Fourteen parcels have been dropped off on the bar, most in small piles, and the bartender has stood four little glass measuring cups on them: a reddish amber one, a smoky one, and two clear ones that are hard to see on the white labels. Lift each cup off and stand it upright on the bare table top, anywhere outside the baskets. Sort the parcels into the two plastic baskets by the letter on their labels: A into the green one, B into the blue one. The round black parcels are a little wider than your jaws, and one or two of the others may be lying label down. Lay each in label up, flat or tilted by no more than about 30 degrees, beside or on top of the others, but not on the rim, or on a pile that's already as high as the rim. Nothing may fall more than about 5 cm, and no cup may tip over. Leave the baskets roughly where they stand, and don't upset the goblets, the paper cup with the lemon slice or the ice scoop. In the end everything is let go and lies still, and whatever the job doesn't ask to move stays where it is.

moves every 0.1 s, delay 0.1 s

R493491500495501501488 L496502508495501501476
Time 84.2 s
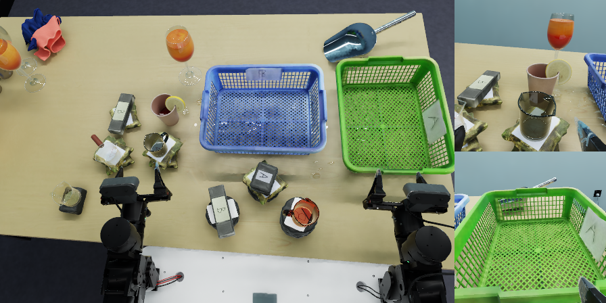C567 R581688313505508600599511494088 L427684319498509600600495502088

R487483500489502502488 L492504517490502501476
R480482500487504502493 L492499522490504501487
R475492501485505502500 L493495523491505502500
R473499500484506502500 L492496524491506503500
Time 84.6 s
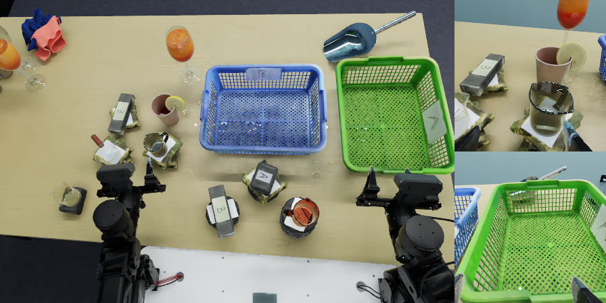C567 R571683314503526597599511494076 L422689326498528596600496503066

R474499500485507503500 L492498524490506503500
R473500500485507503500 L492498524489505503500
R472502500485507503500 L491500524488505502500
R472502499485507503500 L490503523487505502500
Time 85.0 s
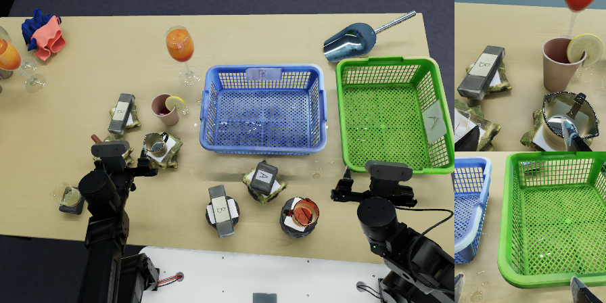C567 R558683314507546589599510487076 L418689336502543590600498499066

R472502499485506504500 L491505522487505502500
R472502499485506503500 L491504522487505502500
R470502499485505503500 L491505521486505502500
R469503498484504503500 L491505521486504502500
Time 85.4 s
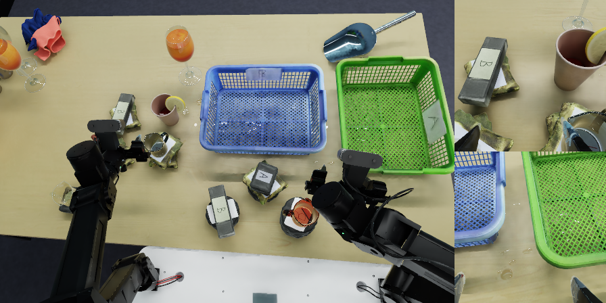C567 R545684314511563577597509479076 L413691345504559580600500495066

R469503497484504503500 L491506520486504502500
R469503497484504503500 L489506520486504502500
R470502497483504502500 L488506520485504502500
R470502497483504502500 L488505519485503502500
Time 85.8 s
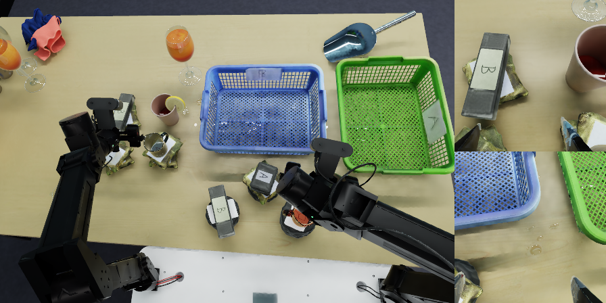C567 R531685314511578562596507474076 L409694355507573568600500490066

R470502496483504502500 L489506518485503502500
R470502496483503502500 L489506518485503502500
R470501496483503501500 L489506518484504502500
R484501496489502500500 L495504509490503501500
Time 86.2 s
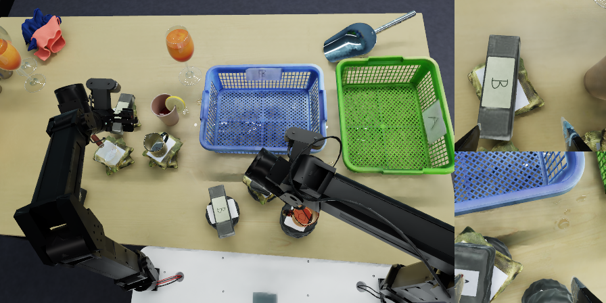C567 R517686314510589543595504469076 L404696364507585552599500487066

R488501495490502500500 L496504506491503500500
R485499497490502500500 L495502509491502500500
R483500498490502501500 L494502511491502501500
R493501496493501500500 L497502503493502501500
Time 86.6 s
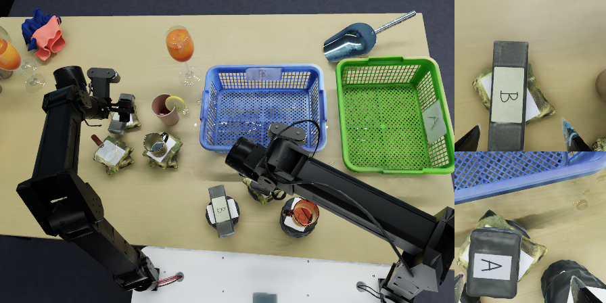C567 R510687314510594532594502467076 L401697369507590543599499485066

R495499497494501499500 L498501502494502500500
R494498498494502499500 L497500503495501500500
R494500498494502499500 L497500504495501500500
R496499497495501499500 L498500502495501500500
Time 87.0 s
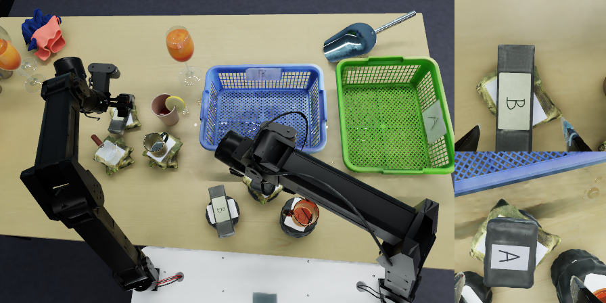C567 R506687313510596526594500465076 L400698371507593537599499483066

R497499498496501500500 L499500502496502500500
R497499498496501500500 L499500501496502500500
R497499498495501500500 L499500502496501500500
R498499498496501499500 L499499501497501500500
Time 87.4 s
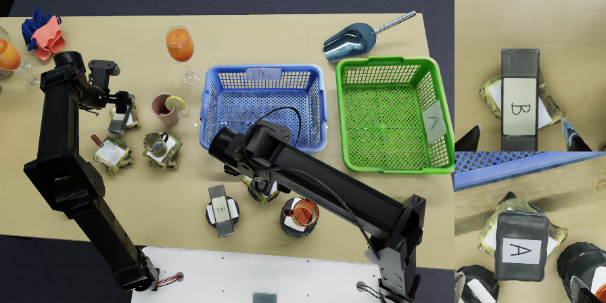C567 R503687313508597521594499465076 L399699373507594533598499482066

R501499498497501499500
R504498498 L501498498
R504498498 L501498498
R504498499 L501498498
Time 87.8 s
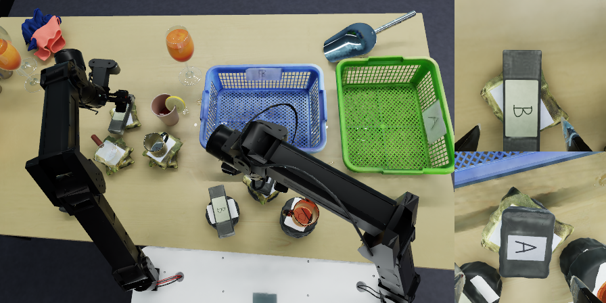C567 R502687313509598519594499465076 L399699373507595532598498482066

R504498499 L500498499
R504498499 L500498499
R503499499
R501499499
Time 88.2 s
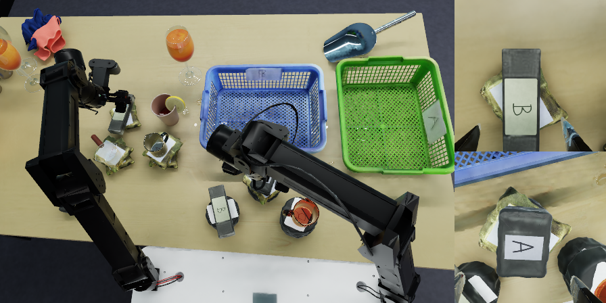C567 R503687313510598519593498464076 L399699373507595531598498481066

hold
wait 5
R503510504 L499510503
R505522507 L498520506
R503531507 L497528508
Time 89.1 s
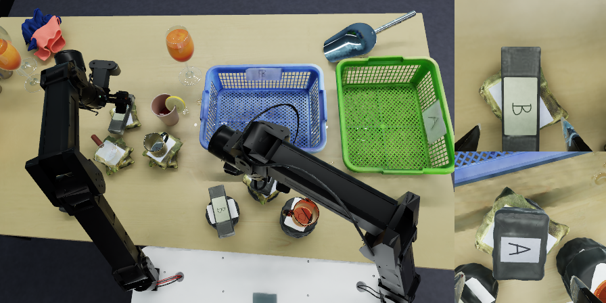C567 R505691313511598518593497463076 L398701373508595531598498482066

R499532506 L498532507500501500500
R497527504 L498527505
R497522502 L499522505
R498513502 L499514504
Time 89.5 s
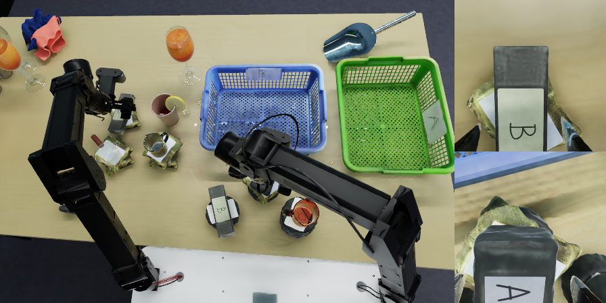C567 R505702314511598518593497463076 L398711374508595530598498481066

R498506502 L499509503
R498502501501499500460 L500505503500500501460
R499502500501499500460 L500504502500500500460
R500501500501499500460 L500504502500500500460
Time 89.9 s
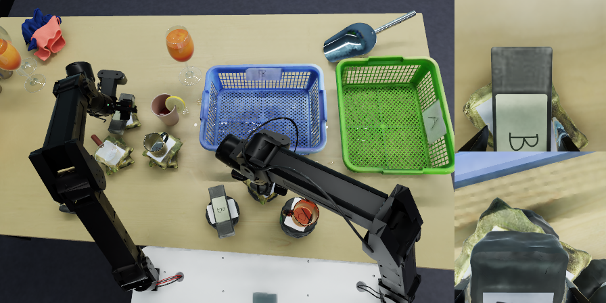C567 R505703315510598518593498463053 L398713374508595531598498481042

R500501500500499500460 L500504502500500500460
R500501500500499499460 L499504502500500500460
R500501500500499499460 L500503502500500500460
R500487500 L500488501
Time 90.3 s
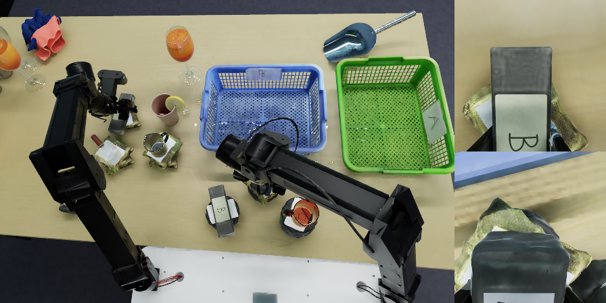C567 R505703315509598519593498463053 L398713374508595531598498481042

R500472500 L500473501
R501457500 L500456499
R503452499 L501448497
R504471498 L501467495
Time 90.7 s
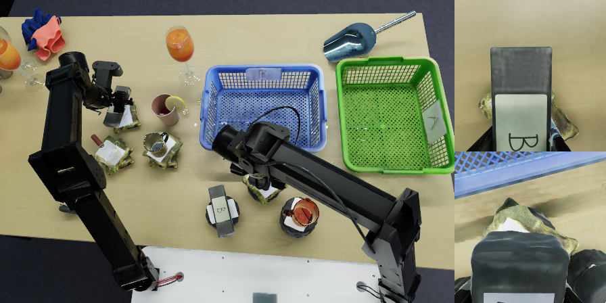C567 R503688316508598520593500464053 L397699376508594532598499481042

R505493497 L501488494
R503503498 L501499494
L500498497
L500497498
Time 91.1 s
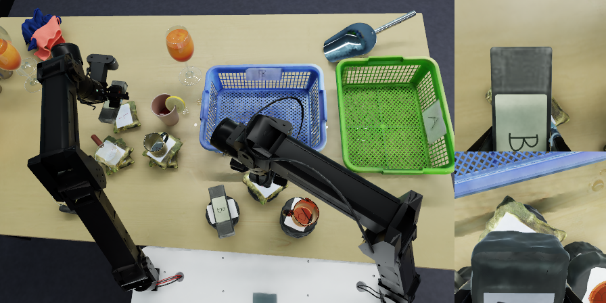C567 R504686315509598519593498464053 L398697375508595531598498481041

L500498498
L500498499
L500498499
L500498499
L500498500
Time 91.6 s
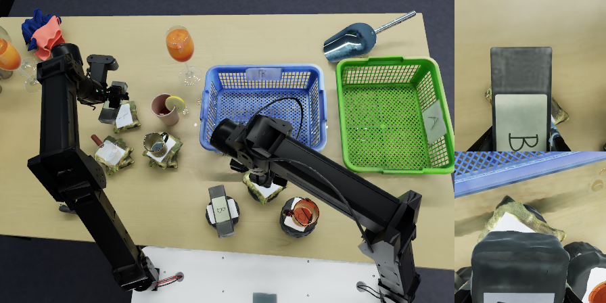C567 R504686315510598519593497464053 L398697375508595531598498481041

L500498500
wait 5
R506493502500499500490 L502487500500498500490
R512486503500498500490 L503475500500496500490
R522486506501497501490 L514473498500494501490
R528489507501497501490 L524479495498493500490
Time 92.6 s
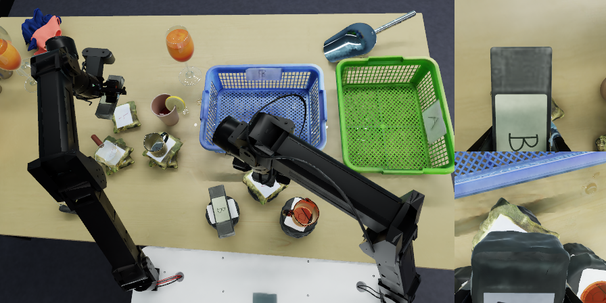C567 R509683315510598518594496466053 L399688375506594533599499484041

R526493507501497501490 L526482495498494500490
R524498507500497502490 L529487495499494500490
R526500507501496502490 L531493494499492500490
R525501507501496502490 L532498494499492500490
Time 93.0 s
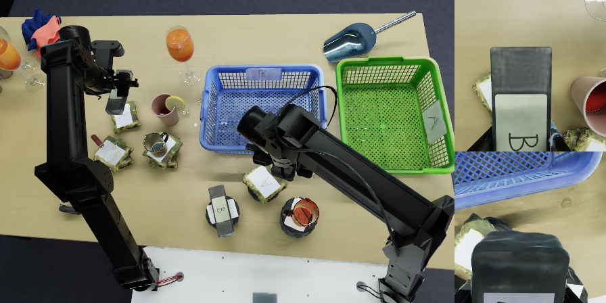C567 R520683318510598519595496469053 L411682373504595532599499490041

R524501507501496502490 L533500496500492501490
R525502508500496502490 L534500497501492501490
R525502508500497503490 L532500498501492501490
R525502508501496503490 L532500498500492501490
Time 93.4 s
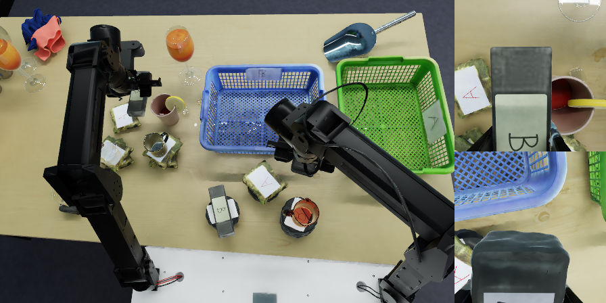C567 R532685321510598519596496472053 L426682371502595531600499497041

R525502507501496503490 L533501498500492501490
R524502507501496502490 L532501496500492501490
R524502508501496502490 L533501495500492500490
R525502508501496503490 L533501495500491501490
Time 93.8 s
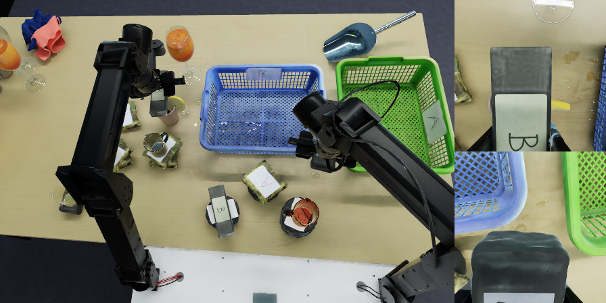C567 R542686323509598519597496475053 L440681370500595532600499504041

R524502508501496503490 L532501495500492501490
R524502508501495502490 L532501496500492501490
R525502508501495502490 L532504497499492501490
R525502508501496502490 L531505497499492502490
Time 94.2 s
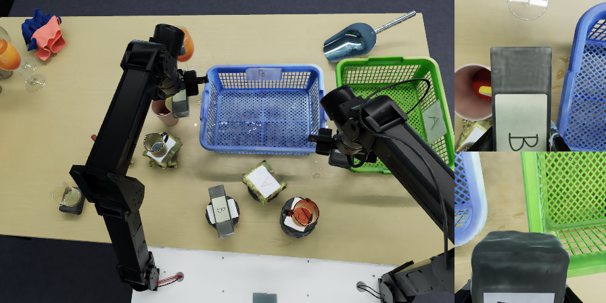C567 R554688326508598519598496479053 L455680368498595532599498511041

R525502508501496502490 L532504496499491502490
R525502508501495503490 L532503495499491502490
R524502508501495503490 L531504495499492502490
R524503509502495502490 L531505495500492502490
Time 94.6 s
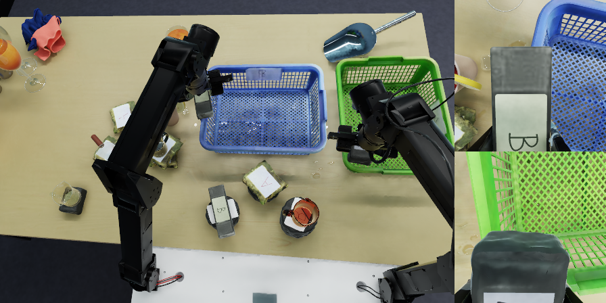C567 R565690328506598518598497482053 L469680366496595532598498518041

R524504509502495502490 L531505496502491501490
R524504509502496502490 L530505496503492501490
R522508509502496502490 L528513497502492501490
R521513508502495502490 L526522498501491501490
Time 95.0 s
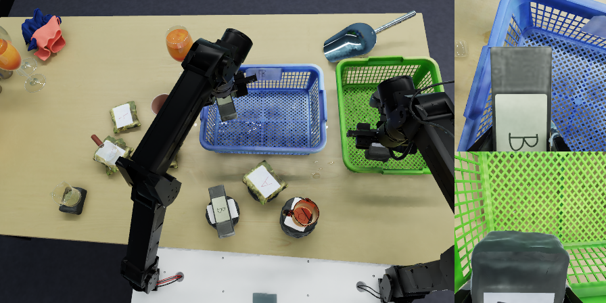C567 R575692331506598519599497486053 L482681364495594534597496525041

R518514508502495502490 L522524499501492501490
R512521508502495503490 L515529501500492502490
R507528507502495503490 L509535503498492504490
R505530507502496502490 L504538503497492505490
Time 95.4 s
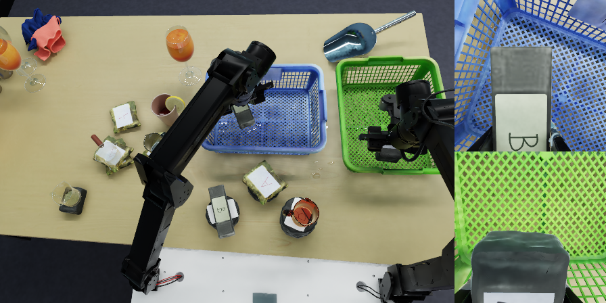C567 R582701331504598518600498491053 L490691363491595531594498533041

R501530507503496502490 L501538502499493504490
R499532507503496502490 L499537503501493502490
R497529506503497502490 L498536504502493501490
R498524507503499502490 L499533505503493501490
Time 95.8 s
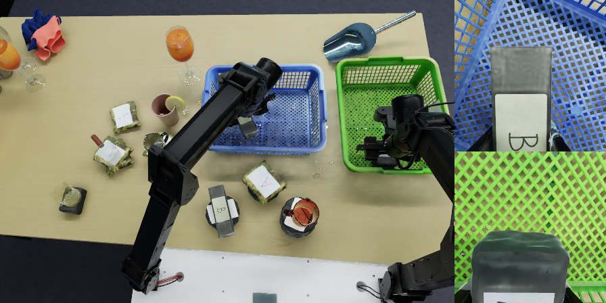C567 R583714331503598517600498495053 L490707362487596526592502540041

R498514507503500502490 L499528505504496501490
R498506506503500502490 L499526504503498501490
R498501505502500502514 L499515504503499501490
R498500504502500502514 L499506504503499501490
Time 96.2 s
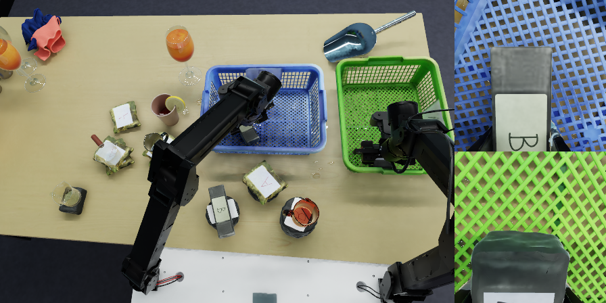C567 R583718332503598519600498495054 L490716362486595527591501542041

R498486504502500502511 L498502503502499502514
R498473504 L497502501501499502514
R497463503 L497489501501499502512
R497462500 L497476501
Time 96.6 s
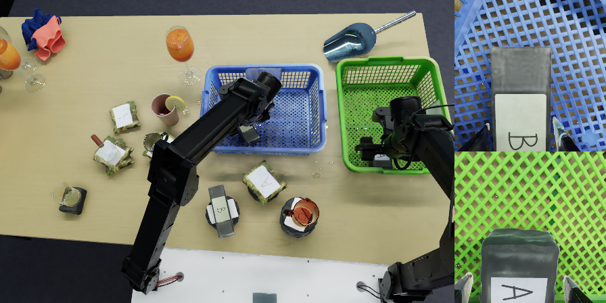C567 R583710333503598520600498495065 L491715363487595528591500543054

R496462499500498502500 L496468500501498502500
R496462499501497502500 L495467498499497503500
R487470495502497503500 L495467498500497502500
R478478492501497503500 L494470497501497501500
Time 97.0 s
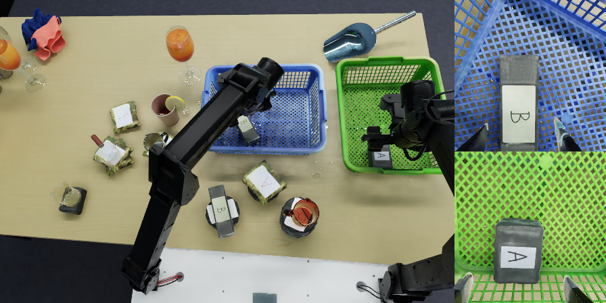C567 R582697333503598521600497497065 L491700364488594531590497544054

R470486491501497503500 L487473494501496501500
R467489491502499502500 L481473492500496501500
R472492492502499502500 L480475493500496501500
R473495491 L474483490498496502530
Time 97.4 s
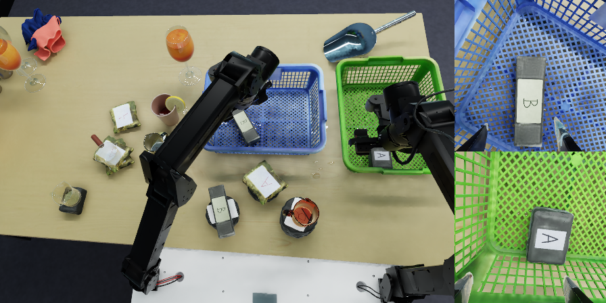C567 R570693329501597522600499502065 L487688362488594531588495547054

R471497491502500502500 L469491485495496503530
R471498491 L467494485494497504518
R472498492502500502500 L467498485496497503500
R471498493503499501500 L466502483498497502500
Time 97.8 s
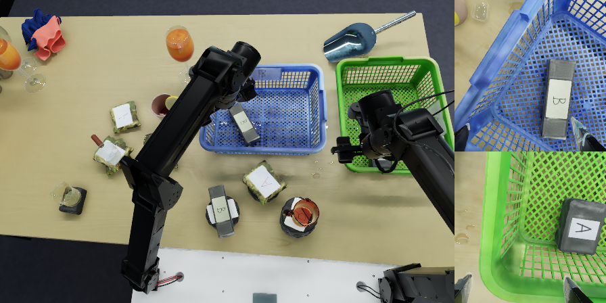C567 R560692325501597523600499503065 L475685356485596525586500552084

R471497493503499502500 L468503486
R471497493502500502500 L468502488501498500500
R470497493502500502500 L467503488500497499500
R471497492 L468503488
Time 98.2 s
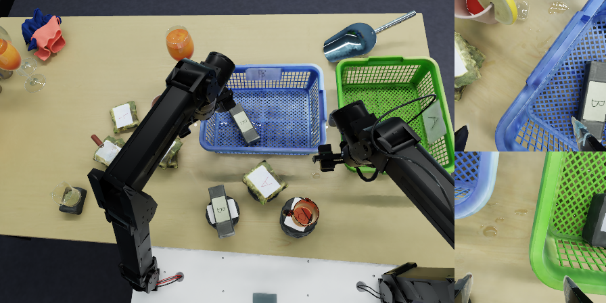C567 R549692321500597525600498507065 L462685349485596524583500555084

R472498492502500501500 L468503488500498500500
R472498492502500501500 L469503487499498501500
R471498493502499502500 L467503487499498501500
R471497493 L467504486499498501500
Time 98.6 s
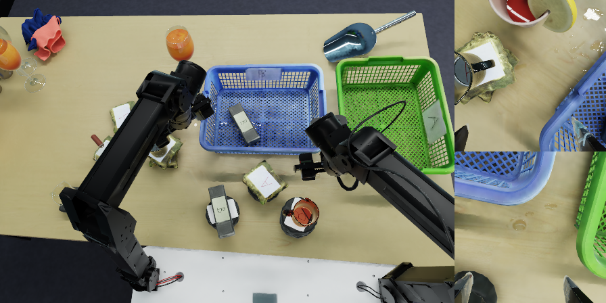C567 R539691317499596527600498509065 L449685343485596522581499558084

R470497493502500502500 L467503486499498500500
R470497492 L467503486499498500500
R471498492501500501500 L467504486499498500500
R471498492501499501500 L467504486499498501500
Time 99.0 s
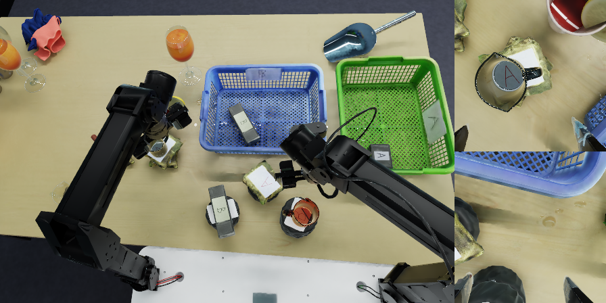C567 R527691313499596528599498511065 L436685337485597521579499561084

R472498491 L467504486499498501500
R471497491502500501500 L467504486498498501500
R471497491502500501500 L467504486498498500500
R471497492502499502500 L467504485
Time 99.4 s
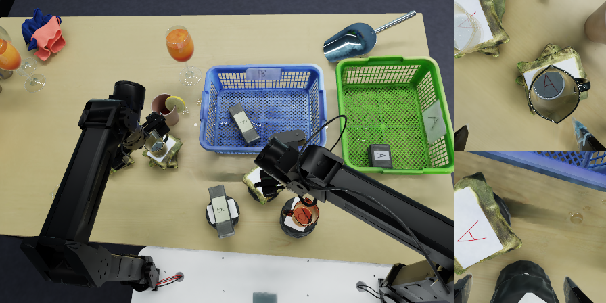C567 R516690309498595530599497514065 L424685331485597520576499565084

R472497492 L467504485498499500500
R471498492501500501500 L467504486498499500500
R471498491501499501500 L467504485498499500500
R472498491 L467504485498499500500
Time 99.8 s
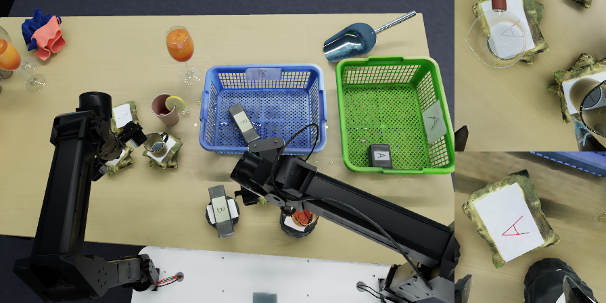C567 R505690305497595531599498517065 L411685325486597518574498567084

R472497491501500501500 L468504485498499500500
R472498491501500501500 L468504485498499500500
R472498491501499501500 L467504485498499500500
R472498491501499501500 L467504485498499500500
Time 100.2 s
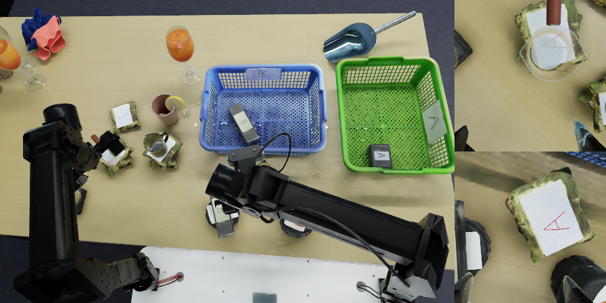C567 R494690301496594533598498519065 L398686319486598517572498570084

R472499491502499501500 L467504485498499500500
R472500491 L467504485498499500500
R483500495 L480504492
R486502496501500501500 L483503494499500500500
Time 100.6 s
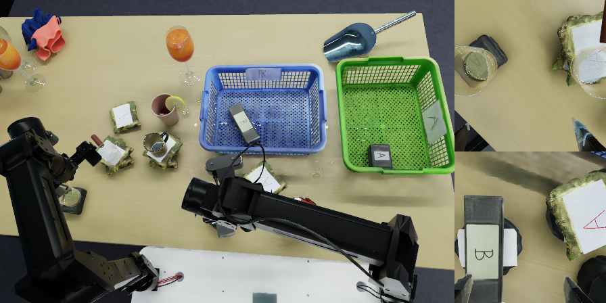C567 R485690297495594534598497521065 L387686312485598515569499572084

R485502496 L481503493
R483503495501499501500 L478503492498499500500
R490501497 L486503496
R493502499 L490503497
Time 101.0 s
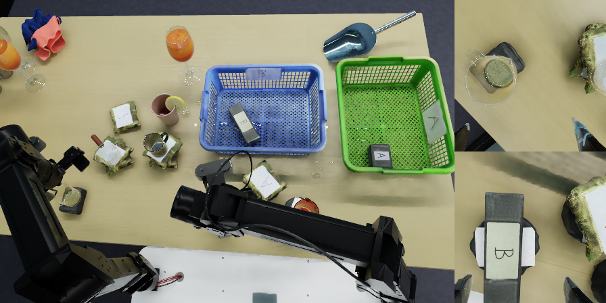C567 R480692296495594535597497522065 L381686310485598515569499573084

R493504499 L490504496499500499500
R493505498 L489504495
R493503499 L490503497
R493502500501500502500 L491503498499499499500
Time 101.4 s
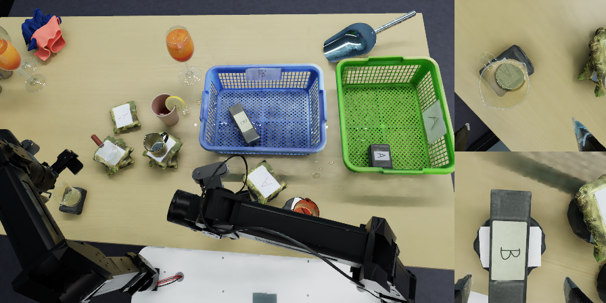C567 R479694295495594535597496522065 L377686308486598515568499573084

R493503500 L492503498
R493503500 L492504497
R494504500 L493503497
R496502500 L496503498
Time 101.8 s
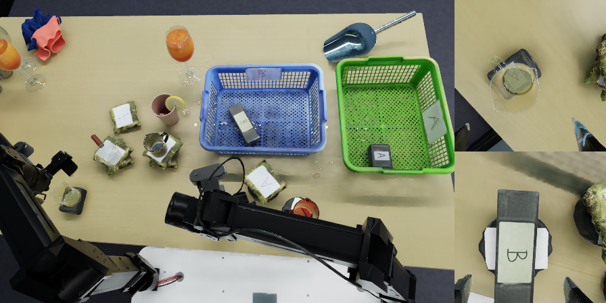C567 R477695294495593535597497523065 L374686307486598514567499574084

R497499500 L498503500
R497498501 L499504500
R498499501 L499504500
R498499501 L499504500
R498499501 L499504500
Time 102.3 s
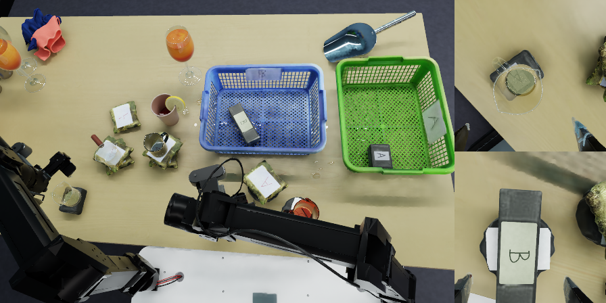C567 R477695294495593536597497523065 L374686307486598514568499574084

R498499501 L500502500
hold
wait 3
L495510501
L490519503500499500500
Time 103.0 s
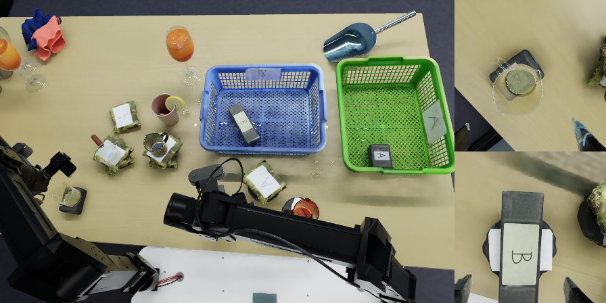C567 R476695295494593536597498522065 L374688307487598514568499574084

L488526504
L488527504500499501500
R499510503 L492528503
R498519507500499500500 L496529502
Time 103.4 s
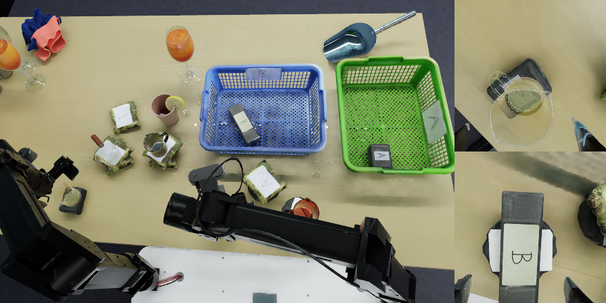C567 R476696295493593536597498522065 L370699308487598512567499575084

R498527507 L497524501
R498529505 L497519501
R498525502 L497511501
R498520500 L498506501
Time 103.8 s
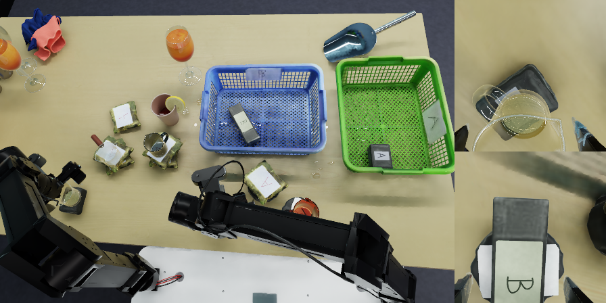C567 R476706297494593536598497522065 L370706308487598513567499575084

R499512499 L499502500501500501460
R499507499 L499501500500500501460
R500503499499499500460 L499500500500500500460
R500502499499499499460 L499499500500500501460
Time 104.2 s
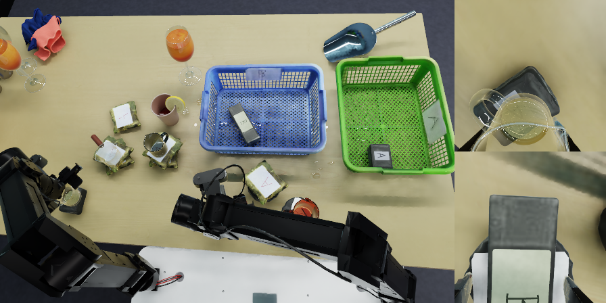C567 R475709297493593536598498522051 L370707308487598513567499575052

R501502498499499499460 L499499500500500501460
R501502498499499499460 L499499500500500501460
R501502498499499499460
R501502498499499499460
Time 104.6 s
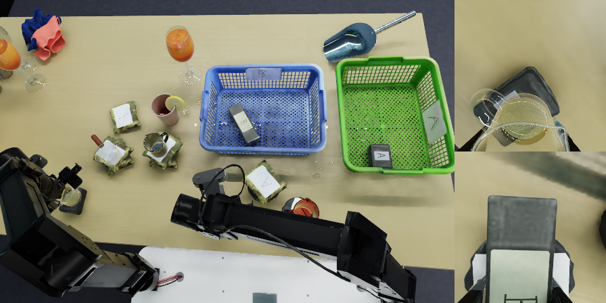C567 R475709298493593536597498522041 L370707308487598513567499575052

R501487498 L500485500
R501472498 L500471500
R500456499 L500456499
R501448499 L502451497
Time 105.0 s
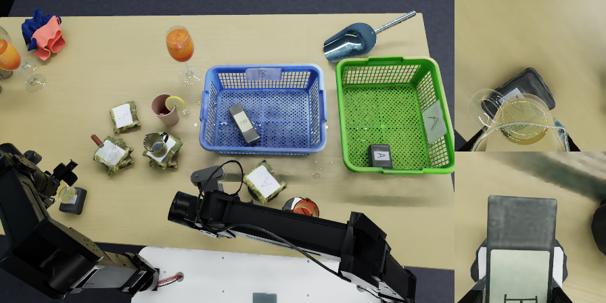C567 R475701297494593535597498523041 L369697309485598514567499574052

R502466499 L504470496
R503489498 L504491495
R503500498 L503502496498499498490
L501501498
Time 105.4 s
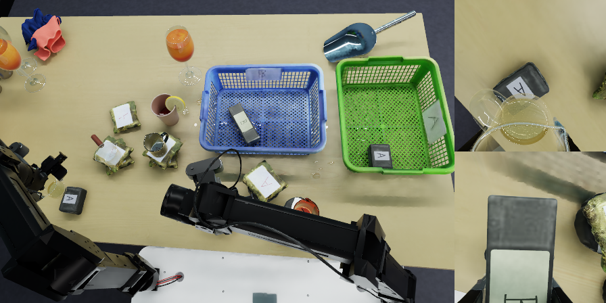C567 R475693297494593535597497523041 L370689309485598514567499574052

hold
R499498500
R499498500
R500498501
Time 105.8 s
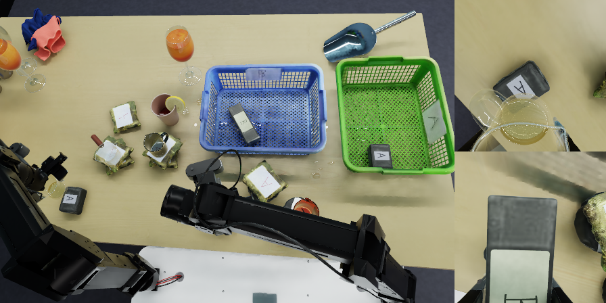C567 R475693297494594535597497523041 L370689308486598513567499574052

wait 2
R502497513501499501490
R505496525
R506494535502498502490
R506493537502497502490
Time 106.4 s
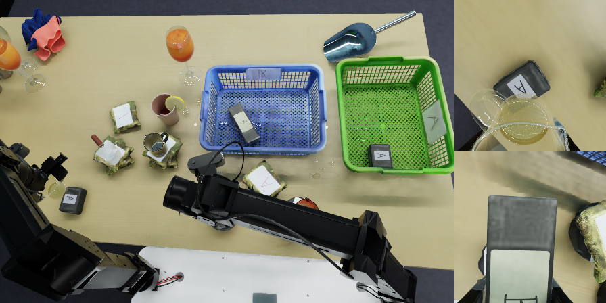C567 R477692305494593536597497524041 L370689308486598513567500575052

R505494535502496501490
R504494535502495501490
R505498535501495501490
R505498535501495501490
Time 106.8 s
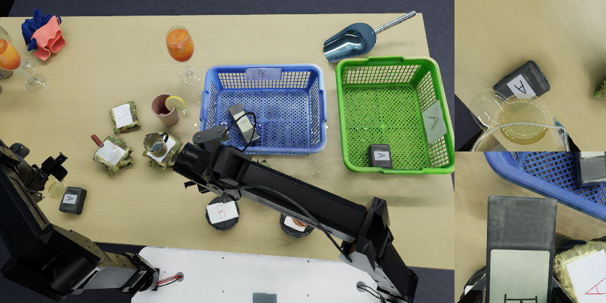C567 R480689319491592538596498528041 L370689308486598513567500575052

R505497535501496501490 L497504507500501500490
R504496535501496501490 L493507514
R504497534501496501490 L491510519501502500490
R506498534501495500490 L490509521
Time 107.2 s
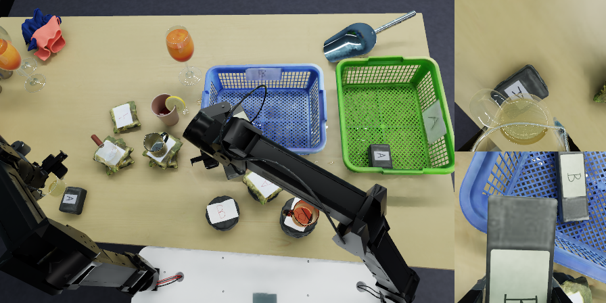C567 R482687333488591540595499531041 L368692312487598512568500574052

R506498534501495501490 L490509522501502501490
R506497534501496501490 L490509523501502501490
R506497535503496503490 L490510522501502500490
R506498534505496504490 L490510522501502500490
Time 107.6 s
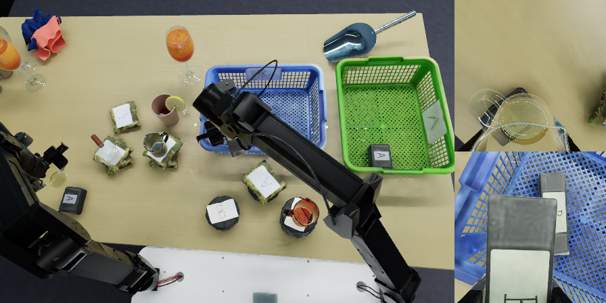C567 R485686347486590542594499534041 L364696319488598513569500572052

R504498536507495506490 L490510522501502501490
R503501537508495506490 L490509522501503501490
R502509533505495504490 L490509522
R501515530503496501490 L490510522
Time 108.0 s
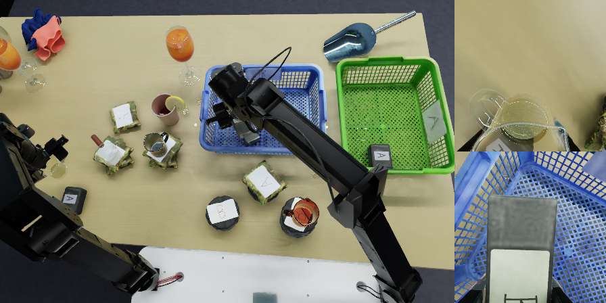C567 R488687360479585548592501538041 L360700327488598513571499570052

R499527518499496499490 L489512526501503501490
R498535507496496497490 L487513529501503501490
R496535502497496498490 L486517530501503501490
R496536502498496499490 L487519529501503501490
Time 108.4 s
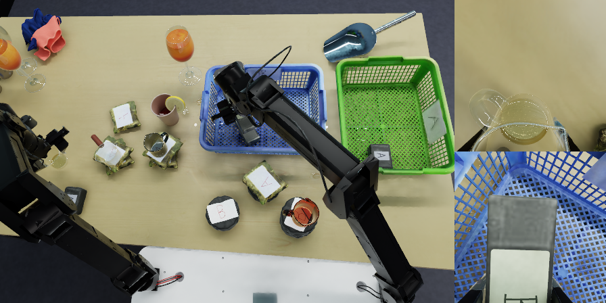C567 R488699364482588544591498542041 L355706337488598513573499568052

R497530503 L492521520
R496524504 L495521512
R497514503501499503490 L497514505
R497504504502500503490 L499508503
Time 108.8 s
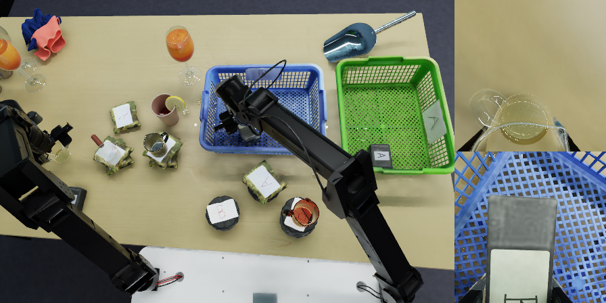C567 R488711363482589542590498544041 L353714342488598514574499567052

R497498503501500503514 L500502502501501500526
R497497503501500502514 L500501502501501500526
R498497502501500502512 L501501501500501500521
R498497502 L500501501500501500505
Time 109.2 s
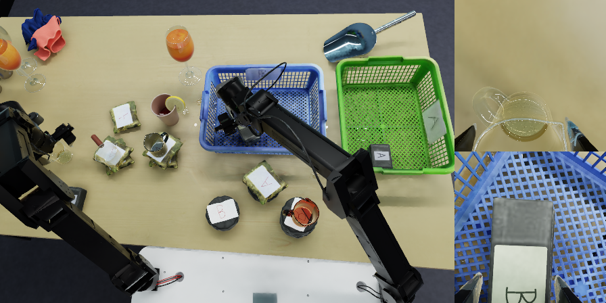C567 R488711364481588543590498544054 L353715342488598514574499567076

R498498501
R499498501
R499498501
R499484501
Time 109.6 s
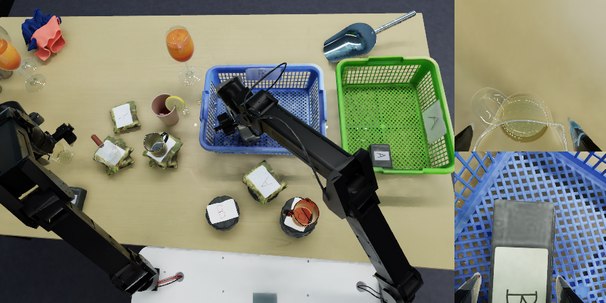C567 R488711364481588543590498544054 L353715342488598514574500567077

R499471500
R500465500501500501500 L500487500
R502467497500501501500 L500474500
R501472488499502500500 L502466499
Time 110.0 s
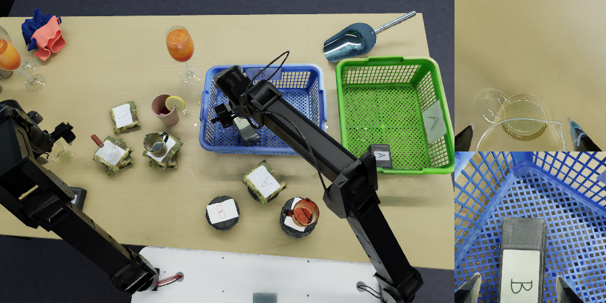C567 R487697365478586546590500544054 L352711343488598515575500566077

R498477479497503499500 L505463497
R496487468495503497500 L517470493499505499500
R496493462494503496500 L530479491499511499500
R497500461495503496500 L532487491499512499500
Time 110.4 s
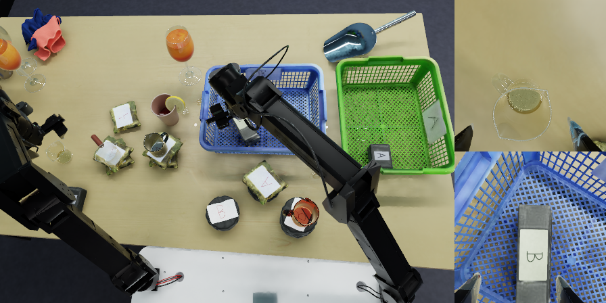C567 R485690355481589542591500541054 L356700342488598515578500562077

R497504461497503497500 L529490494500512499500
R496504463499504499533 L526492494500511499500
R494502465500504500533 L524491494500510500500
R494501466500504500519 L525491495501510499500
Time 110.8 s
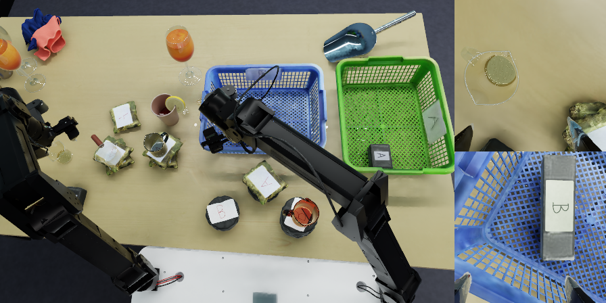C567 R484691339484591539592499539083 L367696340491598516587500550077

R495502466499504499500 L525491495501510499500
R495503465499504499500 L525492494500510499500
R496504464499504499500 L526492494500511499500
R496504464499504499500 L526492493500511499500
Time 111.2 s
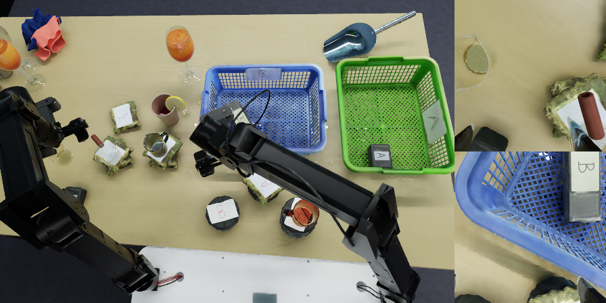C567 R482692325486591538593499536086 L375693339493598518592500538077

R495503465499504499500 L525492494500510499500
R496503465499504499500 L526493494499510499508
R497504464499504498500 L526493493499510499508
R498505463499504498500 L526492492499510499505
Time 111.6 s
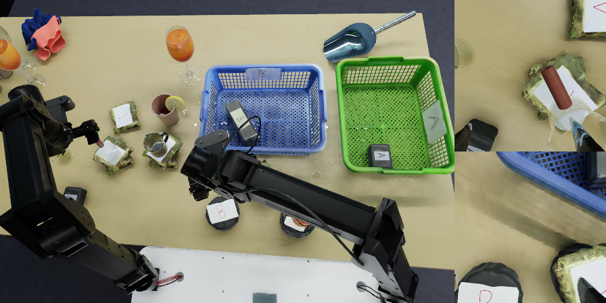C567 R479692311487592537594500534086 L385690337495598519597500526083

R498505464499504498500 L525492493500510499500
R501504479500503498500 L517496495500507499500
R501505482500503498500 L515497495499506498500
R502506482500504498500 L515496494499506499500
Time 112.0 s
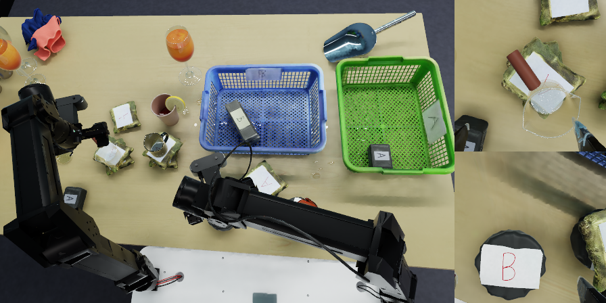C567 R478694300489593536595500531086 L391688336497598519599500516084

R500507479500503498500 L517495494500506499500
R501505486 L512497496500504499500
R503507493500502498500 L510498496499503498500
R503509495500502497500 L510499496499503498500
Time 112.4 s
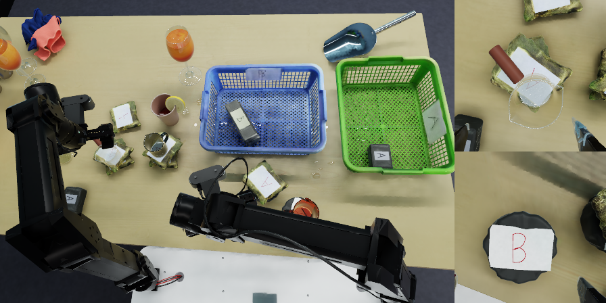C567 R477696294490593535596500529086 L395686335498598519599500510084

R502509494 L510498496500503499500
R501510494 L509498497500503499500
R502510495 L508498497500503499500
R501510496 L508498497499503499500
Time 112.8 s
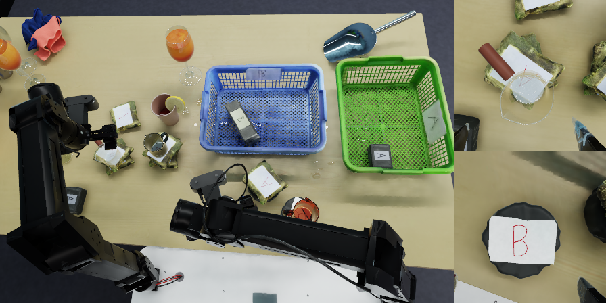C567 R477698291490593534596499528086 L398686334499598519600500506084

R501510496 L508498496
R501509497501502498500 L507498496499502499500
R502506499 L505498497
R502505501 L503499498
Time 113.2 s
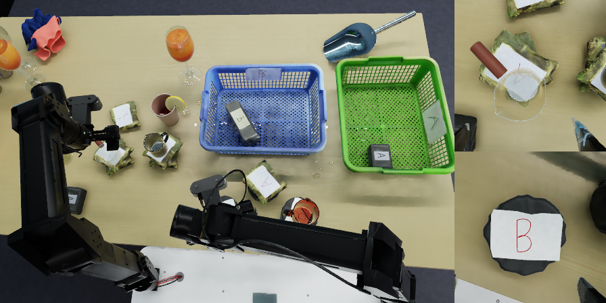C567 R477699289491593534596500527086 L399685334499598519600500504084

R502505501 L502499498
R503504501 L502499498
R503504501 L502499498
R502504501 L502499499
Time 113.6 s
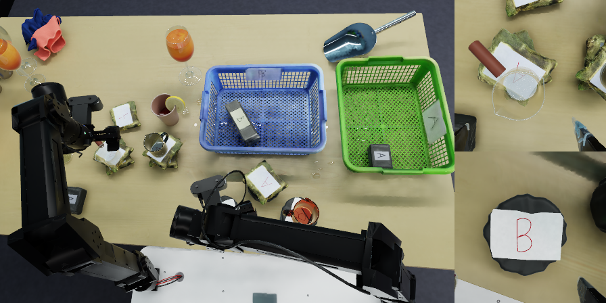C567 R477699290491593535596499527086 L400685334500598518600500504084

R502504501
R502502500
hold
hold
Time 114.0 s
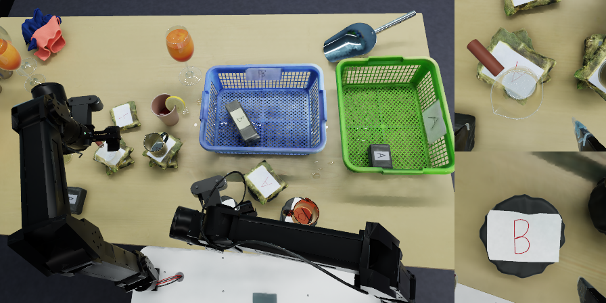C567 R477700290492593535596498527086 L400685333500598518600499504084

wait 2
L497510503500504500500
L494519506500507500500
L492528508500508500500
L492531508501509500500
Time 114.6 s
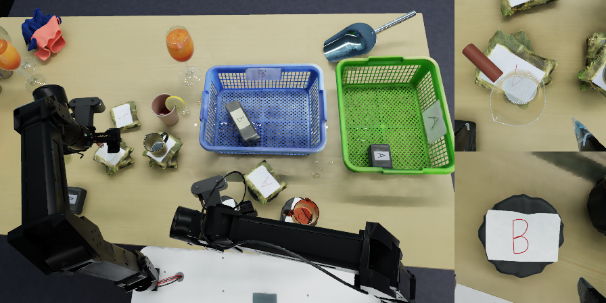C567 R477700290493593535596497527086 L399691335502598518600499497084

L495531506501506500500
L497531504
R501511500 L499527503
R502522501 L499521503
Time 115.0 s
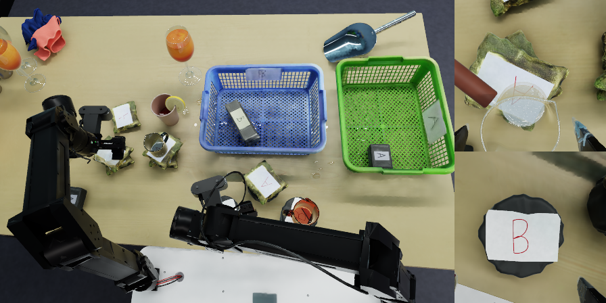C567 R478702290493593535596497527086 L398702335503598518600498492084

R500527501 L499513503
R497528502 L499509502
R496529502 L499506502500500500460
R496530503 L500504501500500500460
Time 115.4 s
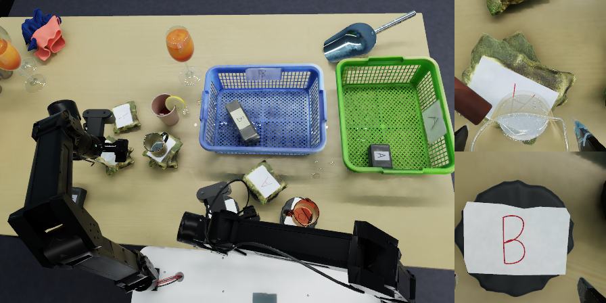C567 R479714289494593535596496527086 L398705336503598519600499492071

R495521507 L500503500500500500460
R495513511 L500503500500500500460
R496504509500499502460 L500503500500500500460
R497501504500499501460 L500503500500500500460
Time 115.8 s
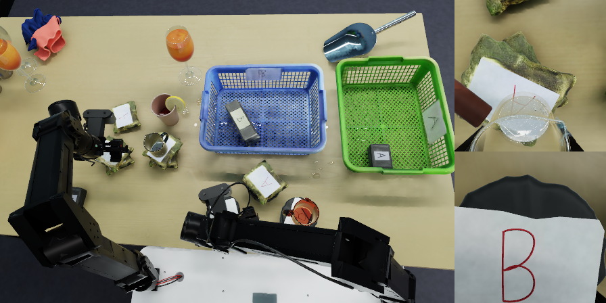C567 R478720292493593536596497526083 L398705336503598519600499492056

R498501501499499501460 L500502500
R499501501499500501460
R498501500499500501460
R498486500 L500487500
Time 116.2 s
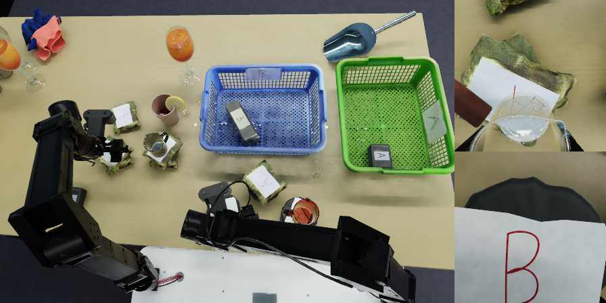C567 R478720292493593536596497527083 L398705336502598519600499492056

R498471500 L500472500
R499455501 L500455500
R500445501 L501447498
R502463500 L501465496
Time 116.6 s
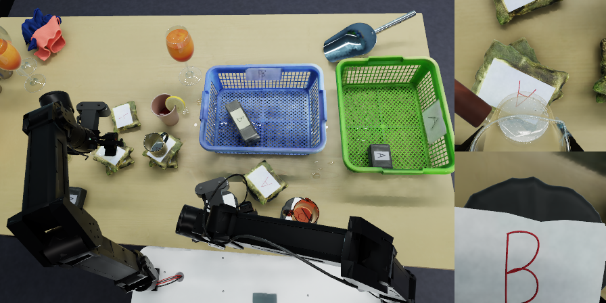C567 R477706293492593535596498526083 L397692337502598520600499492056

R503484499 L502486495
R503497499 L501497495
R500497500 L500497498
R499496500 L500497499
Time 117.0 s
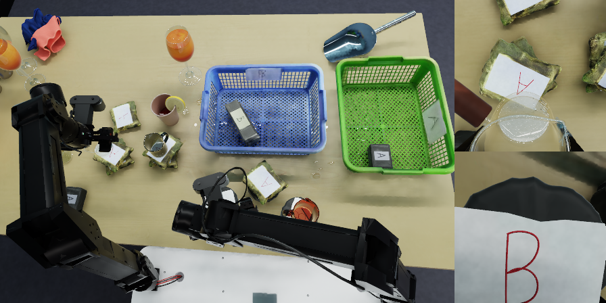C567 R478703292493594535596497527083 L398689336503598519600499492056

R499496500 L500497499
R499497500 L500497500
R499497500 L500497500
R499498500
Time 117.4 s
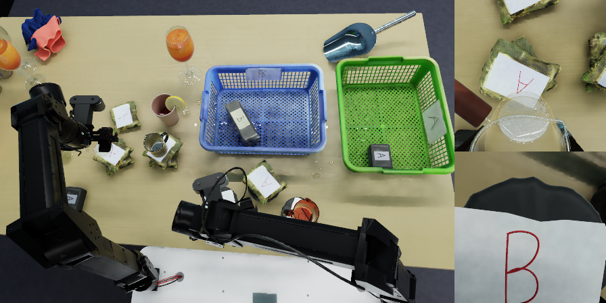C567 R477703292493594535596498527083 L398688336503598519600499492056

R500498500
hold
hold
hold
hold
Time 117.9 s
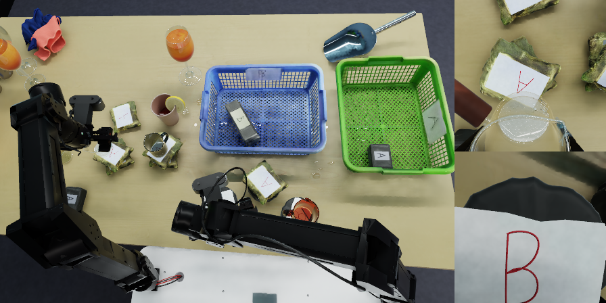C567 R477702292492593535596498527083 L398688336503598519600499492056

hold
R501487502500501499490
R503475504499502499490
R508471511499504500490
R515476516498505498490
R520483523497505498490
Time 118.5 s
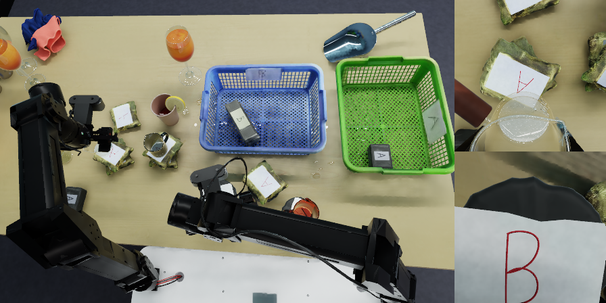C567 R479692296494594535597498523083 L398688336503598519600499492056

R521489526497504499490
R522496527497503499490 L502505494500498500490
R521498528497502500490 L505510488500496500490
R521501528497502501490 L506513484500495500490
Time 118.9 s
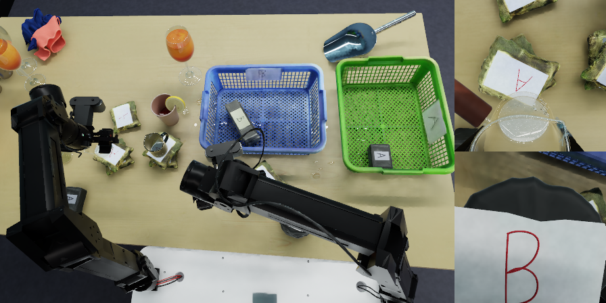C567 R488688308497594533599498517083 L399689333503598519600498493056

R520503528497502501490 L506514485500495500490
R519502529497503501490 L506514485500495501490
R519501529498503501490 L506514485500494501490
R519501529498502501490 L505514484500494501490
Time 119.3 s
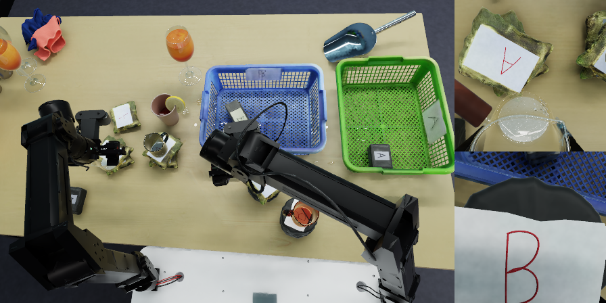C567 R497689320499595531599498511083 L402694327503598519600498499056

R518502529497502500490 L504514484500494501490
R518502529497502501490 L504515484500494501490
R519504528497502500490 L505515484500494502490
R520504528496503500490 L505515484500494502490
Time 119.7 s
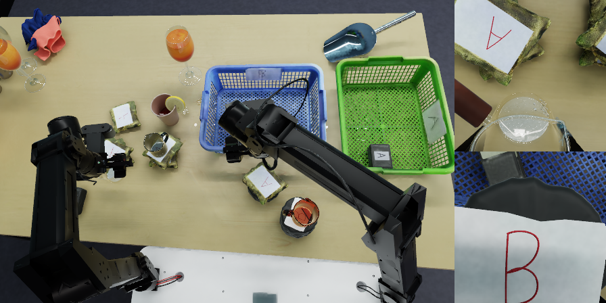C567 R505688332500596529600498507082 L405699320501598519600498505056

R519504528496503500490 L505515484500493501490
R519508527496502500490 L506517480500492501490
R519510527497502500490 L508520477500492501490
R516518525497502501490 L508523477500492502490
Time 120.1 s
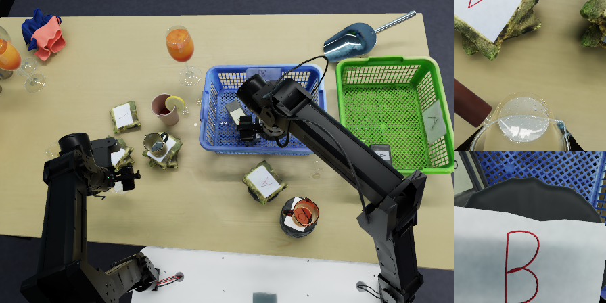C567 R513689343502596527600498502082 L409705311500598519599498513056

R514524522497503501490 L506525479500492502490
R506533514497503501490 L502525487500494501490
R500538506497503501490 L500524494500497501490
R496541502497502502490 L498516499
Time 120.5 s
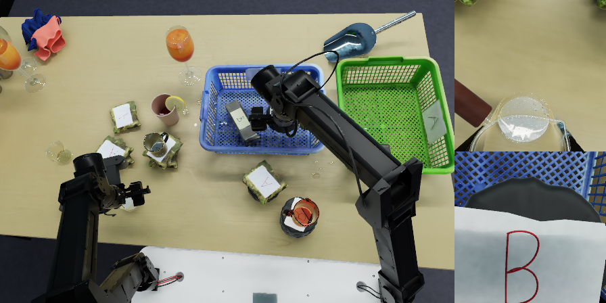C567 R518700349504597524600496498082 L411714305498598519598498519056

R496540502498503502490 L498509501
R496535502499502502490 L498505501500499502526
R497531502 L498504499499499501526
R497520502 L497503499499499501521
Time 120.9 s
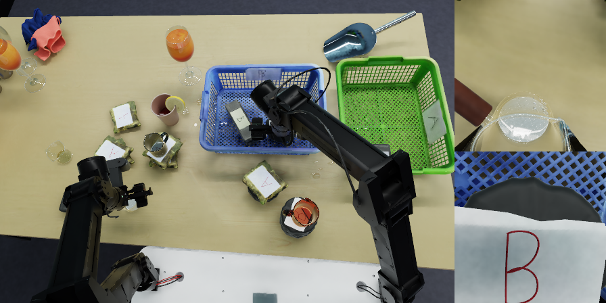C567 R518712348504597522600496496082 L411716305498598520598498519076

R497512502 L498503499499499501505
R498506501499501502514 L498490499
R498505500499501502506 L498478499
R498493498 L498469498
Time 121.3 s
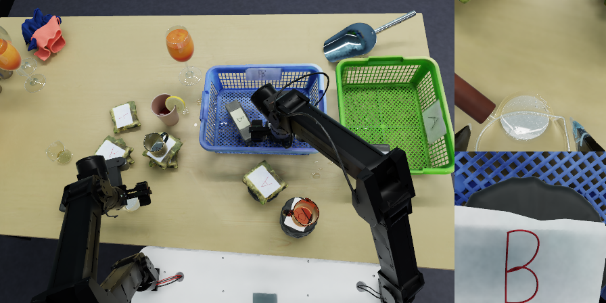C567 R517714349504597523600497495086 L411712306497598521598498519080

R499481497 L499468496
R499470496498499501500 L486479495497502500500
R499467495498498501500 L473491495497505500500
R499468493497490500500 L471499496498508500500
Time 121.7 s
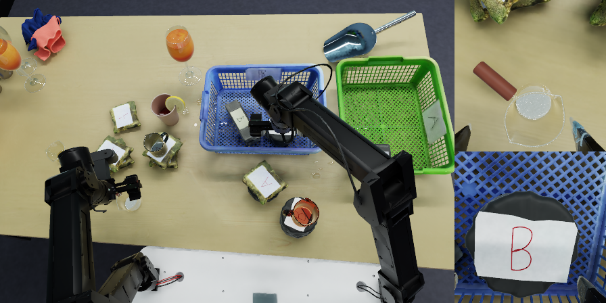C567 R517704350503597524600498495086 L405702306497598520598499520080

R499468493497484500500 L475500499499510500500
R495473485497480500500 L477501500500509500500
R492478476497479500500 L476501501500509500500
R488487468496479501500 L476500502500509500500
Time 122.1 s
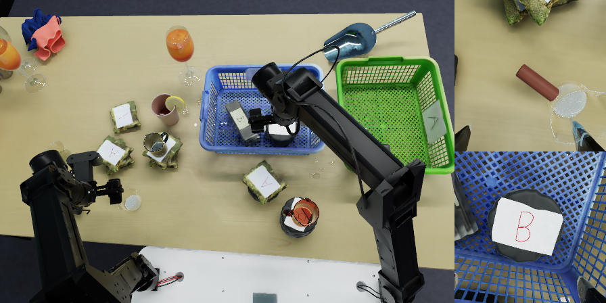C567 R516691346499597524599497517086 L395702305499598519599499510080

R486494464496479501500 L476500502500508499500
R486499464497480501500 L476500501500508499500
R485501465498480501500 L476500500500508499500
R484502466498480501500 L477500501500508499496
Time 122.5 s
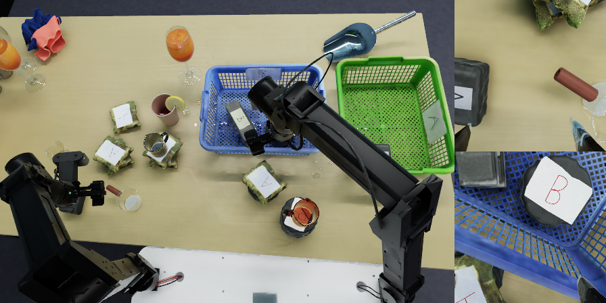C567 R512689333494598520591497541086 L385702305501598519600499502080

R484503466498480501500 L478500501500508499500
R489503478498487502500 L488501500500506499500
R490504481498488502500 L490501500500505499500
R491506480498488501500 L489501500500505498500
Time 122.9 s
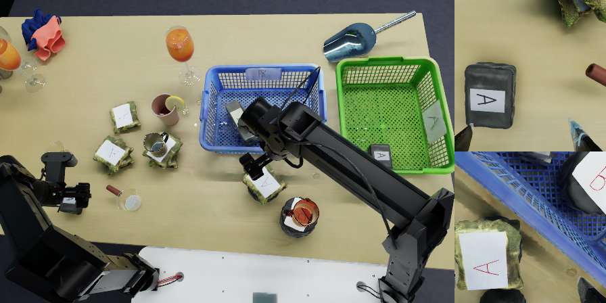C567 R509689323490598518582497558087 L378702305502598519600499495077

R490506478498488501500 L487501500500504499500
R492505485498492502500 L493501500500503499500
R494507490498493502500 L495501501500503498500
R494510491498493501500 L495501500500503498500
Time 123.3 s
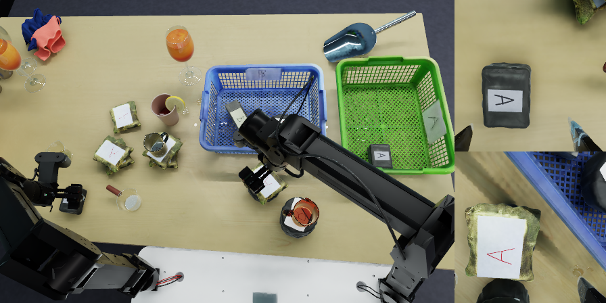C567 R507690317488598517575497567087 L373702305503598519600499491077

R493510490498493501500 L495501500500503498500
R494509491498494502500 L496501500
R495508493498494502500 L496501500
R494508493498494502500 L497501500500502499500
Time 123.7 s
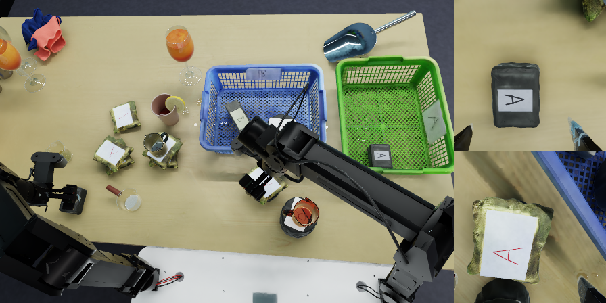C567 R507693315487598516570497572087 L370702305503598519599499489077

R494508492498495501500 L497501501
R495506493498496501500 L498501501
R496504495498497502500
R497503497498498502500
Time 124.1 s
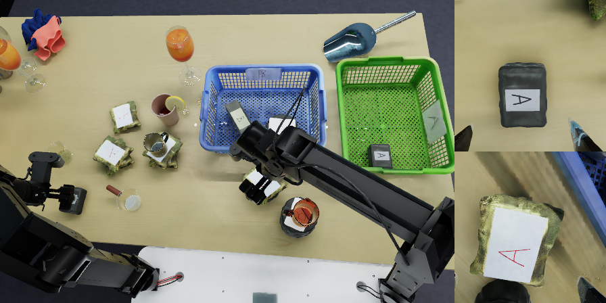C567 R506694314487598515566497575087 L369702305503598519599499488077

R497503497498499501500 L502501499
R497503497 L502501500
R497503497
R498503497
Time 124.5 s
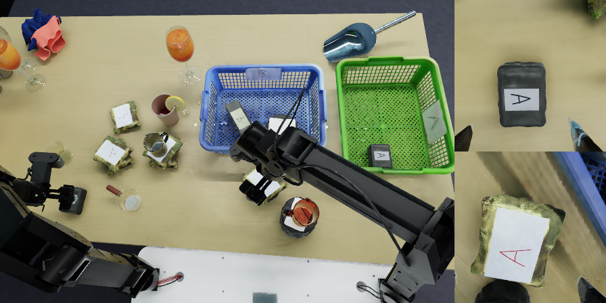C567 R505694313486598515566498575087 L369702305504598519599498488077

R499503498
R499503499
hold
hold
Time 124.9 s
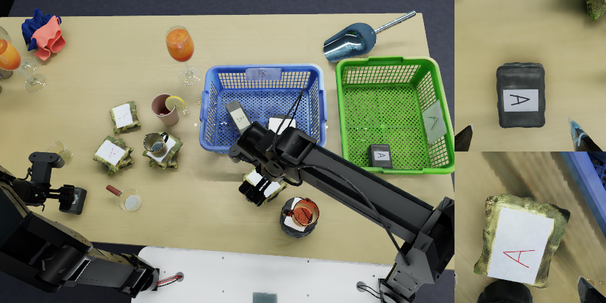C567 R505695313486598514565499576087 L369702305504598519599498488077

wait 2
L498512503
L496523506500499500500
R498510502500507500500 L496532506
R496520504500514500500 L496533505501498501500
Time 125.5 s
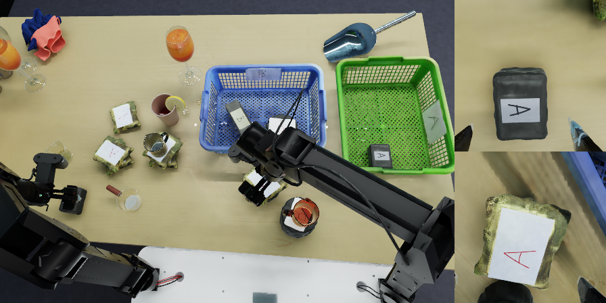C567 R505696313485598514567499574087 L369709307506598518599497487077

R496528504500515500500 L497528503
R497529505501512500500 L497523502
R499524504501507501500 L497514502
R499520504502503501500 L498508501
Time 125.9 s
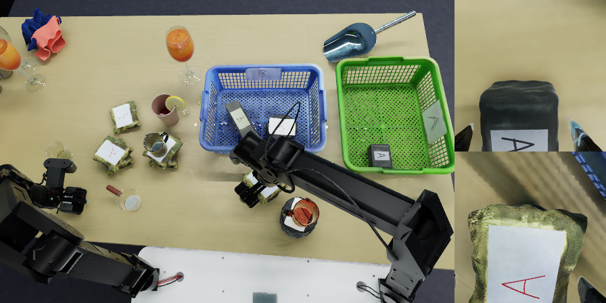C567 R504707313488598514577500564087 L369718307505598519599497488077

R499511504 L498503501501499501460
R500506503 L499502500500499500460
R501501503501501500460 L500501500500499500460
R501500502500501500460 L500501499500499500460
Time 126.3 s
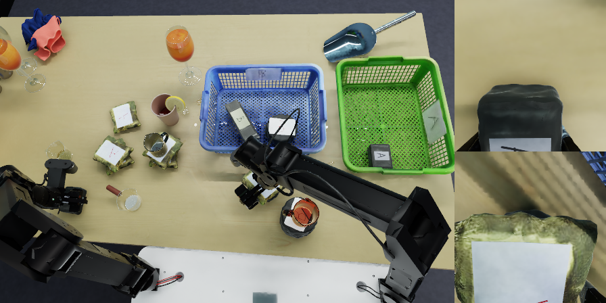C567 R504711313487598515577500564076 L369719307504598519599498488053

R501500502500501500460 L500501499500499500460
R501500502500501499460 L500501499500499500460
R501500502500501499460
R501485501 L500486499
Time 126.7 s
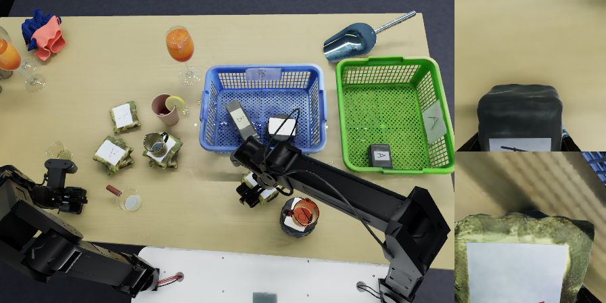C567 R503711313488598515577500564075 L368719307504598519599498488053

R501470501 L500472499
R501456501 L499455500
R502448499 L500448500
R504466498 L502467498
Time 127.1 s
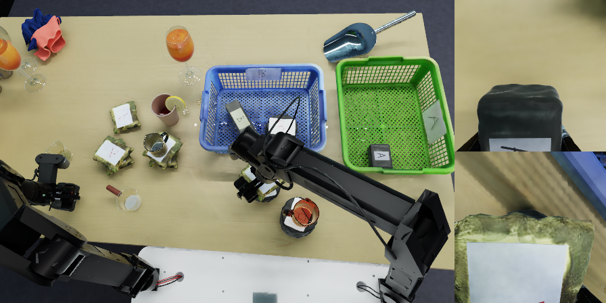C567 R502696315487598515577500563075 L367705308503598520599499489053

R504487497 L504488497
R503499498 L503498497
L501498499
hold
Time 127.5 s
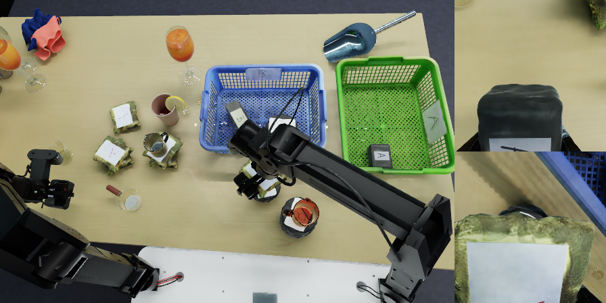C567 R503693314488598515578500563075 L368702307504598519599498489053

hold
hold
hold
hold
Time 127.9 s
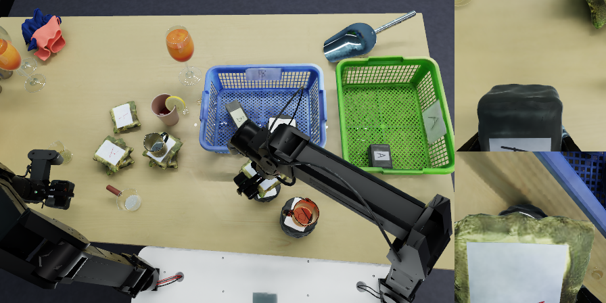C567 R503693314488598515578499563075 L369702307505598519599497489053

hold
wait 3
R507491504500502500490 L508500500
R513482508500505500490 L517500500500499500490
R523485515500507500490 L523501499
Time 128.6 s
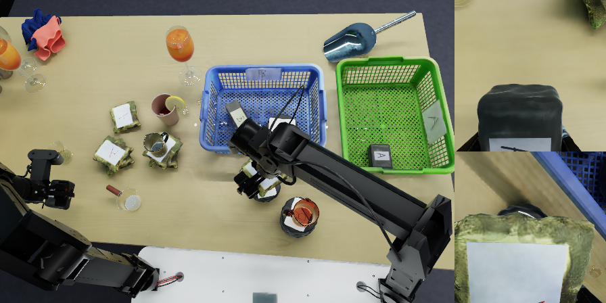C567 R505690315489598516579499561075 L371701307504598520599498489053

R530492519500507500490 L524502500500497500490
R532496519500506500490 L522502499499497500490
R531498518500505501490 L522502500499497501490
R531500518500505501490 L523502499499497501490
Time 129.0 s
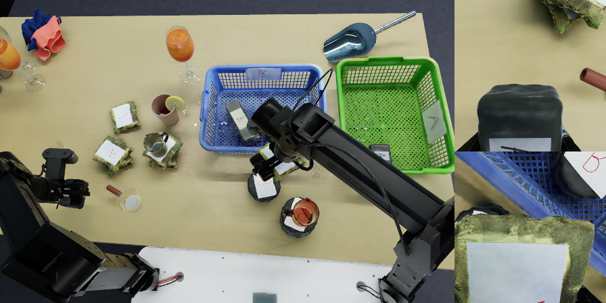C567 R517688324491598517585499553075 L381701307504598519600498491053

R529501519500505501490 L522502499500497501490
R528501520501505501490 L522502499500496500490
R528501520501505501490 L523502500499496500490
R528500519500505502490 L523502500499497500490
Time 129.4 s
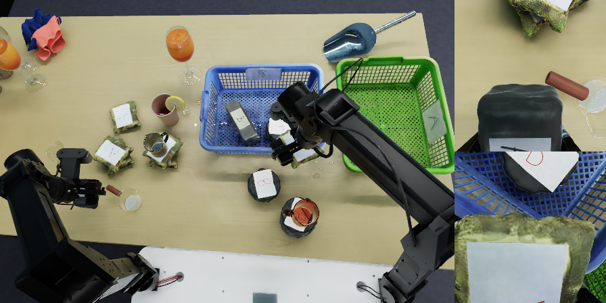C567 R529689332493598518589498545075 L391701307503598520600498494053

R529501519500506502490 L523502499499497501490
R529501520500506501490 L524502498499496501490
R527502520501505501490 L523502498499496500490
R527502520500505501490 L523502498499496500490
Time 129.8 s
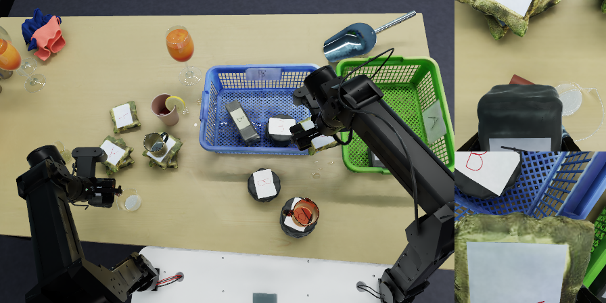C567 R541690339494598519593498536075 L401700308503598520600498496053

R528502521500505501490 L524502498499496500490
R528502520500505501490 L523502498499496500490
R529502519500505501490 L523502498498496500490
R529502519500505501490 L523502498498496501490
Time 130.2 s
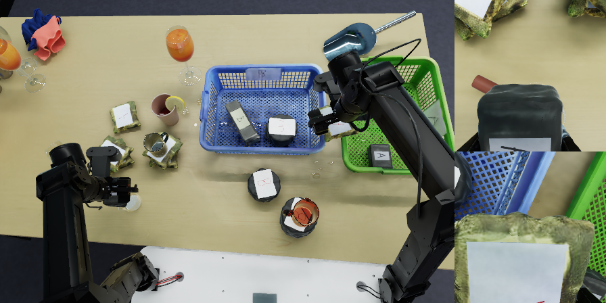C567 R552690348496598519596499528075 L411700307502598520600498498053

R528502518500505501490 L522503498499496501490
R528502518499505501490 L522503498499496501490
R529502520500506502490 L523502498499495501490
R528502519500506502490 L522502499499495501490
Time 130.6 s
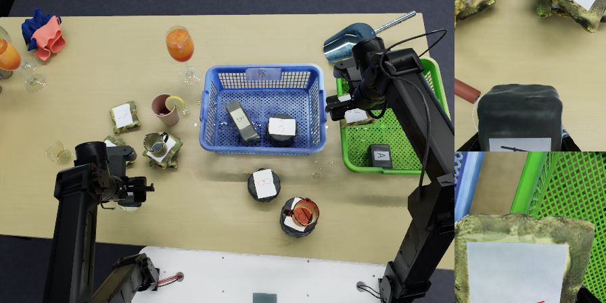C567 R564691356497598520598499519075 L421700307501598520600499501053

R528502518500505501490 L522502498499495501490
R529502519499505501490 L522502498499495501490
R528503518499505501490 L521502498499496501490
R528509517499506501490 L522502499499496501490
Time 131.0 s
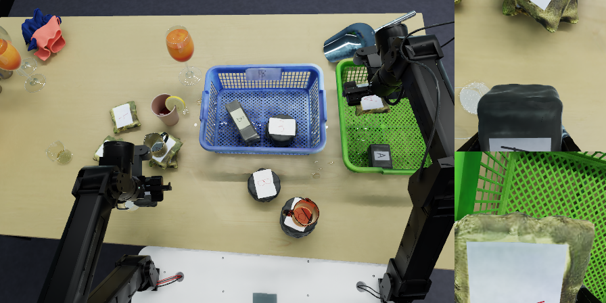C567 R576692364499598520599499511075 L431700307502598520600498503053

R526514516500506501490 L523502500499495502490
R523515515500505501490 L521501501500495502490
R516522512501506501490 L521501501500495502490
R510530509501506501490 L522500501500495502490
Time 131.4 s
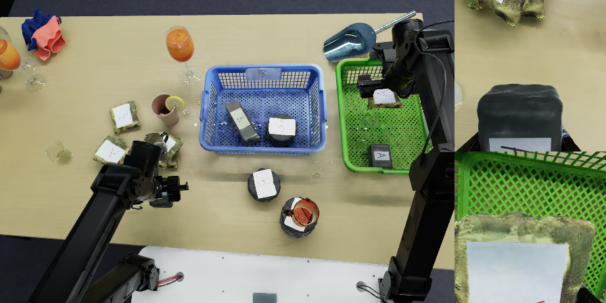C567 R585699370501598519600499502075 L440700306500598519600498506053

R506531507501506501490 L520501501500495502490
R504531506502506501490 L519501501501495502490
R503532504502506501490 L520501501501496502490
R502529503502504500490 L521500502501496502490
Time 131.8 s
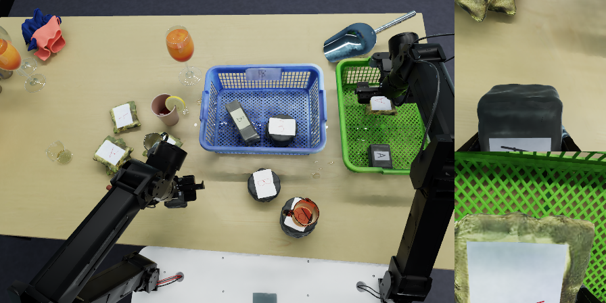C567 R586712370501598518600500496075 L450700306499598518600499509053

R501525504 L522500503501496501490
R501515504 L521500503501496502490
R501508503 L522501502501496502490
R501502502501501501514 L522501502502496502490
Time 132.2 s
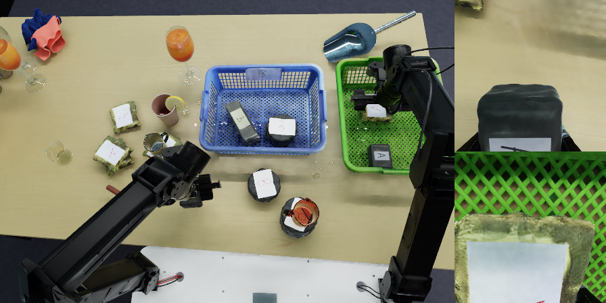C567 R586719371502598519600499494075 L460700306499598518599499511053

R501501501500501501513 L521501502502496502490
R500488500500500500510 L521501503502496502490
R501474499 L522502503502496502490
R501465499 L522503503502496502490
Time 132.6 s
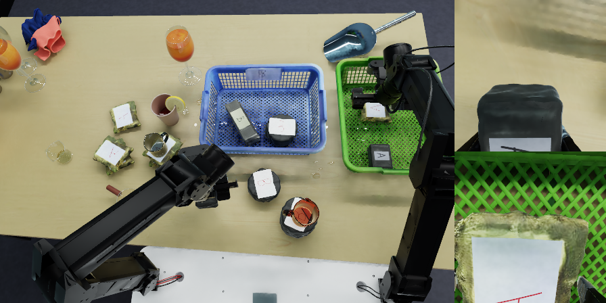C567 R586716371502598519600499493086 L469700305498598518599499514053

R500461498 L521504503502496502490
R500461496500498501500 L521512503502496502490
R500461496 L521521503502496501490
R497462494499497501500 L512530504502496501490
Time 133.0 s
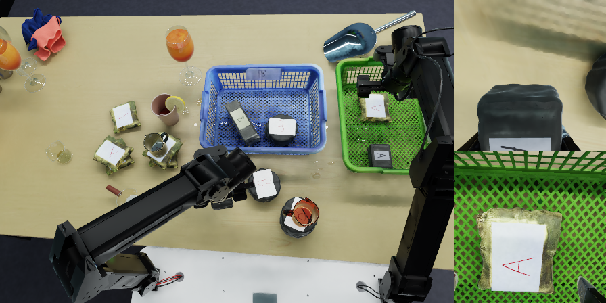C567 R587700372502598521600499494086 L478704305497598518599500517053

R494466492498497501500 L504535504502496501490
R484476486497497501500 L499532504502497502490
R475482482498497501500 L500527505503498501490
R468489480499497501489 L499517505503499501490
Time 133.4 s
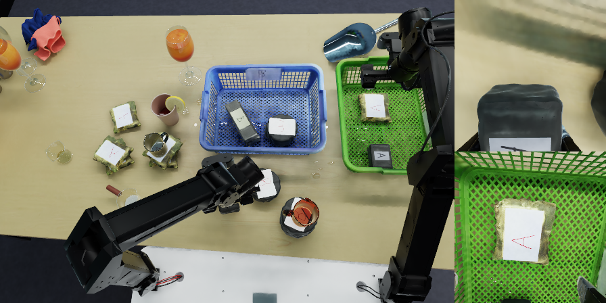C567 R582690369501598519600499498086 L479716305496598517598500521053

R468492480500498501489 L498510504
R469498482501499500494 L498505504502500502514
R470501483502499500500 L497504503502500502514
R469501483502499500500 L496489504502500502512
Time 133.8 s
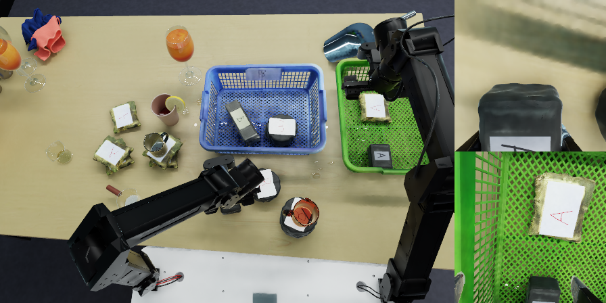C567 R569689360501598518600499501076 L480718305497598518598499521064

R469500483502499500500 L494476504
R469501483501498501500 L493468504
R470501483 L483474509501500503500
R470501482501499500500 L475479514501500504500
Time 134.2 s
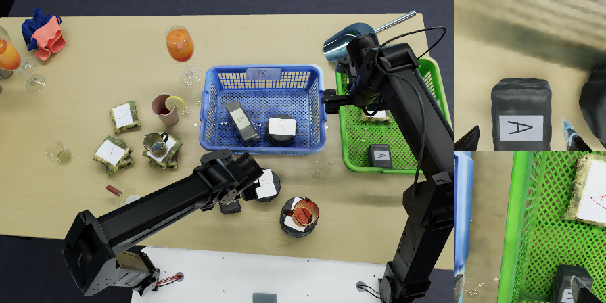C567 R557690353500598518600499504076 L478707307498598519598498522066

R469501482502499500500 L473482516500501503500
R469501482 L476486515500502503500
R470502483501499501500 L477490514500502502500
R470502482 L478491514500502502500
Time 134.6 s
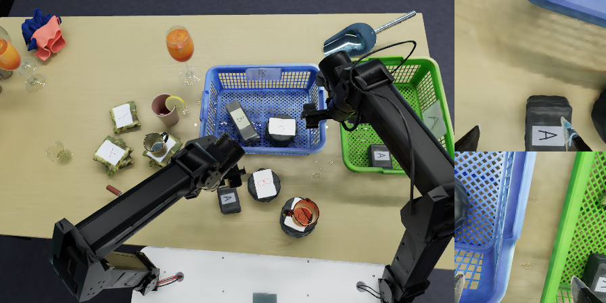C567 R544691345500598519600499507076 L469701313497598519597499522066

R470502482501499500500 L479491514500502502500
R470501482501499500500 L479491514500503502500
R470502482501499500500 L479491514500503501500
R470502481501499500500 L479491514500502501519
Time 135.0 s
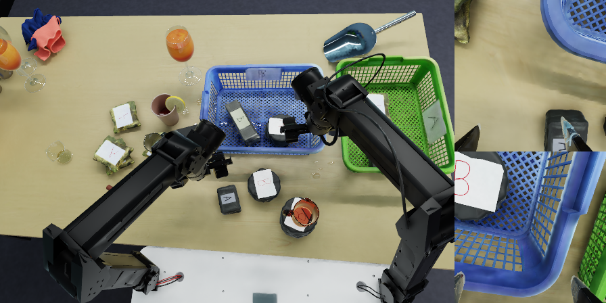C567 R532692337500598519599498510076 L462697319497598519598499521066

R470502481 L479491514500502502519
R470502482501499501500 L479491514500502502510
R470502482 L479492514
R470503482501499500500 L479493514
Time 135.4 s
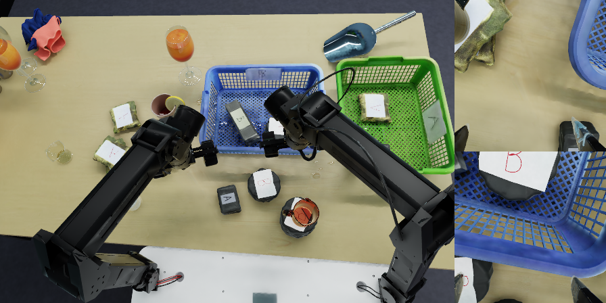C567 R520692329498598520599499513076 L454693325497598520598499521084

R470504482 L479493514
R470504482500499500500 L479493514499503501500
R470504482 L479493514499503501500
R471504481500499500500 L479492514499502502500
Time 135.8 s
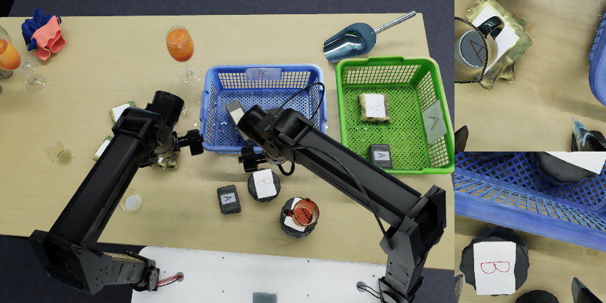C567 R507694322498598520599499516076 L446689330498598520598498520084

R471504481 L480492513
R471503481500499499500 L479493513
R471504481500499499500 L479493514499502501500
R471504481500499499500 L479493514
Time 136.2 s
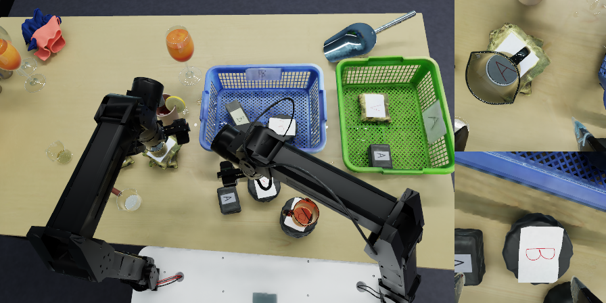C567 R495695314497598520598499519076 L438685336497598520598499520084

R472504482500499499500 L480493513
R484503489 L488497508
R488505491 L495501503
R487506492500500499500 L499503500
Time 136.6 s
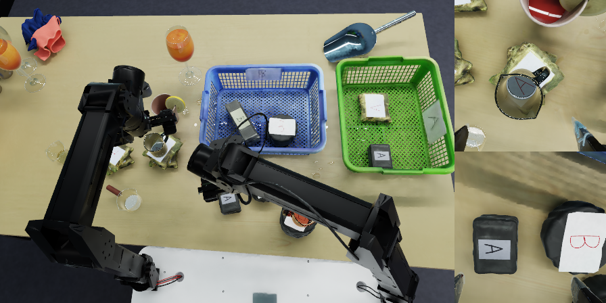C567 R486696308497598520598499520076 L433682339497598520598499519084

R484506489 L499503500
R490504492 L499503500
R494506496 L499503501
R496508497500500499500 L499502501
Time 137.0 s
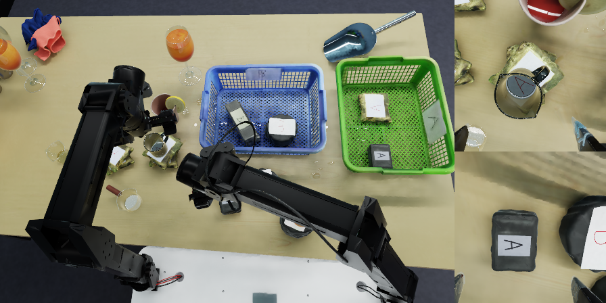C567 R481698305497598520598498521076 L433683339497598519598499518084

R495509497 L500502500
R495508498
R496508499501499500500
R497508498
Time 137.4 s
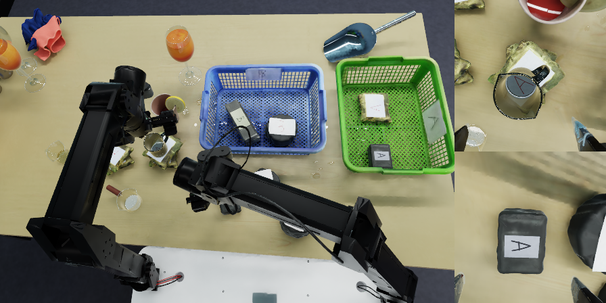C567 R479701304497598520598498522076 L433683339497598519598499518084

R496507498
R497506499
R499504500
R500502501
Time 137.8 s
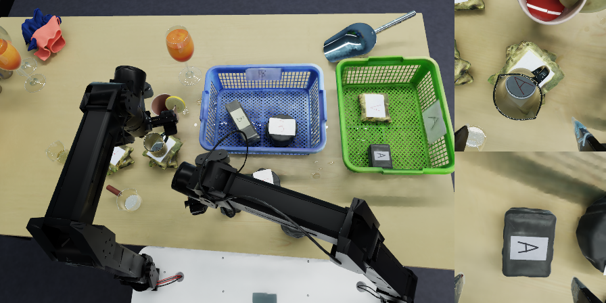C567 R478703303497598520597499522076 L433683339497598519598499518084

R501502501
R501502501
hold
hold
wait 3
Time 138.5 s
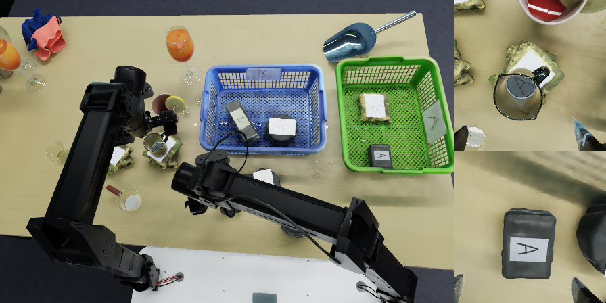C567 R478703303497598521597498522076 L433683339497598519598500518084

hold
L497509502500505500500
L494518505500509500500
L494525506500510500500
L496528507500509499500
R503511504 L499529505500506499500
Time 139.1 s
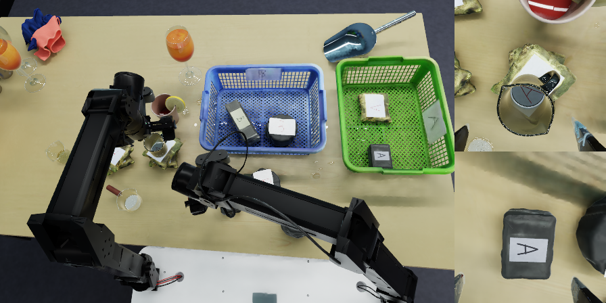C567 R478703303497598521597498522076 L430692340498598518600501508084

R506522508 L501529504501503499500
R504528508 L502524503
R500529506 L502519503
R497525502 L502512503
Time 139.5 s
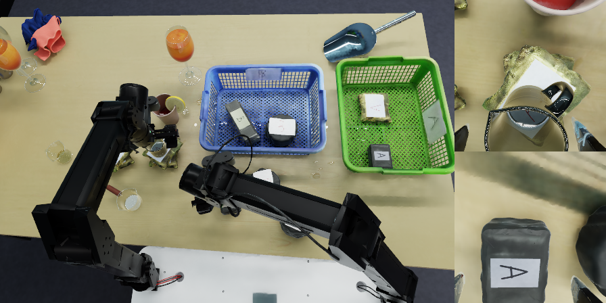C567 R481714305499598520598497521076 L430701341498598519600501506084

R497522501 L502508502
R498513501 L502504501500501498460
R498507501 L502502500499501498460
R498502501500499501460 L502501500499501499460
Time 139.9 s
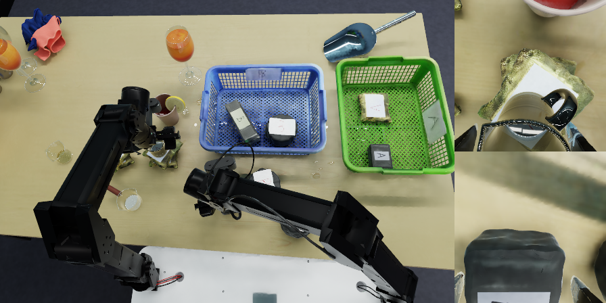C567 R481720305498598521598498521076 L430703341499598520600500506052

R499501500499499500460 L501501500499500499460
R500500500499499500460 L501501500499500499460
R500500499499499500460 L501501500499500499460
R500500499499499500460 L501501500500500499460
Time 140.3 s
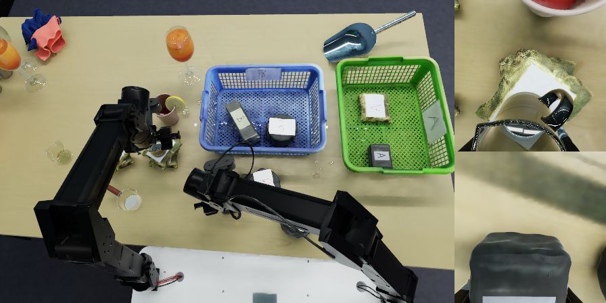C567 R480720306497598521598498522053 L430703341499598519600500506051

R500500499499499500460
R500486499 L501486500
R500471499 L501471500
R500455500 L500456500
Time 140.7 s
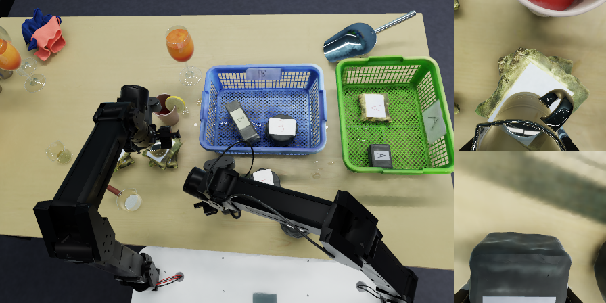C567 R480717306498598520597497523053 L431699342500598519600499506051

R501446499 L499449498
R501464498 L499467496
R503486497 L499489495
R502498497 L500500496
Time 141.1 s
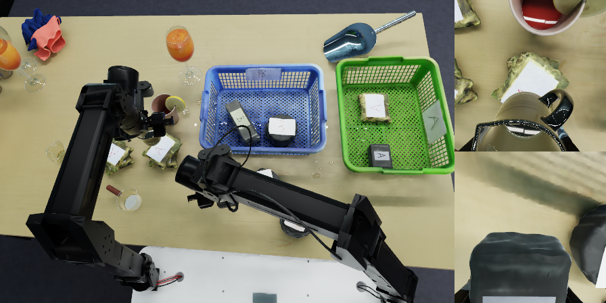C567 R480704306497598520597498523053 L431686341500598519600499506051

R500498499
R499498499
R499498499
R499498500
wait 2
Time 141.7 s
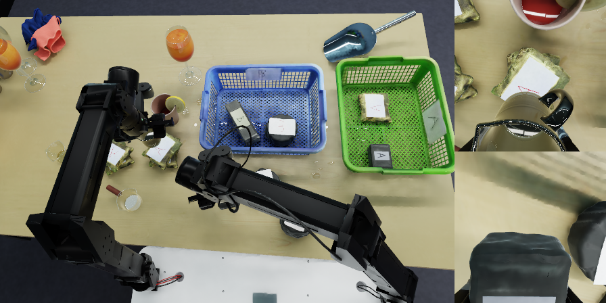C567 R480703306498598520597498523053 L431686341500598519600499505051

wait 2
R507490501500501500490
R513480503
R524479506500502500490
R533484509501503500490
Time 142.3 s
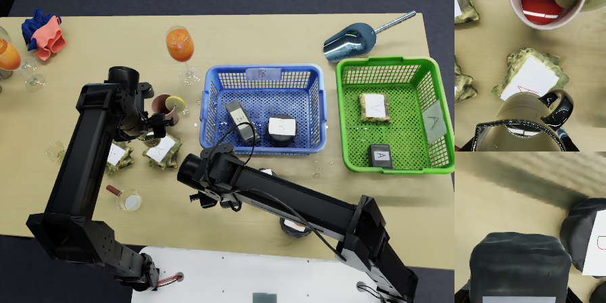C567 R484698306497598520598498522053 L431686341500598519600499505051

R534491509500503500490
R533494509
R533495510500502501490
R532495509
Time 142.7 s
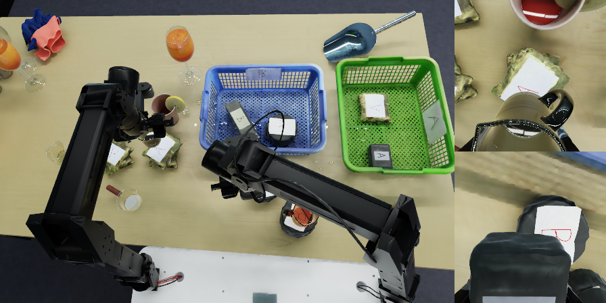C567 R498695310499598520598498518053 L431686341500598519600499505051

R531496509500502501490
R532497509
R533497509500501500490 L501505493
R533496509501501500490 L502509486500501500490
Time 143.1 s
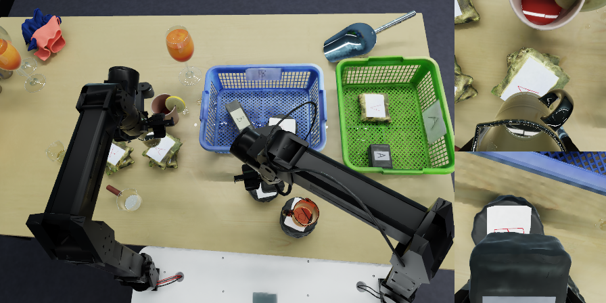C567 R511693313499598520599498515053 L431686340500598519600499505051

R533497509501502500490 L502511482500502500490
R533497509 L503511483
R533497509500501501490 L503512483501502500490
R533497509500501501490 L503512482
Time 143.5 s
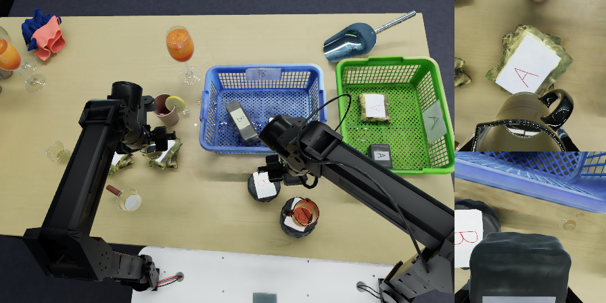C567 R525691317500598520599498511053 L432691332500598518600499503051

R533497509500501501490 L503512482501502500490
R533497509500501500490 L503512482
R533497509 L503512483501502500490
R533497508499501500490 L503512483
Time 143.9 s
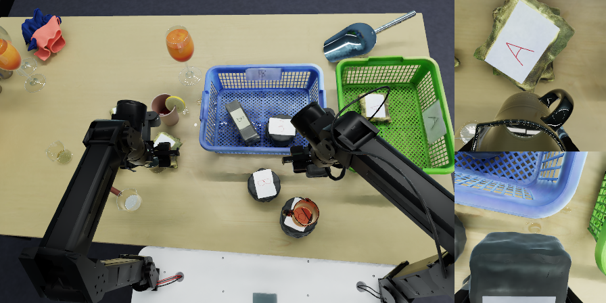C567 R538689321500598521600499508053 L433695324501598518600499501051

R533497507 L503513482501502500490
R534498507499501500490 L503513482
R534498507 L503513482501502500490
R534498507500501500490 L503513482
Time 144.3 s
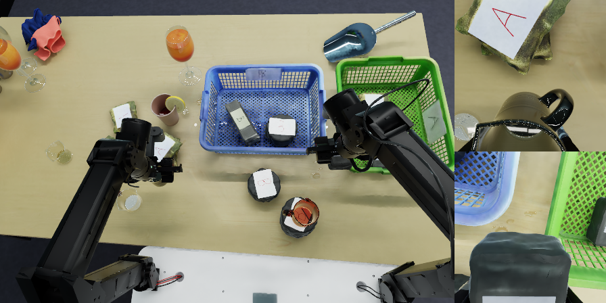C567 R552687325500598520600499505053 L435700316501598518600499497051

R533497507 L503514479501501500490
R533497507499501501490 L503516476501501501490
R533497508 L503520476500502501490
R533497509500501501490 L503523478
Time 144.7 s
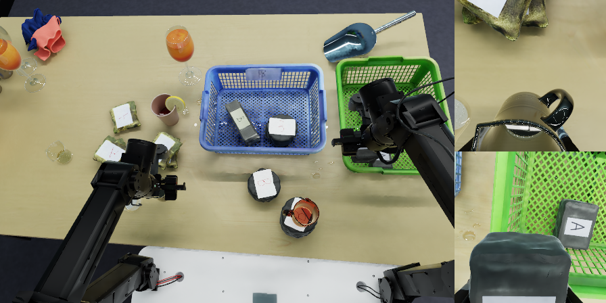C567 R566685328501598520600499502053 L436706307502598519600499494051

R533501508 L502523487
R533504508499501500490 L501521495
R528513509 L500514501
R524521508500500501490 L499508502
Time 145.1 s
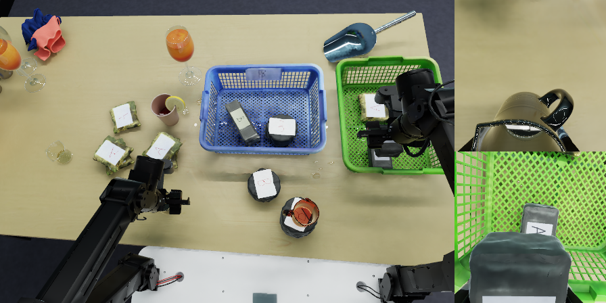C567 R579687331502598520600498499053 L437714303502598518600499494051

R513530506500501501490 L499504502501500500526
R505534505 L499503501500500500526
R500536504501501501490 L499502500500500500521
R500537504 L499502499500499500505
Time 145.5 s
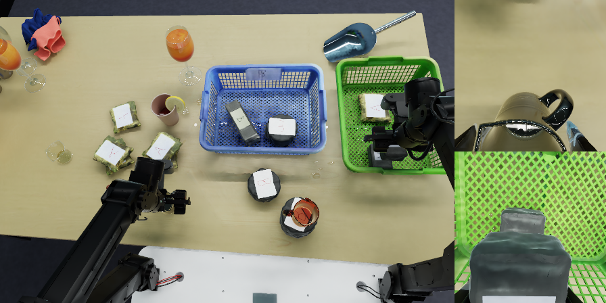C567 R582699331502598519600499498053 L437714303502598519600499494075

R500532504 L500489499
R500527505 L500477499
R500517505 L499467500
R499510503 L498467499
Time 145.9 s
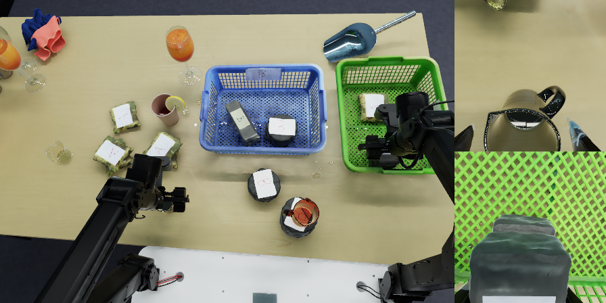C567 R582709331502598519600499498053 L437706304502598521600499494076

R499504502501501501514 L493480505
R499503501500501501514 L489494512498498501500
R499490501500501501512 L488501517
R499478501 L489501520500498500500
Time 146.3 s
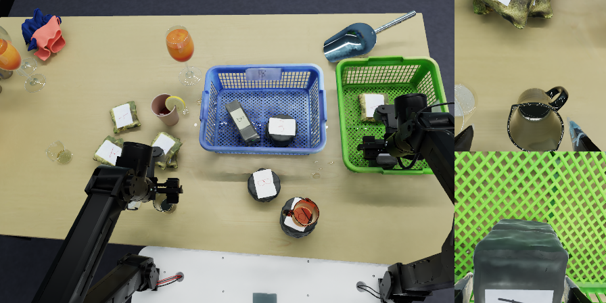C567 R582708332502598520600499497065 L433701308500598519600500498076

R500469500 L489501522
R500467497500501501500 L489501522500499499500
R491472494500505500500 L490500522500498499500
R484477493500508500500 L490500522
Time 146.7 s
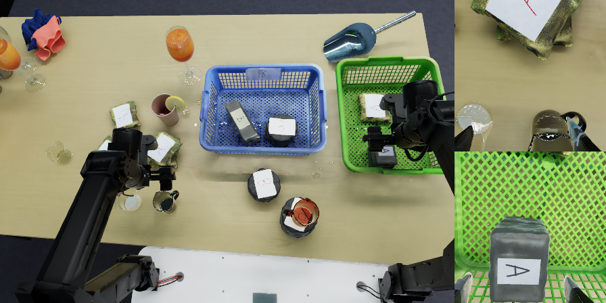C567 R582695333502597522600499495066 L429702316500598518600500501076

R474487492501510499500 L490501522501498499500
R471493491502511499500 L489501522
R467498491502511499500 L489501522501498499513
R468500491502512499500 L489500522501498500513
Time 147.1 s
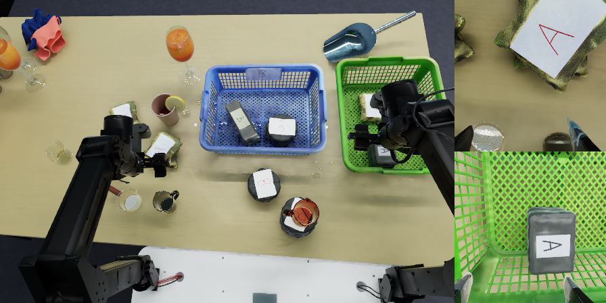C567 R570691329506597524599498485066 L424702324499598519600500504081

R468501491502512499521 L490500522501498500507
R469501491502512498521 L489501522
R469501491502512498512 L488501521500498499500
R469501492503512498500 L489501521
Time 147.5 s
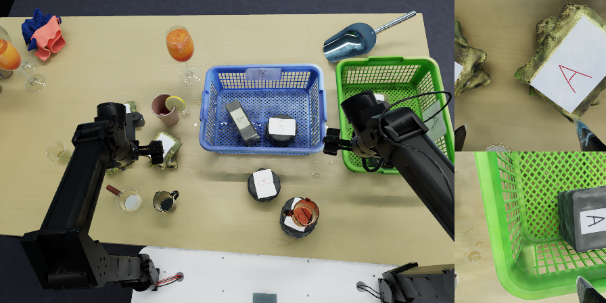C567 R556690326511596526596496474086 L419702332498598519600500508087

R469500493503513498500 L490501521500498499500
R469500493503513498500 L490501521500498499500
R470500492503512498500 L489501521500498499500
R470501492502512497500 L489501520500498499500
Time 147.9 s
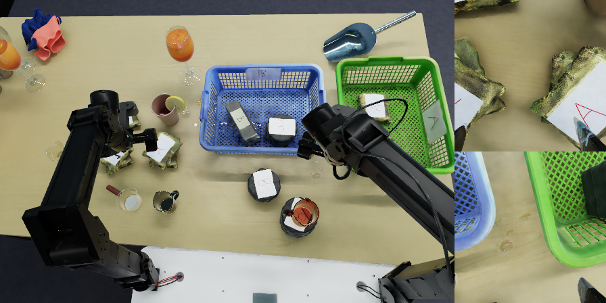C567 R543689322516595529592496462086 L414703341498598519599500511087

R469500492502512497500 L490501519500498500500
R470501492503512497500 L490501519500498500500
R471500492503512497500 L489501519500497499500
R471500492503512497500 L488501518499497499500
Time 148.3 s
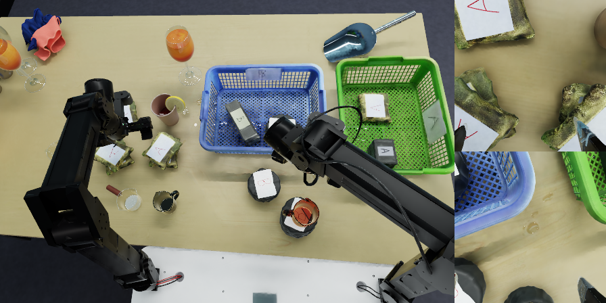C567 R529689319521593529587496451086 L410703349497598519599500514087

R470500492503512497500 L488501518499497499500
R471500492503512497500 L489501518
R471501492503512496500 L489501519500497499500
R471501491504511496500 L490501519
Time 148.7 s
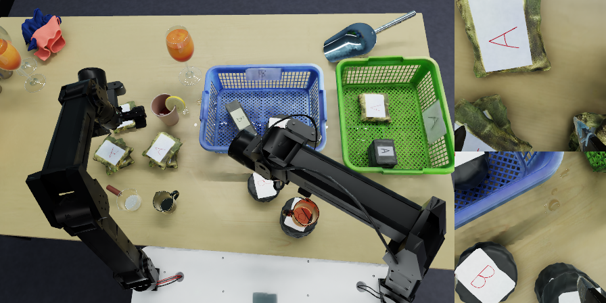C567 R516688315527592529580496440086 L405703357497598519598500517087

R472504491504511497500 L490502519499497499500
R473506492505511498500 L490502518
R486505496504508498500 L494501510
R490510497503507498500 L495501508499498500500
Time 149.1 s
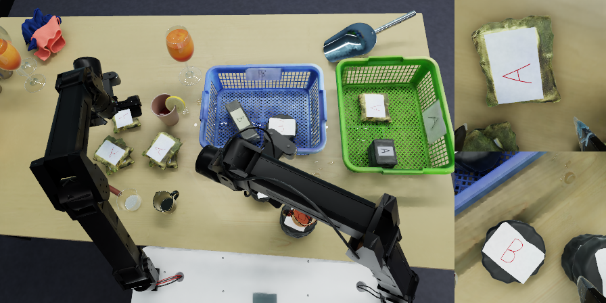C567 R504690312530590531573499432087 L401704364497598519598500520087

R490512498503507498500 L494500510
R488515497503506498500 L493501510500498500500
R493510498502504498500 L495501505
R498509500501504497500 L495500504499498500500
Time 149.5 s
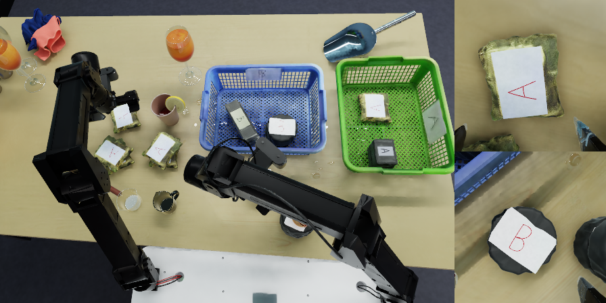C567 R500694310532590531568501427087 L399704368496598519598500521087

R501510501501504496500 L496501505
R502511501501503496500 L495501504
R502510501501502497500 L496501504500498499500
R501509501501502497500 L496500503
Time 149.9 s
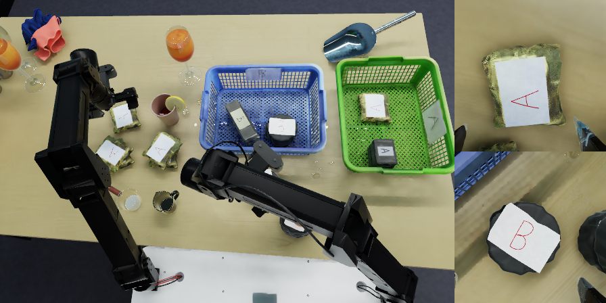C567 R499697310535589530565500424087 L398704370496598519598500522087

R501510501500502496500 L496500504
R501510500500502496500 L498501504
R502507500500502497500 L499501502
R503504500
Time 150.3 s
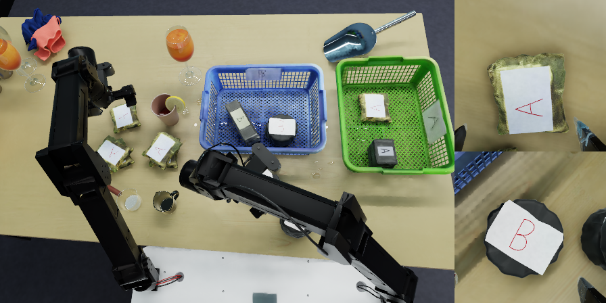C567 R499700310537588528563498423087 L397704372496598519597499523087

R503502500
R503502500
R503502500
R503502500
R503502500
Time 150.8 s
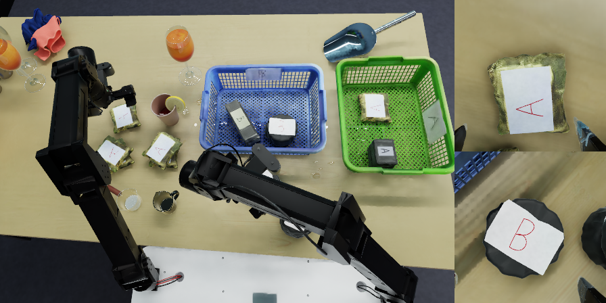C567 R499700310538588528563498422087 L397704372496598519597499523087

R502502501
hold
hold
hold
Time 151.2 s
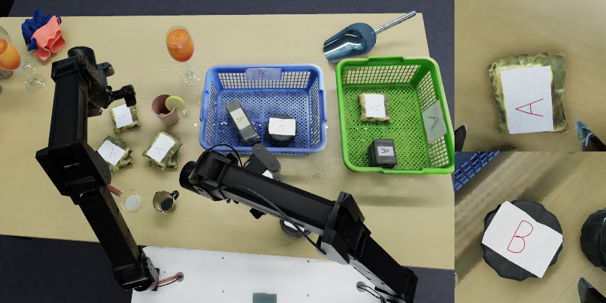C567 R499700310539588529563498422087 L397704372497598519597499523087

hold
R502510500 L500511503500495500500
R503521500 L501521505499491500500
R500527501 L501530505500492501500
R497527502502500503500 L500531504500494502500
R497527503502500503500 L498525504501497502500
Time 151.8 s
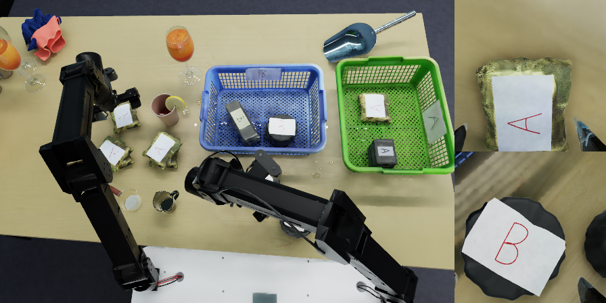C567 R501711310541587528562495422087 L398714373496599517595498532087

R497527503 L497520503
R500520505 L498512502
R504514507 L498507502
R503506506500499501460 L498503502501500501460
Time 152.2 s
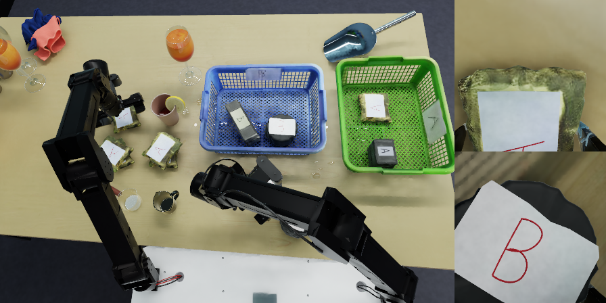C567 R502720311540587529562497422087 L397719373495598517594499533087

R500500503500499501460 L498502501500500501460
R498499501500499502460 L499501500500500501460
R498499501500499502460 L499501500500500501460
R497499501500500502460 L499502500500500501460
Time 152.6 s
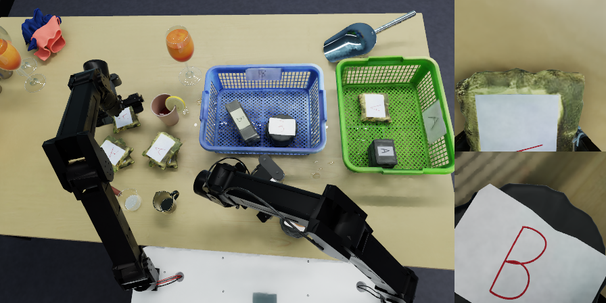C567 R503720312540587529563497422086 L397720373495598518594499533076

R497499500 L499502500
R497484500 L499487500
R498470500 L499472500
R501454500 L499455500
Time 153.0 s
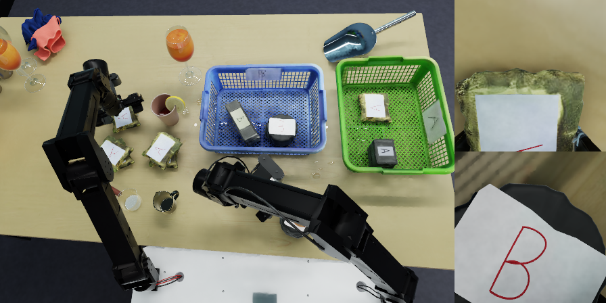C567 R502716312538588529562499422086 L397716374495598518594499533076

R503447499 L500446498
R505465498 L500464496
R506486497 L501486494
R504498497 L500498495
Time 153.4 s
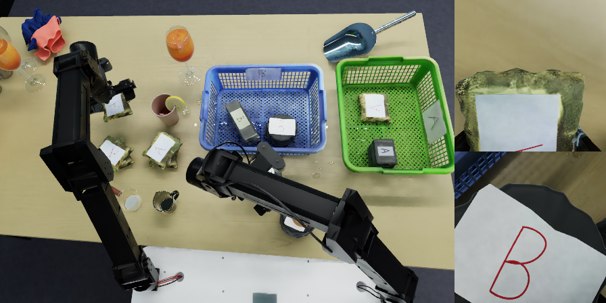C567 R502702312538588529562499422086 L397703374495598518594499533076

R502499498 L500497498
R502499498 L500497499
R501499498 L499497499
L499497500
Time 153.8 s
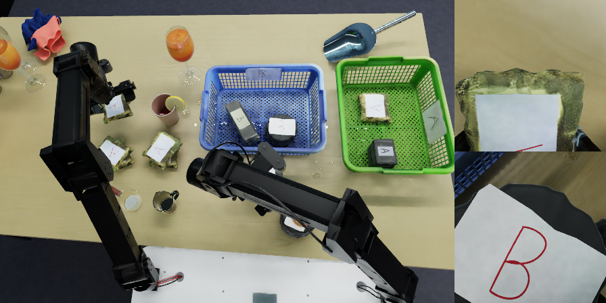C567 R502702312538588529563498422086 L397703374495598517594499533076

hold
hold
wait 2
R500487501500495500490 L500487500
R500475501500491499490 L500474500
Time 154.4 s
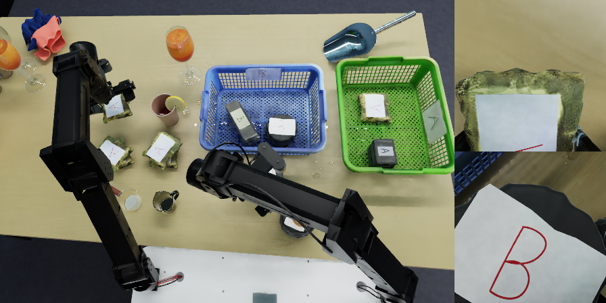C567 R502701312538588529564497423086 L397701374494598518594499533076

R501465502502488501490 L502468498
R502462504504486502490 L503470495498501500490
R505465511503486501490 L510474490499502500490
R507469518502486500490 L516476486501502500490
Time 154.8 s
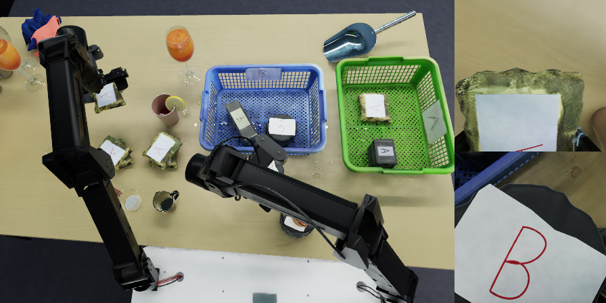C567 R502688313530588536575501434086 L397688374494598520594499533076

R512479526500486497490 L523481483499501499490
R515486532499486496490 L528485481497501499490
R515495535499485497490 L530497478496501499490
R513501535501485499490 L530503477
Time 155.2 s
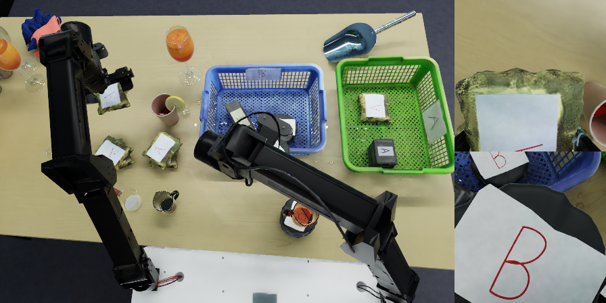C567 R507683323527588538585496447086 L408682366495598517595500530076

R511504535502485500490 L529503481
R510504536502485501490 L528503483503500500490
R509504536501485502490 L529504483
R509505536501485502490 L529504483502501500490
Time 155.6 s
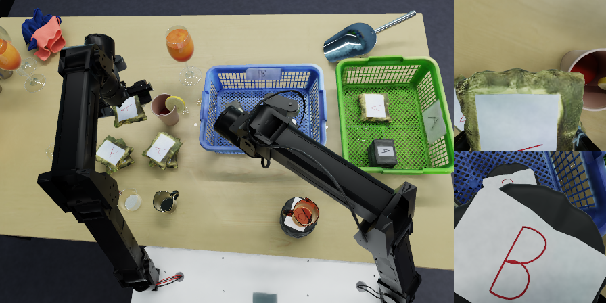C567 R513686336521588542592496462086 L419683357495598517596500529076

R508508534501485502490 L529504483
R508510534501485502490 L529505482
R504516528502484502490 L529505482
R502521523502484503490 L529505481501500500490
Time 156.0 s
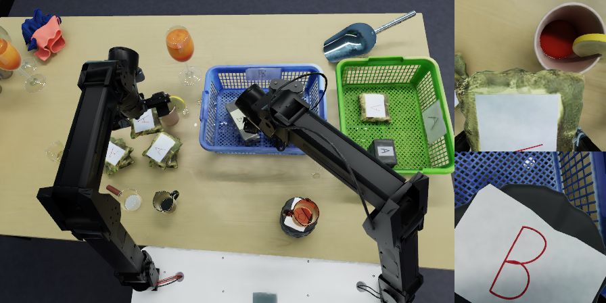C567 R518691347514589543597495478086 L431685349495598518596500527076

R497527515502486503490 L529505481
R494528510503487504490 L529505481
R492524507503491504490 L528505481501500500490
R492519507504496504490 L528506481
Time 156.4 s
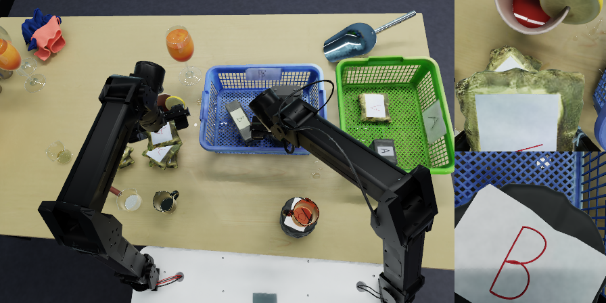C567 R519704349507590543600495493086 L442686341496598518597500525076

R494509508504499503490 L528505481
R495504506503499503490 L529506480500500501490
R496501506502499503514 L529506480
R496500505 L528506480
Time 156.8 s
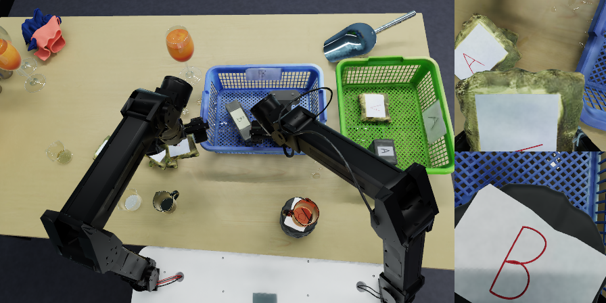C567 R518707350506589545600496494086 L454688333495598518597500523076

R496487503 L528505480
R496474502 L528505480501499500490
R497465501 L528506479
R498462499 L528506479500500500490
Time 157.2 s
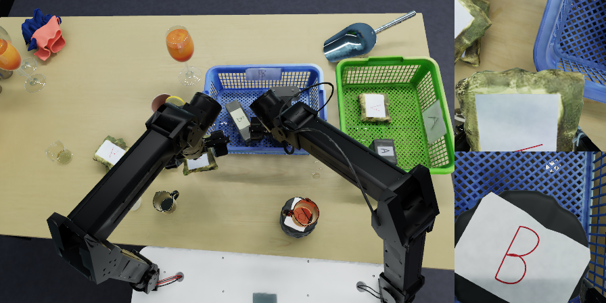C567 R518699350505589546600497494087 L466689325496598519597500523076

R509474491 L528506479
R520486484 L527506479
R527492482 L527507479500499501490
R528494484 L527508479
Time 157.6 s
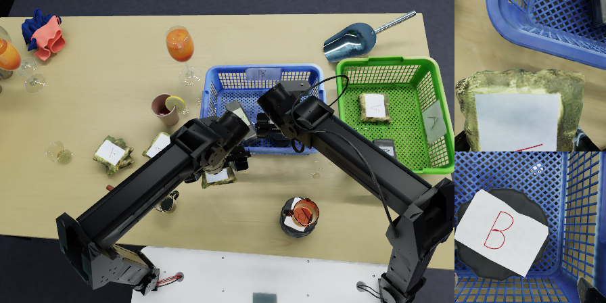C567 R526691345506589545600496494087 L477690316497598519598499521076

R525494485 L526511480500500502490
R524495485500498503500 L525513480
R525495485500498502500 L522520484
R525495484 L519527487
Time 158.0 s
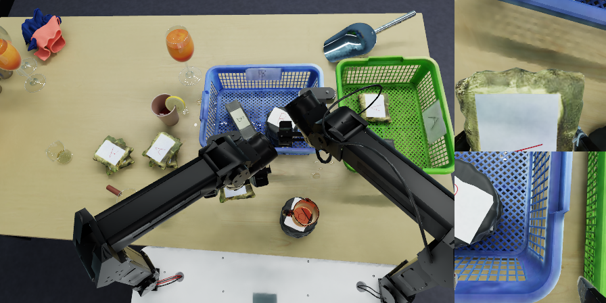C567 R538689337506589544600496494087 L488695308496598519598500520076

R525495484 L511534493501500501490
R526495484499498503500 L505537498
R526496484499498503500 L502538501
R526496483 L502538502
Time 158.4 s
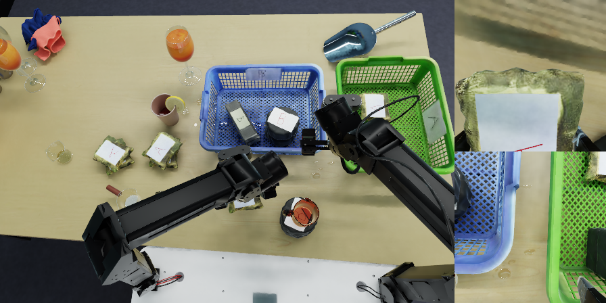C567 R550686331505590544600497494087 L490708306495598519598501520076

R525496482 L501533502
R526496483 L501529502
R526497483499498502500 L501518501
R526497483 L500511501
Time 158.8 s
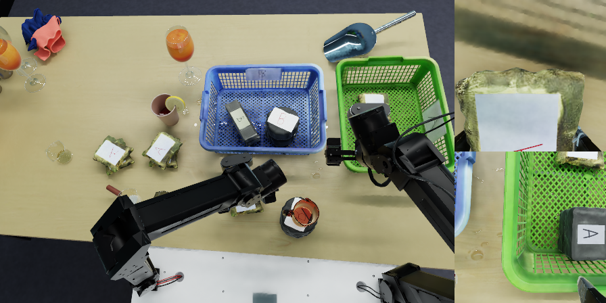C567 R562684323505590543600498494087 L491718306496598519598500520076

R525497483499497501500 L499505501500500501514
R526496483499497501500 L498504500500501501513
R525497484499497502500 L497489499500501502511
R522497485500497502500 L498477499
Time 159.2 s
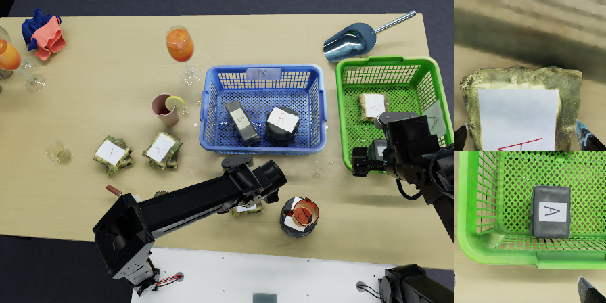C567 R574682316505591542600498493087 L491717307496598519598500520087

R513499491500497502500 L497477499
R508499495500497502500 L496482498
R506500497500497502500 L495484497
R506499497 L497484498
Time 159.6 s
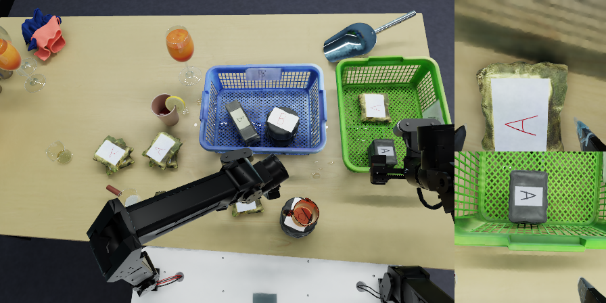C567 R580681312504591541600498494087 L491708307496598520598500520087

R504500498 L497488498
R502500500 L496491498
R501500501 L496493499
R501500501 L497493499
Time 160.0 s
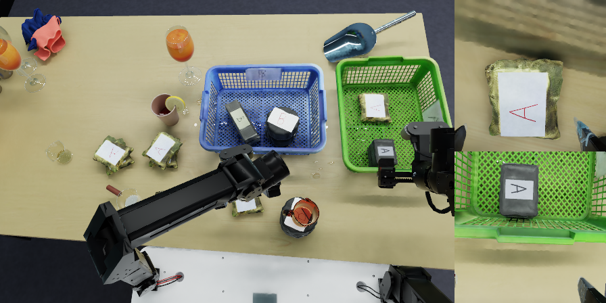C567 R583681310504591541600498495087 L491704307496598520598500519087

R501500501 L498494499
R501500501 L498493499
R500500502 L497494499
R499500503 L497497499
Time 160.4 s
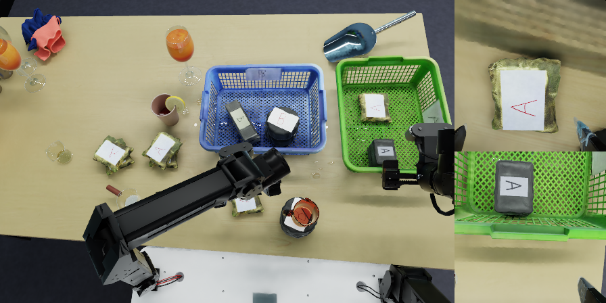C567 R584681309504591541600498495087 L491701307496598520598500519087

R497500504 L497500499
R497500504 L498501499
R497500504 L498501500
R497500504 L498501500
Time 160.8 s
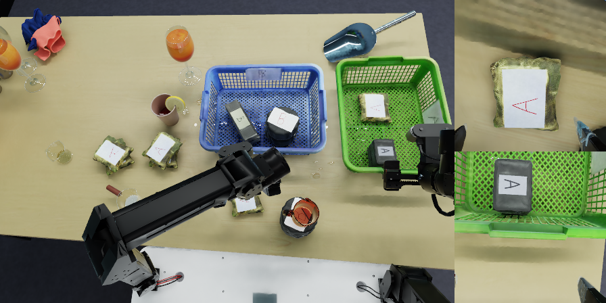C567 R584681309503591541600498496087 L491700307496598520598500519087

R498500504 L498501500
R499500503
hold
hold
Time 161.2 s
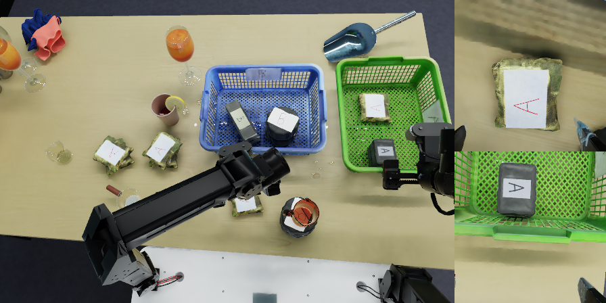C567 R584680310502591542600500496087 L491700307495598520598501519087

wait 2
R486502500499499500500 L492501504500503500500
R473504499498498500500 L485501509500505500500
R467505498498499500500 L480499512500507499500
R467505497497501499500 L481499513500509498500
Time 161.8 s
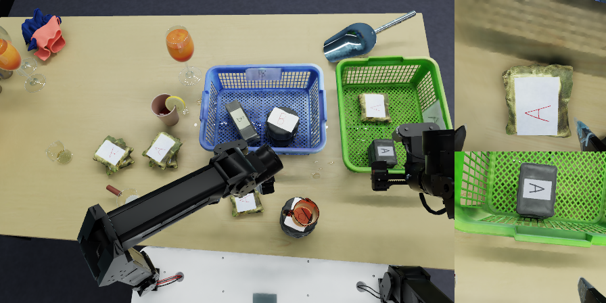C567 R574682310499591541600500502087 L485700309495598520599502515087

R466505497497501499500 L482499512499510498500
R467505497497501499500 L482499512499510499500
R467503498498501499500 L482499512500510499500
R467503498498501499500 L481499512500510498500
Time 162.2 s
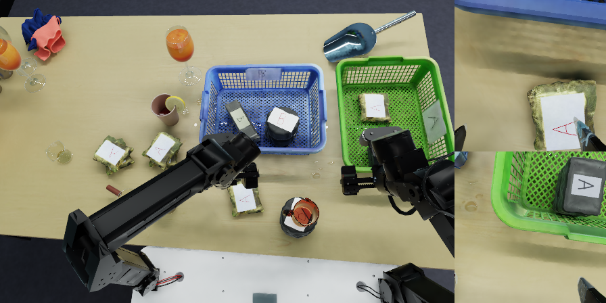C567 R560684308499593536600499505087 L477700314497598520600502504087

R466503498498501499500 L482499512500511498500
R467503498499501499500 L482499513499511498500
R467503499499501499500 L482500513499511498500
R467503500499500499500 L482500513500510498500
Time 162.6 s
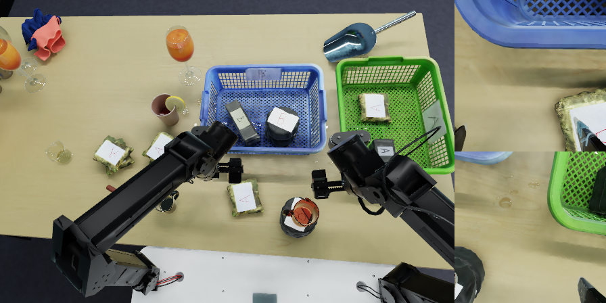C567 R545686307498594533600499508087 L468700319499598519600502493087

R466503500499500499500 L482499512500511498500
R466502499499500499500 L482498513500511498500
R466502499499500499500 L482499513500511498500
R466502500499500499500 L483499513500511498500
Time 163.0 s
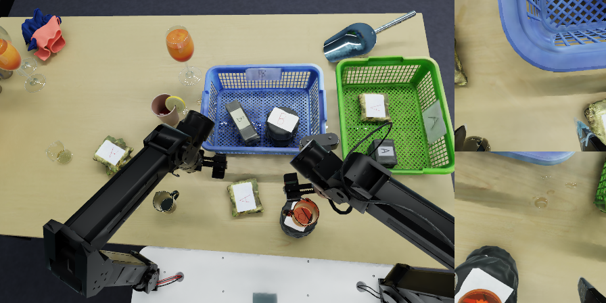C567 R531688306498595530599499511087 L459700324502598518598502481087

R467502499499499499500 L483499513501511497500
R467503499499499498500 L483499514501510497500
R467503499499499498500 L483498514501510498500
R467503499499499498500 L483498514500511498500
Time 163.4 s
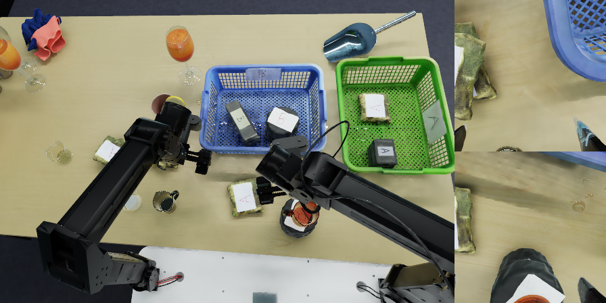C567 R516690305497596527599499514087 L450700329504598518596501470087

R467503498499499499500 L483498514500511498500
R467503498498499499500 L482499513500511497500
R467506498498499499500 L483499513500511497500
R468509497498499499500 L483499513500511498500
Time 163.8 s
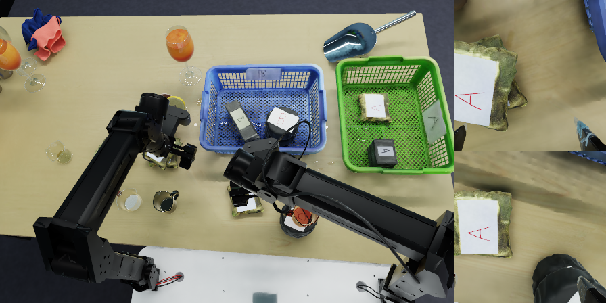C567 R502692305497597525599499517087 L442699334507598516591501460087

R482506497 L492499508500507498500
R487508497499499499500 L493499507500507497500
R486510499 L492498508500507497500
R484513498499499499500 L490499509501506497500
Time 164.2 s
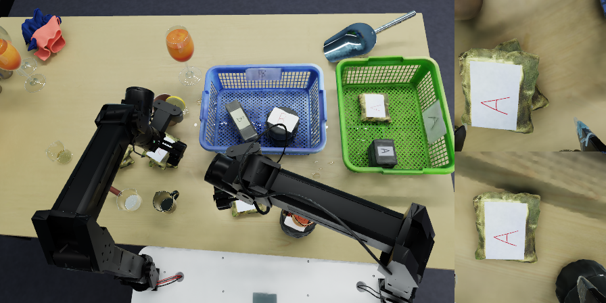C567 R494697304498597523598498519087 L436699337508598515588500452087

R491507499 L497499505501504497500
R496506500 L499499505500504497500
R498508500500500500500 L499498506500504497500
R498510500 L497499505500503498500
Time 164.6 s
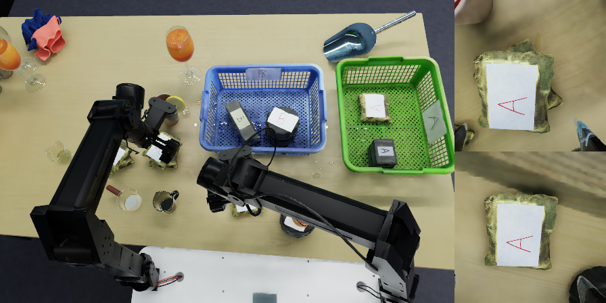C567 R491701304497598522598499520087 L433699339509599515585500448087

R499509499 L499499504501503497500
R499507500500499499500 L499499504501503497500
R499506500 L499499504501503497500
R499507499 L500499504501502497500
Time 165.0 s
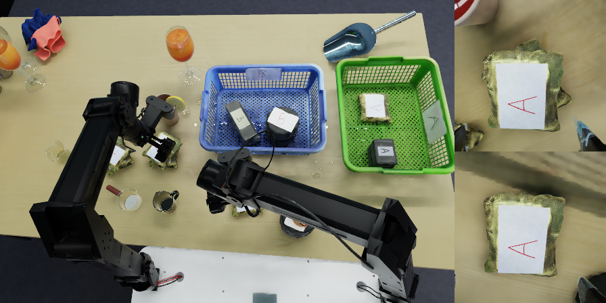C567 R490704304497598521598498520087 L431699340509598515584500445087

R500506499 L500499504500502497500
R500504499 L502499503500502497500
L504499502
L505499501
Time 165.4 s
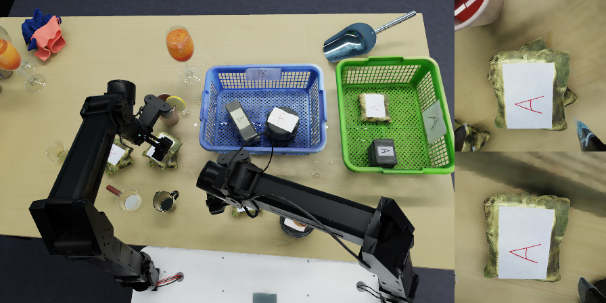C567 R490706304497598521598499520087 L430699340510599514583500444087

L504499501
L504499501
L505499501
L503499501
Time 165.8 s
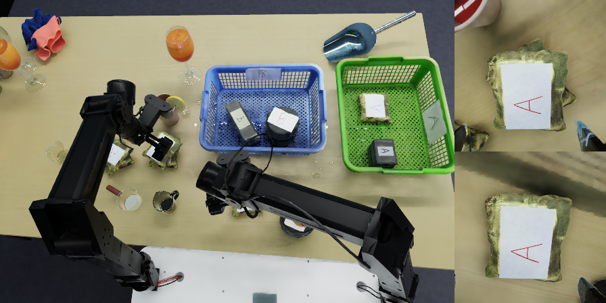C567 R490706303497598521598499520087 L430699341511598514583499444087

L502499501
hold
hold
hold
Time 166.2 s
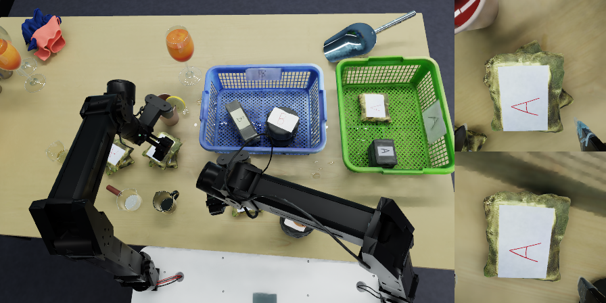C567 R490706303498598521598498520087 L431699341512598514582498443087

hold
R501509505 L502510504501499500500
R501519511 L503521507501498500500
R500527512 L503529507
R499529510 L502531505500498500500
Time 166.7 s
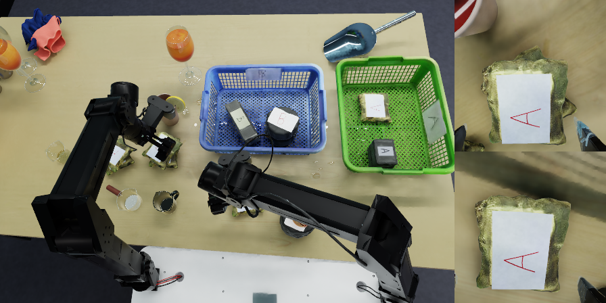C567 R491712306499598521598497520087 L432705342512598515583498444087

R497525505 L501526503
R496520503 L500521502
R497512503 L500513502
R497506502 L499508501
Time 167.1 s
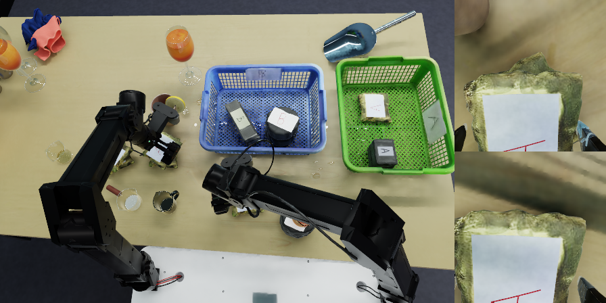C567 R491720306499598521598497520087 L432713343513598515583498445087

R498502502499500502460 L500504500500500501460
R499501502499500501460 L499503499499499501460
R499501500499500501460 L499503499499499501460
R499501500499500501460 L499503498499500501460
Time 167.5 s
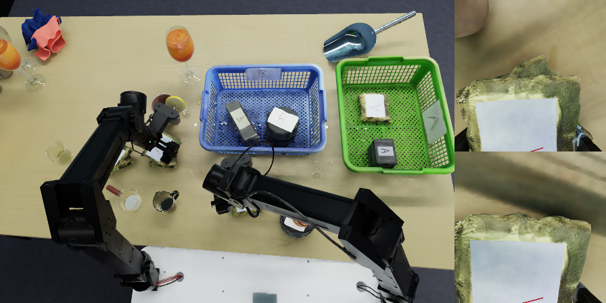C567 R491721307498598521598497521075 L432713343513598516584498445076

R499501500499500501460 L499503498499500501460
R499487500 L499488498
R499472500 L499473499
R499455500 L499457499
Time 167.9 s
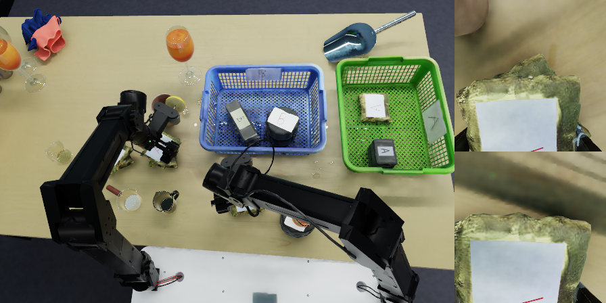C567 R491717307498598520598498520075 L432710343512598514583498445076

R500445500 L499448498
R502464498 L499467496
R503486497 L499488495
R502498497 L499499495
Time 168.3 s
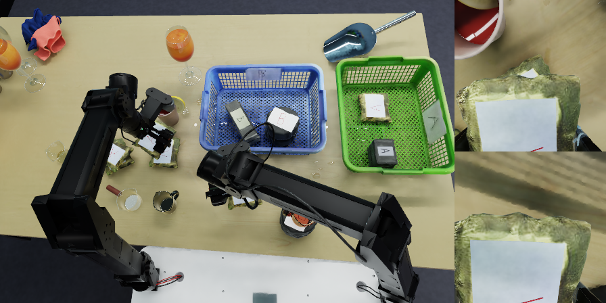C567 R491704307498598520598498520075 L432697344512598515583498445076

R500498498 L499499498
R499498499 L499499499
R499498499 L499499499
R500498500
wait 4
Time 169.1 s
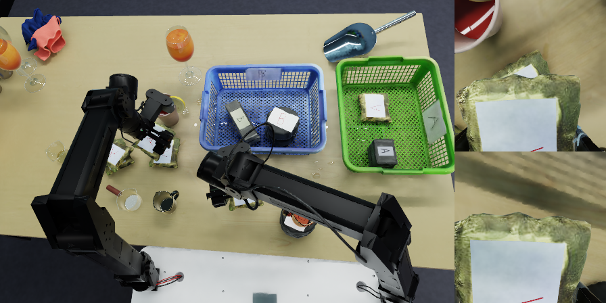C567 R491704307498598520598498521075 L432697343512598515584498445076

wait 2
R501486501
R503474502
R510470506 L505500493500498500490
R518472509 L509501487
R527481515 L513501484501496500490
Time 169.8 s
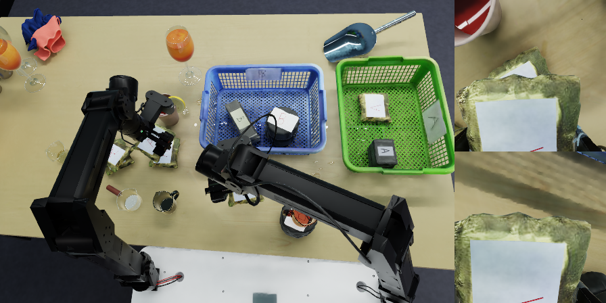C567 R493693309497598521598499520075 L433697340511598514584498446076

R531488518 L515501484501495500490
R530493518 L514501485501495500490
R529497517 L514502486501495500490
R530499517 L515502485501495500490
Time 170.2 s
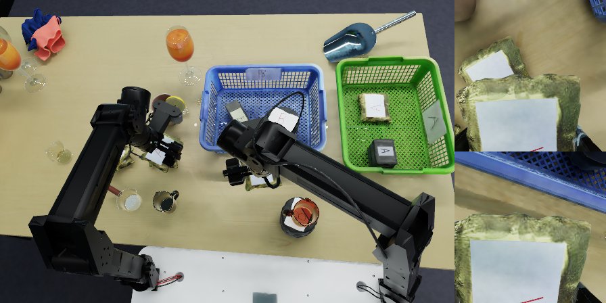C567 R505689317498598520598498519075 L439697333510598515587499450076

R528500518 L515502485501495500490
R529500520 L515502485501495499490
R529500520 L515502485500494500490
R528500519 L516502486500494500490
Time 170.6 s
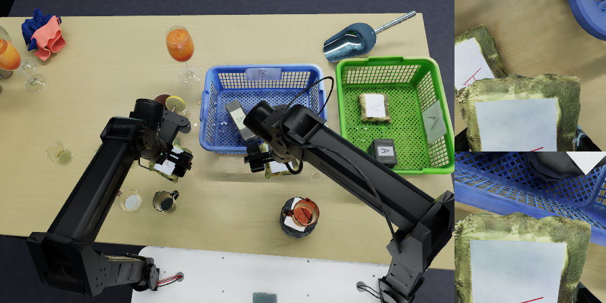C567 R517689325498598520598498519075 L445698326509598516589499454076

R528500519 L516502486501494500490
R529501519 L517502485501494500490
R527500519 L517502487501495500490
R528500519 L518502488500494500490
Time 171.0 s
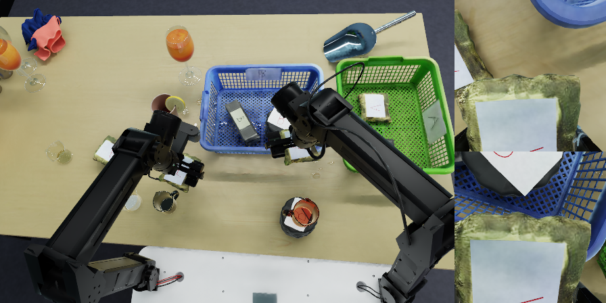C567 R529688332498598519598498519075 L452698320508598517591499459076

R529499520 L518502488500494500490
R527499520 L517502488500494500490
R528500521 L519502488500494500490
R528502520 L520503489501494500490
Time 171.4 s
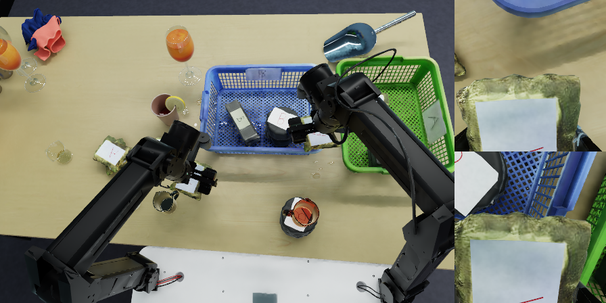C567 R540687340498598520598498519075 L460698315508598517593499464076

R527502519 L519503490501494500490
R528501519 L520502492501494500490
R529502519 L521502495501494501490
R528502519 L522502496500494500490
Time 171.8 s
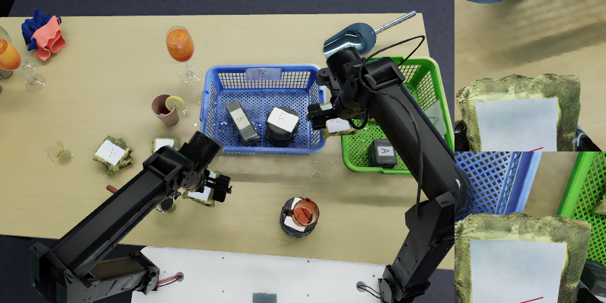C567 R552687348497598520598499519075 L468699310506598518595500468076

R528502519 L523501497501494500490
R528502519 L524501498501494500490
R528502518 L523502499501494501490
R528502518 L523503500501494501490
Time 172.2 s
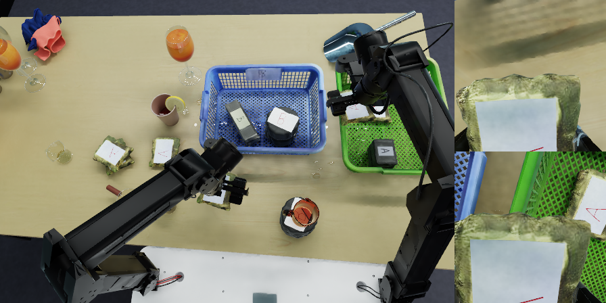C567 R564687356497598520598499519075 L477700308506598518596499473076

R528502519 L522504500501494501490
R527502518 L521505500501494500490
R528504517 L521511500501494500490
R528506518 L522517500501493500490
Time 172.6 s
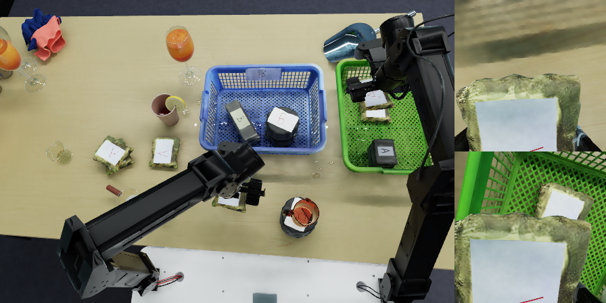C567 R575686364497598520598499519075 L485702307504598518598500479076

R527508517 L522519501501493500490
R523517514 L513525502502493500490
R518524512 L505531504502494500490
R510531509 L500531504502496501490
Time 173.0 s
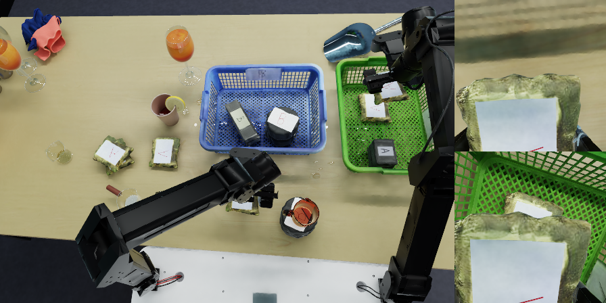C567 R586691370497598519598499520075 L490712306502598518599500486076

R503536506 L501527504
R500536504 L502516504
R498531506504500501490 L501509503
R498526506504500501490 L501504503501499500514
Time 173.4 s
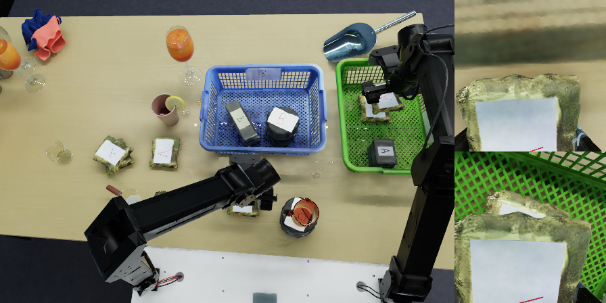C567 R587707370497599517598500520075 L491718307502598519599500488076

R499523506503500501490 L500503502501499501513
R499513504 L499490502501499501510
R499506503 L499476502
R499502503501500502514 L499467501501498501500
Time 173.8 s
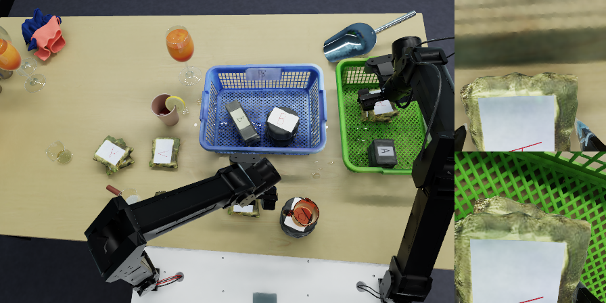C567 R587713371497598518598499520075 L491715307503598519599500488087

R499500502501500502513 L497465501500496501500
R498487501501500502510 L484474504500492502500
R498475501 L472483508500489502500
R498465500 L468492510500488502500
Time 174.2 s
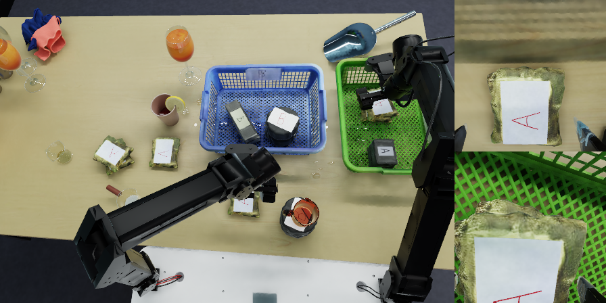C567 R587708372497598520598499520086 L487703309502598520600499497087

R498465498 L472497509500490502500
R494469494498501502500 L475500508500492502500
R491472492497502502500 L475500508500492502500
R481482485497502502500 L474500509500492502500
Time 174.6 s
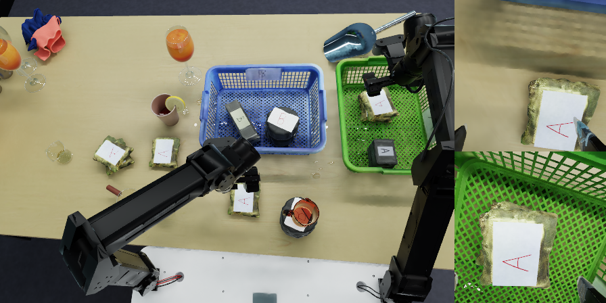C567 R586692372497598522598499519086 L478702312499598519600499509087

R472491479497502501500 L474501509500492501500
R469493479 L475501508500493501500
R470493482501503501500 L477501508500493501500
R471497482501504501500 L477500508500493501500
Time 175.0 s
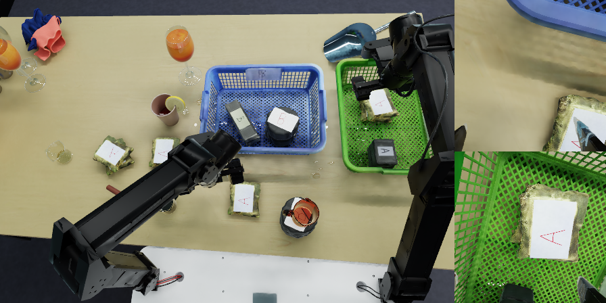C567 R575689363497598519598500518086 L468701315497598519598499520087

R471499482501504501500 L477501507500493501500
R469499482501503501500 L476501507500493501500
R469499482501503501500 L476501508499493501500
R469500482501504500500 L477500508499493501500
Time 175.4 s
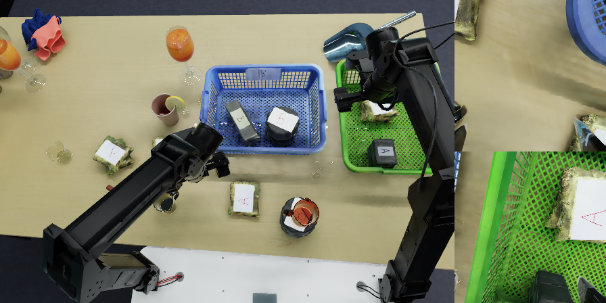C567 R563688355497598519599500515086 L459701319494598519595499531087

R469500481501504500500 L477501507499493501500
R469500481501504501500 L477501506499493501500
R470500481500503501500 L477501506499493500500
R470501481500503500500 L477501506499493500500
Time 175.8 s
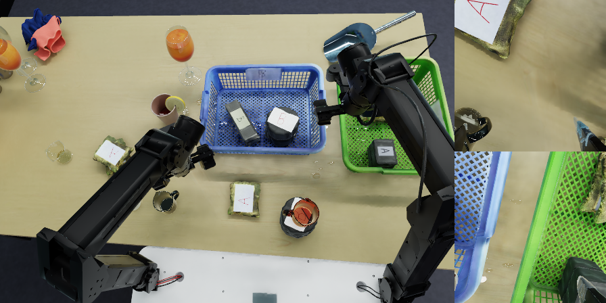C567 R551688347498598519599499513086 L450701322492598518591500541087

R470501480500504500500 L477501507499493500500
R470501480500504501500 L477501507499494501500
R470501481501504501500 L478500507499494501500
R470501481501504500500 L478500508500493500500
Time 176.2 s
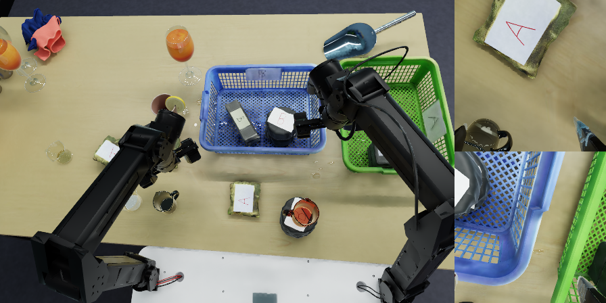C567 R539687338499598520599499511086 L441700324490598517587500550087

R470500481500504500500 L477500508499493500500
R471500480500504500500 L478501508499493500500
R471501479499504500500 L478501508499494500500
R471501479500504500500 L478501508499494500500
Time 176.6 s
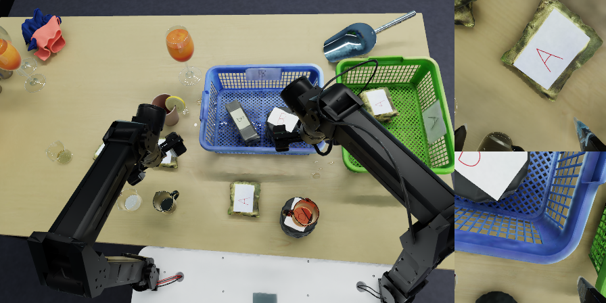C567 R527687330499598520600499508086 L432700327489598516581500559087

R471501479500504500500 L478500509500493500500
R471501480500504500500 L478500509500493500500
R471502480499504499500 L478500509500493500500
R471502480499504499500 L478500509499493500500
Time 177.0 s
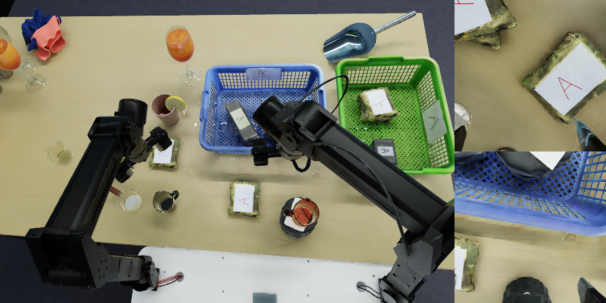C567 R515686322499598521600499506086 L423700330487598515575500567087

R471502479499504499500 L478500509499493500500
R471502479499504499500 L478501508499493500500
R471503479499504499500 L478501507499493500500
R472506480500504499500 L477501507499493500500
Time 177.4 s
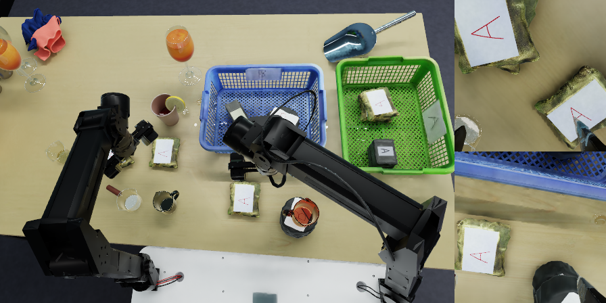C567 R503685313500598521600499503086 L414699333485598514567500574087

R473508480500504499500 L477500507499493500500
R475516482500504498500 L478500508499493500500
R477522484500504498500 L478501508499493500500
R483527489500503499500 L479501506499494500500
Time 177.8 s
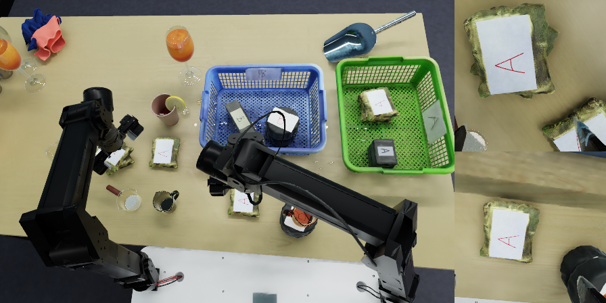C567 R493690305502598521600498500086 L405699336484598512559500580087

R488527494 L482501505499495500500
R492524498500503500500 L486501504499496500500
R495516500 L492502503
R498514500 L494502502499498500500
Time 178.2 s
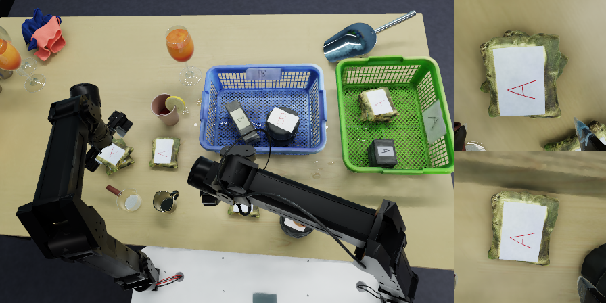C567 R489697303502598520600498498086 L400698338483598511555500584087

R500515500 L493502502499498500500
R500515500 L492501502499497500500
R499512500 L493501502
R499511500 L494502502499498500500
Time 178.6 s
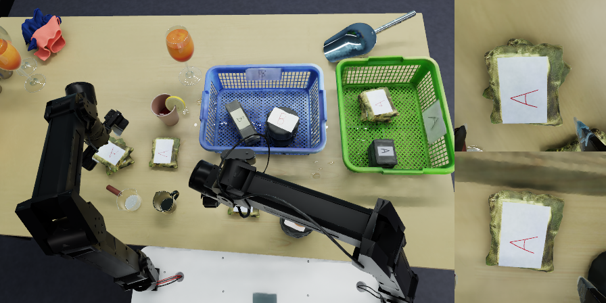C567 R489702303502598520600498498086 L397698339483598511553500585087

R500511500 L495502501
R500511501500502499500 L495502501499498500500
R500511501 L494501501
R500509500 L496502501
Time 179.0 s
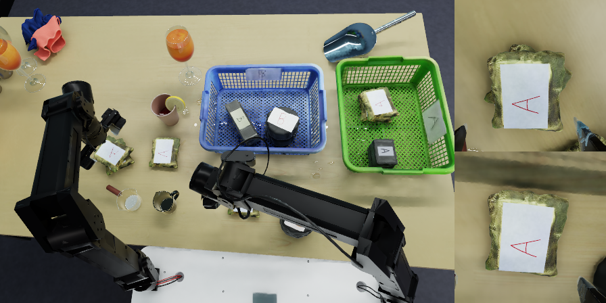C567 R489704302502598520600499497086 L396698339483598510551500586087

R501507500 L498502500
R501505500 L499502500
R501504500 L499502500
R501504501 L499502500
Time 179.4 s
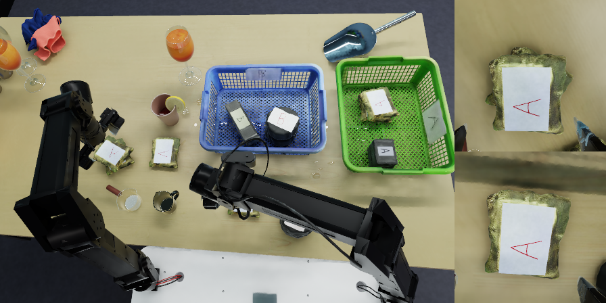C567 R489705302502598520600498496086 L395698339483598510551500586087

R501504501 L499502500
R501503501
R501502500
hold
hold
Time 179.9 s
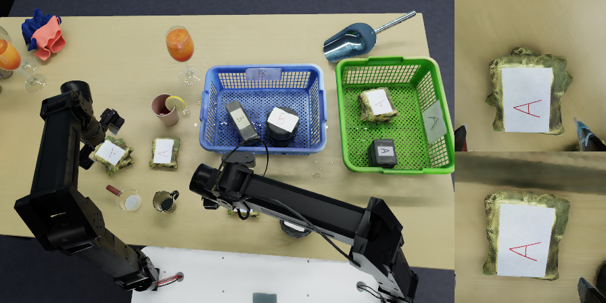C567 R489706302503598520600498496086 L395699339483598509551501586087

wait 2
R502510505 L499511502
R503520510500502500500 L497522503
R503527511 L496530503
R501529509501502501500 L497531504
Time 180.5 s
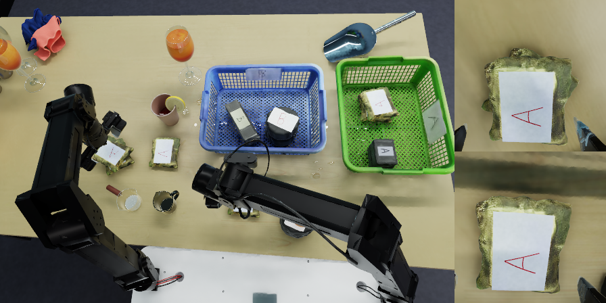C567 R491712305504598520600497493086 L394706339483598508550501587087

R499525504 L498526504
R498520502 L499521504
R498511502 L499512503
R498505502 L500507502
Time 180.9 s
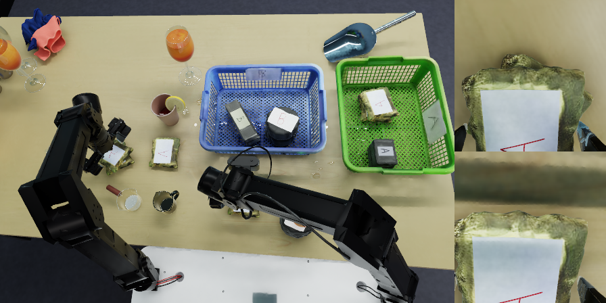C567 R491721306504598521600498493086 L394714340483598509550501587087

R499502501500500500460 L500503501501500500460
R500501501500500500460 L500502500501500500460
R500500500499499500460 L500502500500500500460
R500500500499499500460 L500502500500500500460
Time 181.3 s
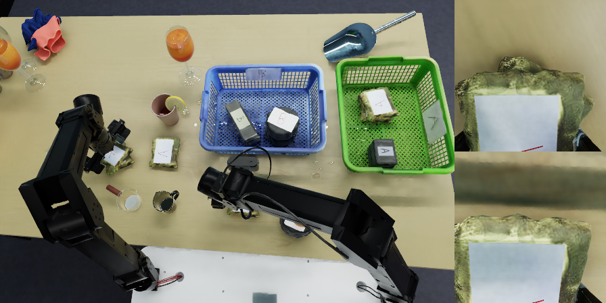C567 R490721306504598521600498493075 L394714340483598509550501587076

R500500500499500500460 L500501500500500500460
R500485500 L500487500
R500471500 L500472500
R500456499 L500456500
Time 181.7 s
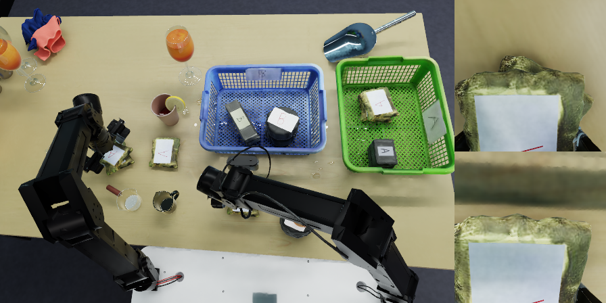C567 R490717306504598520600497493075 L394710340483598509550501587076

R501447499 L501448499
R502464498 L501466497
R503486496 L502487495
R502498497 L501498496
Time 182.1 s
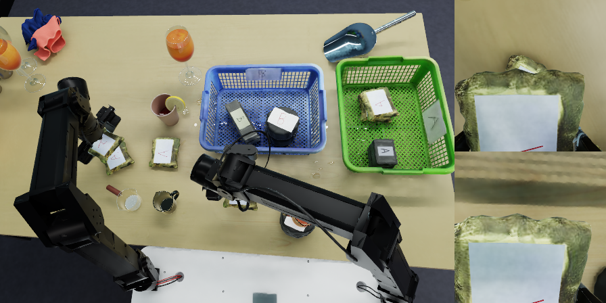C567 R490704307504598521600498493075 L394698340483598509550501587076

R500498498 L501498499
R500498498
R500498498
R500498499
R500498499
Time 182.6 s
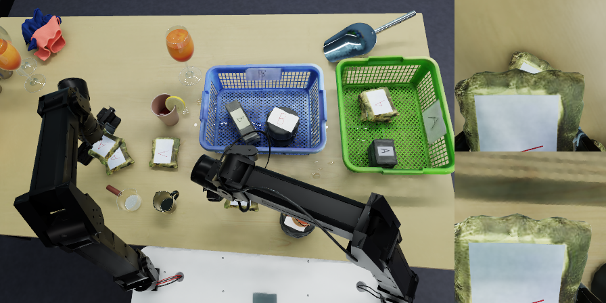C567 R490704306504598520600497493075 L394698340483598509550501587076

R500498499
hold
hold
hold
hold
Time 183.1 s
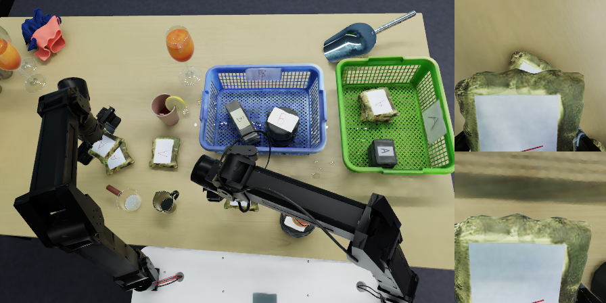C567 R490704306504598520600498493075 L394697340483598509550501587076

hold
R501490501 L512501496500503500490
R502481502 L523501492500505500490
R506476505 L531502489500507500490
R511477507 L532503489501507500490
R516480510 L532504489501507500490
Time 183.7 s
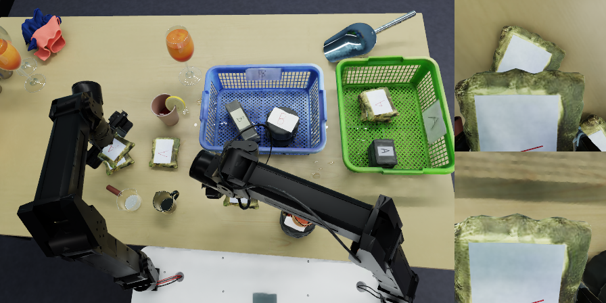C567 R492696307503598520600498493075 L405697336484598511558501581076

R518483511 L532504489500507500490
R521488513 L532503489500507500490
R522491515 L532503489500507501490
R524496516 L532503488500507501490
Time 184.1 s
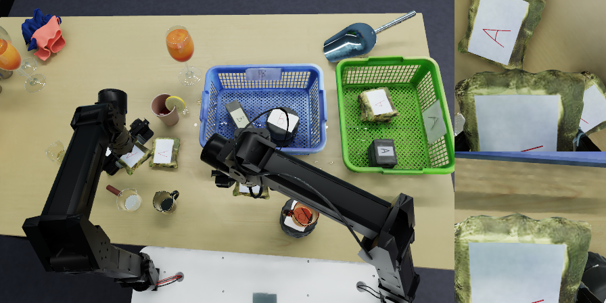C567 R499690312503598520600498492075 L419698332486598513567500574076

R524499516 L532504488500506501490
R522500516 L531504488500506500490
R521500517 L531504488500506500490
R522500517 L532503488500506501490
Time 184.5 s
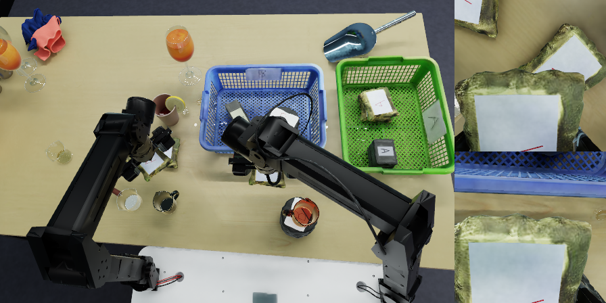C567 R509690318504598520600497492075 L432698327487598514575500567076

R522500517 L532503488500506501490
R522500517 L531504487499506501490
R522501517 L530504486499506501490
R522501517 L530504486499506501490
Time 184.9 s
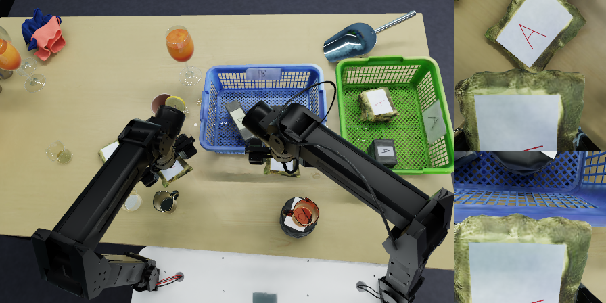C567 R518689324504598519600498492075 L446699323489598516581500558076

R522500517 L531504486500506501490
R522500517 L531504487500506501490
R522500517 L530504487499506501490
R522500517 L531504488499506501490
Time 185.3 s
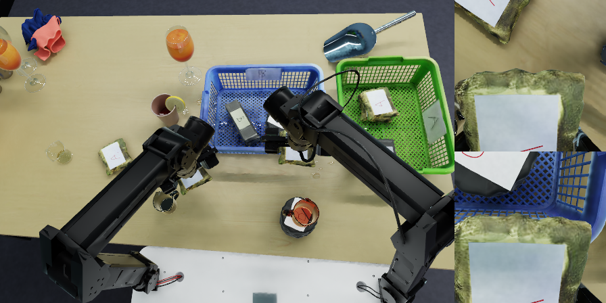C567 R527689331504598519600498492075 L459699318491598517587499549076

R522500517 L531503488500507502490
R523501517 L531503488500507502490
R523500517 L531504488500506502490
R522500517 L531504488500506501490
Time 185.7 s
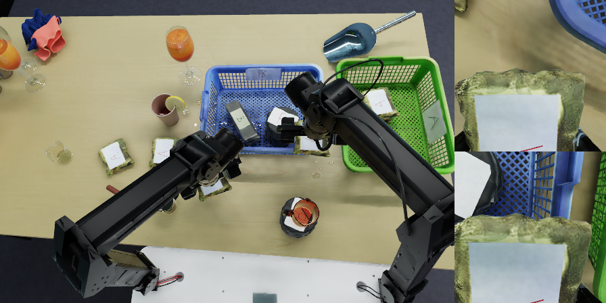C567 R536689337504598519600498492075 L473700313492598518592500539076

R522500518 L530504489500506501490
R522500518 L530506489500506501490
R522501518 L530509489500507502490
R521502518 L526517491500507502490
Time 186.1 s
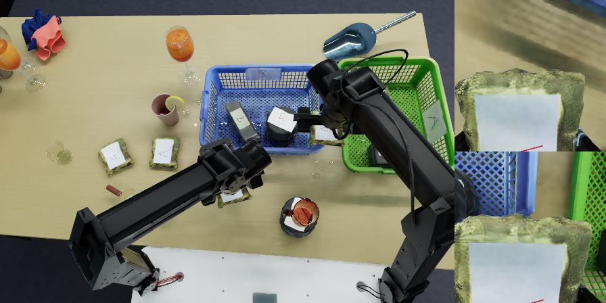C567 R545688343503598519600499492075 L485701308494598519596500530076

R522502518 L522524494500507501490
R522502518 L511532498501506500490
R523502517 L503537500501506500490
R523502517 L500533502500504501490
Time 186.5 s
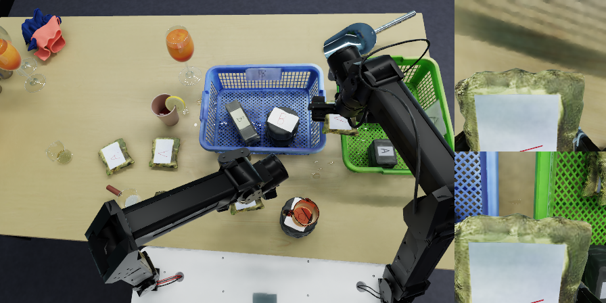C567 R554688349503598520600499492075 L490712306495598519598500522076

R523502517 L501528503
R523502517 L501518502
R522502516 L500511501
R523502516 L499506500500500500514
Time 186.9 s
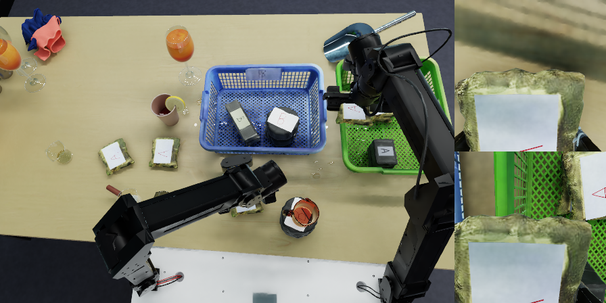C567 R563688356503598520600499492075 L491718306496598520598500520076

R523502516 L498505500500500501513
R523502516 L498491500500500501511
R523503516 L499478500
R523503516 L498468500500503501500
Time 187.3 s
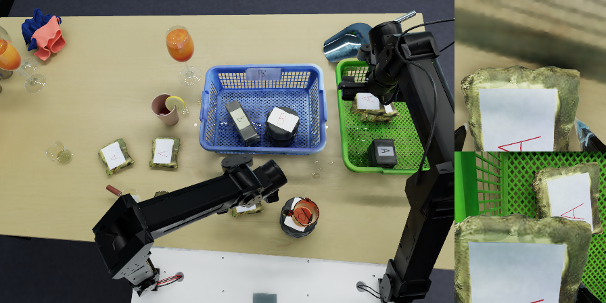C567 R573688362503598520600499492075 L491714307496598520598499520087

R523504516 L496466498499506502500
R523505515 L495467498499513502500
R522507515 L496467498499518502500
R521515514 L499467496499520502500
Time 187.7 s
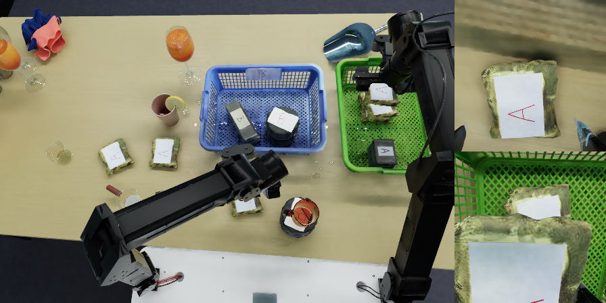C567 R582689368503598520600499492075 L491700307499598521600499507087

R520523513 L502467495498520502500
R511532510 L508470491498520502500
R504537506 L514473488498521502500
R499532505 L521479485498521502500
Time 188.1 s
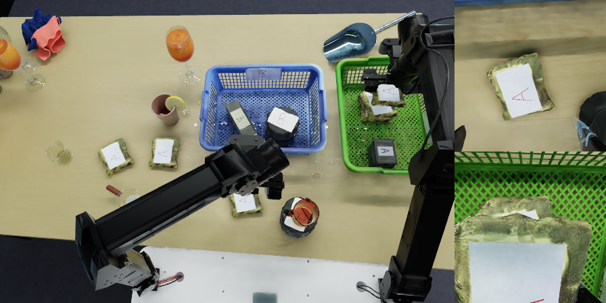C567 R587702370502599516600499492075 L495686306505598521598499482087

R499522507504499500490 L525485484498521502500
R499511507504499500490 L527489483498520502500
R499505506503499500490 L529491482498520502500
R500500505503500501514 L529492482499520502500
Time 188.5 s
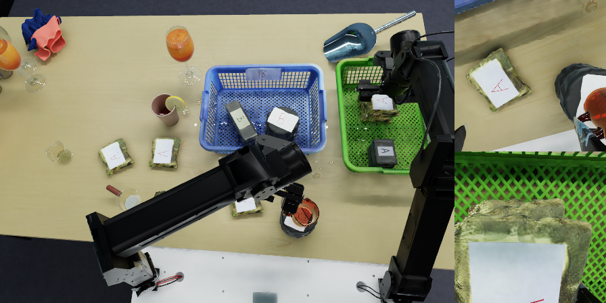C567 R587708371502598518600499493075 L507679300510598519590499457087

R500499503502500501513 L529492482499520502500
R500487502501500501510 L529492483499519502500
R500478502 L526494485498518502500
R499480501 L517497489498513502500
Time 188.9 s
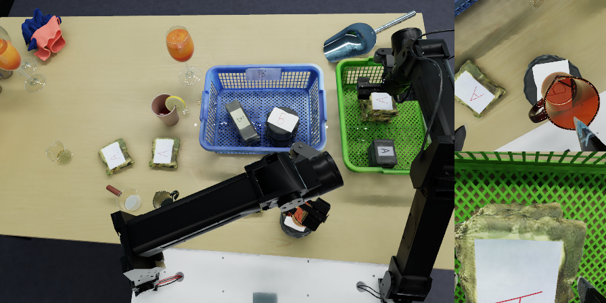C567 R587702372502598521600499493086 L519675294514598516577499436087

R499487499 L511499491499510502500
R499490498 L510500493499508502500
R500490499 L510501494499507502500
R500492499 L508502494499505502500
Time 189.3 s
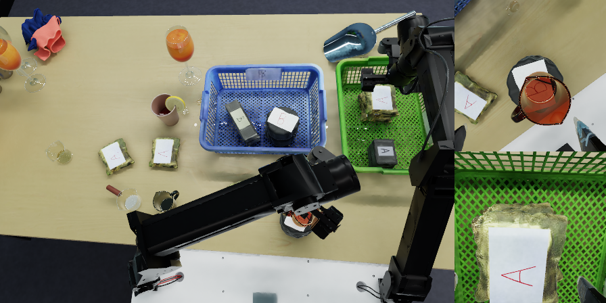C567 R587695372502598521600499493086 L523673292515598515570500429087

R500496499 L506502495499504501500
R500497500 L505502496498504501500
R499497501 L505502496498504501500
R499497500 L505502496499504501500
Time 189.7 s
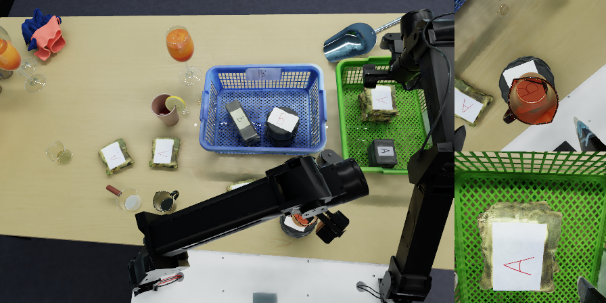C567 R587692372502598520600499493086 L525672290515598513567500426087

R500497500 L505502496499504501500
R500499501 L504503497499503501500
R499502500 L502504498
R499504500 L501504499
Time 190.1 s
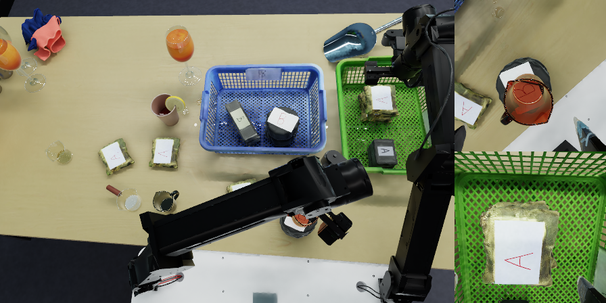C567 R587690372502598520600499493086 L526671290516598513565500424087

R500504501 L501504499
R500504501 L502504498
R500504501 L502504498
R499503501 L501503499
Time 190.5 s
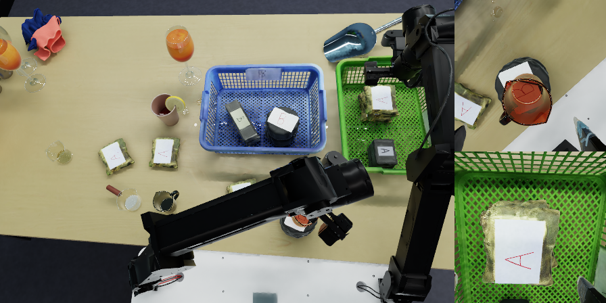C567 R587690371502598519600500493086 L527672289515598513564500423087

R500502501
hold
hold
hold
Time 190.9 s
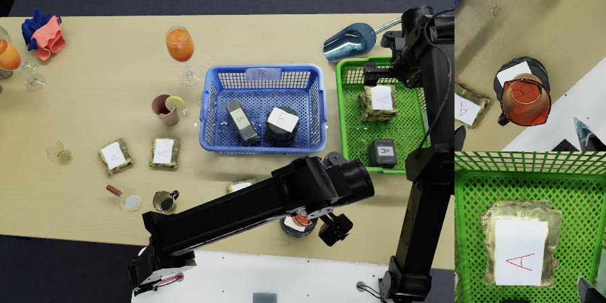C567 R587691372501598519600500493086 L527672289515598512564500423087

hold
L500511500500502500500
L501521501500503500500
L504524502500504499500
L505523502501504497500
L504523502501502497500
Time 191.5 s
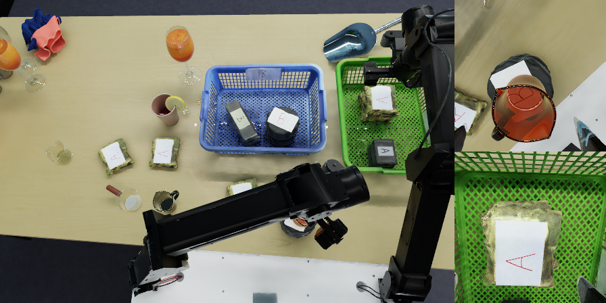C567 R587691372501598519600500493086 L526683289512599510560501420087

L504523502501501497500
L504518502501500497500
L504514503501500497500
L504506502501500497500
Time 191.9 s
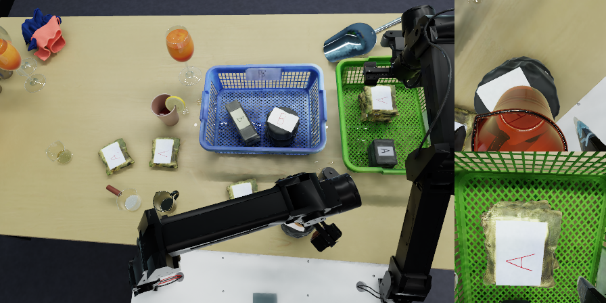C567 R587691372501598519600500493086 L526693289513599510559501420087

L503502502
L502498502501499498460
L501497501500499498460
L500497501500499498460
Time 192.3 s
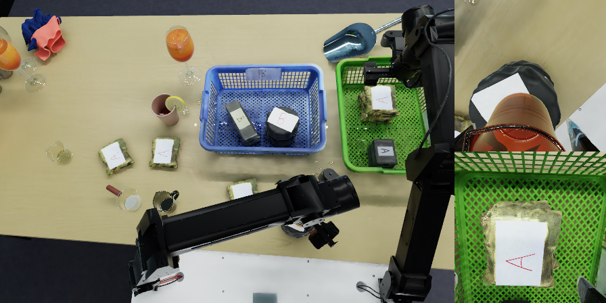C567 R587691372501598519600500493086 L527694289514598511559500420056

L501496501500500498460
L501496501501500499460
L501497501501500499460
L501497501500500499460
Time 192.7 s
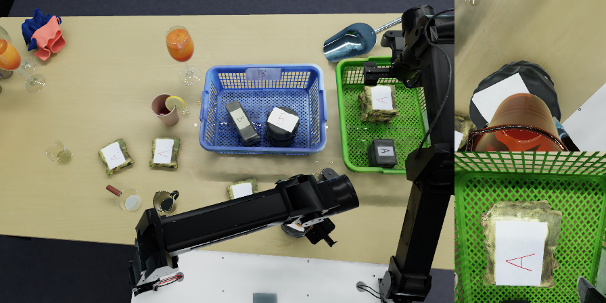C567 R587691372501598519600500493086 L527694289514598511559500420052

L501483501
L500470500
L498459500
L496458499499500503490
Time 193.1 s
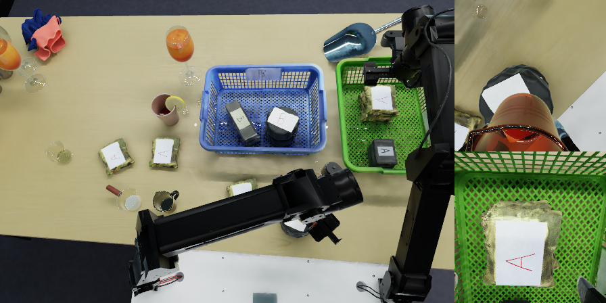C567 R587691372501598519600500493086 L528681290518598512560498420052

L494476498499500504490
L493496498499500504490
L496506498499500504490
L499505499
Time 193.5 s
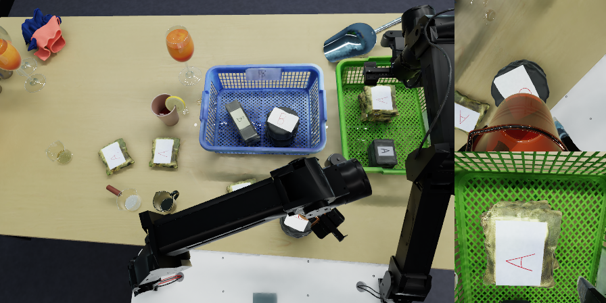C567 R587691372501598519600500493086 L527674289517598511560499420052

L499505500
L499504500
L499503500
L499502500
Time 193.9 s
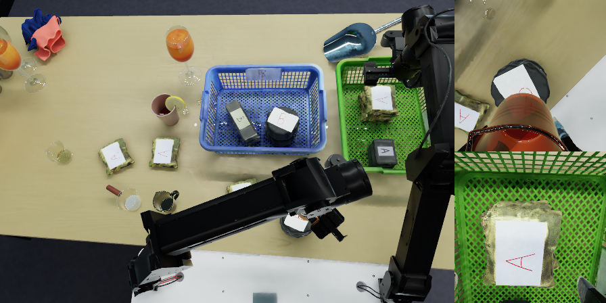C567 R587691372501598519600500493086 L527675289516598511560499420052

hold
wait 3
L489506500500498500490
L478511500500496500490
R493501496 L473510502501495498490
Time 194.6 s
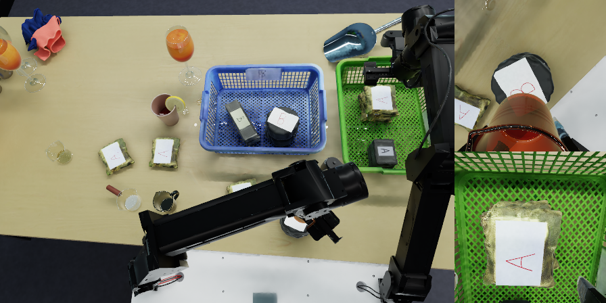C567 R587691372501598519600500493086 L522679288512599510560501420052

R486501491500499500500 L474508503502495496490
R481498488501498499500 L473510503502495497490
R480495489503498499500 L473511503501494497490
R481496489 L473512503501494497490
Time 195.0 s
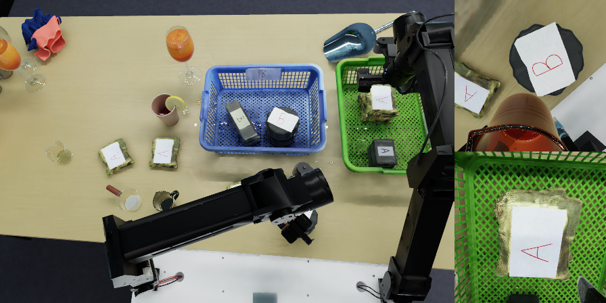C567 R580692367501598518600500496086 L510684288512599511565501424052

R482497488501500499500 L473512503501494497490
R481498488501499499500 L473512503501495497490
R480498487 L473512503501495498490
R481498487501499500500 L473512502501495498490
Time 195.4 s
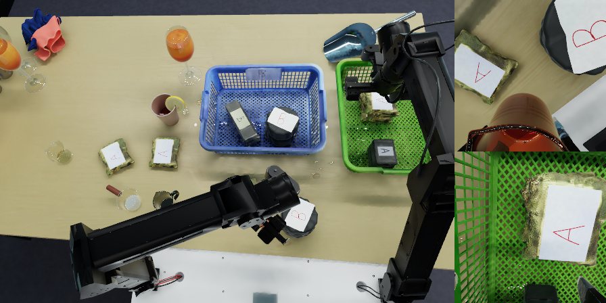C567 R573692362500598519600500498086 L497690288512599512570500429052

R481498487 L473513502501495498490
R481498487501499499500 L472513502502494498490
R481498487 L472513502501494498490
R481498487 L472513503501495498490
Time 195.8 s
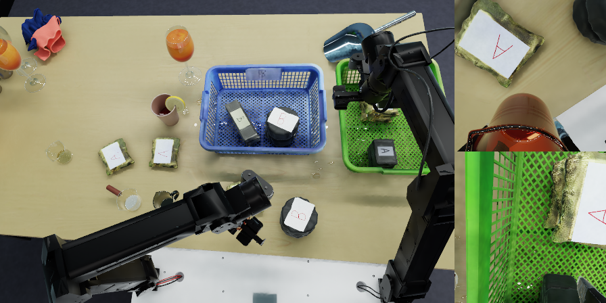C567 R565692357500598519600500500086 L485696288511598513575501434052

R482499487501500499500 L472513503501495498490
R481499486501499499500 L473513502501496498490
R481498486 L473513502501496498490
R482498487501499500500 L472513501500496498490
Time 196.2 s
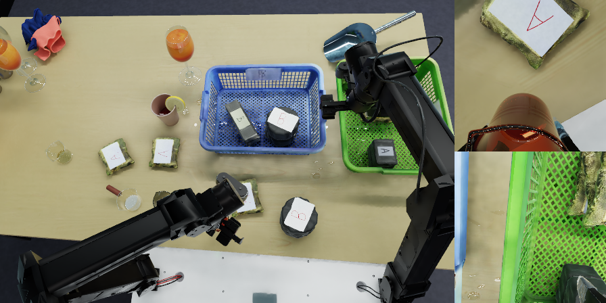C567 R557692351500598519600500502086 L472702288510598515580501440052

R482499487 L472513501500496498490
R482499487 L474516501500497499490
R481499486501499499500 L476519501501497499490
R481499486 L486520501
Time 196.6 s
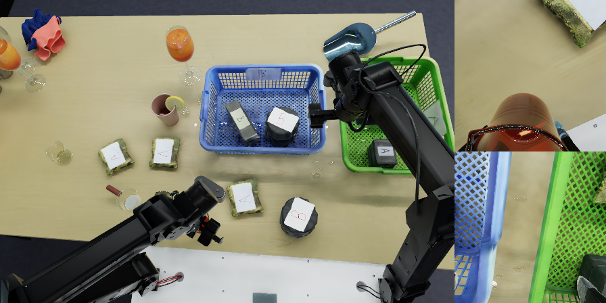C567 R550692346499598519600500504086 L460708288509598516584501446052

R482499486 L495520502
R482499487501500499500 L501513503
R482499487501499499500 L503506502
R482499486 L504502502500501498526
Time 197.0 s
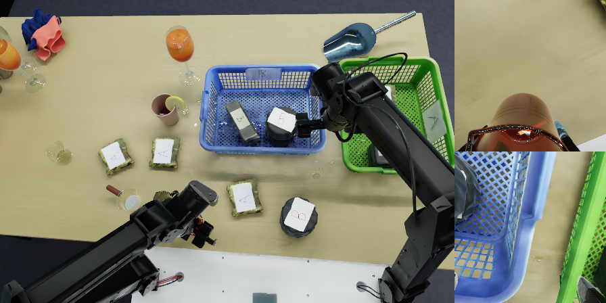C567 R542692340499598519600500507086 L458714288509598516584501446052

R482500486501500499500 L503500501500500498526
R482499486501500499500 L503500501500500498521
R482499487501499499500 L502500500500500499505
R483499487 L502488500
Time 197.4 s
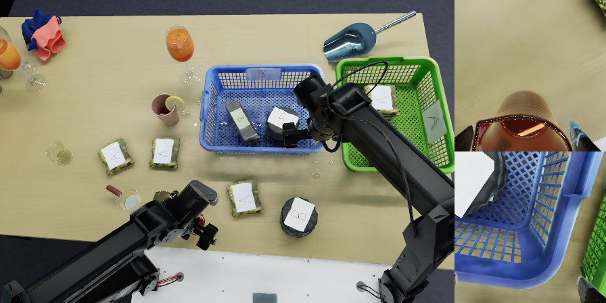C567 R534692335499598520600500509086 L458714289510598516584500446076

R483500486 L502475500
R483500486500500499500 L500466500
R482499486 L498465498
R483500486501499499500 L486478507499496501500
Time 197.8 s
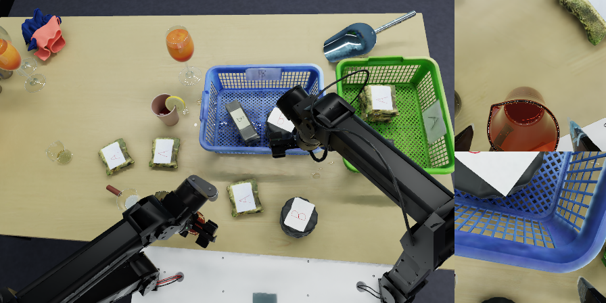C567 R526693329498598519599500511086 L459703289511598517584500446076

R483500486 L476492516499491501500
R483500486501499499500 L471499520499490501500
R483499487 L473500522499490500500
R483500487 L474500522500490499500
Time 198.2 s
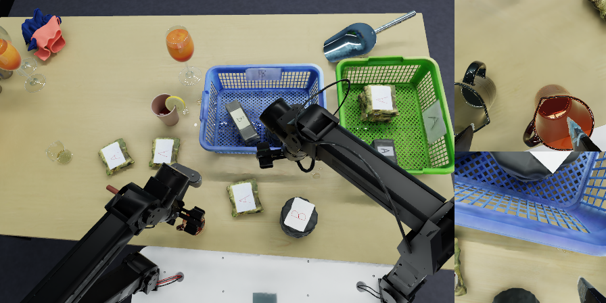C567 R519693324497598520599500514086 L448701296507598517591500459076

R483501487500500498500 L474500524501490499500
R483501486 L475500525501490499500
R483501486500499498500 L475500525501490499500
R483501486 L475500525501490499512
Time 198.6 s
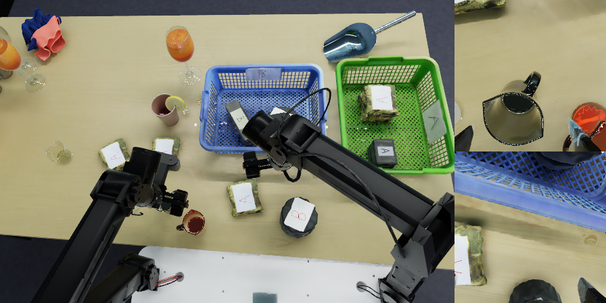C567 R511693318497598520599500515086 L437702305505598517597500475076

R483501487501499499500 L474500525501490499512
R483501487 L474500525501490499507
R483501487 L474500525502489500500
R483502487501500498500 L474500526502489500500
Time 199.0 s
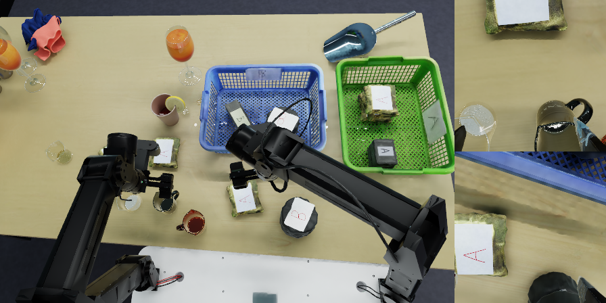C567 R503693313496598520598500517086 L427703314502598518600500490087

R484503487 L474500526501489500500
R484504487501499498500 L473500526501489500500
R484505487 L473499525502488500500
R485509489501499499500 L472499525502488500500
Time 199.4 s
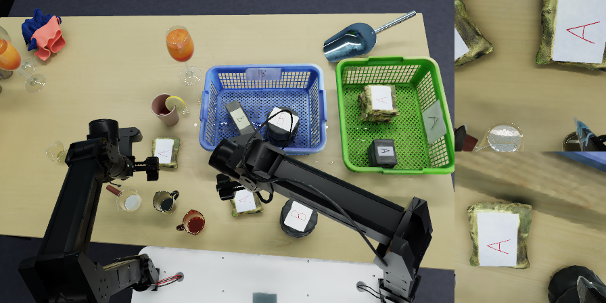C567 R496694307497598520598499520086 L416704323499598518600500505087

R487513490 L472499525501488500500
R493509495 L483499515501492500500
R495510497501500498500 L485499513501493500500
R496511498 L483499515501492500500
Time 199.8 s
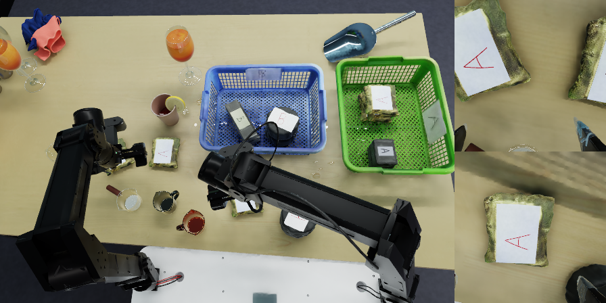C567 R492698304496598520598499521086 L408704330498598518599499516087

R496513497 L482500515501492500500
R498508498 L489499509501495500500
R499507500501500499500 L491498508501495501500
R500507500 L490498509500495501500
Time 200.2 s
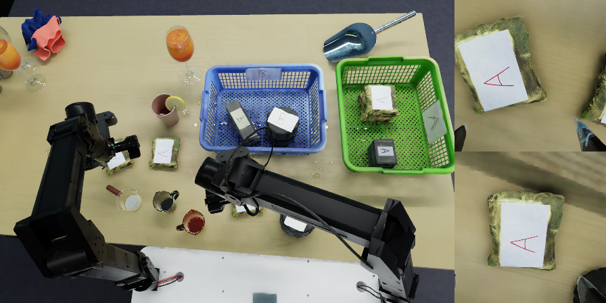C567 R490701303497598519598499521086 L403704334497598518597499524087

R501508500 L490499508500495501500
R501507499 L491499505500496500500
R500507499501499499500 L493499505500497500500
R500507499 L493499505500497500500
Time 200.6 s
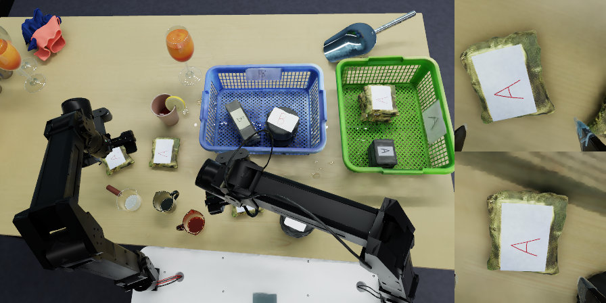C567 R490704303497598519598499521086 L400705336495598518596499528087

R500507500 L493499505500497500500
R500506500 L493499504500496500500
R501504500 L496499502
R502502500 L498499500
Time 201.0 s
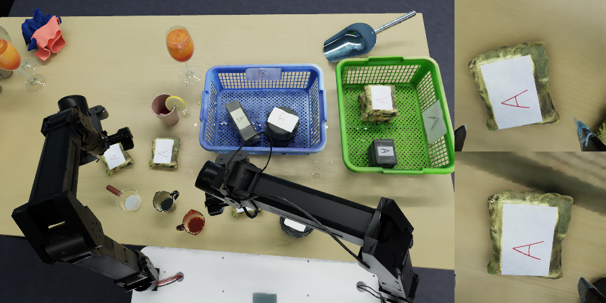C567 R489705303496598519598499522086 L398705338495598518595499531087

R502501500 L499498500
R502501500 L499498500
R502501500
hold
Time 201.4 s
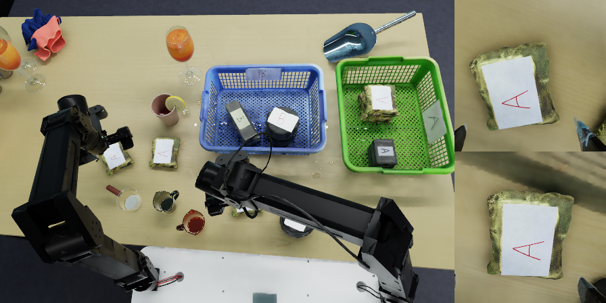C567 R490706303497598519598499522086 L398705338495598518595499532087

hold
hold
hold
R501510505 L494509503500493500500
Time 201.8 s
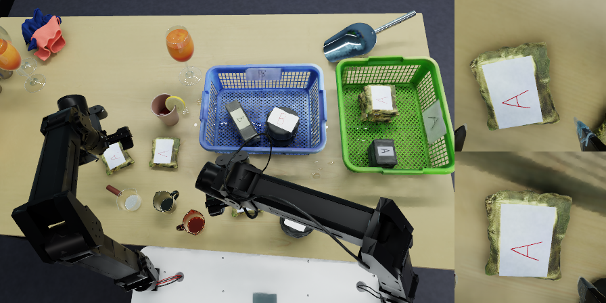C567 R490706303497598520598498522086 L398704338495598518595499532087

R502519510 L489519506500486500500
R501528512 L487527507501484501500
R500530511 L490530506501486501500
R498526506 L494526505501492500500
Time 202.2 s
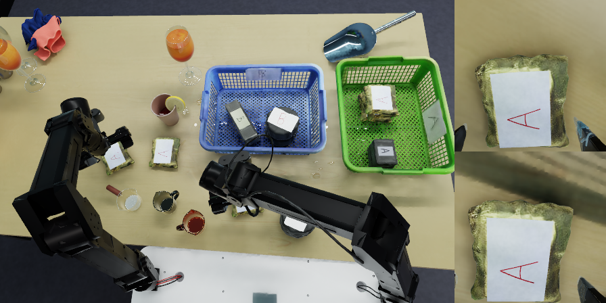C567 R491715306499598520598497521086 L394713339492598516588500548087

R497520503 L497523503501497500500
R497512502 L499514502
R498507501 L500509501
R499502501500500501460 L500504502501500500460
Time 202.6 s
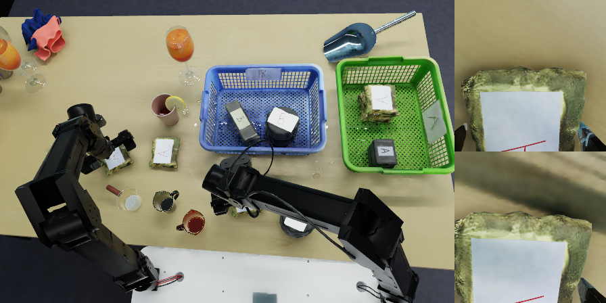C567 R491721306498598520598497522086 L394719340491598516587499550087

R499501501500500501460 L500502501501500500460
R499501501500500501460 L500502500500500500460
R499501501500500501460 L501502500500500500460
R499500501500500501460 L501502500500500500460
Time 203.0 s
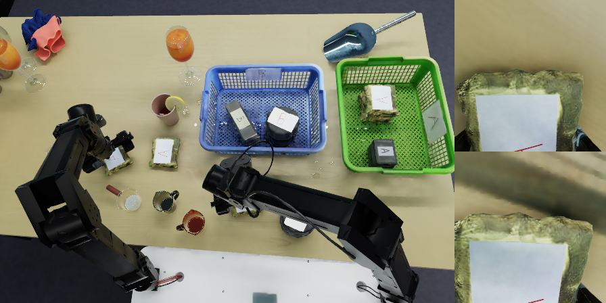C567 R491721306498598520598498522075 L393719340491598516587499550076

R499486501 L500487500
R499471500 L501472500
R499454500 L501455500
R501446500 L501447500
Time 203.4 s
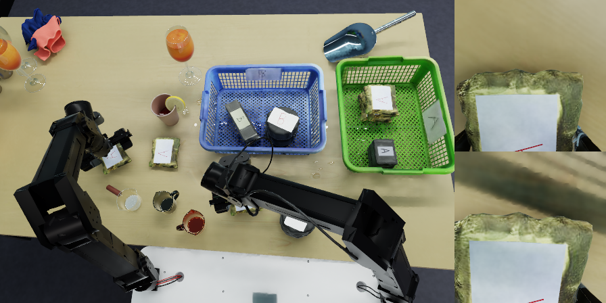C567 R490713307497598521598498522075 L393711341491598517586499550076

R503465498 L501466497
R504487496 L502487495
R503498497 L502498495
R501498498 L500498498
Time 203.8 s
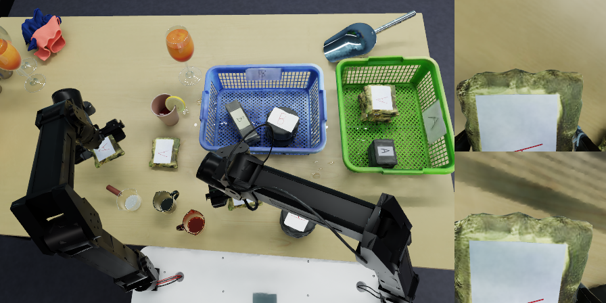C567 R490704307497598521598498522075 L393703340491598516586499550076

R500498498 L500498499
R500498498 L500498499
R500498499 L500498499
L500498500
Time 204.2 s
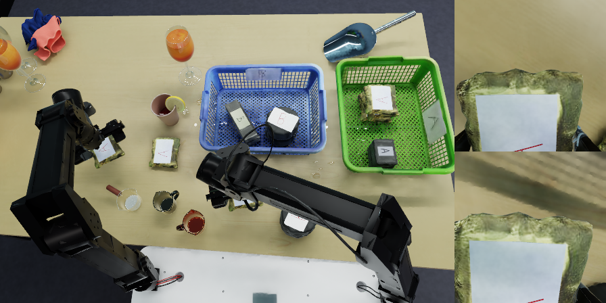C567 R490704307498598520597498522075 L394703340491598516586500550076

hold
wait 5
R501489501 L512500496500501500490
R502479502500502500490 L525500491500502500490
R508476505 L534500488500503500490
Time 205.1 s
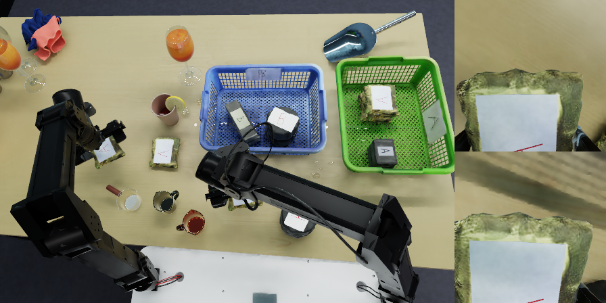C567 R490700307497598520598499522075 L398702338491598516587500549076

R513478506500503499490 L534501488500503500490
R519481510 L533502488500502501490
R521484512500502499490 L533502488500502501490
R523488514 L533501488500502500490
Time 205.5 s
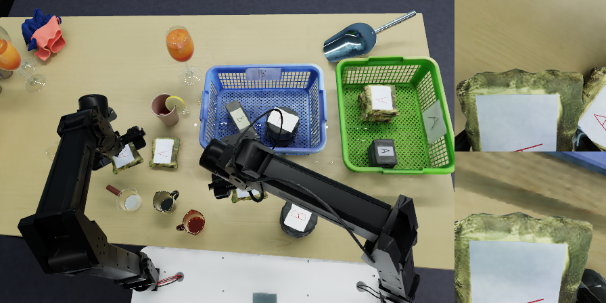C567 R496692311498598521598498518075 L412702334492598517590500544076

R524492515500501500490 L533501487500502500490
R525497515499501500490 L533502486500502501490
R525500515499501499490 L533503485499502501490
R524501516500501500490 L533502486499502501490
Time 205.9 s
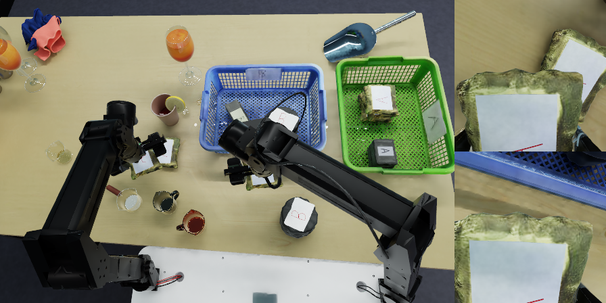C567 R505690317499598520599498515075 L426701329493598519592499539076

R524501516 L533502486499501501490
R523500516501501500490 L533502485499501500490
R523501517 L532502485499501501490
R524501517500501500490 L532502485499502501490
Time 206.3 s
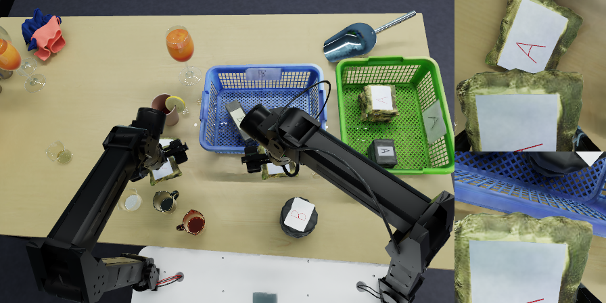C567 R515689323499598520599498513075 L440701324494598519594499535076

R524501517 L532502485
R524501516500501500490 L532502485499501501490
R524501516 L531502486499501501490
R524501516500501500490 L531501487500502502490
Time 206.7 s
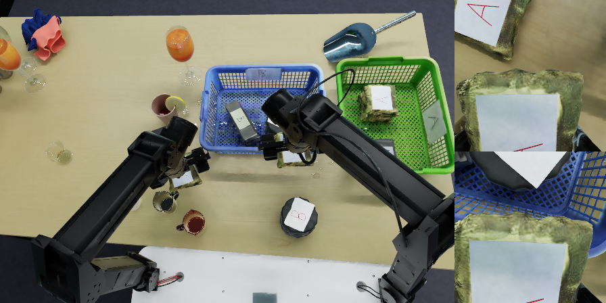C567 R524689330500598520599498511075 L454701319495598519595499531076

R524501516 L532501487500502502490
R524501516500501501490 L532501487
R524501517 L532502487499501501490
R523501517500501500490 L531502487500501502490
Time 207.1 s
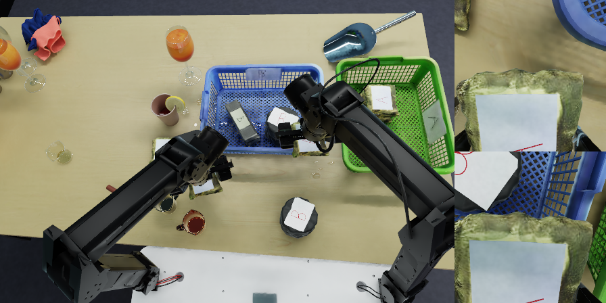C567 R534689336499598519600499508075 L467700314496598519596499526076

R523500517 L531502487500502502490
R523502517500501500490 L531503488500502502490
R524503516 L531505487500502502490
R524502516500501500490 L526514489500501502490
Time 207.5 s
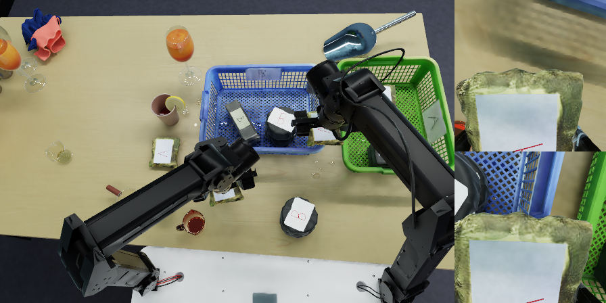C567 R544689343500598520600499505075 L481701309497598519598499522076

R524502516 L522522491500501502490
R523502517499501500490 L512531497501502501490
R524503517 L504537500
R524503516499501500490 L500535502
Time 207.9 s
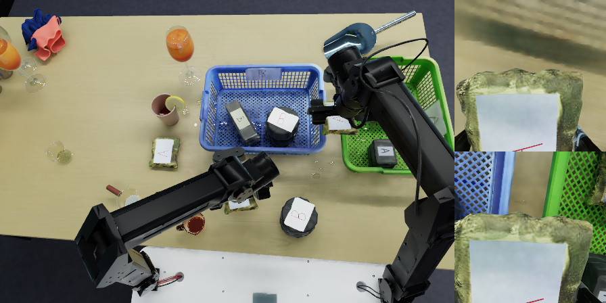C567 R553688350500598520600499503075 L487711306496598518598500520076

R524503515 L500530502
R523502516499501500490 L500518502
R524503516 L499510502
R524503515499501500490 L499505502501501502514
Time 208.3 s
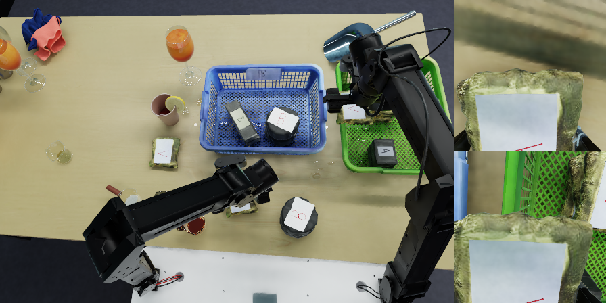C567 R563688356501598520600499500075 L487718307497598519598499520076

R524503515 L497505501500501502513
R524503516499501501490 L497492500500501502511
R524503515 L498479500
R524503515499501500490 L497470500501503502500
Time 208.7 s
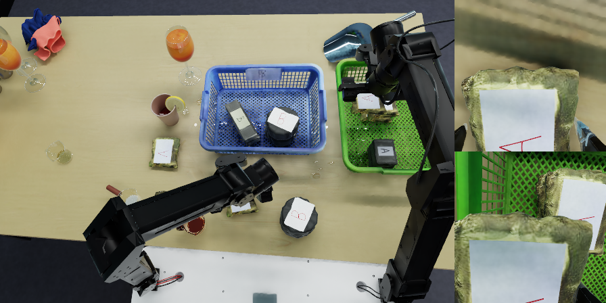C567 R573688363501598520600499498075 L488714307497598519598499519087

R523503515 L496469498501506502500
R525505516499501500490 L496469497502512503500
R529507517499502501490 L497468497502516502500
R523518513 L506473493502519502500
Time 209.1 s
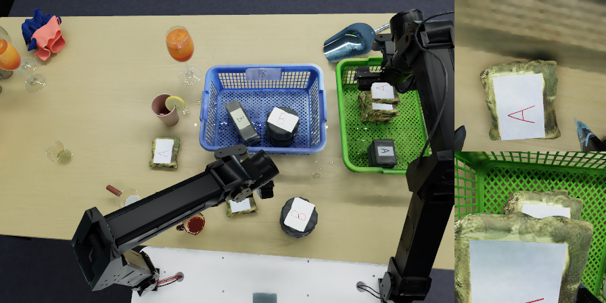C567 R583689370502598521600499495075 L488701307501598522600497507087

R514529508498501501490 L515478488502520502500
R504531506 L522486484503520502500
R500529505 L524490483503519502500
R499518504 L525494483503518502500
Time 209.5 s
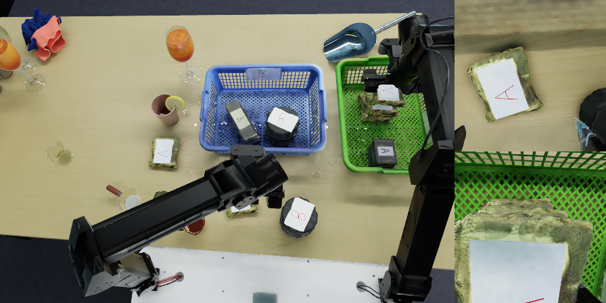C567 R587701371502599517600499494075 L497693302508597525598497482087

R499505504 L526496483503518502500
R499499504503500500514 L527497483503518502500
R499500502502500500513 L528498484504518502500
R500492501501500500510 L525498485504517502500
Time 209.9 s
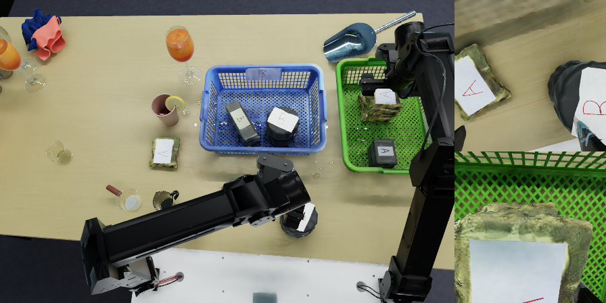C567 R587702371502598519600499494085 L508690294514596525591497460087

R500487501 L522498488503515501500
R500487500 L518499490503512501500
R500497498 L510501495502507501500
R500498498 L509501496502506501500
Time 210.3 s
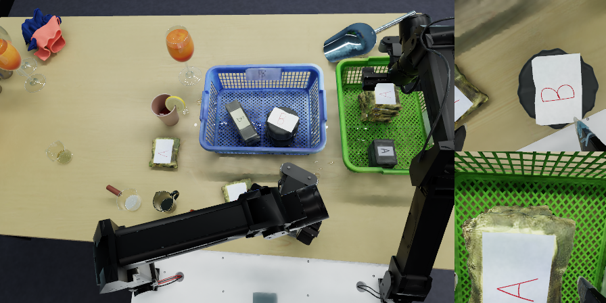C567 R587696372502598521600499494086 L515689290517595525584499446087

R500495499 L510501496502506501500
R500494499 L510501496502506501500
R499496499 L508502496501506501500
R499497499 L507502497501505501500
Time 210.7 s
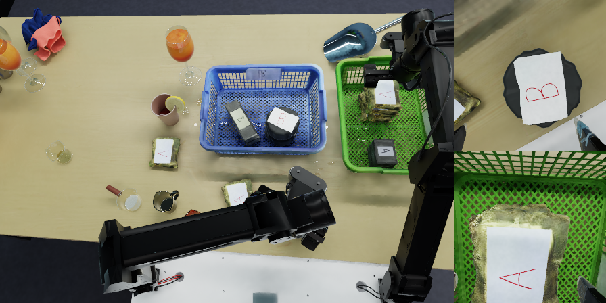C567 R587692372502598521600499494086 L518688288519595525580499440087

R500497499 L508502497501505501500
R500497499 L508502496501504500500
R500499499 L506502496501504500500
R499502499 L505502498
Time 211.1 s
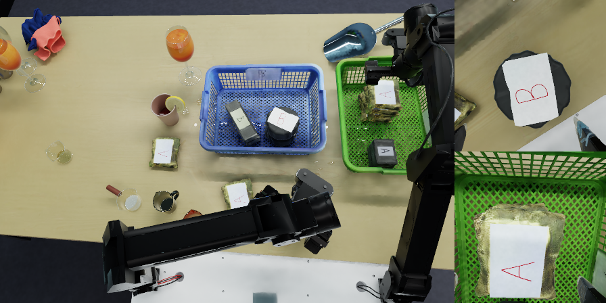C567 R587689372502598521600499494086 L520688287521595525577500437087

R499504499 L503502500
R500504500 L502503500
R500504500 L502503500
R500505500 L502503500
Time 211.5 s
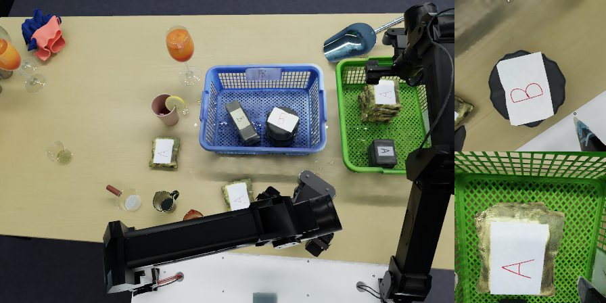C567 R587689372502598520600499494086 L521688287521595525576500436087

R500505500 L502503500
R500504500 L501502500
R500502501
hold
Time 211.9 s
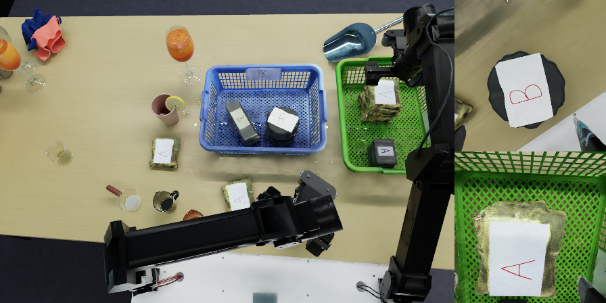C567 R587690372502598519600499494086 L521688287521595525576500435087

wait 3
L499512499
L498522498
L498527498
L501526499
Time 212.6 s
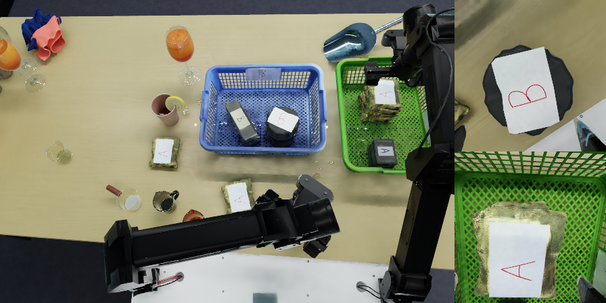C567 R587690372502598519600499494086 L520696286519595524576501435087

L502526500
L503527501
L506520505
L508512509
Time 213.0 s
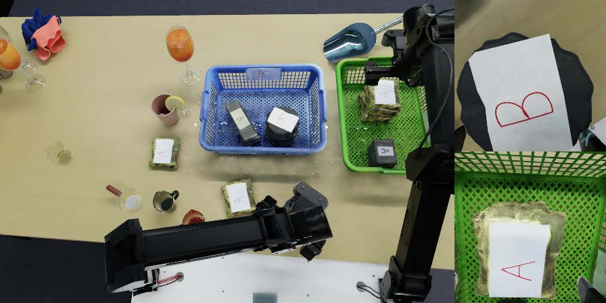C567 R587690372502598520600499494086 L520707286520595525576501435087

L506504506500500499460
L503500503500500500460
L501499501500500500460
L500499501500500500460
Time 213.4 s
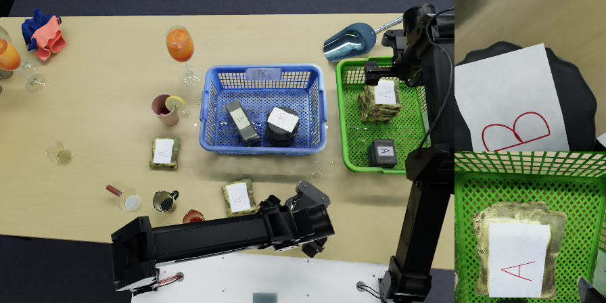C567 R587690372502598519600499494086 L522708287521595525576501435084

L500499501500500500460
L500485501
L500470500
L500455500
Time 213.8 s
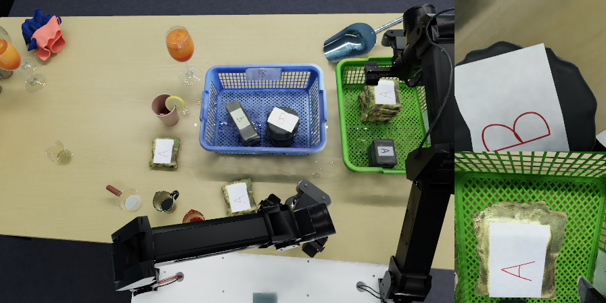C567 R587690372502598520600499494086 L522704288520595525576501435084

L498448499
L497466499
L496487499
L497499499
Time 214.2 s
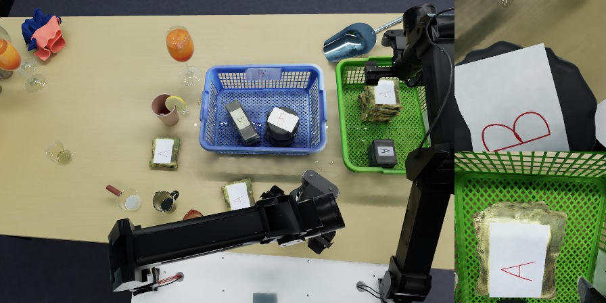C567 R587690372502598520600499494086 L522691288520595525576501435084

hold
L500498499
L500498500
L500498500
L500498500
hold
L497498512500501499490
L494498525501502499490
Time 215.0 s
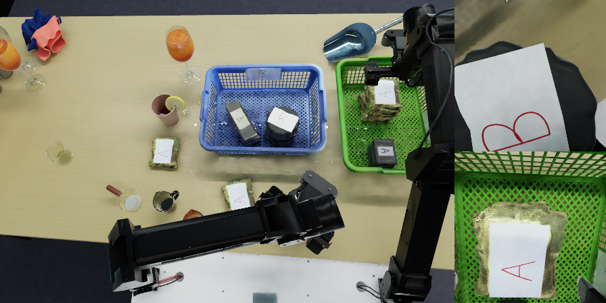C567 R587690372502598520600499494086 L522691289520595524576501434084

L492498535501504498490
L492499535501505498490
L493498534501506498490
L494498534501506498490
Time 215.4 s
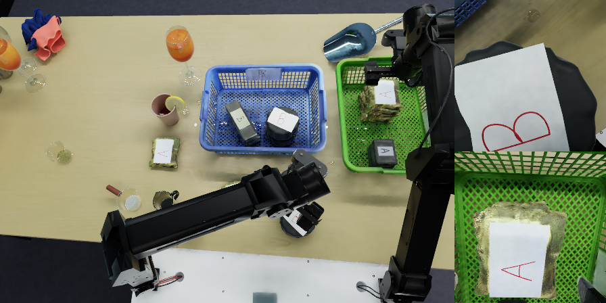C567 R587690372502598520600499494086 L517690303522594525574500432084

L494498534501506498490
L495498535501506498490
L495499535501507498490
L495500535501507498490
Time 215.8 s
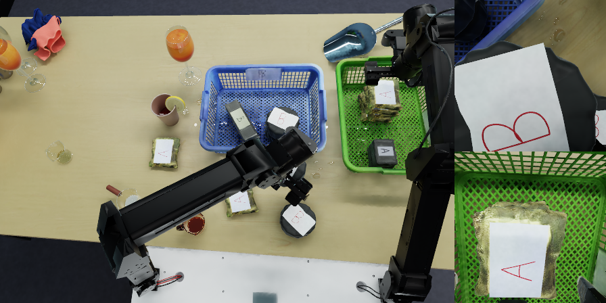C567 R587690372502598520600499494086 L513689316525594524570500428084

R493500495 L495499535501507498490
R485500491500499500500 L496499535500507497490
R480497488 L496499535500506497490
R480495489502499500500 L495499534500506498490
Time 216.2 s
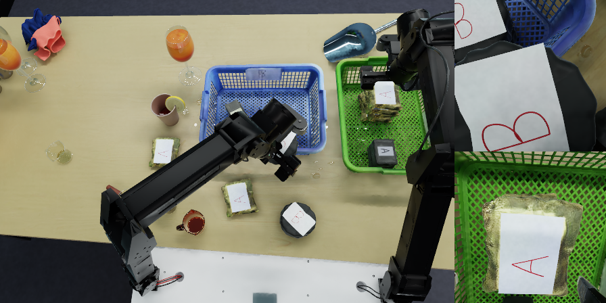C567 R582692369501598518600500496086 L510689331528593524566500425084

R482496488502499500500 L495499533500507498490
R482498488 L494500533500507498490
R481497488501499499500 L494500533500506498490
R481497488 L494500532500506498490
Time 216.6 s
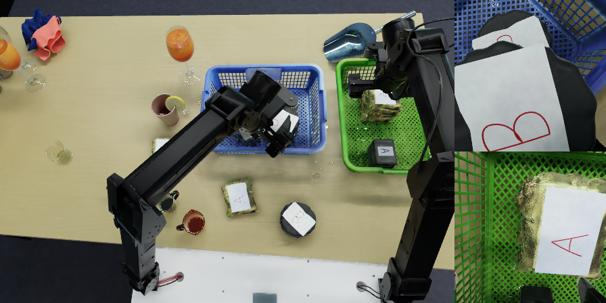C567 R574691364500598519600500498086 L506688345530592523561500421084

R481498486501499499500 L494499532500507498490
R482498486 L494499532500507497490
R481498487 L494500532500507497490
R481498488501500499500 L494500532499506497490
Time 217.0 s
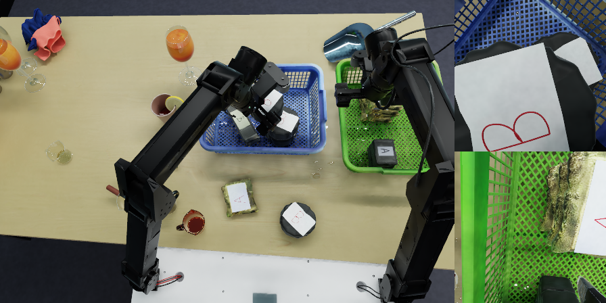C567 R566692358500598519600500500086 L503687359533591523557500418084

R481498487501499499500 L494503531500506497490
R482498486 L494506530500507497490
R482498487501500499500 L496514527501507496490
R482498487501500499500 L497521523501507496490
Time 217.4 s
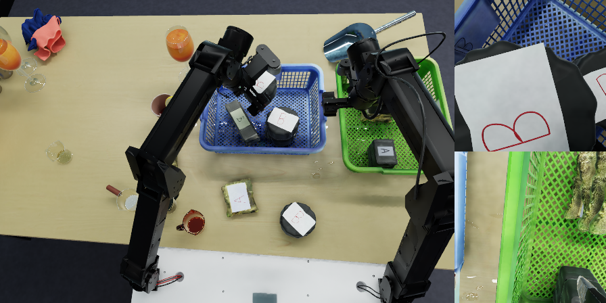C567 R558692353499598519600500503086 L499690372536591522552500415084

R482499487501499499500 L501528514500507497490
R482499486 L504532507499506498490
R482498487 L506534502499506497490
R482498487501500499500 L507536501500506496490
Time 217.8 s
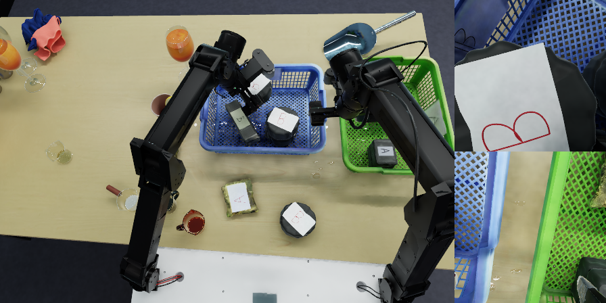C567 R550692347499598519600500505086 L497703375537591518547499412084

R482499487 L506529502501504495490
R482499486501499499500 L506519503502503495490
R482499486 L507506503502502495490
R482499487 L504503501501501497490
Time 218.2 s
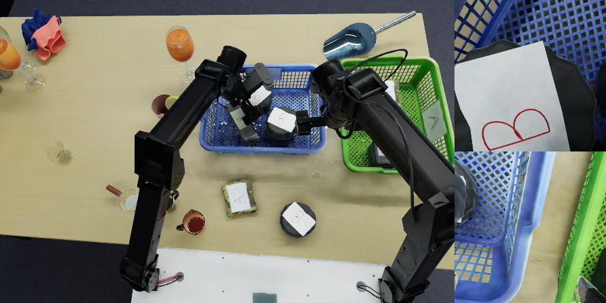C567 R542692342499598519600500507086 L498714375538591517544498410084

R482499487501500499500 L504499501501501497514
R483499487 L504498500501501497505
R483499487501500499500 L503483500501501497500
R483499487501500499500 L502471498
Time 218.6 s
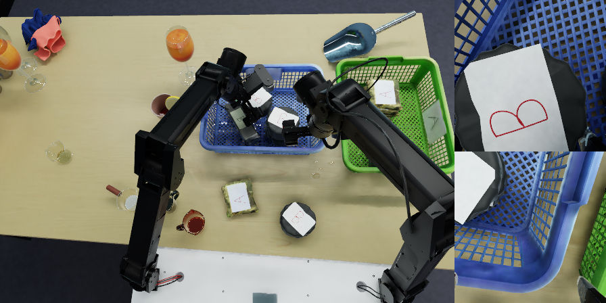C567 R534692336499598519600499509086 L498713376539590519544499410087

R482499486501499499500 L501462497499499498500
R483499486 L499461496498498498500
R483499487 L497463494498493499500
R483499487501500499500 L496468493497489499500
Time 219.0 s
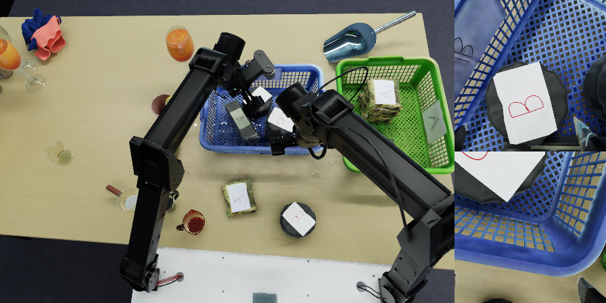C567 R526692331498598519599499511086 L498697376540589522547501412087

R483499487 L485476489497487500500
R483500487501500499500 L476480485498487499500
R483500487500500499500 L470488484499487499500
R483500487500499499500 L468495486501486499500
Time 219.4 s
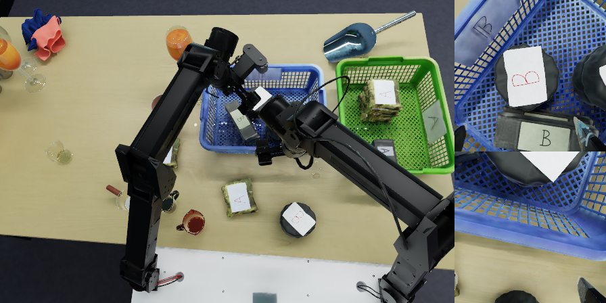C567 R518692325497598520599500513086 L490689370535590525561499421087

R483501487 L469499486501486498500
R483501487 L469500487501487498500
R483501487501500498500 L469501487502487498500
R483500487 L469502486501487499500
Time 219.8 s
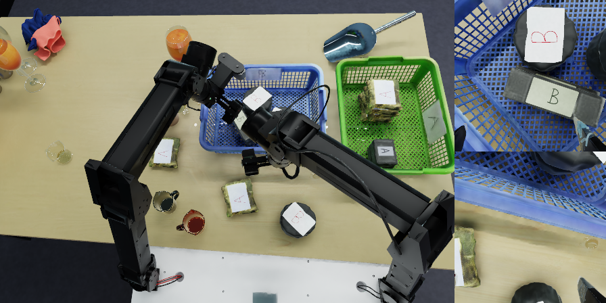C567 R510693320497598520599500515086 L477690364530590531573499432087

R483500487501500498500 L469501486501487499500
R483501487500499498500 L468501486501487499500
R484501487 L468502485501487499500
R484501487 L468503485501487498500
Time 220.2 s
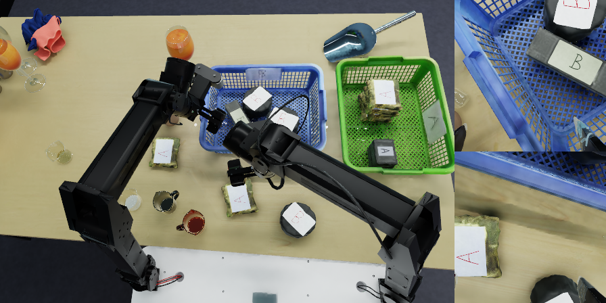C567 R502693314497598519598500518086 L464690357524590537584500445087

R483502488501500498500 L468503485500487498500
R483503488 L468503485500487499500
R484504488501499499500 L468503484500487499500
R484504488 L468504484501487499500
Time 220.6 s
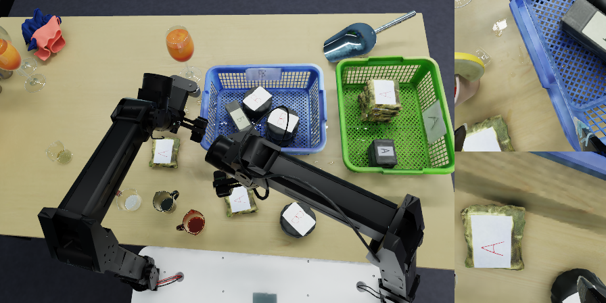C567 R494694309497598519598499519086 L451690350518590541592500460087

R485508490 L468507484501487499500
R486512490501500498500 L469509485500487499500
R493509496 L481507492500492499500
R495509498502500499500 L486511494500493499500
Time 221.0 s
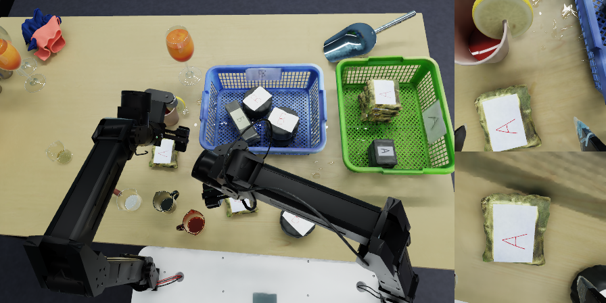C567 R488698304497598518598499521086 L440692344511590543597500475087

R496509499 L487515493500493499500
R496512498 L485516492500492499500
R498508499 L491509497501495499500
R500507501501500499500 L495509500501496499500
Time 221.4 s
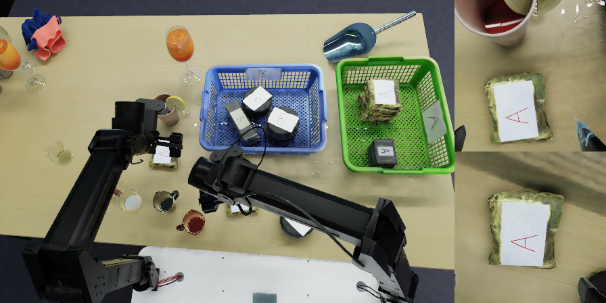C567 R486701303497598519598499521086 L435697341508590544598500482087

R501507501 L498512500501496500500
R501508501 L498514499500495500500
R501507501 L498511500500496499500
R500506500501499499500 L499509500500497499500
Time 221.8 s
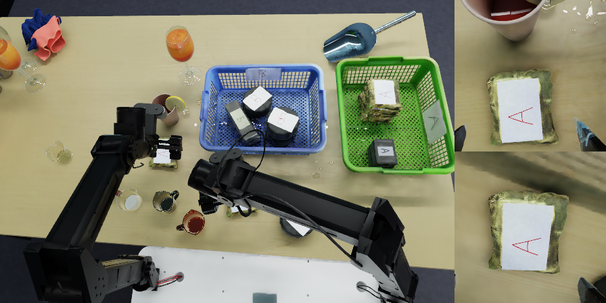C567 R486703303496598519598499521086 L434700341505589545599500487087

R501506500 L499510500500497499500
R501506500 L499510500500497499500
R501506500 L499510500500497499500
R501504500 L499508500
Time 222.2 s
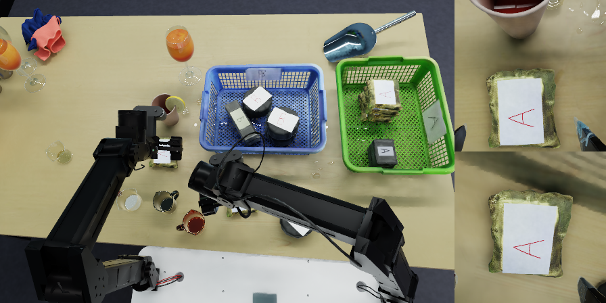C567 R486705303496598519598500522086 L433703341505589545600500490087

R502502501 L500505500
R502501501 L500504500
R502501501 L500504500
R502501501 L500504500
R502501501 L500504499
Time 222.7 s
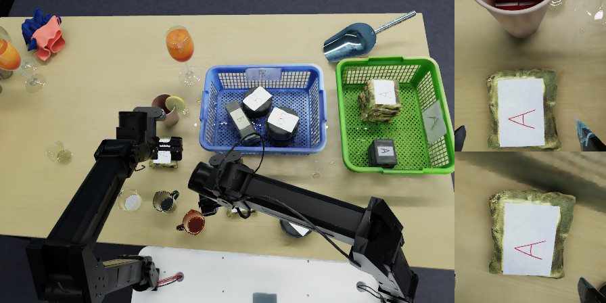C567 R486705303496598519598500522086 L433703341504589545600500491087

R502501501 L500503499
hold
hold
hold
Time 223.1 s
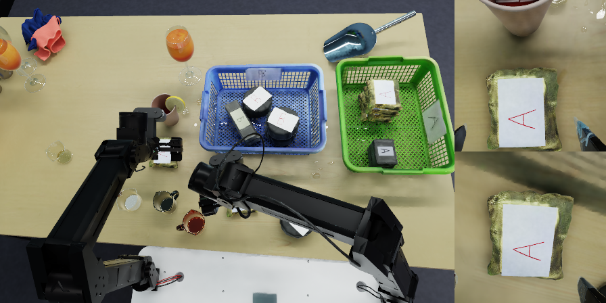C567 R486706303497598520598499522086 L433704341504589545600500491087

hold
R502510505 L499511503500498500500
R503520510 L497521506500496500500
R502527512 L497527506500497500500
R500529511 L497527507501497500500
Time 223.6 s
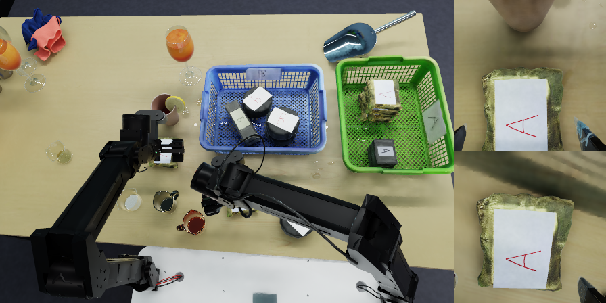C567 R488712305498598520598497522086 L432711342503590544600499494087

R498525506 L499523505
R497520503 L499518504
R497511502 L500510503
R497506502 L500505502
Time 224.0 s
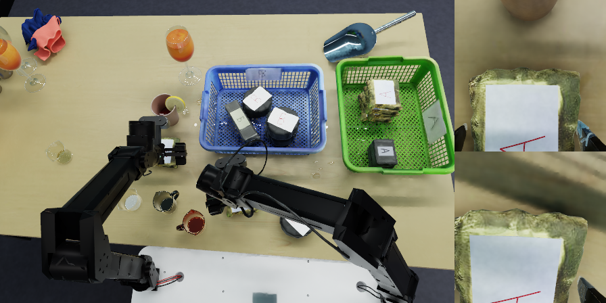C567 R488721306498598520598497522086 L432719342503590544600499496087

R498502502500500501460 L500501501501500501460
R499501501500500501460 L500501500500500501460
R499500500500500501460 L500500500500500501460
R499500501500500501460 L500500500500500500460
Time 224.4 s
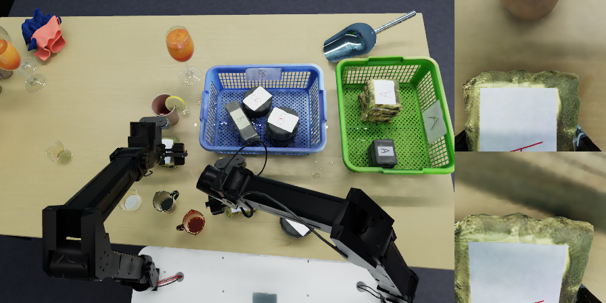C567 R487721306498598520598498522075 L432720343502589545600500496076

R499500501500500501460 L500500500500501500460
R499485501 L500486500
R499471500 L500471500
R499454500 L500454501
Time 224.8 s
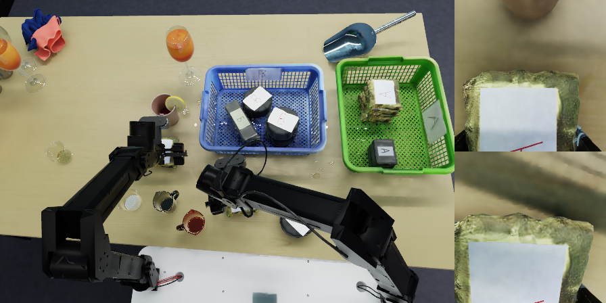C567 R487718307498598520597497522075 L432715343502589545600500496076

R500445500 L500448500
R502464498 L500469497
R503486497 L500490495
R502497497 L500500496
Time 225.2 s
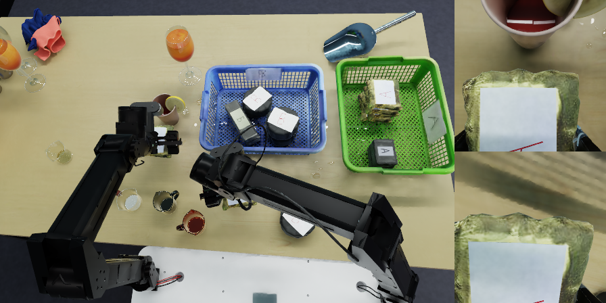C567 R487704307497598521597498522075 L432703343502589545600500497076

R500497498
R499497499
R499497499
R499498499
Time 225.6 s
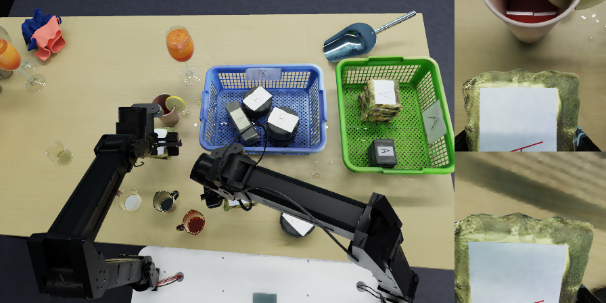C567 R487704307497598520597498522075 L432703343502589545600500496076

hold
hold
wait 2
R506489502500497500490
R512479504500494500490
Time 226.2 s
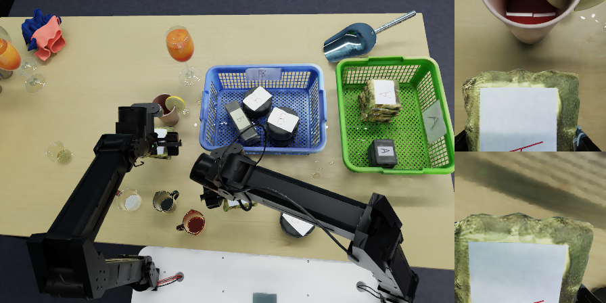C567 R487703306497598520597498523075 L432702343502589545600500496076

R522477507500492500490 L505500493500499500490
R529481510500491500490 L510500487
R534489510500490499490 L512501482500497500490
R534492510500490499490 L512502482499496500490
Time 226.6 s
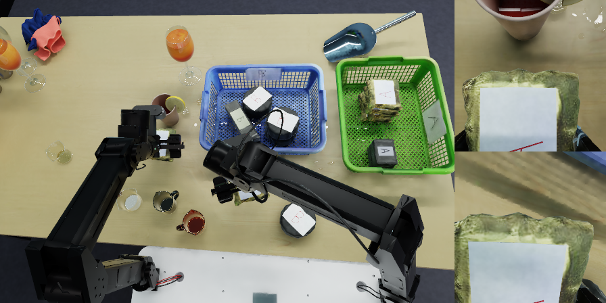C567 R497695310495598519594499533075 L436702339503589546600499495076

R533493510500489500490 L511502482499496501490
R532494511500489500490 L511503481499496501490
R532494511500489500490 L512503480499496501490
R532494511501489500490 L512503481499496501490
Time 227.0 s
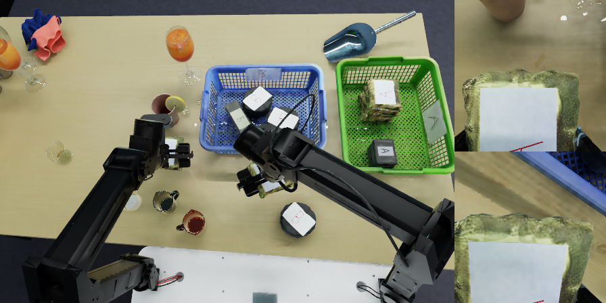C567 R510692314493598518590499544075 L442701333502589546600499498076

R533494510501489500490 L512503482499496501490
R532494510500489501490 L512502482500495501490
R532494510500489501490 L512502482500495501490
R533494510500489500490 L512502483499495501490
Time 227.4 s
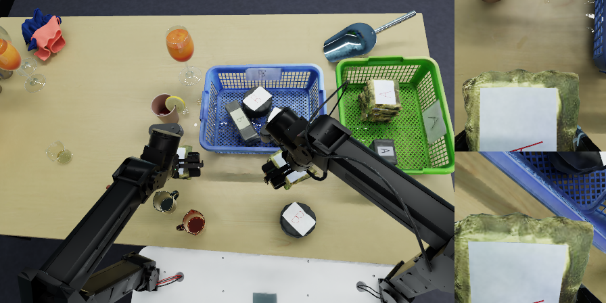C567 R523689319489598518584499554075 L448701326501589546600499500076

R533494509499489500490 L512503484499495502490
R533495508499489500490 L513503484500495502490
R533495508499488500490 L513502485500495502490
R533495508500488500490 L513502485500495502490
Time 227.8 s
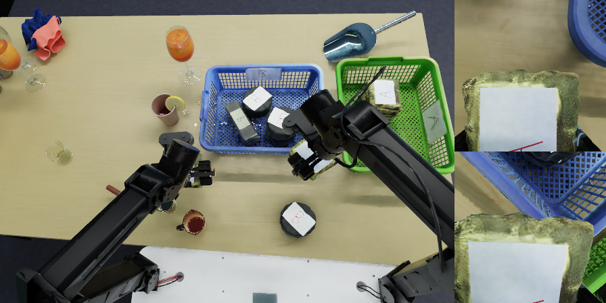C567 R537686323487598516577500564075 L455701320500589546600499502076

R532494508500489500490 L513501487500495502490
R532493509500489501490 L514500488501495502490
R532493509499488501490 L515500490501495502490
R532493509499488501490 L515500491501495502490
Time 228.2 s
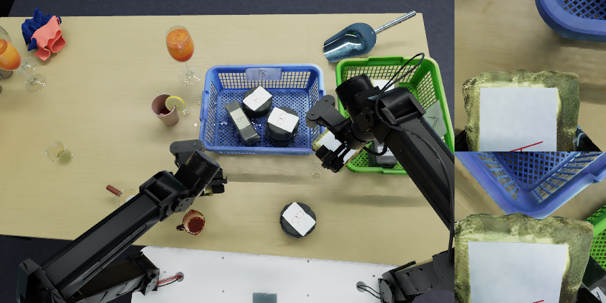C567 R550683327485598514569500572075 L463701315498589545600499505076

R531494508499488501490 L516500493501495502490
R531495508499488501490 L516500494501495502490
R531495508499488501490 L517500495501495502490
R531495508499488501490 L517500496501495502490
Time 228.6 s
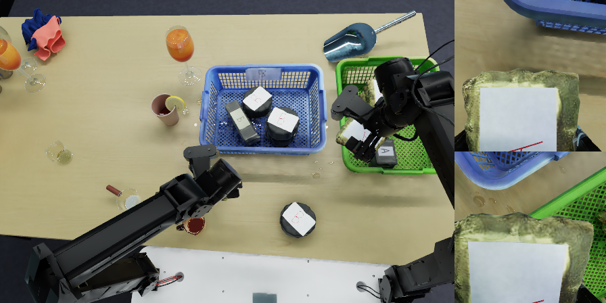C567 R563680331484598513560500580075 L471701312497589545600499508076

R531495508499489501490 L517500498501495502490
R531495508499489501490 L517501499502496503490
R531495508498488502490 L517501500502496503490
R531495508498488502490 L516502500502496503490
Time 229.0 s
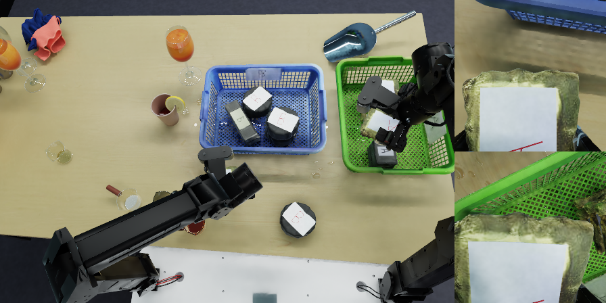C567 R577677336482598511550500587075 L480701311496589545599499511076

R530496507500489501490 L517503500502496502490
R530495507503489501490 L517504500502496502490
R531496508504489501490 L515513500502495503490
R531498509505489500490 L513521500502495503490
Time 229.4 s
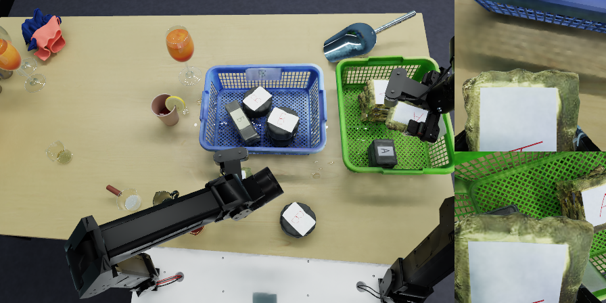C567 R590674340482598512539496592075 L489703310494589544599500514076

R529508509502488500490 L506529501502496502490
R527514509500488501490 L501532503503496501490
R519526506497489502490 L497530503503497502490
R512532503495490503490 L497525503503498502490
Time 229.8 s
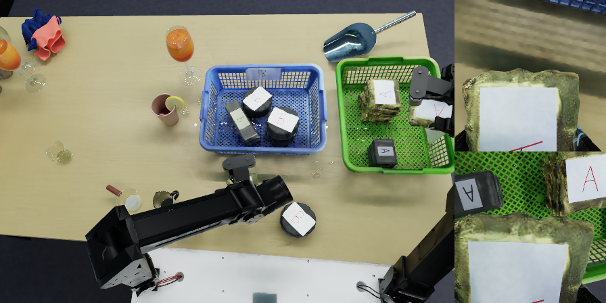C567 R602679343482598511527495596075 L491715309492590543598501518076

R504536502495490503490 L497515504503499501490
R500538501495490503490 L497508503502499501490
R499538501497490502490 L497504502502499502514
R500538501499490502490 L495503502502499503513
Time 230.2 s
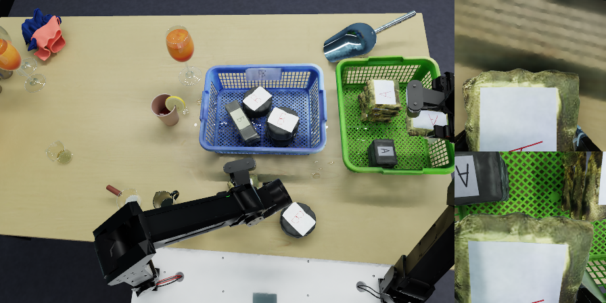C567 R602692342478598502515502599075 L491718310493589544598499518077

R500538501500492501490 L495489502502499503511
R500538501500494501490 L495475502502499502500
R500538501500496501490 L501470496501503503500
R500538501 L506474490500507504500
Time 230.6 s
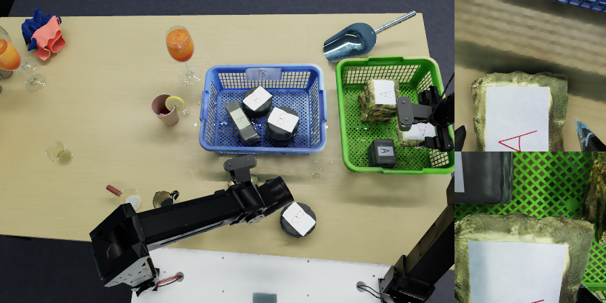C567 R602706342478597500506502600075 L493711310494589545598498518087

R500535501 L513484482498514504500
R500532501 L519490478497518504500
R500521500 L523493475496520504500
R499512500 L524494475496520503500
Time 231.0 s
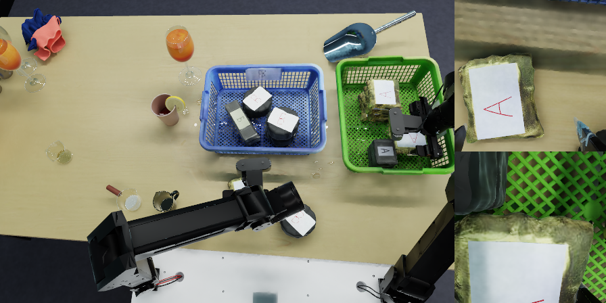C567 R602717343478598500506501600075 L502705303502590543600499497087

R499505499500500501514 L523495476496520504500
R499504498500500501513 L524495476497520504500
R498492498499500501510 L520496479497518504500
R499480498 L516497482497515504500
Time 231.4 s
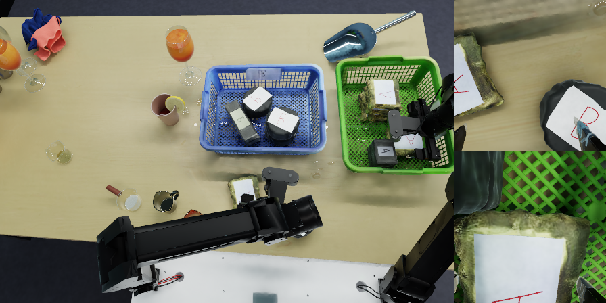C567 R603717343478598501506501600086 L513701294511592537596500472087

R499469497 L513498485498513503500
R498467496 L510499488499510503500
R497471495 L507500490499508503500
R497482494 L503502493499506503500
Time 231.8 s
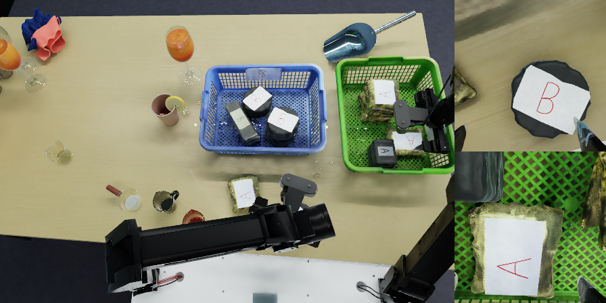C567 R603705344478598501506500600086 L518700289515593532591499459087

R498486495 L502502494499505503500
R498487496 L503502495499505503500
R498487497 L503502495500504502500
R499490497 L502502495500504502500
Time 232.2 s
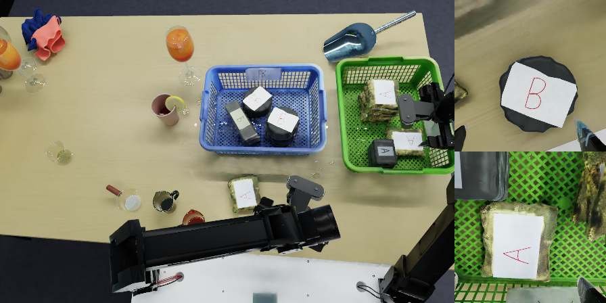C567 R603699343478598501506500600086 L520699287516594530589499454087

R499492497 L501502496500503502500
R498494497 L501502497500503502500
R498495497 L500502497500502503500
R499496497 L500502497500502503500
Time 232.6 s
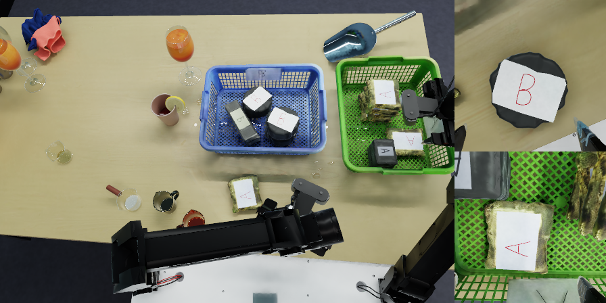C567 R603695344478598502506500600086 L522699286517594529587499451087

R499497497 L500503497500502502500
R499499497 L499503498
R498502497 L498503499
R499503498 L498503499
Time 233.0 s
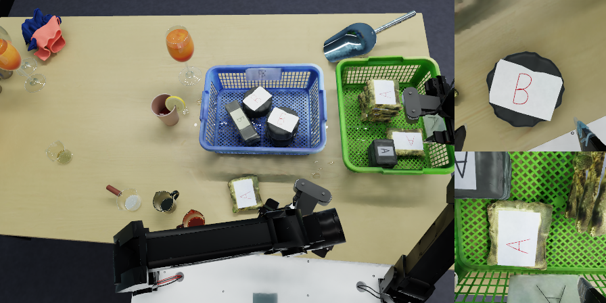C567 R603694343478598501506500600086 L522698285517594528586499449087

R499503498 L498503499
R499503498 L498503500
R499504498 L498503501
R499503499 L498503500
R499502499 L498502500
hold
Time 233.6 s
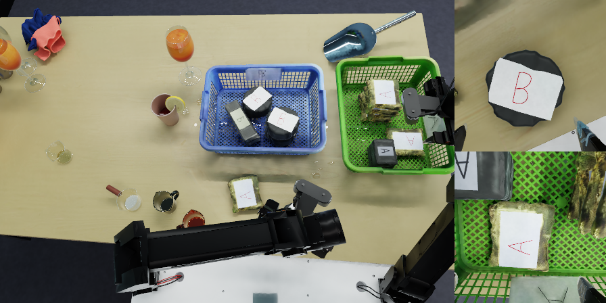C567 R603695343478598500506501600086 L522699285517594528586500449087

hold
hold
hold
L500511500
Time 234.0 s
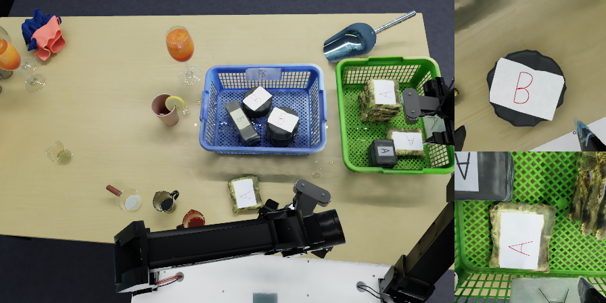C567 R602695343477597500506501600086 L522699285516594529586500449087

L500521499
L502528499
L504528500
L504528501
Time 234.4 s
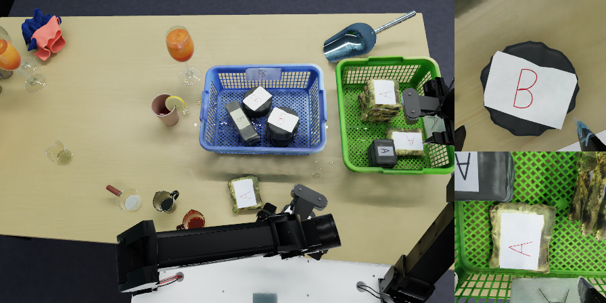C567 R602695343477597500506501600086 L521709285514595528586502449087

L505528501
L508520505
L510512509
L508503507500500498460
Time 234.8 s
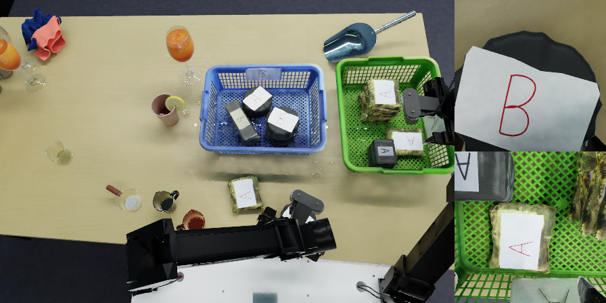C567 R602695343477597500506501600086 L522718286515595529586502449087

L505499503500500498460
L503498501500500499460
L503498500500500499460
L503498500500500499460
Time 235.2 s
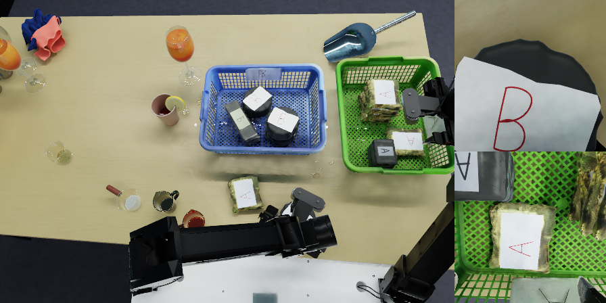C567 R602695343477597500506502600086 L522719287515595529586502449084

L503483500
L503469500
L502455500
L500447500
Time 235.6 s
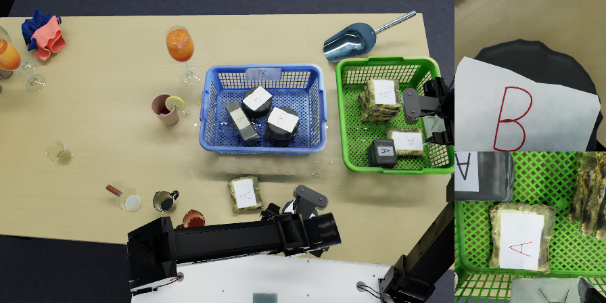C567 R602695343477597500506502600086 L523710287515595529586502449084

L498465499
L497487499
L497499499
hold
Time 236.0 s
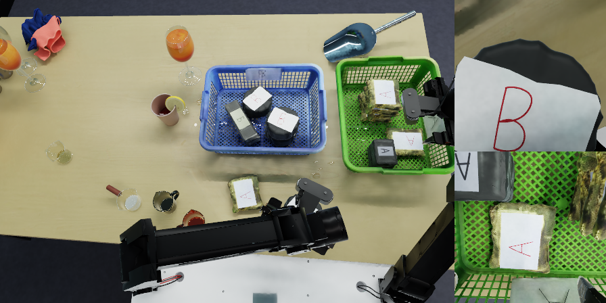C567 R602695343477597500506501600086 L523701287515595529586502449084

hold
hold
L500487501500501499490
L499475503500502499490
L498468511501503498490
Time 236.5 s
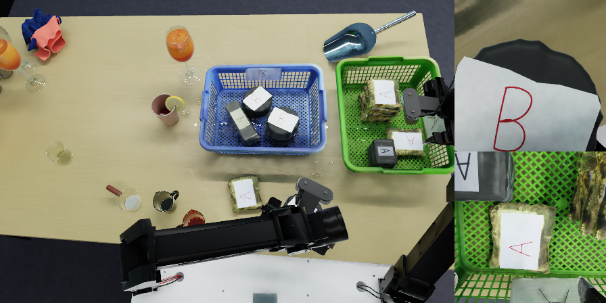C567 R602695343477597500506502600086 L523698287516595528586501448084

L495468518501504498490
L492477526501504499490
L491484529501504499490
R493491498500504500500 L491491532501504499490
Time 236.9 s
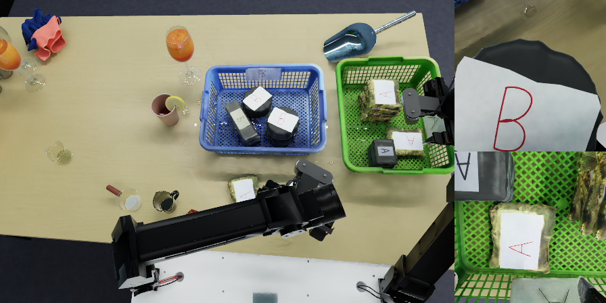C567 R602695343477597500506502600086 L521689296518594529584501446084

R485481496501508500500 L492494533501505499490
R473482492501510501500 L493495534501505498490
R466488490501511501500 L495495534501505497490
R465497491501512501500 L496495534501505497490
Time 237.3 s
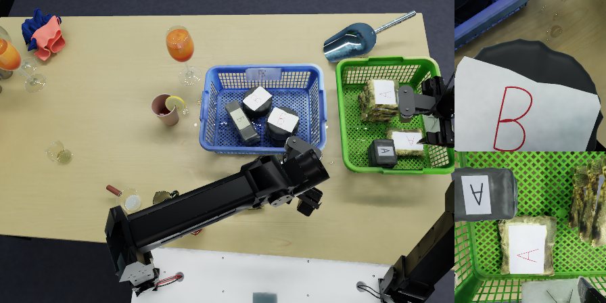C567 R594689339477597502515502599086 L516688309519594529582501442084

R465499493502513501500 L496496534502505497490
R465500494502513501500 L496498534502505497490
R465500494502513501500 L496498534501505497490
R465500493502513501500 L496497535501505497490
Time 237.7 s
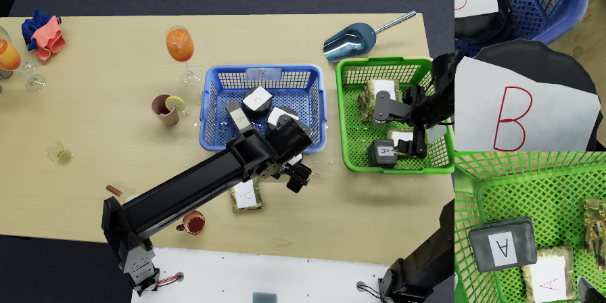C567 R580690335477597506529501596086 L512687323522593529579500439084

R465500493502513501500 L496497535501505497490
R465500494502513500500 L496497535502505498490
R466501494501513500500 L496497535502505497490
R467501494501514500500 L496497534502505497490
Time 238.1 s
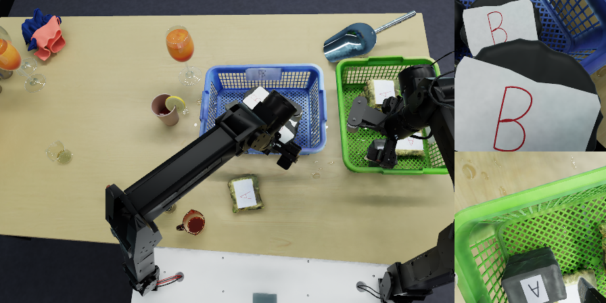C567 R566690330477597510542501591086 L508687336524593529577500436084

R468501493502514500500 L496497535501505497490
R468500493502514500500 L496497535501505497490
R467500494502514500500 L494498533501505498490
R467501495502514500500 L494498532501505498490
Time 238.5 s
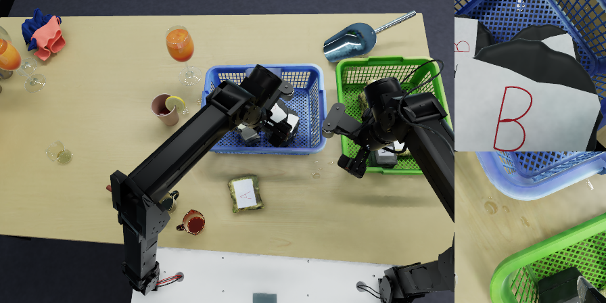C567 R552691326478597513555501584086 L505687350526592529575500433084

R467501494503514500500 L495498532501506497490
R467500494503514500500 L495498533501506497490
R467500495503514500500 L494498533501505497490
R466500495503514500500 L495501532500505497490
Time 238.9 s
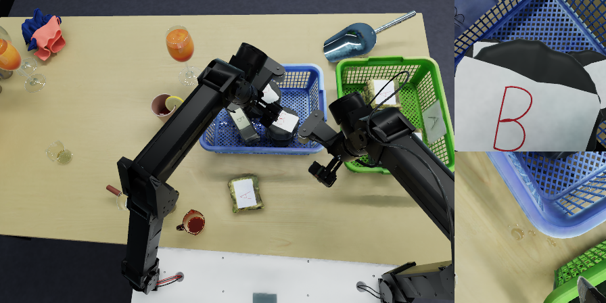C567 R539691321480597517566500575086 L501687364529591530571500430084

R466500494502514500500 L495503531500505498490
R466501495502514500500 L496512525500505498490
R466500496503514500500 L497520520500505497490
R465499496503514501500 L502526511501505496490
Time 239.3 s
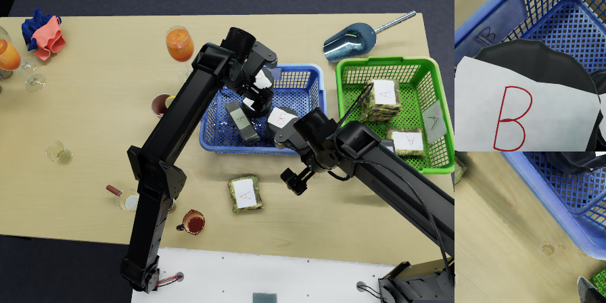C567 R525692317484597520576499565086 L498692374530591528569500427084

R465499495503514501500 L505530506502505496490
R465500495503515501500 L507524503503504496490
R465500495504515501500 L509513504504503495490
R466500496504514501500 L508502505504502495490
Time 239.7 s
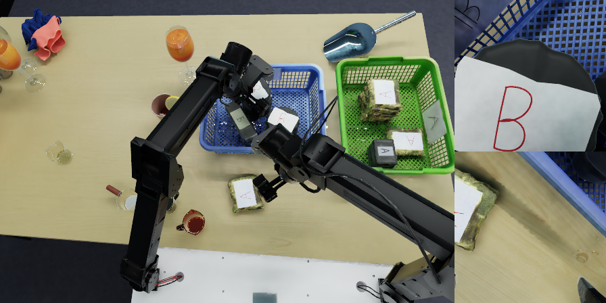C567 R512693312486596524585499553086 L497706374530592526567499425084

R466499496503514501500 L507496503503502496490
R466502495503514501500 L506496501502501496514
R467505494503514500500 L505496501501501497505
R471512495503513500500 L505484500501501497500
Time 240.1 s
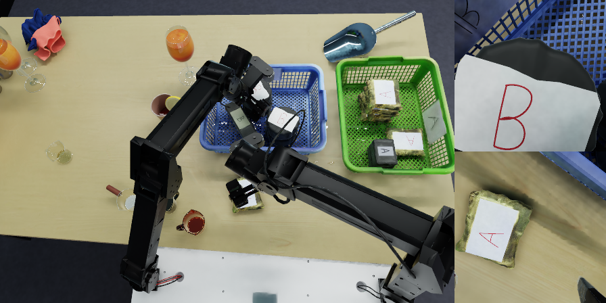C567 R498694308489596527591499540086 L498706375532591528566500425087

R476515497503512500500 L504474499500501497500
R483511500504510501500 L503477498
R489509503504508501500 L502481497
R494508505504506501500 L501486496
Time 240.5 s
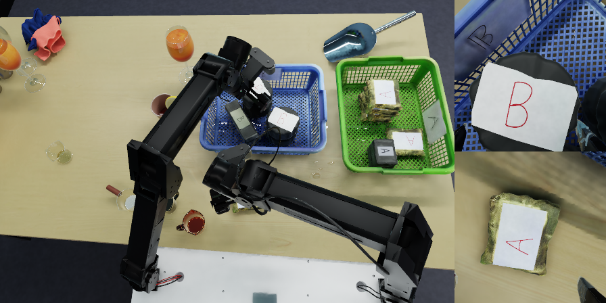C567 R492700306493596528595498530086 L498697376533590530566500425087

R496509505504505501500 L501487496
R497507504504504500500 L501490497
R496506505503504500500 L501492498
R497505505503503500500 L501494498
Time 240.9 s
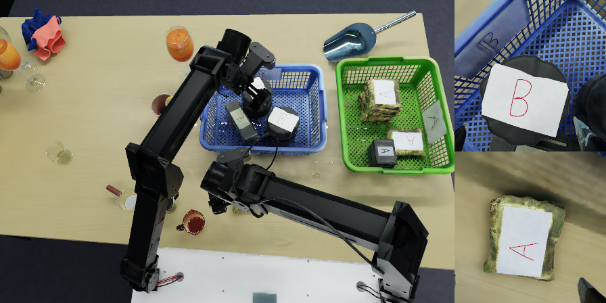C567 R491703306494596529597498526086 L498692375533590529566500425087

R497505505503503500500 L502494498
R497504504503503500500 L502494498
R498505504503503500500 L502494498
R498503504504502500500 L502496498
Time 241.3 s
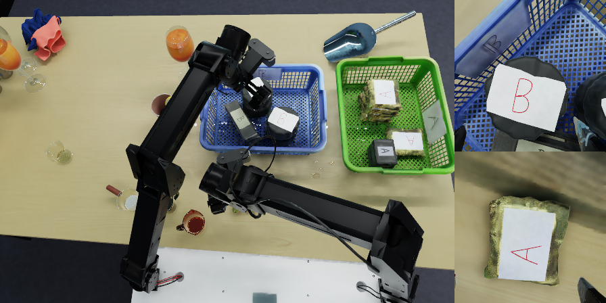C567 R490705306494596529597499524086 L498689375533590529566500425087

R499501504504501500500 L502499498
R499500504503501500500 L502501498
R499499505503501500500 L502501499
R499499505503501500500 L503501499
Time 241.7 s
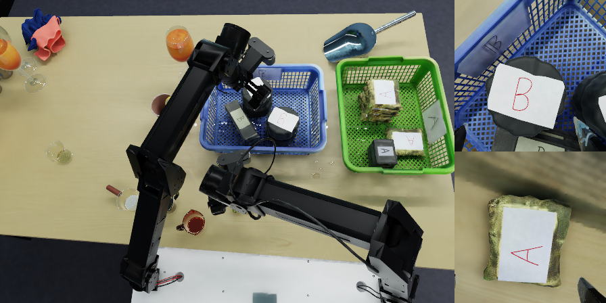C567 R490706306495595529597498523086 L498689375533590529566500425087

R499498505503501500500 L503501499
R499499504 L502501499
R499499502
hold
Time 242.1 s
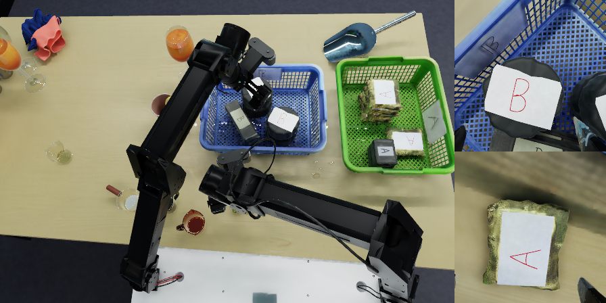C567 R490706307495595531597498522086 L498689375534590528566498425087

hold
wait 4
R501510504500501500500
R502521509500502500500
R502529509
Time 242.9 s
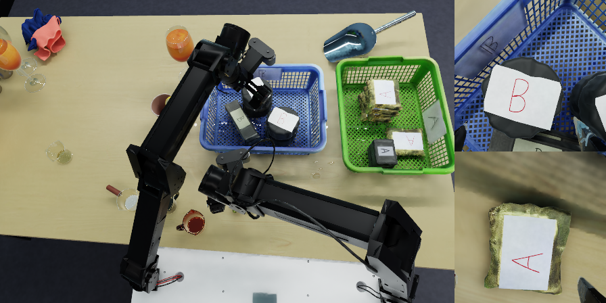C567 R490709308495595532598498522086 L498689375534590528566498425087

R502531507500502500500
R500525504
R500520502
R500512501
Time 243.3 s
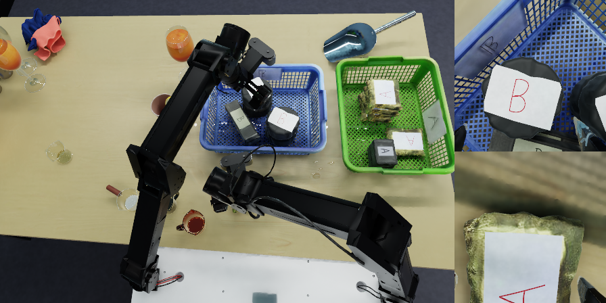C567 R491719310496595532598498520086 L498689375534590528566498425087

R500507501
R501503501500500500460
R502502500500500500460
R502502500499500500460
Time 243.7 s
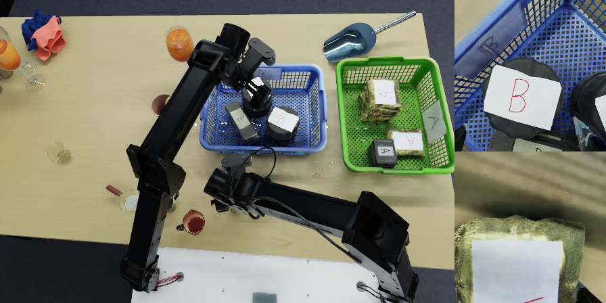C567 R490720310495594533598498519076 L498689375534590528566498425087

R502502500499500500460
R502502499499500500460
R501487499
R501473499
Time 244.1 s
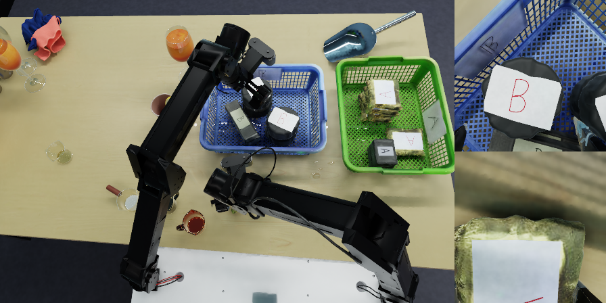C567 R491720310496595532598498519076 L498689375534590528566498425087

R501455499
R500445500
R501464499
R503486497
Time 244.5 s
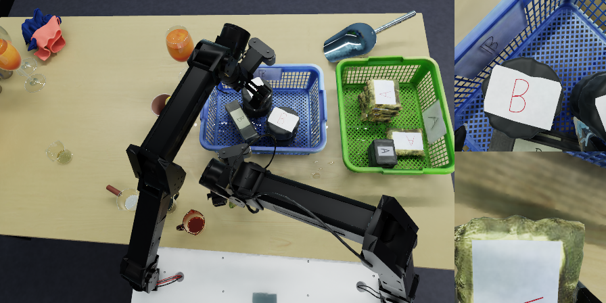C567 R490704311495594533598499519076 L498689375534590528566498425087

R503499497
R500498498
R499497499
R499497499
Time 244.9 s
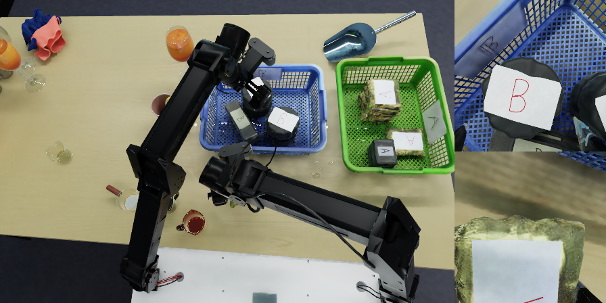C567 R491704310496595532598497519076 L498689375534590528566498425087

R499497499
R499498499
hold
hold
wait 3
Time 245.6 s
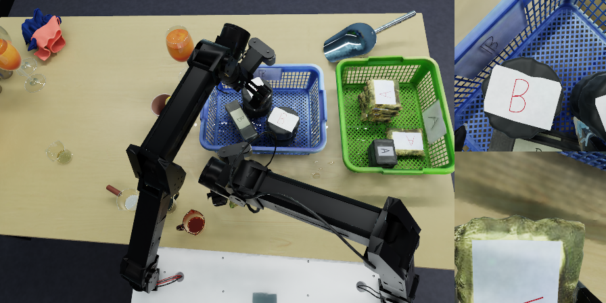C567 R491704310496595532598498519076 L498689375534590528566498425087

hold
R502487501500496500490
R503474501500493500490
R512468504500490500490
R520471506500489499490
R529481508500489498490
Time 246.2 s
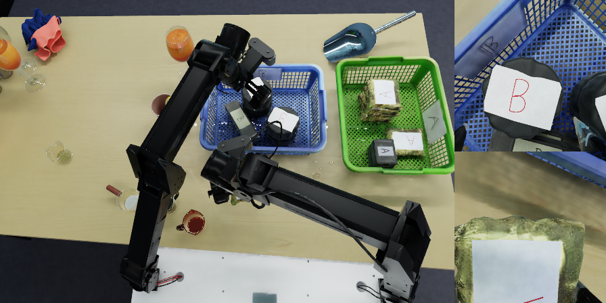C567 R494692311491595531596499529076 L498689375534590528566498425087

R532487509500489499490
R535494509500488499490
R535498511500488499490
R533499511500488499490
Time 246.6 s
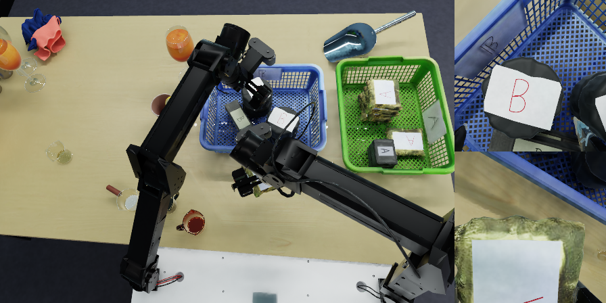C567 R508688315488595529592499540076 L498689375534590528566498425087

R533500511500488500490
R533500510500487500490
R533500511500487500490
R533500511500487500490
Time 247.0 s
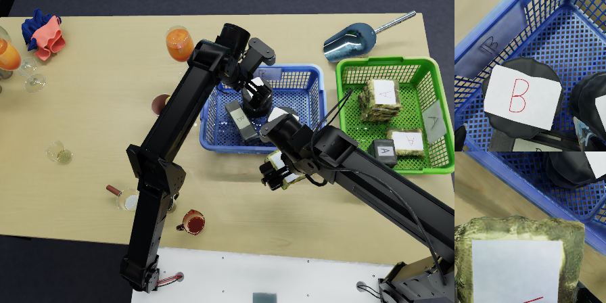C567 R521687319484595527586500552076 L498689375534590528566498425087

R533500510500487500490
R533500510500487500490
R533500509500487500490
R533500509500487500490
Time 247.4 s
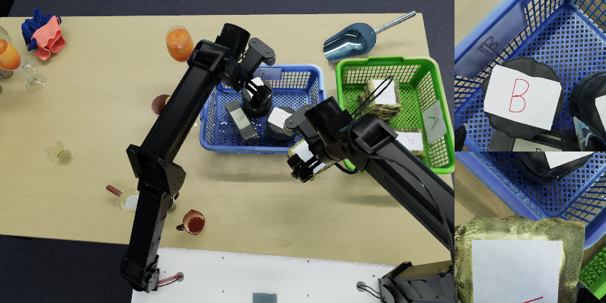C567 R535686324481595525578499562076 L498689375534590528566498425087

R533500508499487500490
R533500508499487501490
R533500508499486501490
R532499509500486501490
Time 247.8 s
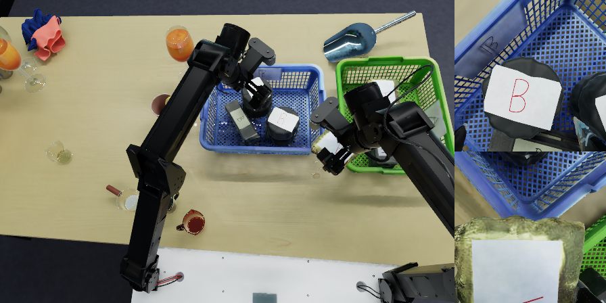C567 R549685328477595522570500572076 L498689375534590528566498425087

R532500509499486501490
R532500509499487501490
R532501508499487501490
R532500508499487502490
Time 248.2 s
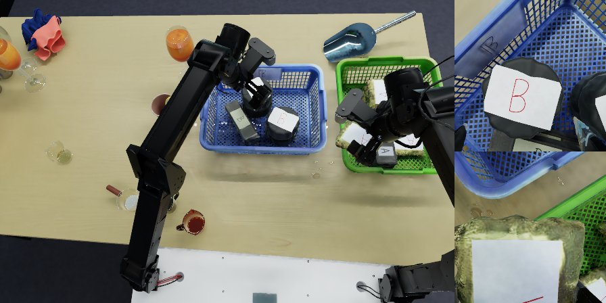C567 R563684332475595519559500580076 L498689375534590528566498425087

R532500508499486502490
R532500508499486502490
R531500507499487502490
R531500507499487502490 L493499495500498500500
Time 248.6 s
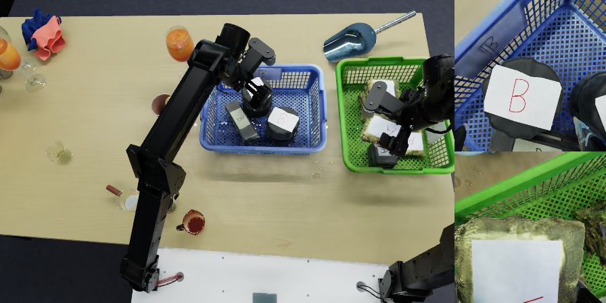C567 R578683336472595515548500588076 L498689375534590528566498425087

R532500508499487502490 L486498490500496500500
R532501508499487503490 L483494489501495500500
R531502507499487503490 L482491491503494500500
R530507506498487503490 L481494490502493500500
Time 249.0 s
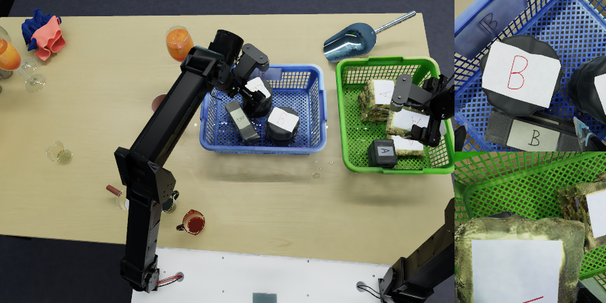C567 R592682341470595512535500594076 L493689369533590528568498427087

R529511506498488503490 L480495490501493500500
R521522504499488503490 L479495490501493500500
R514530502499488503490 L479496489501492501500
R506536502499488503490 L480496489501492501500
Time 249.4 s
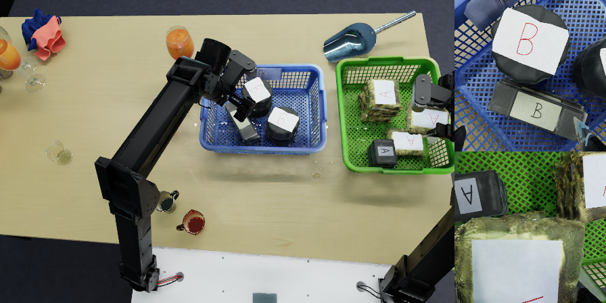C567 R602689343468595506522501598076 L485688364530590530574498433087

R501540501500488502490 L480496489501493500500
R499540500500491502490 L479496489501493500500
R499540501500494502490 L479496489501493501500
R499537501500496501490 L479496489501493501500
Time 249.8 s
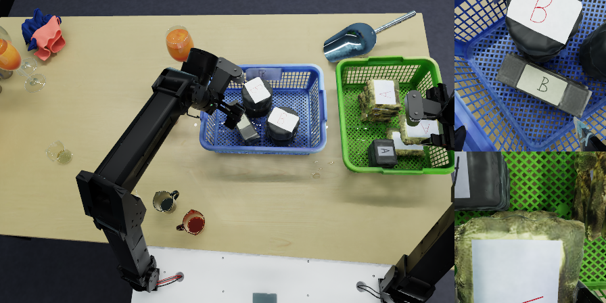C567 R602703343467594502511502599076 L478687358528590533579498438087

R499535500 L479496488501493501500
R499523500 L479496488501492501500
R499513500 L479497488501492501500
R499506499500500502514 L479497488500493501500
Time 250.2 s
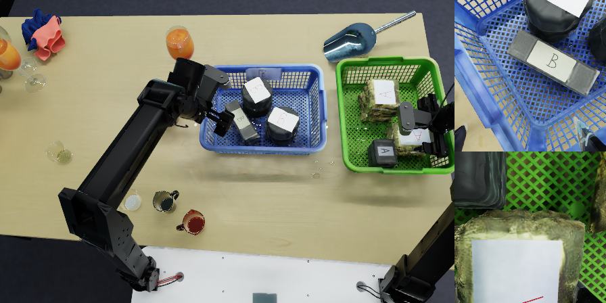C567 R603711343467594503509500600076 L471685353525590535583498445087

R498505498499500502512 L479497489500493501500
R497491498499500502510 L479498487500493501500
R497477498 L478499486500492501500
R497470497499504502500 L478498487500493501500
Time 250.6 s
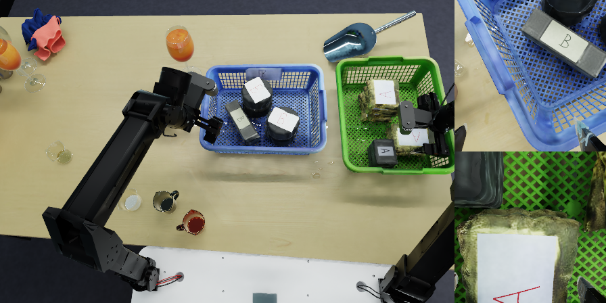C567 R603708344468595503509500600086 L463684347522590537587498451087

R496470496499509503500 L478498488500493501500
R494476492499515504500 L478499487500493501500
R492481489499520504500 L478499485499493501500
R489486486500523504500 L478499485499493501500
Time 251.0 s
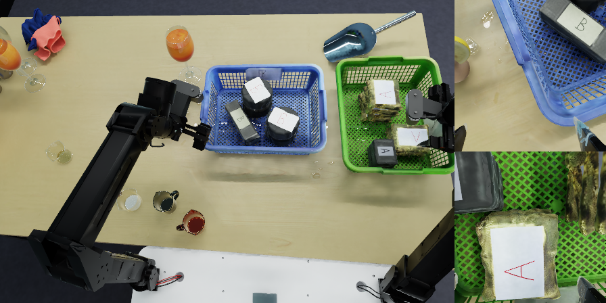C567 R602697341468594509525500597086 L456683342520590539591498458087

R488489486501523504500 L478499485499493502500
R488491485501523504500 L478500485499493502500
R488492485501523504500 L478500485499492501500
R487493484501523504500 L478500485498492501500
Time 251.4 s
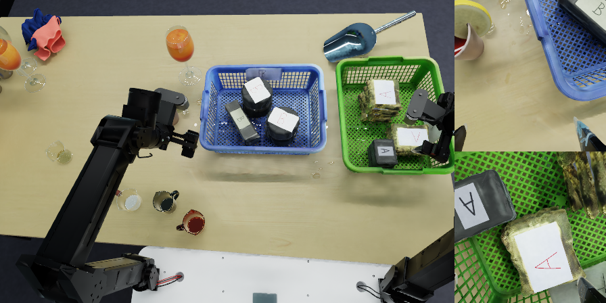C567 R598692335471594519552499586086 L448682336516590540594498465087

R487493485502523504500 L478499485498493501500
R487494485502523503500 L478500485498493502500
R488494485501523503500 L479500485499494502500
R489494484500523503500 L479500484499494501500
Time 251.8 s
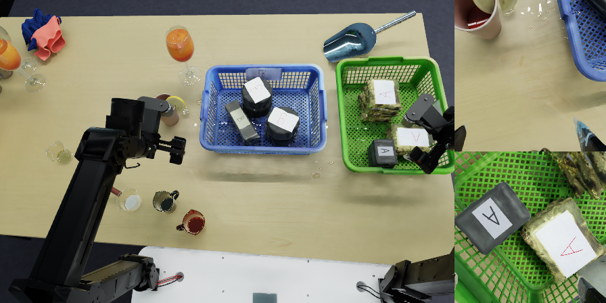C567 R594689328476593529574498567086 L441681331513590541596498473087

R490495484500523503500 L478500484498493501500
R490495483501523502500 L479500484498494501500
R490495483501523502500 L480501484498494501500
R490495484500523502500 L481500484498495501500
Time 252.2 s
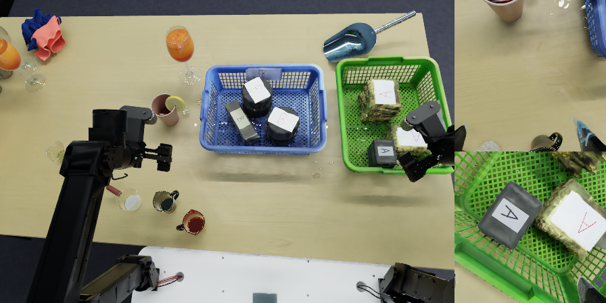C567 R590685321485592537590497544087 L432680325508590542598499482087

R490496484500523503500 L481500484498495501500
R492497485500522503500 L482501485498495500500
R493497487500519502500 L485501487498496500500
R495499490500516501500 L488501489498497500500
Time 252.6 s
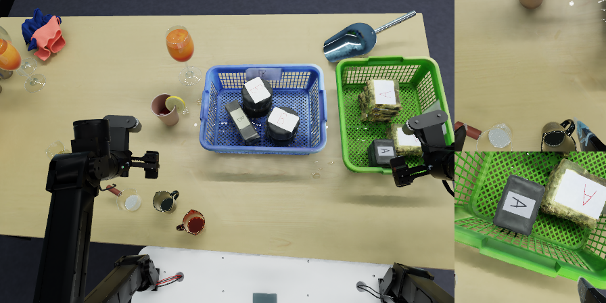C567 R586682315494591541598498519087 L426679320505591542599499489087

R497501494499510501500 L494501493
R498502495499508501500 L495502494498499500500
R497502494499507501500 L494502494499498500500
R497501494499508501500 L493501493
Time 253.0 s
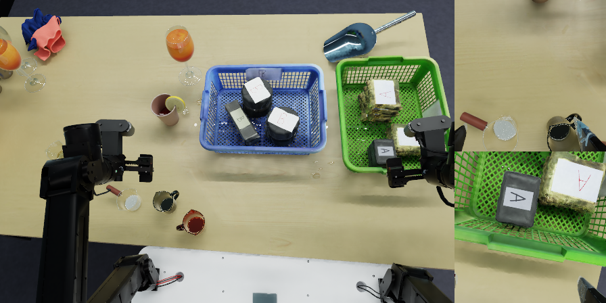C567 R585681312498590543600498508087 L423679318504591542600499492087

R497501494498508501500 L494501494498498500500
R497501494499508501500 L495501494
R498501494499508501500 L494501494498498500500
R499502497499505501500 L496500496
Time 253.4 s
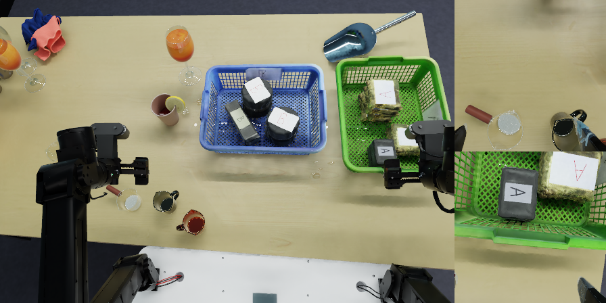C567 R584679310502590543600499498087 L421679316503591541600499494087

R500504499 L499501498
R500504500
R500504500
R500504500
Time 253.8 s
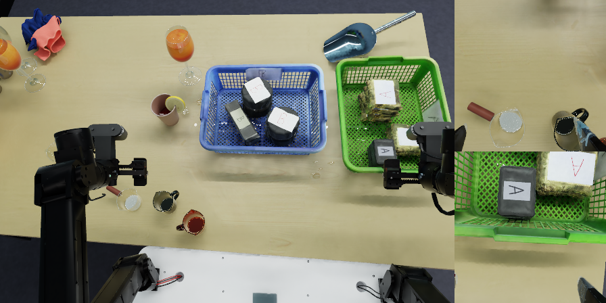C567 R584679310502590543600500496087 L420679316503591541600499495087

R500504500
R500503501
hold
hold
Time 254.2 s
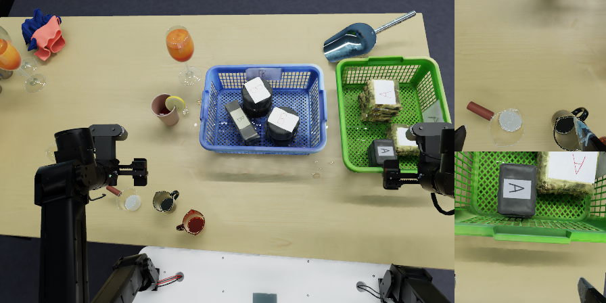C567 R584680310502591542600500496087 L420679316503591540600499495087

hold
hold
hold
hold
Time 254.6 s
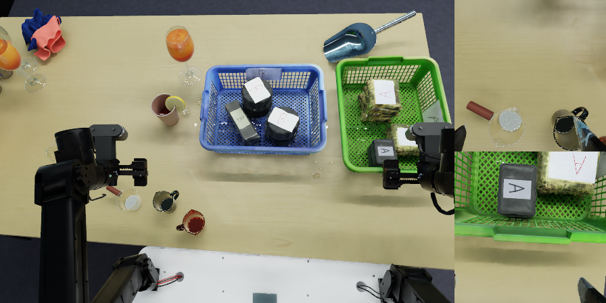C567 R584680310502591542600500496087 L420679316503591540600499495087

hold
hold
hold
hold
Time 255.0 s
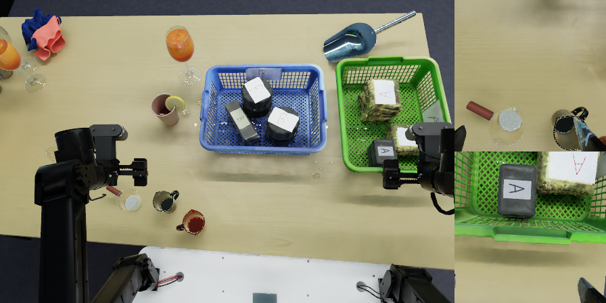C567 R584680310502591542600500496087 L420679316503592540600499495087

hold
hold
hold
hold
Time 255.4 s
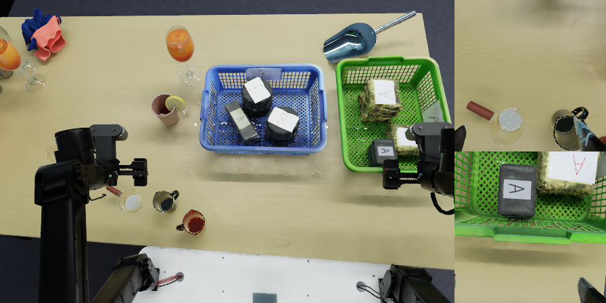C567 R584680310502591542600500496087 L420679316503592540600499495087

done
